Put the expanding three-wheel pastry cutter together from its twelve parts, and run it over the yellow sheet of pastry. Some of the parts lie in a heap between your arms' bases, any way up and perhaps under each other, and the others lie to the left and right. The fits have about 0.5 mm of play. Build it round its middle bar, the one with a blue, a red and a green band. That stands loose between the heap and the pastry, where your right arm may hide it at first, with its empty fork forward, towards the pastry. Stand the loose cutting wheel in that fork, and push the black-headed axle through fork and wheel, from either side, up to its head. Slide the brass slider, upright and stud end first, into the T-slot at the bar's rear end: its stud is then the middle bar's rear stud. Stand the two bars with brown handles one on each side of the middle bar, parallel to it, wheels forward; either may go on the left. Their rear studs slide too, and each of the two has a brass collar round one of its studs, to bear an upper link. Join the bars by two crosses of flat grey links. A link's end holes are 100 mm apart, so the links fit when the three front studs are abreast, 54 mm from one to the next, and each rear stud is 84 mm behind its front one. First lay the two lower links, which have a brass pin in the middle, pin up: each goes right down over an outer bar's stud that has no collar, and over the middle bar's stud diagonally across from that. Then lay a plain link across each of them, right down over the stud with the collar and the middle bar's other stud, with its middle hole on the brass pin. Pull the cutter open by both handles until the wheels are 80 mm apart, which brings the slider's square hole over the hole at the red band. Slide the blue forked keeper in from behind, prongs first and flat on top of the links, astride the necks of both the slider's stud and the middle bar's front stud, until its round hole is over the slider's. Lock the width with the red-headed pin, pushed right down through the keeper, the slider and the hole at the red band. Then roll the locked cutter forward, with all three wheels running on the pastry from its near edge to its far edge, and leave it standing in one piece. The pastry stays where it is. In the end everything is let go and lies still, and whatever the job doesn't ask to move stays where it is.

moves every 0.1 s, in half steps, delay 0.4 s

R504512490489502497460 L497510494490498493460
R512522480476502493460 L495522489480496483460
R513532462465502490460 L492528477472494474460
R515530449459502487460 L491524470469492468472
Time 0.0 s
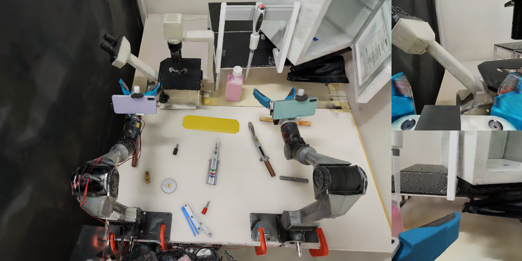C561 R576695413502510600600494499142 L441687420503502600599511497142

R512526435459500487460 L493522462468490467485
R510524427459498487460 L496522456467490466500
R505514445470498490464 L498514466478492474500
R505512442473496490480 L501512463479492476500
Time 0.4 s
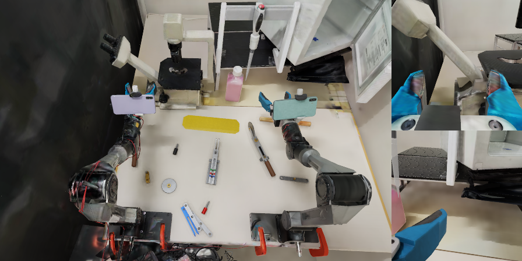C561 R577702409503525597600491500085 L440693417502515599600503498089

R502510434473494490494 L502510456479492478500
R502506434475494491500 L502508456478492480500
R497506428476490487500 L505508451479492478500
R493506424476488487500 L506508446478490477500
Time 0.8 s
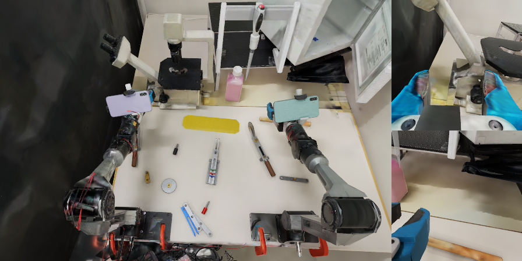C561 R579707397504545589599485503027 L439698411501532595599487504080

R487506418476486487500 L507510441478490477500
R469504422480480488500 L507510432475488477500
R454504427485474487500 L508510422473488476500
R454500441490474487500 L507508429476488478500
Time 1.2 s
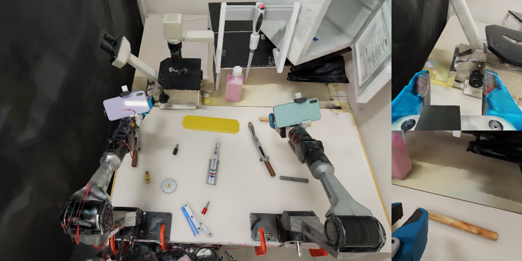C561 R579710386504558581598480509024 L439702403500544590597479510080

R448502453493472487500 L511510428475490480500
R441504457496468487500 L515512424475488477500
R448506464497470486500 L517508431478488477500
R445506464500468486500 L525510428478488474500
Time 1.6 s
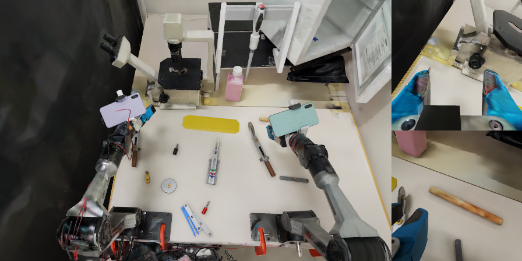C561 R574712373500567574595476522024 L441705391502557582593469520080

R441504465500466486500 L532512427476490473500
R447504468502470487500 L532510433478490474500
R447504468503470486500 L536512431476490476500
R445504467503468486500 L541512427475488474500
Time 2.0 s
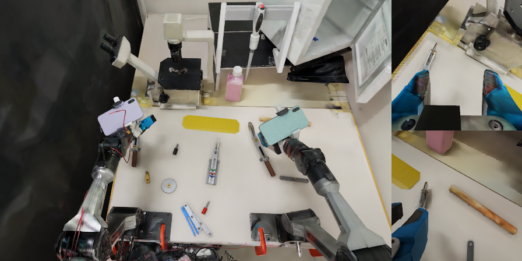C561 R564712367491569572588472538024 L442708379503568574589464529080

R450502468502472487500 L539512431476488476500
R450504468503470489500 L544512427475490477500
R445504467503470489500 L545514423473490476500
R448502470504470487500 L544512427475490477500
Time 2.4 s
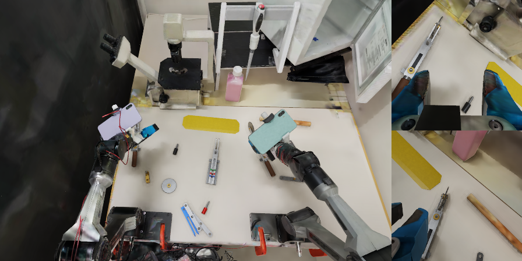C561 R553713362482569570578467553024 L446712368508576564582459539080

R447500471504470487500 L544512424473488478500
R447502471506470489500 L545514420471486481500
R448502472504472490500 L544514421472486483500
R447504474506472489500 L539516420472486485500
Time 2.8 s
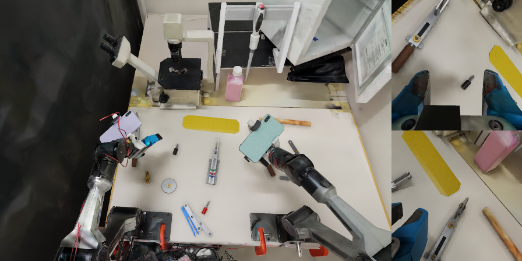C561 R543714356474570567566462565024 L451715356513584553575456550080

R444504474506470489500 L537518420470486487500
R444502477506470489500 L534520420469486488500
R437498475507468490500 L532528416466486494500
R430494474510464490500 L532534413462484498500
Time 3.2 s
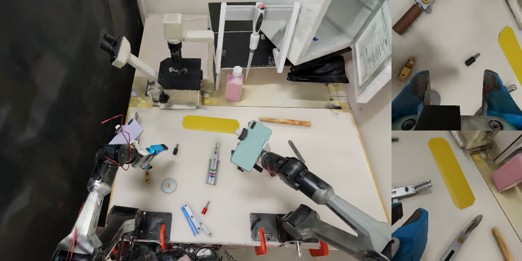C561 R534714351466569563551457575024 L458718344519589541566458562080

R439490481511468492500 L525532428467486501500
R434490481513466493500 L512540446469486511500
R427490476513464493500 L506552460466488519500
R437490481511468495500 L500546472471490519500
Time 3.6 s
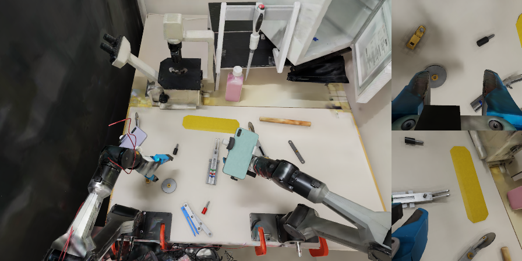C561 R525716345460571557536455582024 L464721333521594528560465572080

R441488482511470495500 L497534483480492520500
R445488484511472495500 L497526491487494518500
R447490482510476496500 L497522494490496515500
R452490485509478497500 L496520496491496514500
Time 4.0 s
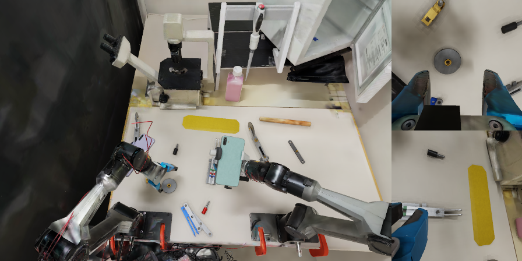C561 R514717339453571552518451585024 L467728324515598513556481580080

R466488494507486499500 L497512497494498508500
R470488498507486499500 L499504499497498506500
R470488495506488500500
R472490494506488500500
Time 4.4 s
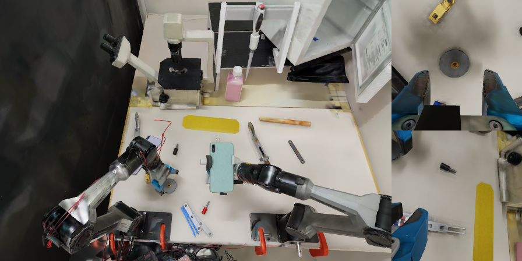C561 R507718336448571547504447585024 L467733323505600505555493583080

R472490494504488501500
R473488495504488501500
R473488495506488500500
R475488497504490501500 L499500496
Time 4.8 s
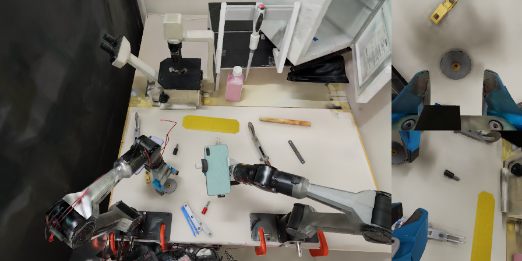C561 R504718335447572545498445584024 L467734323503600504555495583080

R480488500504494501500 L496500496
R484488504506496503500 L497500497
R486488503
R489488505
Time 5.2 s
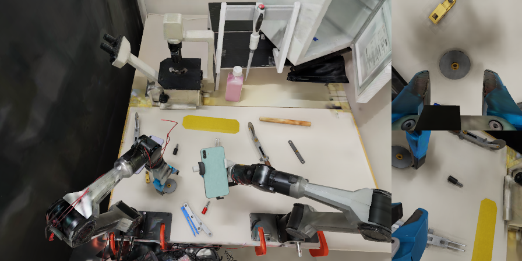C561 R501718333445572543493445583024 L467734323503600504555495583080

R493490504
R493492504
R494492503
R494494503
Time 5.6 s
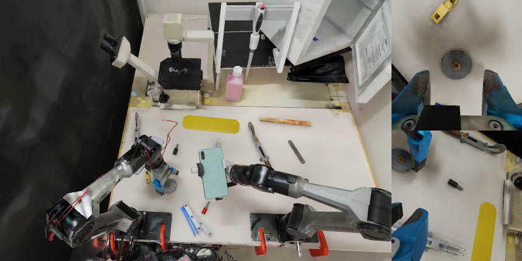C561 R499718333444571542492444583024 L467734323502600504555496584080

R497496503
R499496501
hold
hold
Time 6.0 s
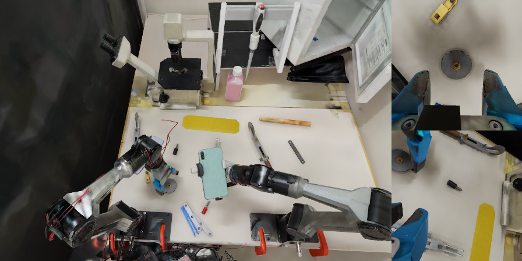C561 R499717333443570543491443582024 L467734323502600504555496584080

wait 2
L497520500500500500494
L494534503500500500494
L494544503
L497534506
L498530507
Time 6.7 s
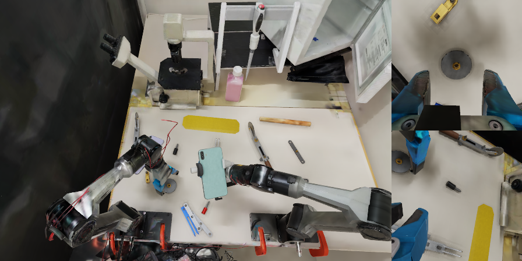C561 R499717333443570543492443582024 L467734323502600503555496584079

L498526507
L499526504
L499524504
L500524503
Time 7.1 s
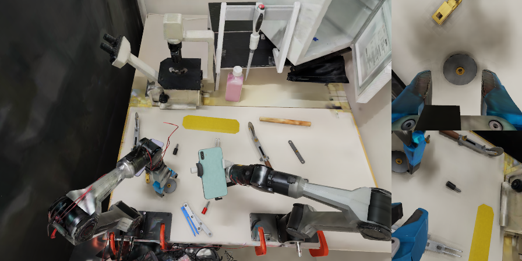C561 R499717333443570543492443582024 L466739322501600502555498584075

L500522503
L501522504
L500516503
L501510504
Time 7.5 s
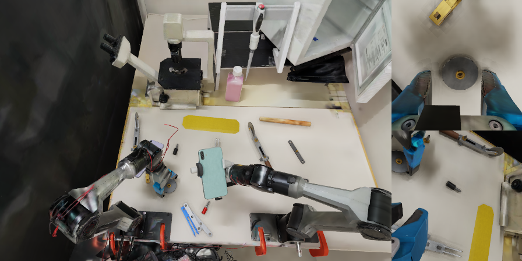C561 R499717333443570543492443582024 L465743322501600502555497584075

L500508503
L500508503
L500508503
L500508503
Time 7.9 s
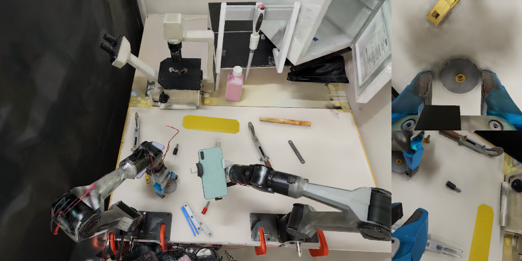C561 R499717333443570543492443582024 L465745323501600502555497584075

L500508503
L500508503
L500508503
L500508503
L500508503
L500508503
L500508503
L500506503
L500502503
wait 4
L500504503501502499495
L501504501501502499495
L501502504501502499490
L503502506501500499490
L504502507503500497490
L507502510504500499490
L508502511504500499490
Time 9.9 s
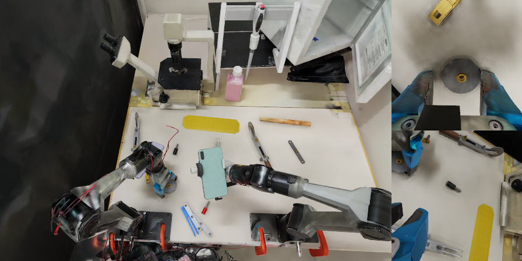C561 R499717333443570543492443582024 L465745322501600501555498583069

L508502511506500497490
L507502513506500497495
L507502513506500497495
L507502513506500497495
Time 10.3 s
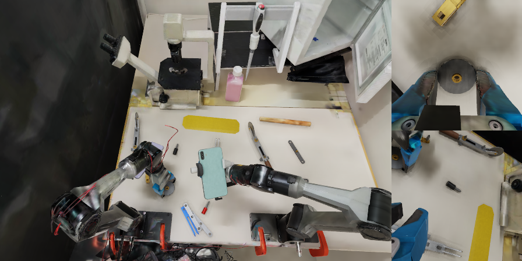C561 R499717333443570543492443582024 L464745321501600500555499583057

L508502511506500497505
L508502511
L507502513
L507502513
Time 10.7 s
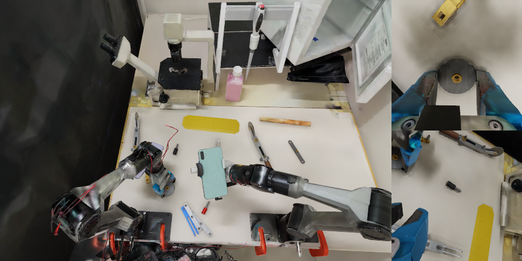C561 R499717333443570543492443582024 L464745321501600500555499583057

L507502513
L508502511
L508502511
L507502513
L507502513
L507502513
L508502511
L507502513
R506500506503494486500 L507480513504500496500
R513498513506490475500 L510458513506500494500
R517500517508484465500 L520432517506498489500
R522506517506480460500 L528412520502494484500
R518510510502484470500 L521430505497494489500
R521510510499478470500 L533446502490490484500
R522508514498474469500 L544454508488486479500
R524504519496464470500 L555460516483482474500
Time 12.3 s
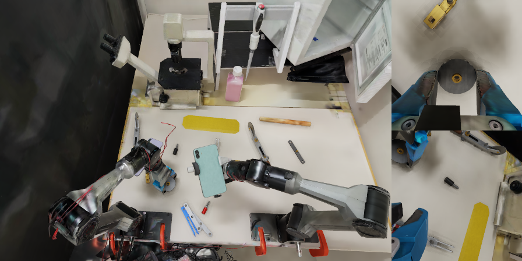C561 R500715335449575543480441578024 L466740325504600505555493583057

R524504516493458473500 L561466519483482471500
R524504516495452480500 L562470521483482471500
R521504513495450486500 L562472521485482473500
R520502512496448496500 L563470522485480473500
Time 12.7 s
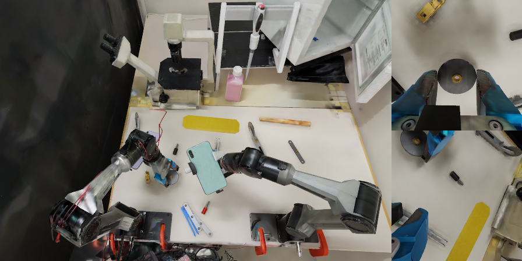C561 R503715338457582537460446574024 L470732329512599504548491587057

R517502512496448501500 L565470524486480472500
R514500512500450508500 L566468525488478470500
R511500511504450516500 L567468526489478472500
R510498510508454520500 L566466531489478472500
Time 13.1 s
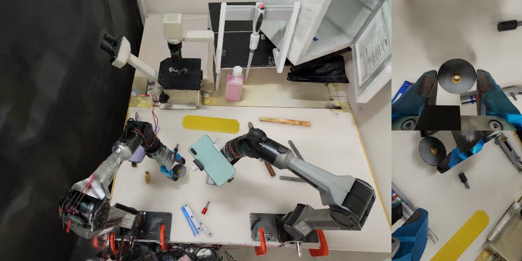C561 R507714341458587524438453562024 L478729334525597498537492592057

R510502507511456523500 L566464534491478470500
R508504503514458526500 L566464534491476470500
R506502503515462524500 L563466531492476472500
R503502500511474520500 L549470522493482479500
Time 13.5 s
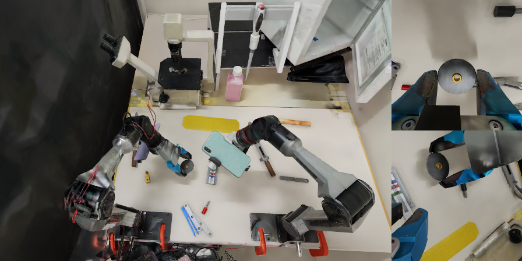C561 R510712345448584513426448543024 L487727338538592496525494597057

R501502499511478517500 L544472516493484482500
R500504497510482516500 L538476510492486483500
R501504499510484516500 L537478509493486484500
R500504497508486514500 L534478506493488484500
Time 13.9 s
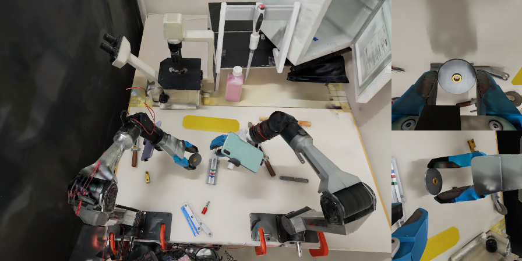C561 R513711348435576508427435521024 L495725343550587498513495599057

R499504496503490511500 L528480503495490489500
R497504494504492510500 L527480502495492489500
R499504496505492511500 L528480503495492489500
R499504496505492511500 L531478503493492487500
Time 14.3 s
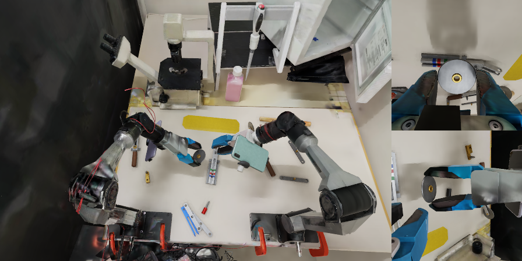C561 R514711349429570507431428509024 L499724346555584501506496600057

R499500499507492513500 L531478503493490487500
R497502497503494509500 L527480499495492489500
R497504494498496507500 L521482496496496490500
R496504493496498504500 L517482495496498493500
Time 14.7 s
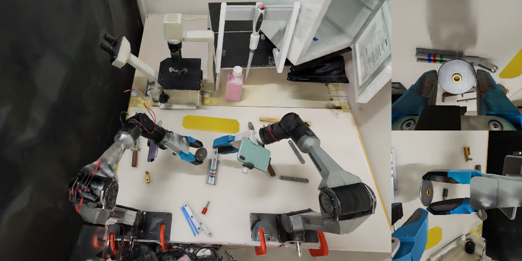C561 R514711349425566507434425502024 L501723348557582503501496600057

R496504493496500504500 L517480495496500493500
R496504493496500504500 L517482495496500493500
R496504493496500504500 L517482495497500494500
R497504494 L514482497
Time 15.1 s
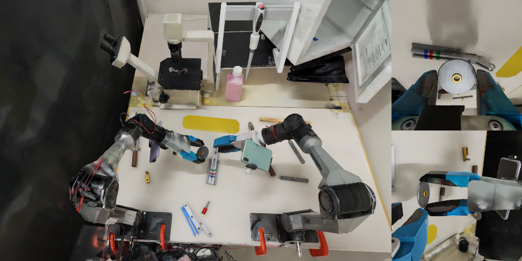C561 R514711350423563507436423497024 L502723349559580504497497600057

R499504496 L510486496
L507490493
L506494492
L503496494
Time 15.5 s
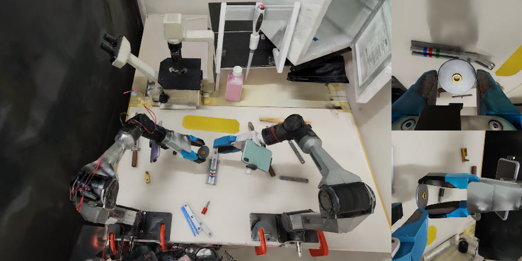C561 R514711349422562506437422497024 L503722349560580504496497600057

hold
hold
hold
hold
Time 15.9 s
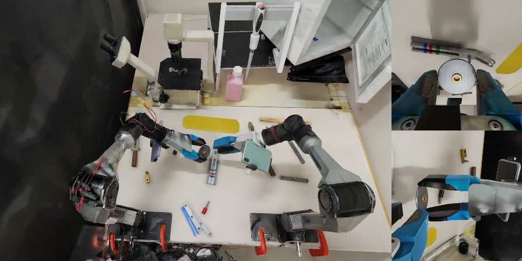C561 R514711349422562506438422498024 L504721349561579503496498600057

R489506500497498500500
R479512501496496501500
R475514502496494504500
R480506505
R481502510503496503500
R481502510503496500500
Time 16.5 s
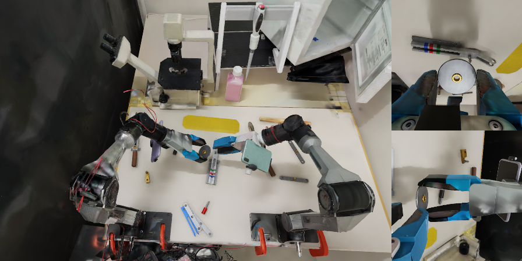C561 R514712349422562505438422499024 L504721349561579503497498600057

R481504510501496501500
R483504514
R483504514504496501500
R484502515
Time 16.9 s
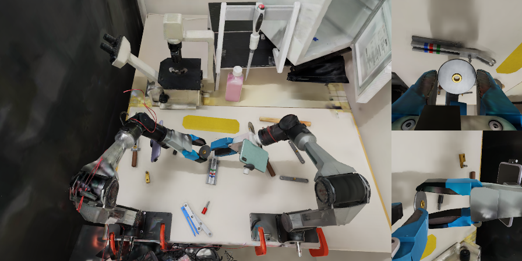C561 R511715348420561501439420500024 L504721349561579503497498600057

R490498515
R493494515
R494494514
R496494513
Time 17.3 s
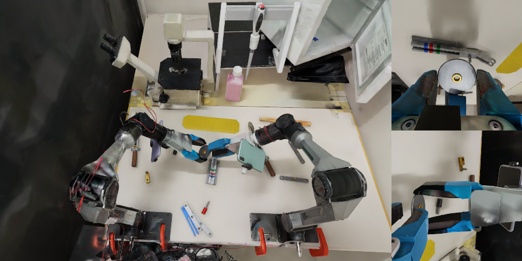C561 R509717347420560498440420500024 L504721349561579503497498600057

R496494513504500499495
R497494514504500499495
R498496510503502500490
R500500506501502499490
R500500503500500500492
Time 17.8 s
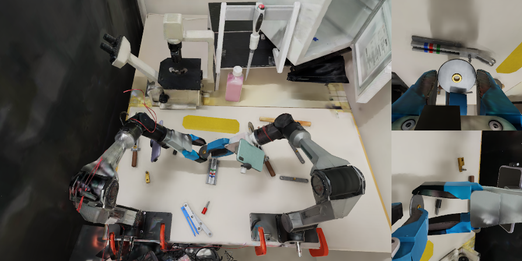C561 R508717348420560497440420499023 L504721349561579503497498600057

R500500500500500500494
R501500499500500500495
hold
hold
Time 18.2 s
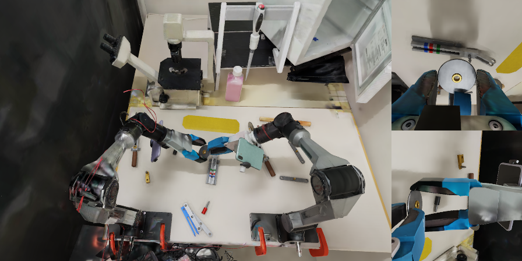C561 R507716350420560499440420498010 L504721349561579503497498600057

hold
hold
R500500497500500500505
hold
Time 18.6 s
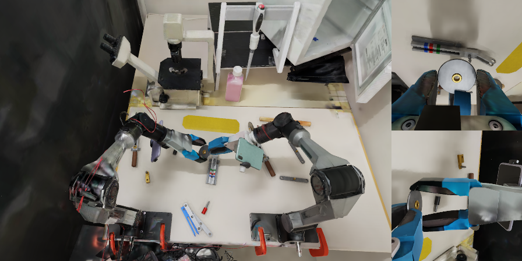C561 R507716350420560499440420498003 L504721349561579503497498600057

hold
hold
L500500500500500500515
L500502500500500500515
L500502500500500500508
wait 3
L483484497
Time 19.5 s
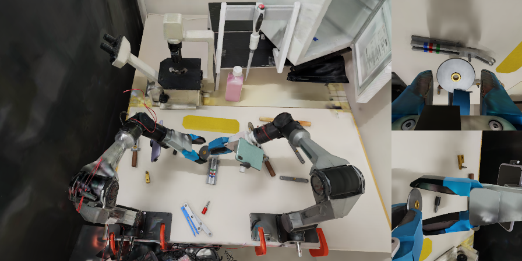C561 R507716349420560498440420498003 L504720349561579504497498600071

L469466497
L459452495
L452450499
L465470498
L479488498
L487500498
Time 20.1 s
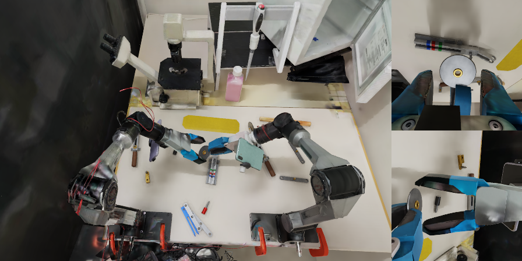C561 R507716349420560498440420498003 L503717348562578503497498600071

L492502500
L491502503
L491502503
L491502503
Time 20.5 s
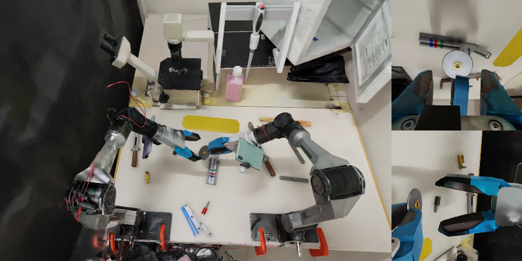C561 R507716349420560499440420498003 L499711348562578503498498600071

L496502501
hold
hold
hold
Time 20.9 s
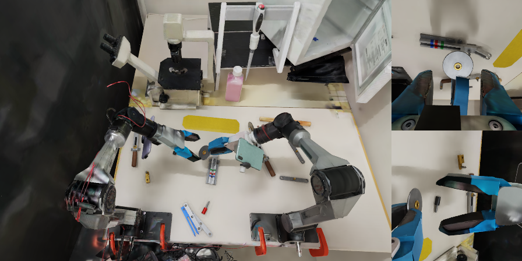C561 R507716349420560499440420498003 L498712348562579503497498600071

R511494495509496494500 L479504510506498506500
R523488489517492489500 L457508519513496513500
R537484484526488483500 L435512527520494520500
R543486481530484479500 L422516534522492523500
R547486479533484476500 L426518533521492524500
R547484479534484475500 L433518532518494521500
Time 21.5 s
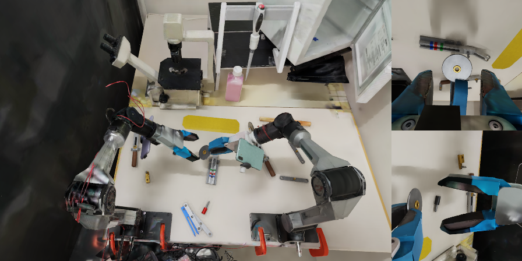C561 R508715349421561500439421496003 L496712349560580504497497600071

R547484479536486476500 L459514521511496514500
R544484482534488478500 L479510512507498507500
R533492491524492485500 L493508507
R528492495521494485500 L497506506
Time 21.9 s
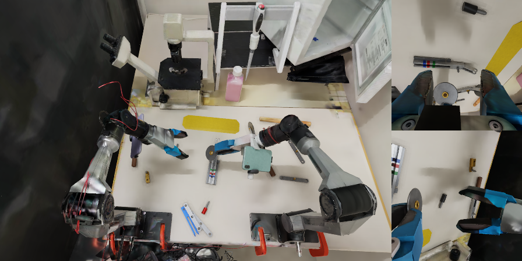C561 R515712346427568505432430478003 L484713352550585515495486599071

R525492498520494486500 L497506506
R525490500521496488500 L497506506
R523492500517498489500 L497506506
R515496504511500492500 L497504503
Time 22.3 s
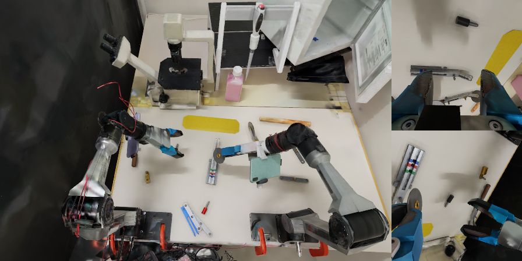C561 R521709342434574511428441463003 L481714354546587518494483598071

R515496504510500493500
R517496506513500493500
R518494505514500492500
R517494506514500492500
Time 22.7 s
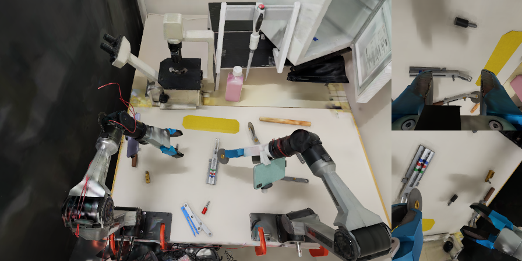C561 R524707341438577517426450455003 L481714354546587519494482598071

R513496507509500494500
R510498510506502497500
R505498511
R504498510
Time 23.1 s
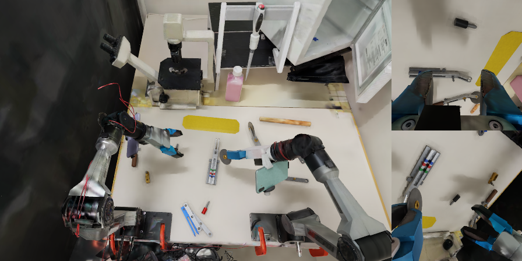C561 R526706340440578520425455451003 L480714354546587519494482598071

R504498510
R505500511
R504500510
R501498507
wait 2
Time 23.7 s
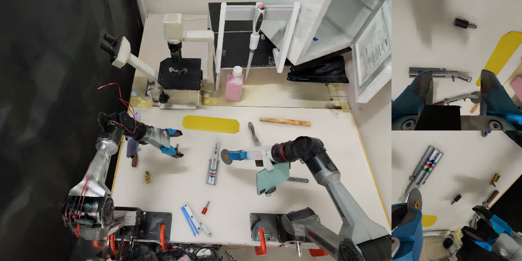C561 R527706340441578522425457450003 L480715354546587519494482598071

hold
hold
R497506511490506493500
R493510521483512486500
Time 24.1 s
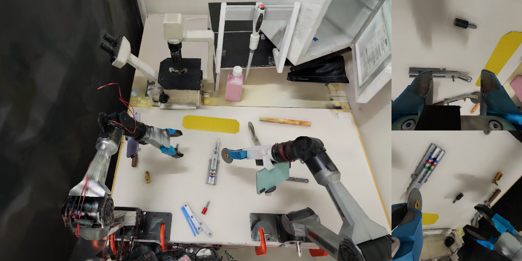C561 R528706341442578523424458450003 L480715354546587519494482598071

R491516534478520477500
R491520539475524471500
R494524542479530467500
R495526541484532466500
R498528541492536469500
R498528544499538470500
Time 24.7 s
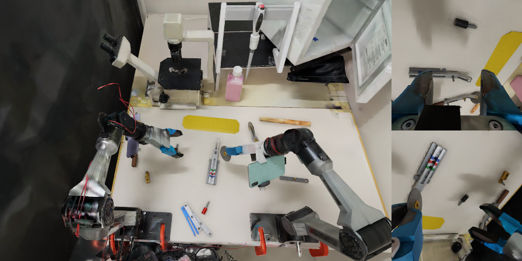C561 R526707344450584520418461459003 L480715354546587519494482598071

R499526548505538470500
R499524551510538470500
R501522552516538473500
R502522551519536476500
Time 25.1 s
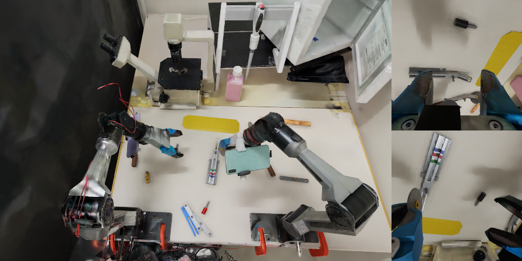C561 R523711351469593521406474476002 L480715354546587519494482598071

R507514538513526482500
R507510535516522485500
R505506531516520488500
R508506531516520488500
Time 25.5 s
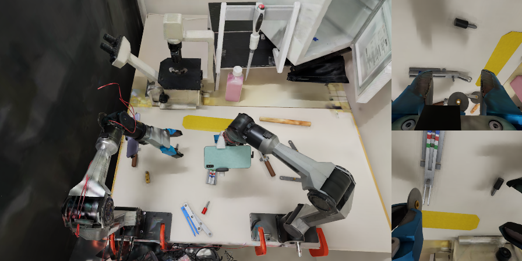C561 R520716359487594530401489495002 L480715354546587519494482598071

R505506528514518489500
R505504526513514490500
R505504523514512492500
R505502523514512492500
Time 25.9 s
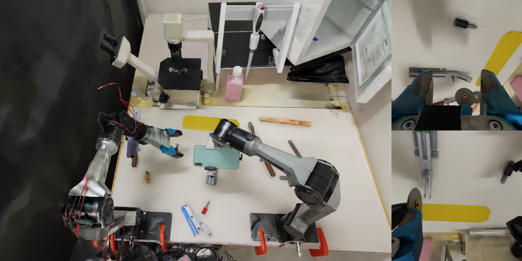C561 R520718364498592539400496506002 L480715354546587519494482598071

R504502524514512495500
R505502520511510495500
R504498516507506496500
R507496510504502496500
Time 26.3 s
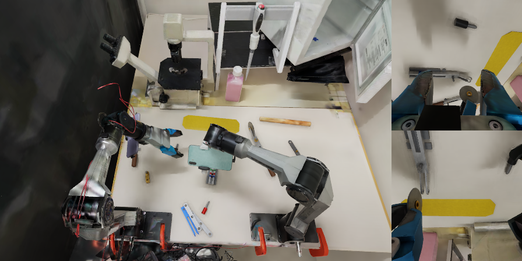C561 R519720367505589545401498514002 L480715354546587519494482598071

R506496509
R508496509
R508496509
R507496507
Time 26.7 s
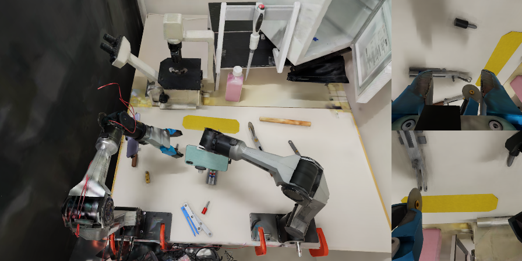C561 R519721369508587548402499518002 L480715354546587519494482598071

R504498504
R504500501
hold
hold
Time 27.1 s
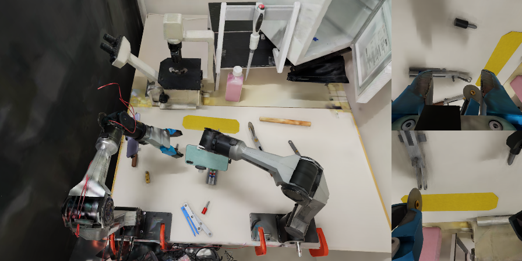C561 R519720369508587549402499518002 L480715354546587519494482598071

hold
R501508501
R501516501
R501516501
R503512500
R501510499
R500508497
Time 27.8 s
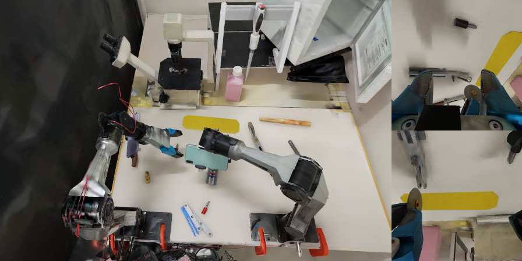C561 R519720370509586550402500518002 L480715354546587519494482598071

R500508497
R501508499
R501516499
R500522500
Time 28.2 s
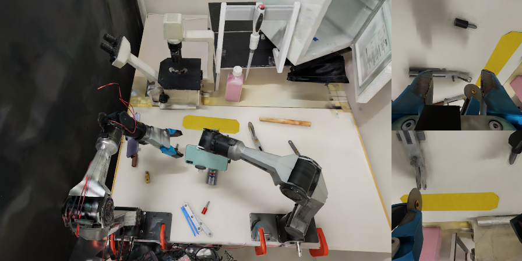C561 R519721370509586550402500518002 L480715354546587519494482598071

R500524500
R500516500
R500514500
R500514500
R500516500
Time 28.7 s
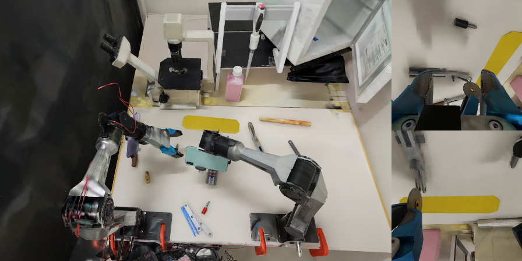C561 R519724370509586550402500518002 L480715354546587519494482598071

R500518500
R500514500
R500510500
hold
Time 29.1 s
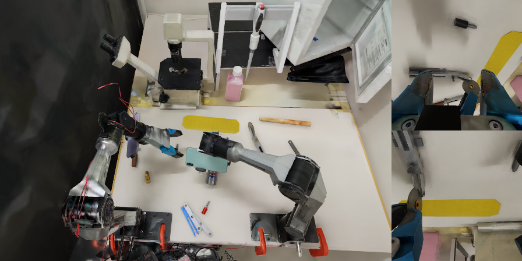C561 R519726370509586550402500518002 L480715354546587519494482598071

hold
hold
hold
R501504499
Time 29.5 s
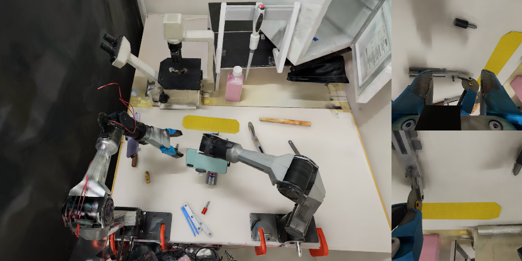C561 R519728370509586550402500518002 L480715354546587519494482598071

R500508500
R500512500
R500514500
R500510500
R500504500
hold
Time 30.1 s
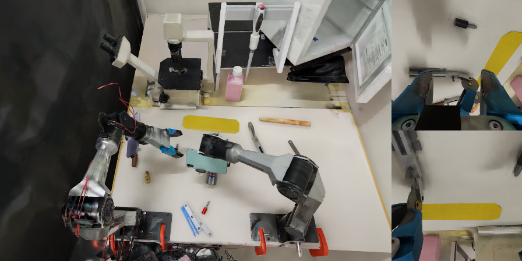C561 R519729370509586550402500518002 L480715354546587519494482598071

hold
hold
R501504501
R501510501
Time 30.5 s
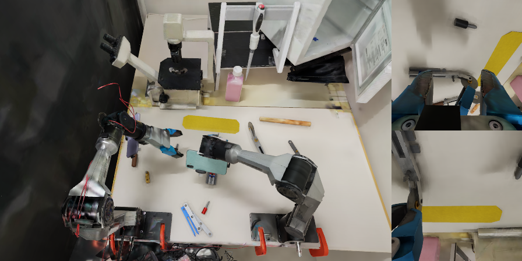C561 R519731370509586550402500518002 L480715354546587519494482598071

R501514501
R501516501
R501510501
R501506501
R501502501
hold
R503500503500502500514
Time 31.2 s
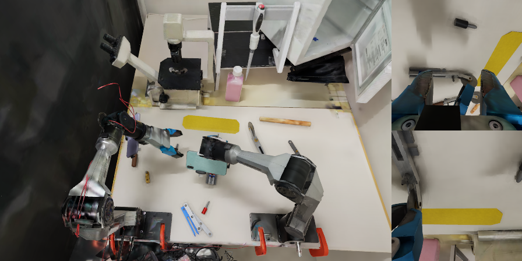C561 R519733370509586550402500517002 L480715354546587519494482598071

R503500503500502500510
hold
hold
hold
hold
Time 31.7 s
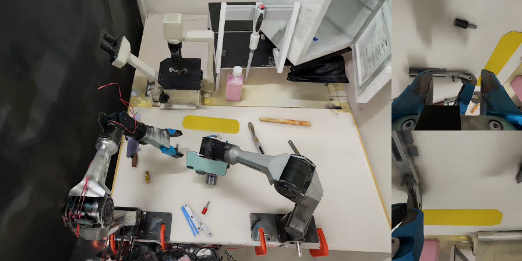C561 R519733370509586550402500517010 L480715354546587519494482598071

R496478487
R490456473
R492460474
R496472479
R499486484
R500492489
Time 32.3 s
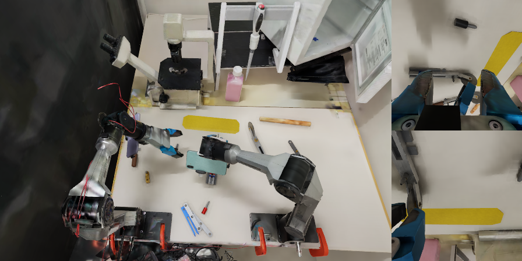C561 R519732370509586550402500518013 L480715354546587519494482598071

R500494489
R499492490
R499494493
R499496496
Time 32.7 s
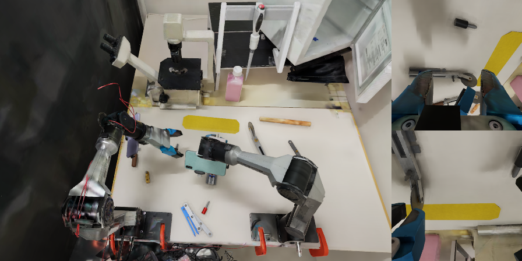C561 R519729369509586551402500518013 L480715354546587519494482598071

R499498496
hold
hold
hold
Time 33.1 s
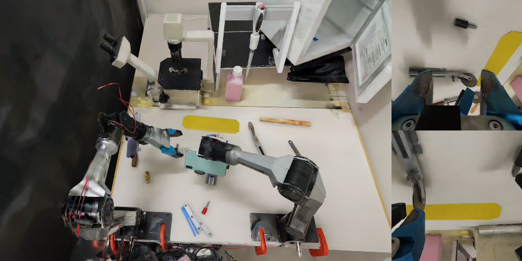C561 R519728368509586550402500519013 L480715354546587519494482598071

hold
R501498501496488496500 L499504501492490500495
R503496500493476493500 L497508503484478501495
R503494500492464489500 L494512506476466504490
R504494501490460487500 L493516507472462505490
R504498501490456487500 L493518504472460505490
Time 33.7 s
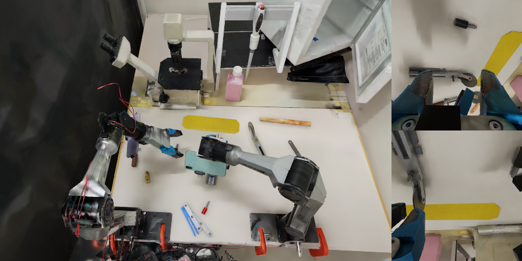C561 R518727367509586550402500518013 L480715354546587519494482598070

R503498500490454487500 L491520503472458505490
R501498499492452489500 L491520503473456507490
R497496500493452490500 L491518506474456508493
R497496500494452491500 L491518506476454510500
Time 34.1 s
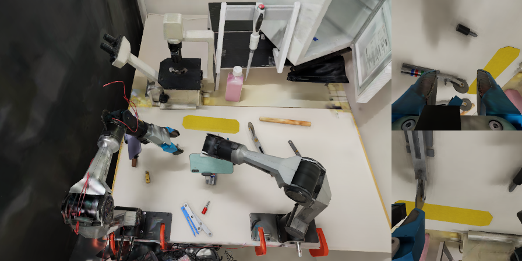C561 R519725367505588547400506499013 L479716357541589518475491597057

R496496501494452491500 L490518507479454510500
R496496501497452491500 L489520505481454510500
R496496501499452493500 L487520507484452510500
R496494501500452494500 L489520508487452513500
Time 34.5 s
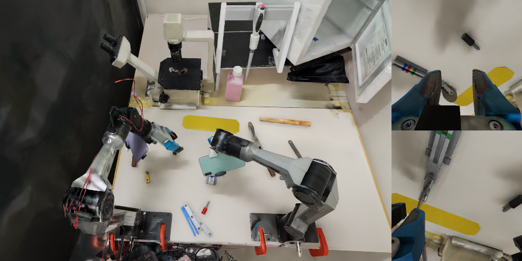C561 R520724366499591542405512472013 L477718357534593515452503588045

R496494501500452494500 L490518510489452511500
R496492501503452494500 L489516511491452511500
R494492503504452493500 L487518510494450511500
R494492503506454494500 L486518511496450513500
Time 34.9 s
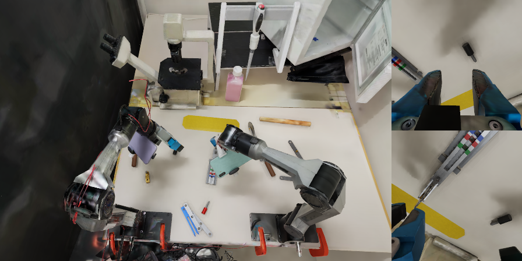C561 R520722366493592538417516447013 L475721358525596514430508571045

R494492503507454496500 L486520511496450513500
R494494503509460497500 L489532508496464513500
R493494504507468499500 L491540508496476510500
R494496506506476500500 L496540507494488508500
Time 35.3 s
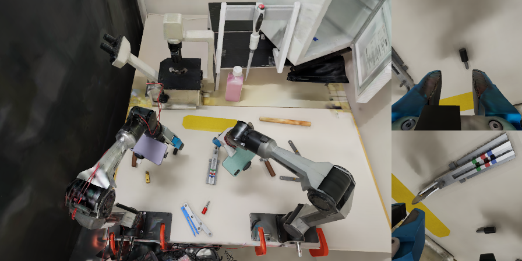C561 R520721365487593535436519426013 L474724359515598516413505549045

R493496507506482500500 L497538506496492507500
R496496507504486501500 L500532506497494506500
R496498507503492503500 L500522506
R496496507507482502500 L501514504
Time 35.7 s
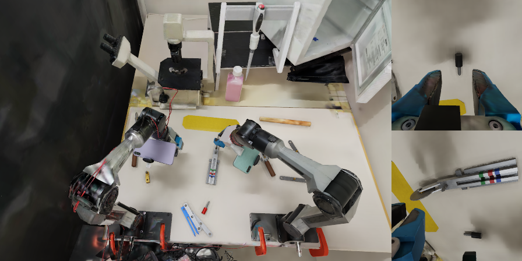C561 R520719365482592534454523414013 L472728359506599515405502530045

R496492507510470499500 L501508504
R494490506513460496500 L501506504
R494488506516456496500 L501506504
R494488506517456495500 L501506504
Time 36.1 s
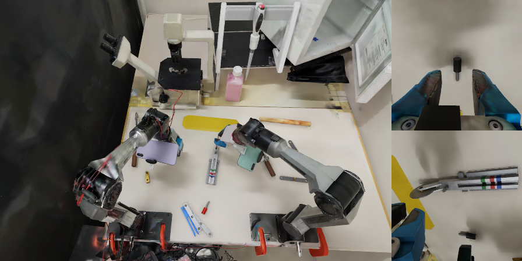C561 R520719365480592533463524410013 L472732359504599513404500527045

R494488506518456493500 L500504503
R496488507517462495500
R496490507516468496500
R496494507511480500500
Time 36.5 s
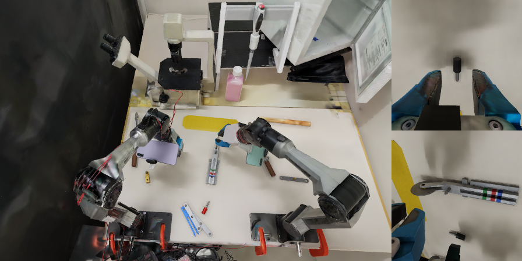C561 R520717364475591533485530406013 L472733360504599513404500527045

R494496508506492503500
R496498510
R496498510
R497498511504504504500
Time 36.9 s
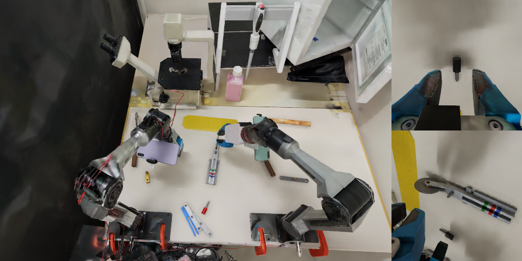C561 R520716364472590534508538408013 L472733360503599513404499527045

R497498511504504504500
R498498510
R500498506
hold
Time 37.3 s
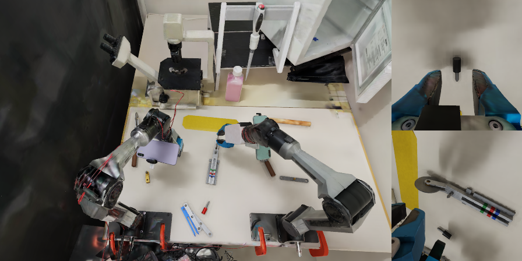C561 R520716364471589534511539408013 L472733360503599513404499527045

hold
hold
hold
L501518499
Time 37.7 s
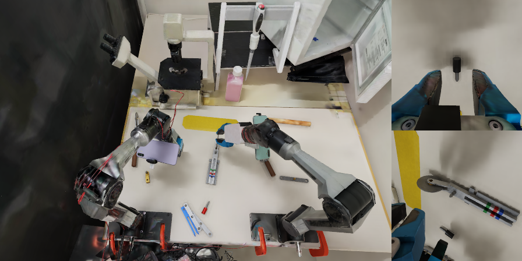C561 R519716365470588536510540409013 L472733360503599513404499527045

L500534500
L500540497
L499536499
L500530500
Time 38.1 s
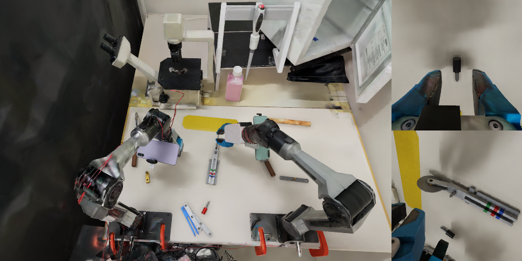C561 R519716365470588536509540409013 L472733360503599513404499527045

L501524501
L501516501
L501514501
L501516501
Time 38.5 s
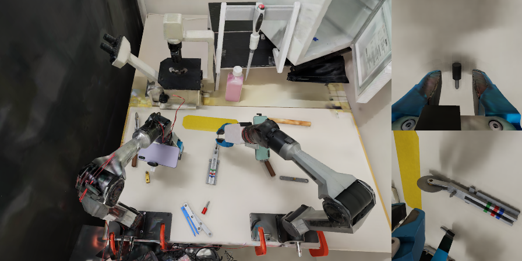C561 R519716365470588536509540409013 L472739359503599513404499527045

L500518500
L500518500
L500512500
L500506500
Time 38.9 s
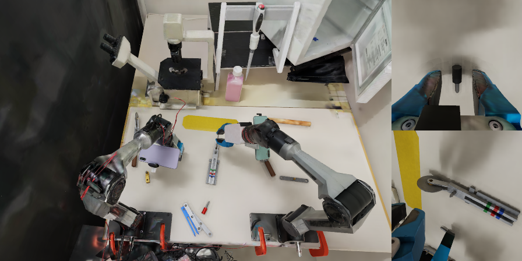C561 R519716365470588536509540409013 L472742360503599513404499527045

hold
hold
L499502499500500500492
L499502499500500500492
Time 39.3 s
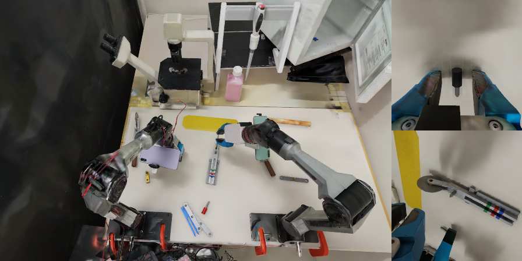C561 R519716365470588536509540409013 L472744360503599513404499527045

L500502500500500500485
L500500500500500500485
L500500500500500500485
L500500500500500500485
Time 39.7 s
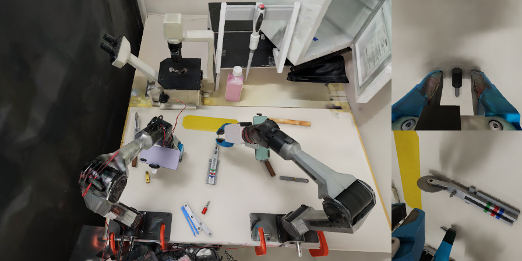C561 R519716365470588536509540409013 L472744360503599513404499527039

L500500500500500500488
L500500500500500500490
L500500500500500500494
L500500500500500500494
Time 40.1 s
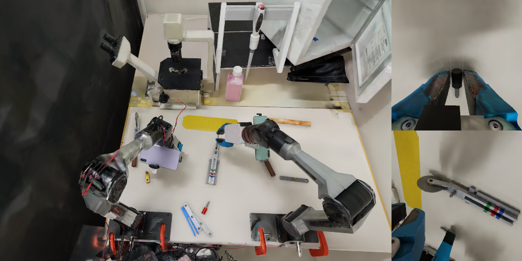C561 R519716365470588536509540409013 L472745360503599513404499527017

L500500500500500500494
hold
hold
hold
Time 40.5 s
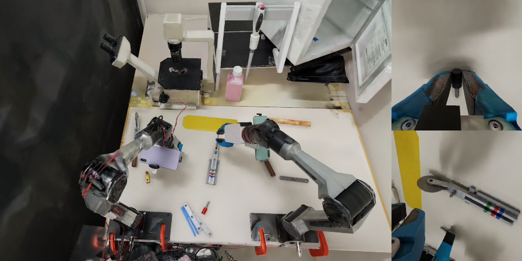C561 R519716365470588536509540409013 L472745360503599513404499527015

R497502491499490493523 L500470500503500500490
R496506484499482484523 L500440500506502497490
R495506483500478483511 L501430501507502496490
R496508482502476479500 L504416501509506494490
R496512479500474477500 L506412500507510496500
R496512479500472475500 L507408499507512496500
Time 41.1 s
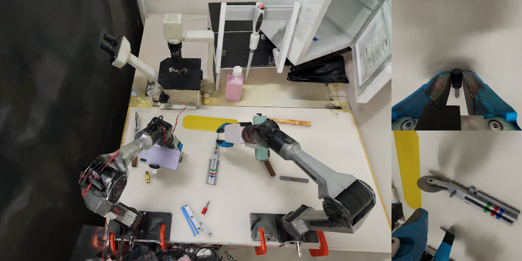C561 R519715365470588536510540409029 L472743360503599514404499527015

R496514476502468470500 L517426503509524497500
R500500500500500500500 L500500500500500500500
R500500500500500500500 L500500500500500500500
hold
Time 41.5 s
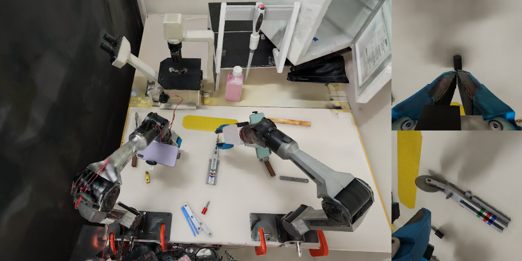C561 R519716363474590534524540412035 L473731361505598519405499530000

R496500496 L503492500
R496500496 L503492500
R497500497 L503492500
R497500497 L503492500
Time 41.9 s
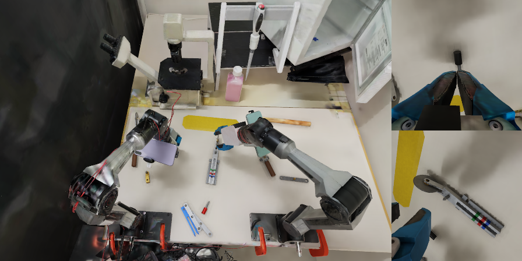C561 R519716362477591533531539414035 L473728361506598520406499534000

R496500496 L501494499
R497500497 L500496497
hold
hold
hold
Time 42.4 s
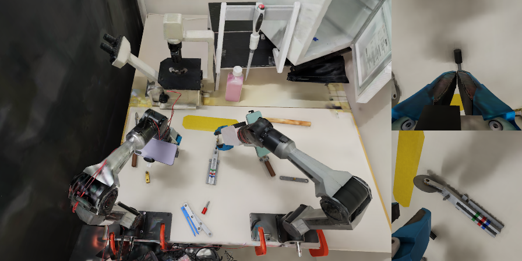C561 R519716362477591533531539414035 L473727362506598520406499534000

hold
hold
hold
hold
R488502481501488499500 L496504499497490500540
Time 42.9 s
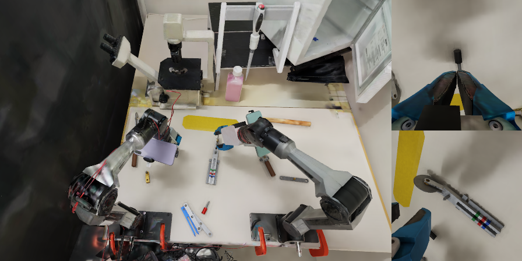C561 R519716362477591533531539414035 L473727362506598520406499534000

R475502463504478496500 L494508497492482500540
R463502444506468494500 L494530497489480503529
R459502434507462493500 L496552499484482504509
R459502431510458493500 L499548499487488504500
R463502436510460493500 L500530500493494501500
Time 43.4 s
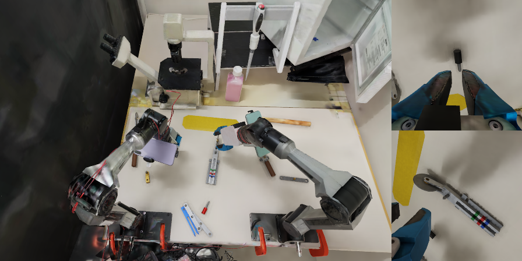C561 R518716361476591533534539415035 L473726362506598520405499533024

R475502457509472494500 L503512503
R478500466509476497500 L504508504
R479500470509476497500 L503508506
R479500470509478497500 L504508504
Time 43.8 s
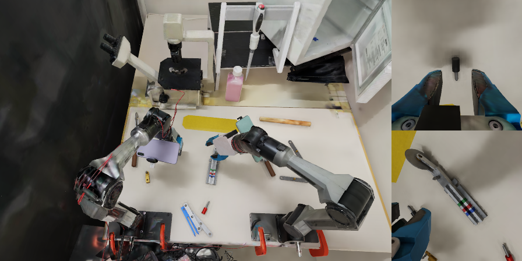C561 R510716350473592529552540425035 L472732360502599514403498525043

R481498474509480497500 L503506503
R489498486506488500500 L501506501
R492498489506490500500
R493500490506490500500
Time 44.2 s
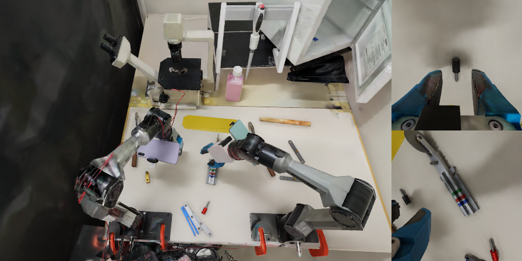C561 R506716343471592528564540434035 L472732361502599513403499525043

R490500487506488500500
R490500487506488500500
R490498487506488500500
R492498489506490500500
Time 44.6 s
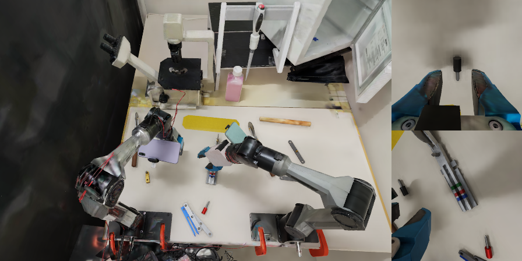C561 R503716339470591527569541440035 L473733361503599514403499525043

R494498494504494501500
hold
hold
hold
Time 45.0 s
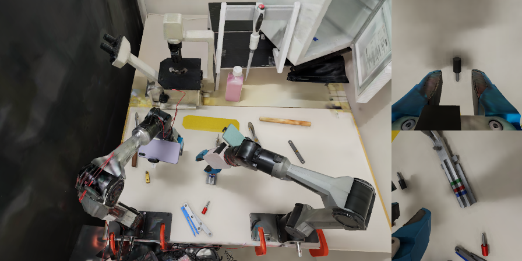C561 R502716337469591527572541444035 L473733361503599513403499524043

L500518500
L500532500
L500538500
L500534503
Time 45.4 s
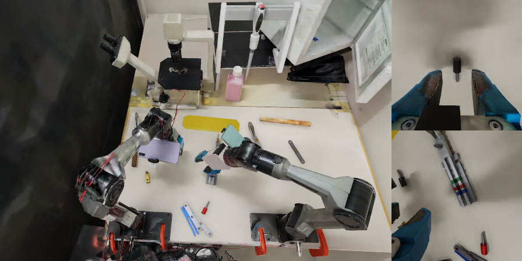C561 R501716336469591527573541445035 L473733361502599513403499524043

L501528504
L501522504501498501500
L500514503
L499512504
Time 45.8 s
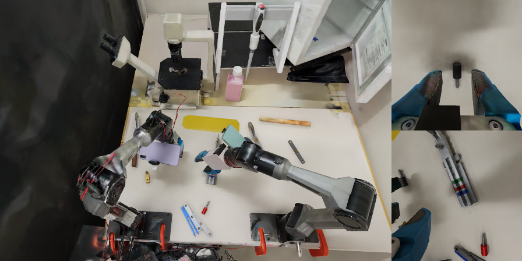C561 R501716336468591528573542446035 L472738360502599513403499524043

L500512503
L500516503
L500516503
L500510503
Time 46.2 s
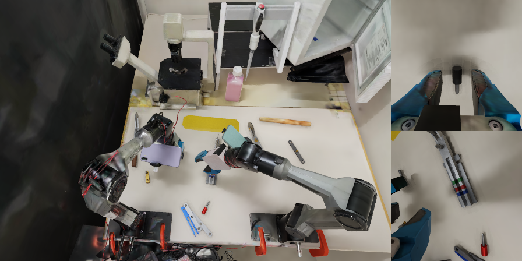C561 R501716336468591528573542446035 L472742360502599512402500522043

L500504503
hold
hold
L499500501501502501492
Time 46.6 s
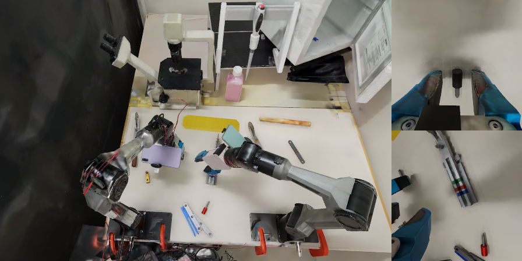C561 R501716336468591528573542446035 L473744360503599512402500522043

L497500503501502501492
L499500501500502500485
L499500501500502500485
L499498501500502500485
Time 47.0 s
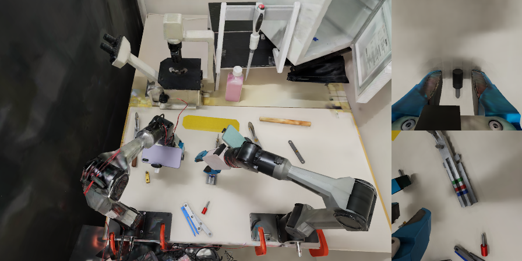C561 R501716336468591528573542446035 L473744361502599513402500522041

L499500501500500500486
L500500500500500500488
L500500500500500500490
L499498501500500500494
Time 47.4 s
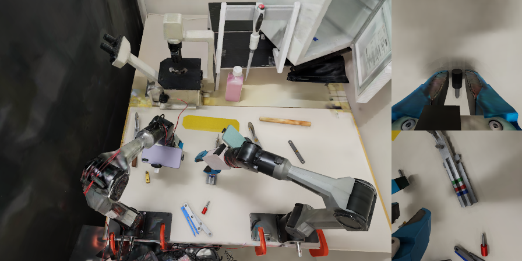C561 R501716336468591528573542446035 L473745361502599513403499523020

L499498501500500500494
L500500500500500500494
hold
hold
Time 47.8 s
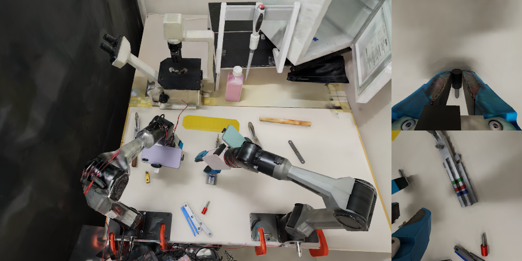C561 R501716336468591528573542446035 L473745361502599513403499523015

hold
R507504502503494492500 L500470500503500497490
R514506506506490483500 L500438500507500496490
R515506507506490480500 L503428500507500496490
R517508509507488476500 L506416500509504494490
R520512509507488473500 L508412500509510494490
R521512510509488472500 L510410499510514496490
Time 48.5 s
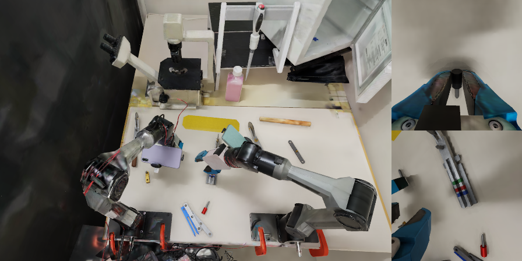C561 R501716337469591528574542448035 L473743361503599514403499523015

R527514513513486468500 L518428502509526497490
R531514517515484463500 L527448505507536499490
R532516519518482461500 L537468509506546500490
R534514520519482459500 L539480509504548501490
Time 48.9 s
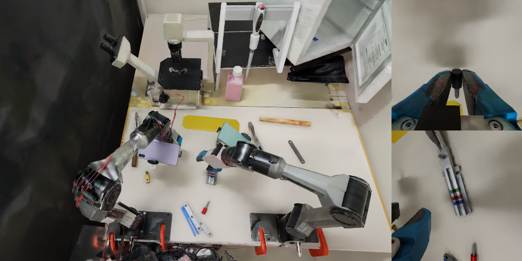C561 R504717338477592531582535456035 L473731362505598519404500527015

R535518519520484461500 L541490508504548504490
R536522520522486462500 L541496508503548506490
R534526520520490466500 L541496511504548504490
R534534517519492471500 L544494511504548504490
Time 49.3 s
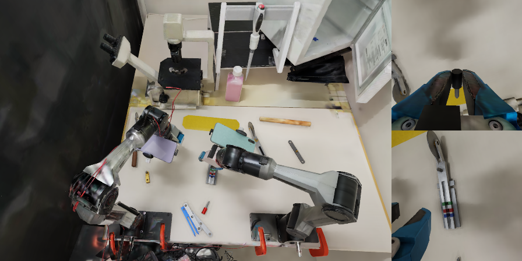C561 R507719340490592537592523467035 L477723364509597522411498546015

R530546513516496473500 L547492511506548503490
R527554510513498476500 L548492512506550503490
R518562507509500483500 L548492512506550503490
R511566506504502490500 L549492513506550503490
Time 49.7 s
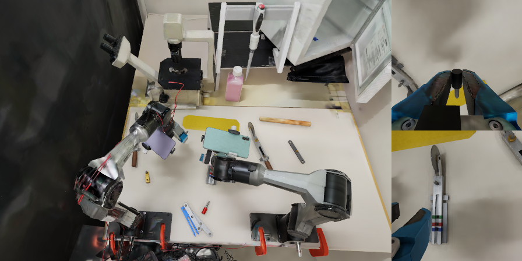C561 R510721343501588548598510480035 L481723366510597520427493568015

R507546504503502494500 L551492512507550502490
R503524503 L549492511507550502490
R506510503 L549492511508550503490
R506506503 L549492511508548503490
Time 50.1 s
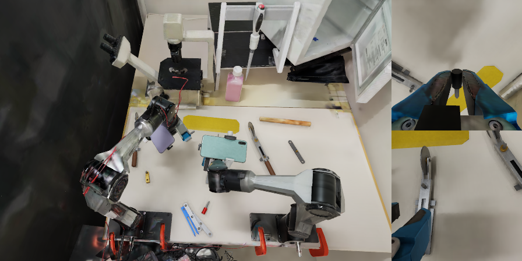C561 R514729344510584554598499483035 L486723369512597519448489585015

R507506502 L549492511508548503490
R507506502 L549492511508548503490
R507506502 L549498511508548503490
R507504502 L548504509508546503490
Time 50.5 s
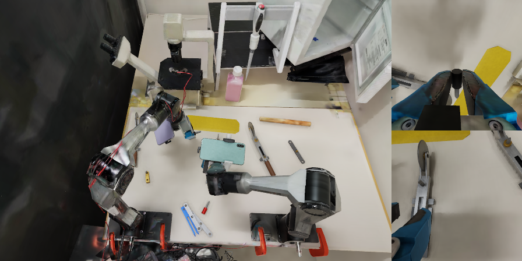C561 R513733345510583554599499483035 L491723371514597519474485596015

R506502500 L542524506507540502490
R506500500 L538540505506532500490
R506500500 L530532502503520500490
R504500501 L521536496500510497490
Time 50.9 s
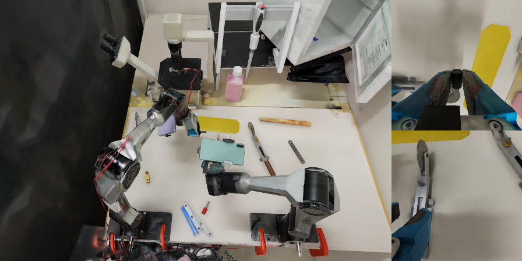C561 R513734345511583554598499483035 L497724374515597519501481598015

L516534493
L513536493
L513532496
L511524497
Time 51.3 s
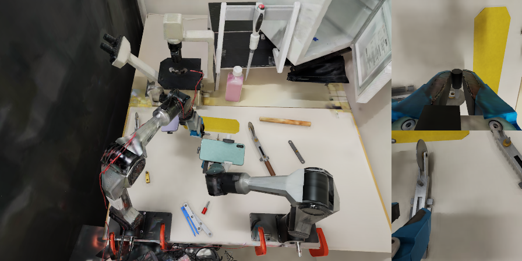C561 R514734345511583554598498482035 L500729376516597519519478596015

L517516497
L520512495
L524510493
L526510492
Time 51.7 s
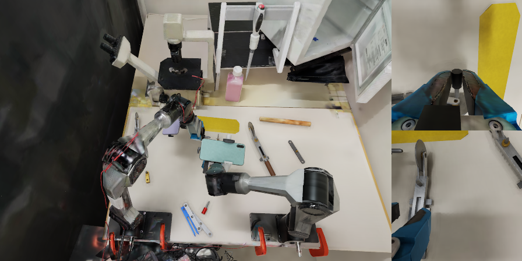C561 R514734345511583554598498482035 L501735376516597518520478596015

L526510492
L518506493
L514502495
L511498495
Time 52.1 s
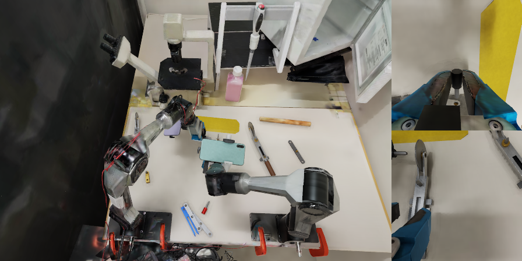C561 R514734345511583554598498482035 L502738376517597519520478595015

L509498494
L509498494
L509500494
L507498496
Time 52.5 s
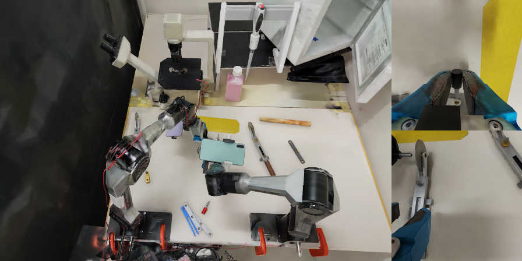C561 R514734345511583554598498482035 L504739375517597518520478595015

L506498497
hold
hold
hold
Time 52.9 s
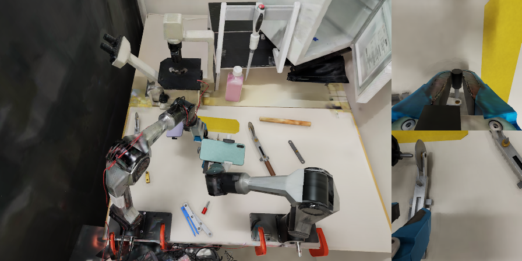C561 R514734345511583554598498482035 L504739375517597518520478596015

hold
R499508499 L501498501
R499516499499502501500 L504496501
R499522499 L504496501
R497518497 L503496503
R496518496 L503496503
R497520497 L501496504
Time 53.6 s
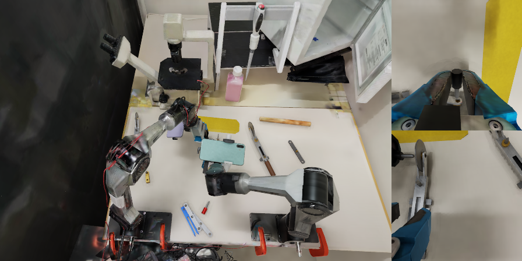C561 R514734345512583554598498482035 L505739375518597518519479596015

R496522499 L501496504
R494524497 L501496504
R494518497
R497512497
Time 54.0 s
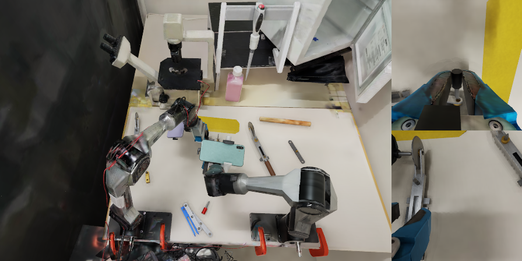C561 R514737345513583554598498481035 L505739374518597518519479596015

R497508497 L497504497
R497506497 L496504496
R497506497 L497504497
R497506497499498501492 L497504497
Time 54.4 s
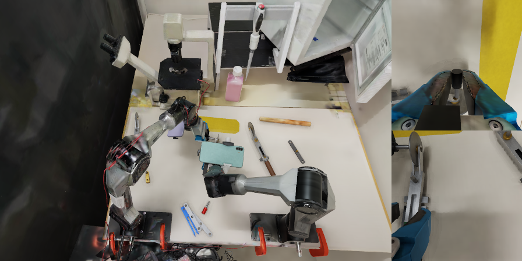C561 R514739345512583554598498481035 L506738375519596519519478596015

R497504497499498501492
R499502499499500501485
R500500500500500500485
R500500500500500500487
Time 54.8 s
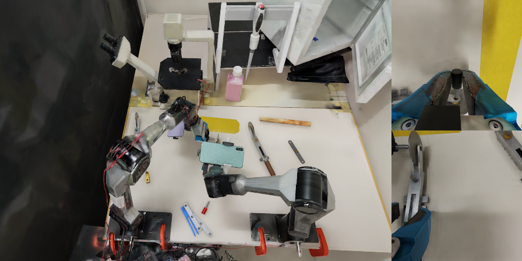C561 R514740345512583554598498482033 L505738375518597518519478596015

R500500500500500500487
R500500500500500500492
R500500500500500500492
R500500500500500500492
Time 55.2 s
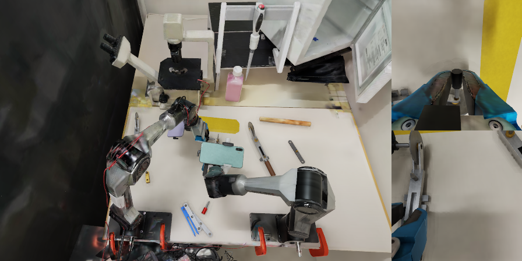C561 R514740344511583554598498482021 L505738375518597518519478596015

hold
hold
hold
L506498500
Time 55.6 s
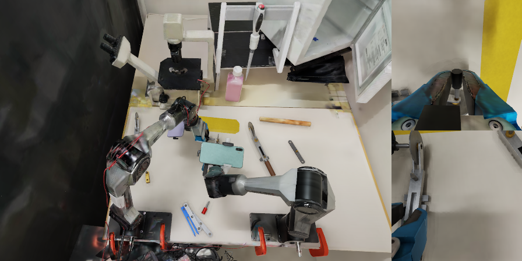C561 R514740344511583554598498482021 L505738375518597518519478596015

L508500500
L508500500
L507498502
L506498503
L503496503
L508496503
L516496502
L514496503
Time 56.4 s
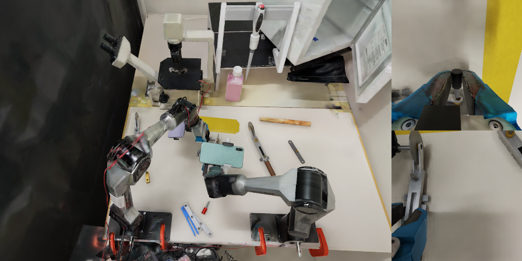C561 R514740344511583554598498482021 L506739374518597518519479596015

L516496502
L517496497
L514496497
L510496499
L503496500
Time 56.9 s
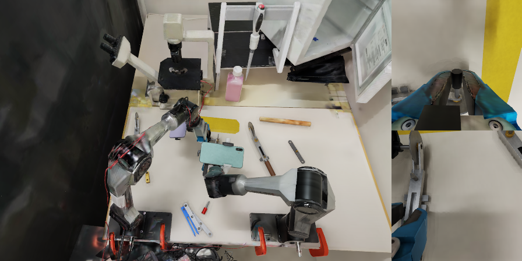C561 R514740344511583554598498482021 L507739374518597518519479596015

hold
hold
hold
hold
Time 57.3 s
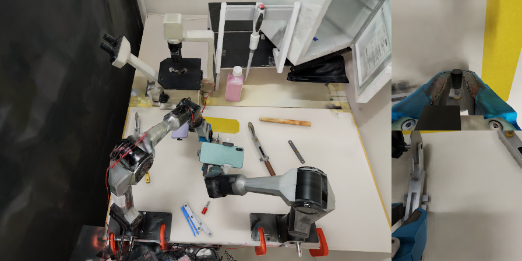C561 R514740344511583554598498482021 L509739374518597518519479596015

hold
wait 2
L507498499
L514498497
L517498497
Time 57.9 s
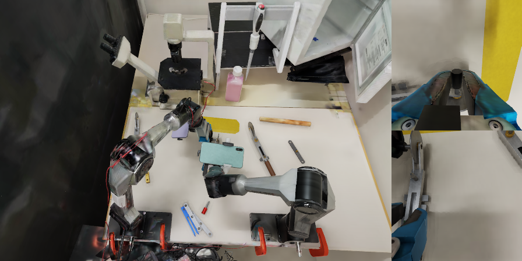C561 R514740344511583554598498482021 L509739374518597518519479596015

L520498497
L521498496
L521498496
L516498496
L510498499
L507498499
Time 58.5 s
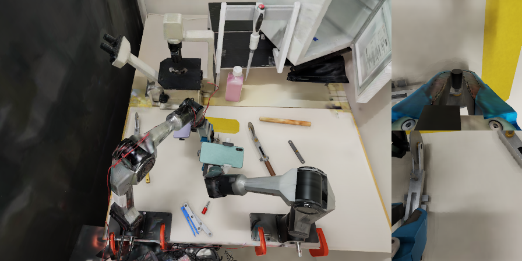C561 R514740344511583554598498482021 L511739374517597518519479596015

L506498500
L506498500
L506498500
L506498500
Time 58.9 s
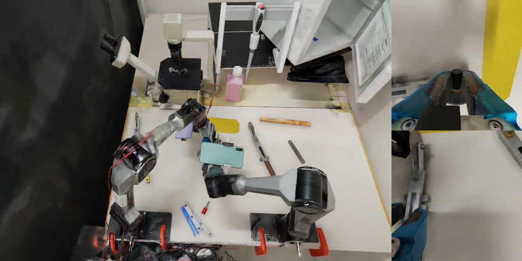C561 R514740344511583554598498482021 L513739373517597518519479596015

L504498499
L504498499
L504498499
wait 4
L503500500500500500514
L503498500500500500514
L501500501500500500510
L494502503
L496502501
L496502501
L490502504
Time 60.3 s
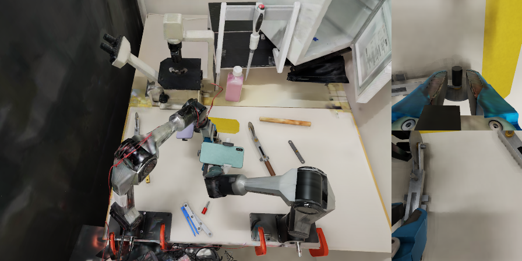C561 R514740344512583554598498482021 L514738373518597518520478596027

L487502504
R500500500500500500516 L487502504
R500500500500500500516 L490502501
R500500500500500500509 L490502501
L490502501
L490502501
L492502500
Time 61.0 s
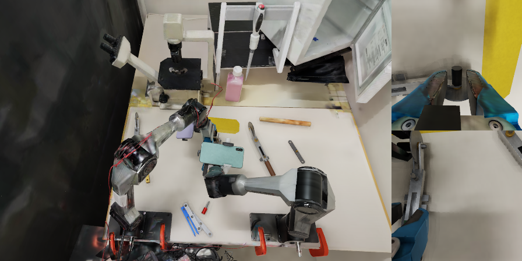C561 R514740344511584554598499482030 L514738373518597518520478596027

R502482487 L489482497
R499464476 L486460494
R500450469 L483446491
R495442463 L487438490
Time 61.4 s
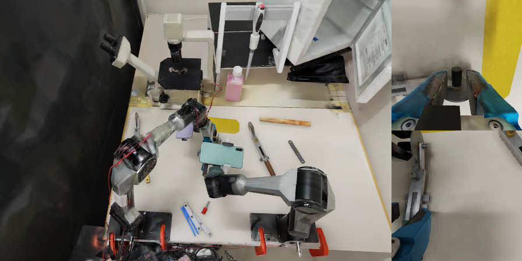C561 R514740344511584554598499482035 L513738373518597518519479596027

R495458474 L493458493
R499476484 L496478496
R500488492 L497494497
R500490494
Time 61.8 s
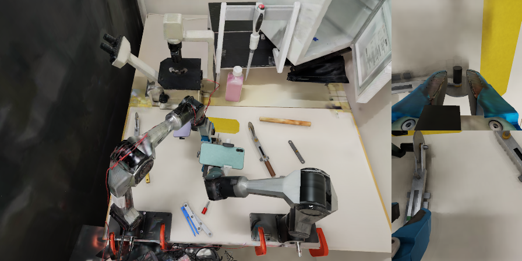C561 R514736342512583554598498482035 L511733372518597518519479596027

R499490496
R499490496
R497492497
R499494499
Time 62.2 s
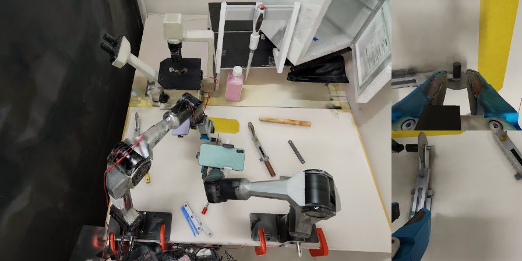C561 R513733340512583554598498482035 L511729372518597518519478596027

hold
hold
hold
hold
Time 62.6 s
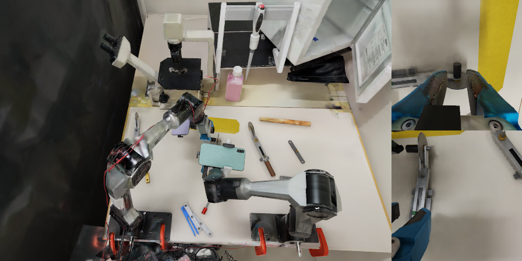C561 R513732339512583554598498481035 L510729372518597518519479596027

R499482504494506503500 L473490498501504501514
R497462508489510505500 L445480498504506504514
R497464508489510505500 L443482496503506506507
R500474511486512508500 L435494485506512509500
R498486513483514511500 L425504475505518511500
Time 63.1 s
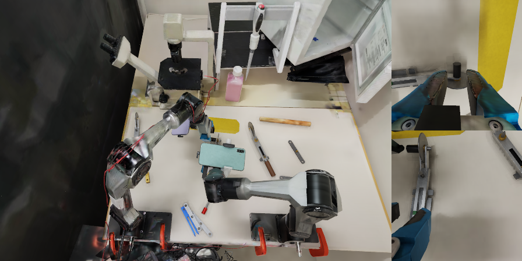C561 R513731339512584554598498481035 L510728372518597518520478596031

R496490513480516514500 L421508473507520513500
R494490514480518517500 L421506476510522513500
R491490514480518517500 L421506476510524513500
R491490514481516515500 L425506478510524513500
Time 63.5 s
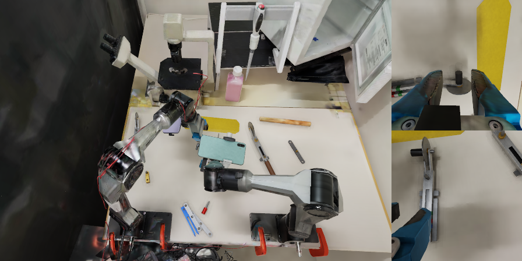C561 R511726340511588547597501476035 L501725370517597519524477594041

R488490514481516518500 L425506472510526513500
R488492514480518520500 L426506466511528514500
R490496513483518517500 L433506468510526513500
R487494515481518518500 L431506464510528516500
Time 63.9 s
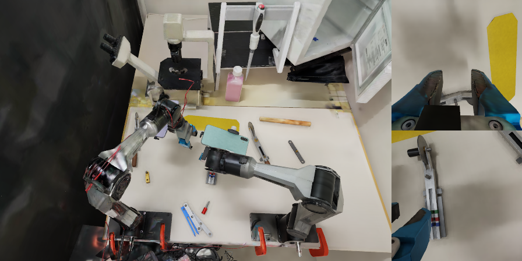C561 R510723342506593536594507466035 L489725364514597520537477590041

R487494515481520521500 L430506459510530516500
R488496514483518517500 L437506464508528514500
R487496513483518517500 L438506459507530516500
R484494515483520520500 L436508454507534518500
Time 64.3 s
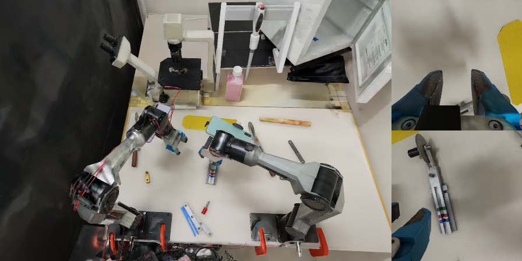C561 R508721344499596527589513456035 L478725358511597522550476583041

R487496515484518518500 L444508457505530517500
R486494517484520521500 L440510450504534518500
R483492520485520525500 L436510442505536520500
R483492520490518521500 L443510450504532518500
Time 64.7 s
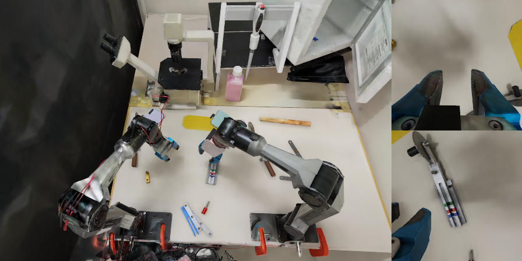C561 R507719346491598518582517446035 L469724351509597524564476573041

R477488522493520527500 L440510447503534520500
R477484525494522531500 L436510442503538520500
R481488521495518527500 L447510454501530518500
R481488521497518525500 L451512453500530517500
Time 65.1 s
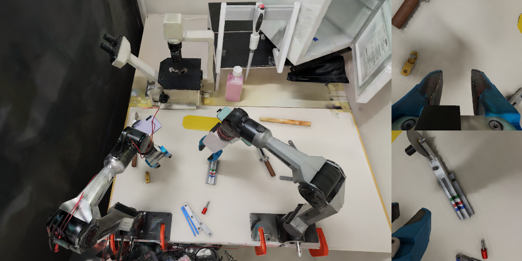C561 R505717348482598511574521436035 L461724343507596527578478558041

R484488521497518525500 L457512456500528517500
R486488522498518524500 L454512455500530517500
R488492520501514518500 L465512467498522513500
R491494517500512514500 L472520477497516511500
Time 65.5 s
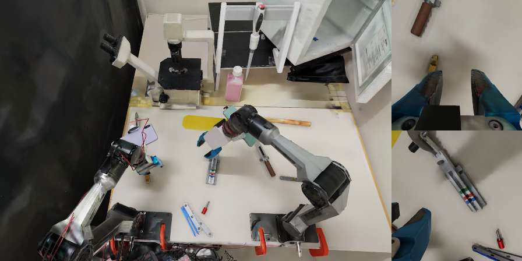C561 R503715350471595510564527428035 L454724336505596529589483542041

R493494515501510513500 L480528480496514510500
R493496515500510511500 L482530481496512510500
R494496514501508510500 L485526487496512510500
R496496515503508509500 L487522493498510510500
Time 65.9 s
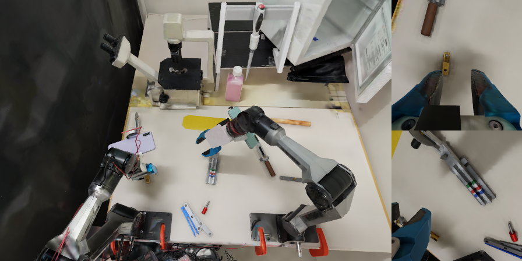C561 R501713352462592511555532423035 L449725331503596529595488529041

R496496515503508509500 L487522496500510508500
R496498515501508507500 L487522496500510508500
R496498515500508508500 L486522497500510508500
R497498514501508507500 L489516500501508507500
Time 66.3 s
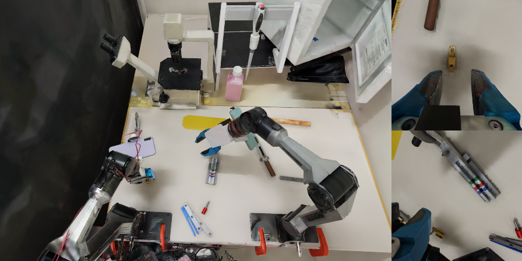C561 R500713352458590511551534421035 L447728327501596526597492524041

R498500513500506506500 L491510503503506506500
R500500511501504504500 L493506504501504504500
R500500511501504504500 L493506504
R500500508 L491506506
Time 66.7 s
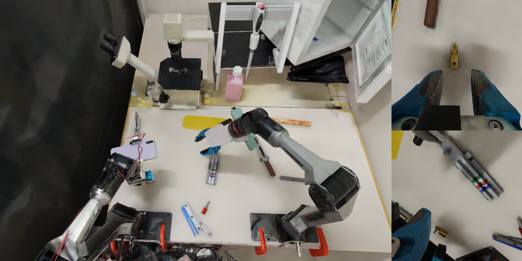C561 R500712353456589512549535420035 L446731326500597525598494521041

R500500506 L493506504
R501498504 L493506504
L493504501
hold
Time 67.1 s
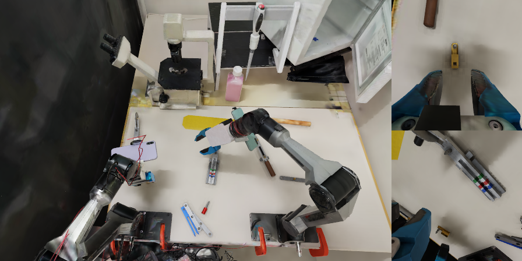C561 R500712354455588513547536420035 L446731326500597526598495519041

hold
hold
hold
L500516511
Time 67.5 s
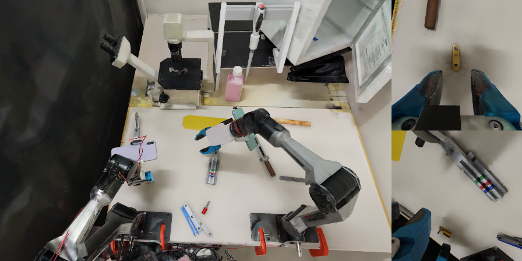C561 R500712355454588514546537419035 L445731326499596527598496519041

L500528520
L498534524
L498532518
L501528513
L504526507
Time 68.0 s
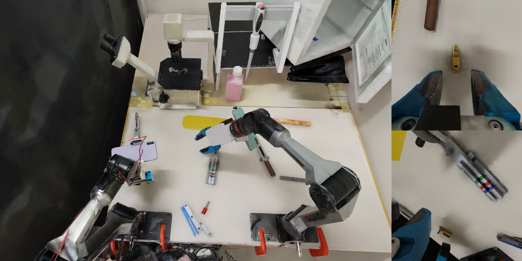C561 R500712355454588514547537419035 L445732327499596527598496518041

L504518504
L504518501
L503518500
L504520499
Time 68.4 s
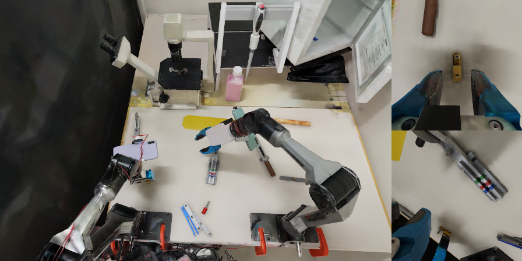C561 R500712355454588514546537419035 L444737331498596528598497518041

L503520497
L504514499
L504510499
L504506496
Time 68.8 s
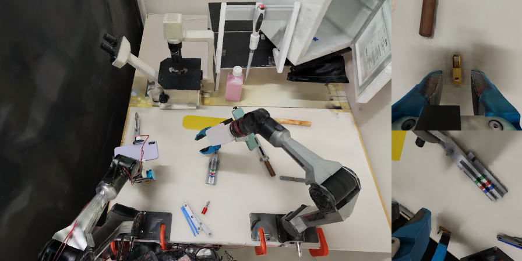C561 R500712355454588514546537419035 L444740331498596528598497517041

L504504496
L503504494497498500495
L504504496497498500495
L504504496497498500490
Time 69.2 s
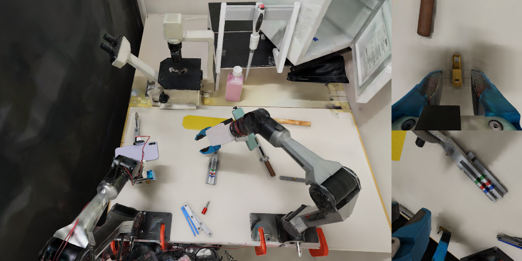C561 R500712355454588514546537419035 L444741332498596528598496517041

L503502497499500499490
L501500499500500500490
L500500500500500500490
L500500500500500500490
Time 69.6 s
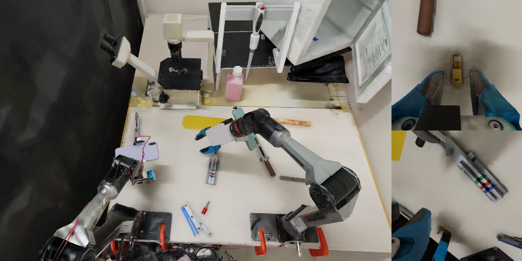C561 R500712355454588514546537419035 L444742331498596527598497518035

L500500500500500500490
L500500500500500500491
L500500500500500500493
L500500500500500500495
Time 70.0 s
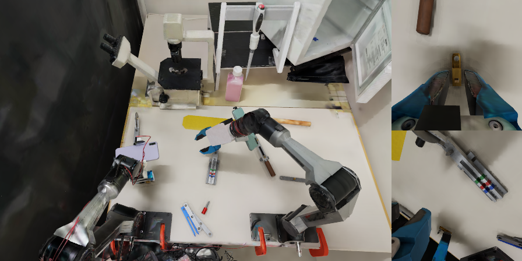C561 R500712355454588514546537419035 L444742331498596527598497518020

L500500500500500500495
L500500500500500500505
hold
hold
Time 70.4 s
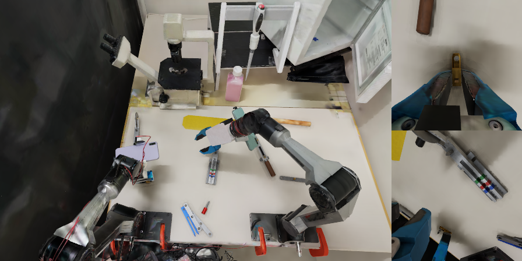C561 R500712355454588514546537419035 L444742331498596527598497518013

hold
R507508496492506500492 L503470497
R516518493483512503492 L507440496
R517520492480512503485 L507432496
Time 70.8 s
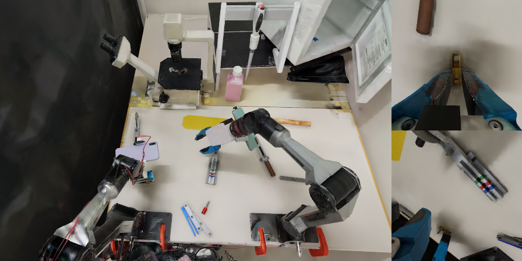C561 R500712355454588514546537419035 L444742331498596527598497518013

R521526488476514504485 L530438491500506500500
R521528485473514504487 L553446482499510499500
R521532485472516505490 L561450477499510499500
R521532485472516505492 L568466476499510499500
R521532485473514507495 L571480476500510500500
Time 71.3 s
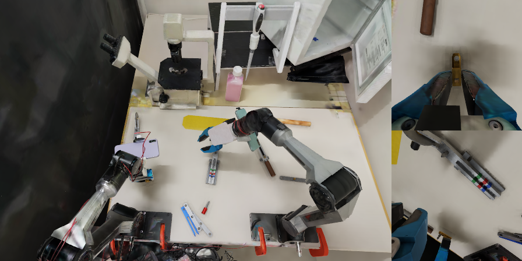C561 R502713355453588511542533415019 L446735330498597525598497517013

R521530485473514507500 L575490474499510501500
R514526486480510505500 L553494482500506503500
R513526485480510505500 L557494484501506501500
R514530483479510507500 L563494481501508501500
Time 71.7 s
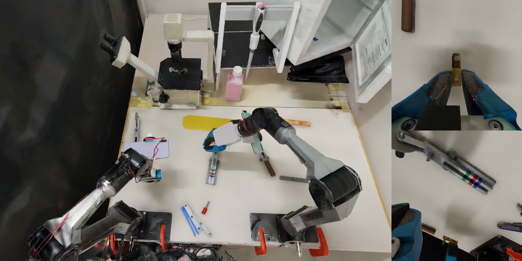C561 R506716354450587505532523408000 L457729327502597525599496509013

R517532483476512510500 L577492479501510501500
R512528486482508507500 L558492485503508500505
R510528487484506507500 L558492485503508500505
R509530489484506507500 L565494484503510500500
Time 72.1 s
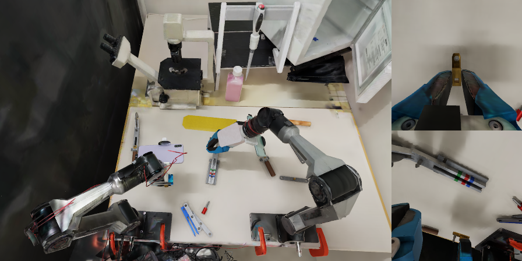C561 R508719353447585501523516404000 L468729322502597523600498503012

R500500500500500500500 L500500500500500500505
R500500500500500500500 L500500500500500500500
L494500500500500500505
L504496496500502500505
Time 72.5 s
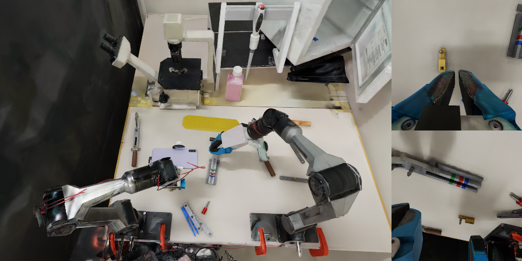C561 R511722352443582498516509402000 L479729319503597523600498497005

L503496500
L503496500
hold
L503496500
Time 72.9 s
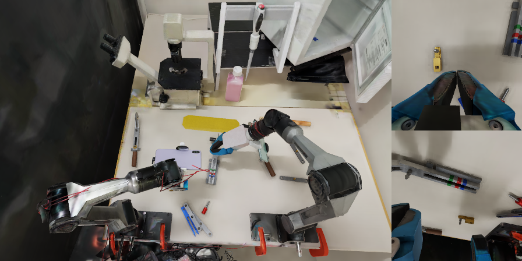C561 R512723352442582497515508401000 L480729319503597523600498496000

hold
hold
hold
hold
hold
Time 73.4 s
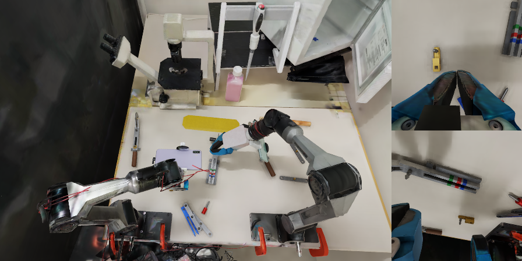C561 R512723352442582497515508401000 L480729319503597524600498496000

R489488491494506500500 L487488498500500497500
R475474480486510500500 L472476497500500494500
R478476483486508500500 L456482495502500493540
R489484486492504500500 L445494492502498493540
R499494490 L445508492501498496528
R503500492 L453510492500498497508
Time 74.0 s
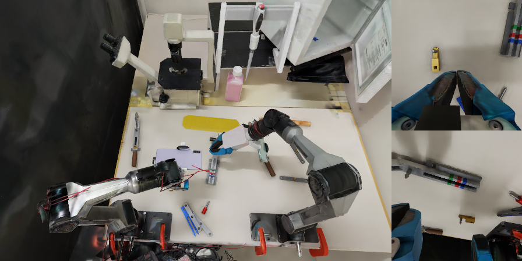C561 R511722352442582497514506401000 L480728319504597524600497495000

R503500492 L469516494500498500500
R504500493 L480520494500496503500
R502500493 L487522496
R502502493 L493520501500496503500
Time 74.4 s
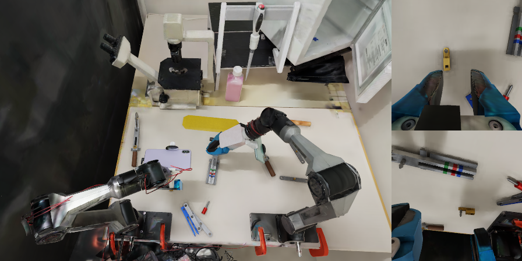C561 R508720351442581496510502401000 L473726318508596526600493495040

R501502496 L496518504
L497518506503498503500
L497518506
L497514506
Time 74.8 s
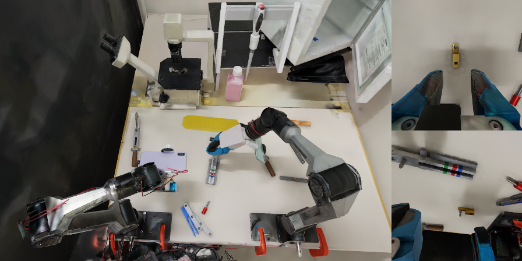C561 R508720350442581496511502401000 L469729317505597525600495497041

L497508506
L499506504
L499504504
L499504504
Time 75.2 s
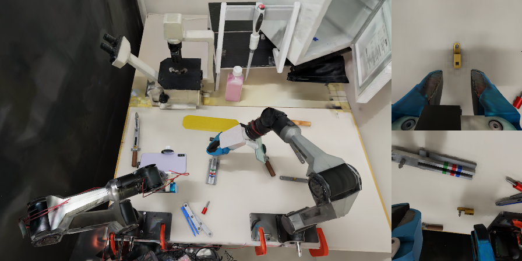C561 R508720350442581495511502401000 L469731317504597525600496498041

L499504504
L499504504
hold
hold
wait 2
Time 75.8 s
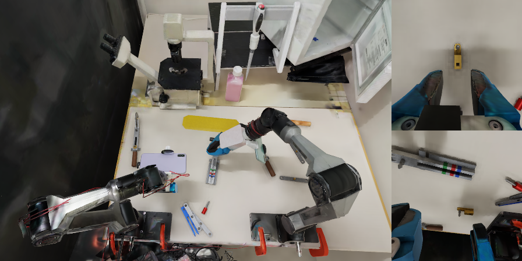C561 R508720350442582495511502401000 L469731317504597526600496498041

L501516513
L503528520
L504532524
L503530520
L504526516
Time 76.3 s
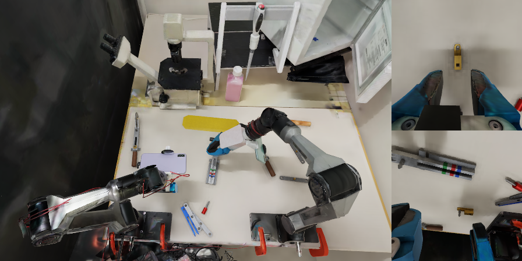C561 R508720350442582495511502401000 L469732318504596526600496498041

L503522511
L501514507
L500514506
L499514504
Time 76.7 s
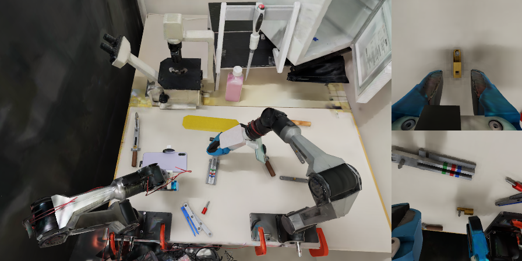C561 R508720350442582495511502401000 L469737321504596526600496498041

L499516504
L499518504
L499512504
L499506501
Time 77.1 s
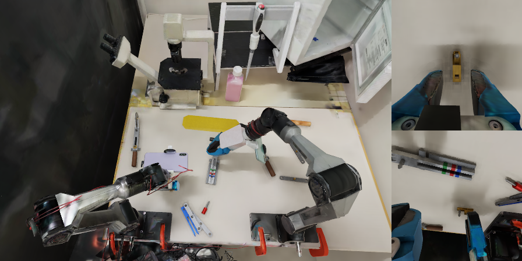C561 R508720350442582495511502401000 L470740322504597526600496498041

hold
hold
L499500501501502501495
L499500501501502501495
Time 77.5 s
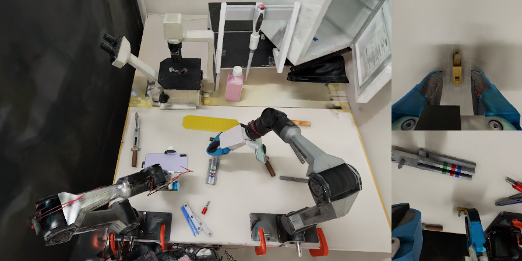C561 R508720350442582495511502401000 L470742322504597526600497498041

L499500501500500500490
L500500500500500500490
L500500497500500500490
L501500499500500500490
L500500500500500500490
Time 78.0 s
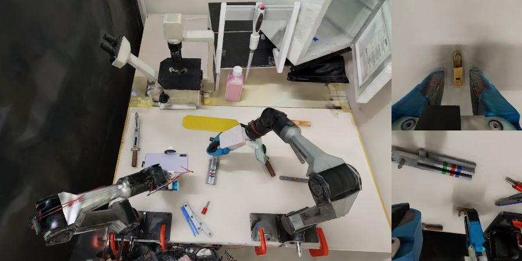C561 R508720350442582495511502401000 L469742322504596526600497497035

L500500500500500500490
L500500500500500500491
L500500500500500500493
L500500500500500500495
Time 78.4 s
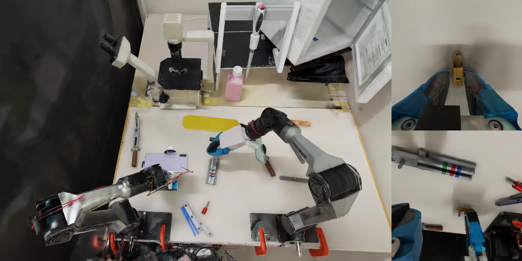C561 R508720350442582495511502401000 L469742322504596526600497498019

L500500500500500500495
L500500500500500500505
hold
hold
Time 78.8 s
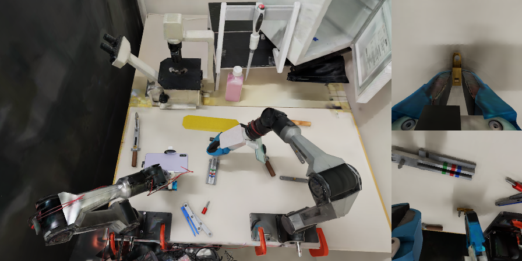C561 R508720350442582495511502401000 L469742322504596526600497497013

hold
R513520502497502503500 L503470497
R527540505494502508500 L504440496
R527542507494502508500 L507434496
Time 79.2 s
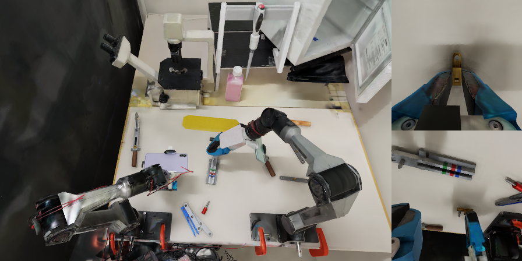C561 R508720350442582495511502401000 L469742322504596526600497497013

R518542513497502508500 L528438486499504499500
R510540513500504506500 L550446477497508500500
R507540513500504506500 L563450473497508497500
R504542513 L571468470497508497500
R501542513 L575482469497508500500
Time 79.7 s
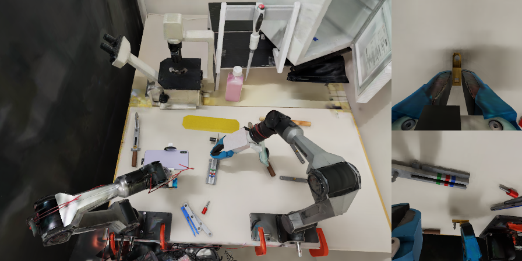C561 R512725348440580492511498401000 L470735323503596527600498497013

R501542513 L581492469497508500500
R501530513 L557494478
R501518513 L558492480500506500500
R500508511 L567492480501508499500
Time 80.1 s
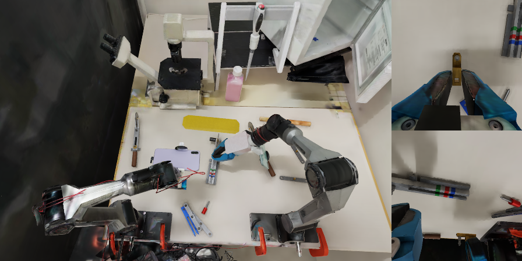C561 R513732348439579492510497401000 L481729319506596526600496491013

R500506511 L582492476501510499500
R501504510 L558492485501506499500
R500504508 L557502484501506499500
R501504507 L557510484501506499500
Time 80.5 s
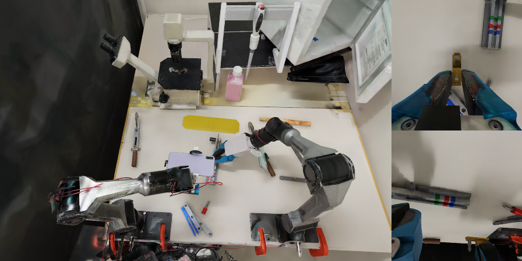C561 R513736349439578492510498401000 L492729315506597525599497486013

R500502506 L554512487501506499500
L540520492
L527524499
L517528500
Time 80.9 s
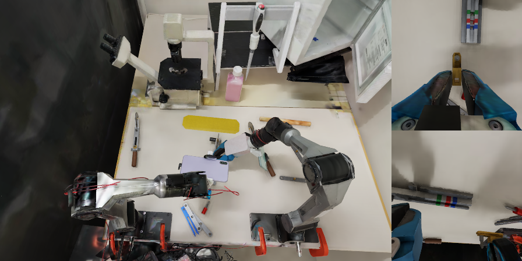C561 R513736350438578493510498400000 L502730311506597524598498482013

L510528502
L507520502
L507510507
L508506511
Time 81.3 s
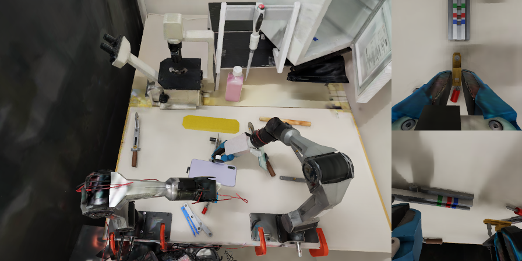C561 R513736350438578493509498400000 L507734310507597524598498480013

L508504517
L507504521
L505504523
L503502517
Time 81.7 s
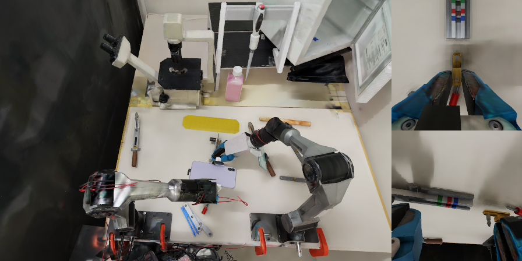C561 R513736350438578493509498400000 L507738310507597524598498480013

L503500511
L501498507
L503496506
L503496506
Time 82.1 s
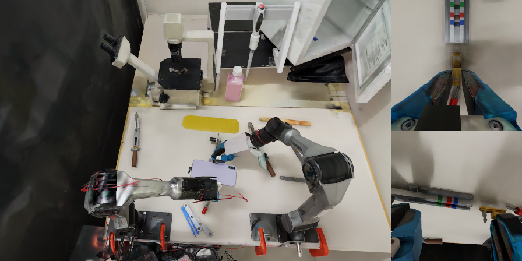C561 R513736350438578493509498400000 L508739312507597524598498480013

L503496506
L501498504
L503498503
L504498501
hold
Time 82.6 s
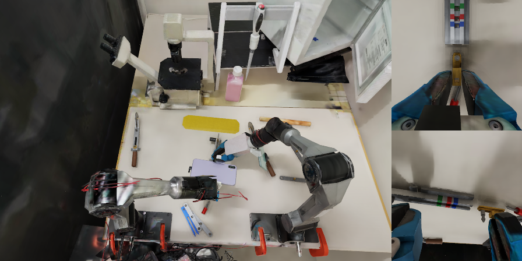C561 R513736350438578493509498400000 L508739313507597525598498480013

hold
R500508500 L504498504
R500514500500502500500 L504498507500500497500
R501520499 L504498507
R501516496 L504498504
R502518493 L503498503
R503520492 L503498503
R503524492 L504498504500498497500
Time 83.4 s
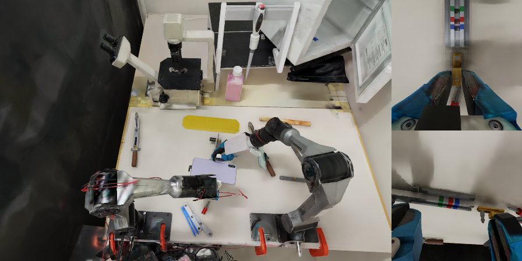C561 R513737351438578493508498400000 L508739314508597525598497480013

R503520492 L503498503
R502514493
R504514493
R504514493
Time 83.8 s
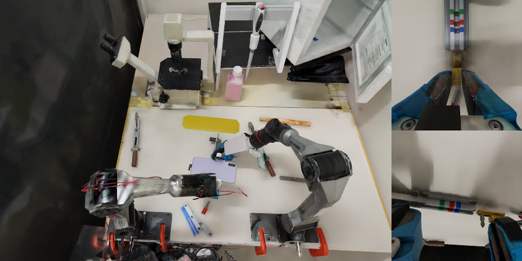C561 R513739351438578494508499400000 L509739315508597525598497480013

R504514493
R504514493
R504514493
R504512493
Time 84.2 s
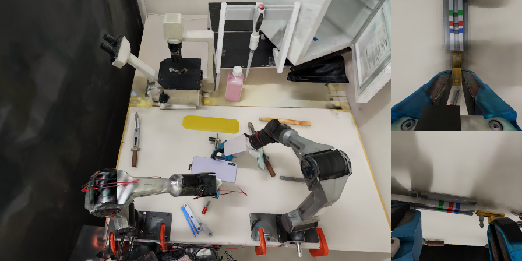C561 R513739351437578494508499400000 L509739315509596525598496480013

R503512492
R503512492
R503510492
R504510493
R504512493
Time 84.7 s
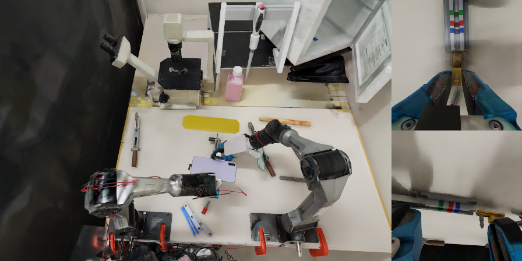C561 R513739351437577494508499400000 L509739315509596525598496480013

R504512493
R504510493
R504510493
R504510493
R504510493
R504510493 L503502503
R504510493 L506502506
R504510493 L506502509
R504510493 L504504510
R504510493 L504504510
R504510493 L507506510
R504510493 L507506516
R504510493 L508504520
R504510493 L508502523
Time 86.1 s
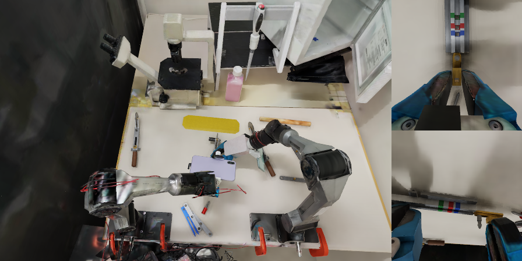C561 R513739351437577494508499400000 L509739316509596525598495481013

R506508494 L510500521
R504508496 L507500513
R503508494 L507502507
R503508494 L506502503
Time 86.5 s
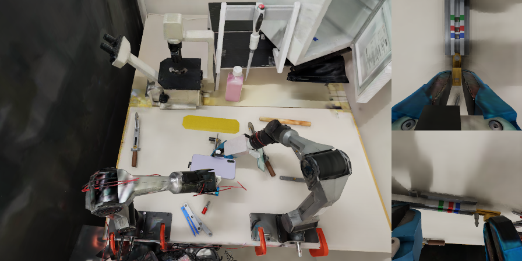C561 R513739351436577495507499400000 L509740318509596525598495482013

R506508494 L506502503
R504508496 L504502501
R503508494 L506502500
R504508493 L504502499
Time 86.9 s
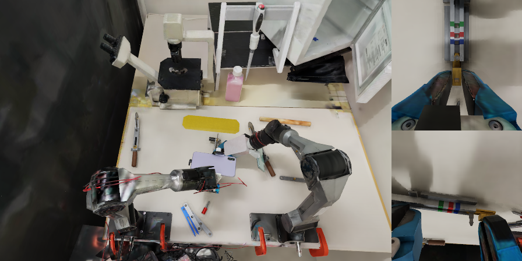C561 R513739351436577495507499400000 L510739320509596525598495481013

R503508494
R503508494
R504508493
R506508494
R506508494
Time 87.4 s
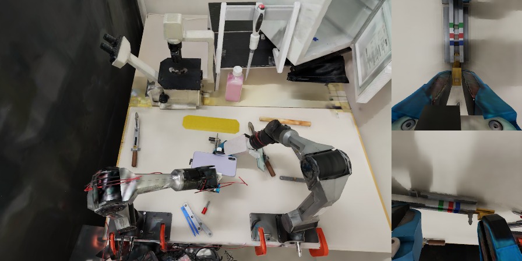C561 R513739351436577495507499400000 L510740320509596525598496481013

R504508493
R504508493 L503500511500500500509
R504508493 L505498523
R503508494 L505498531
R503508494 L505498537
R504508493 L502500528
R504508493 L504500524
R504508493 L502500523
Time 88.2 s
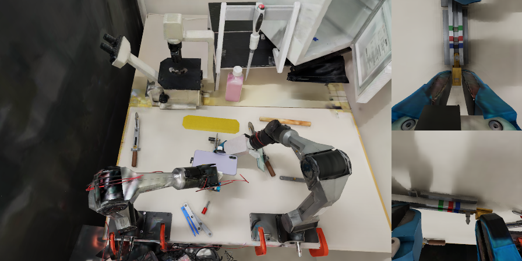C561 R513739351436577495507499400000 L511740322509596525598496481014

R504508493 L502500523
R504508493 L503500517
R506508494 L501500513
R504508493 L503500514
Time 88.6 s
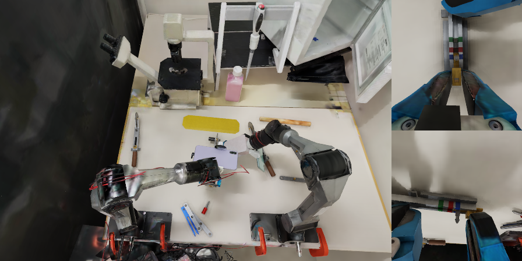C561 R513739351436577495507499400000 L511740326509596525598496480014

R504508493 L503500517
R504508493 L503500517
R504508493 L501500510
R504508493 L500500506
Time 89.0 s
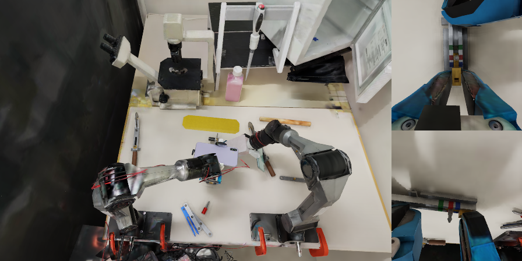C561 R513739351436577495507499400000 L512740329509596525598496480014

R504508493
R504508493
R504508493
R504508493
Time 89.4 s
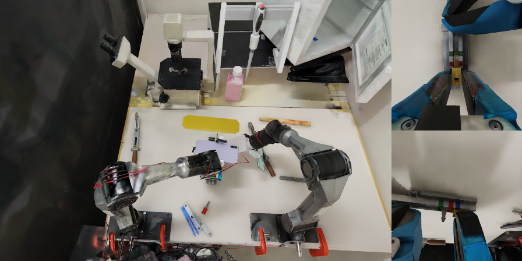C561 R513739351436577495507499400000 L512740331509596525598496480014

R506508494
R506508494
R504508493
R504508493
R504508493
R504508493
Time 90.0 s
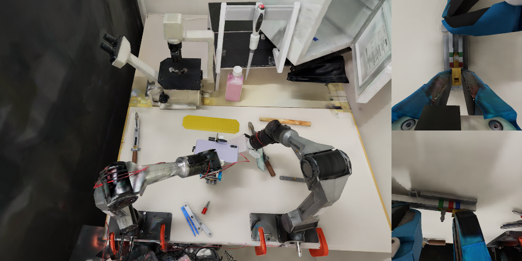C561 R513739351436577495507499400000 L512740332509596525598496480014

R504508493
R504508493500500497505 L499500499501500501514
R504508493 L499500499501500501512
R506508494 L499500499500500500505
R506508494
R506508494
R506508494
R504484493 L497466500
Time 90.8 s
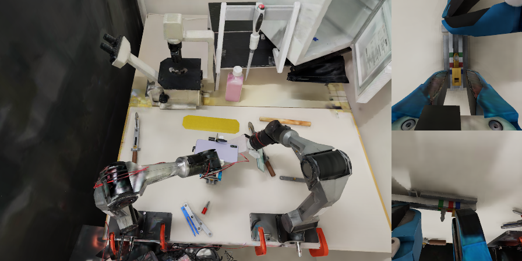C561 R513739351436577495506499400000 L512740332509596525598496480025

R506460492 L496430499
R506456492 L496434499
R501452496 L493460496
R493448501 L490490493
R489442505503496506500 L494498494
R487440507506496506500 L494498494
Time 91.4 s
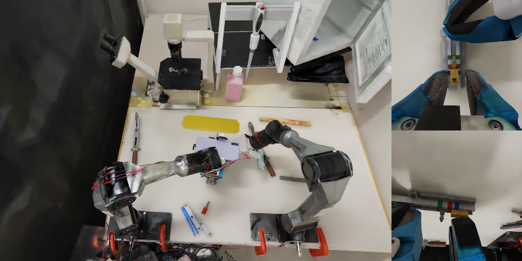C561 R514739350438579495506498400000 L513734333510596526598495480025

R486440505506498506500 L494498494
R486444505506498506500 L497498497
R487450507504498507500
R487454507504498507500
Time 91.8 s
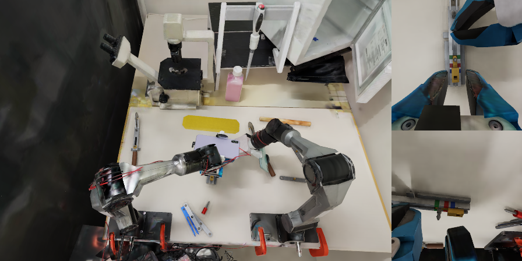C561 R515738349440580493507496400000 L513731332510596526598495480025

R486458505506496506500
R486458505506496506500
R487458507506498506500
R487460507506498506500
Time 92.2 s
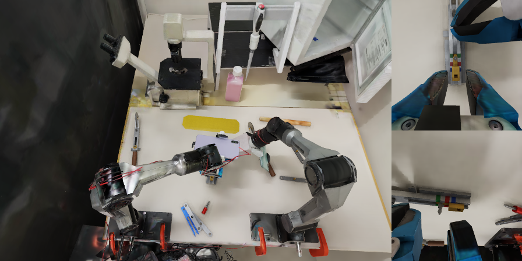C561 R515735349440580493506496400000 L512731332509596525598496480025

R489468505504498504500
R493480504
R496490501
R499496499
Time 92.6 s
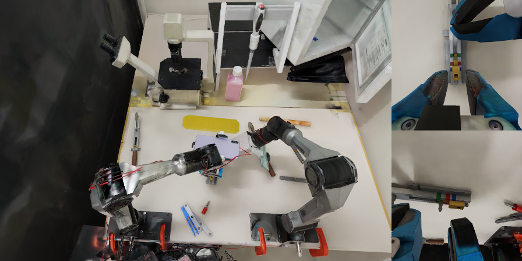C561 R515733350440580494507497400000 L512731332509596525598496480025

hold
hold
hold
hold
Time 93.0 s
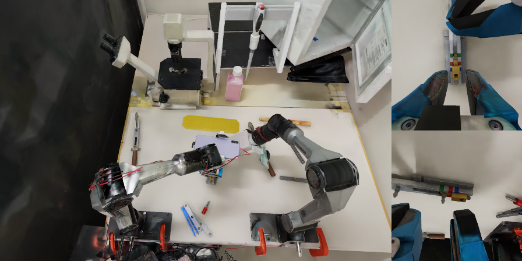C561 R514730350439579494508499400000 L512731332509596525598496480025

L500478500
L499456499
L499462499496458490528
L496478499493416479528
L496496499488384470515
L496500504489372469500
L493502507489370469500
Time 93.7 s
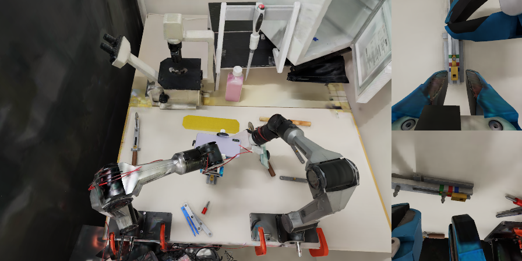C561 R514730350439579494508499400000 L513727332510596525598495482032

L493504507489370469500
L491504506489370469500
L493504507491370467500
L469502519493424484500
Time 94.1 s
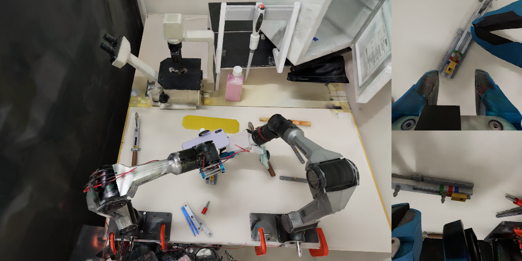C561 R514730350439579494508499400000 L513725331510596525589480541053

L444502532497478500500
L447502529498508507500
L442504532497520511500
L436506532496526513500
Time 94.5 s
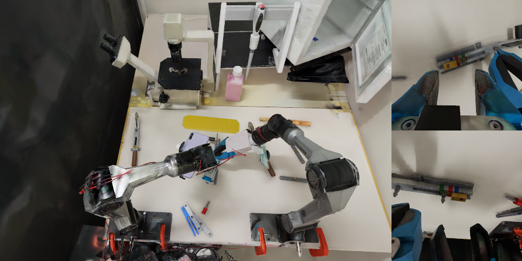C561 R514730350439579494508499400000 L511725331508596525535474590053

L429506533494530514500
L425506534494532514500
L424506537494532511500
L426506536494532511500
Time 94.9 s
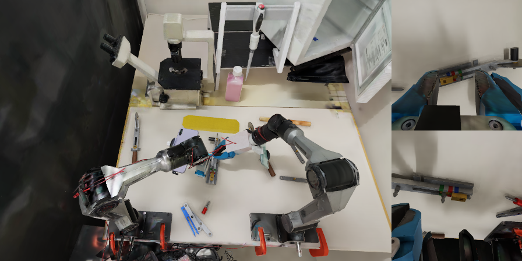C561 R514730350439579494508499400000 L502725337505597524536476590053

R483486500504496499500 L426506536493534510500
R465474498507492499500 L424504537494534508500
R455464499511488497500 L427504537494534508500
R443458505516486496500 L430502540496534507500
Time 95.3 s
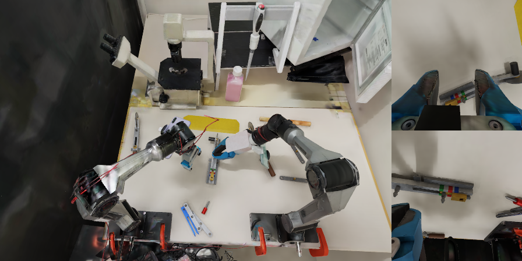C561 R514730350439579494508499400000 L490725344502598520552482584053

R435458508518482496500 L430502540497536506500
R428458509520480495500 L429506541496536507500
R450472509516488496500 L454508528496524504500
R450478509514490497500 L454506528497524503500
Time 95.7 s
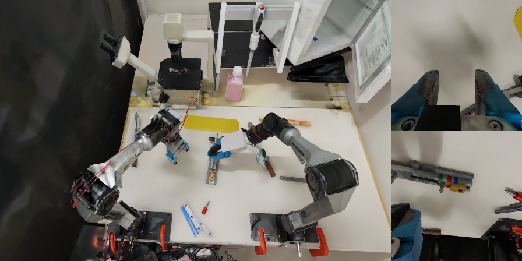C561 R508726349439579494513502401000 L477725350500599516567488573053

R443478508516488496500 L447506532497526503500
R432468513520484497500 L434506539499532504500
R447476515516490499500 L453508529499524504500
R449476516517490500500 L452508528499524504500
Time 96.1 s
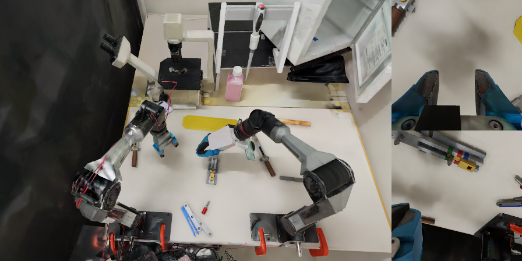C561 R497719349441581495524511404000 L466725356500599514579491561053

R439474515517490500500 L446506533500526503500
R428466520521488502500 L434506539500532503500
R445476518516492502500 L452508528500524503500
R453478518514494503500 L453508529500524503500
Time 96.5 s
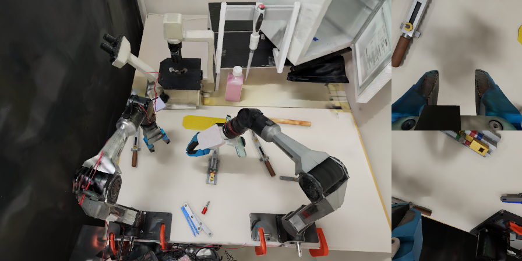C561 R488715348442582496533518407000 L457725361500599514587493549053

R453480518514492503500 L446508533500526503500
R449476519515492504500 L436506540501532504500
R460482516513496504500 L427506540501534504500
R477492517508500503500 L432508536501532504500
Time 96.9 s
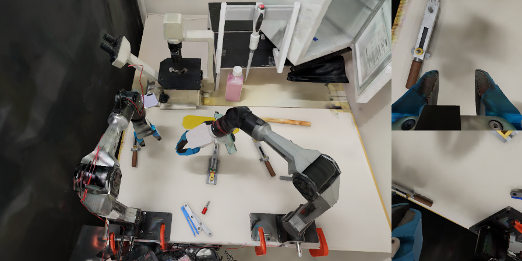C561 R478710348442581498540526412000 L448725367501599514593494536053

R490498518506502500500 L440508530501528504500
R494500520 L453508523501524504500
R494498520 L469518517499518501500
R494500517 L480528511494512500500
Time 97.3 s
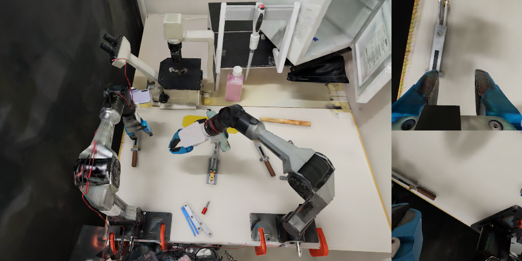C561 R472707348441581499544531416000 L437725374502599516598495520053

R494500514 L489532505494508500500
R496498510 L491530503494506500500
R497498506 L493524504
L491524506496502499500
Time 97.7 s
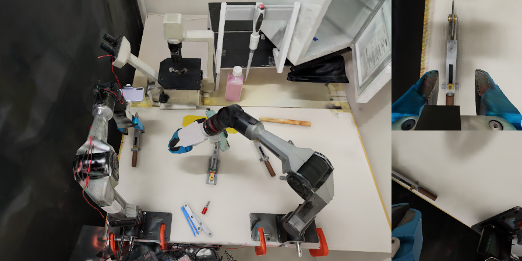C561 R471707349441581500544532416000 L430725378503598518600496507053

L491526508497502500500
L493524510497504500500
L496518510
L496512510
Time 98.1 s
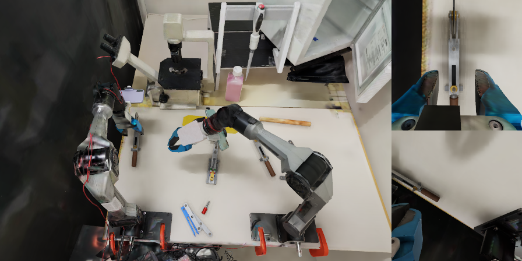C561 R471707350441581502543533416000 L428729378503599514600496504053

L497508508
L498508507
L500508506
L500508506
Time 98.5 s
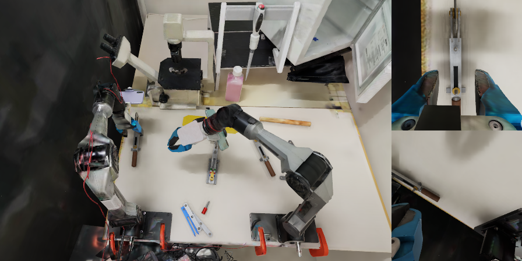C561 R471707350441581502543533416000 L427731378504599512600496502053

L499506504
L500504503
L500504500
hold
hold
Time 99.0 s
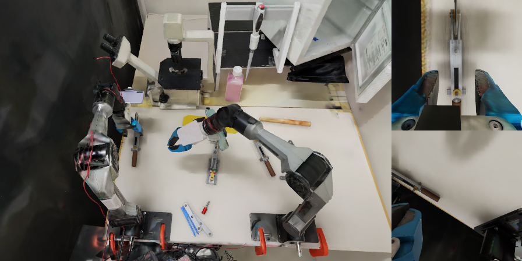C561 R471707350441581502543533416000 L427732379504599513600496502053

hold
hold
L500520506
L500534511
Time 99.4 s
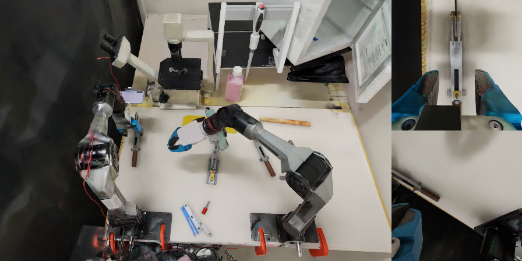C561 R471707350441581502543533416000 L427732380504599513600496502053

L500540514
L500538511
L503530509499500501500
L501524507
L501516504
L501514501
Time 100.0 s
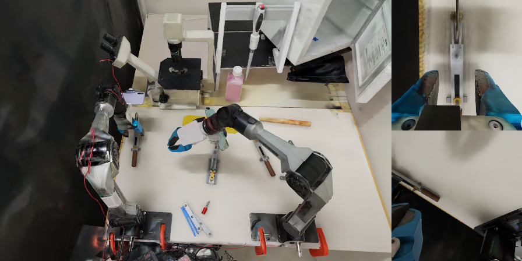C561 R471707350441581502543533416000 L427737381504599513600496503053

L500514500
L501518499
L501518499
L503514500
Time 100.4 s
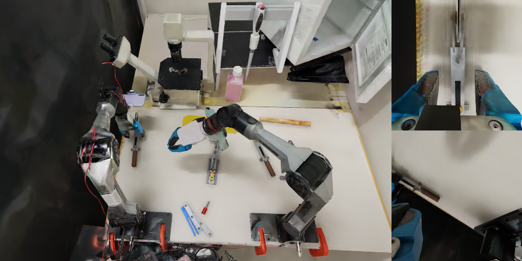C561 R471707350441581502543533416000 L427741382504599512600496503053

L503506500
hold
hold
L503500500501502501460
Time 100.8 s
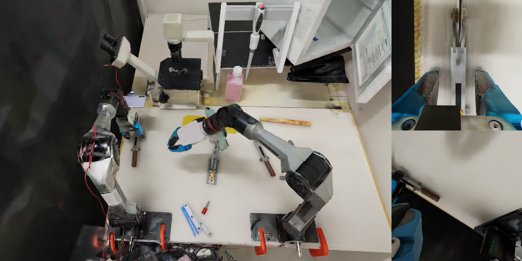C561 R471707350441581502543533416000 L427743382503599512600496503053

L503500500501502501460
L503500500501500501461
L500498500501500501478
L500498500500500500478
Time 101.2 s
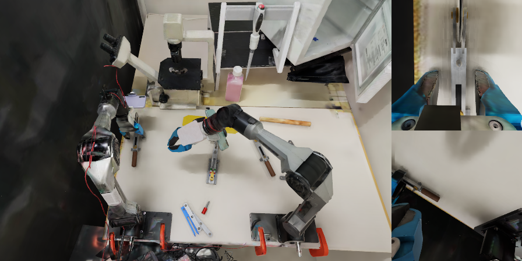C561 R471707350441581502543533416000 L427744382503599512600496503046

L500498500500500500478
hold
hold
hold
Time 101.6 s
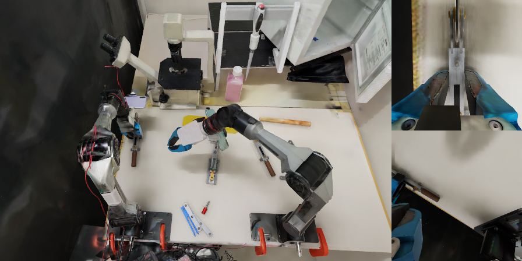C561 R471707350441581502543533416000 L427744382503599512600496503022

hold
R523510489503500492500 L500468500503500500490
R546520475506498483500 L499438499504500501490
R550520471505498482500 L499430501507500502490
R561524466509498478500 L513418499510500502490
R570528460512500475500 L526416495510502502490
R577534456513500473500 L534414492510502502490
R580534459515500475500 L551436487507504502490
R580532462517498478500 L565458481504506501490
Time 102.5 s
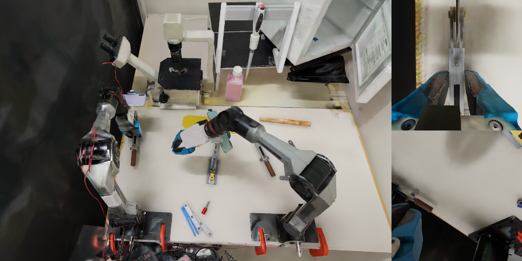C561 R476709348447585504546533417000 L428738381504599513600496503022

R578530463520498478500 L575476477503506500490
R556520477516500485500 L553486482
R554520478517498489500 L553490480500502500490
R560522473521496490500 L558490480500504500490
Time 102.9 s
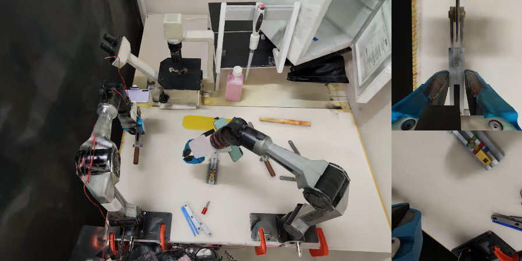C561 R487714341459591510551532420000 L435728379503599517600496501022

R570528468524496488500 L571490476
R553520477519498490500 L553488482501504499490
R546516484517498495500 L553488482503504500490
R543514481517496497500 L560488481503504500490
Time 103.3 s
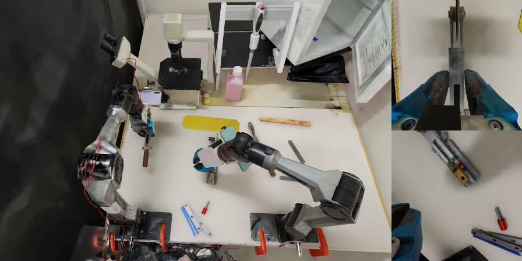C561 R497717336467593519556535425000 L446727375504599516600496498022

R548518478518496496500 L572488477503504500490
R537514486513498496500 L555488485
R521508496509500497500 L555490485503504500490
R510502502 L560490484503504500490
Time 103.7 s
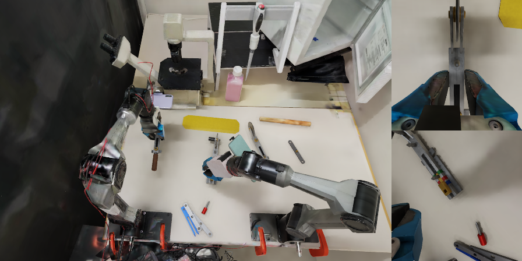C561 R506720331471592528559540430000 L457727371505599514600496495022

R508502500 L570490480503504500490
R507502499 L554490487
R507504499 L557488487503504497490
R507504502 L562488487
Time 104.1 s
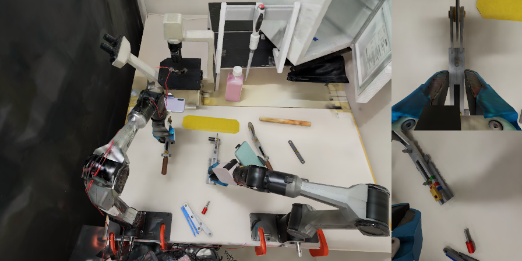C561 R510722329473590534561543434000 L468727367505599514600496492022

R504502501 L575490483504506499490
L557492487
L557494487501504499490
L564496488
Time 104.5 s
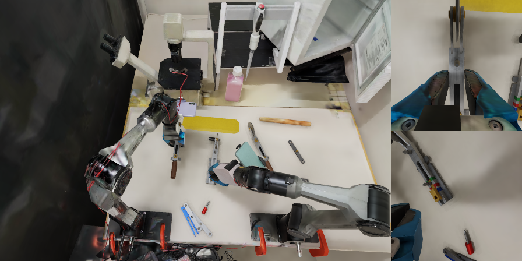C561 R511722329473590534561544434000 L478727362506599514599495490022

L571498487501504499490
L567514485500504500490
L554528489
L533524499
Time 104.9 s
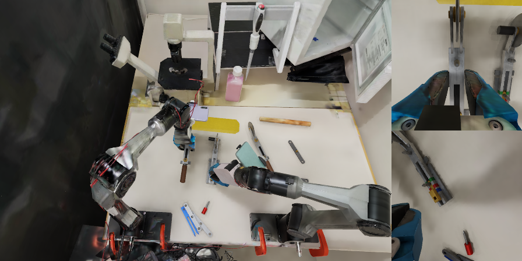C561 R511722329473590534561544434000 L489727358507599514599495487022

L521528510503500500490
L511532511
L508534511501502501490
L507524510
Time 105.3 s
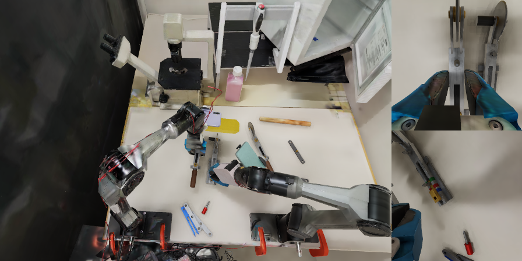C561 R511722329473590534561544434000 L499730354506599512599496485022

L505518511
L505516511
L505516511
L504516510503500500490
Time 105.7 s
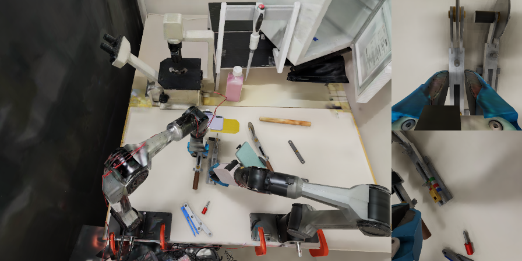C561 R511722329473590534561544434000 L500736354505599511599497485022

L503516511
L503514511500500500490
L503514511
L503508511
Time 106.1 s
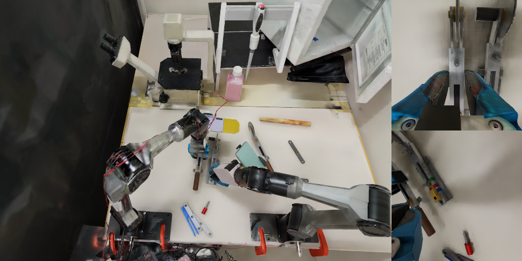C561 R511722329473590534561544434000 L500739354505599511599497484022

L505502511
L505498511
L504498510
L503496511
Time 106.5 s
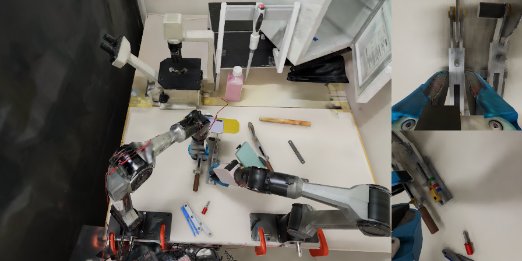C561 R511722329473590534561544434000 L500742354504599510599498485022

L503496511
L503496509
L504496507
L504496507
L503496506
L501498504
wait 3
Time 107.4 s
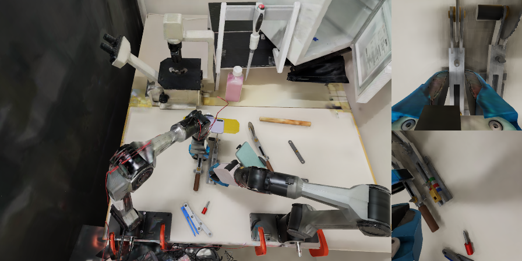C561 R511722329473590534561544434000 L501743355505599511599497484022

L504504501
L508508503501502501490
L508508503
L506510500
L504512499
L503510497
L500508494
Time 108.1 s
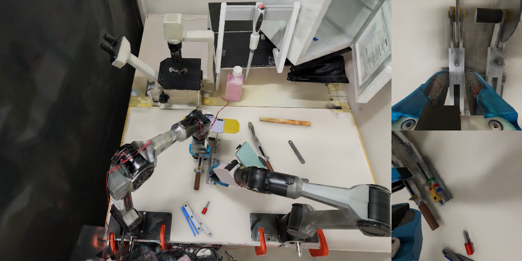C561 R511722329473590534561544434000 L501743355505599511599497484022

L496506493
L496506493
L496504493
L499502496
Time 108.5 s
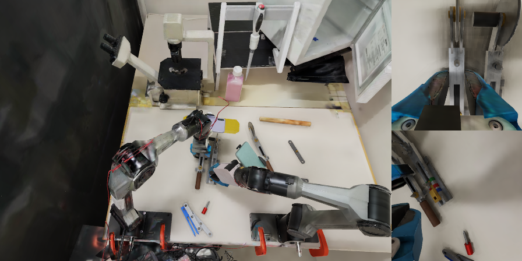C561 R511722329473590534561544434000 L503744356506599512599496484022

hold
hold
hold
hold
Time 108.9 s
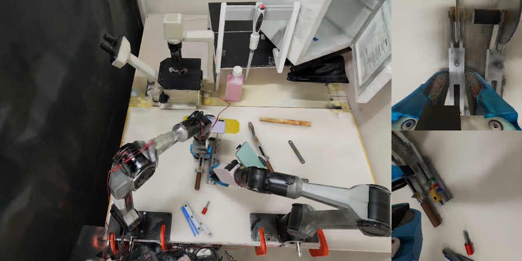C561 R511722329473590534561544434000 L502745356505599512599497484022

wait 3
L499502496
L499500493499502499490
L499500493
L500502494
L499502496
L499500496
L499500496
L499500496
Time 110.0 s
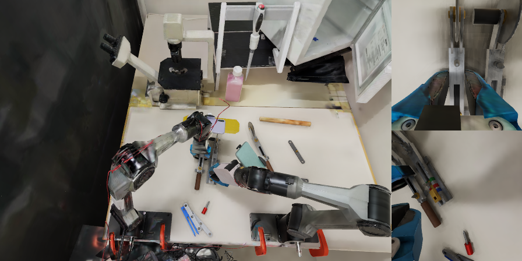C561 R511722329473590534561544434000 L502745356505599512599497484022

hold
hold
L500500497499500501514
L499500499499500501511
L500500500500500500508
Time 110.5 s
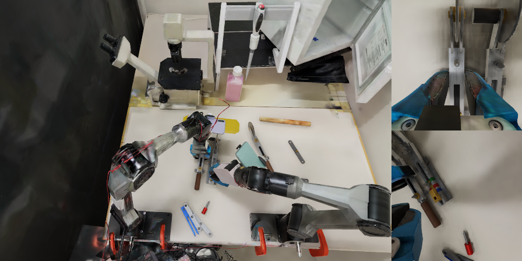C561 R511722329473590534561544434000 L502745356505599512598497483022

hold
hold
hold
L499480499
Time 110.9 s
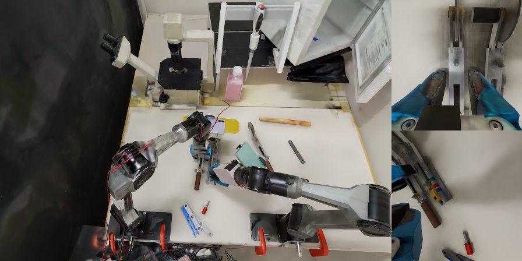C561 R511722329473590534561544434000 L502745355505599512598497483032

L499458496
L497442494
L501432496
L501452499
L501474499
L500490500
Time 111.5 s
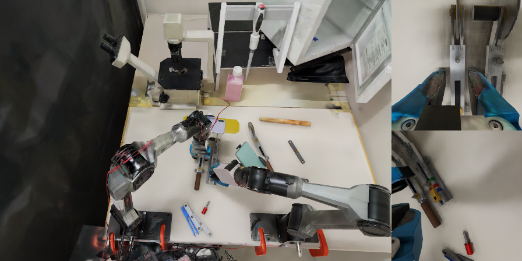C561 R511722329473590534561544434000 L502742355504599511598498482032

L501492501
L503492503
L503492503
L503494503
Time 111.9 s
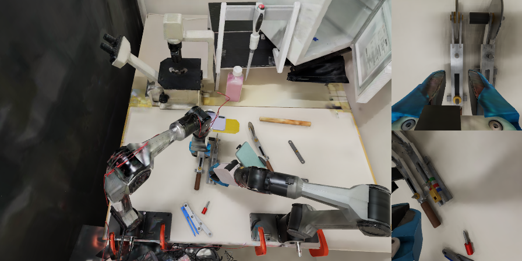C561 R511722329473590534561544434000 L502735354505599512598497482032

L503496503
hold
hold
hold
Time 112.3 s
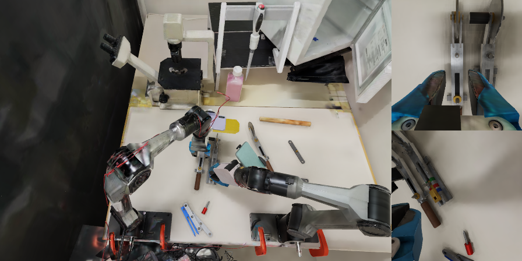C561 R511722329473590534561544434000 L502735354505599512598497482032

hold
R514502509496512501540 L486474505501496499500
R528502517491524503540 L473448512504490496500
R527502516491522503540 L474452511503492497500
R531504515491526503520 L454466522506484494500
R534506517489530503507 L436482529506478494500
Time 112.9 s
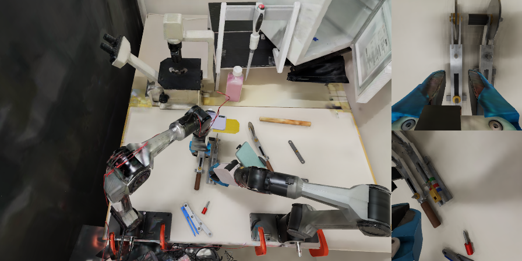C561 R511722329473590534561544434006 L502734354505599512598497482032

R537506518487534504500 L423488533506472494500
R541508519486534503500 L423488538509470492500
R538506519486536503500 L423488541510470490500
R537504518489534503500 L426488539510472490500
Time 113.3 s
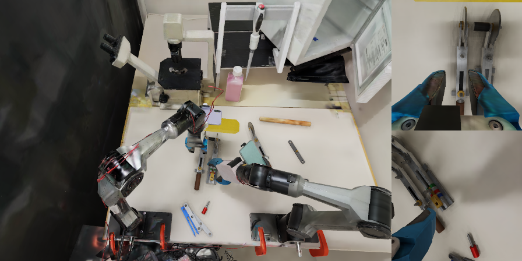C561 R514722332474590535553544427052 L497727356507599515599495487032

R539502523487540504500 L426488539510472490500
R543502528486544505500 L429488539511472492500
R546502530484548507500 L452492528509480494500
R546504530484550507500 L476498518504490496500
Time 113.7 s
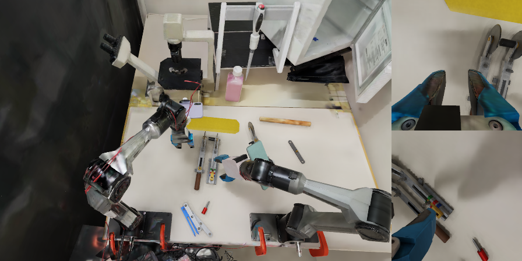C561 R520723335479592534538540417053 L484724361508598520600492503032

R546506530484550507500 L491504511
R548506529484550507500 L498506507
R548506529483550508500 L498506507
R548506529483550508500 L498506507
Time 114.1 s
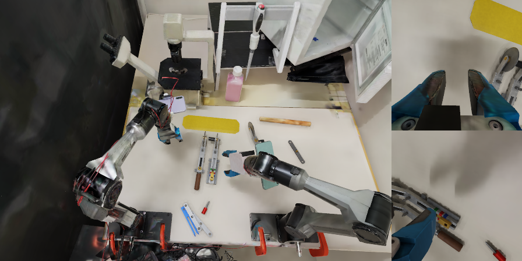C561 R527723340483593533516536408053 L473721365508596526598487516032

R548506529483550508500 L500504506
R546506528484550507500 L500504503
R546506528486548508500
R546506528486548508500
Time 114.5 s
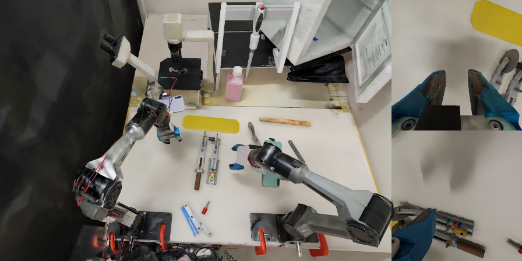C561 R535723346488594531489530405053 L473721366509596526598487516032

R546506528484550510500
R543506528484550510500
R543506528484550510500
R545506526486548508500
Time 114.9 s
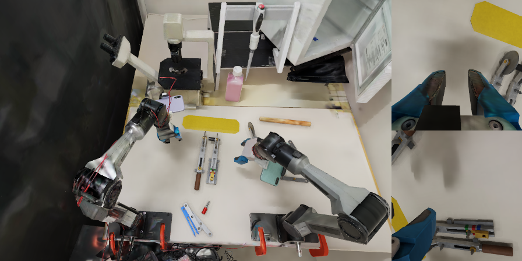C561 R542724351492596528463523410053 L473721366509596527598486516032

R545506526487548510500
R545506526486548511500
R543506528486550511500
R543506528486550511500
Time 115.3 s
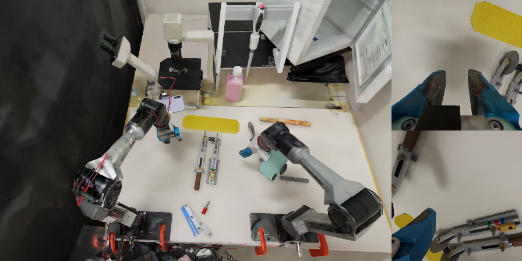C561 R550724356494597524439515423053 L473721366509596527598486516032

R542508526486548511500
R538510522487544510500
R528508515489532508500
R517516506491522506500
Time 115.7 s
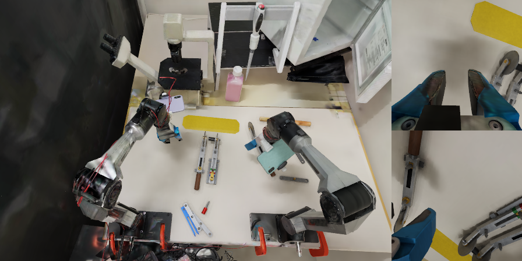C561 R557725362495598520420508441053 L473721366509596527598486516032

R510522502490514504500
R504524501491512503500
R503524500491510503500
R503520503494508503500
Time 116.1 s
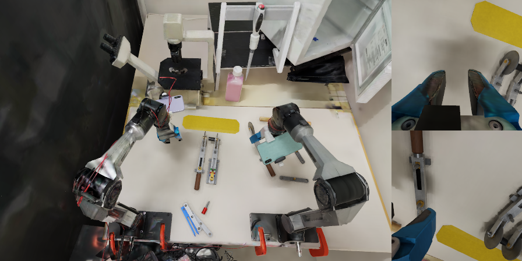C561 R564726366495598517409503460053 L473721366509596527598486517032

R501518504496508504500
R501518507496508504500
R500516506497506503500
R500510503
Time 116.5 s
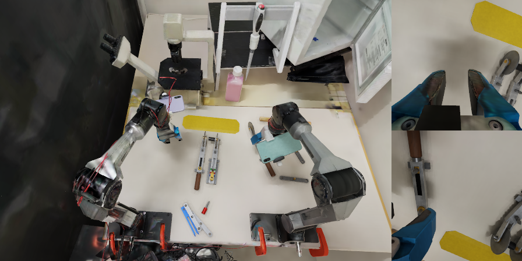C561 R565729366496599514407501464053 L473721366509596526598486517032

R499506501
R497506500
R499506499
R499506499
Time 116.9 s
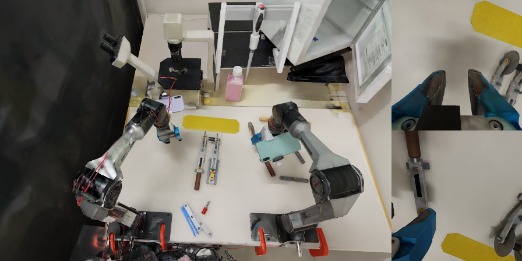C561 R566731367496599513406500467053 L473721366509596526598486517032

R499506499
R497504500
hold
hold
hold
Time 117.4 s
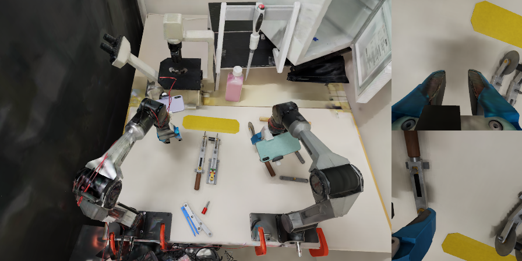C561 R566732367495599512405500467053 L473721366509596526598486517032

hold
R500516500
R500532497
R501538496
R502538493
R501532496
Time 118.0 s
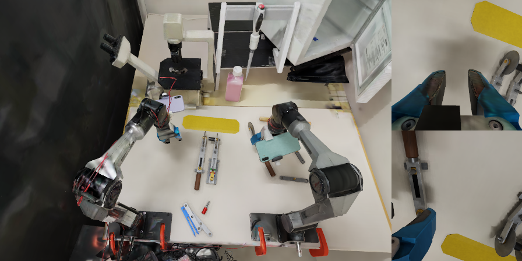C561 R565732367495599512405499468053 L473721366509596526598486517032

R501526499
R501520499
R501518496
R501518496
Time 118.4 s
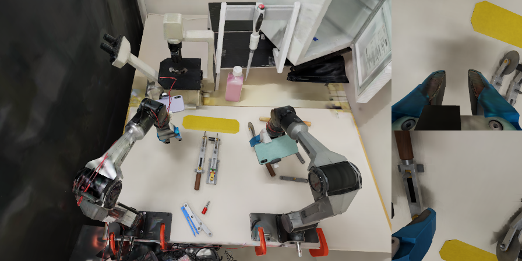C561 R565738367495599512405499468053 L473721366509596526598486517032

R503520494
R501520496
R501516496
R503510494
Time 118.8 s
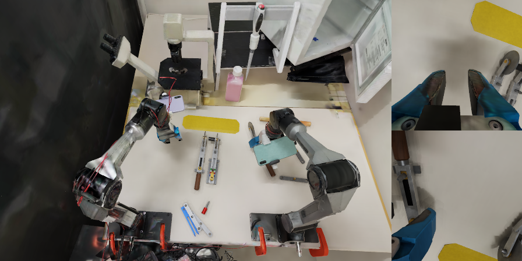C561 R565741367495599513405499468053 L473721366509596526598486517032

R503506494
R503504494
R503504494499500501460
R503504494499500501460
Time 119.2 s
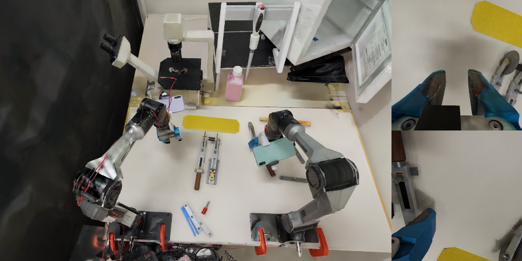C561 R565743367495599513405499468053 L473721366509596526598486517032

R501502496499500499462
R499500499500500500479
R499500499500500500479
R499502499500500500479
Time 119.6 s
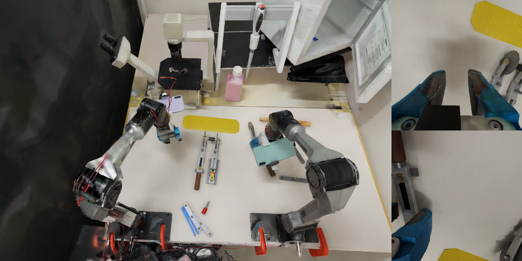C561 R565743367494599513405499469030 L473721366509596526598486517032

R499500499
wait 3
R500468497
R500434497503500500490
R483400491504506501490
R469372494508510503490
R444398491511520506490
R431434481510526504490
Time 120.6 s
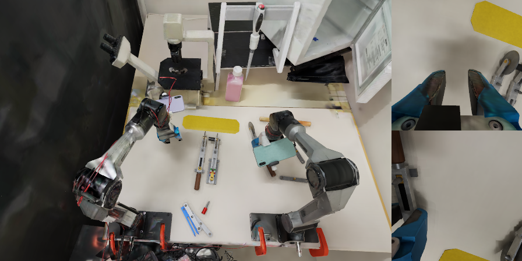C561 R566743366495599512405498469021 L473721366509596526598486517032

R428462475507530504490
R427472476507530504490
R428474478508530506490
R428474481508530506490
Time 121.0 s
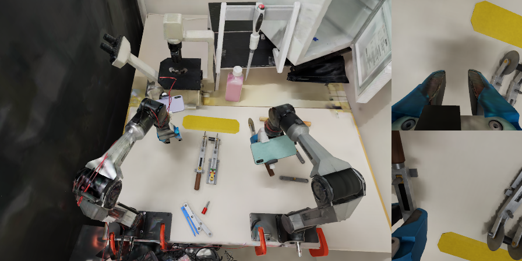C561 R559729362494599512403497476021 L473721366509596526598486517032

R427478479508532506490
R425480481508532506490
R432482488507528504490
R446502494504524501490
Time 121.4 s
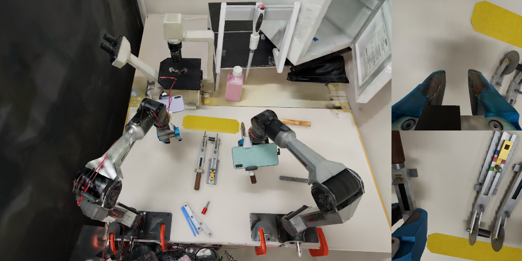C561 R546728355495599513400496492021 L473721366509596526598486517032

R456518498504518499490
R474514505504512499490
R483516514504506499490
R488518517504502499490
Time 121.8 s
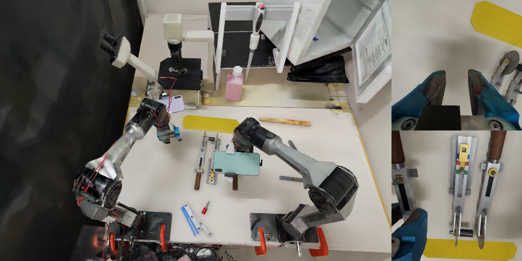C561 R534728349496599515401494508021 L473721366509596526598486517032

R493522515503500497490
R497514514
R497510514503500497490
R498508516
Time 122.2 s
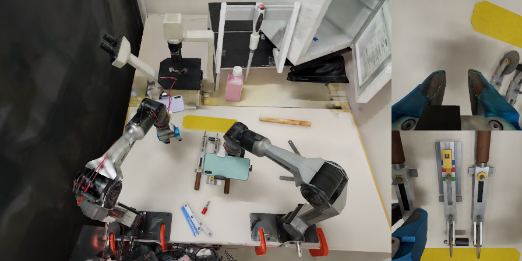C561 R530733347498599514401496516021 L473721366509596526598486517032

R497508517
R497508517503498497490
R498506516
R498506516
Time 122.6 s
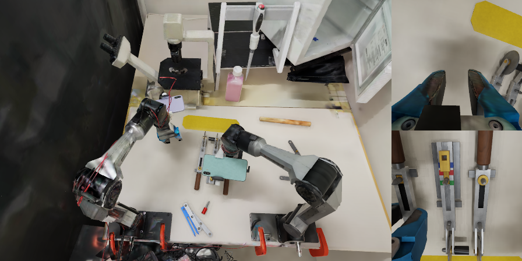C561 R530738347500599513401498516021 L473721366509596526598486517032

R497502517
R497498517
R498494516
R500492514
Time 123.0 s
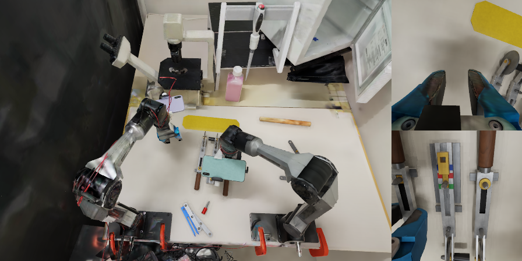C561 R530741347501599511401499517021 L473721366509596526598486517032

R500490514
R498490513
R498492510
R496492507
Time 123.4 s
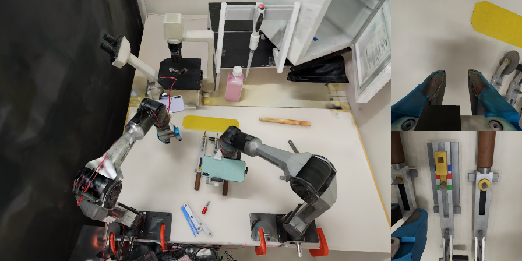C561 R530742347501599512401499516021 L473721366509596526598486517032

R494494506
R496494504
R497496503
hold
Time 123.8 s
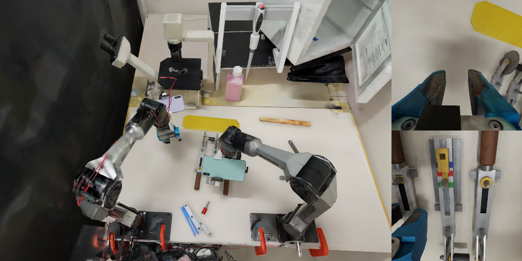C561 R531742348502599513401500516021 L473721366509596526598486517032

hold
hold
hold
R497504500499500499490
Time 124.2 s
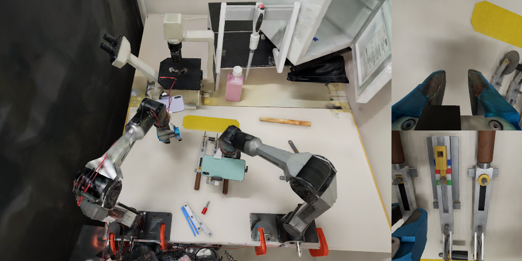C561 R530741349501599514401499516021 L473721366509596526598486517032

R494510500
R494510500
R499514499
R499516499
R499514499
R500512497
R503510497
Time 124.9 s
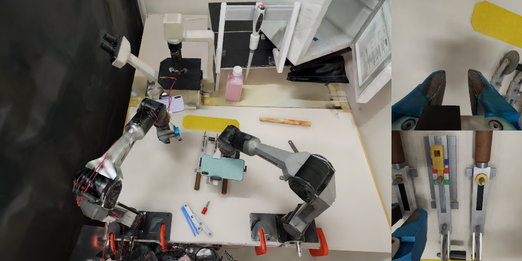C561 R529742349502599513401499516021 L473721366509596526598486517032

R504510496
R504510496
R504510496
R504508496
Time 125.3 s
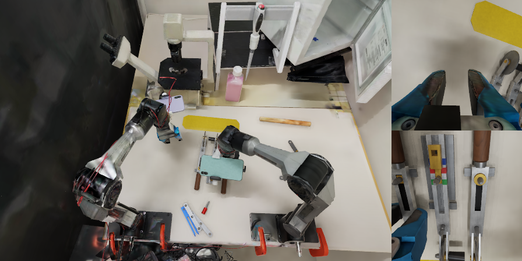C561 R529742350501599514401499516021 L473721366509596526598486517032

R504506496
R503504497
hold
hold
hold
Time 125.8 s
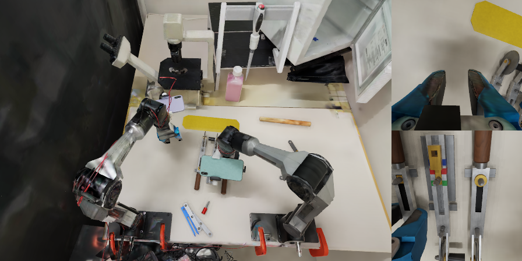C561 R529743350502599513401499516021 L473721366509596526598486517032

R500502497499500501514
R500502497499500501511
R500502497500500500508
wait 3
R499478496
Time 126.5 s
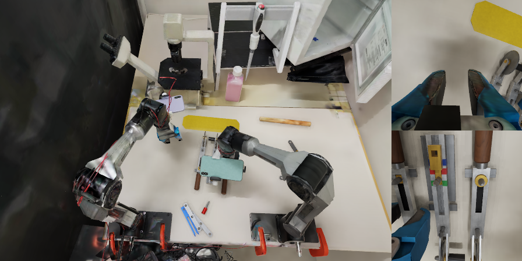C561 R529744350502599514401499516032 L473721366509596526598486517032

R499456493
R497440491
R499432490
R500454492
R500474492
R500488494
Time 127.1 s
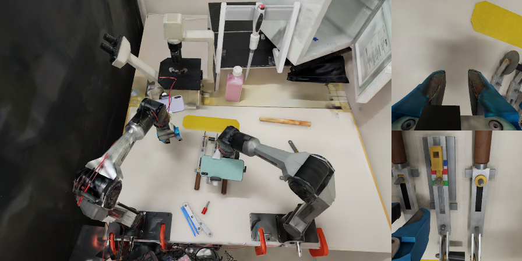C561 R529741349501599514401499515032 L473721366509596526598486517032

R499492496
R497492497
R497492497
R497494497
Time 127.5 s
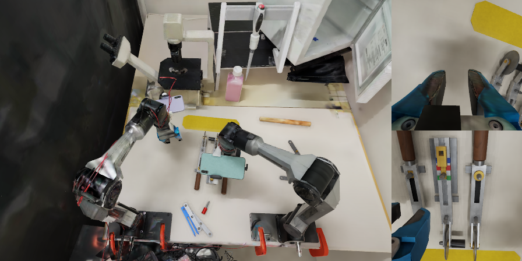C561 R529735349502599515401499515032 L473721366509596526598486517032

R497496497
hold
hold
hold
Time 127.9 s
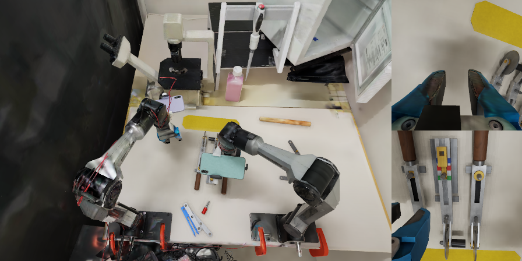C561 R529734349502599514401499515032 L473721366509596526598486517032

hold
R515470504506498506500
R532440508511494511500
R561450508508488506506
R585478510503484497506
R596502507499482493500
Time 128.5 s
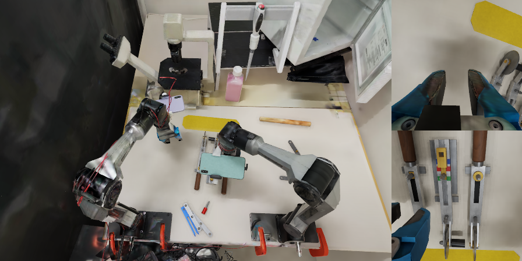C561 R528733348501599514401499515032 L473721366509596526598486517032

R573510504496486493500
R571510504497486494500
R575508508497484494500
R588510510497482494500
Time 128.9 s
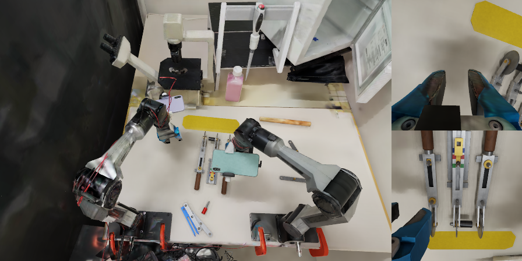C561 R537724350495598520401493510037 L473721366509596526598486517032

R569508508497486494500
R568508507497486497500
R573508507497484497500
R588508507496480496500
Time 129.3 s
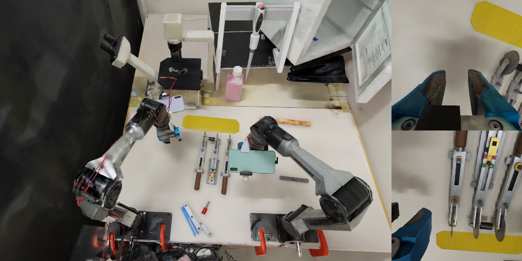C561 R549724352496598518400496503037 L473721366509596526598486517032

R566510505496484496500
R568508504499484496500
R573508504497484497500
R586510506497482497500
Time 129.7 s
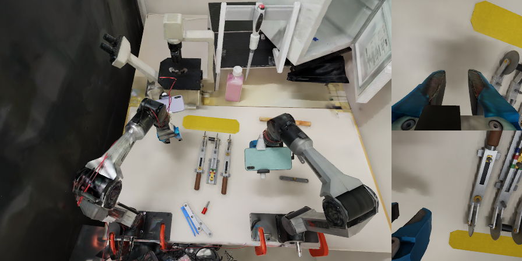C561 R561724354496598517400497496037 L473721366509596526598486517032

R565508507497484497500
R565508507499484496500
R571508510497484497500
R585508513499484499500
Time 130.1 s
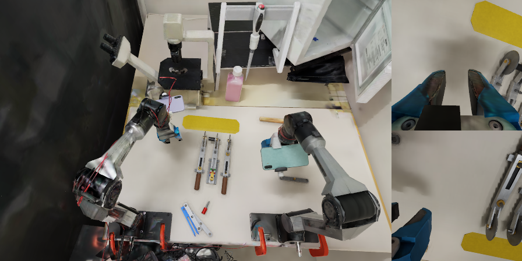C561 R574724355497599516401499488037 L473721366509596526598486517032

R565508512499486499500
R565508512499484499500
R568508515499484499500
R572510514499484499500
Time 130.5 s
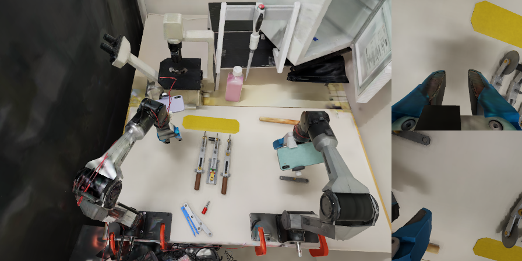C561 R586724356497599515402500480037 L473721366509596526598486517032

R563510511499486499500
R542508509500490500500
R527520507499494501500
R517528506
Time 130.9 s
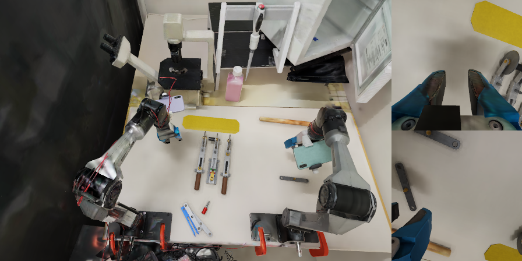C561 R597725358497599515404501472037 L473721366509596526598486517032

R514532506496498501500
R513532507
R511530506496498501500
R514528506
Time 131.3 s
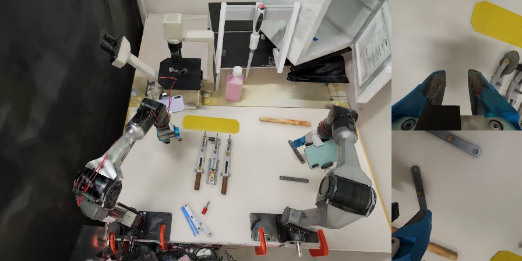C561 R604726358496599513405501468037 L473721366509596526598486517032

R514528503
R514526506499498501500
R513524504
R508520503
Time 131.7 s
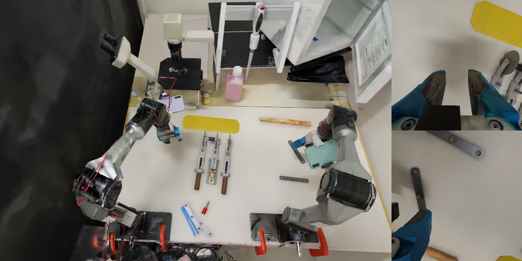C561 R605729359495599511406499467037 L473721366509596526598486517032

R506516503
R504514504
R504512504
R504512501
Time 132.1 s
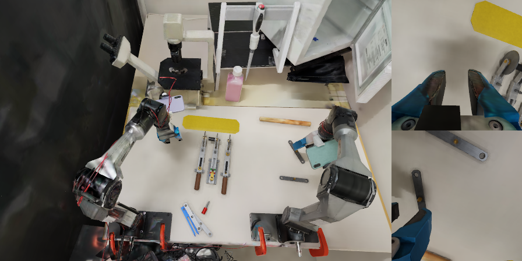C561 R606731359495599510406499466037 L473721366509596526598486517032

R504512501
R503510500
R500508500
R500504500
hold
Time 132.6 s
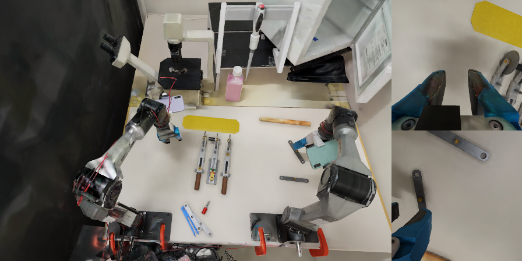C561 R607732359495599510406499466037 L473721366509596526598486517032

hold
hold
hold
R501518499
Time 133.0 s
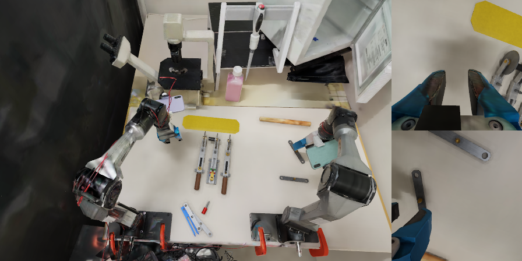C561 R607733360494599510406498466037 L473721366509596526598486517032

R500534497499498499500
R501540499
R500536500
R500528503
R500522503
R500514503
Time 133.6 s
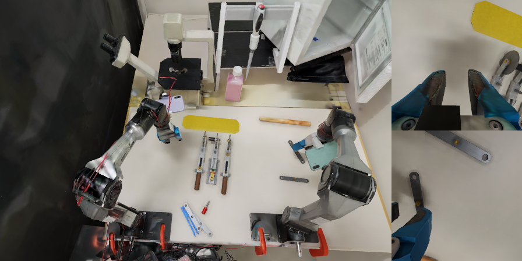C561 R607736359494599510406498466037 L473721366509596526598486517032

R500514503
R499514501
R499516501
R499516501
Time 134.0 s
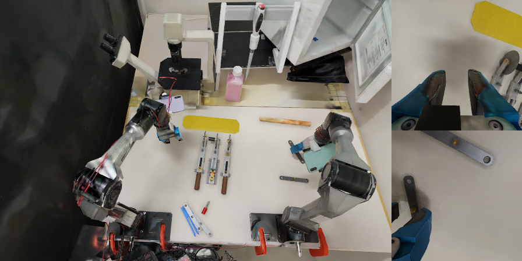C561 R607741359494599510406498466037 L473721366509596526598486517032

R499512501
R499506501
hold
hold
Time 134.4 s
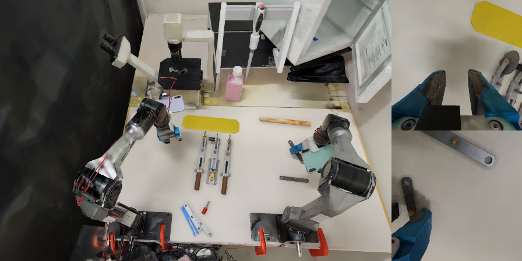C561 R607743359494599510406498466037 L473721366509596526598486517032

R499504501500498500492
R499504501500498500492
R499502501500498500485
R500502500500498500485
R500502500500498500486
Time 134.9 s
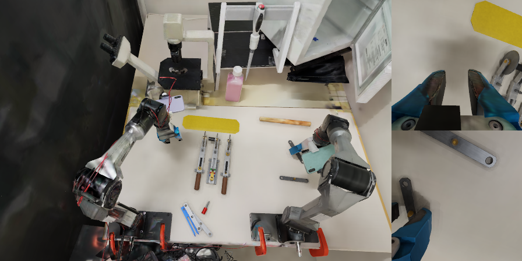C561 R607744359494599510406498466035 L473721366509596526598486517032

R500500500500498500489
R501500499500500500490
R501500499500500500494
R500500500500500500494
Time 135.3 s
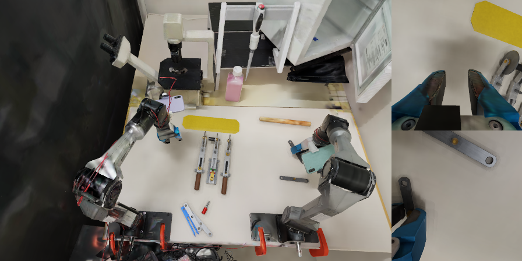C561 R607744360494599510406498465016 L473721366509596526598486517032

R501500499500500500494
hold
hold
hold
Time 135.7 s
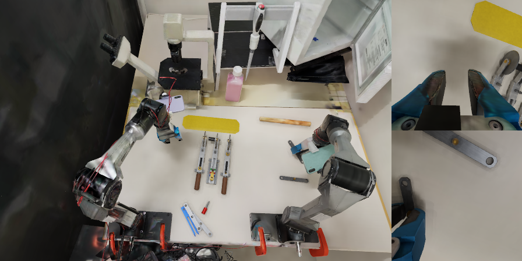C561 R607745360494599510407498465014 L473721366509596526598486517032

R500464497501502499490
R500426497503502497490
R475396497506502497490
R451380495507500499490
R427414493
R414450489
R411476489
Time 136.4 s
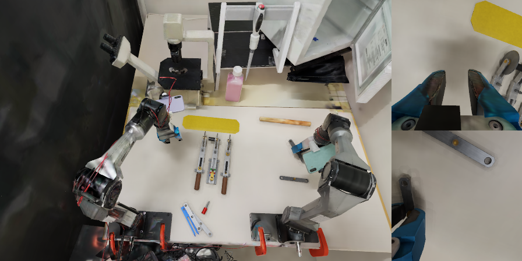C561 R606740359494599511407498464014 L473721366509596526598486517032

R441486488501500499490
R442490489
R434490489
R420490489501500499490
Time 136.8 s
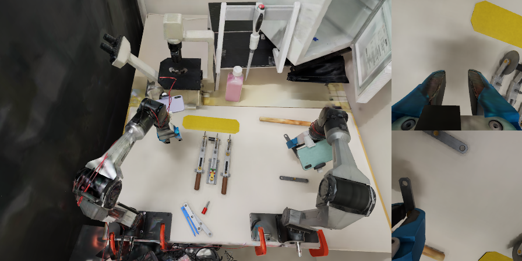C561 R595728359494599513407499464014 L473721366509596526598486517032

R441490491
R442490492
R435490491503500500490
R421488490
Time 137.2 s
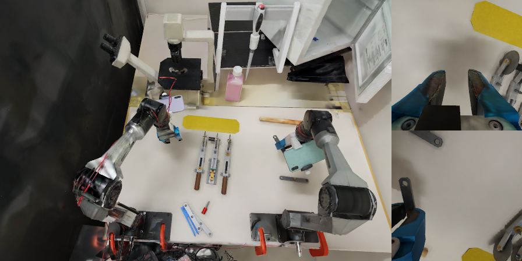C561 R583728357494599513407500462014 L473721366509596526598486517032

R442488492
R442488495
R434488495503500500490
R422488495
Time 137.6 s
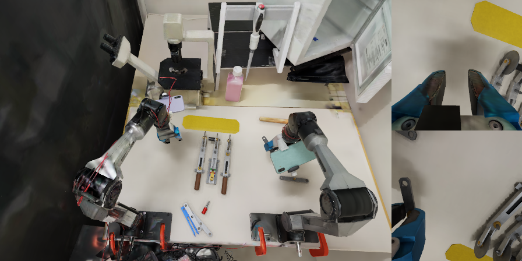C561 R571728356494599513408499462014 L473721366509596526598486517032

R441488499
R439488501504502501490
R431488500
R418486499504500501490
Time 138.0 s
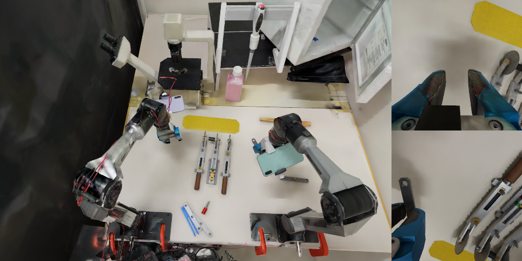C561 R560728354493599513408499461014 L473721366509596526598486517032

R436486503
R436486503
R429486502504500501490
R418486499
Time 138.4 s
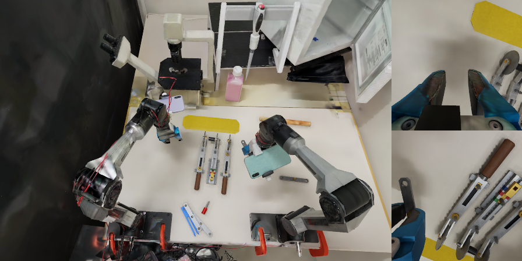C561 R549728352493599513408498460014 L473721366509596526598486517032

R438488499503500503490
R438488499
R429488499504500504490
R415486493
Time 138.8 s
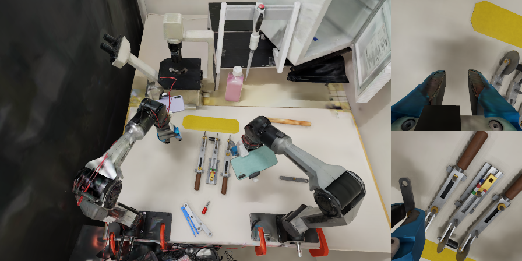C561 R537728351492599513409498460014 L473721366509596526598486517032

R436488495
R441488499
R445488501
R448488501504500501490
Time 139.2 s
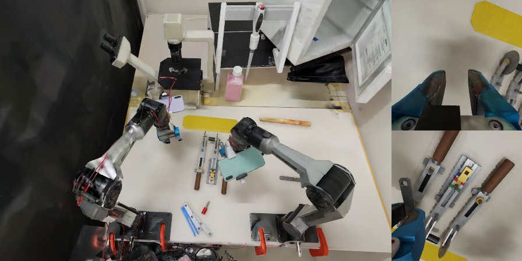C561 R526728350490599513409497459014 L473721366509596526598486517032

R453488498
R467488498
R477496502501500499490
R487502504500500497490
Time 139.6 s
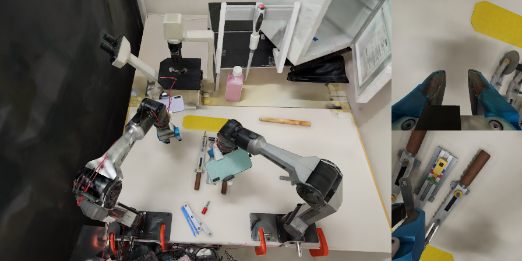C561 R515728349489598514409495459014 L473721366509596526598486517032

R491506503499500496490
R493504501
R492504500499500496490
R489502500
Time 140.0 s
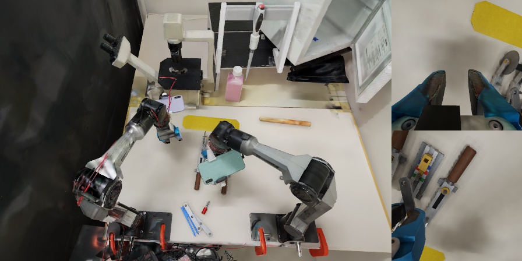C561 R510729349488598514409495458014 L473721366509596526598486517032

R490502501500502497490
R494496500
R494490500
R496488501
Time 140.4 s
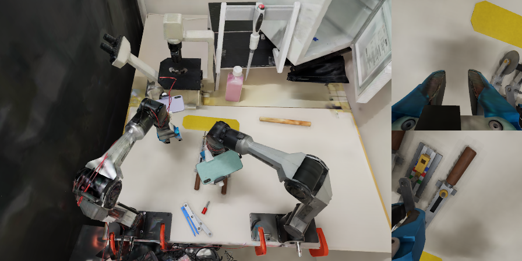C561 R509732349491599512409496458014 L473721366509596526598486517032

R496486501
R496486501
R496488501
R497490503
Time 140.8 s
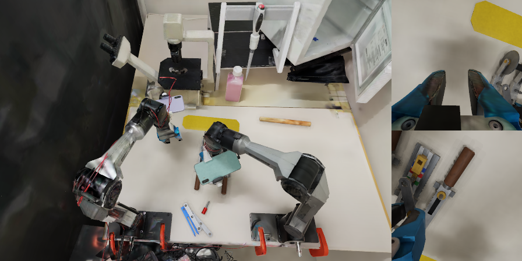C561 R509734349492599511409497459014 L473721366509596526598486517032

R501494501
R501496501
hold
hold
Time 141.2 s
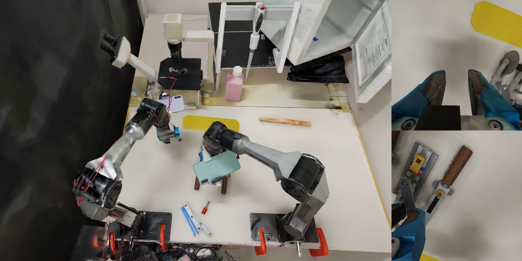C561 R508733348491599512409497459014 L473721366509596526598486517032

hold
hold
R499502501
R499506501
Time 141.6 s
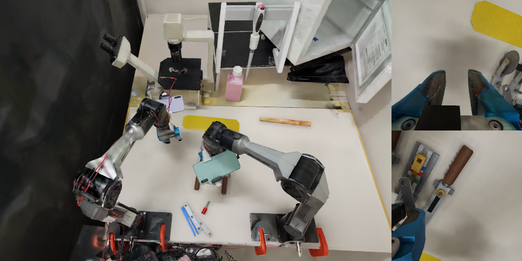C561 R508732349492599512409497459014 L473721366509596526598486517032

R499510501
R499514501
R500514500
R500514500
R500512500
R500510500
R500510500
R500510500
R501514501
R501518501
R501514501
R499514501
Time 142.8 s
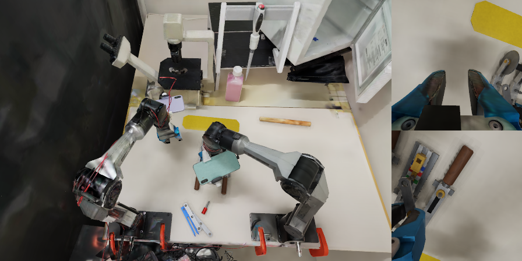C561 R508733349492599512409498459014 L473721366509596526598486517032

R500514500
R500512500
R501506501
hold
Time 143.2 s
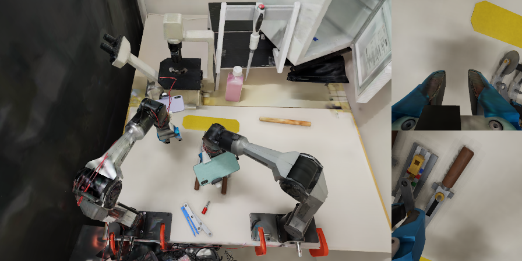C561 R508736349492599512409498459014 L473721366509596526598486517032

hold
hold
R500506500
R500512500
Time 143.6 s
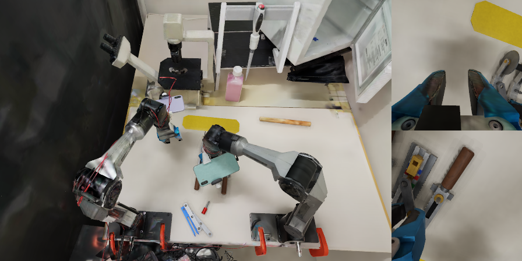C561 R508737349492599512409498459014 L473721366509596526598486517032

R500512500
R500514500
R501518499
R501514499
R501508499
hold
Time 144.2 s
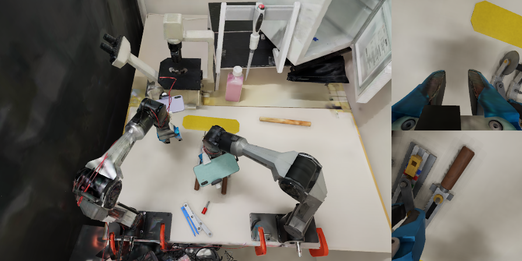C561 R508738349492599512409498459014 L473721366509596526598486517032

R501504499
hold
hold
hold
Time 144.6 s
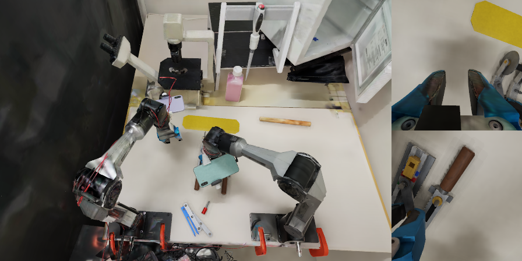C561 R508740349492599512409498459014 L473721366509596526598486517032

hold
R500502500499500499514
R500502500499500499509
R500502500500500500505
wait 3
R503466494
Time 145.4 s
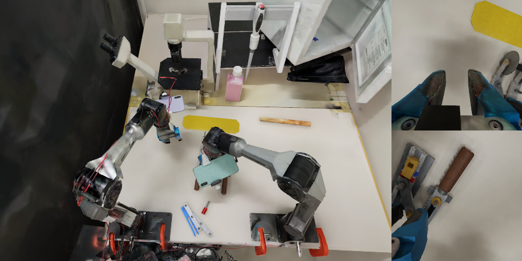C561 R508740349492599512409498459023 L473721366509596526598486517032

R506430489
R504434490
R501448496
R497468497
R496478499
R494478500
R494478500
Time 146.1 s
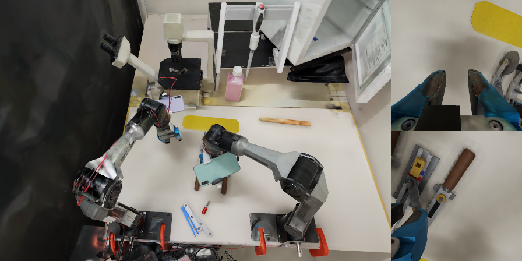C561 R509735348493599512409498459023 L473721366509596526598486517032

R494482500
R496488499
R497494497
hold
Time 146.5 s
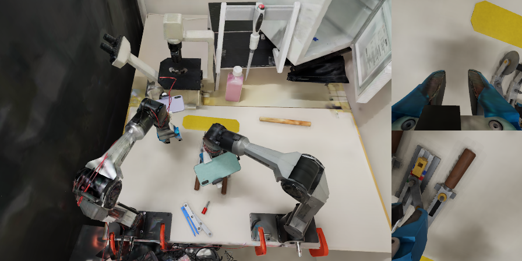C561 R509734348493599512409498459023 L473721366509596526598486517032

hold
hold
hold
R499476501506498509500
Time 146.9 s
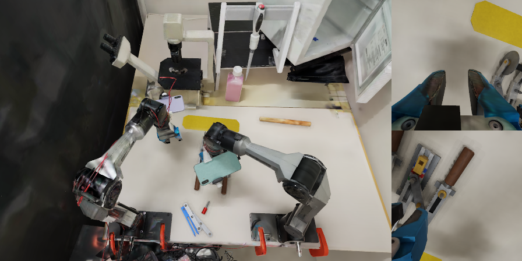C561 R509732348492599512409498459023 L473721366509596526598486517032

R497450503512498516500
R497458503505542523515
R497482503495584524515
R499502501484618527507
R494506503481630527500
R493508504478632527500
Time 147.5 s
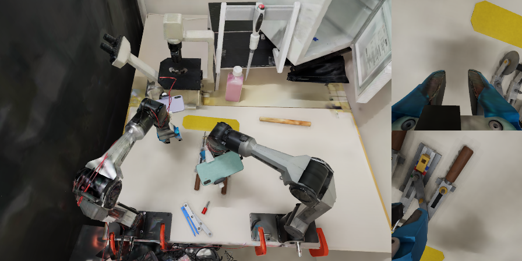C561 R509727348488598516408495461027 L473721366509596526598486517032

R496510501478634527500
R500512500477634525500
R503512503478634524500
R518512505487578513500
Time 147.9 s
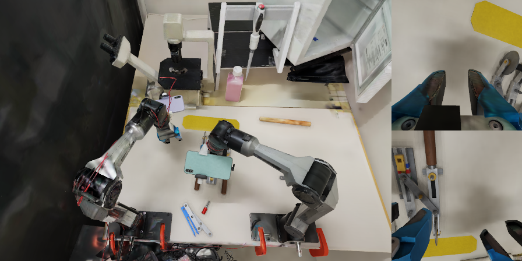C561 R508724348485597519404481521037 L473721366509596526598486517032

R534512503499524501500
R548512501507480493500
R559510495509462489500
R561508497510454487500
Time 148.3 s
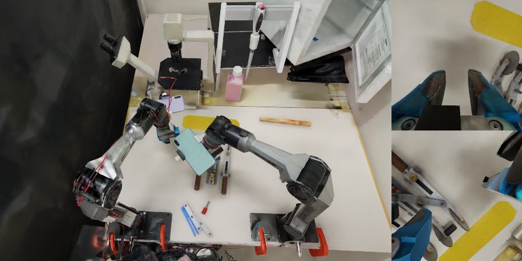C561 R507724347487597519446477581037 L473721366509596526598486517032

R564508500512452486500
R564508500512452486500
R565508501513452485500
R564506502512452486500
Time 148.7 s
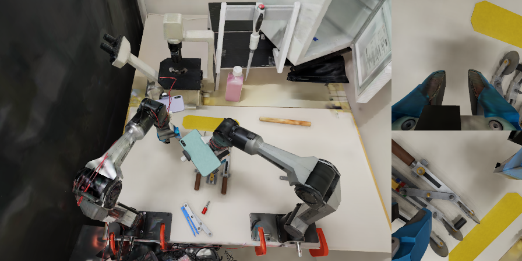C561 R514725345487597519441477578037 L473721366509596526598486517032

R564506502512452486500
R565508501512452486500
R565508498512452486500
R565508498510452485500
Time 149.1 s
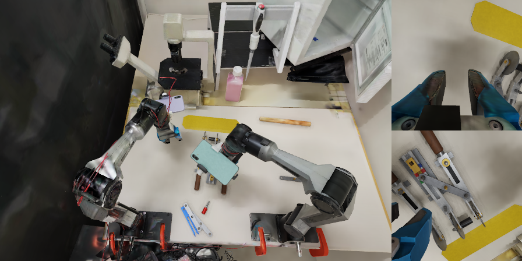C561 R524725342487597520422478558037 L473721366509596526598486517032

R565508498510452485500
R565508498510452485500
R567508497509450483500
R568508495507450482500
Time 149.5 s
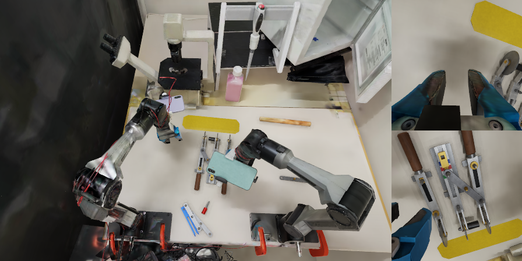C561 R534725340487597521408480535037 L473721366509596526598486517032

R568508493507450482500
R569510488506452480500
R568510487506452480500
R568510487503450480500
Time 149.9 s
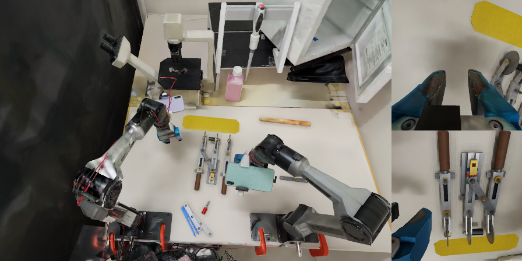C561 R543725339487597522402485509037 L473721366509596526598486517032

R569510488503450480500
R568510487503450480500
R567510483502450482500
R563512481499450482500
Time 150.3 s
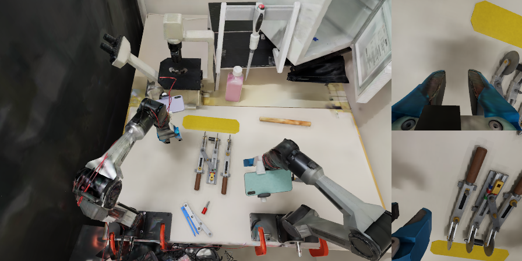C561 R553724338488597523402492482037 L473721366509596526598486517032

R561512480497450483500
R558512480499452484500
R558510480502450484500
R557510478502450484500
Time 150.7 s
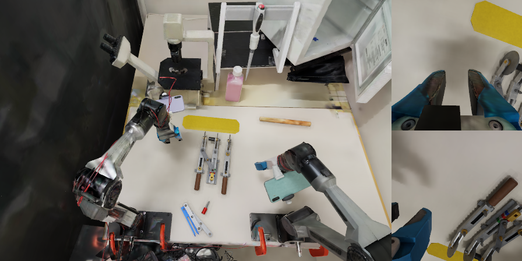C561 R564724337491597523410502456037 L473721366509596526598486517032

R555512480500450483500
R554512478499450484500
R554512478497450483500
R554510481496450484500
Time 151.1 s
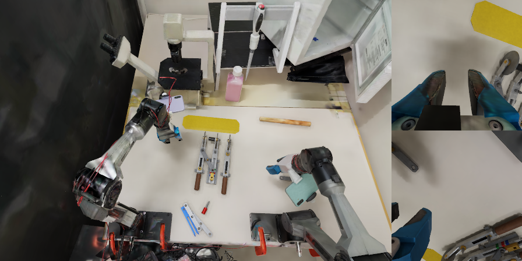C561 R574724335493597523425510434037 L473721366509596526598486517032

R553510480495452486500
R553508482493452487500
R553506485493452487500
R535506491494466491500
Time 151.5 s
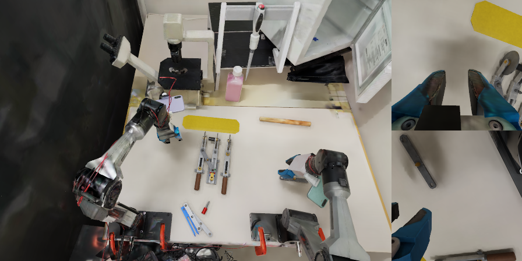C561 R584724333496597522447517417037 L473721366509596526598486517032

R526518492489474500500
R521526493484480504500
R520528495482480507500
R516524496486484505500
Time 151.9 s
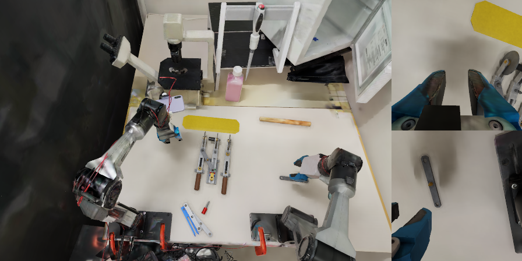C561 R593724330499598520472519406037 L473721366509596526598486517032

R509522494487492507500
R503524494489496508500
R501524496489500508500
R501524496489500508500
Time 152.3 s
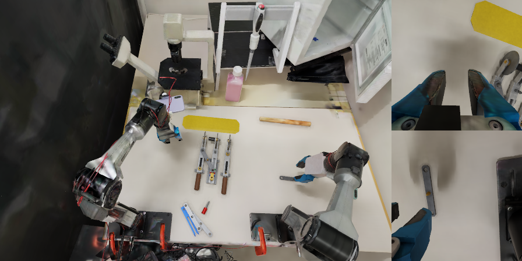C561 R597727329496599512483511402037 L473721366509596526598486517032

R500524497489500508500
R500520497490500507500
R500516497493500504500
R501510499
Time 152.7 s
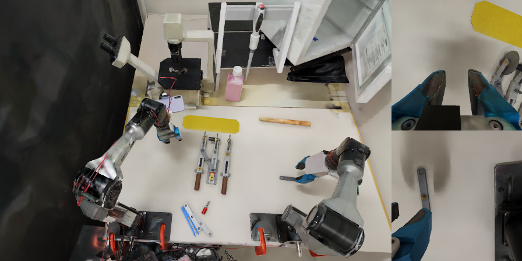C561 R597730329492600506486505401037 L473721366509596526598486517032

R501508499
R501508499
R501508499
R501506499
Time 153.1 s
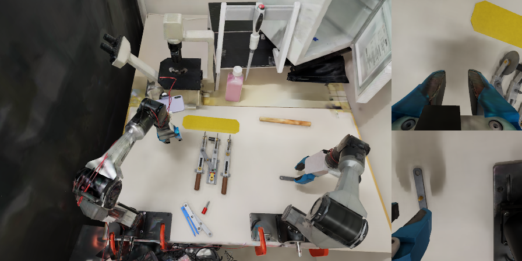C561 R597732329490599502486501401037 L473721366509596526598486517032

R501504499
hold
hold
hold
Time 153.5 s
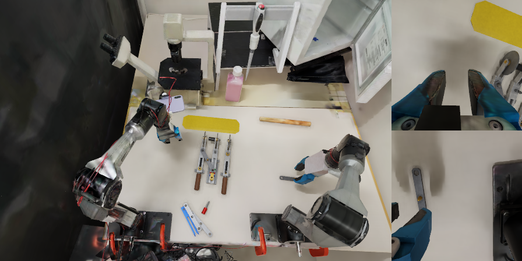C561 R597733329489599501486500401037 L473721366509596526598486517032

hold
R506518500
R510534502
R508542500499498501500
R504540496
R501534496
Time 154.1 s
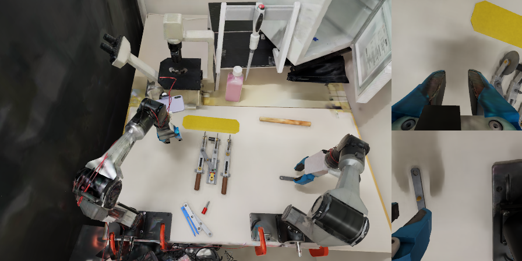C561 R597733329489599501486499401037 L473721366509596526598486517032

R499528496
R496520496
R494518494
R493518496
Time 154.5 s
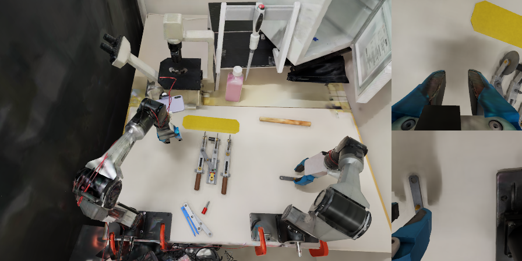C561 R599739329489599501486499401037 L473721366509596526598486517032

R493520496
R493522496
R493516496
R493510496
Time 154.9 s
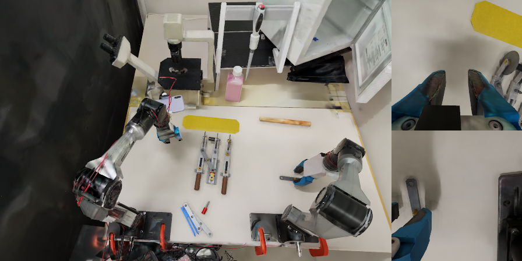C561 R599741329489599501486499401037 L473721366509596526598486517032

R493506496
R492504494
R492504494499500501492
R492504494499500501492
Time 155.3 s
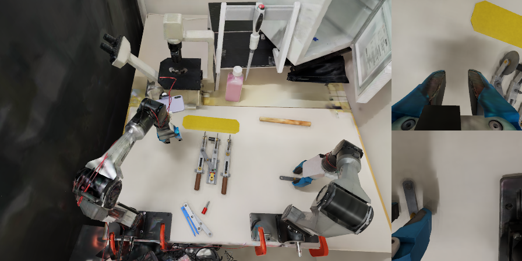C561 R600744329489599501486499401037 L473721366509596526598486517032

R493504496499500501485
R496502499499500501485
R497502500500500500485
R500500503500500500489
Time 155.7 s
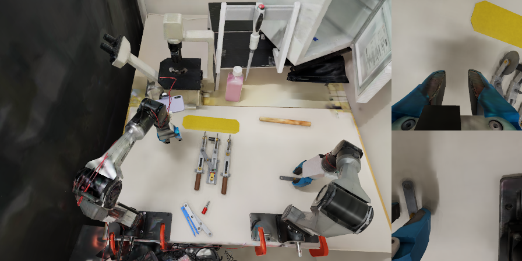C561 R599744329489599500486499401032 L473721366509596526598486517032

R500500503500500500490
R500500503500500500494
R501500501500500500495
R501500501500500500494
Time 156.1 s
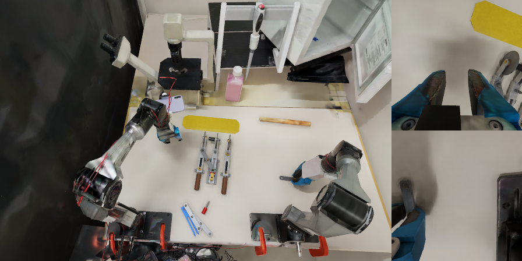C561 R599744328489599500486498401014 L473721366509596526598486517032

hold
hold
hold
R501464501507500496490
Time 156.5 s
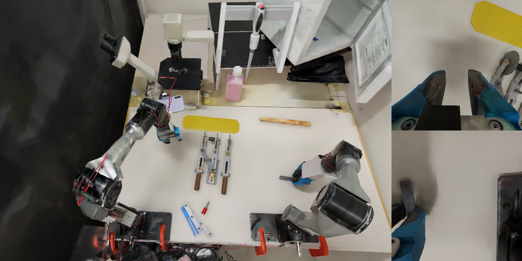C561 R599744328489599500486498401014 L473721366509596526598486517032

R501428501516502490490
R482396507524508488490
R459382509527516488490
R433416512518526496490
R421454513511532506490
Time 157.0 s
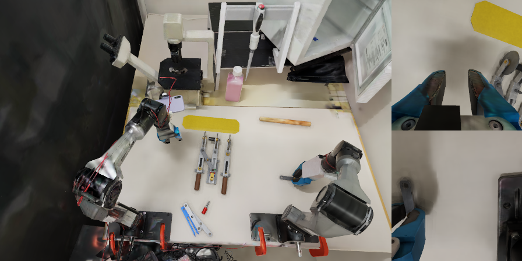C561 R599743329490599502486500401014 L473721366509596526598486517032

R425480512506532509490
R426490513501534510490
R426494510498534510490
R429494510497534508490
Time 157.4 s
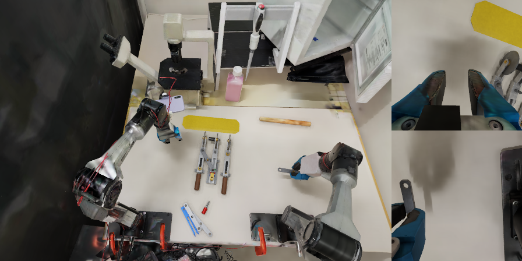C561 R591728331495599515479513403014 L473721366509596526598486517032

R429494510496534507490
R429494513493536507490
R432492519494536506490
R432490522496536504490
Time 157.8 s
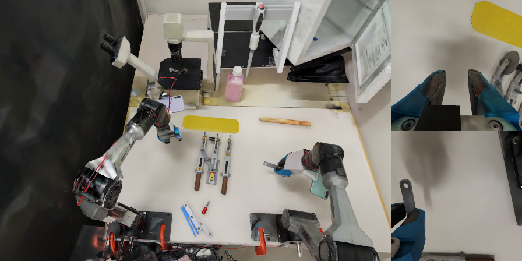C561 R577727335491598516462512408014 L473721366509596526598486517032

R429490524496536504490
R432486527497534503490
R429486530500534503490
R426486530500534503490
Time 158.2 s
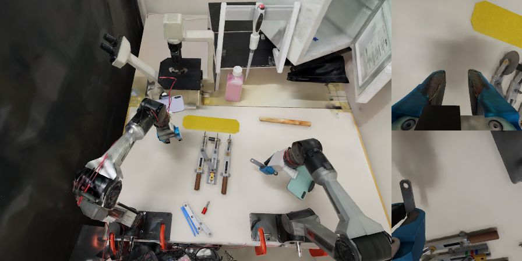C561 R563727336489599513446505416014 L473721366509596526598486517032

R429486530501534504490
R426486533503534503490
R423486533504534504490
R423484533504534504490
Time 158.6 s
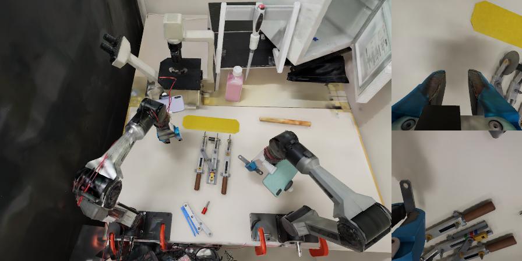C561 R550728338490599510432500427014 L473721366509596526598486517032

R430486532504532504490
R440486530504528504490
R453488526506522503490
R464488524504518501490
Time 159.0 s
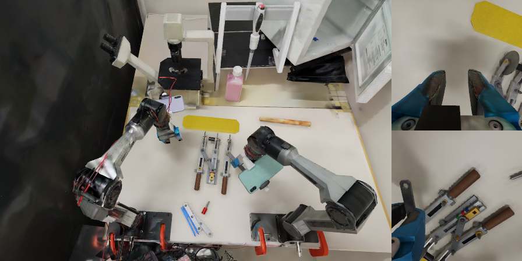C561 R536728341491599509420498440014 L473721366509596526598486517032

R480486520504512501490
R490492518504506499490
R496500515503504497490
R497502514
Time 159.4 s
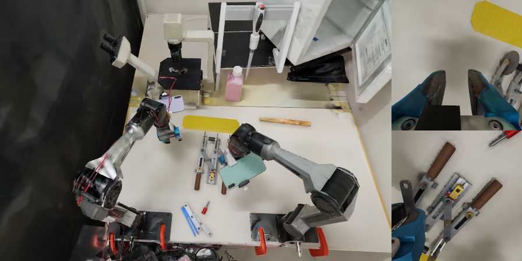C561 R526729343491599510412496453014 L473721366509596526598486517032

R498502516503502497490
R497500517503502497490
R495500518503502497490
R494498517
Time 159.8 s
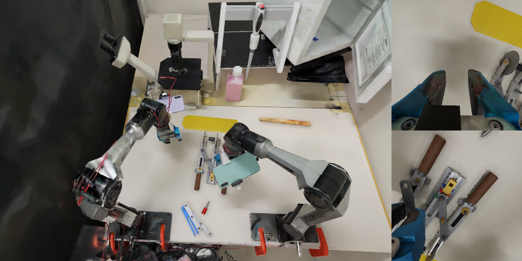C561 R523730344492599509410496457014 L473721366509596526598486517032

R497494517
R498488516
R498484518
R500484517
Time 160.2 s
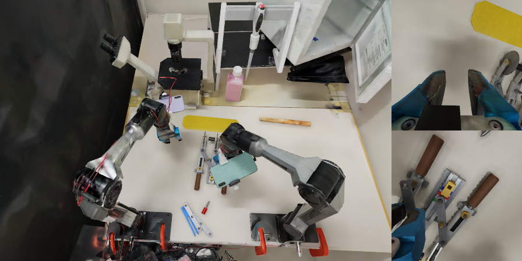C561 R523733343494600507409498458014 L473721366509596526598486517032

R500484517
R500484517
R498486516
R498488510
R500492506
R500494503
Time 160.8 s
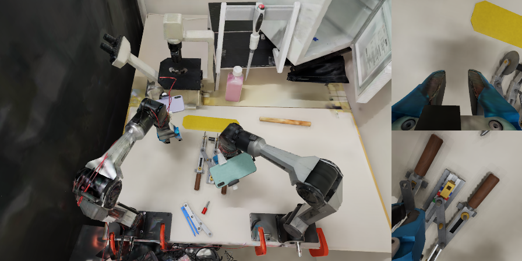C561 R523734344495600507409498458014 L473721366509596526598486517032

R499496501
hold
hold
hold
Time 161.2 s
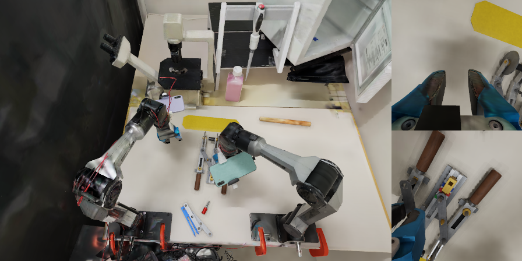C561 R522733345495599509409499458014 L473721366509596526598486517032

R500504500
R500508500499502499490
R500512500
R501514499
R501514499
R501514499
R504514496
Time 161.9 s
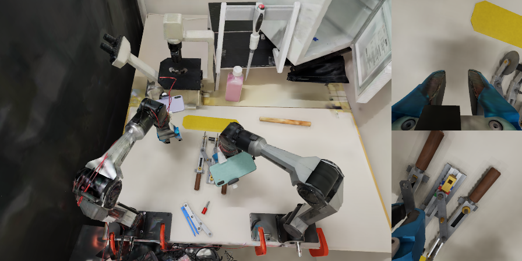C561 R522732346494599509409499458014 L473721366509596526598486517032

R504514496
R504512496
R504512496
R504516496
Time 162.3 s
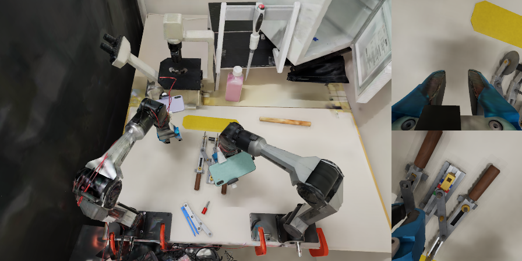C561 R522733346494599510409498459014 L473721366509596526598486517032

R503520497
R503516497
R504518496
R504520496
R506520494
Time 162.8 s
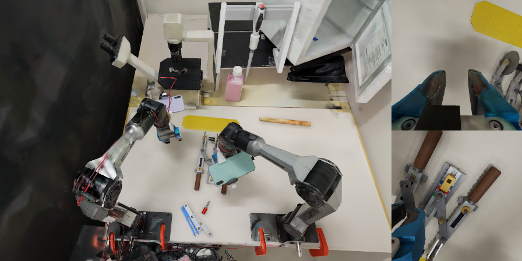C561 R522734346494599509409499459014 L473721366509596526598486517032

R509518492
R510518490
R510516487
R510516487
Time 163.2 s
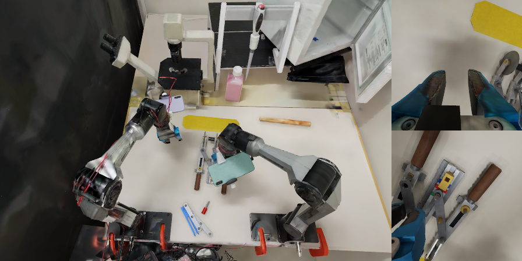C561 R521735347493599510409498459014 L473721366509596526598486517032

R510518487
R509516489
R509514489
R509514489
R510514490
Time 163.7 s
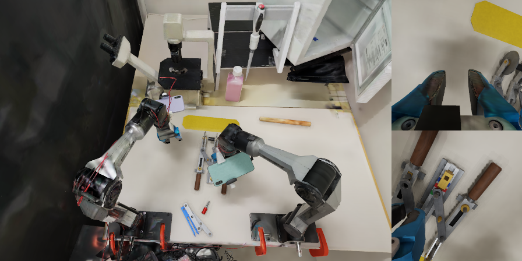C561 R521735347493599511409498459014 L473721366509596526598486517032

R510514490
R509514489
R509512489
R509512489
R509512489
R509512489
R509512489
R509512489
R510512490
R509512489
R509494489
R509476489
R507478493
R506482492
R497482500
R491482503
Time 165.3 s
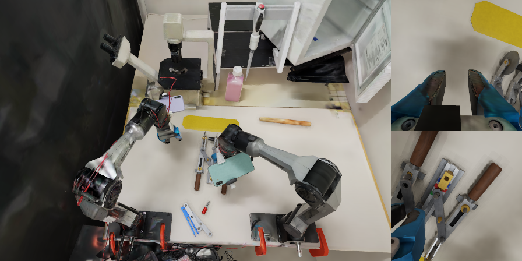C561 R521735347493599511409498459014 L473721366509596526598486517032

R491482503
R491482503
R494486503
R496490501
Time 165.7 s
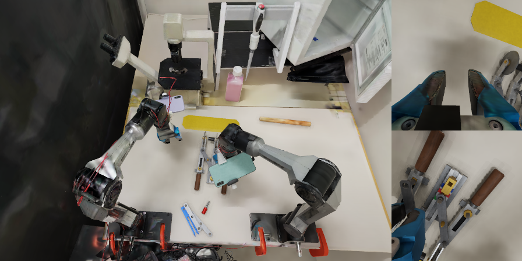C561 R523735346496600509409500459014 L473721366509596526598486517032

R496494501
R497494500
R497496500
hold
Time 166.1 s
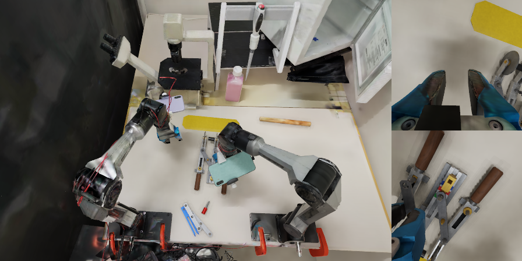C561 R522734346496599509409500459014 L473721366509596526598486517032

hold
R499502499
R497508497
R497508497
R499508499
R501508496
R503508497
R503508497
R500506497
R499512499
R499514501
R499514501
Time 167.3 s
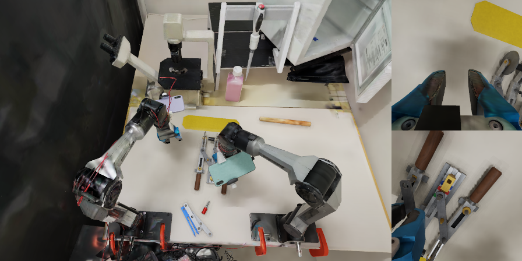C561 R522733346495599509409499459014 L473721366509596526598486517032

R500516500
R500518500
R500516500
R500512503
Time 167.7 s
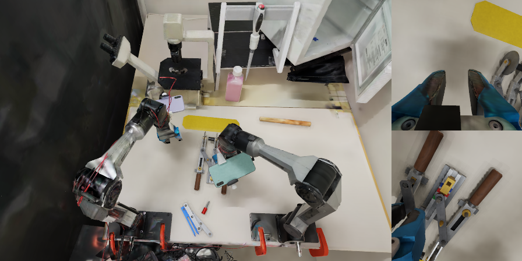C561 R522735345495599509409499458014 L473721366509596526598486517032

R500508500
R500508500
R501508501
R501508499
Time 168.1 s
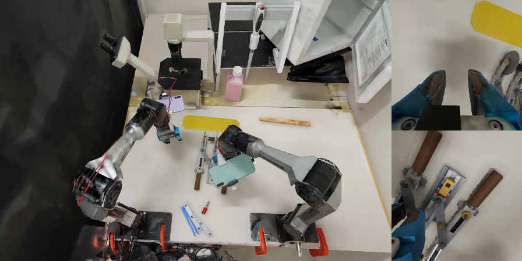C561 R522736345495599509409499458014 L473721366509596526598486517032

R500508500
R500506500
R500504500
hold
hold
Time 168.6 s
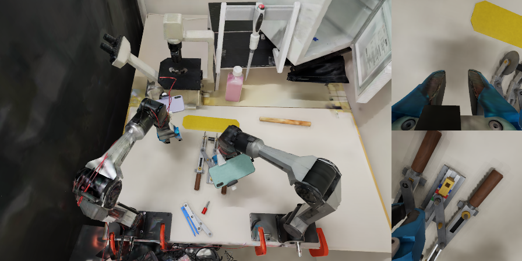C561 R522737346495599509409499459014 L473721366509596526598486517032

hold
R500506500
R500512500
R500512500
R500512500
R503514500
R503512500
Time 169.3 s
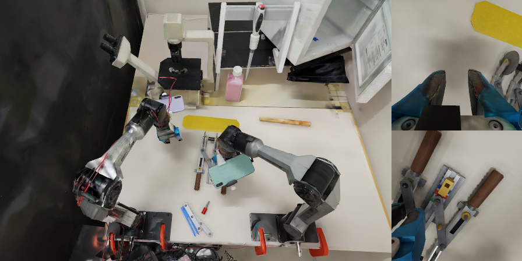C561 R522738346495599509409499459014 L473721366509596526598486517032

R501508501
R501502499
hold
hold
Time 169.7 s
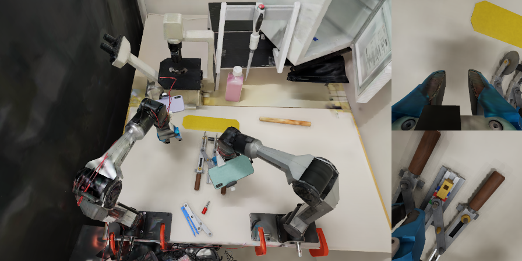C561 R522740345495599509409499459014 L473721366509596526598486517032

hold
hold
hold
R503502500500500500514
R501502501500500500509
R500502500500500500505
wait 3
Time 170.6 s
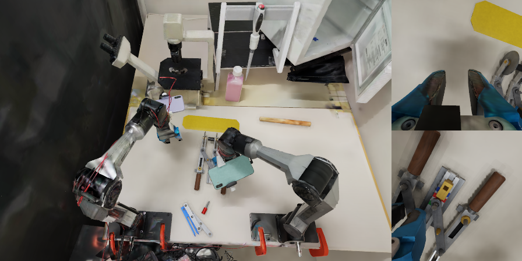C561 R522740345495599509409499459020 L473721366509596526598486517032

R503466494
R504430490
R502434493
R500450497
R497472500
R494480500
R494480500
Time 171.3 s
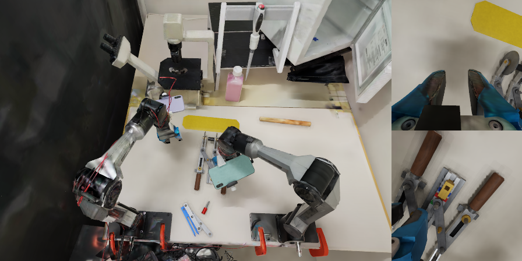C561 R523737345496600509409499459023 L473721366509596526598486517032

R496480501
R496484501
R496490501
R497496500
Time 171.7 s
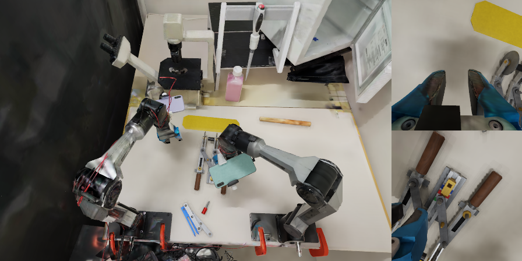C561 R523734345496600509409500459023 L473721366509596526598486517032

hold
hold
hold
R493476490506498506500
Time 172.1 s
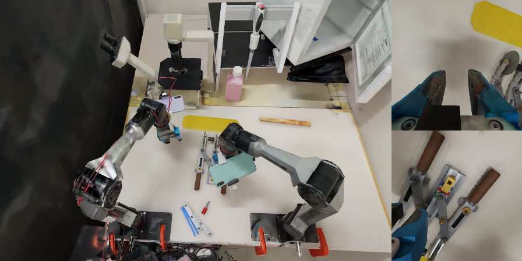C561 R522732345495599509409499459023 L473721366509596526598486517032

R485452479513498510500
R471460456511496509500
R466484439507496502500
R467502434504496496500
R468508433504498496500
R467508434506498497500
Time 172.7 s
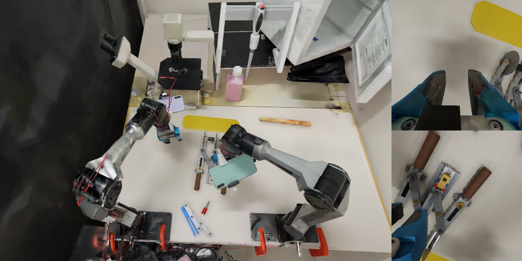C561 R519726343490599513410496457023 L473721366509596526598486517032

R466508439506498497500
R464508440507498499500
R461508440507496499500
R461508443507496499500
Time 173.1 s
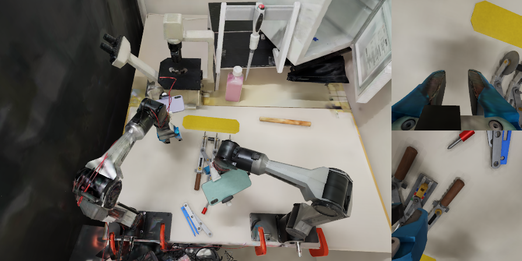C561 R511725331488598515411496454023 L473721366509596526598486517032

R456508443508496500500
R454506441508496500500
R454504444508498503500
R456506446508498503500
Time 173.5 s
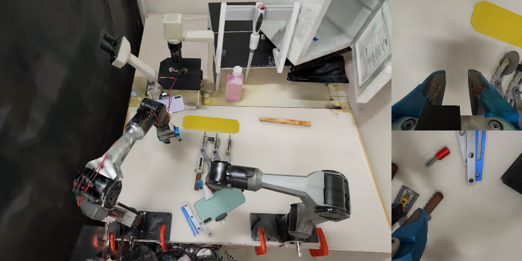C561 R504725318487598517413497451023 L473721366509596526598486517032

R460506453507498502500
R464506460507498502500
R471506470507498502500
R482506484506498500500
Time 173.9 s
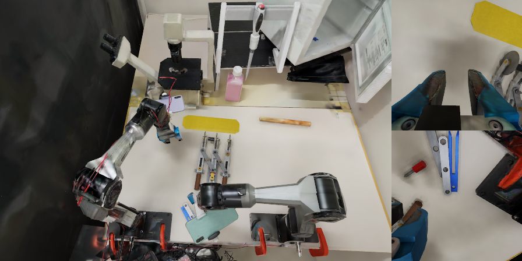C561 R496725307485597520415497448023 L473721366509596526598486517032

R489516494506500497500
R493524498506500494500
R493526501504502493500
R493524501504502493500
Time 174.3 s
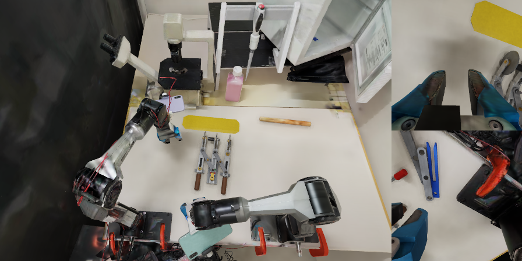C561 R490725298482596521416496446023 L473721366509596526598486517032

R491522503506502494500
R496522501506502494500
R497522503504500493500
R497520506503500494500
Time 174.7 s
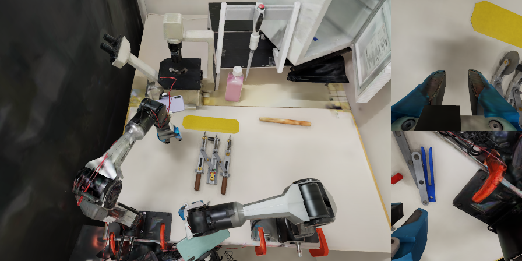C561 R489728296484596522416498446023 L473721366509596526598486517032

R500514508
R503510509
R500508508
R501508507
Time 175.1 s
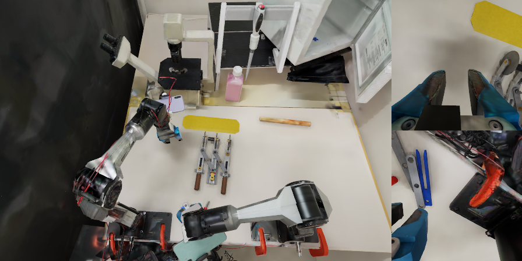C561 R488730295486596522416500446023 L473721366509596526598486517032

R501508507
R500508508
R501506507
R500504506
R499500504
hold
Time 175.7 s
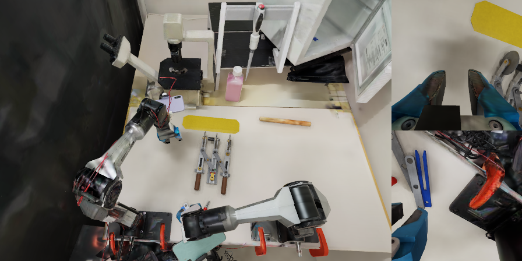C561 R488731295487597523416501446023 L473721366509596526598486517032

hold
hold
hold
R506514509493502496500
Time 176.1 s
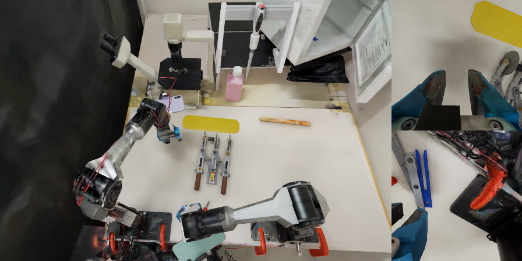C561 R488732296488596523416502446023 L473721366509596526598486517032

R512530516485502490500
R511540514483502488500
R506542506487500490500
R500536497490500493500
R494528494492500497500
R493522496493500498500
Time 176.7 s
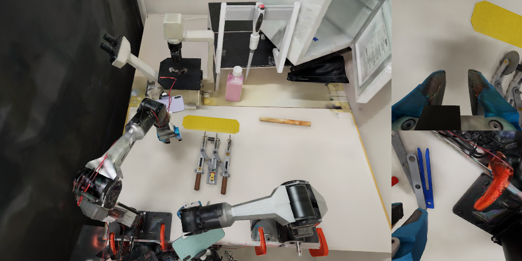C561 R489734298491597521415503447023 L473721366509596526598486517032

R493512496
R492506494
R492502494
R494502494
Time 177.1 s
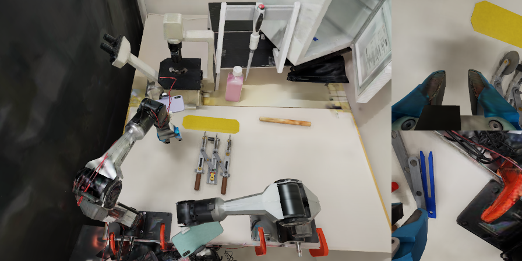C561 R491740299497598517415507447023 L473721366509596526598486517032

R496508496
R496514496
R497518497
R500522497
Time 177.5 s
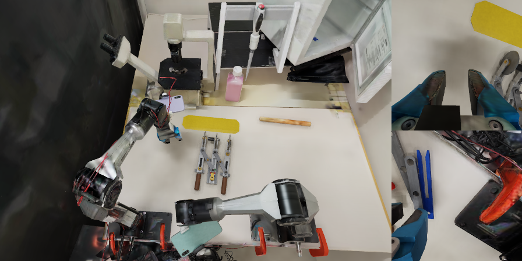C561 R490741299497599517415506447023 L473721366509596526598486517032

R506520497
R506514497
R509514497
R507510499
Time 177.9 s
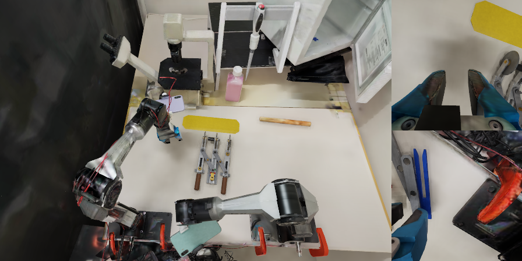C561 R489742299496599516415505447023 L473721366509596526598486517032

R507508499
R507508499499502499492
R506506497499502499492
R507504499499502499488
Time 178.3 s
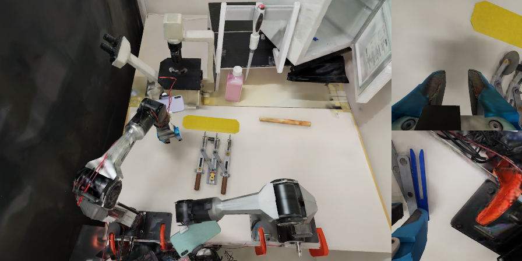C561 R489743299495599516415504447023 L473721366509596526598486517032

R506504500499502499490
R506502500500500500491
R506502500500500500495
R504502499501500499495
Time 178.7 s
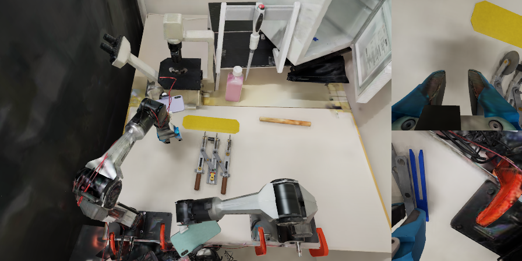C561 R489743299495599515415504447015 L473721366509596526598486517032

R504502499500500497494
R504502499
R504502499
R504502499
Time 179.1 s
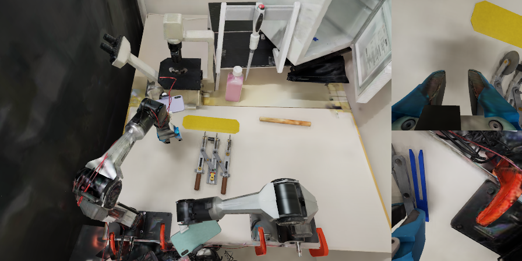C561 R489743299495599515415503447014 L473721366509596526598486517032

R503502500
R503502500
hold
hold
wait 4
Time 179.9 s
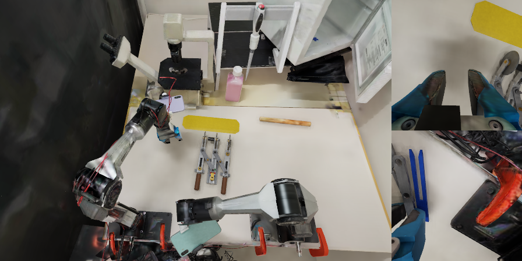C561 R489743299495599515415503447014 L473721366509596526598486517032

R503464500501498507490
R504426499501498516490
R506400509501484518490
R494382520501472524490
R490412530501458518490
R494446540501452510490
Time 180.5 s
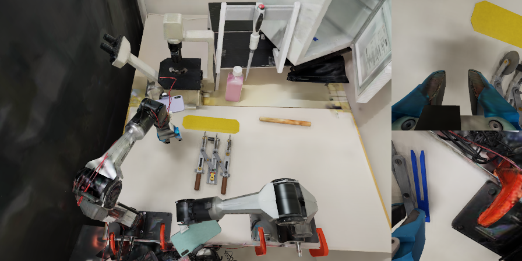C561 R490743299496599515415504447014 L473721366509596526598486517032

R495470544503450503490
R495478544503448503490
R494476542503448503490
R492474544503448506490
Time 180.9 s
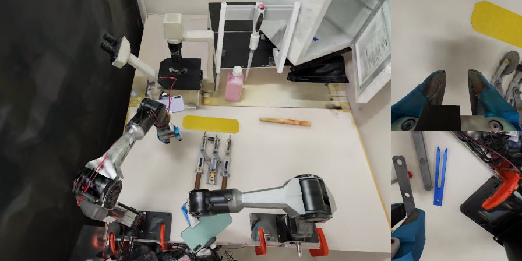C561 R492730302488598513424499435014 L473721366509596526598486517032

R491474545504448507490
R494474545504448507490
R491474545506448509490
R489472547504448510490
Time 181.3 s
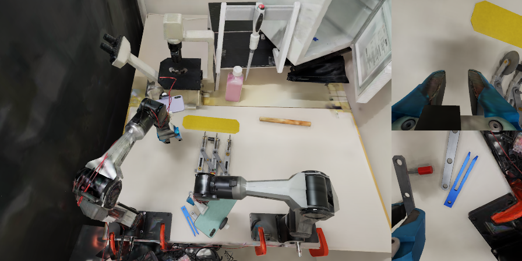C561 R495730309489599509445501417014 L473721366509596526598486517032

R488472548504448510490
R488472548505446511490
R487472549507446513490
R485472551508448511490
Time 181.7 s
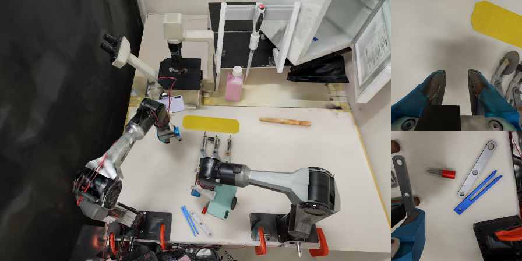C561 R498730316490599505470501405014 L473721366509596526598486517032

R484472552510448513490
R482472553510448513490
R484472555510448513490
R486472555510448513490
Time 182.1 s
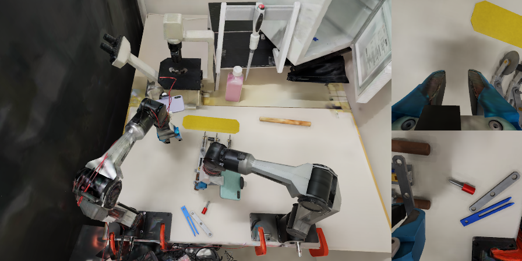C561 R500730322490599500499500400014 L473721366509596526598486517032

R486474555511448514490
R489474555513448513490
R489474555513448513490
R489474558515450513490
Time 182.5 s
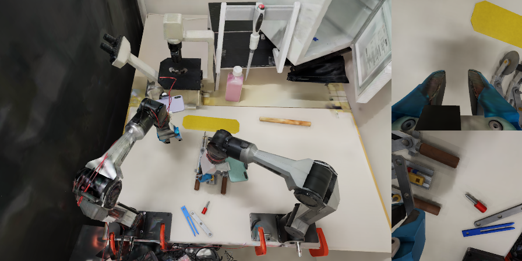C561 R502729329489599497527500404014 L473721366509596526598486517032

R491476554514452512490
R491480551514456512490
R485478539511470511490
R484486529508484509490
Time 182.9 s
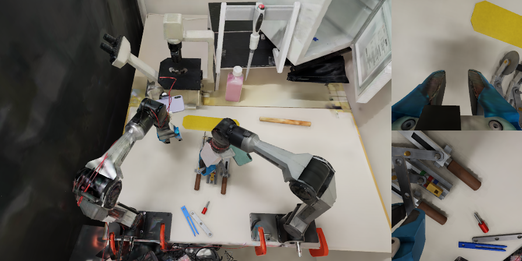C561 R503729336488599495553502415014 L473721366509596526598486517032

R481490524507492507490
R481494521506496506490
R483494522506496506490
R481492524506496506490
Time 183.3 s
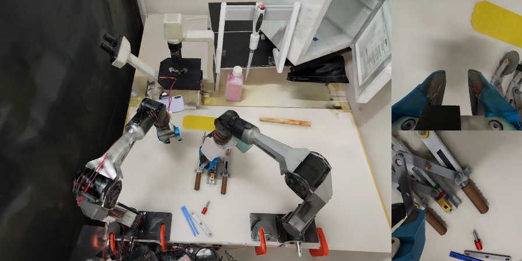C561 R505730341487599494570504429014 L473721366509596526598486517032

R481492524506496506490
R483490522506496506490
R483484520507498507490
R483480520507500507490
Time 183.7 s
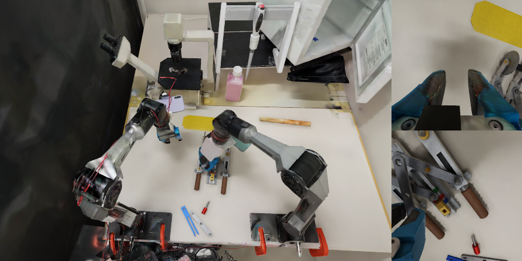C561 R505733341489599492572502431014 L473721366509596526598486517032

R483478520507500510490
R484478518507500510490
R484478518508500509490
R484478518508500509490
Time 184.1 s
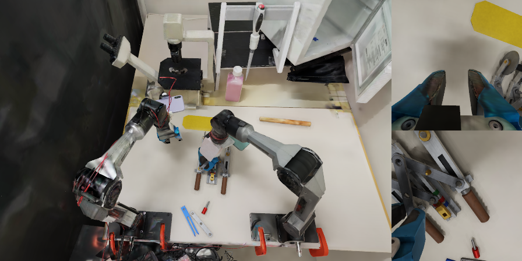C561 R505735342490599490573501432014 L473721366509596526598486517032

R484480515507500507490
R486482514506500506490
R489484511506500506490
R493490507
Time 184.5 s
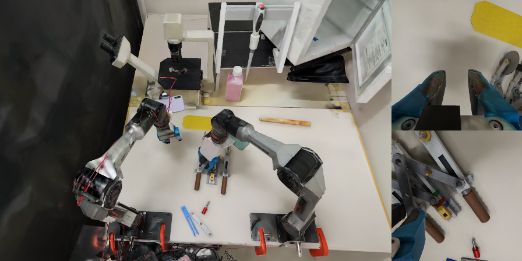C561 R505735342490599490573501432014 L473721366509596526598486517032

R496496504
hold
hold
hold
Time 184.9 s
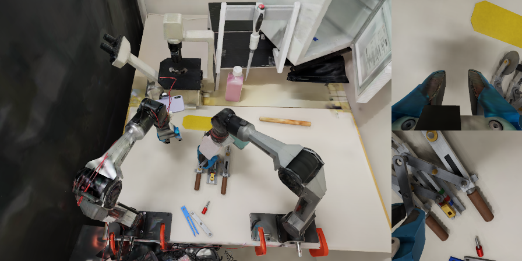C561 R503733343488599493573504432014 L473721366509596526598486517032

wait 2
R501506501
R500512503
R500514503
R500518500
R503518497
R506516494
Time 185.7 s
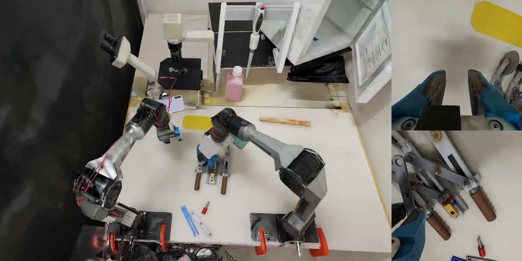C561 R503732344487599494573506432014 L473721366509596526598486517032

R506514494
R506512494
R504512496
R504510496
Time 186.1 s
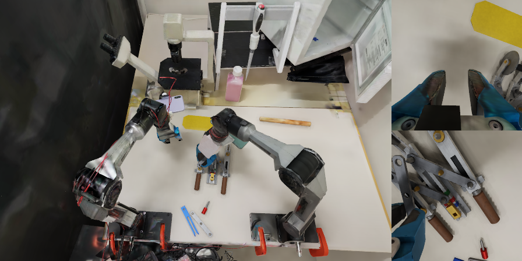C561 R502733345486599494573507432014 L473721366509596526598486517032

R504514496
R503518497
R501514499
R500514500
R499516501
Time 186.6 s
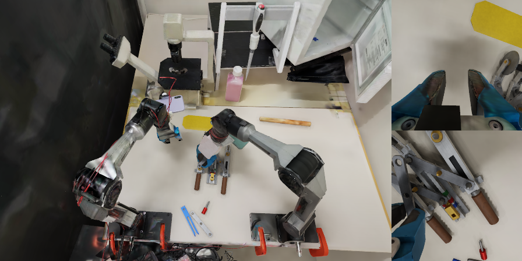C561 R502734344486599494573506432014 L473721366509596526598486517032

R499512501
R500508500
R500504500
hold
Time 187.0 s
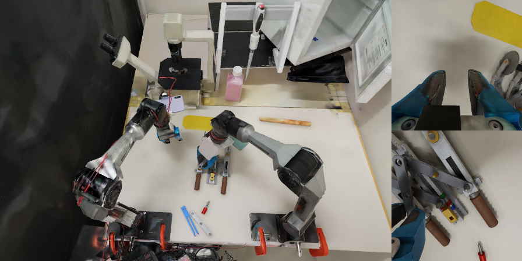C561 R503736344487599493573505432014 L473721366509596526598486517032

hold
R501508501
R500514500
R500516500
R500512500
R500506500
R500504500
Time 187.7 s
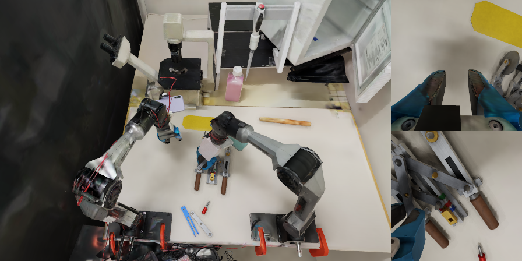C561 R502738344487599493574505432014 L473721366509596526598486517032

R500504500
hold
hold
hold
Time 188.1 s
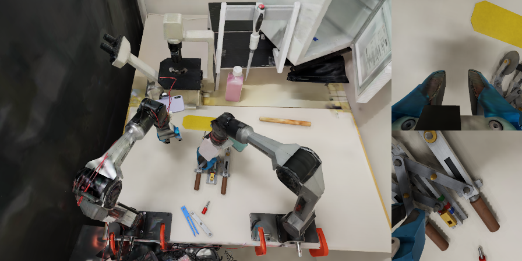C561 R502739344486599493573506432014 L473721366509596526598486517032

hold
R500502500499500499514
R500502500499500499509
R500502500500500500505
R499492501
R500494500
R501494499
R507458502
R513424502503500503500
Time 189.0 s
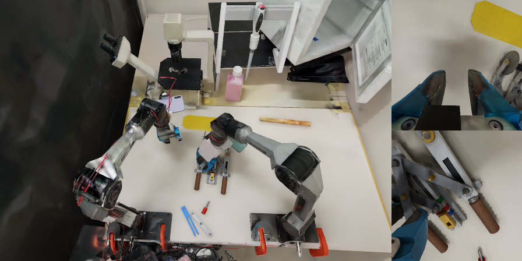C561 R502740344487599493573504432023 L473721366509596526598486517032

R511432503
R510456502
R506482500
R507492499
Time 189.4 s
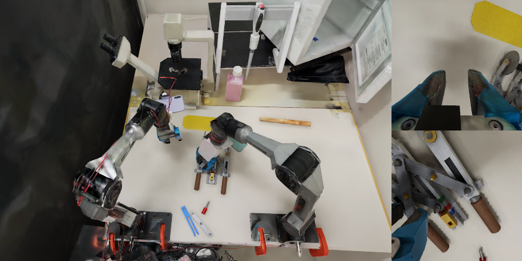C561 R502738344486599493573505432023 L473721366509596526598486517032

R506492500
R504492501
R503492500
R501492501
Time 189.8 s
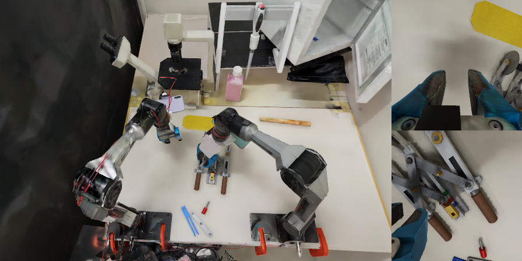C561 R503732345485599494573507432023 L473721366509596526598486517032

R501494501
hold
hold
hold
hold
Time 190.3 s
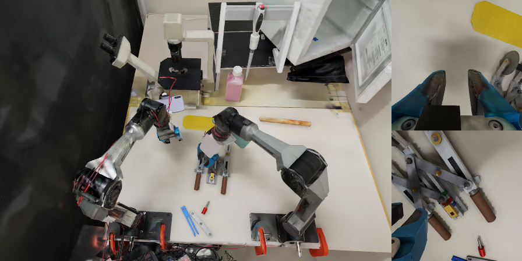C561 R504731345485599494573507432023 L473721366509596526598486517032

R497480486506492503500
R498462472508486506500
R499468450508472503500
R504490432507460499500
R505508419506454494500
R507514418504452493500
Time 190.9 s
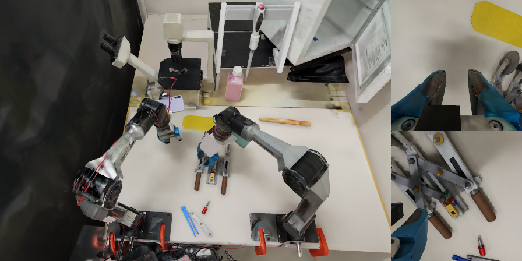C561 R503729345484599496574509433023 L473721366509596526598486517032

R507512421504452493500
R505510425506452494500
R507510424506452494500
R507510424506452494500
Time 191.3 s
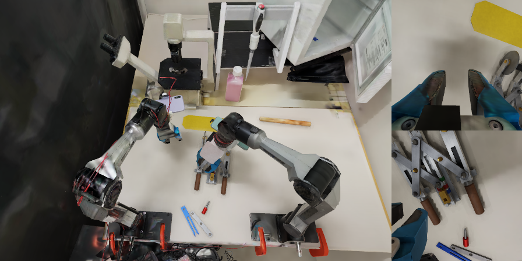C561 R503725335484599497586513450023 L473721366509596526598486517032

R507510424506452494500
R508510425507452493500
R508510425507452493500
R511510425506452494500
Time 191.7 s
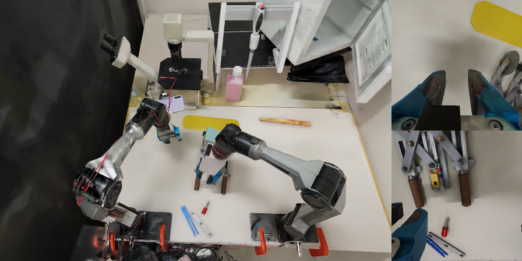C561 R503725322486599495596512475023 L473721366509596526598486517032

R512510424506452494500
R512510424507452496500
R512510424507452496500
R512510427507452493500
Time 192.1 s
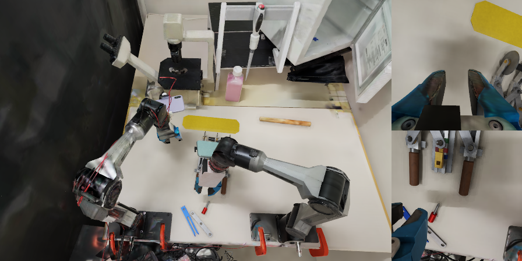C561 R503724310489599496599511502023 L473721366509596526598486517032

R511510428509452494500
R512512427509452494500
R512516432506454494500
R512520441504460493500
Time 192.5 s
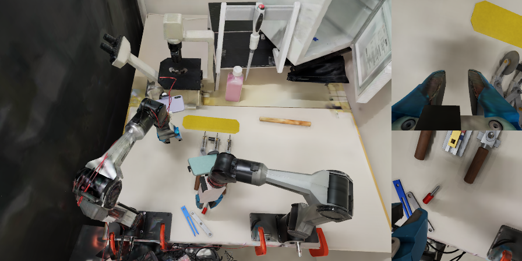C561 R503724298491600497595510529023 L473721366509596526598486517032

R512522452506468492500
R513530468504478490500
R512538483504488487500
R510540490502492487500
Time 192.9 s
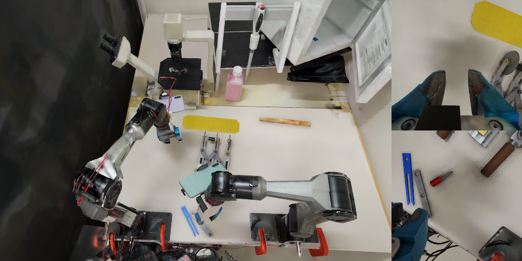C561 R503724286492600498584508553023 L473721366509596526598486517032

R509538494503494489500
R506534494502494490500
R504532493503494492500
R503530494503494492500
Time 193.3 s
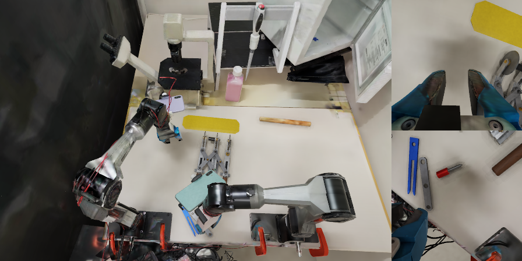C561 R504727281495600499578505563023 L473721366509596526598486517032

R500528494502496493500
R500522497
R496516499
R496512499
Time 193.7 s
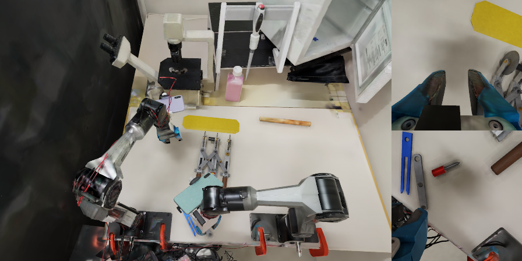C561 R505730280500600499577501564023 L473721366509596526598486517032

R496512499
R496510499
R496510499
R496508499
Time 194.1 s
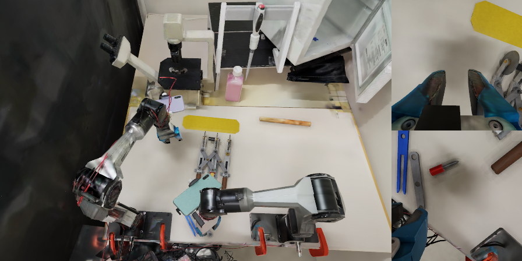C561 R505732280502600499576499565023 L473721366509596526598486517032

R499506499
hold
hold
hold
hold
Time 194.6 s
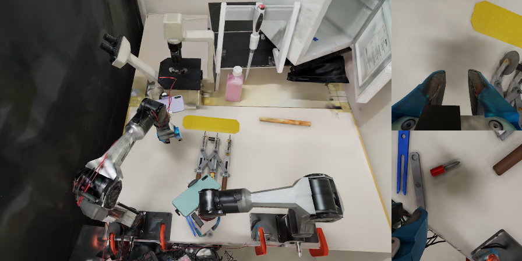C561 R505733279503600499576498565023 L473721366509596526598486517032

R500518506
R496532510
R497536511
R498536510
R501530510
R503528509
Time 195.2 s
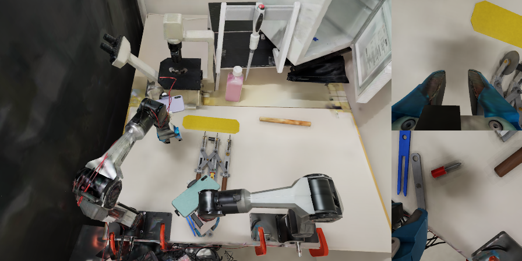C561 R504734279502600500575499566023 L473721366509596526598486517032

R503522509
R504514507
R506506506
R506504506
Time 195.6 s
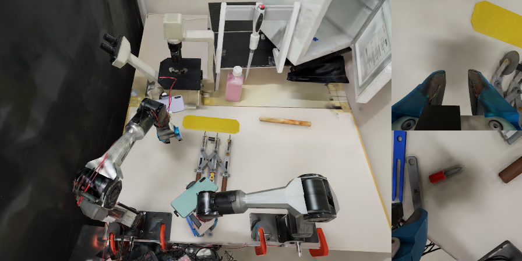C561 R503740280502600500575499566023 L473721366509596526598486517032

R506504506
R504508504
R503514503
R503518500
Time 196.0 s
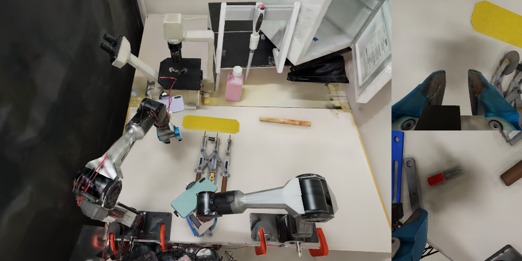C561 R503742280502600500575499566023 L473721366509596526598486517032

R500518500
R500512500
R500506500
hold
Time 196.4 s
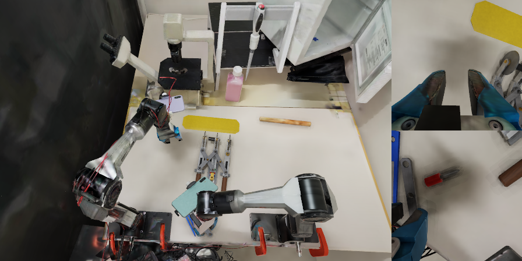C561 R504743281502600500575498566023 L473721366509596526598486517032

hold
hold
R500502500500500500492
R500502500500500500492
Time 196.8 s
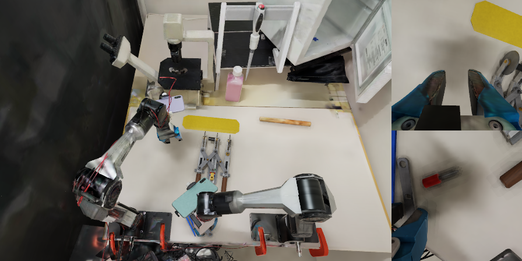C561 R504745281503600500575498566023 L473721366509596526598486517032

R500502500500500500488
R499500499500500500490
R499500499500500500491
R500500500500500500495
R500500500500500500495
R500500500500500500494
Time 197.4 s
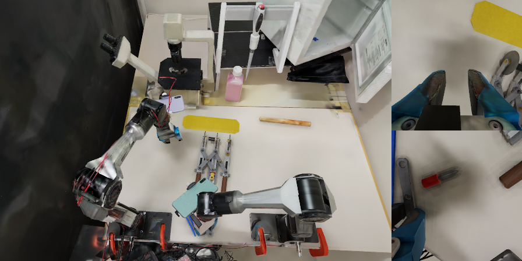C561 R504745281503600500575498566014 L473721366509596526598486517032

hold
hold
hold
R499464499501500504490
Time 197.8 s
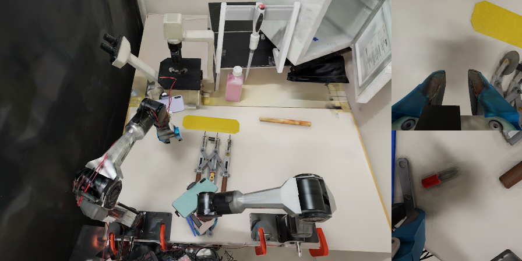C561 R504745281503600500575498566014 L473721366509596526598486517032

R500428497500500508490
R504400513500512511490
R507384530500522514490
R511412548498536510490
R516444560497544506490
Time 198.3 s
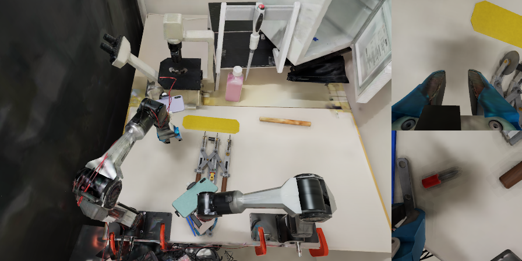C561 R504744281502600500575499566014 L473721366509596526598486517032

R517470567497548503490
R516480565497550503490
R516484565497550503490
R519488565496550501490
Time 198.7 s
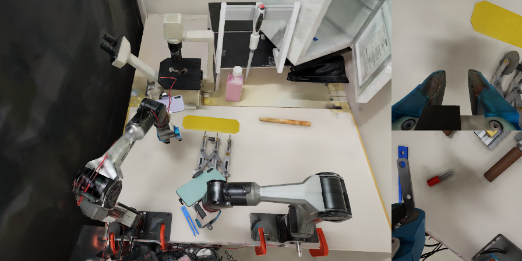C561 R504729287495600501582504557014 L473721366509596526598486517032

R520490564496548501490
R520490564496548501490
R519492563496550501490
R519490563497550503490
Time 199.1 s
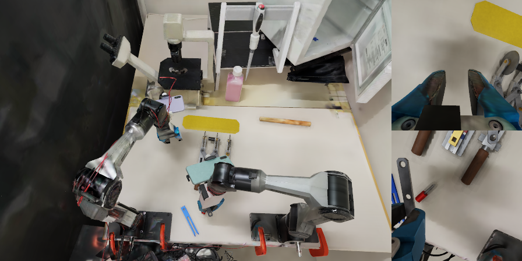C561 R506727299494600501594505533014 L473721366509596526598486517032

R517490564497550503490
R516492565497550503490
R515492567497550503490
R513490568497550503490
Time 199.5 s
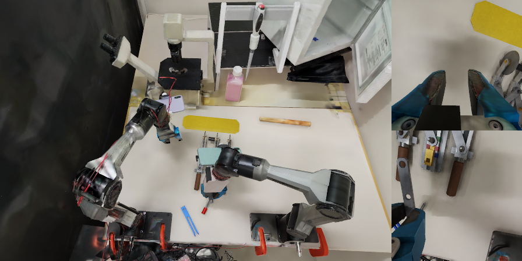C561 R509727311494600502600506506014 L473721366509596526598486517032

R512488569497550503490
R512488569499550504490
R515490570499550504490
R515490564499546504490
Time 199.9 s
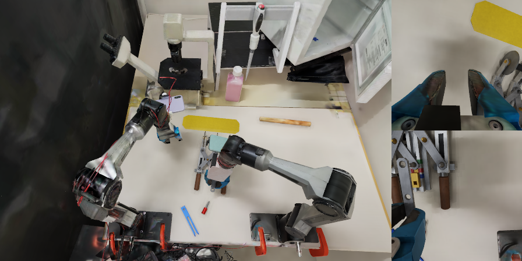C561 R512728322494600502597506479014 L473721366509596526598486517032

R509490547500534503490
R505492540499528501490
R505496537497526500490
R505496534497524500490
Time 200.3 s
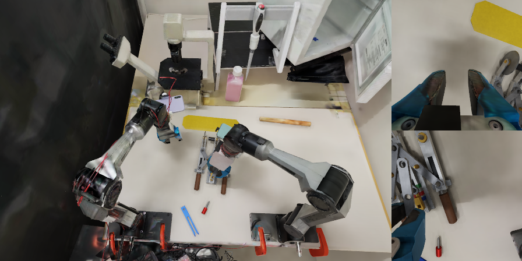C561 R515728333493600503588507453014 L473721366509596526598486517032

R505502523497518497490
R504506513497512497490
R503508509497508497490
R503506509497506497490
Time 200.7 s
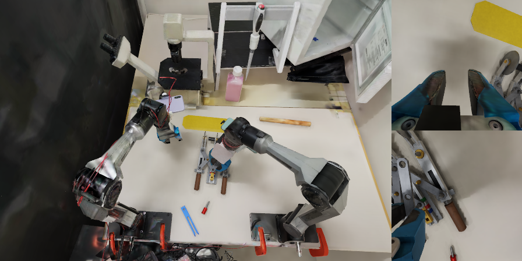C561 R516728340493600503580507440014 L473721366509596526598486517032

R501506510497506497490
R498506510497506497490
R500502508499506499490
R500496508
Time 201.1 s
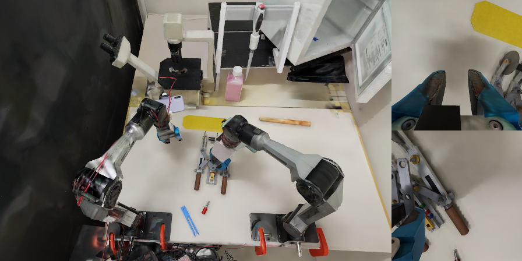C561 R517731341496600501576504435014 L473721366509596526598486517032

R498490507
R498490507
R498488507
R500488506
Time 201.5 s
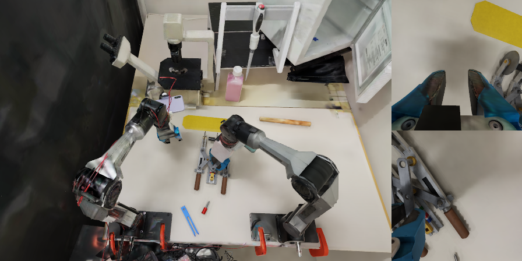C561 R517734342498600499575501434014 L473721366509596526598486517032

R500492503
R501494501
R501496499
hold
hold
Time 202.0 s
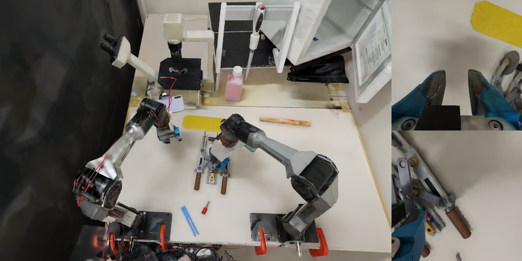C561 R517733343497600500574502433014 L473721366509596526598486517032

hold
R500502500
R499506501
R499510501
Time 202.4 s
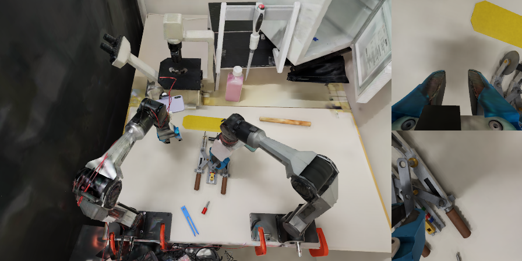C561 R517733343497600500574502433014 L473721366509596526598486517032

R500512500
R501512499
R500512500
R499510501
R499508501
R499508501
R499508501
R499512501
R500518500
R500516500
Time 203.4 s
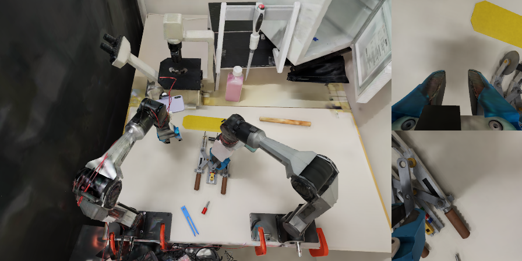C561 R517734342498600499574501433014 L473721366509596526598486517032

R500516500
R500518500
R500514500
R500510500
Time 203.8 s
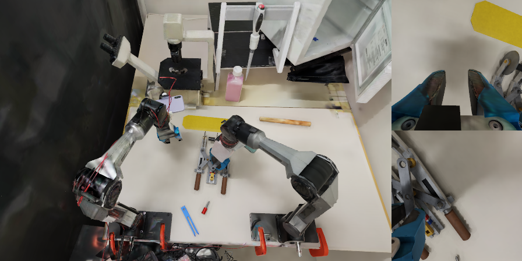C561 R517735343497600500574502433014 L473721366509596526598486517032

R500506500
R501506499
R501504499
hold
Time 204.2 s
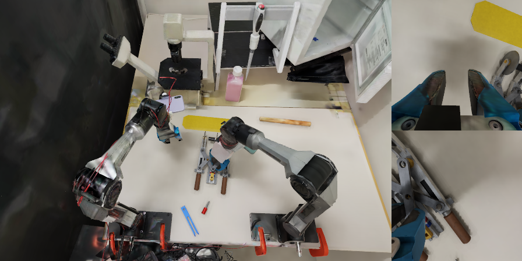C561 R517737343497600500574502433014 L473721366509596526598486517032

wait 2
R500508500
R500514500
R500514500
R500510500
R500506500
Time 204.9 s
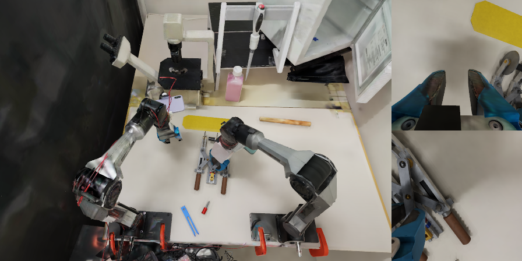C561 R517737343497600500574502433014 L473721366509596526598486517032

hold
hold
R500502500500500500514
R500502500500500500509
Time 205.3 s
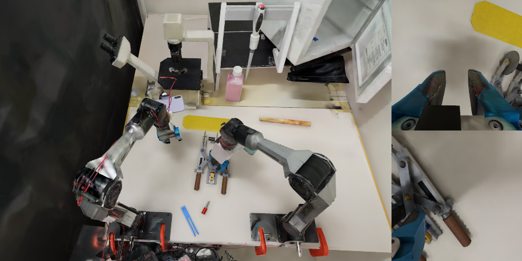C561 R517739343497600500574502433014 L473721366509596526598486517032

R500502500500498500505
hold
hold
hold
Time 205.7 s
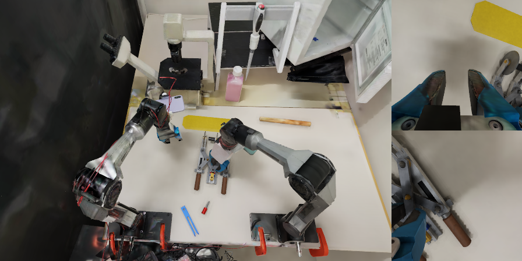C561 R517739343497600500574502433020 L473721366509596526598486517032

R506466497
R506430497501500501500
R504434499
R500450500
R497472500
R497482500
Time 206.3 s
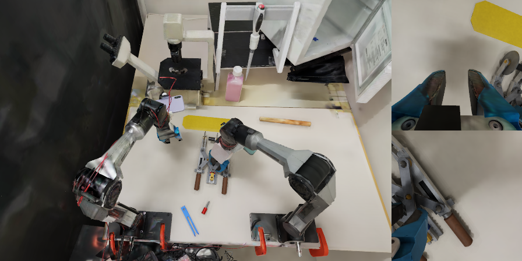C561 R517738343498600500574502433023 L473721366509596526598486517032

R496482501
R496484501
R496490501
R497496500
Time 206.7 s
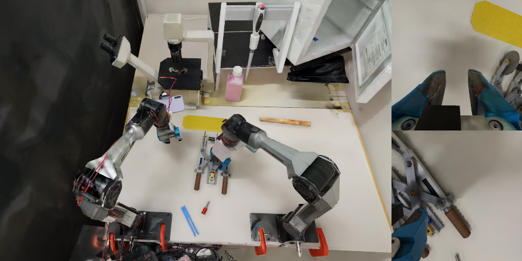C561 R518733343498600500574502432023 L473721366509596526598486517032

hold
hold
hold
R497488500507500507500 L509502489499502501500
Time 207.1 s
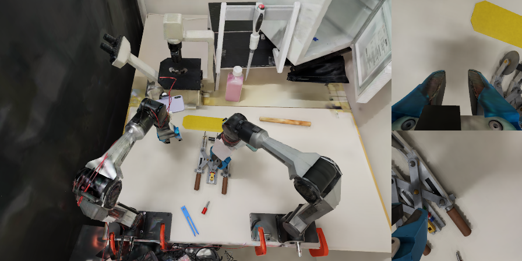C561 R518731343497600501574503433023 L473721366509596526598486517032

R496478501515500516500 L514504478497506500500
R497484500508546517511 L520508466494508500500
R493494504500590517511 L526510455492512500500
R493504504488626517505 L532508447490514498500
R497508503486636517500 L535506441489514497500
R500508503484640515500 L535508438489516497500
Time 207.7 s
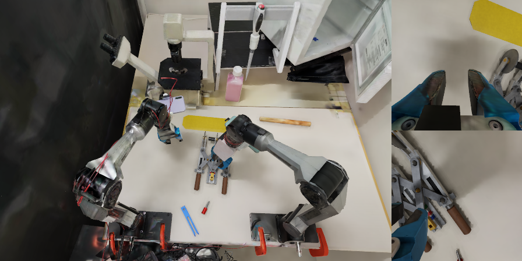C561 R518728342493600505573509432025 L474722365509596526598487515032

R503506500484640515500 L535508438487516498500
R504506499483640514500 L533508437487516498500
R506508497483640514500 L533508437489516500500
R506506497483640514500 L533510437489516500500
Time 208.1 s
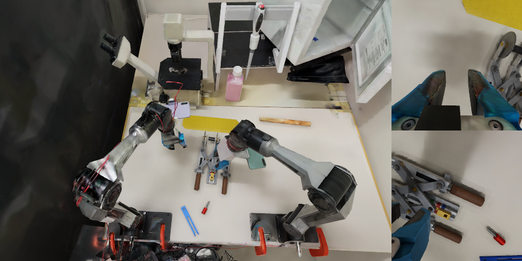C561 R517727343488599507515509402033 L479724359511597521599487510032

R501506499483640514500 L533510437489516500500
R505508482484606512500 L533508437487516498500
R512510463486572508500 L533508437487516498500
R518512449486550505500 L532510435486516500500
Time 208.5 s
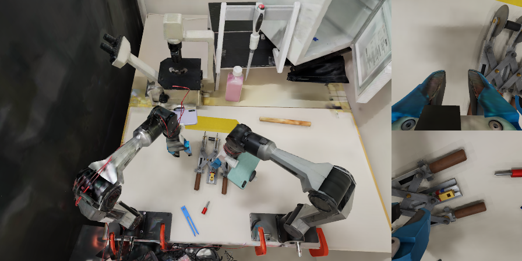C561 R518727343487599510440500420033 L484725350513598514599486502032

R525510445486546505500 L532512435487516501500
R528510442486548505500 L529518438486516503500
R528508442484548504500 L528522440486516503500
R528512442484548504500 L521530449489512503500
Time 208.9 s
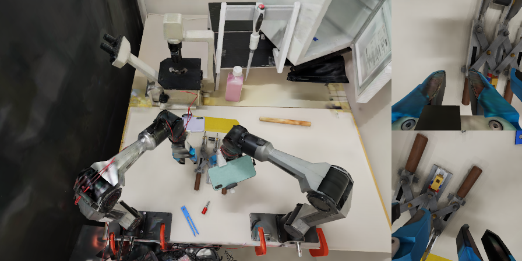C561 R519727340487599510407491466033 L490726342515598509599485494032

R525512445486542503500 L515534461490508501500
R519514456487532501500 L507528473493506501500
R513522470492522500500 L509522486
R509528480494514500500 L507516493
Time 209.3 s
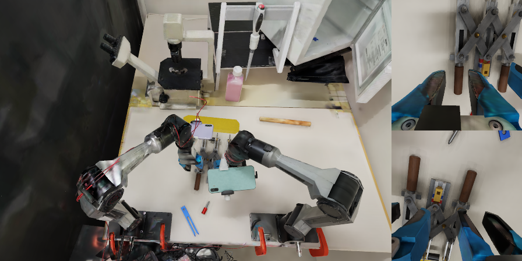C561 R522727332486599508401486491033 L496728335516599503598485487032

R506528486496510499500 L507516493
R500526489497508500500 L504514493
R496524493499506501500 L504514493
R497526491499506501500 L506512492
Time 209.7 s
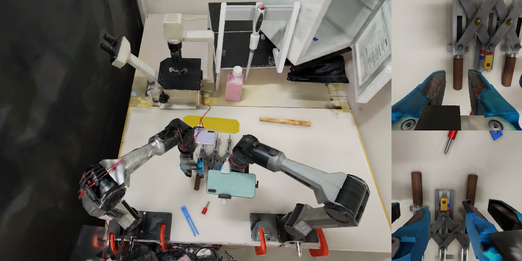C561 R525728326486599504401485509033 L496732331514599499598486485032

R499528493499506501500 L506512492
R499524493499506501500 L506510492
R497516494 L504508493
R497512497 L504508493
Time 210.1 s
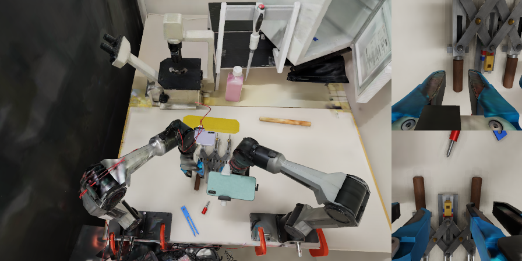C561 R526731325486599504402486512033 L496734331514599499598486485032

R497510497 L503506492
R497510497 L503506492
R499510496 L503506492
R499508496 L504504493
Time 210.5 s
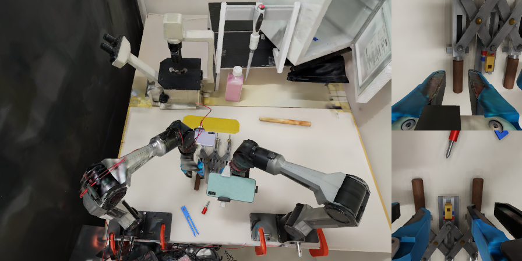C561 R527733324486599504402486514033 L496735331514599499598486484032

R500506497 L503502497
R499504499
hold
hold
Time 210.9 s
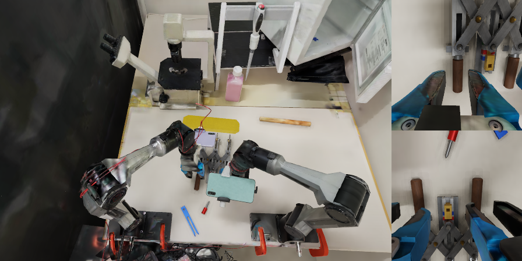C561 R526734324486599504402485515033 L497735330515599498598485484032

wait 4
R497514500 L503514500
R496524501 L503524500
R496530501 L504530499
R496522501 L504522499
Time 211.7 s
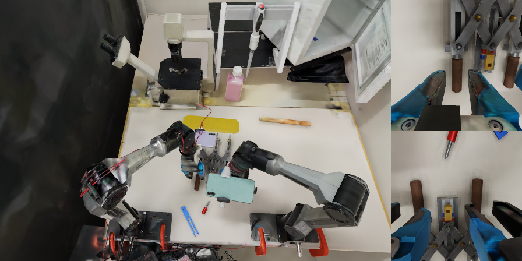C561 R526735324486599504402485515033 L497735330515599498598485484032

R496518501 L503518500
R496516501 L503516500
R497518500 L501518499
R497518500 L501518499
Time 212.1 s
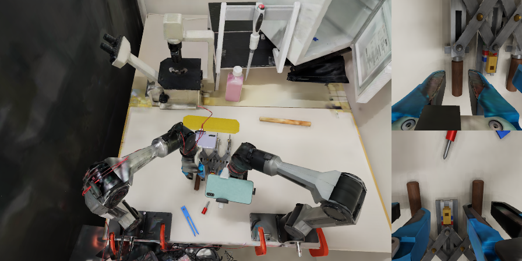C561 R526738324486599503402486515033 L497739330515599498598485484032

R497518500 L504518499
R496516501 L504516499
R499510501 L501512499
R500504500 L500506497
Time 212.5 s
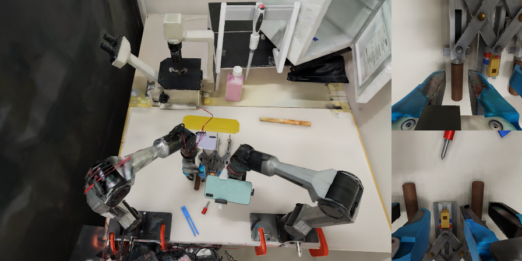C561 R525741324486599504402485515033 L498741330515599498598485484032

hold
hold
R501502499499498501491 L499500499500500500491
R501502499499498501491 L499500499500500500491
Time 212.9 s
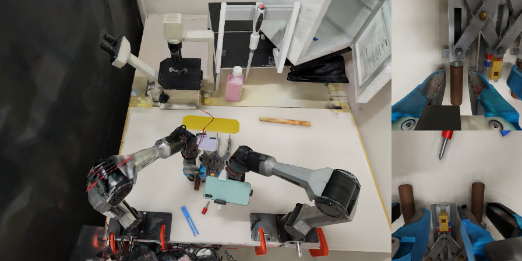C561 R525743324486599504402485516033 L498744330515599498598485484032

R500500500500500500482 L499500499500500500482
R500498503500500500484 L500500500500500500484
R500498503500500500487 L500500500500500500487
R500498503500500500491 L500500500500500500491
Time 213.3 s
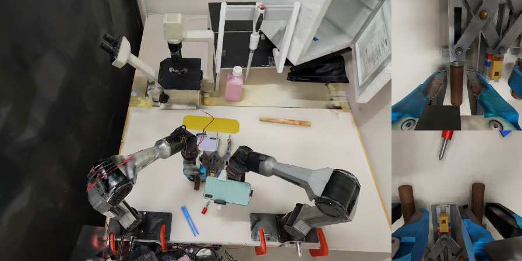C561 R525743324486599503402485516027 L498744330515599498598485484026

R500498503500500500491 L500500500500500500491
R500498503500500500491 L500500500500500500491
hold
hold
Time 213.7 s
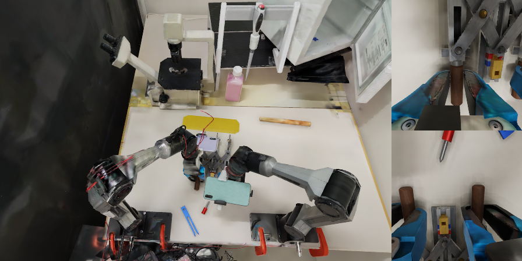C561 R525744323485599503402485515019 L498744330515599498598485484019

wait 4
R508498503 L490500504
R518498502 L482498507
R517498500 L483498505
R523500498 L477500505
R524500496 L472500505
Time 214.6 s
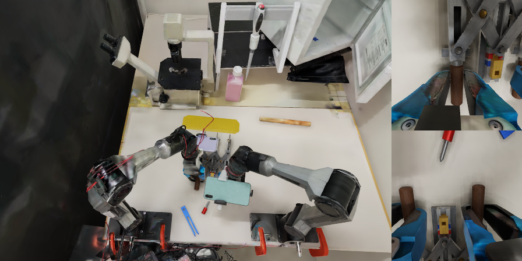C561 R525744323486599502402485515019 L498744330515599498598485484019

R527500496 L469500505
R528500495 L466500505
R528500495 L466500505
R528502495 L465500507
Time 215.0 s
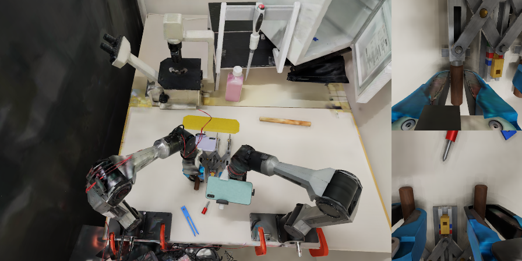C561 R526743324485599502402484514019 L498744330516599498597484484019

R524502496 L470500507
R518502496 L476500507
R516502496 L480500505
R514502497 L483500505
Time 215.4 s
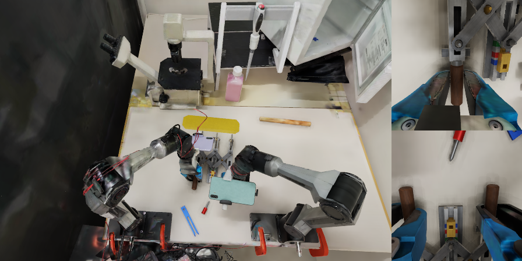C561 R528743323484599502402484513019 L495744330517599498597483484019

R513500496 L484500504
R513500496 L487500504
R511502497 L490500504
R509502497 L491498503
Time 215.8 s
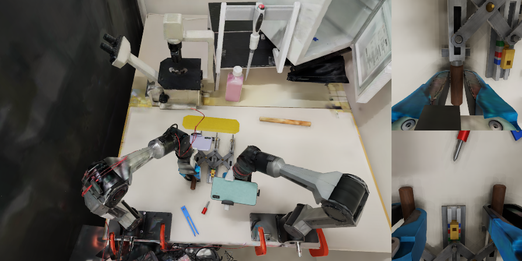C561 R529743323484599502402484513019 L494744331517599498597483484019

R507502499 L494498503
R504500499
R504502499
R504502499
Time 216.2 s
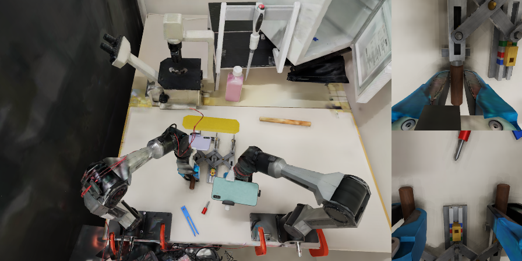C561 R530743323484599503402484514019 L493744331516599498597483484019

R504502499
R504502499
hold
hold
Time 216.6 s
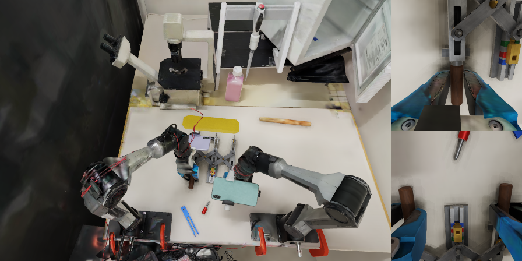C561 R530743323484599503402484515019 L492744331515599498597484483019

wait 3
R501500499500500500514 L503500500500500500514
R501500499500500500514 L503500500500500500513
R499500499500498500508 L504500499500500500508
R490496501501494501500 L510500499
R490496501501494501500 L511500497
R492498500501494501500 L509500497
R496476501 L503480500
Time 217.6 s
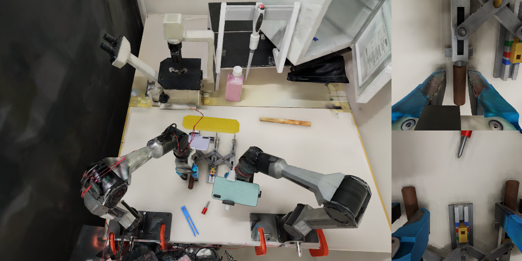C561 R532744323486599503403485518031 L491744332514599498598486483031

R500456500 L499460501
R504442501 L496444499
R504436501 L492440497
R501456504 L492460497
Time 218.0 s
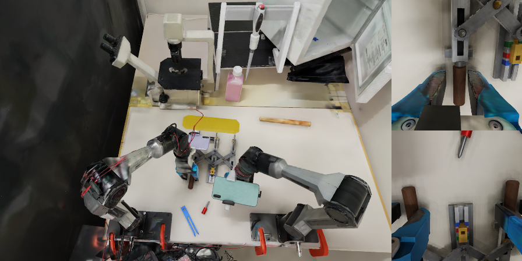C561 R532743323486599503403485518031 L491744332514599498598486483031

R500476506 L492482497
R497492506 L493496498
R496494507 L493498501
R496494507 L493498501
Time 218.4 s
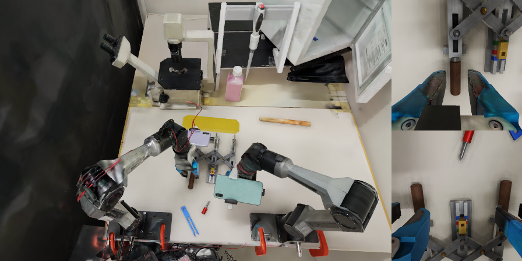C561 R533735322485599502402485516031 L492735332515599498597485483031

R496496507 L494498500
R497496506 L496498501
R497498503
hold
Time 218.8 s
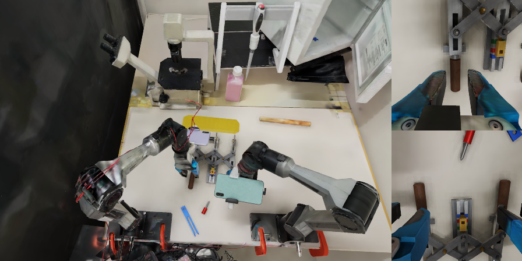C561 R533734322486599502402485516031 L491734332515599498597485483031

hold
hold
hold
R486470491504496504500 L487476507503494497500
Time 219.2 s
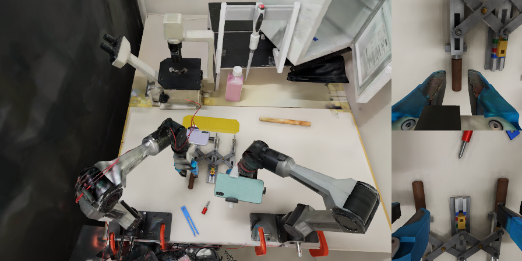C561 R533733323485599503402485515031 L491734332515599498597485483031

R472438483510490507500 L473450512506490497500
R450446471508482506508 L457450522509484497500
R436470459506478503508 L447464529511480497500
R429494455504476499500 L440480530511478497500
R444504462501482496500 L450492520510482499500
R441506465501480496500 L452494519510484499500
R434506464503478497500 L447490520510482499500
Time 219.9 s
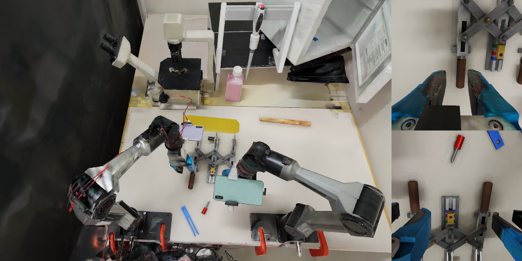C561 R527725321481598506402481507037 L486727335517598503598483489031

R427506459504474499500 L442488529513480499500
R441506465501480499500 L454490525510484499500
R437506467503480500500 L452490528511484500500
R430504462503476500500 L449490530513482499500
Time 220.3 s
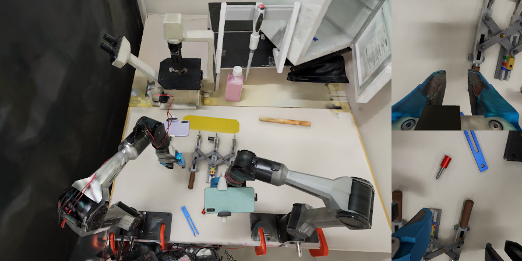C561 R517725314481598506402482493038 L477724338517598511599483499031

R423504458503472500500 L442488534516480499500
R438506465503478500500 L456490529513486499500
R440508464503478500500 L456490532514486500500
R434510461504474499500 L450488535516482502500
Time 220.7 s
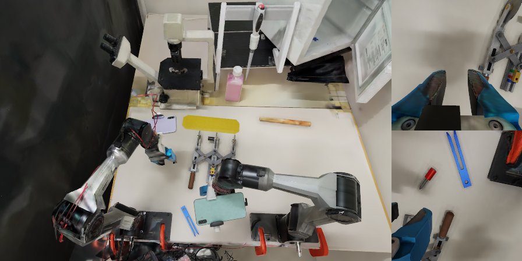C561 R507725309482598505404483479038 L468721342516597518598482510031

R424510456504470499500 L441486537516480502500
R443510467503476497500 L454490530513484502500
R464532474500484492500 L449486533514484503500
R478552480500488486500 L440484539517480503500
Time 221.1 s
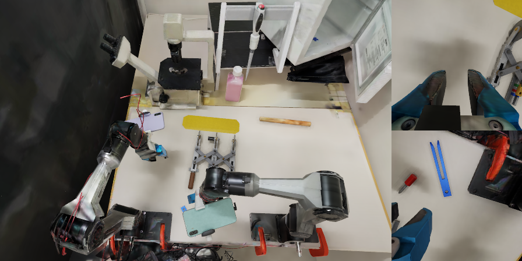C561 R496725303480598504407483467038 L459718346514595526596481519031

R483560483500490483500 L436482540517478503500
R493544487499494487500 L434482541518478505500
R499522490499496493500 L440482539517480506500
R503510494 L446484536515482504500
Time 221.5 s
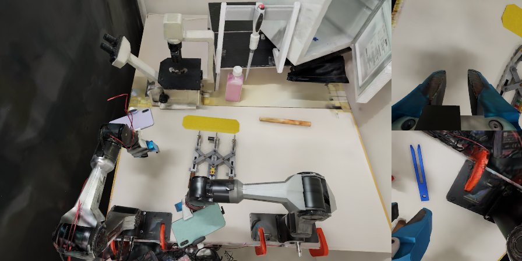C561 R486727298481598503412484456038 L450715351510593534594480529031

R501506496 L454486533513484504500
R503506494 L471490525510490502500
R502506493 L477490522508492503500
R503506494 L480490522508492503500
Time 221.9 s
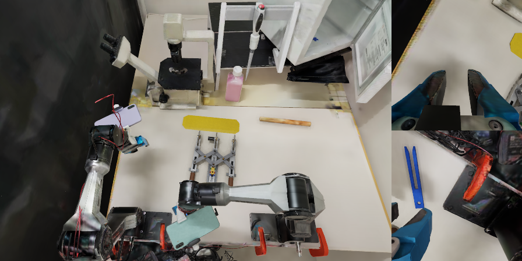C561 R484733297486599502412489453038 L440712356503590542590479539031

R501506496 L478490524510492502500
R501502496 L480488525510492502500
L481488524510494502500
L484490521508494503500
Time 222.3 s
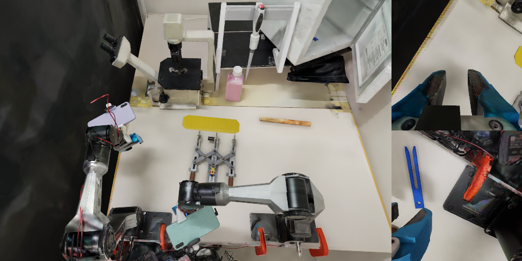C561 R484733297486599502412489453038 L434711358498589545588479544031

L483488522508494503500
L484488521507496502500
L491490520507498502500
L495492518506500500500
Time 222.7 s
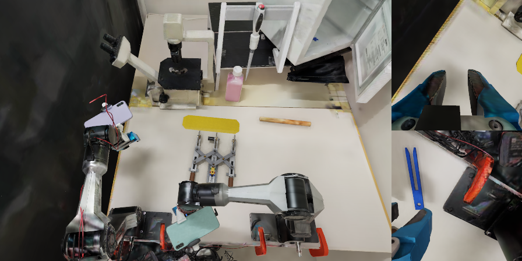C561 R485734297487599502413489453038 L431710359496588547586479547031

L500494517
L500494517
L501494516
L501496516
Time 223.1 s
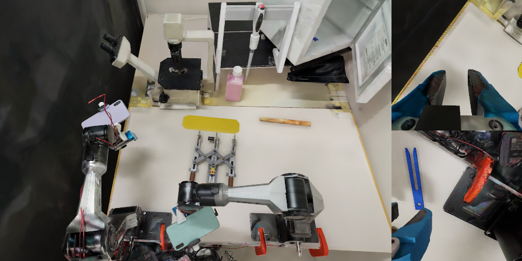C561 R485734297487599502413489453038 L429710360494587548585479549031

L501498513
L503500509
L503500506
L503502503
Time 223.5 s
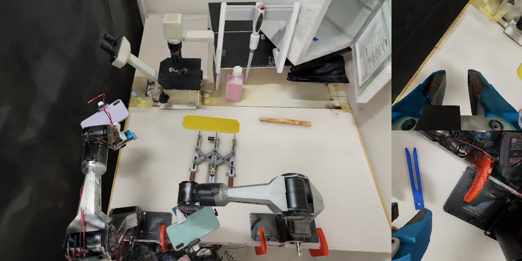C561 R485734297487599502413489453038 L429709361493587549585479549031

hold
hold
hold
hold
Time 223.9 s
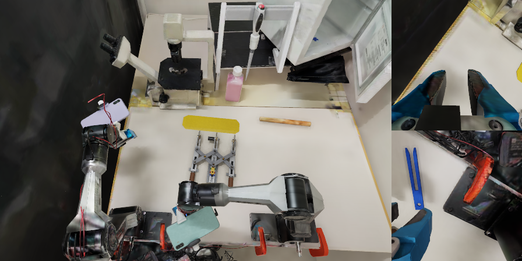C561 R485734297487599502413489453038 L428709362493586550585479548031

R503518494500500494500
R504532490499500490500
R506540486499500490500
R506538489499500490500
R503530494499502493500
R500526497499502493500
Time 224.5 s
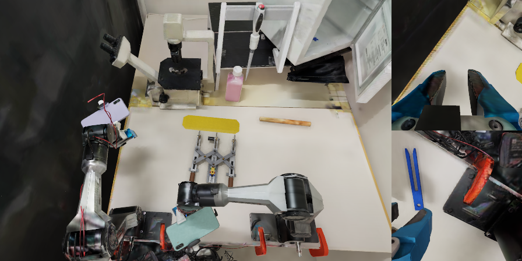C561 R485735296488599502413491452038 L429709363494586550585478548031

R499516499
R499514499
R500514500499504496500
R500518500
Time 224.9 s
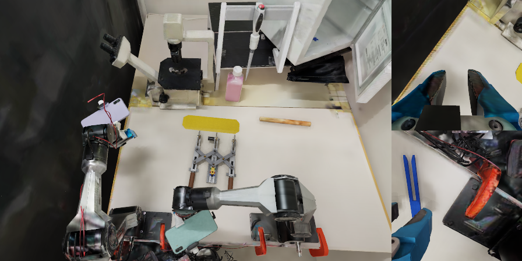C561 R486741295494600501413496451038 L429709363494586550585478548031

R500520500
R501514499
R500508500
R500506500
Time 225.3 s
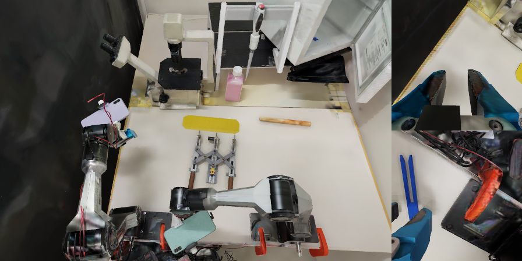C561 R486743295496600501413497451038 L429709363494586550585478548031

R499506499
R499506499499502499494
R500506500499502499494
R499504499500502500488
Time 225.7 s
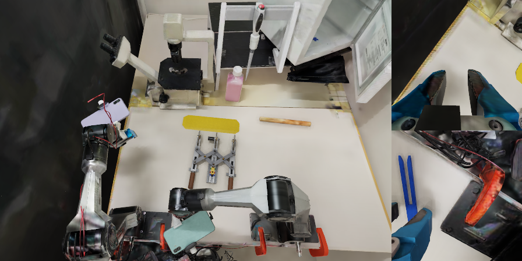C561 R486744295498600501413498451038 L429709363494586550585478548031

R500502500500502500488
R500502500500502500488
R500502500500500500488
R500502500500500500489
R500500500500500500491
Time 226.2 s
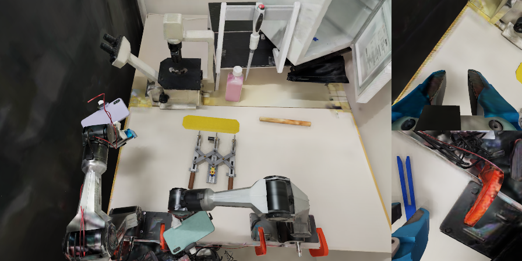C561 R486745294498600501413498452026 L429709362494586550585478548031

R500500500500500500494
R500500500500500500494
R500500500500500500504
hold
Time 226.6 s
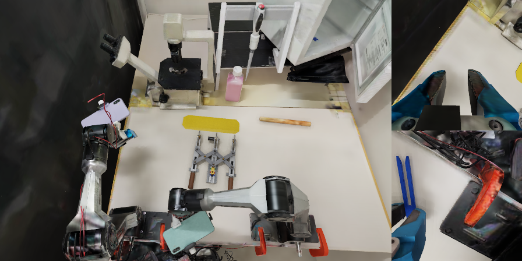C561 R486745294498600501412498452016 L429709362494586550585478548031

hold
hold
R499462501501498510500
R499424501503498520500
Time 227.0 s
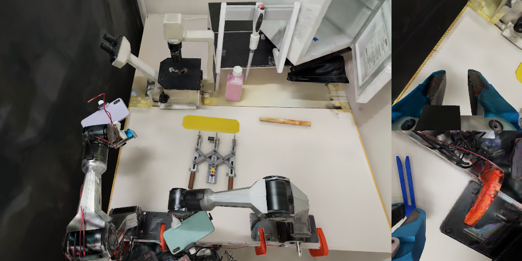C561 R486745294498600501412498452016 L429709362494586550585478548031

R503408509504482524500
R504408516507468524500
R511440517508456514500
R517470520508450506500
R517486523508450503500
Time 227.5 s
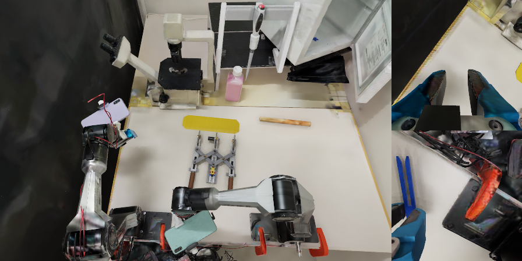C561 R486739294493600501413494452016 L429709362494586550585478548031

R517492523510448502500
R512490521510448502500
R512490521508448503500
R514488523508448503500
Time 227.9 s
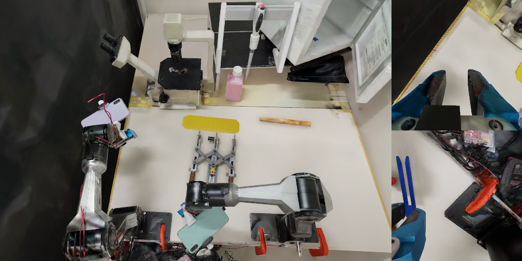C561 R488731295486599500426489433016 L429709362494586550585478548031

R514490523510446502500
R511490520510446502500
R511490520508448503500
R514490523508448503500
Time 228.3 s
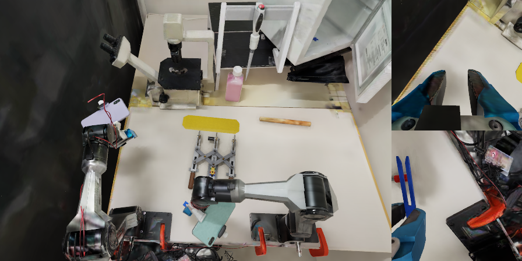C561 R491731298486599499448492415016 L429709362494586550585478548031

R514490523508448503500
R514490520510448502500
R512490519510448502500
R514490520510446502500
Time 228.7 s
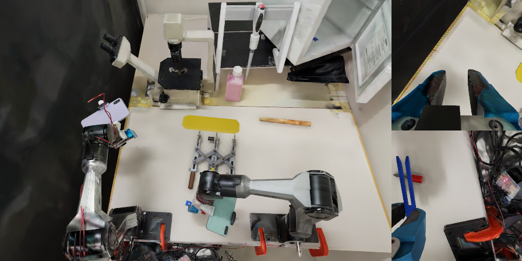C561 R494731300487599497474494404016 L429709362494586550585478548031

R515490521510446502500
R515490521510446502500
R515492521508448500500
R517492523508448500500
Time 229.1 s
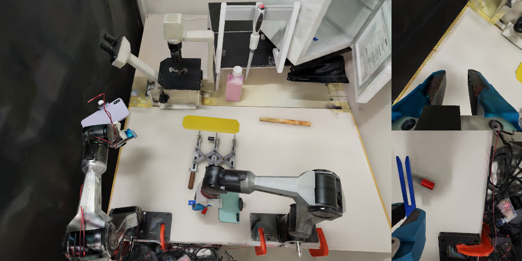C561 R497731303488599496502496400016 L429709362494586550585478548031

R518492521508448500500
R520492520508448500500
R521492519508446500500
R521492519508446500500
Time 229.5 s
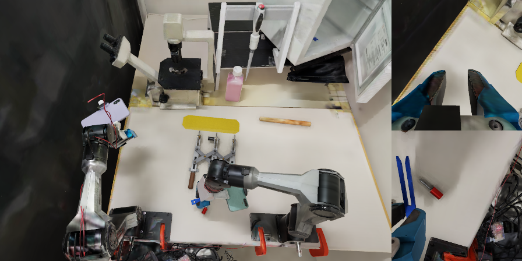C561 R499730305489599495530499405016 L429709362494586550585478548031

R521492519507448499500
R520492520507448499500
R521492519507448499500
R518492519507448499500
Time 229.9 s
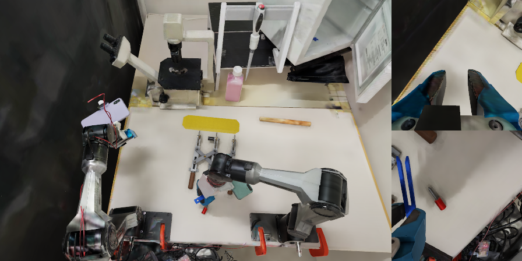C561 R502730308491599495556501417016 L429709362494586550585478548031

R518492519507448499500
R518492519507448499500
R517492520507448499500
R517492520506448497500
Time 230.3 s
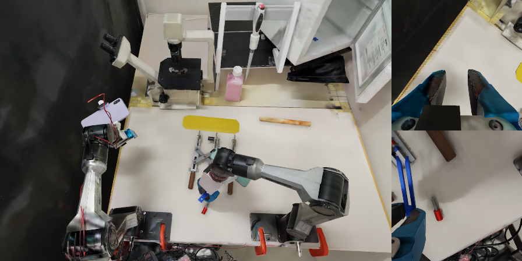C561 R504730310493600495577503436016 L429709362494586550585478548031

R520494520506448497500
R517508517503458494500
R515518513500470492500
R510522510499480493500
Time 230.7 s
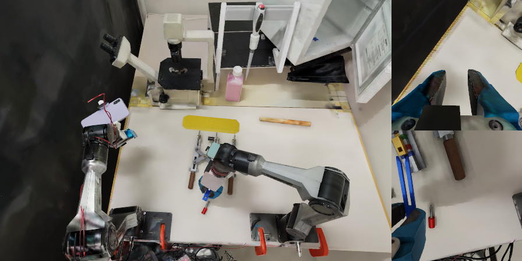C561 R507730313494600496592504461016 L429709362494586550585478548031

R506516509500486494500
R503508514500492497500
R503506517
R502506523500498497500
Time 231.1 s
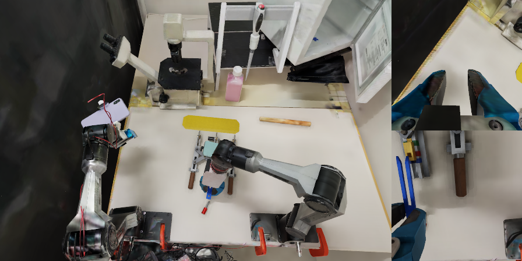C561 R509732314498600496598502481016 L429709362494586550585478548031

R500506523
R500506523
R501502518
R500498514
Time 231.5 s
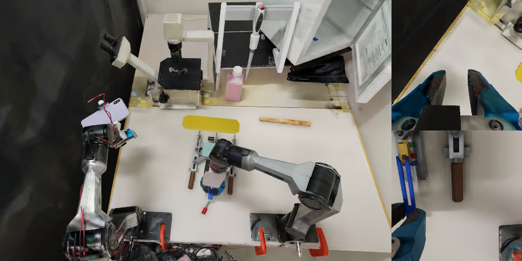C561 R510735315501600494599499485016 L429709362494586550585478548031

R497496511
R497496508
R498496510
R498496507
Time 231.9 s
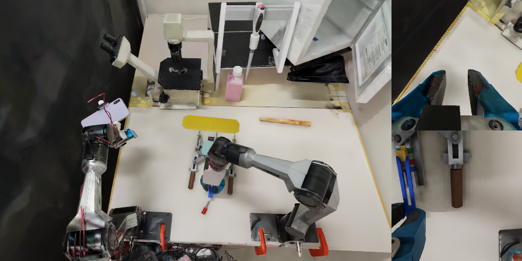C561 R510736317502600494599497485016 L429709362494586550585478548031

R500496506
hold
hold
hold
hold
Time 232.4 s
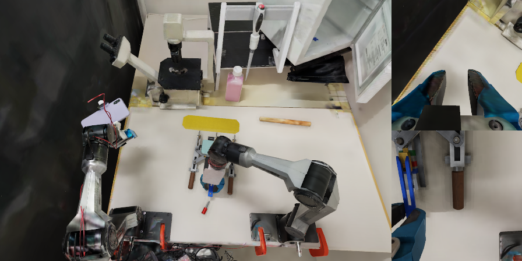C561 R510736318501600494599498485016 L429709362494586550585478548031

R503500506
R503502511
R503502514
R503504514
R503502509
R501502504
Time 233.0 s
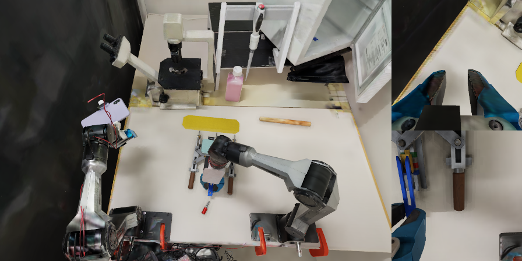C561 R510736319501600494599498485016 L429709362494586550585478548031

hold
hold
R500504500
R501508501
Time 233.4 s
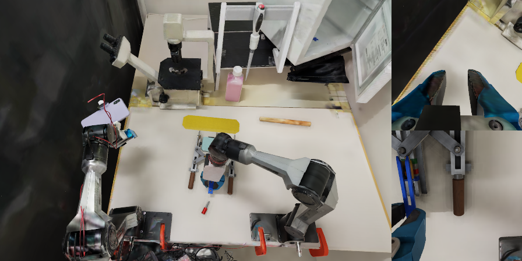C561 R510736321501600494599498485016 L429709362494586550585478548031

R501510504
R501512504
R501510501
R504508499
R506506497
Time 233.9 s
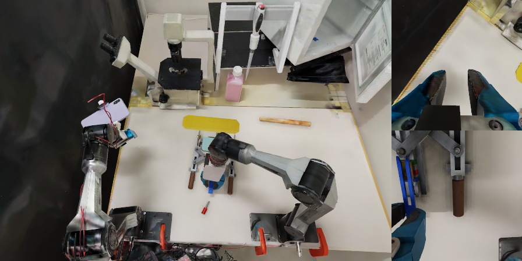C561 R510737321501600494599498486016 L429709362494586550585478548031

R504506496
R506506503
R508504509
R506504509
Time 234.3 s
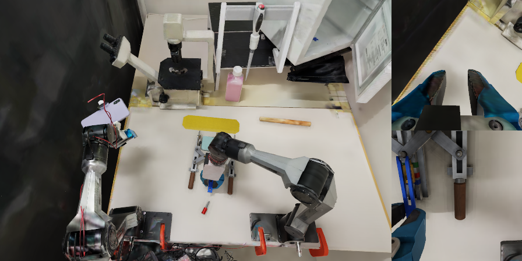C561 R510737322500600495599499486016 L429709362494586550585478548031

R504504510
R504504513
R505504511
R505504511
R505504511
R504504510
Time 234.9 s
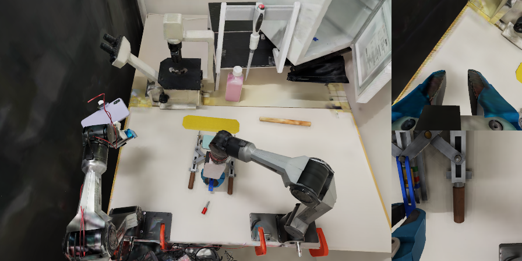C561 R511737324500600495599499486016 L429709362494586550585478548031

R503504506
R503504500
hold
R501504499
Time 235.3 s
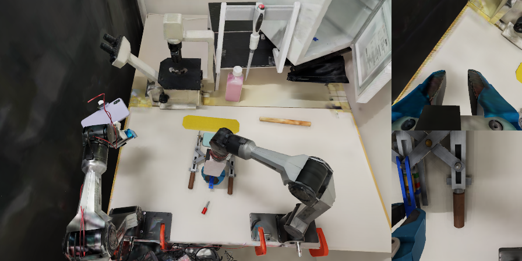C561 R511737326500600495599499486016 L429709362494586550585478548031

hold
hold
hold
hold
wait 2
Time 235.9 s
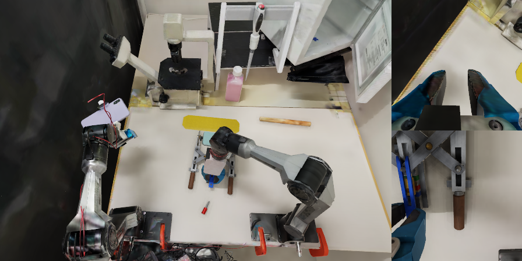C561 R511737327500600495599499486016 L429709362494586550585478548031

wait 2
R501500499499500499514
R501500499500500497512
R499498499501500499506
R497492500
R497492500
R497492500
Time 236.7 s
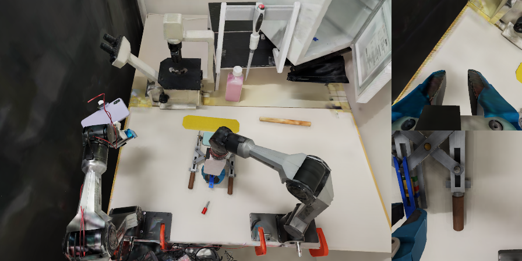C561 R511739327501600494599498486024 L429709362494586550585478548031

R496484487
R495474472
R492482455
R490492443
R492506443
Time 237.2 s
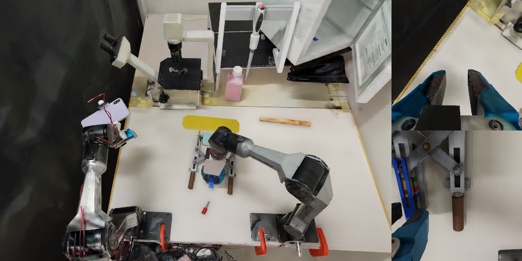C561 R511739327502600494599497485027 L429709362494586550585478548031

R497516448
R500524472500500500494
R500528494501500501494
R499520504501500501488
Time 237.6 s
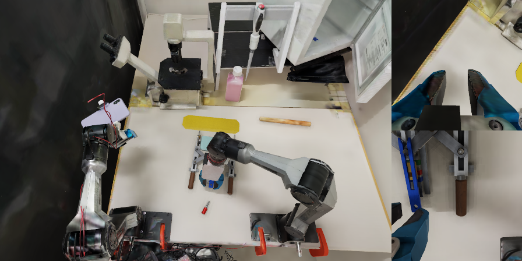C561 R509735320501600495599498486027 L429709362494586550585478548031

R498512507501500501488
R501510504501500501490
R501510504500500500493
R505510517500500500495
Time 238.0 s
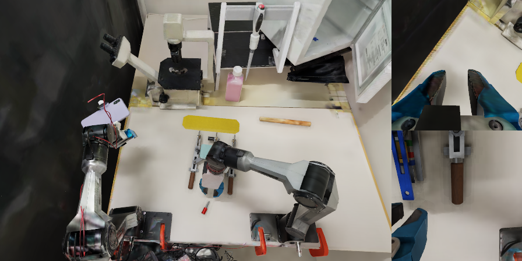C561 R510738314503600494599497486019 L429709362494586550585478548031

R508508528
R505506523
R501504524
R501502527
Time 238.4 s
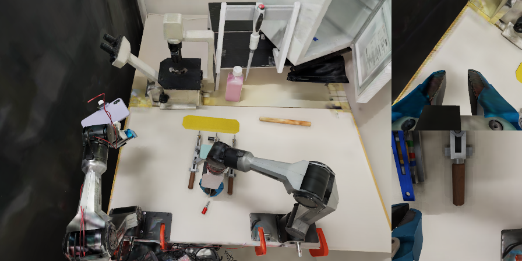C561 R509739315502600494599497486001 L429709362494586550585478548031

R502504528
R500504520
R498502518
R498502518
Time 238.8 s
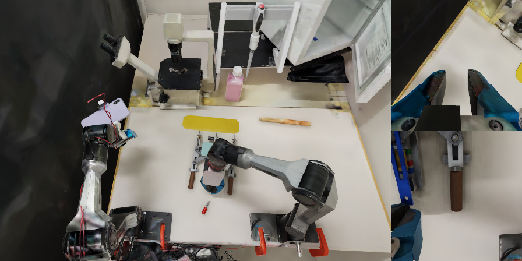C561 R510739318502600494599497486000 L429709362494586550585478548031

R500502523
R500502523
R498502516
R498502510
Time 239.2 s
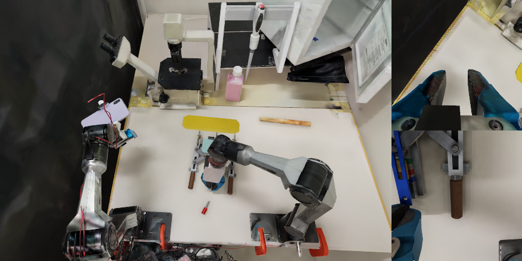C561 R511739321502600494599497485000 L429709362494586550585478548031

R499502504
hold
hold
hold
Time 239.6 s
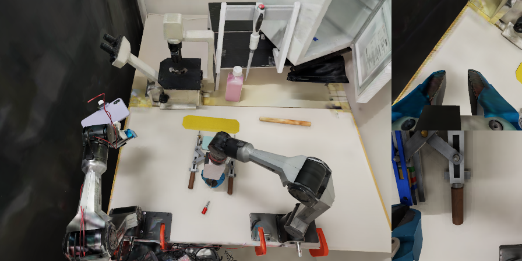C561 R511739324502600494599497485000 L429709362494586550585478548031

hold
hold
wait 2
R500500508
R501498516
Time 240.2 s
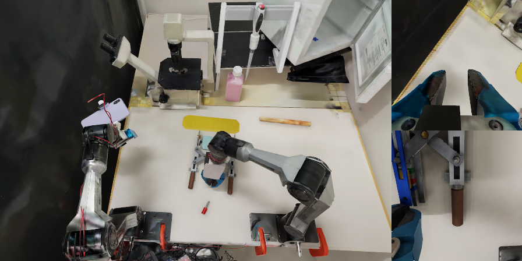C561 R511740324502600494599497486000 L429709362494586550585478548031

R503500520
R503500517
R504500513
R504500513
R504500513
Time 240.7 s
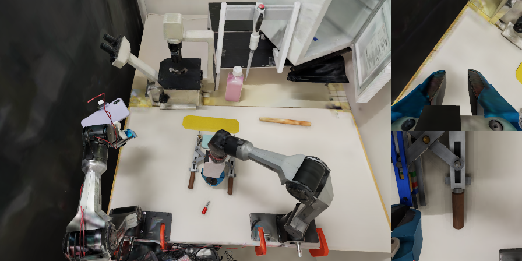C561 R511740326502600495599498486000 L429709362494586550585478548031

R504500510
R504500504
R506498500
R504498499
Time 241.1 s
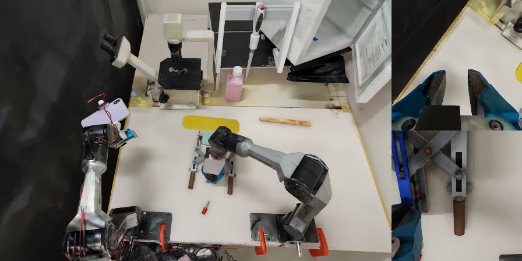C561 R511740329501600495599498486000 L429709362494586550585478548031

R503498500
R504500499
R504500499
R503500500
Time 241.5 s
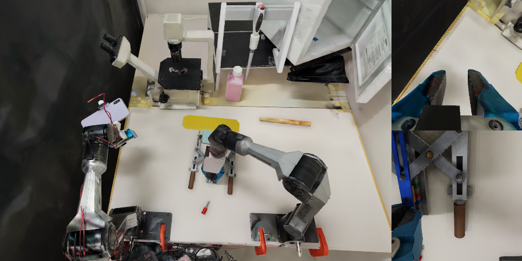C561 R511740330501600495599498486000 L429709362494586550585478548031

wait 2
R501478499501502501500
R499458496503502503500
R497442494506502509500
R497434491510500513500
R497454491508500511500
R497476491503500506500
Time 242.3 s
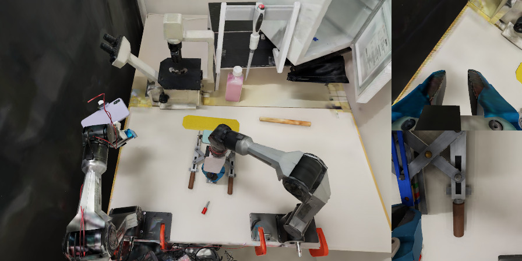C561 R511739330502600494599498486000 L429709362494586550585478548031

R503496489
R503502489
R503502489
R502502490
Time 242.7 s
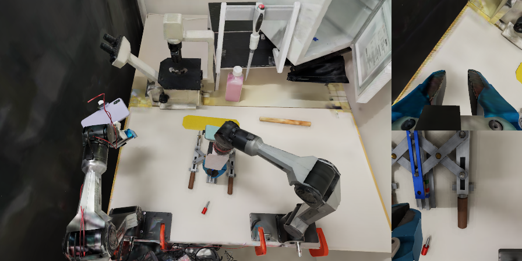C561 R511729331495600499599504486000 L429709362494586550585478548031

R502502490
R500500492
R500500494
R499498496
hold
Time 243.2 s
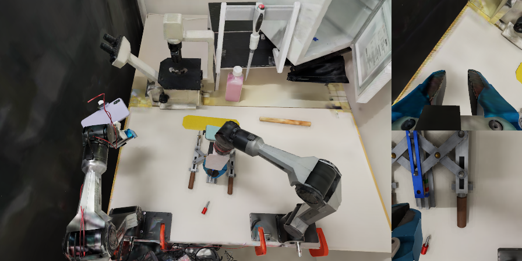C561 R511730330496600499599504486000 L429709362494586550585478548031

hold
hold
hold
R496490501501508504500 L522506479497508500506
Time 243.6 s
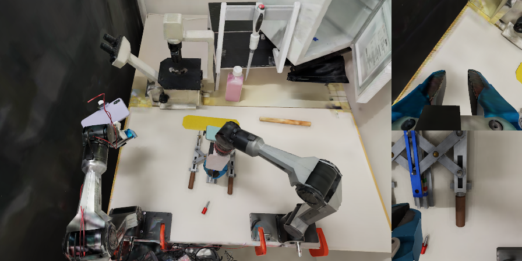C561 R512730330496600499599504486000 L429709362494586550585478548031

R491478506503514509500 L543510458492518500506
R491474508504518510500 L550512448492520500500
R487474510503520511500 L556512437490526501500
R486476511501524510500 L560514433489528503500
R486476511500526511500 L563514427487530504500
R490480513500522508500 L546510444490522504500
R488478514501522510500 L540510444491520506500
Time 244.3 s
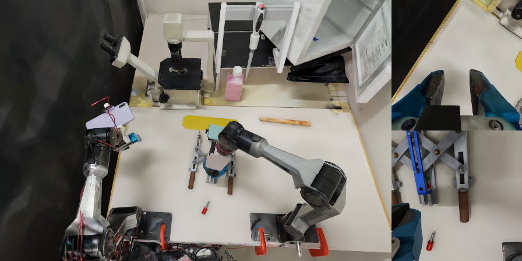C561 R511726330492600500597508479000 L434711358497588548588480543036

R487476515500524511500 L542512440494522508500
R486474517501526513500 L549514430494526508500
R488478517500522511500 L536512443494520508500
R486478517500522511500 L535512444497520506500
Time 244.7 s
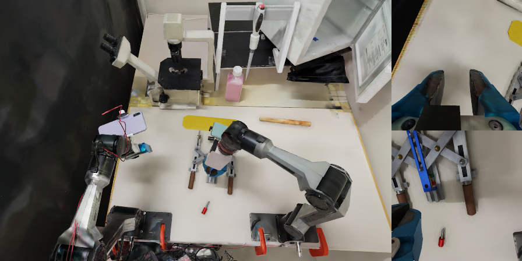C561 R509723330488599501594512467000 L445713349504590543594482529036

R484476518501524513500 L539512443500524503500
R483472520500528514500 L546512436503528500500
R484476518501522513500 L530508451503520500500
R486480520503520511500 L532510452501520499500
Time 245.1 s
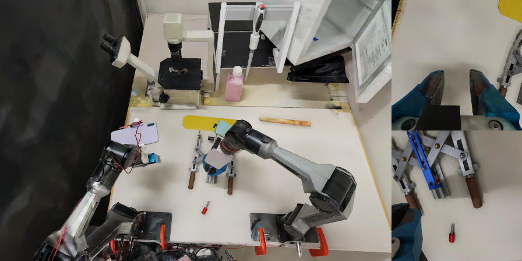C561 R508720331483599502588516456000 L454715339507592539598486516036

R486480520503518511500 L538510447500524500500
R484478521501520513500 L545512440500528497500
R487484518501514510500 L546512438499528499500
R488490517503508506500 L546512438500528500500
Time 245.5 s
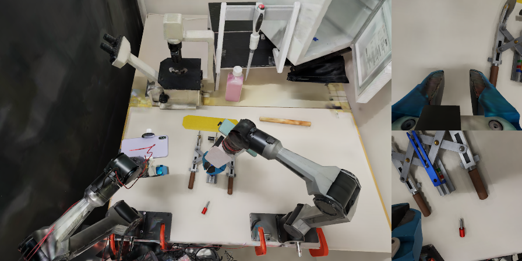C561 R506717331479598503582519445000 L462717330514591538599485501036

R490494515504504504500 L548512440503530500500
R490494515504502504500 L530510459503520503500
R491494514504502504500 L530512462506518503500
R491494514504502504500 L539514457508520503500
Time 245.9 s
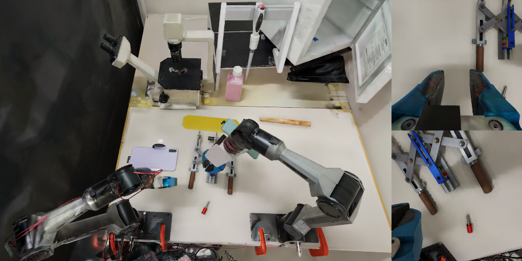C561 R506714332476597504576522439000 L472718320522591535597482484036

R493496513 L547514448511524503500
R496496510 L536512462508518503500
R500498506 L539510462514518500500
L546510458518520499500
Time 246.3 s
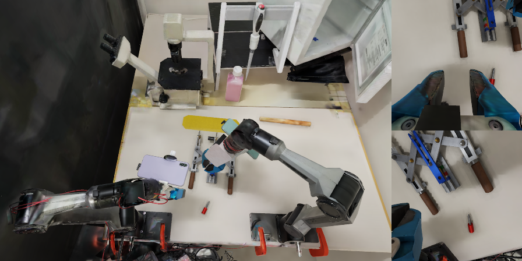C561 R505714332475597505575522438000 L480720311528590532593482469036

L553510451520522495500
L552518456526516492500
L549524461528512489500
L546524470528508489500
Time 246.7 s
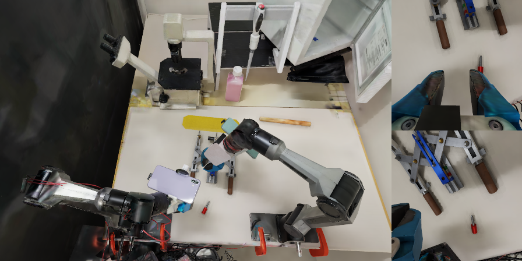C561 R504714333474596506575524438000 L488722302531589532589485456036

L540518478523508489500
L526518489520502492500
L516520499517500495500
L510520504514496495500
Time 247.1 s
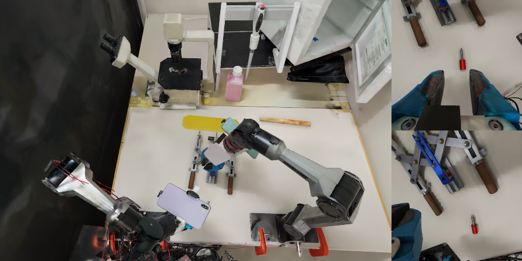C561 R504714334474596506575524438000 L496727293538584540583489445036

L507516507513496496500
L506514506511498495500
L506512506511498495500
L506510506510498496500
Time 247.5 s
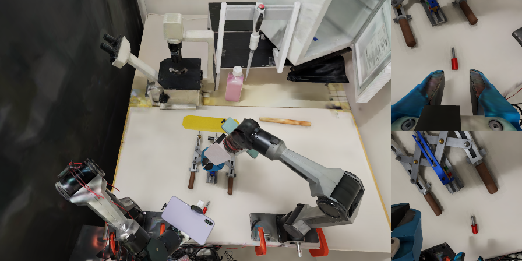C561 R504714334474596506575524438000 L499731291540579547582492443036

L507510507511498497500
L507504507509500497500
L506500506509502497500
L506496506506502497500
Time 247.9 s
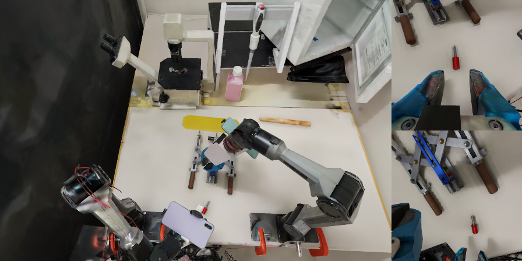C561 R504714334474596506575524438000 L499734291540576552583494445036

L506494506
L504494507
L504494507
L503494506
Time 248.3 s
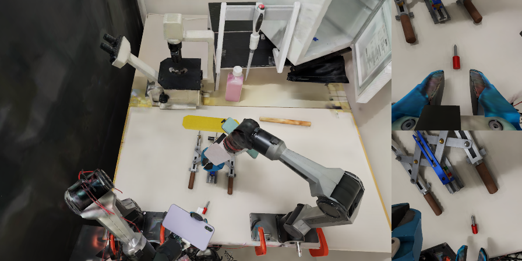C561 R504714334474596506575524438000 L500736291539574554584495446036

L501496504
L500496506
L500496506
L499498504
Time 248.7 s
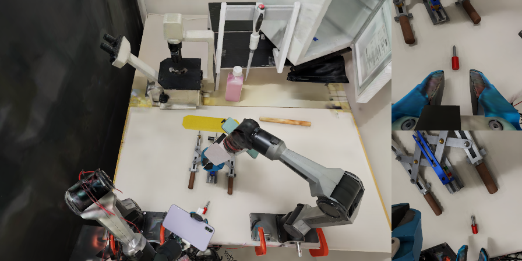C561 R504714334474596506575524438000 L500736291540574554584495445036

hold
hold
hold
hold
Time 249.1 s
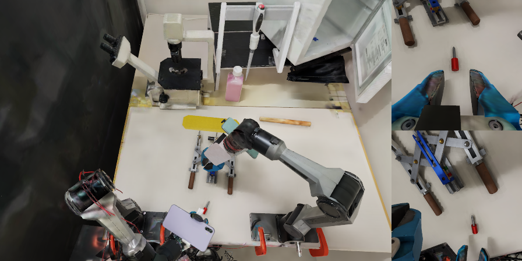C561 R504714334474596506575524438000 L500736291541573555583495445036

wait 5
L508502520507496499500
L515506533514492497500
L518508536514492497500
L515510533513492496500
L512512527511492497500
L512514521509494497500
L510512516506496497500
L507512510
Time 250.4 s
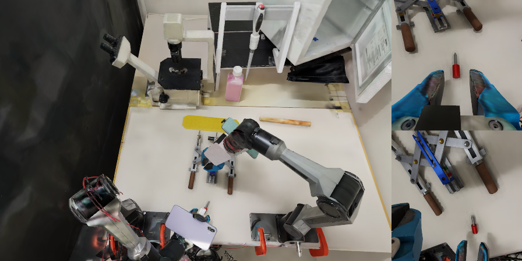C561 R504714334474596506575524438000 L502737295540569561585498447036

L506516506501498499500
L506520503
L506524500500498500500
L506522497
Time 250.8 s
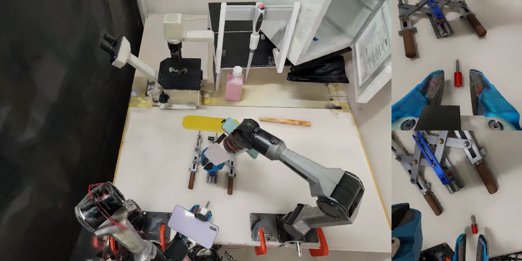C561 R504714334474596506575524438000 L504738299539565566586500449036

L506518492
L504514490
L506512489494502500500
L506512489493502501500
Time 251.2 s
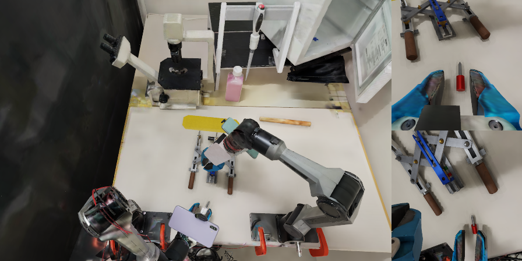C561 R504714334474596506575524438000 L504739301538562569587501451036

L504512490493502501463
L504510490496502501463
L502506493497500500479
L501504496497500500487
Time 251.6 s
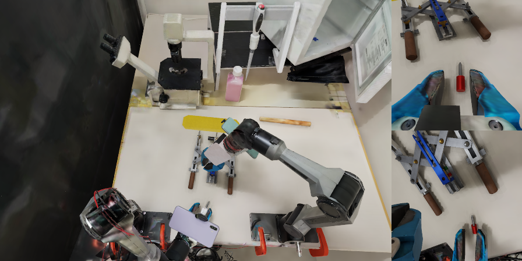C561 R504714334474596506575524438000 L504740301538562569587501451036

L501504496499500501487
L501504496499500501487
L500504494
L500504494
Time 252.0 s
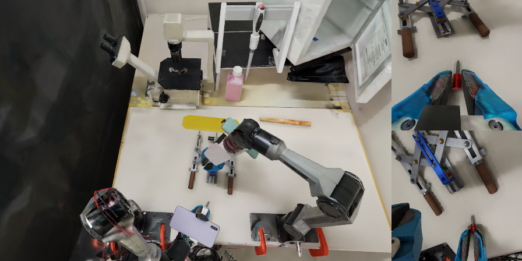C561 R504714334474596506575524438000 L504741300538563568587501451013

L500504494
L500504494
L500504494
L500504497
L500502497
L500502497
L500502497
L499502496
L500502497
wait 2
R504502518501508504500 L499472496490504501490
R505504537503516506500 L499444496483508503490
R506504541503518509500 L499430501483508503490
R506504550504522510500 L497414520487504504490
R508504557503524511500 L494406528486500505490
R506504555503526511500 L492408532486500505490
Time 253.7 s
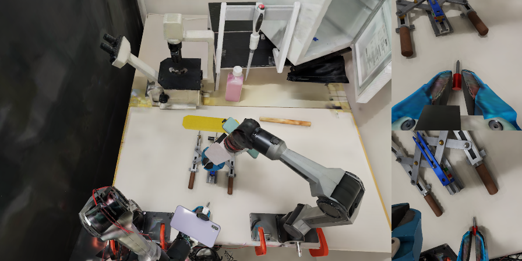C561 R505714335474596507573525436000 L505740299538567564586499450013

R508504565504530516500 L488430542484488512490
R509508575505534517500 L485454551483476517490
R505506554504524513500 L480474542490478515490
R505504559504526513500 L480488539487476515490
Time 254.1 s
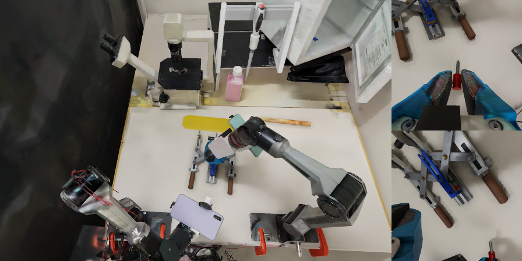C561 R507715344471595513563530428000 L507729296540576551584491447013

R507506568504530516500 L478498541484470518490
R505506554501524513500 L478498535490476515490
R506510558503526514500 L478498532487476513490
R507514568503530514500 L477500534483472511490
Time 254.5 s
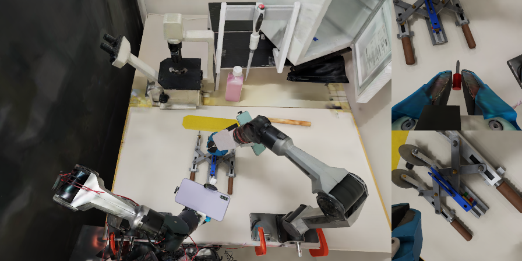C561 R509716354467592521548536420000 L508721300533583545589489456013

R509514572504532516500 L478500541477466511490
R510514571504532516500 L478500538476466510490
R506510544503520509500 L480502534473466507490
R501508524501510504500 L480502531473466504490
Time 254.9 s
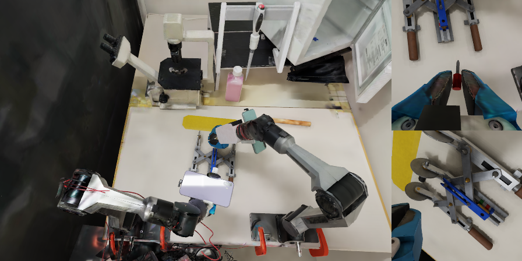C561 R511717364464589529533541415000 L509722304524589539595488470013

R498506507 L480502528473464504490
R499508504 L480502525472464502490
R500508503 L478502524472462500490
R499508504 L478502521472462500490
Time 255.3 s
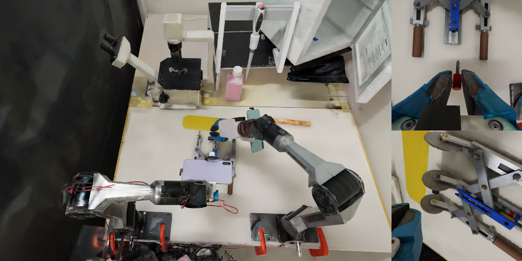C561 R513718373463585536517545412000 L509722310517594529599485491013

R500506503 L483502520470462498490
R500504503 L484500518469462497490
L483500517469462497490
L483500514469462497490
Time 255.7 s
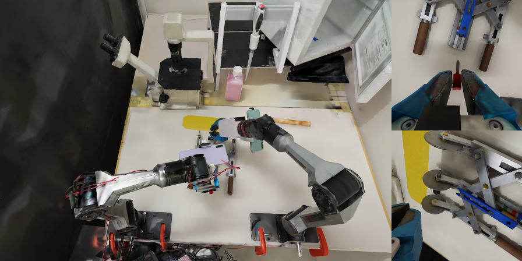C561 R513718373462585537516545412000 L509722315515597517597482515013

L484500510468464495490
L486500508468464492490
L487500507468464492490
L489500505468464492490
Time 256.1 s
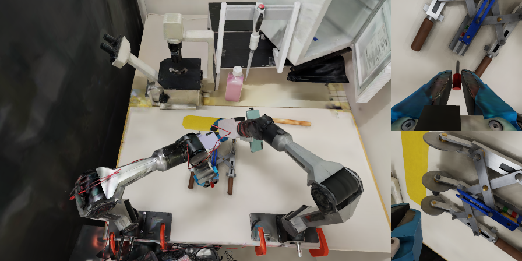C561 R513719373463585537516545412000 L510722321519598506589481540013

L489502505466466491490
L489502503465466490490
L489504500465466490490
L492502497465468490490
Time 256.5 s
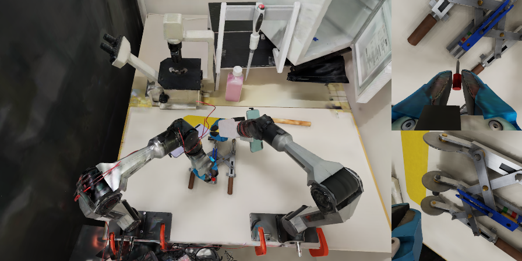C561 R513719373463585537516545412000 L510722325526597496576482562013

L494502497463470488490
L496500499463470485490
L497500497463472485490
L500498497465474484490
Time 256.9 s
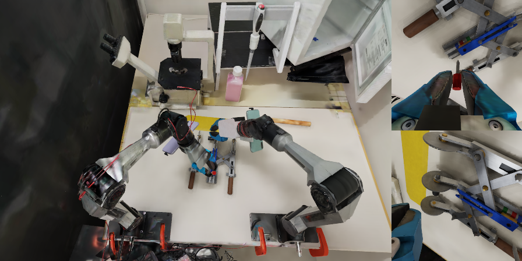C561 R513719373463585537516545412000 L511722330536593489559487580013

L501496499472474483490
L501496499478476480490
L502496493485484484490
L502500487490492490490
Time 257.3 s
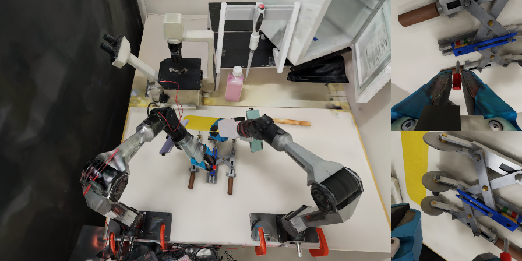C561 R513719373463585537516545412000 L511723335547587483541496591013

L502504482493498493490
L500508480493498496490
L499510479493498496490
L499512479493498496490
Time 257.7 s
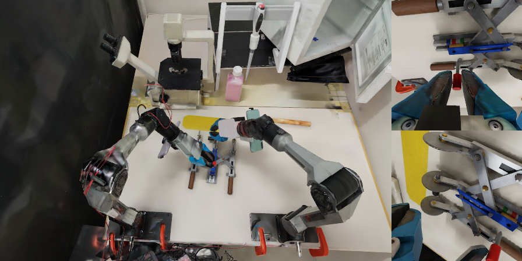C561 R513719373463585537516545412000 L512724338557580483527501596013

L499508479493500496490
L499502479493502496490
L500498477494504497490
L499496476494504497490
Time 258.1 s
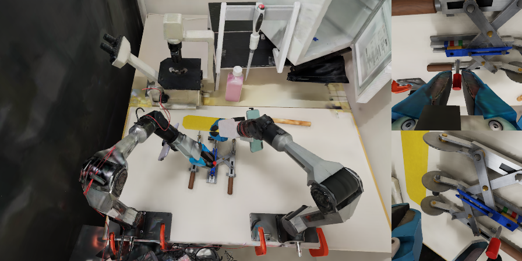C561 R513719373463585537516545412000 L512726338559579485523501597013

L500496475493504498490
L499496473493504498490
L499494476493504498490
L499496479494504500490
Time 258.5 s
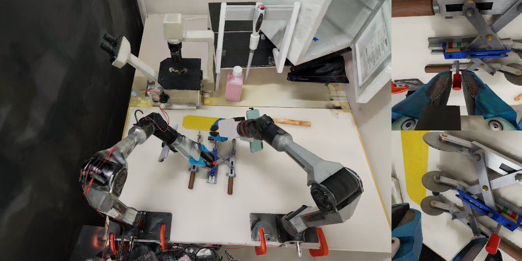C561 R513719373463585537516545412000 L512727339561578486522500598013

L500496486
L500496494
hold
hold
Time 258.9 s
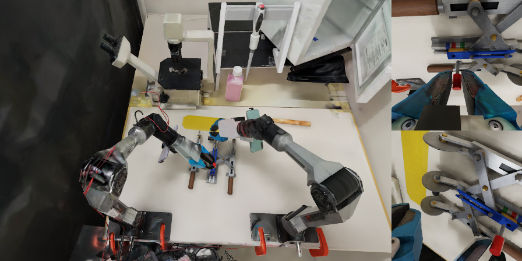C561 R513719373463585537516545412000 L512727337561578484523502597013

hold
hold
L497504503
L493508504
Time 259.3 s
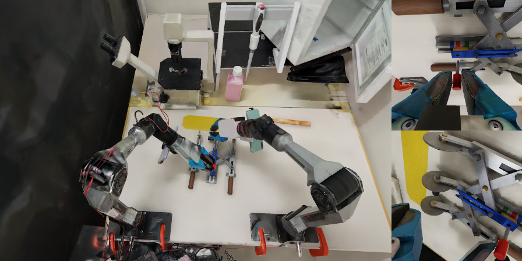C561 R513719373463585537516545412000 L512727336561577482524504597013

L493510504
L494508503
L496508501
L497508500
L497508500
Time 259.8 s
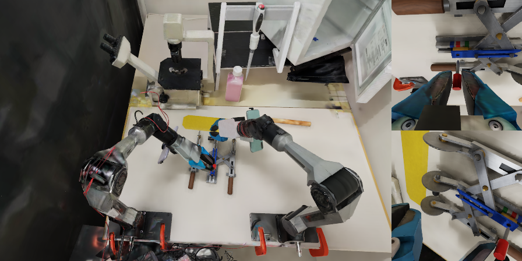C561 R513719373463585537516545412000 L512727336561577482523504597013

L497508503
L499506504
L499504504
L500504503
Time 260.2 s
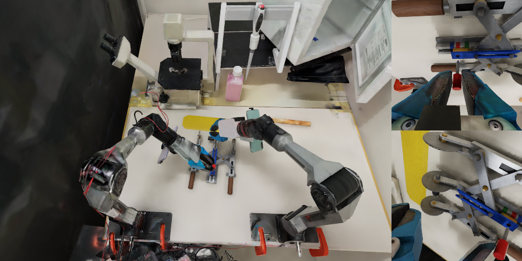C561 R513719373463585537516545412000 L511727335561577482524504597013

hold
hold
hold
hold
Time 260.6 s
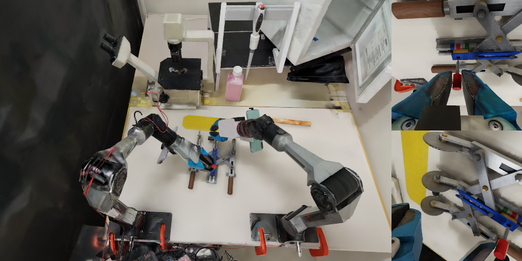C561 R513719373463585537516545412000 L511728336561578482524503597013

hold
L500502500
L500504500
L500506500
L500506500
L500504500
hold
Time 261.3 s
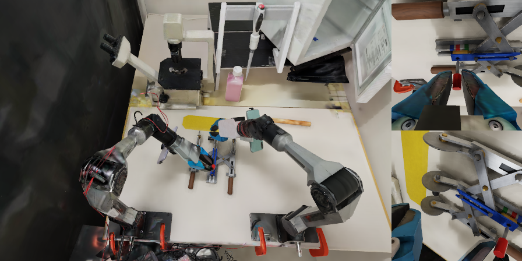C561 R513719373463585537516545412000 L511728336560578482524503597013

hold
hold
hold
hold
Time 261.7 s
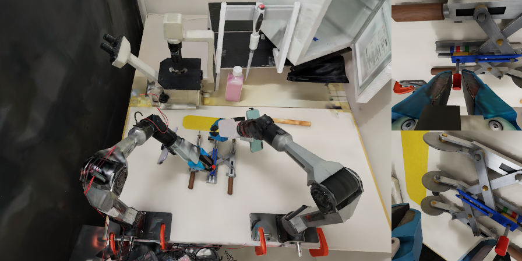C561 R513719373463585537516545412000 L511729336560578482524503597013

hold
hold
L500506500
L500512500
L500516500
L500518500
L500512500
L500506500
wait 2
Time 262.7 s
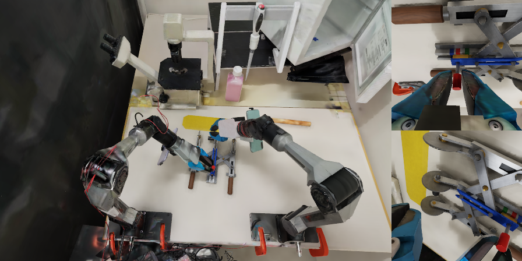C561 R513719373463585537516545412000 L511731336561578482524504597013

hold
L500506500
L500514500
L500512500
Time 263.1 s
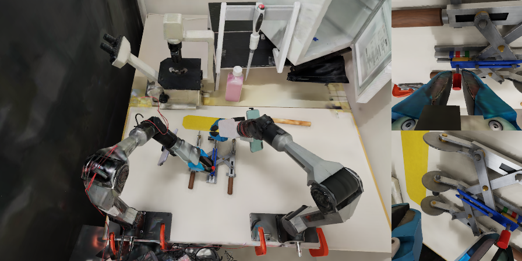C561 R513719373463585537516545412000 L511732336561578482524503597013

L500512500
L500512500
L500512500
L500514500
L500514500
L500512500
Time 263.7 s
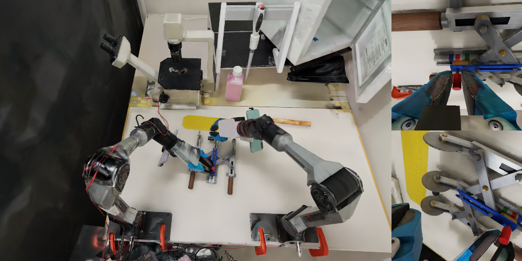C561 R513719373463585537516545412000 L511734336561578482524503597013

L499510499
L500510500
L499510501
L499510501
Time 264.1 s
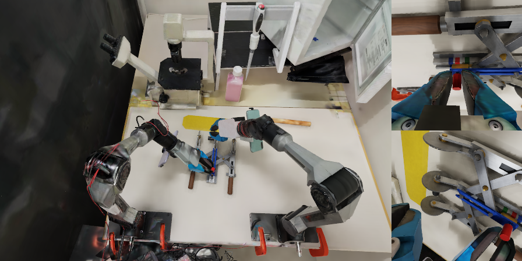C561 R513719373463585537516545412000 L511736336561577482524503597013

L499510501
L499510501
L497508500
L499506499
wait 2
L499500501500500500514
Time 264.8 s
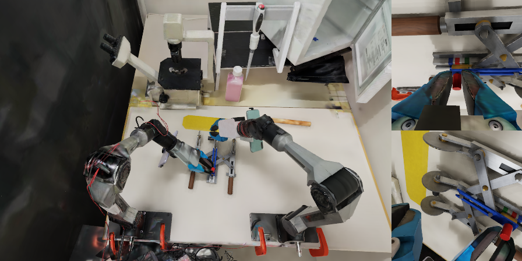C561 R513719373463585537516545412000 L511736336561577482523503597013

L500500500500500500510
L500500500500500500506
L500494494
L500494492
L500494492
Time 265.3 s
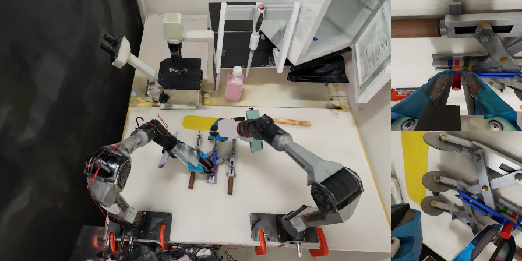C561 R513719373463585537516545412000 L511737336561577483523504597019

L487478496
L475462500
L466450505
L463444514
L476460512
L489476505
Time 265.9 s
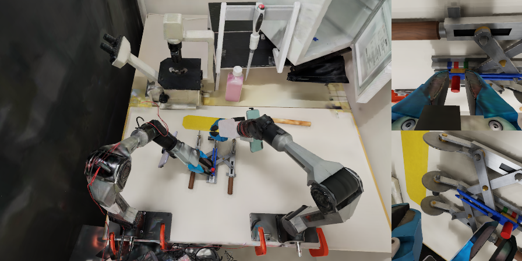C561 R513719373463585537516545412000 L510737336561578482523504597022

L496486504
L499488504
L500488506
L500488506
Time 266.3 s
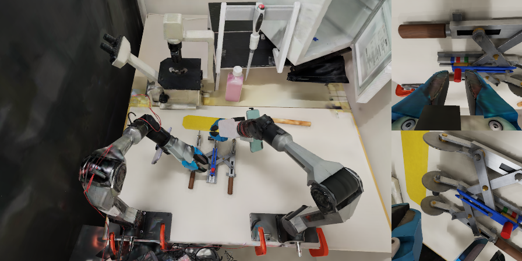C561 R513719373463585537516545412000 L505731337561577482523505597022

L500490506
L500494503
hold
hold
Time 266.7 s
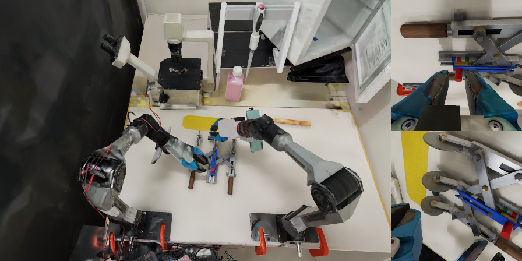C561 R513719373463585537516545412000 L505730337561577482523505597022

hold
R503502486491510506534 L497500497507510502511
R507504473484520510534 L494502494511520503511
R512508461476530512521 L492502491517530506506
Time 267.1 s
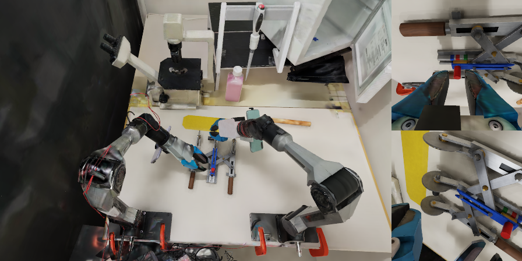C561 R513719373463585537516545412000 L505729337561577482523504597022

R513512448470536515500 L490502490520534506500
R516516442467538515500 L490504487518536507500
R516516439467538515500 L489506486518538507500
R514516439467540515500 L489506486518538507500
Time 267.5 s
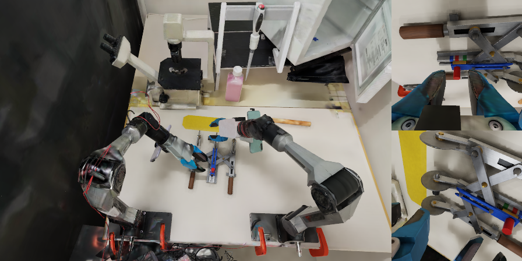C561 R513719373463585536509542410031 L504729338559578482527501596033

R514514439469540514500 L489508486518538507500
R515514441467540512500 L489508486517538509500
R518514441469540511500 L489508486517538509500
R518514441467542509500 L489508489517536509500
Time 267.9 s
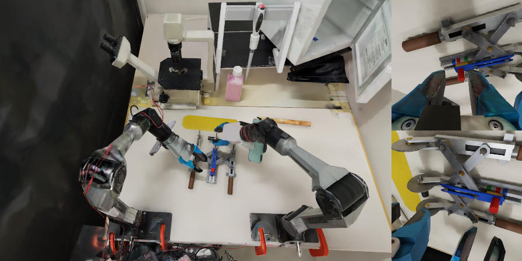C561 R517720367464588532485528405032 L502728338553583481545491589033

R518516438467542509500 L489510489515536507500
R519516439469542508500 L489508489517538506500
R519516439470542507500 L489506489518538507500
R519516439472542505500 L489506489518538507500
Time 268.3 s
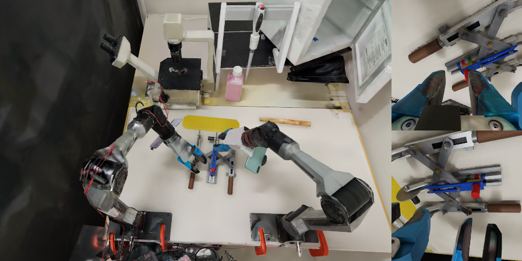C561 R519721360465590527462512408032 L500728337546587481562485577033

R521516441470544504500 L487506490518538507500
R522516442472544502500 L489504491520536506500
R524516441472544500500 L489502491520538506500
R524514441472542500500 L487502493520538506500
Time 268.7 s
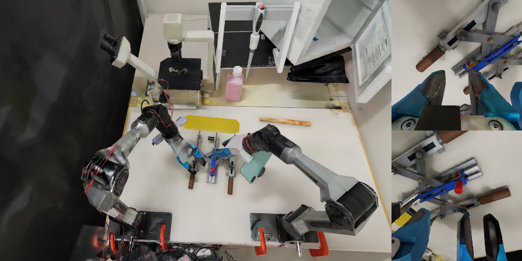C561 R521723353466591522440497420032 L498729336539590481576480562033

R528516442473542498500 L489502494521538507500
R526514444475544497500 L489502494520538509500
R525514442476544495500 L489502494518538507500
R528514442476544495500 L489502494518538507500
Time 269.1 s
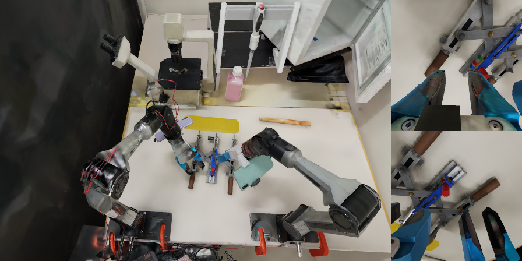C561 R523724345469593517422485440032 L496729335532593483587478544033

R529512447477544494500 L489502494518538507500
R529512447479544493500 L489504494518538507500
R529512444479544493500 L489506497520538509500
R531514445479546490500 L489512497521536507500
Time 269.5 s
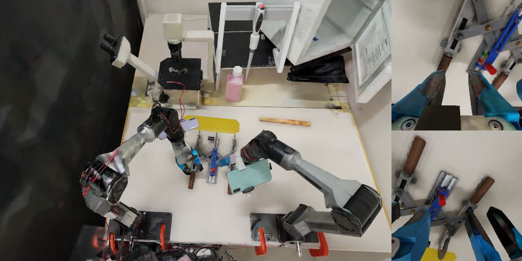C561 R526725338473595512409479464032 L494729334525596487595478524033

R529514447479544490500 L489518497520536506500
R525512459486530491500 L493518498513526504500
R519520471490516493500 L499520504508516503500
R514526478493508493500 L501522504507510502500
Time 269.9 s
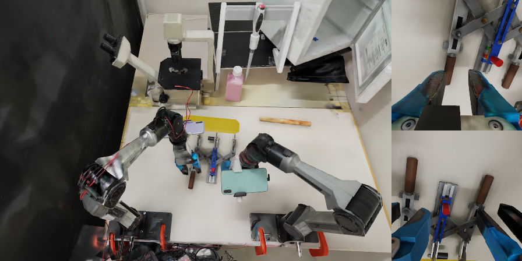C561 R528727331477597509403478491032 L492728333519598492598481503033

R514530480493504493500 L501524504507508502500
R514532483493504493500 L501524501506508500500
R512530486494502494500 L503522503506508500500
R510528485496502496500 L503520503506508500500
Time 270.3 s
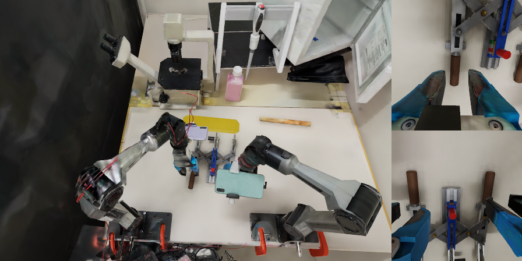C561 R530728327481598506402480510032 L491730332516599495598484489033

R510528485496502496500 L503518503506508500500
R509526486496502496500 L501518504504506501500
R509520486496500496500 L503514506503506500500
R507514487496500496500 L504510504
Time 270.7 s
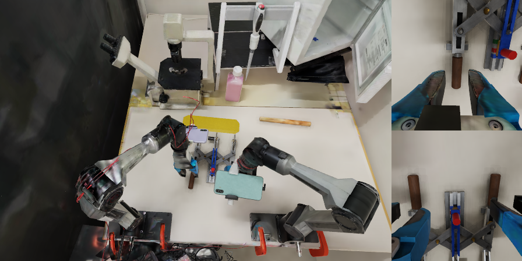C561 R531731326483598505402482513032 L490733331515599496598485487033

R509512486496498496500 L503510503
R509510486 L503510503
R507510487 L504510501
R507508487 L504510501
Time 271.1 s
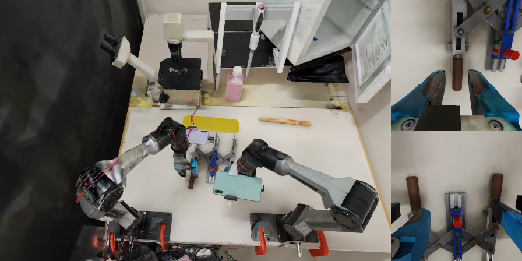C561 R531733325483598505403483515032 L490734332515599497598485486033

R507506490 L503508500
R506504494 L501508499
R503502497 L500506500
hold
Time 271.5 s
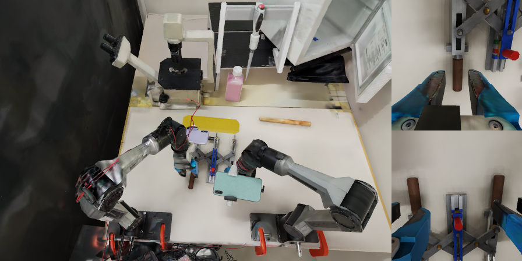C561 R531734325484599504402484514032 L490734332515599497598485485033

hold
hold
hold
R497514500 L503512497
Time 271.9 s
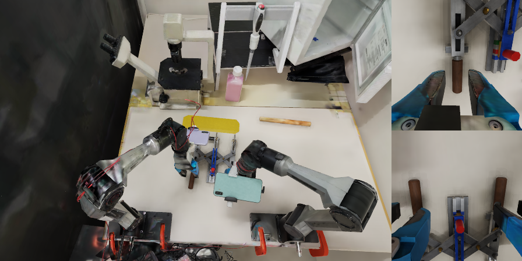C561 R532735324485599503402484514032 L491735332515599497598485484033

R497524500 L506524497
R494530500 L506530497
R493520504 L504522499
R491516506 L506516500
R491514506 L506514500
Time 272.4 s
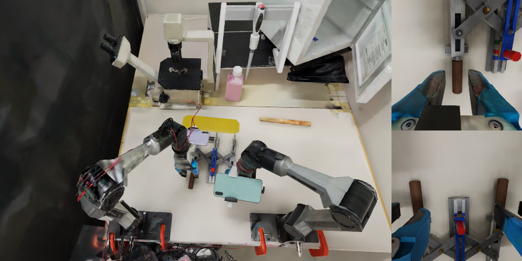C561 R532736323485599502402485514032 L491736332515599497598485483033

R491516503 L507516499
R491516503 L506518497
R491516503 L506518497
R493516504 L506516497
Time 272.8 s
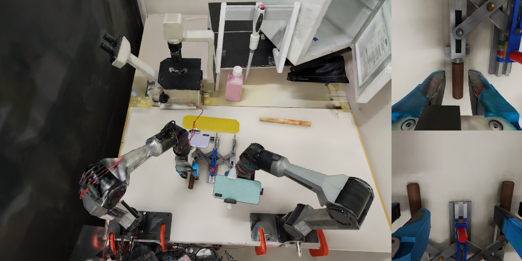C561 R532740323486599502402486514032 L491740332514599498598486483033

R493510504 L506508497
R494504503 L506504497
R494500503 L504500496
R494498503 L504500496
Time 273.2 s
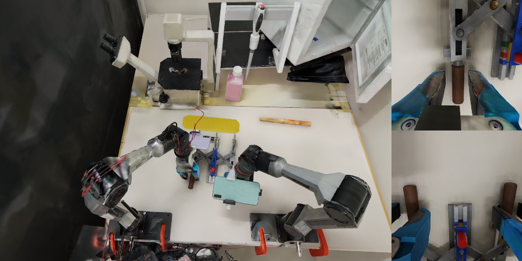C561 R532743323486599502402486514032 L492743332514599498598486483033

R494498503501500501491 L504500496499498499491
R494498503501500501491 L504498496499498499491
R496500501501500501482 L503498497499498499482
R496500501500502500484 L503500497499500499484
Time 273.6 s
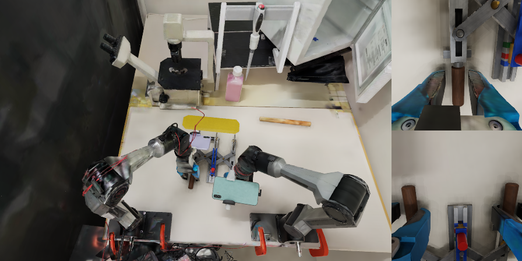C561 R532744324486599502402486514032 L492744332514599498598486483033

R500500500500502500487 L501500499500500500487
R500500500500500500491 L500500500500500500491
R500500500500500500491 L500500500500500500491
R500500500500500500491 L500500500500500500491
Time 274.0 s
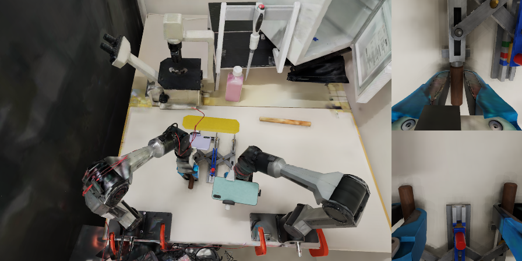C561 R531743324486599503402485514019 L492744332514599498598486483019

hold
hold
hold
R500498514 L498498513500498500490
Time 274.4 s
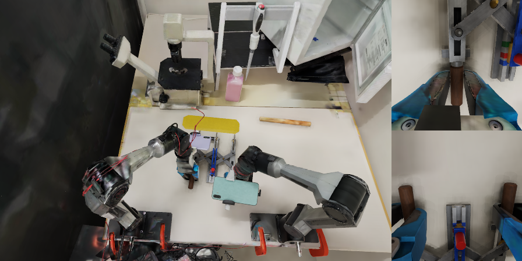C561 R531743324486599503402485514019 L492744332514599498598485483019

R501498527 L498498527500494500490
R499498537497498500490 L498496538497492500490
R498498544 L498496544497492500490
R498496547 L497496545497490500490
R497496545 L497496545499490501490
R498496547 L495496547499490501490
R498496547499496501490 L496496548499490501490
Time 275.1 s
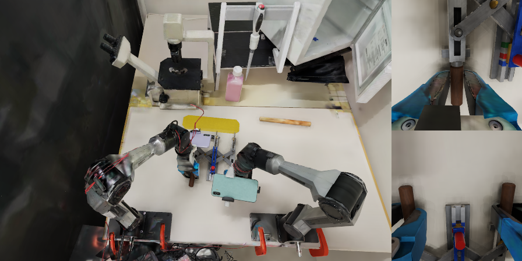C561 R531743327486599502402486514019 L493744335515599498598485485019

R499496548 L496496551499492501490
R502496551 L496496551499492501490
R502496551 L496496551499494501490
R501496550 L496498551499494501490
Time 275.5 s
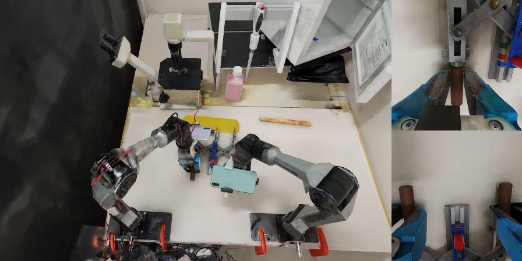C561 R531743333486599501402486515019 L493744341515599497598485487019

R501496547 L495498547499494501490
R501494547 L497498545499494501490
R502494548 L497498545499494501490
R501494550 L496498548499494501490
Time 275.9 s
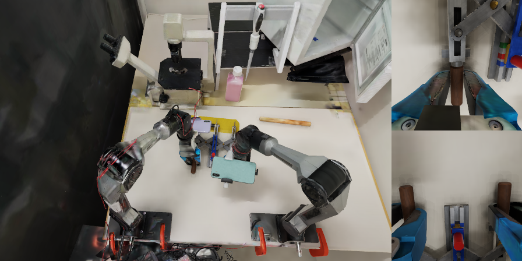C561 R531744342486599501402486516019 L494744349515599498598484488019

R501494547 L495498544499494501490
R501496541 L494498540499494501490
R501494535 L492498532499494501490
R498496524 L493498521499494501490
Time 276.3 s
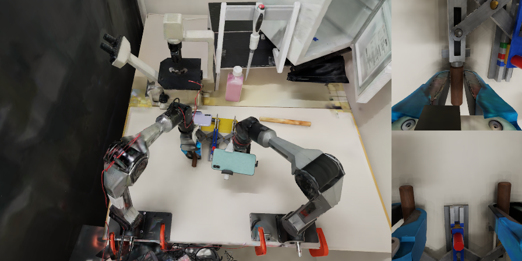C561 R532744349486599500402486516019 L495744356516599498598484488019

R498496521 L493498518497494503490
R498496521 L493496518499494501490
R498496524 L493496521499494501490
R500496525 L493498524
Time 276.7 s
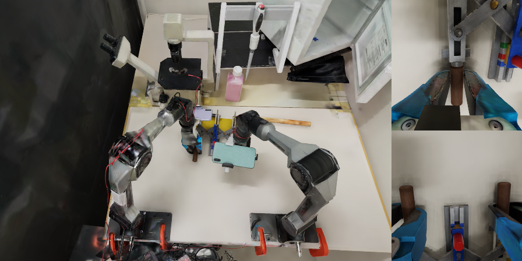C561 R533744354486599500402486515019 L496744362516599498598484488019

R500496525 L494496525499494501490
R498496521 L493498521
R498496516 L493498515
R498496513 L491498511501494501490
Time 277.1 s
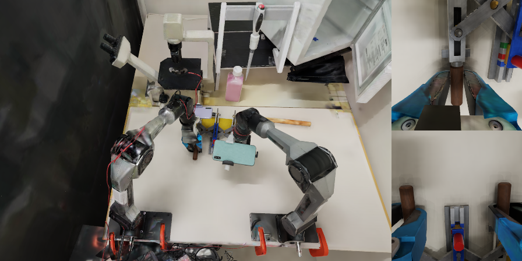C561 R533744356486599499402486515019 L496744364515599497598484488019

R498496513 L491498511501494501490
R498496513 L491498511501494501490
R497496511 L491498508499494501490
R498496510 L491498508500494500490
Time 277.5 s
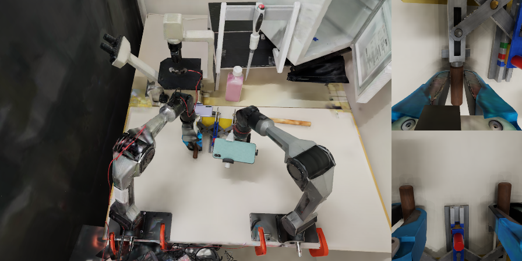C561 R533744358486599499402486515019 L496744365515599497598484488019

R498498510 L493498510
R498498507 L493498507
R497498506 L493500504
R497498503 L494500503
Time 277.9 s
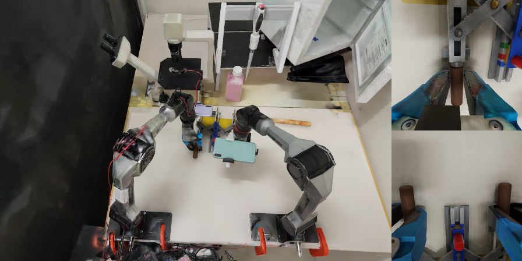C561 R534744358486599498402486514019 L496744366515599496598484488019

L496498501
L496500501
hold
hold
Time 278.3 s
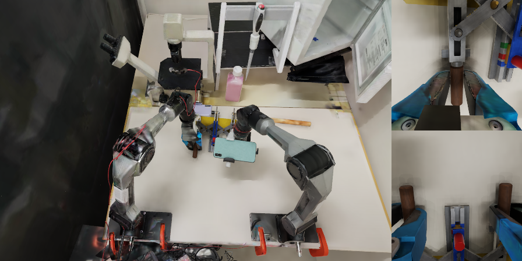C561 R533744359486599499402486513019 L496744366515599496598484489019

hold
R501498499501500499516 L497500500500500503515
R501498499501500499516 L499500499499500501515
R501498499500500500510 L501500499500502500510
R503498497 L509498497503510500500
R501498496 L511498495503510500500
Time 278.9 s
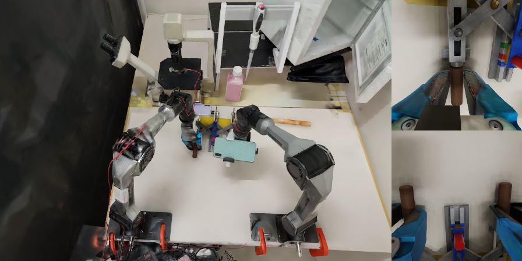C561 R533744359485599499402485513021 L496744366515599496598484491021

R501498496 L509500494501508499500
R507464499503500500500 L503464497504506499500
R514430500506500503500 L496430499507504496500
R520398497515502507500 L491392503519500490500
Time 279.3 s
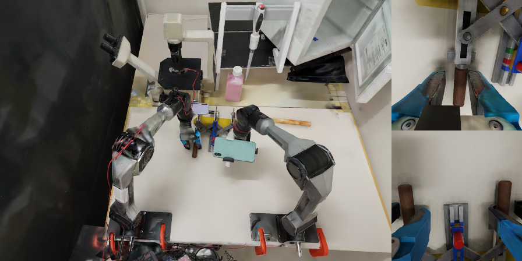C561 R533744360485599500402485513033 L494744367515599497599485495033

R524380496524504510500 L484370504526496486500
R524386496527504510500 L482378504527494485500
R527404493524506507500 L479396501524494488500
R524450490513504502500 L483442497513496493500
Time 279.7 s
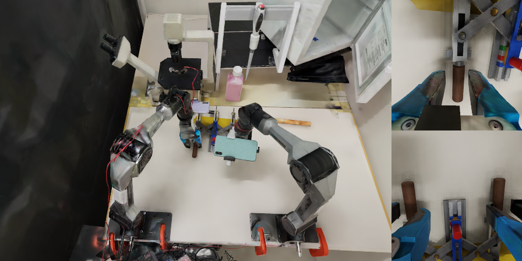C561 R533737360483598504402482513033 L494738367516599500598484492033

R520486492 L489476494
R514506492 L493498496
R511512492 L494502494
R510510493 L494502494
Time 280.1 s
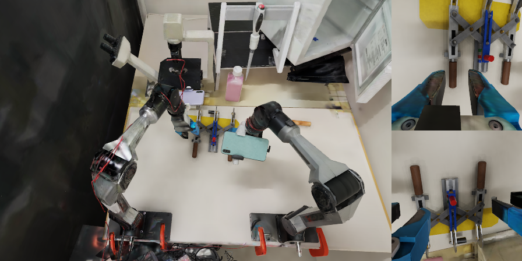C561 R534717361476595520404473511033 L493718369524596515597477490033

R510510493 L494502494
R509508494 L496502496
R507506496
R504504499
R503502500
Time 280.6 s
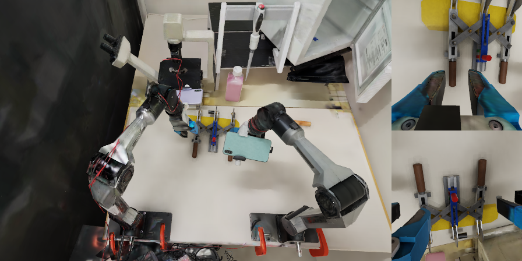C561 R536715361476595522404473511033 L492716368525596517597477490033

hold
hold
hold
hold
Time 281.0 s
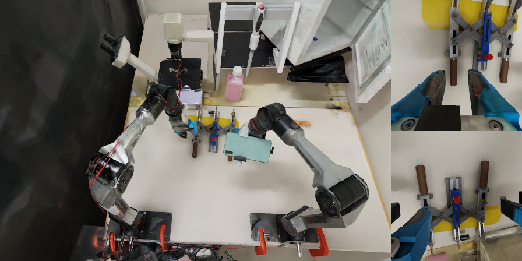C561 R537716360477595521404474511033 L492716368524596516597477491033

hold
hold
hold
hold
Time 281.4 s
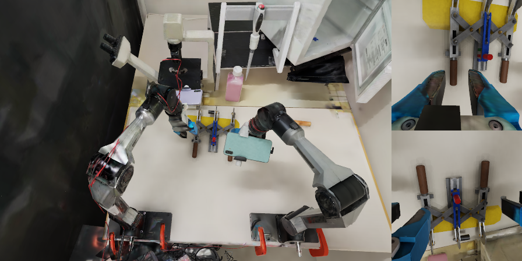C561 R537716360477595521404474511033 L492716368524596516597477491033

hold
hold
hold
hold
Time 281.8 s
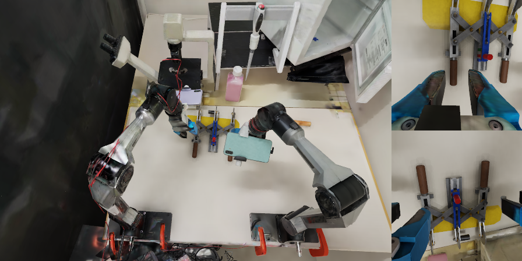C561 R537716360477595521404474511033 L492716368524596516597477491033

hold
hold
hold
hold
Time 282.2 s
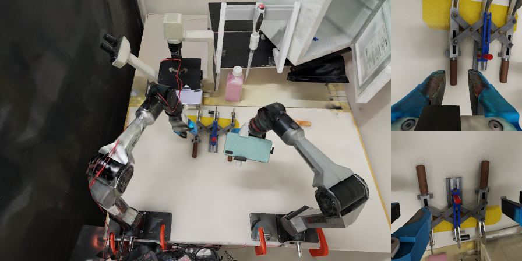C561 R537716360477595521404474511033 L492716368524596516597477491033

done
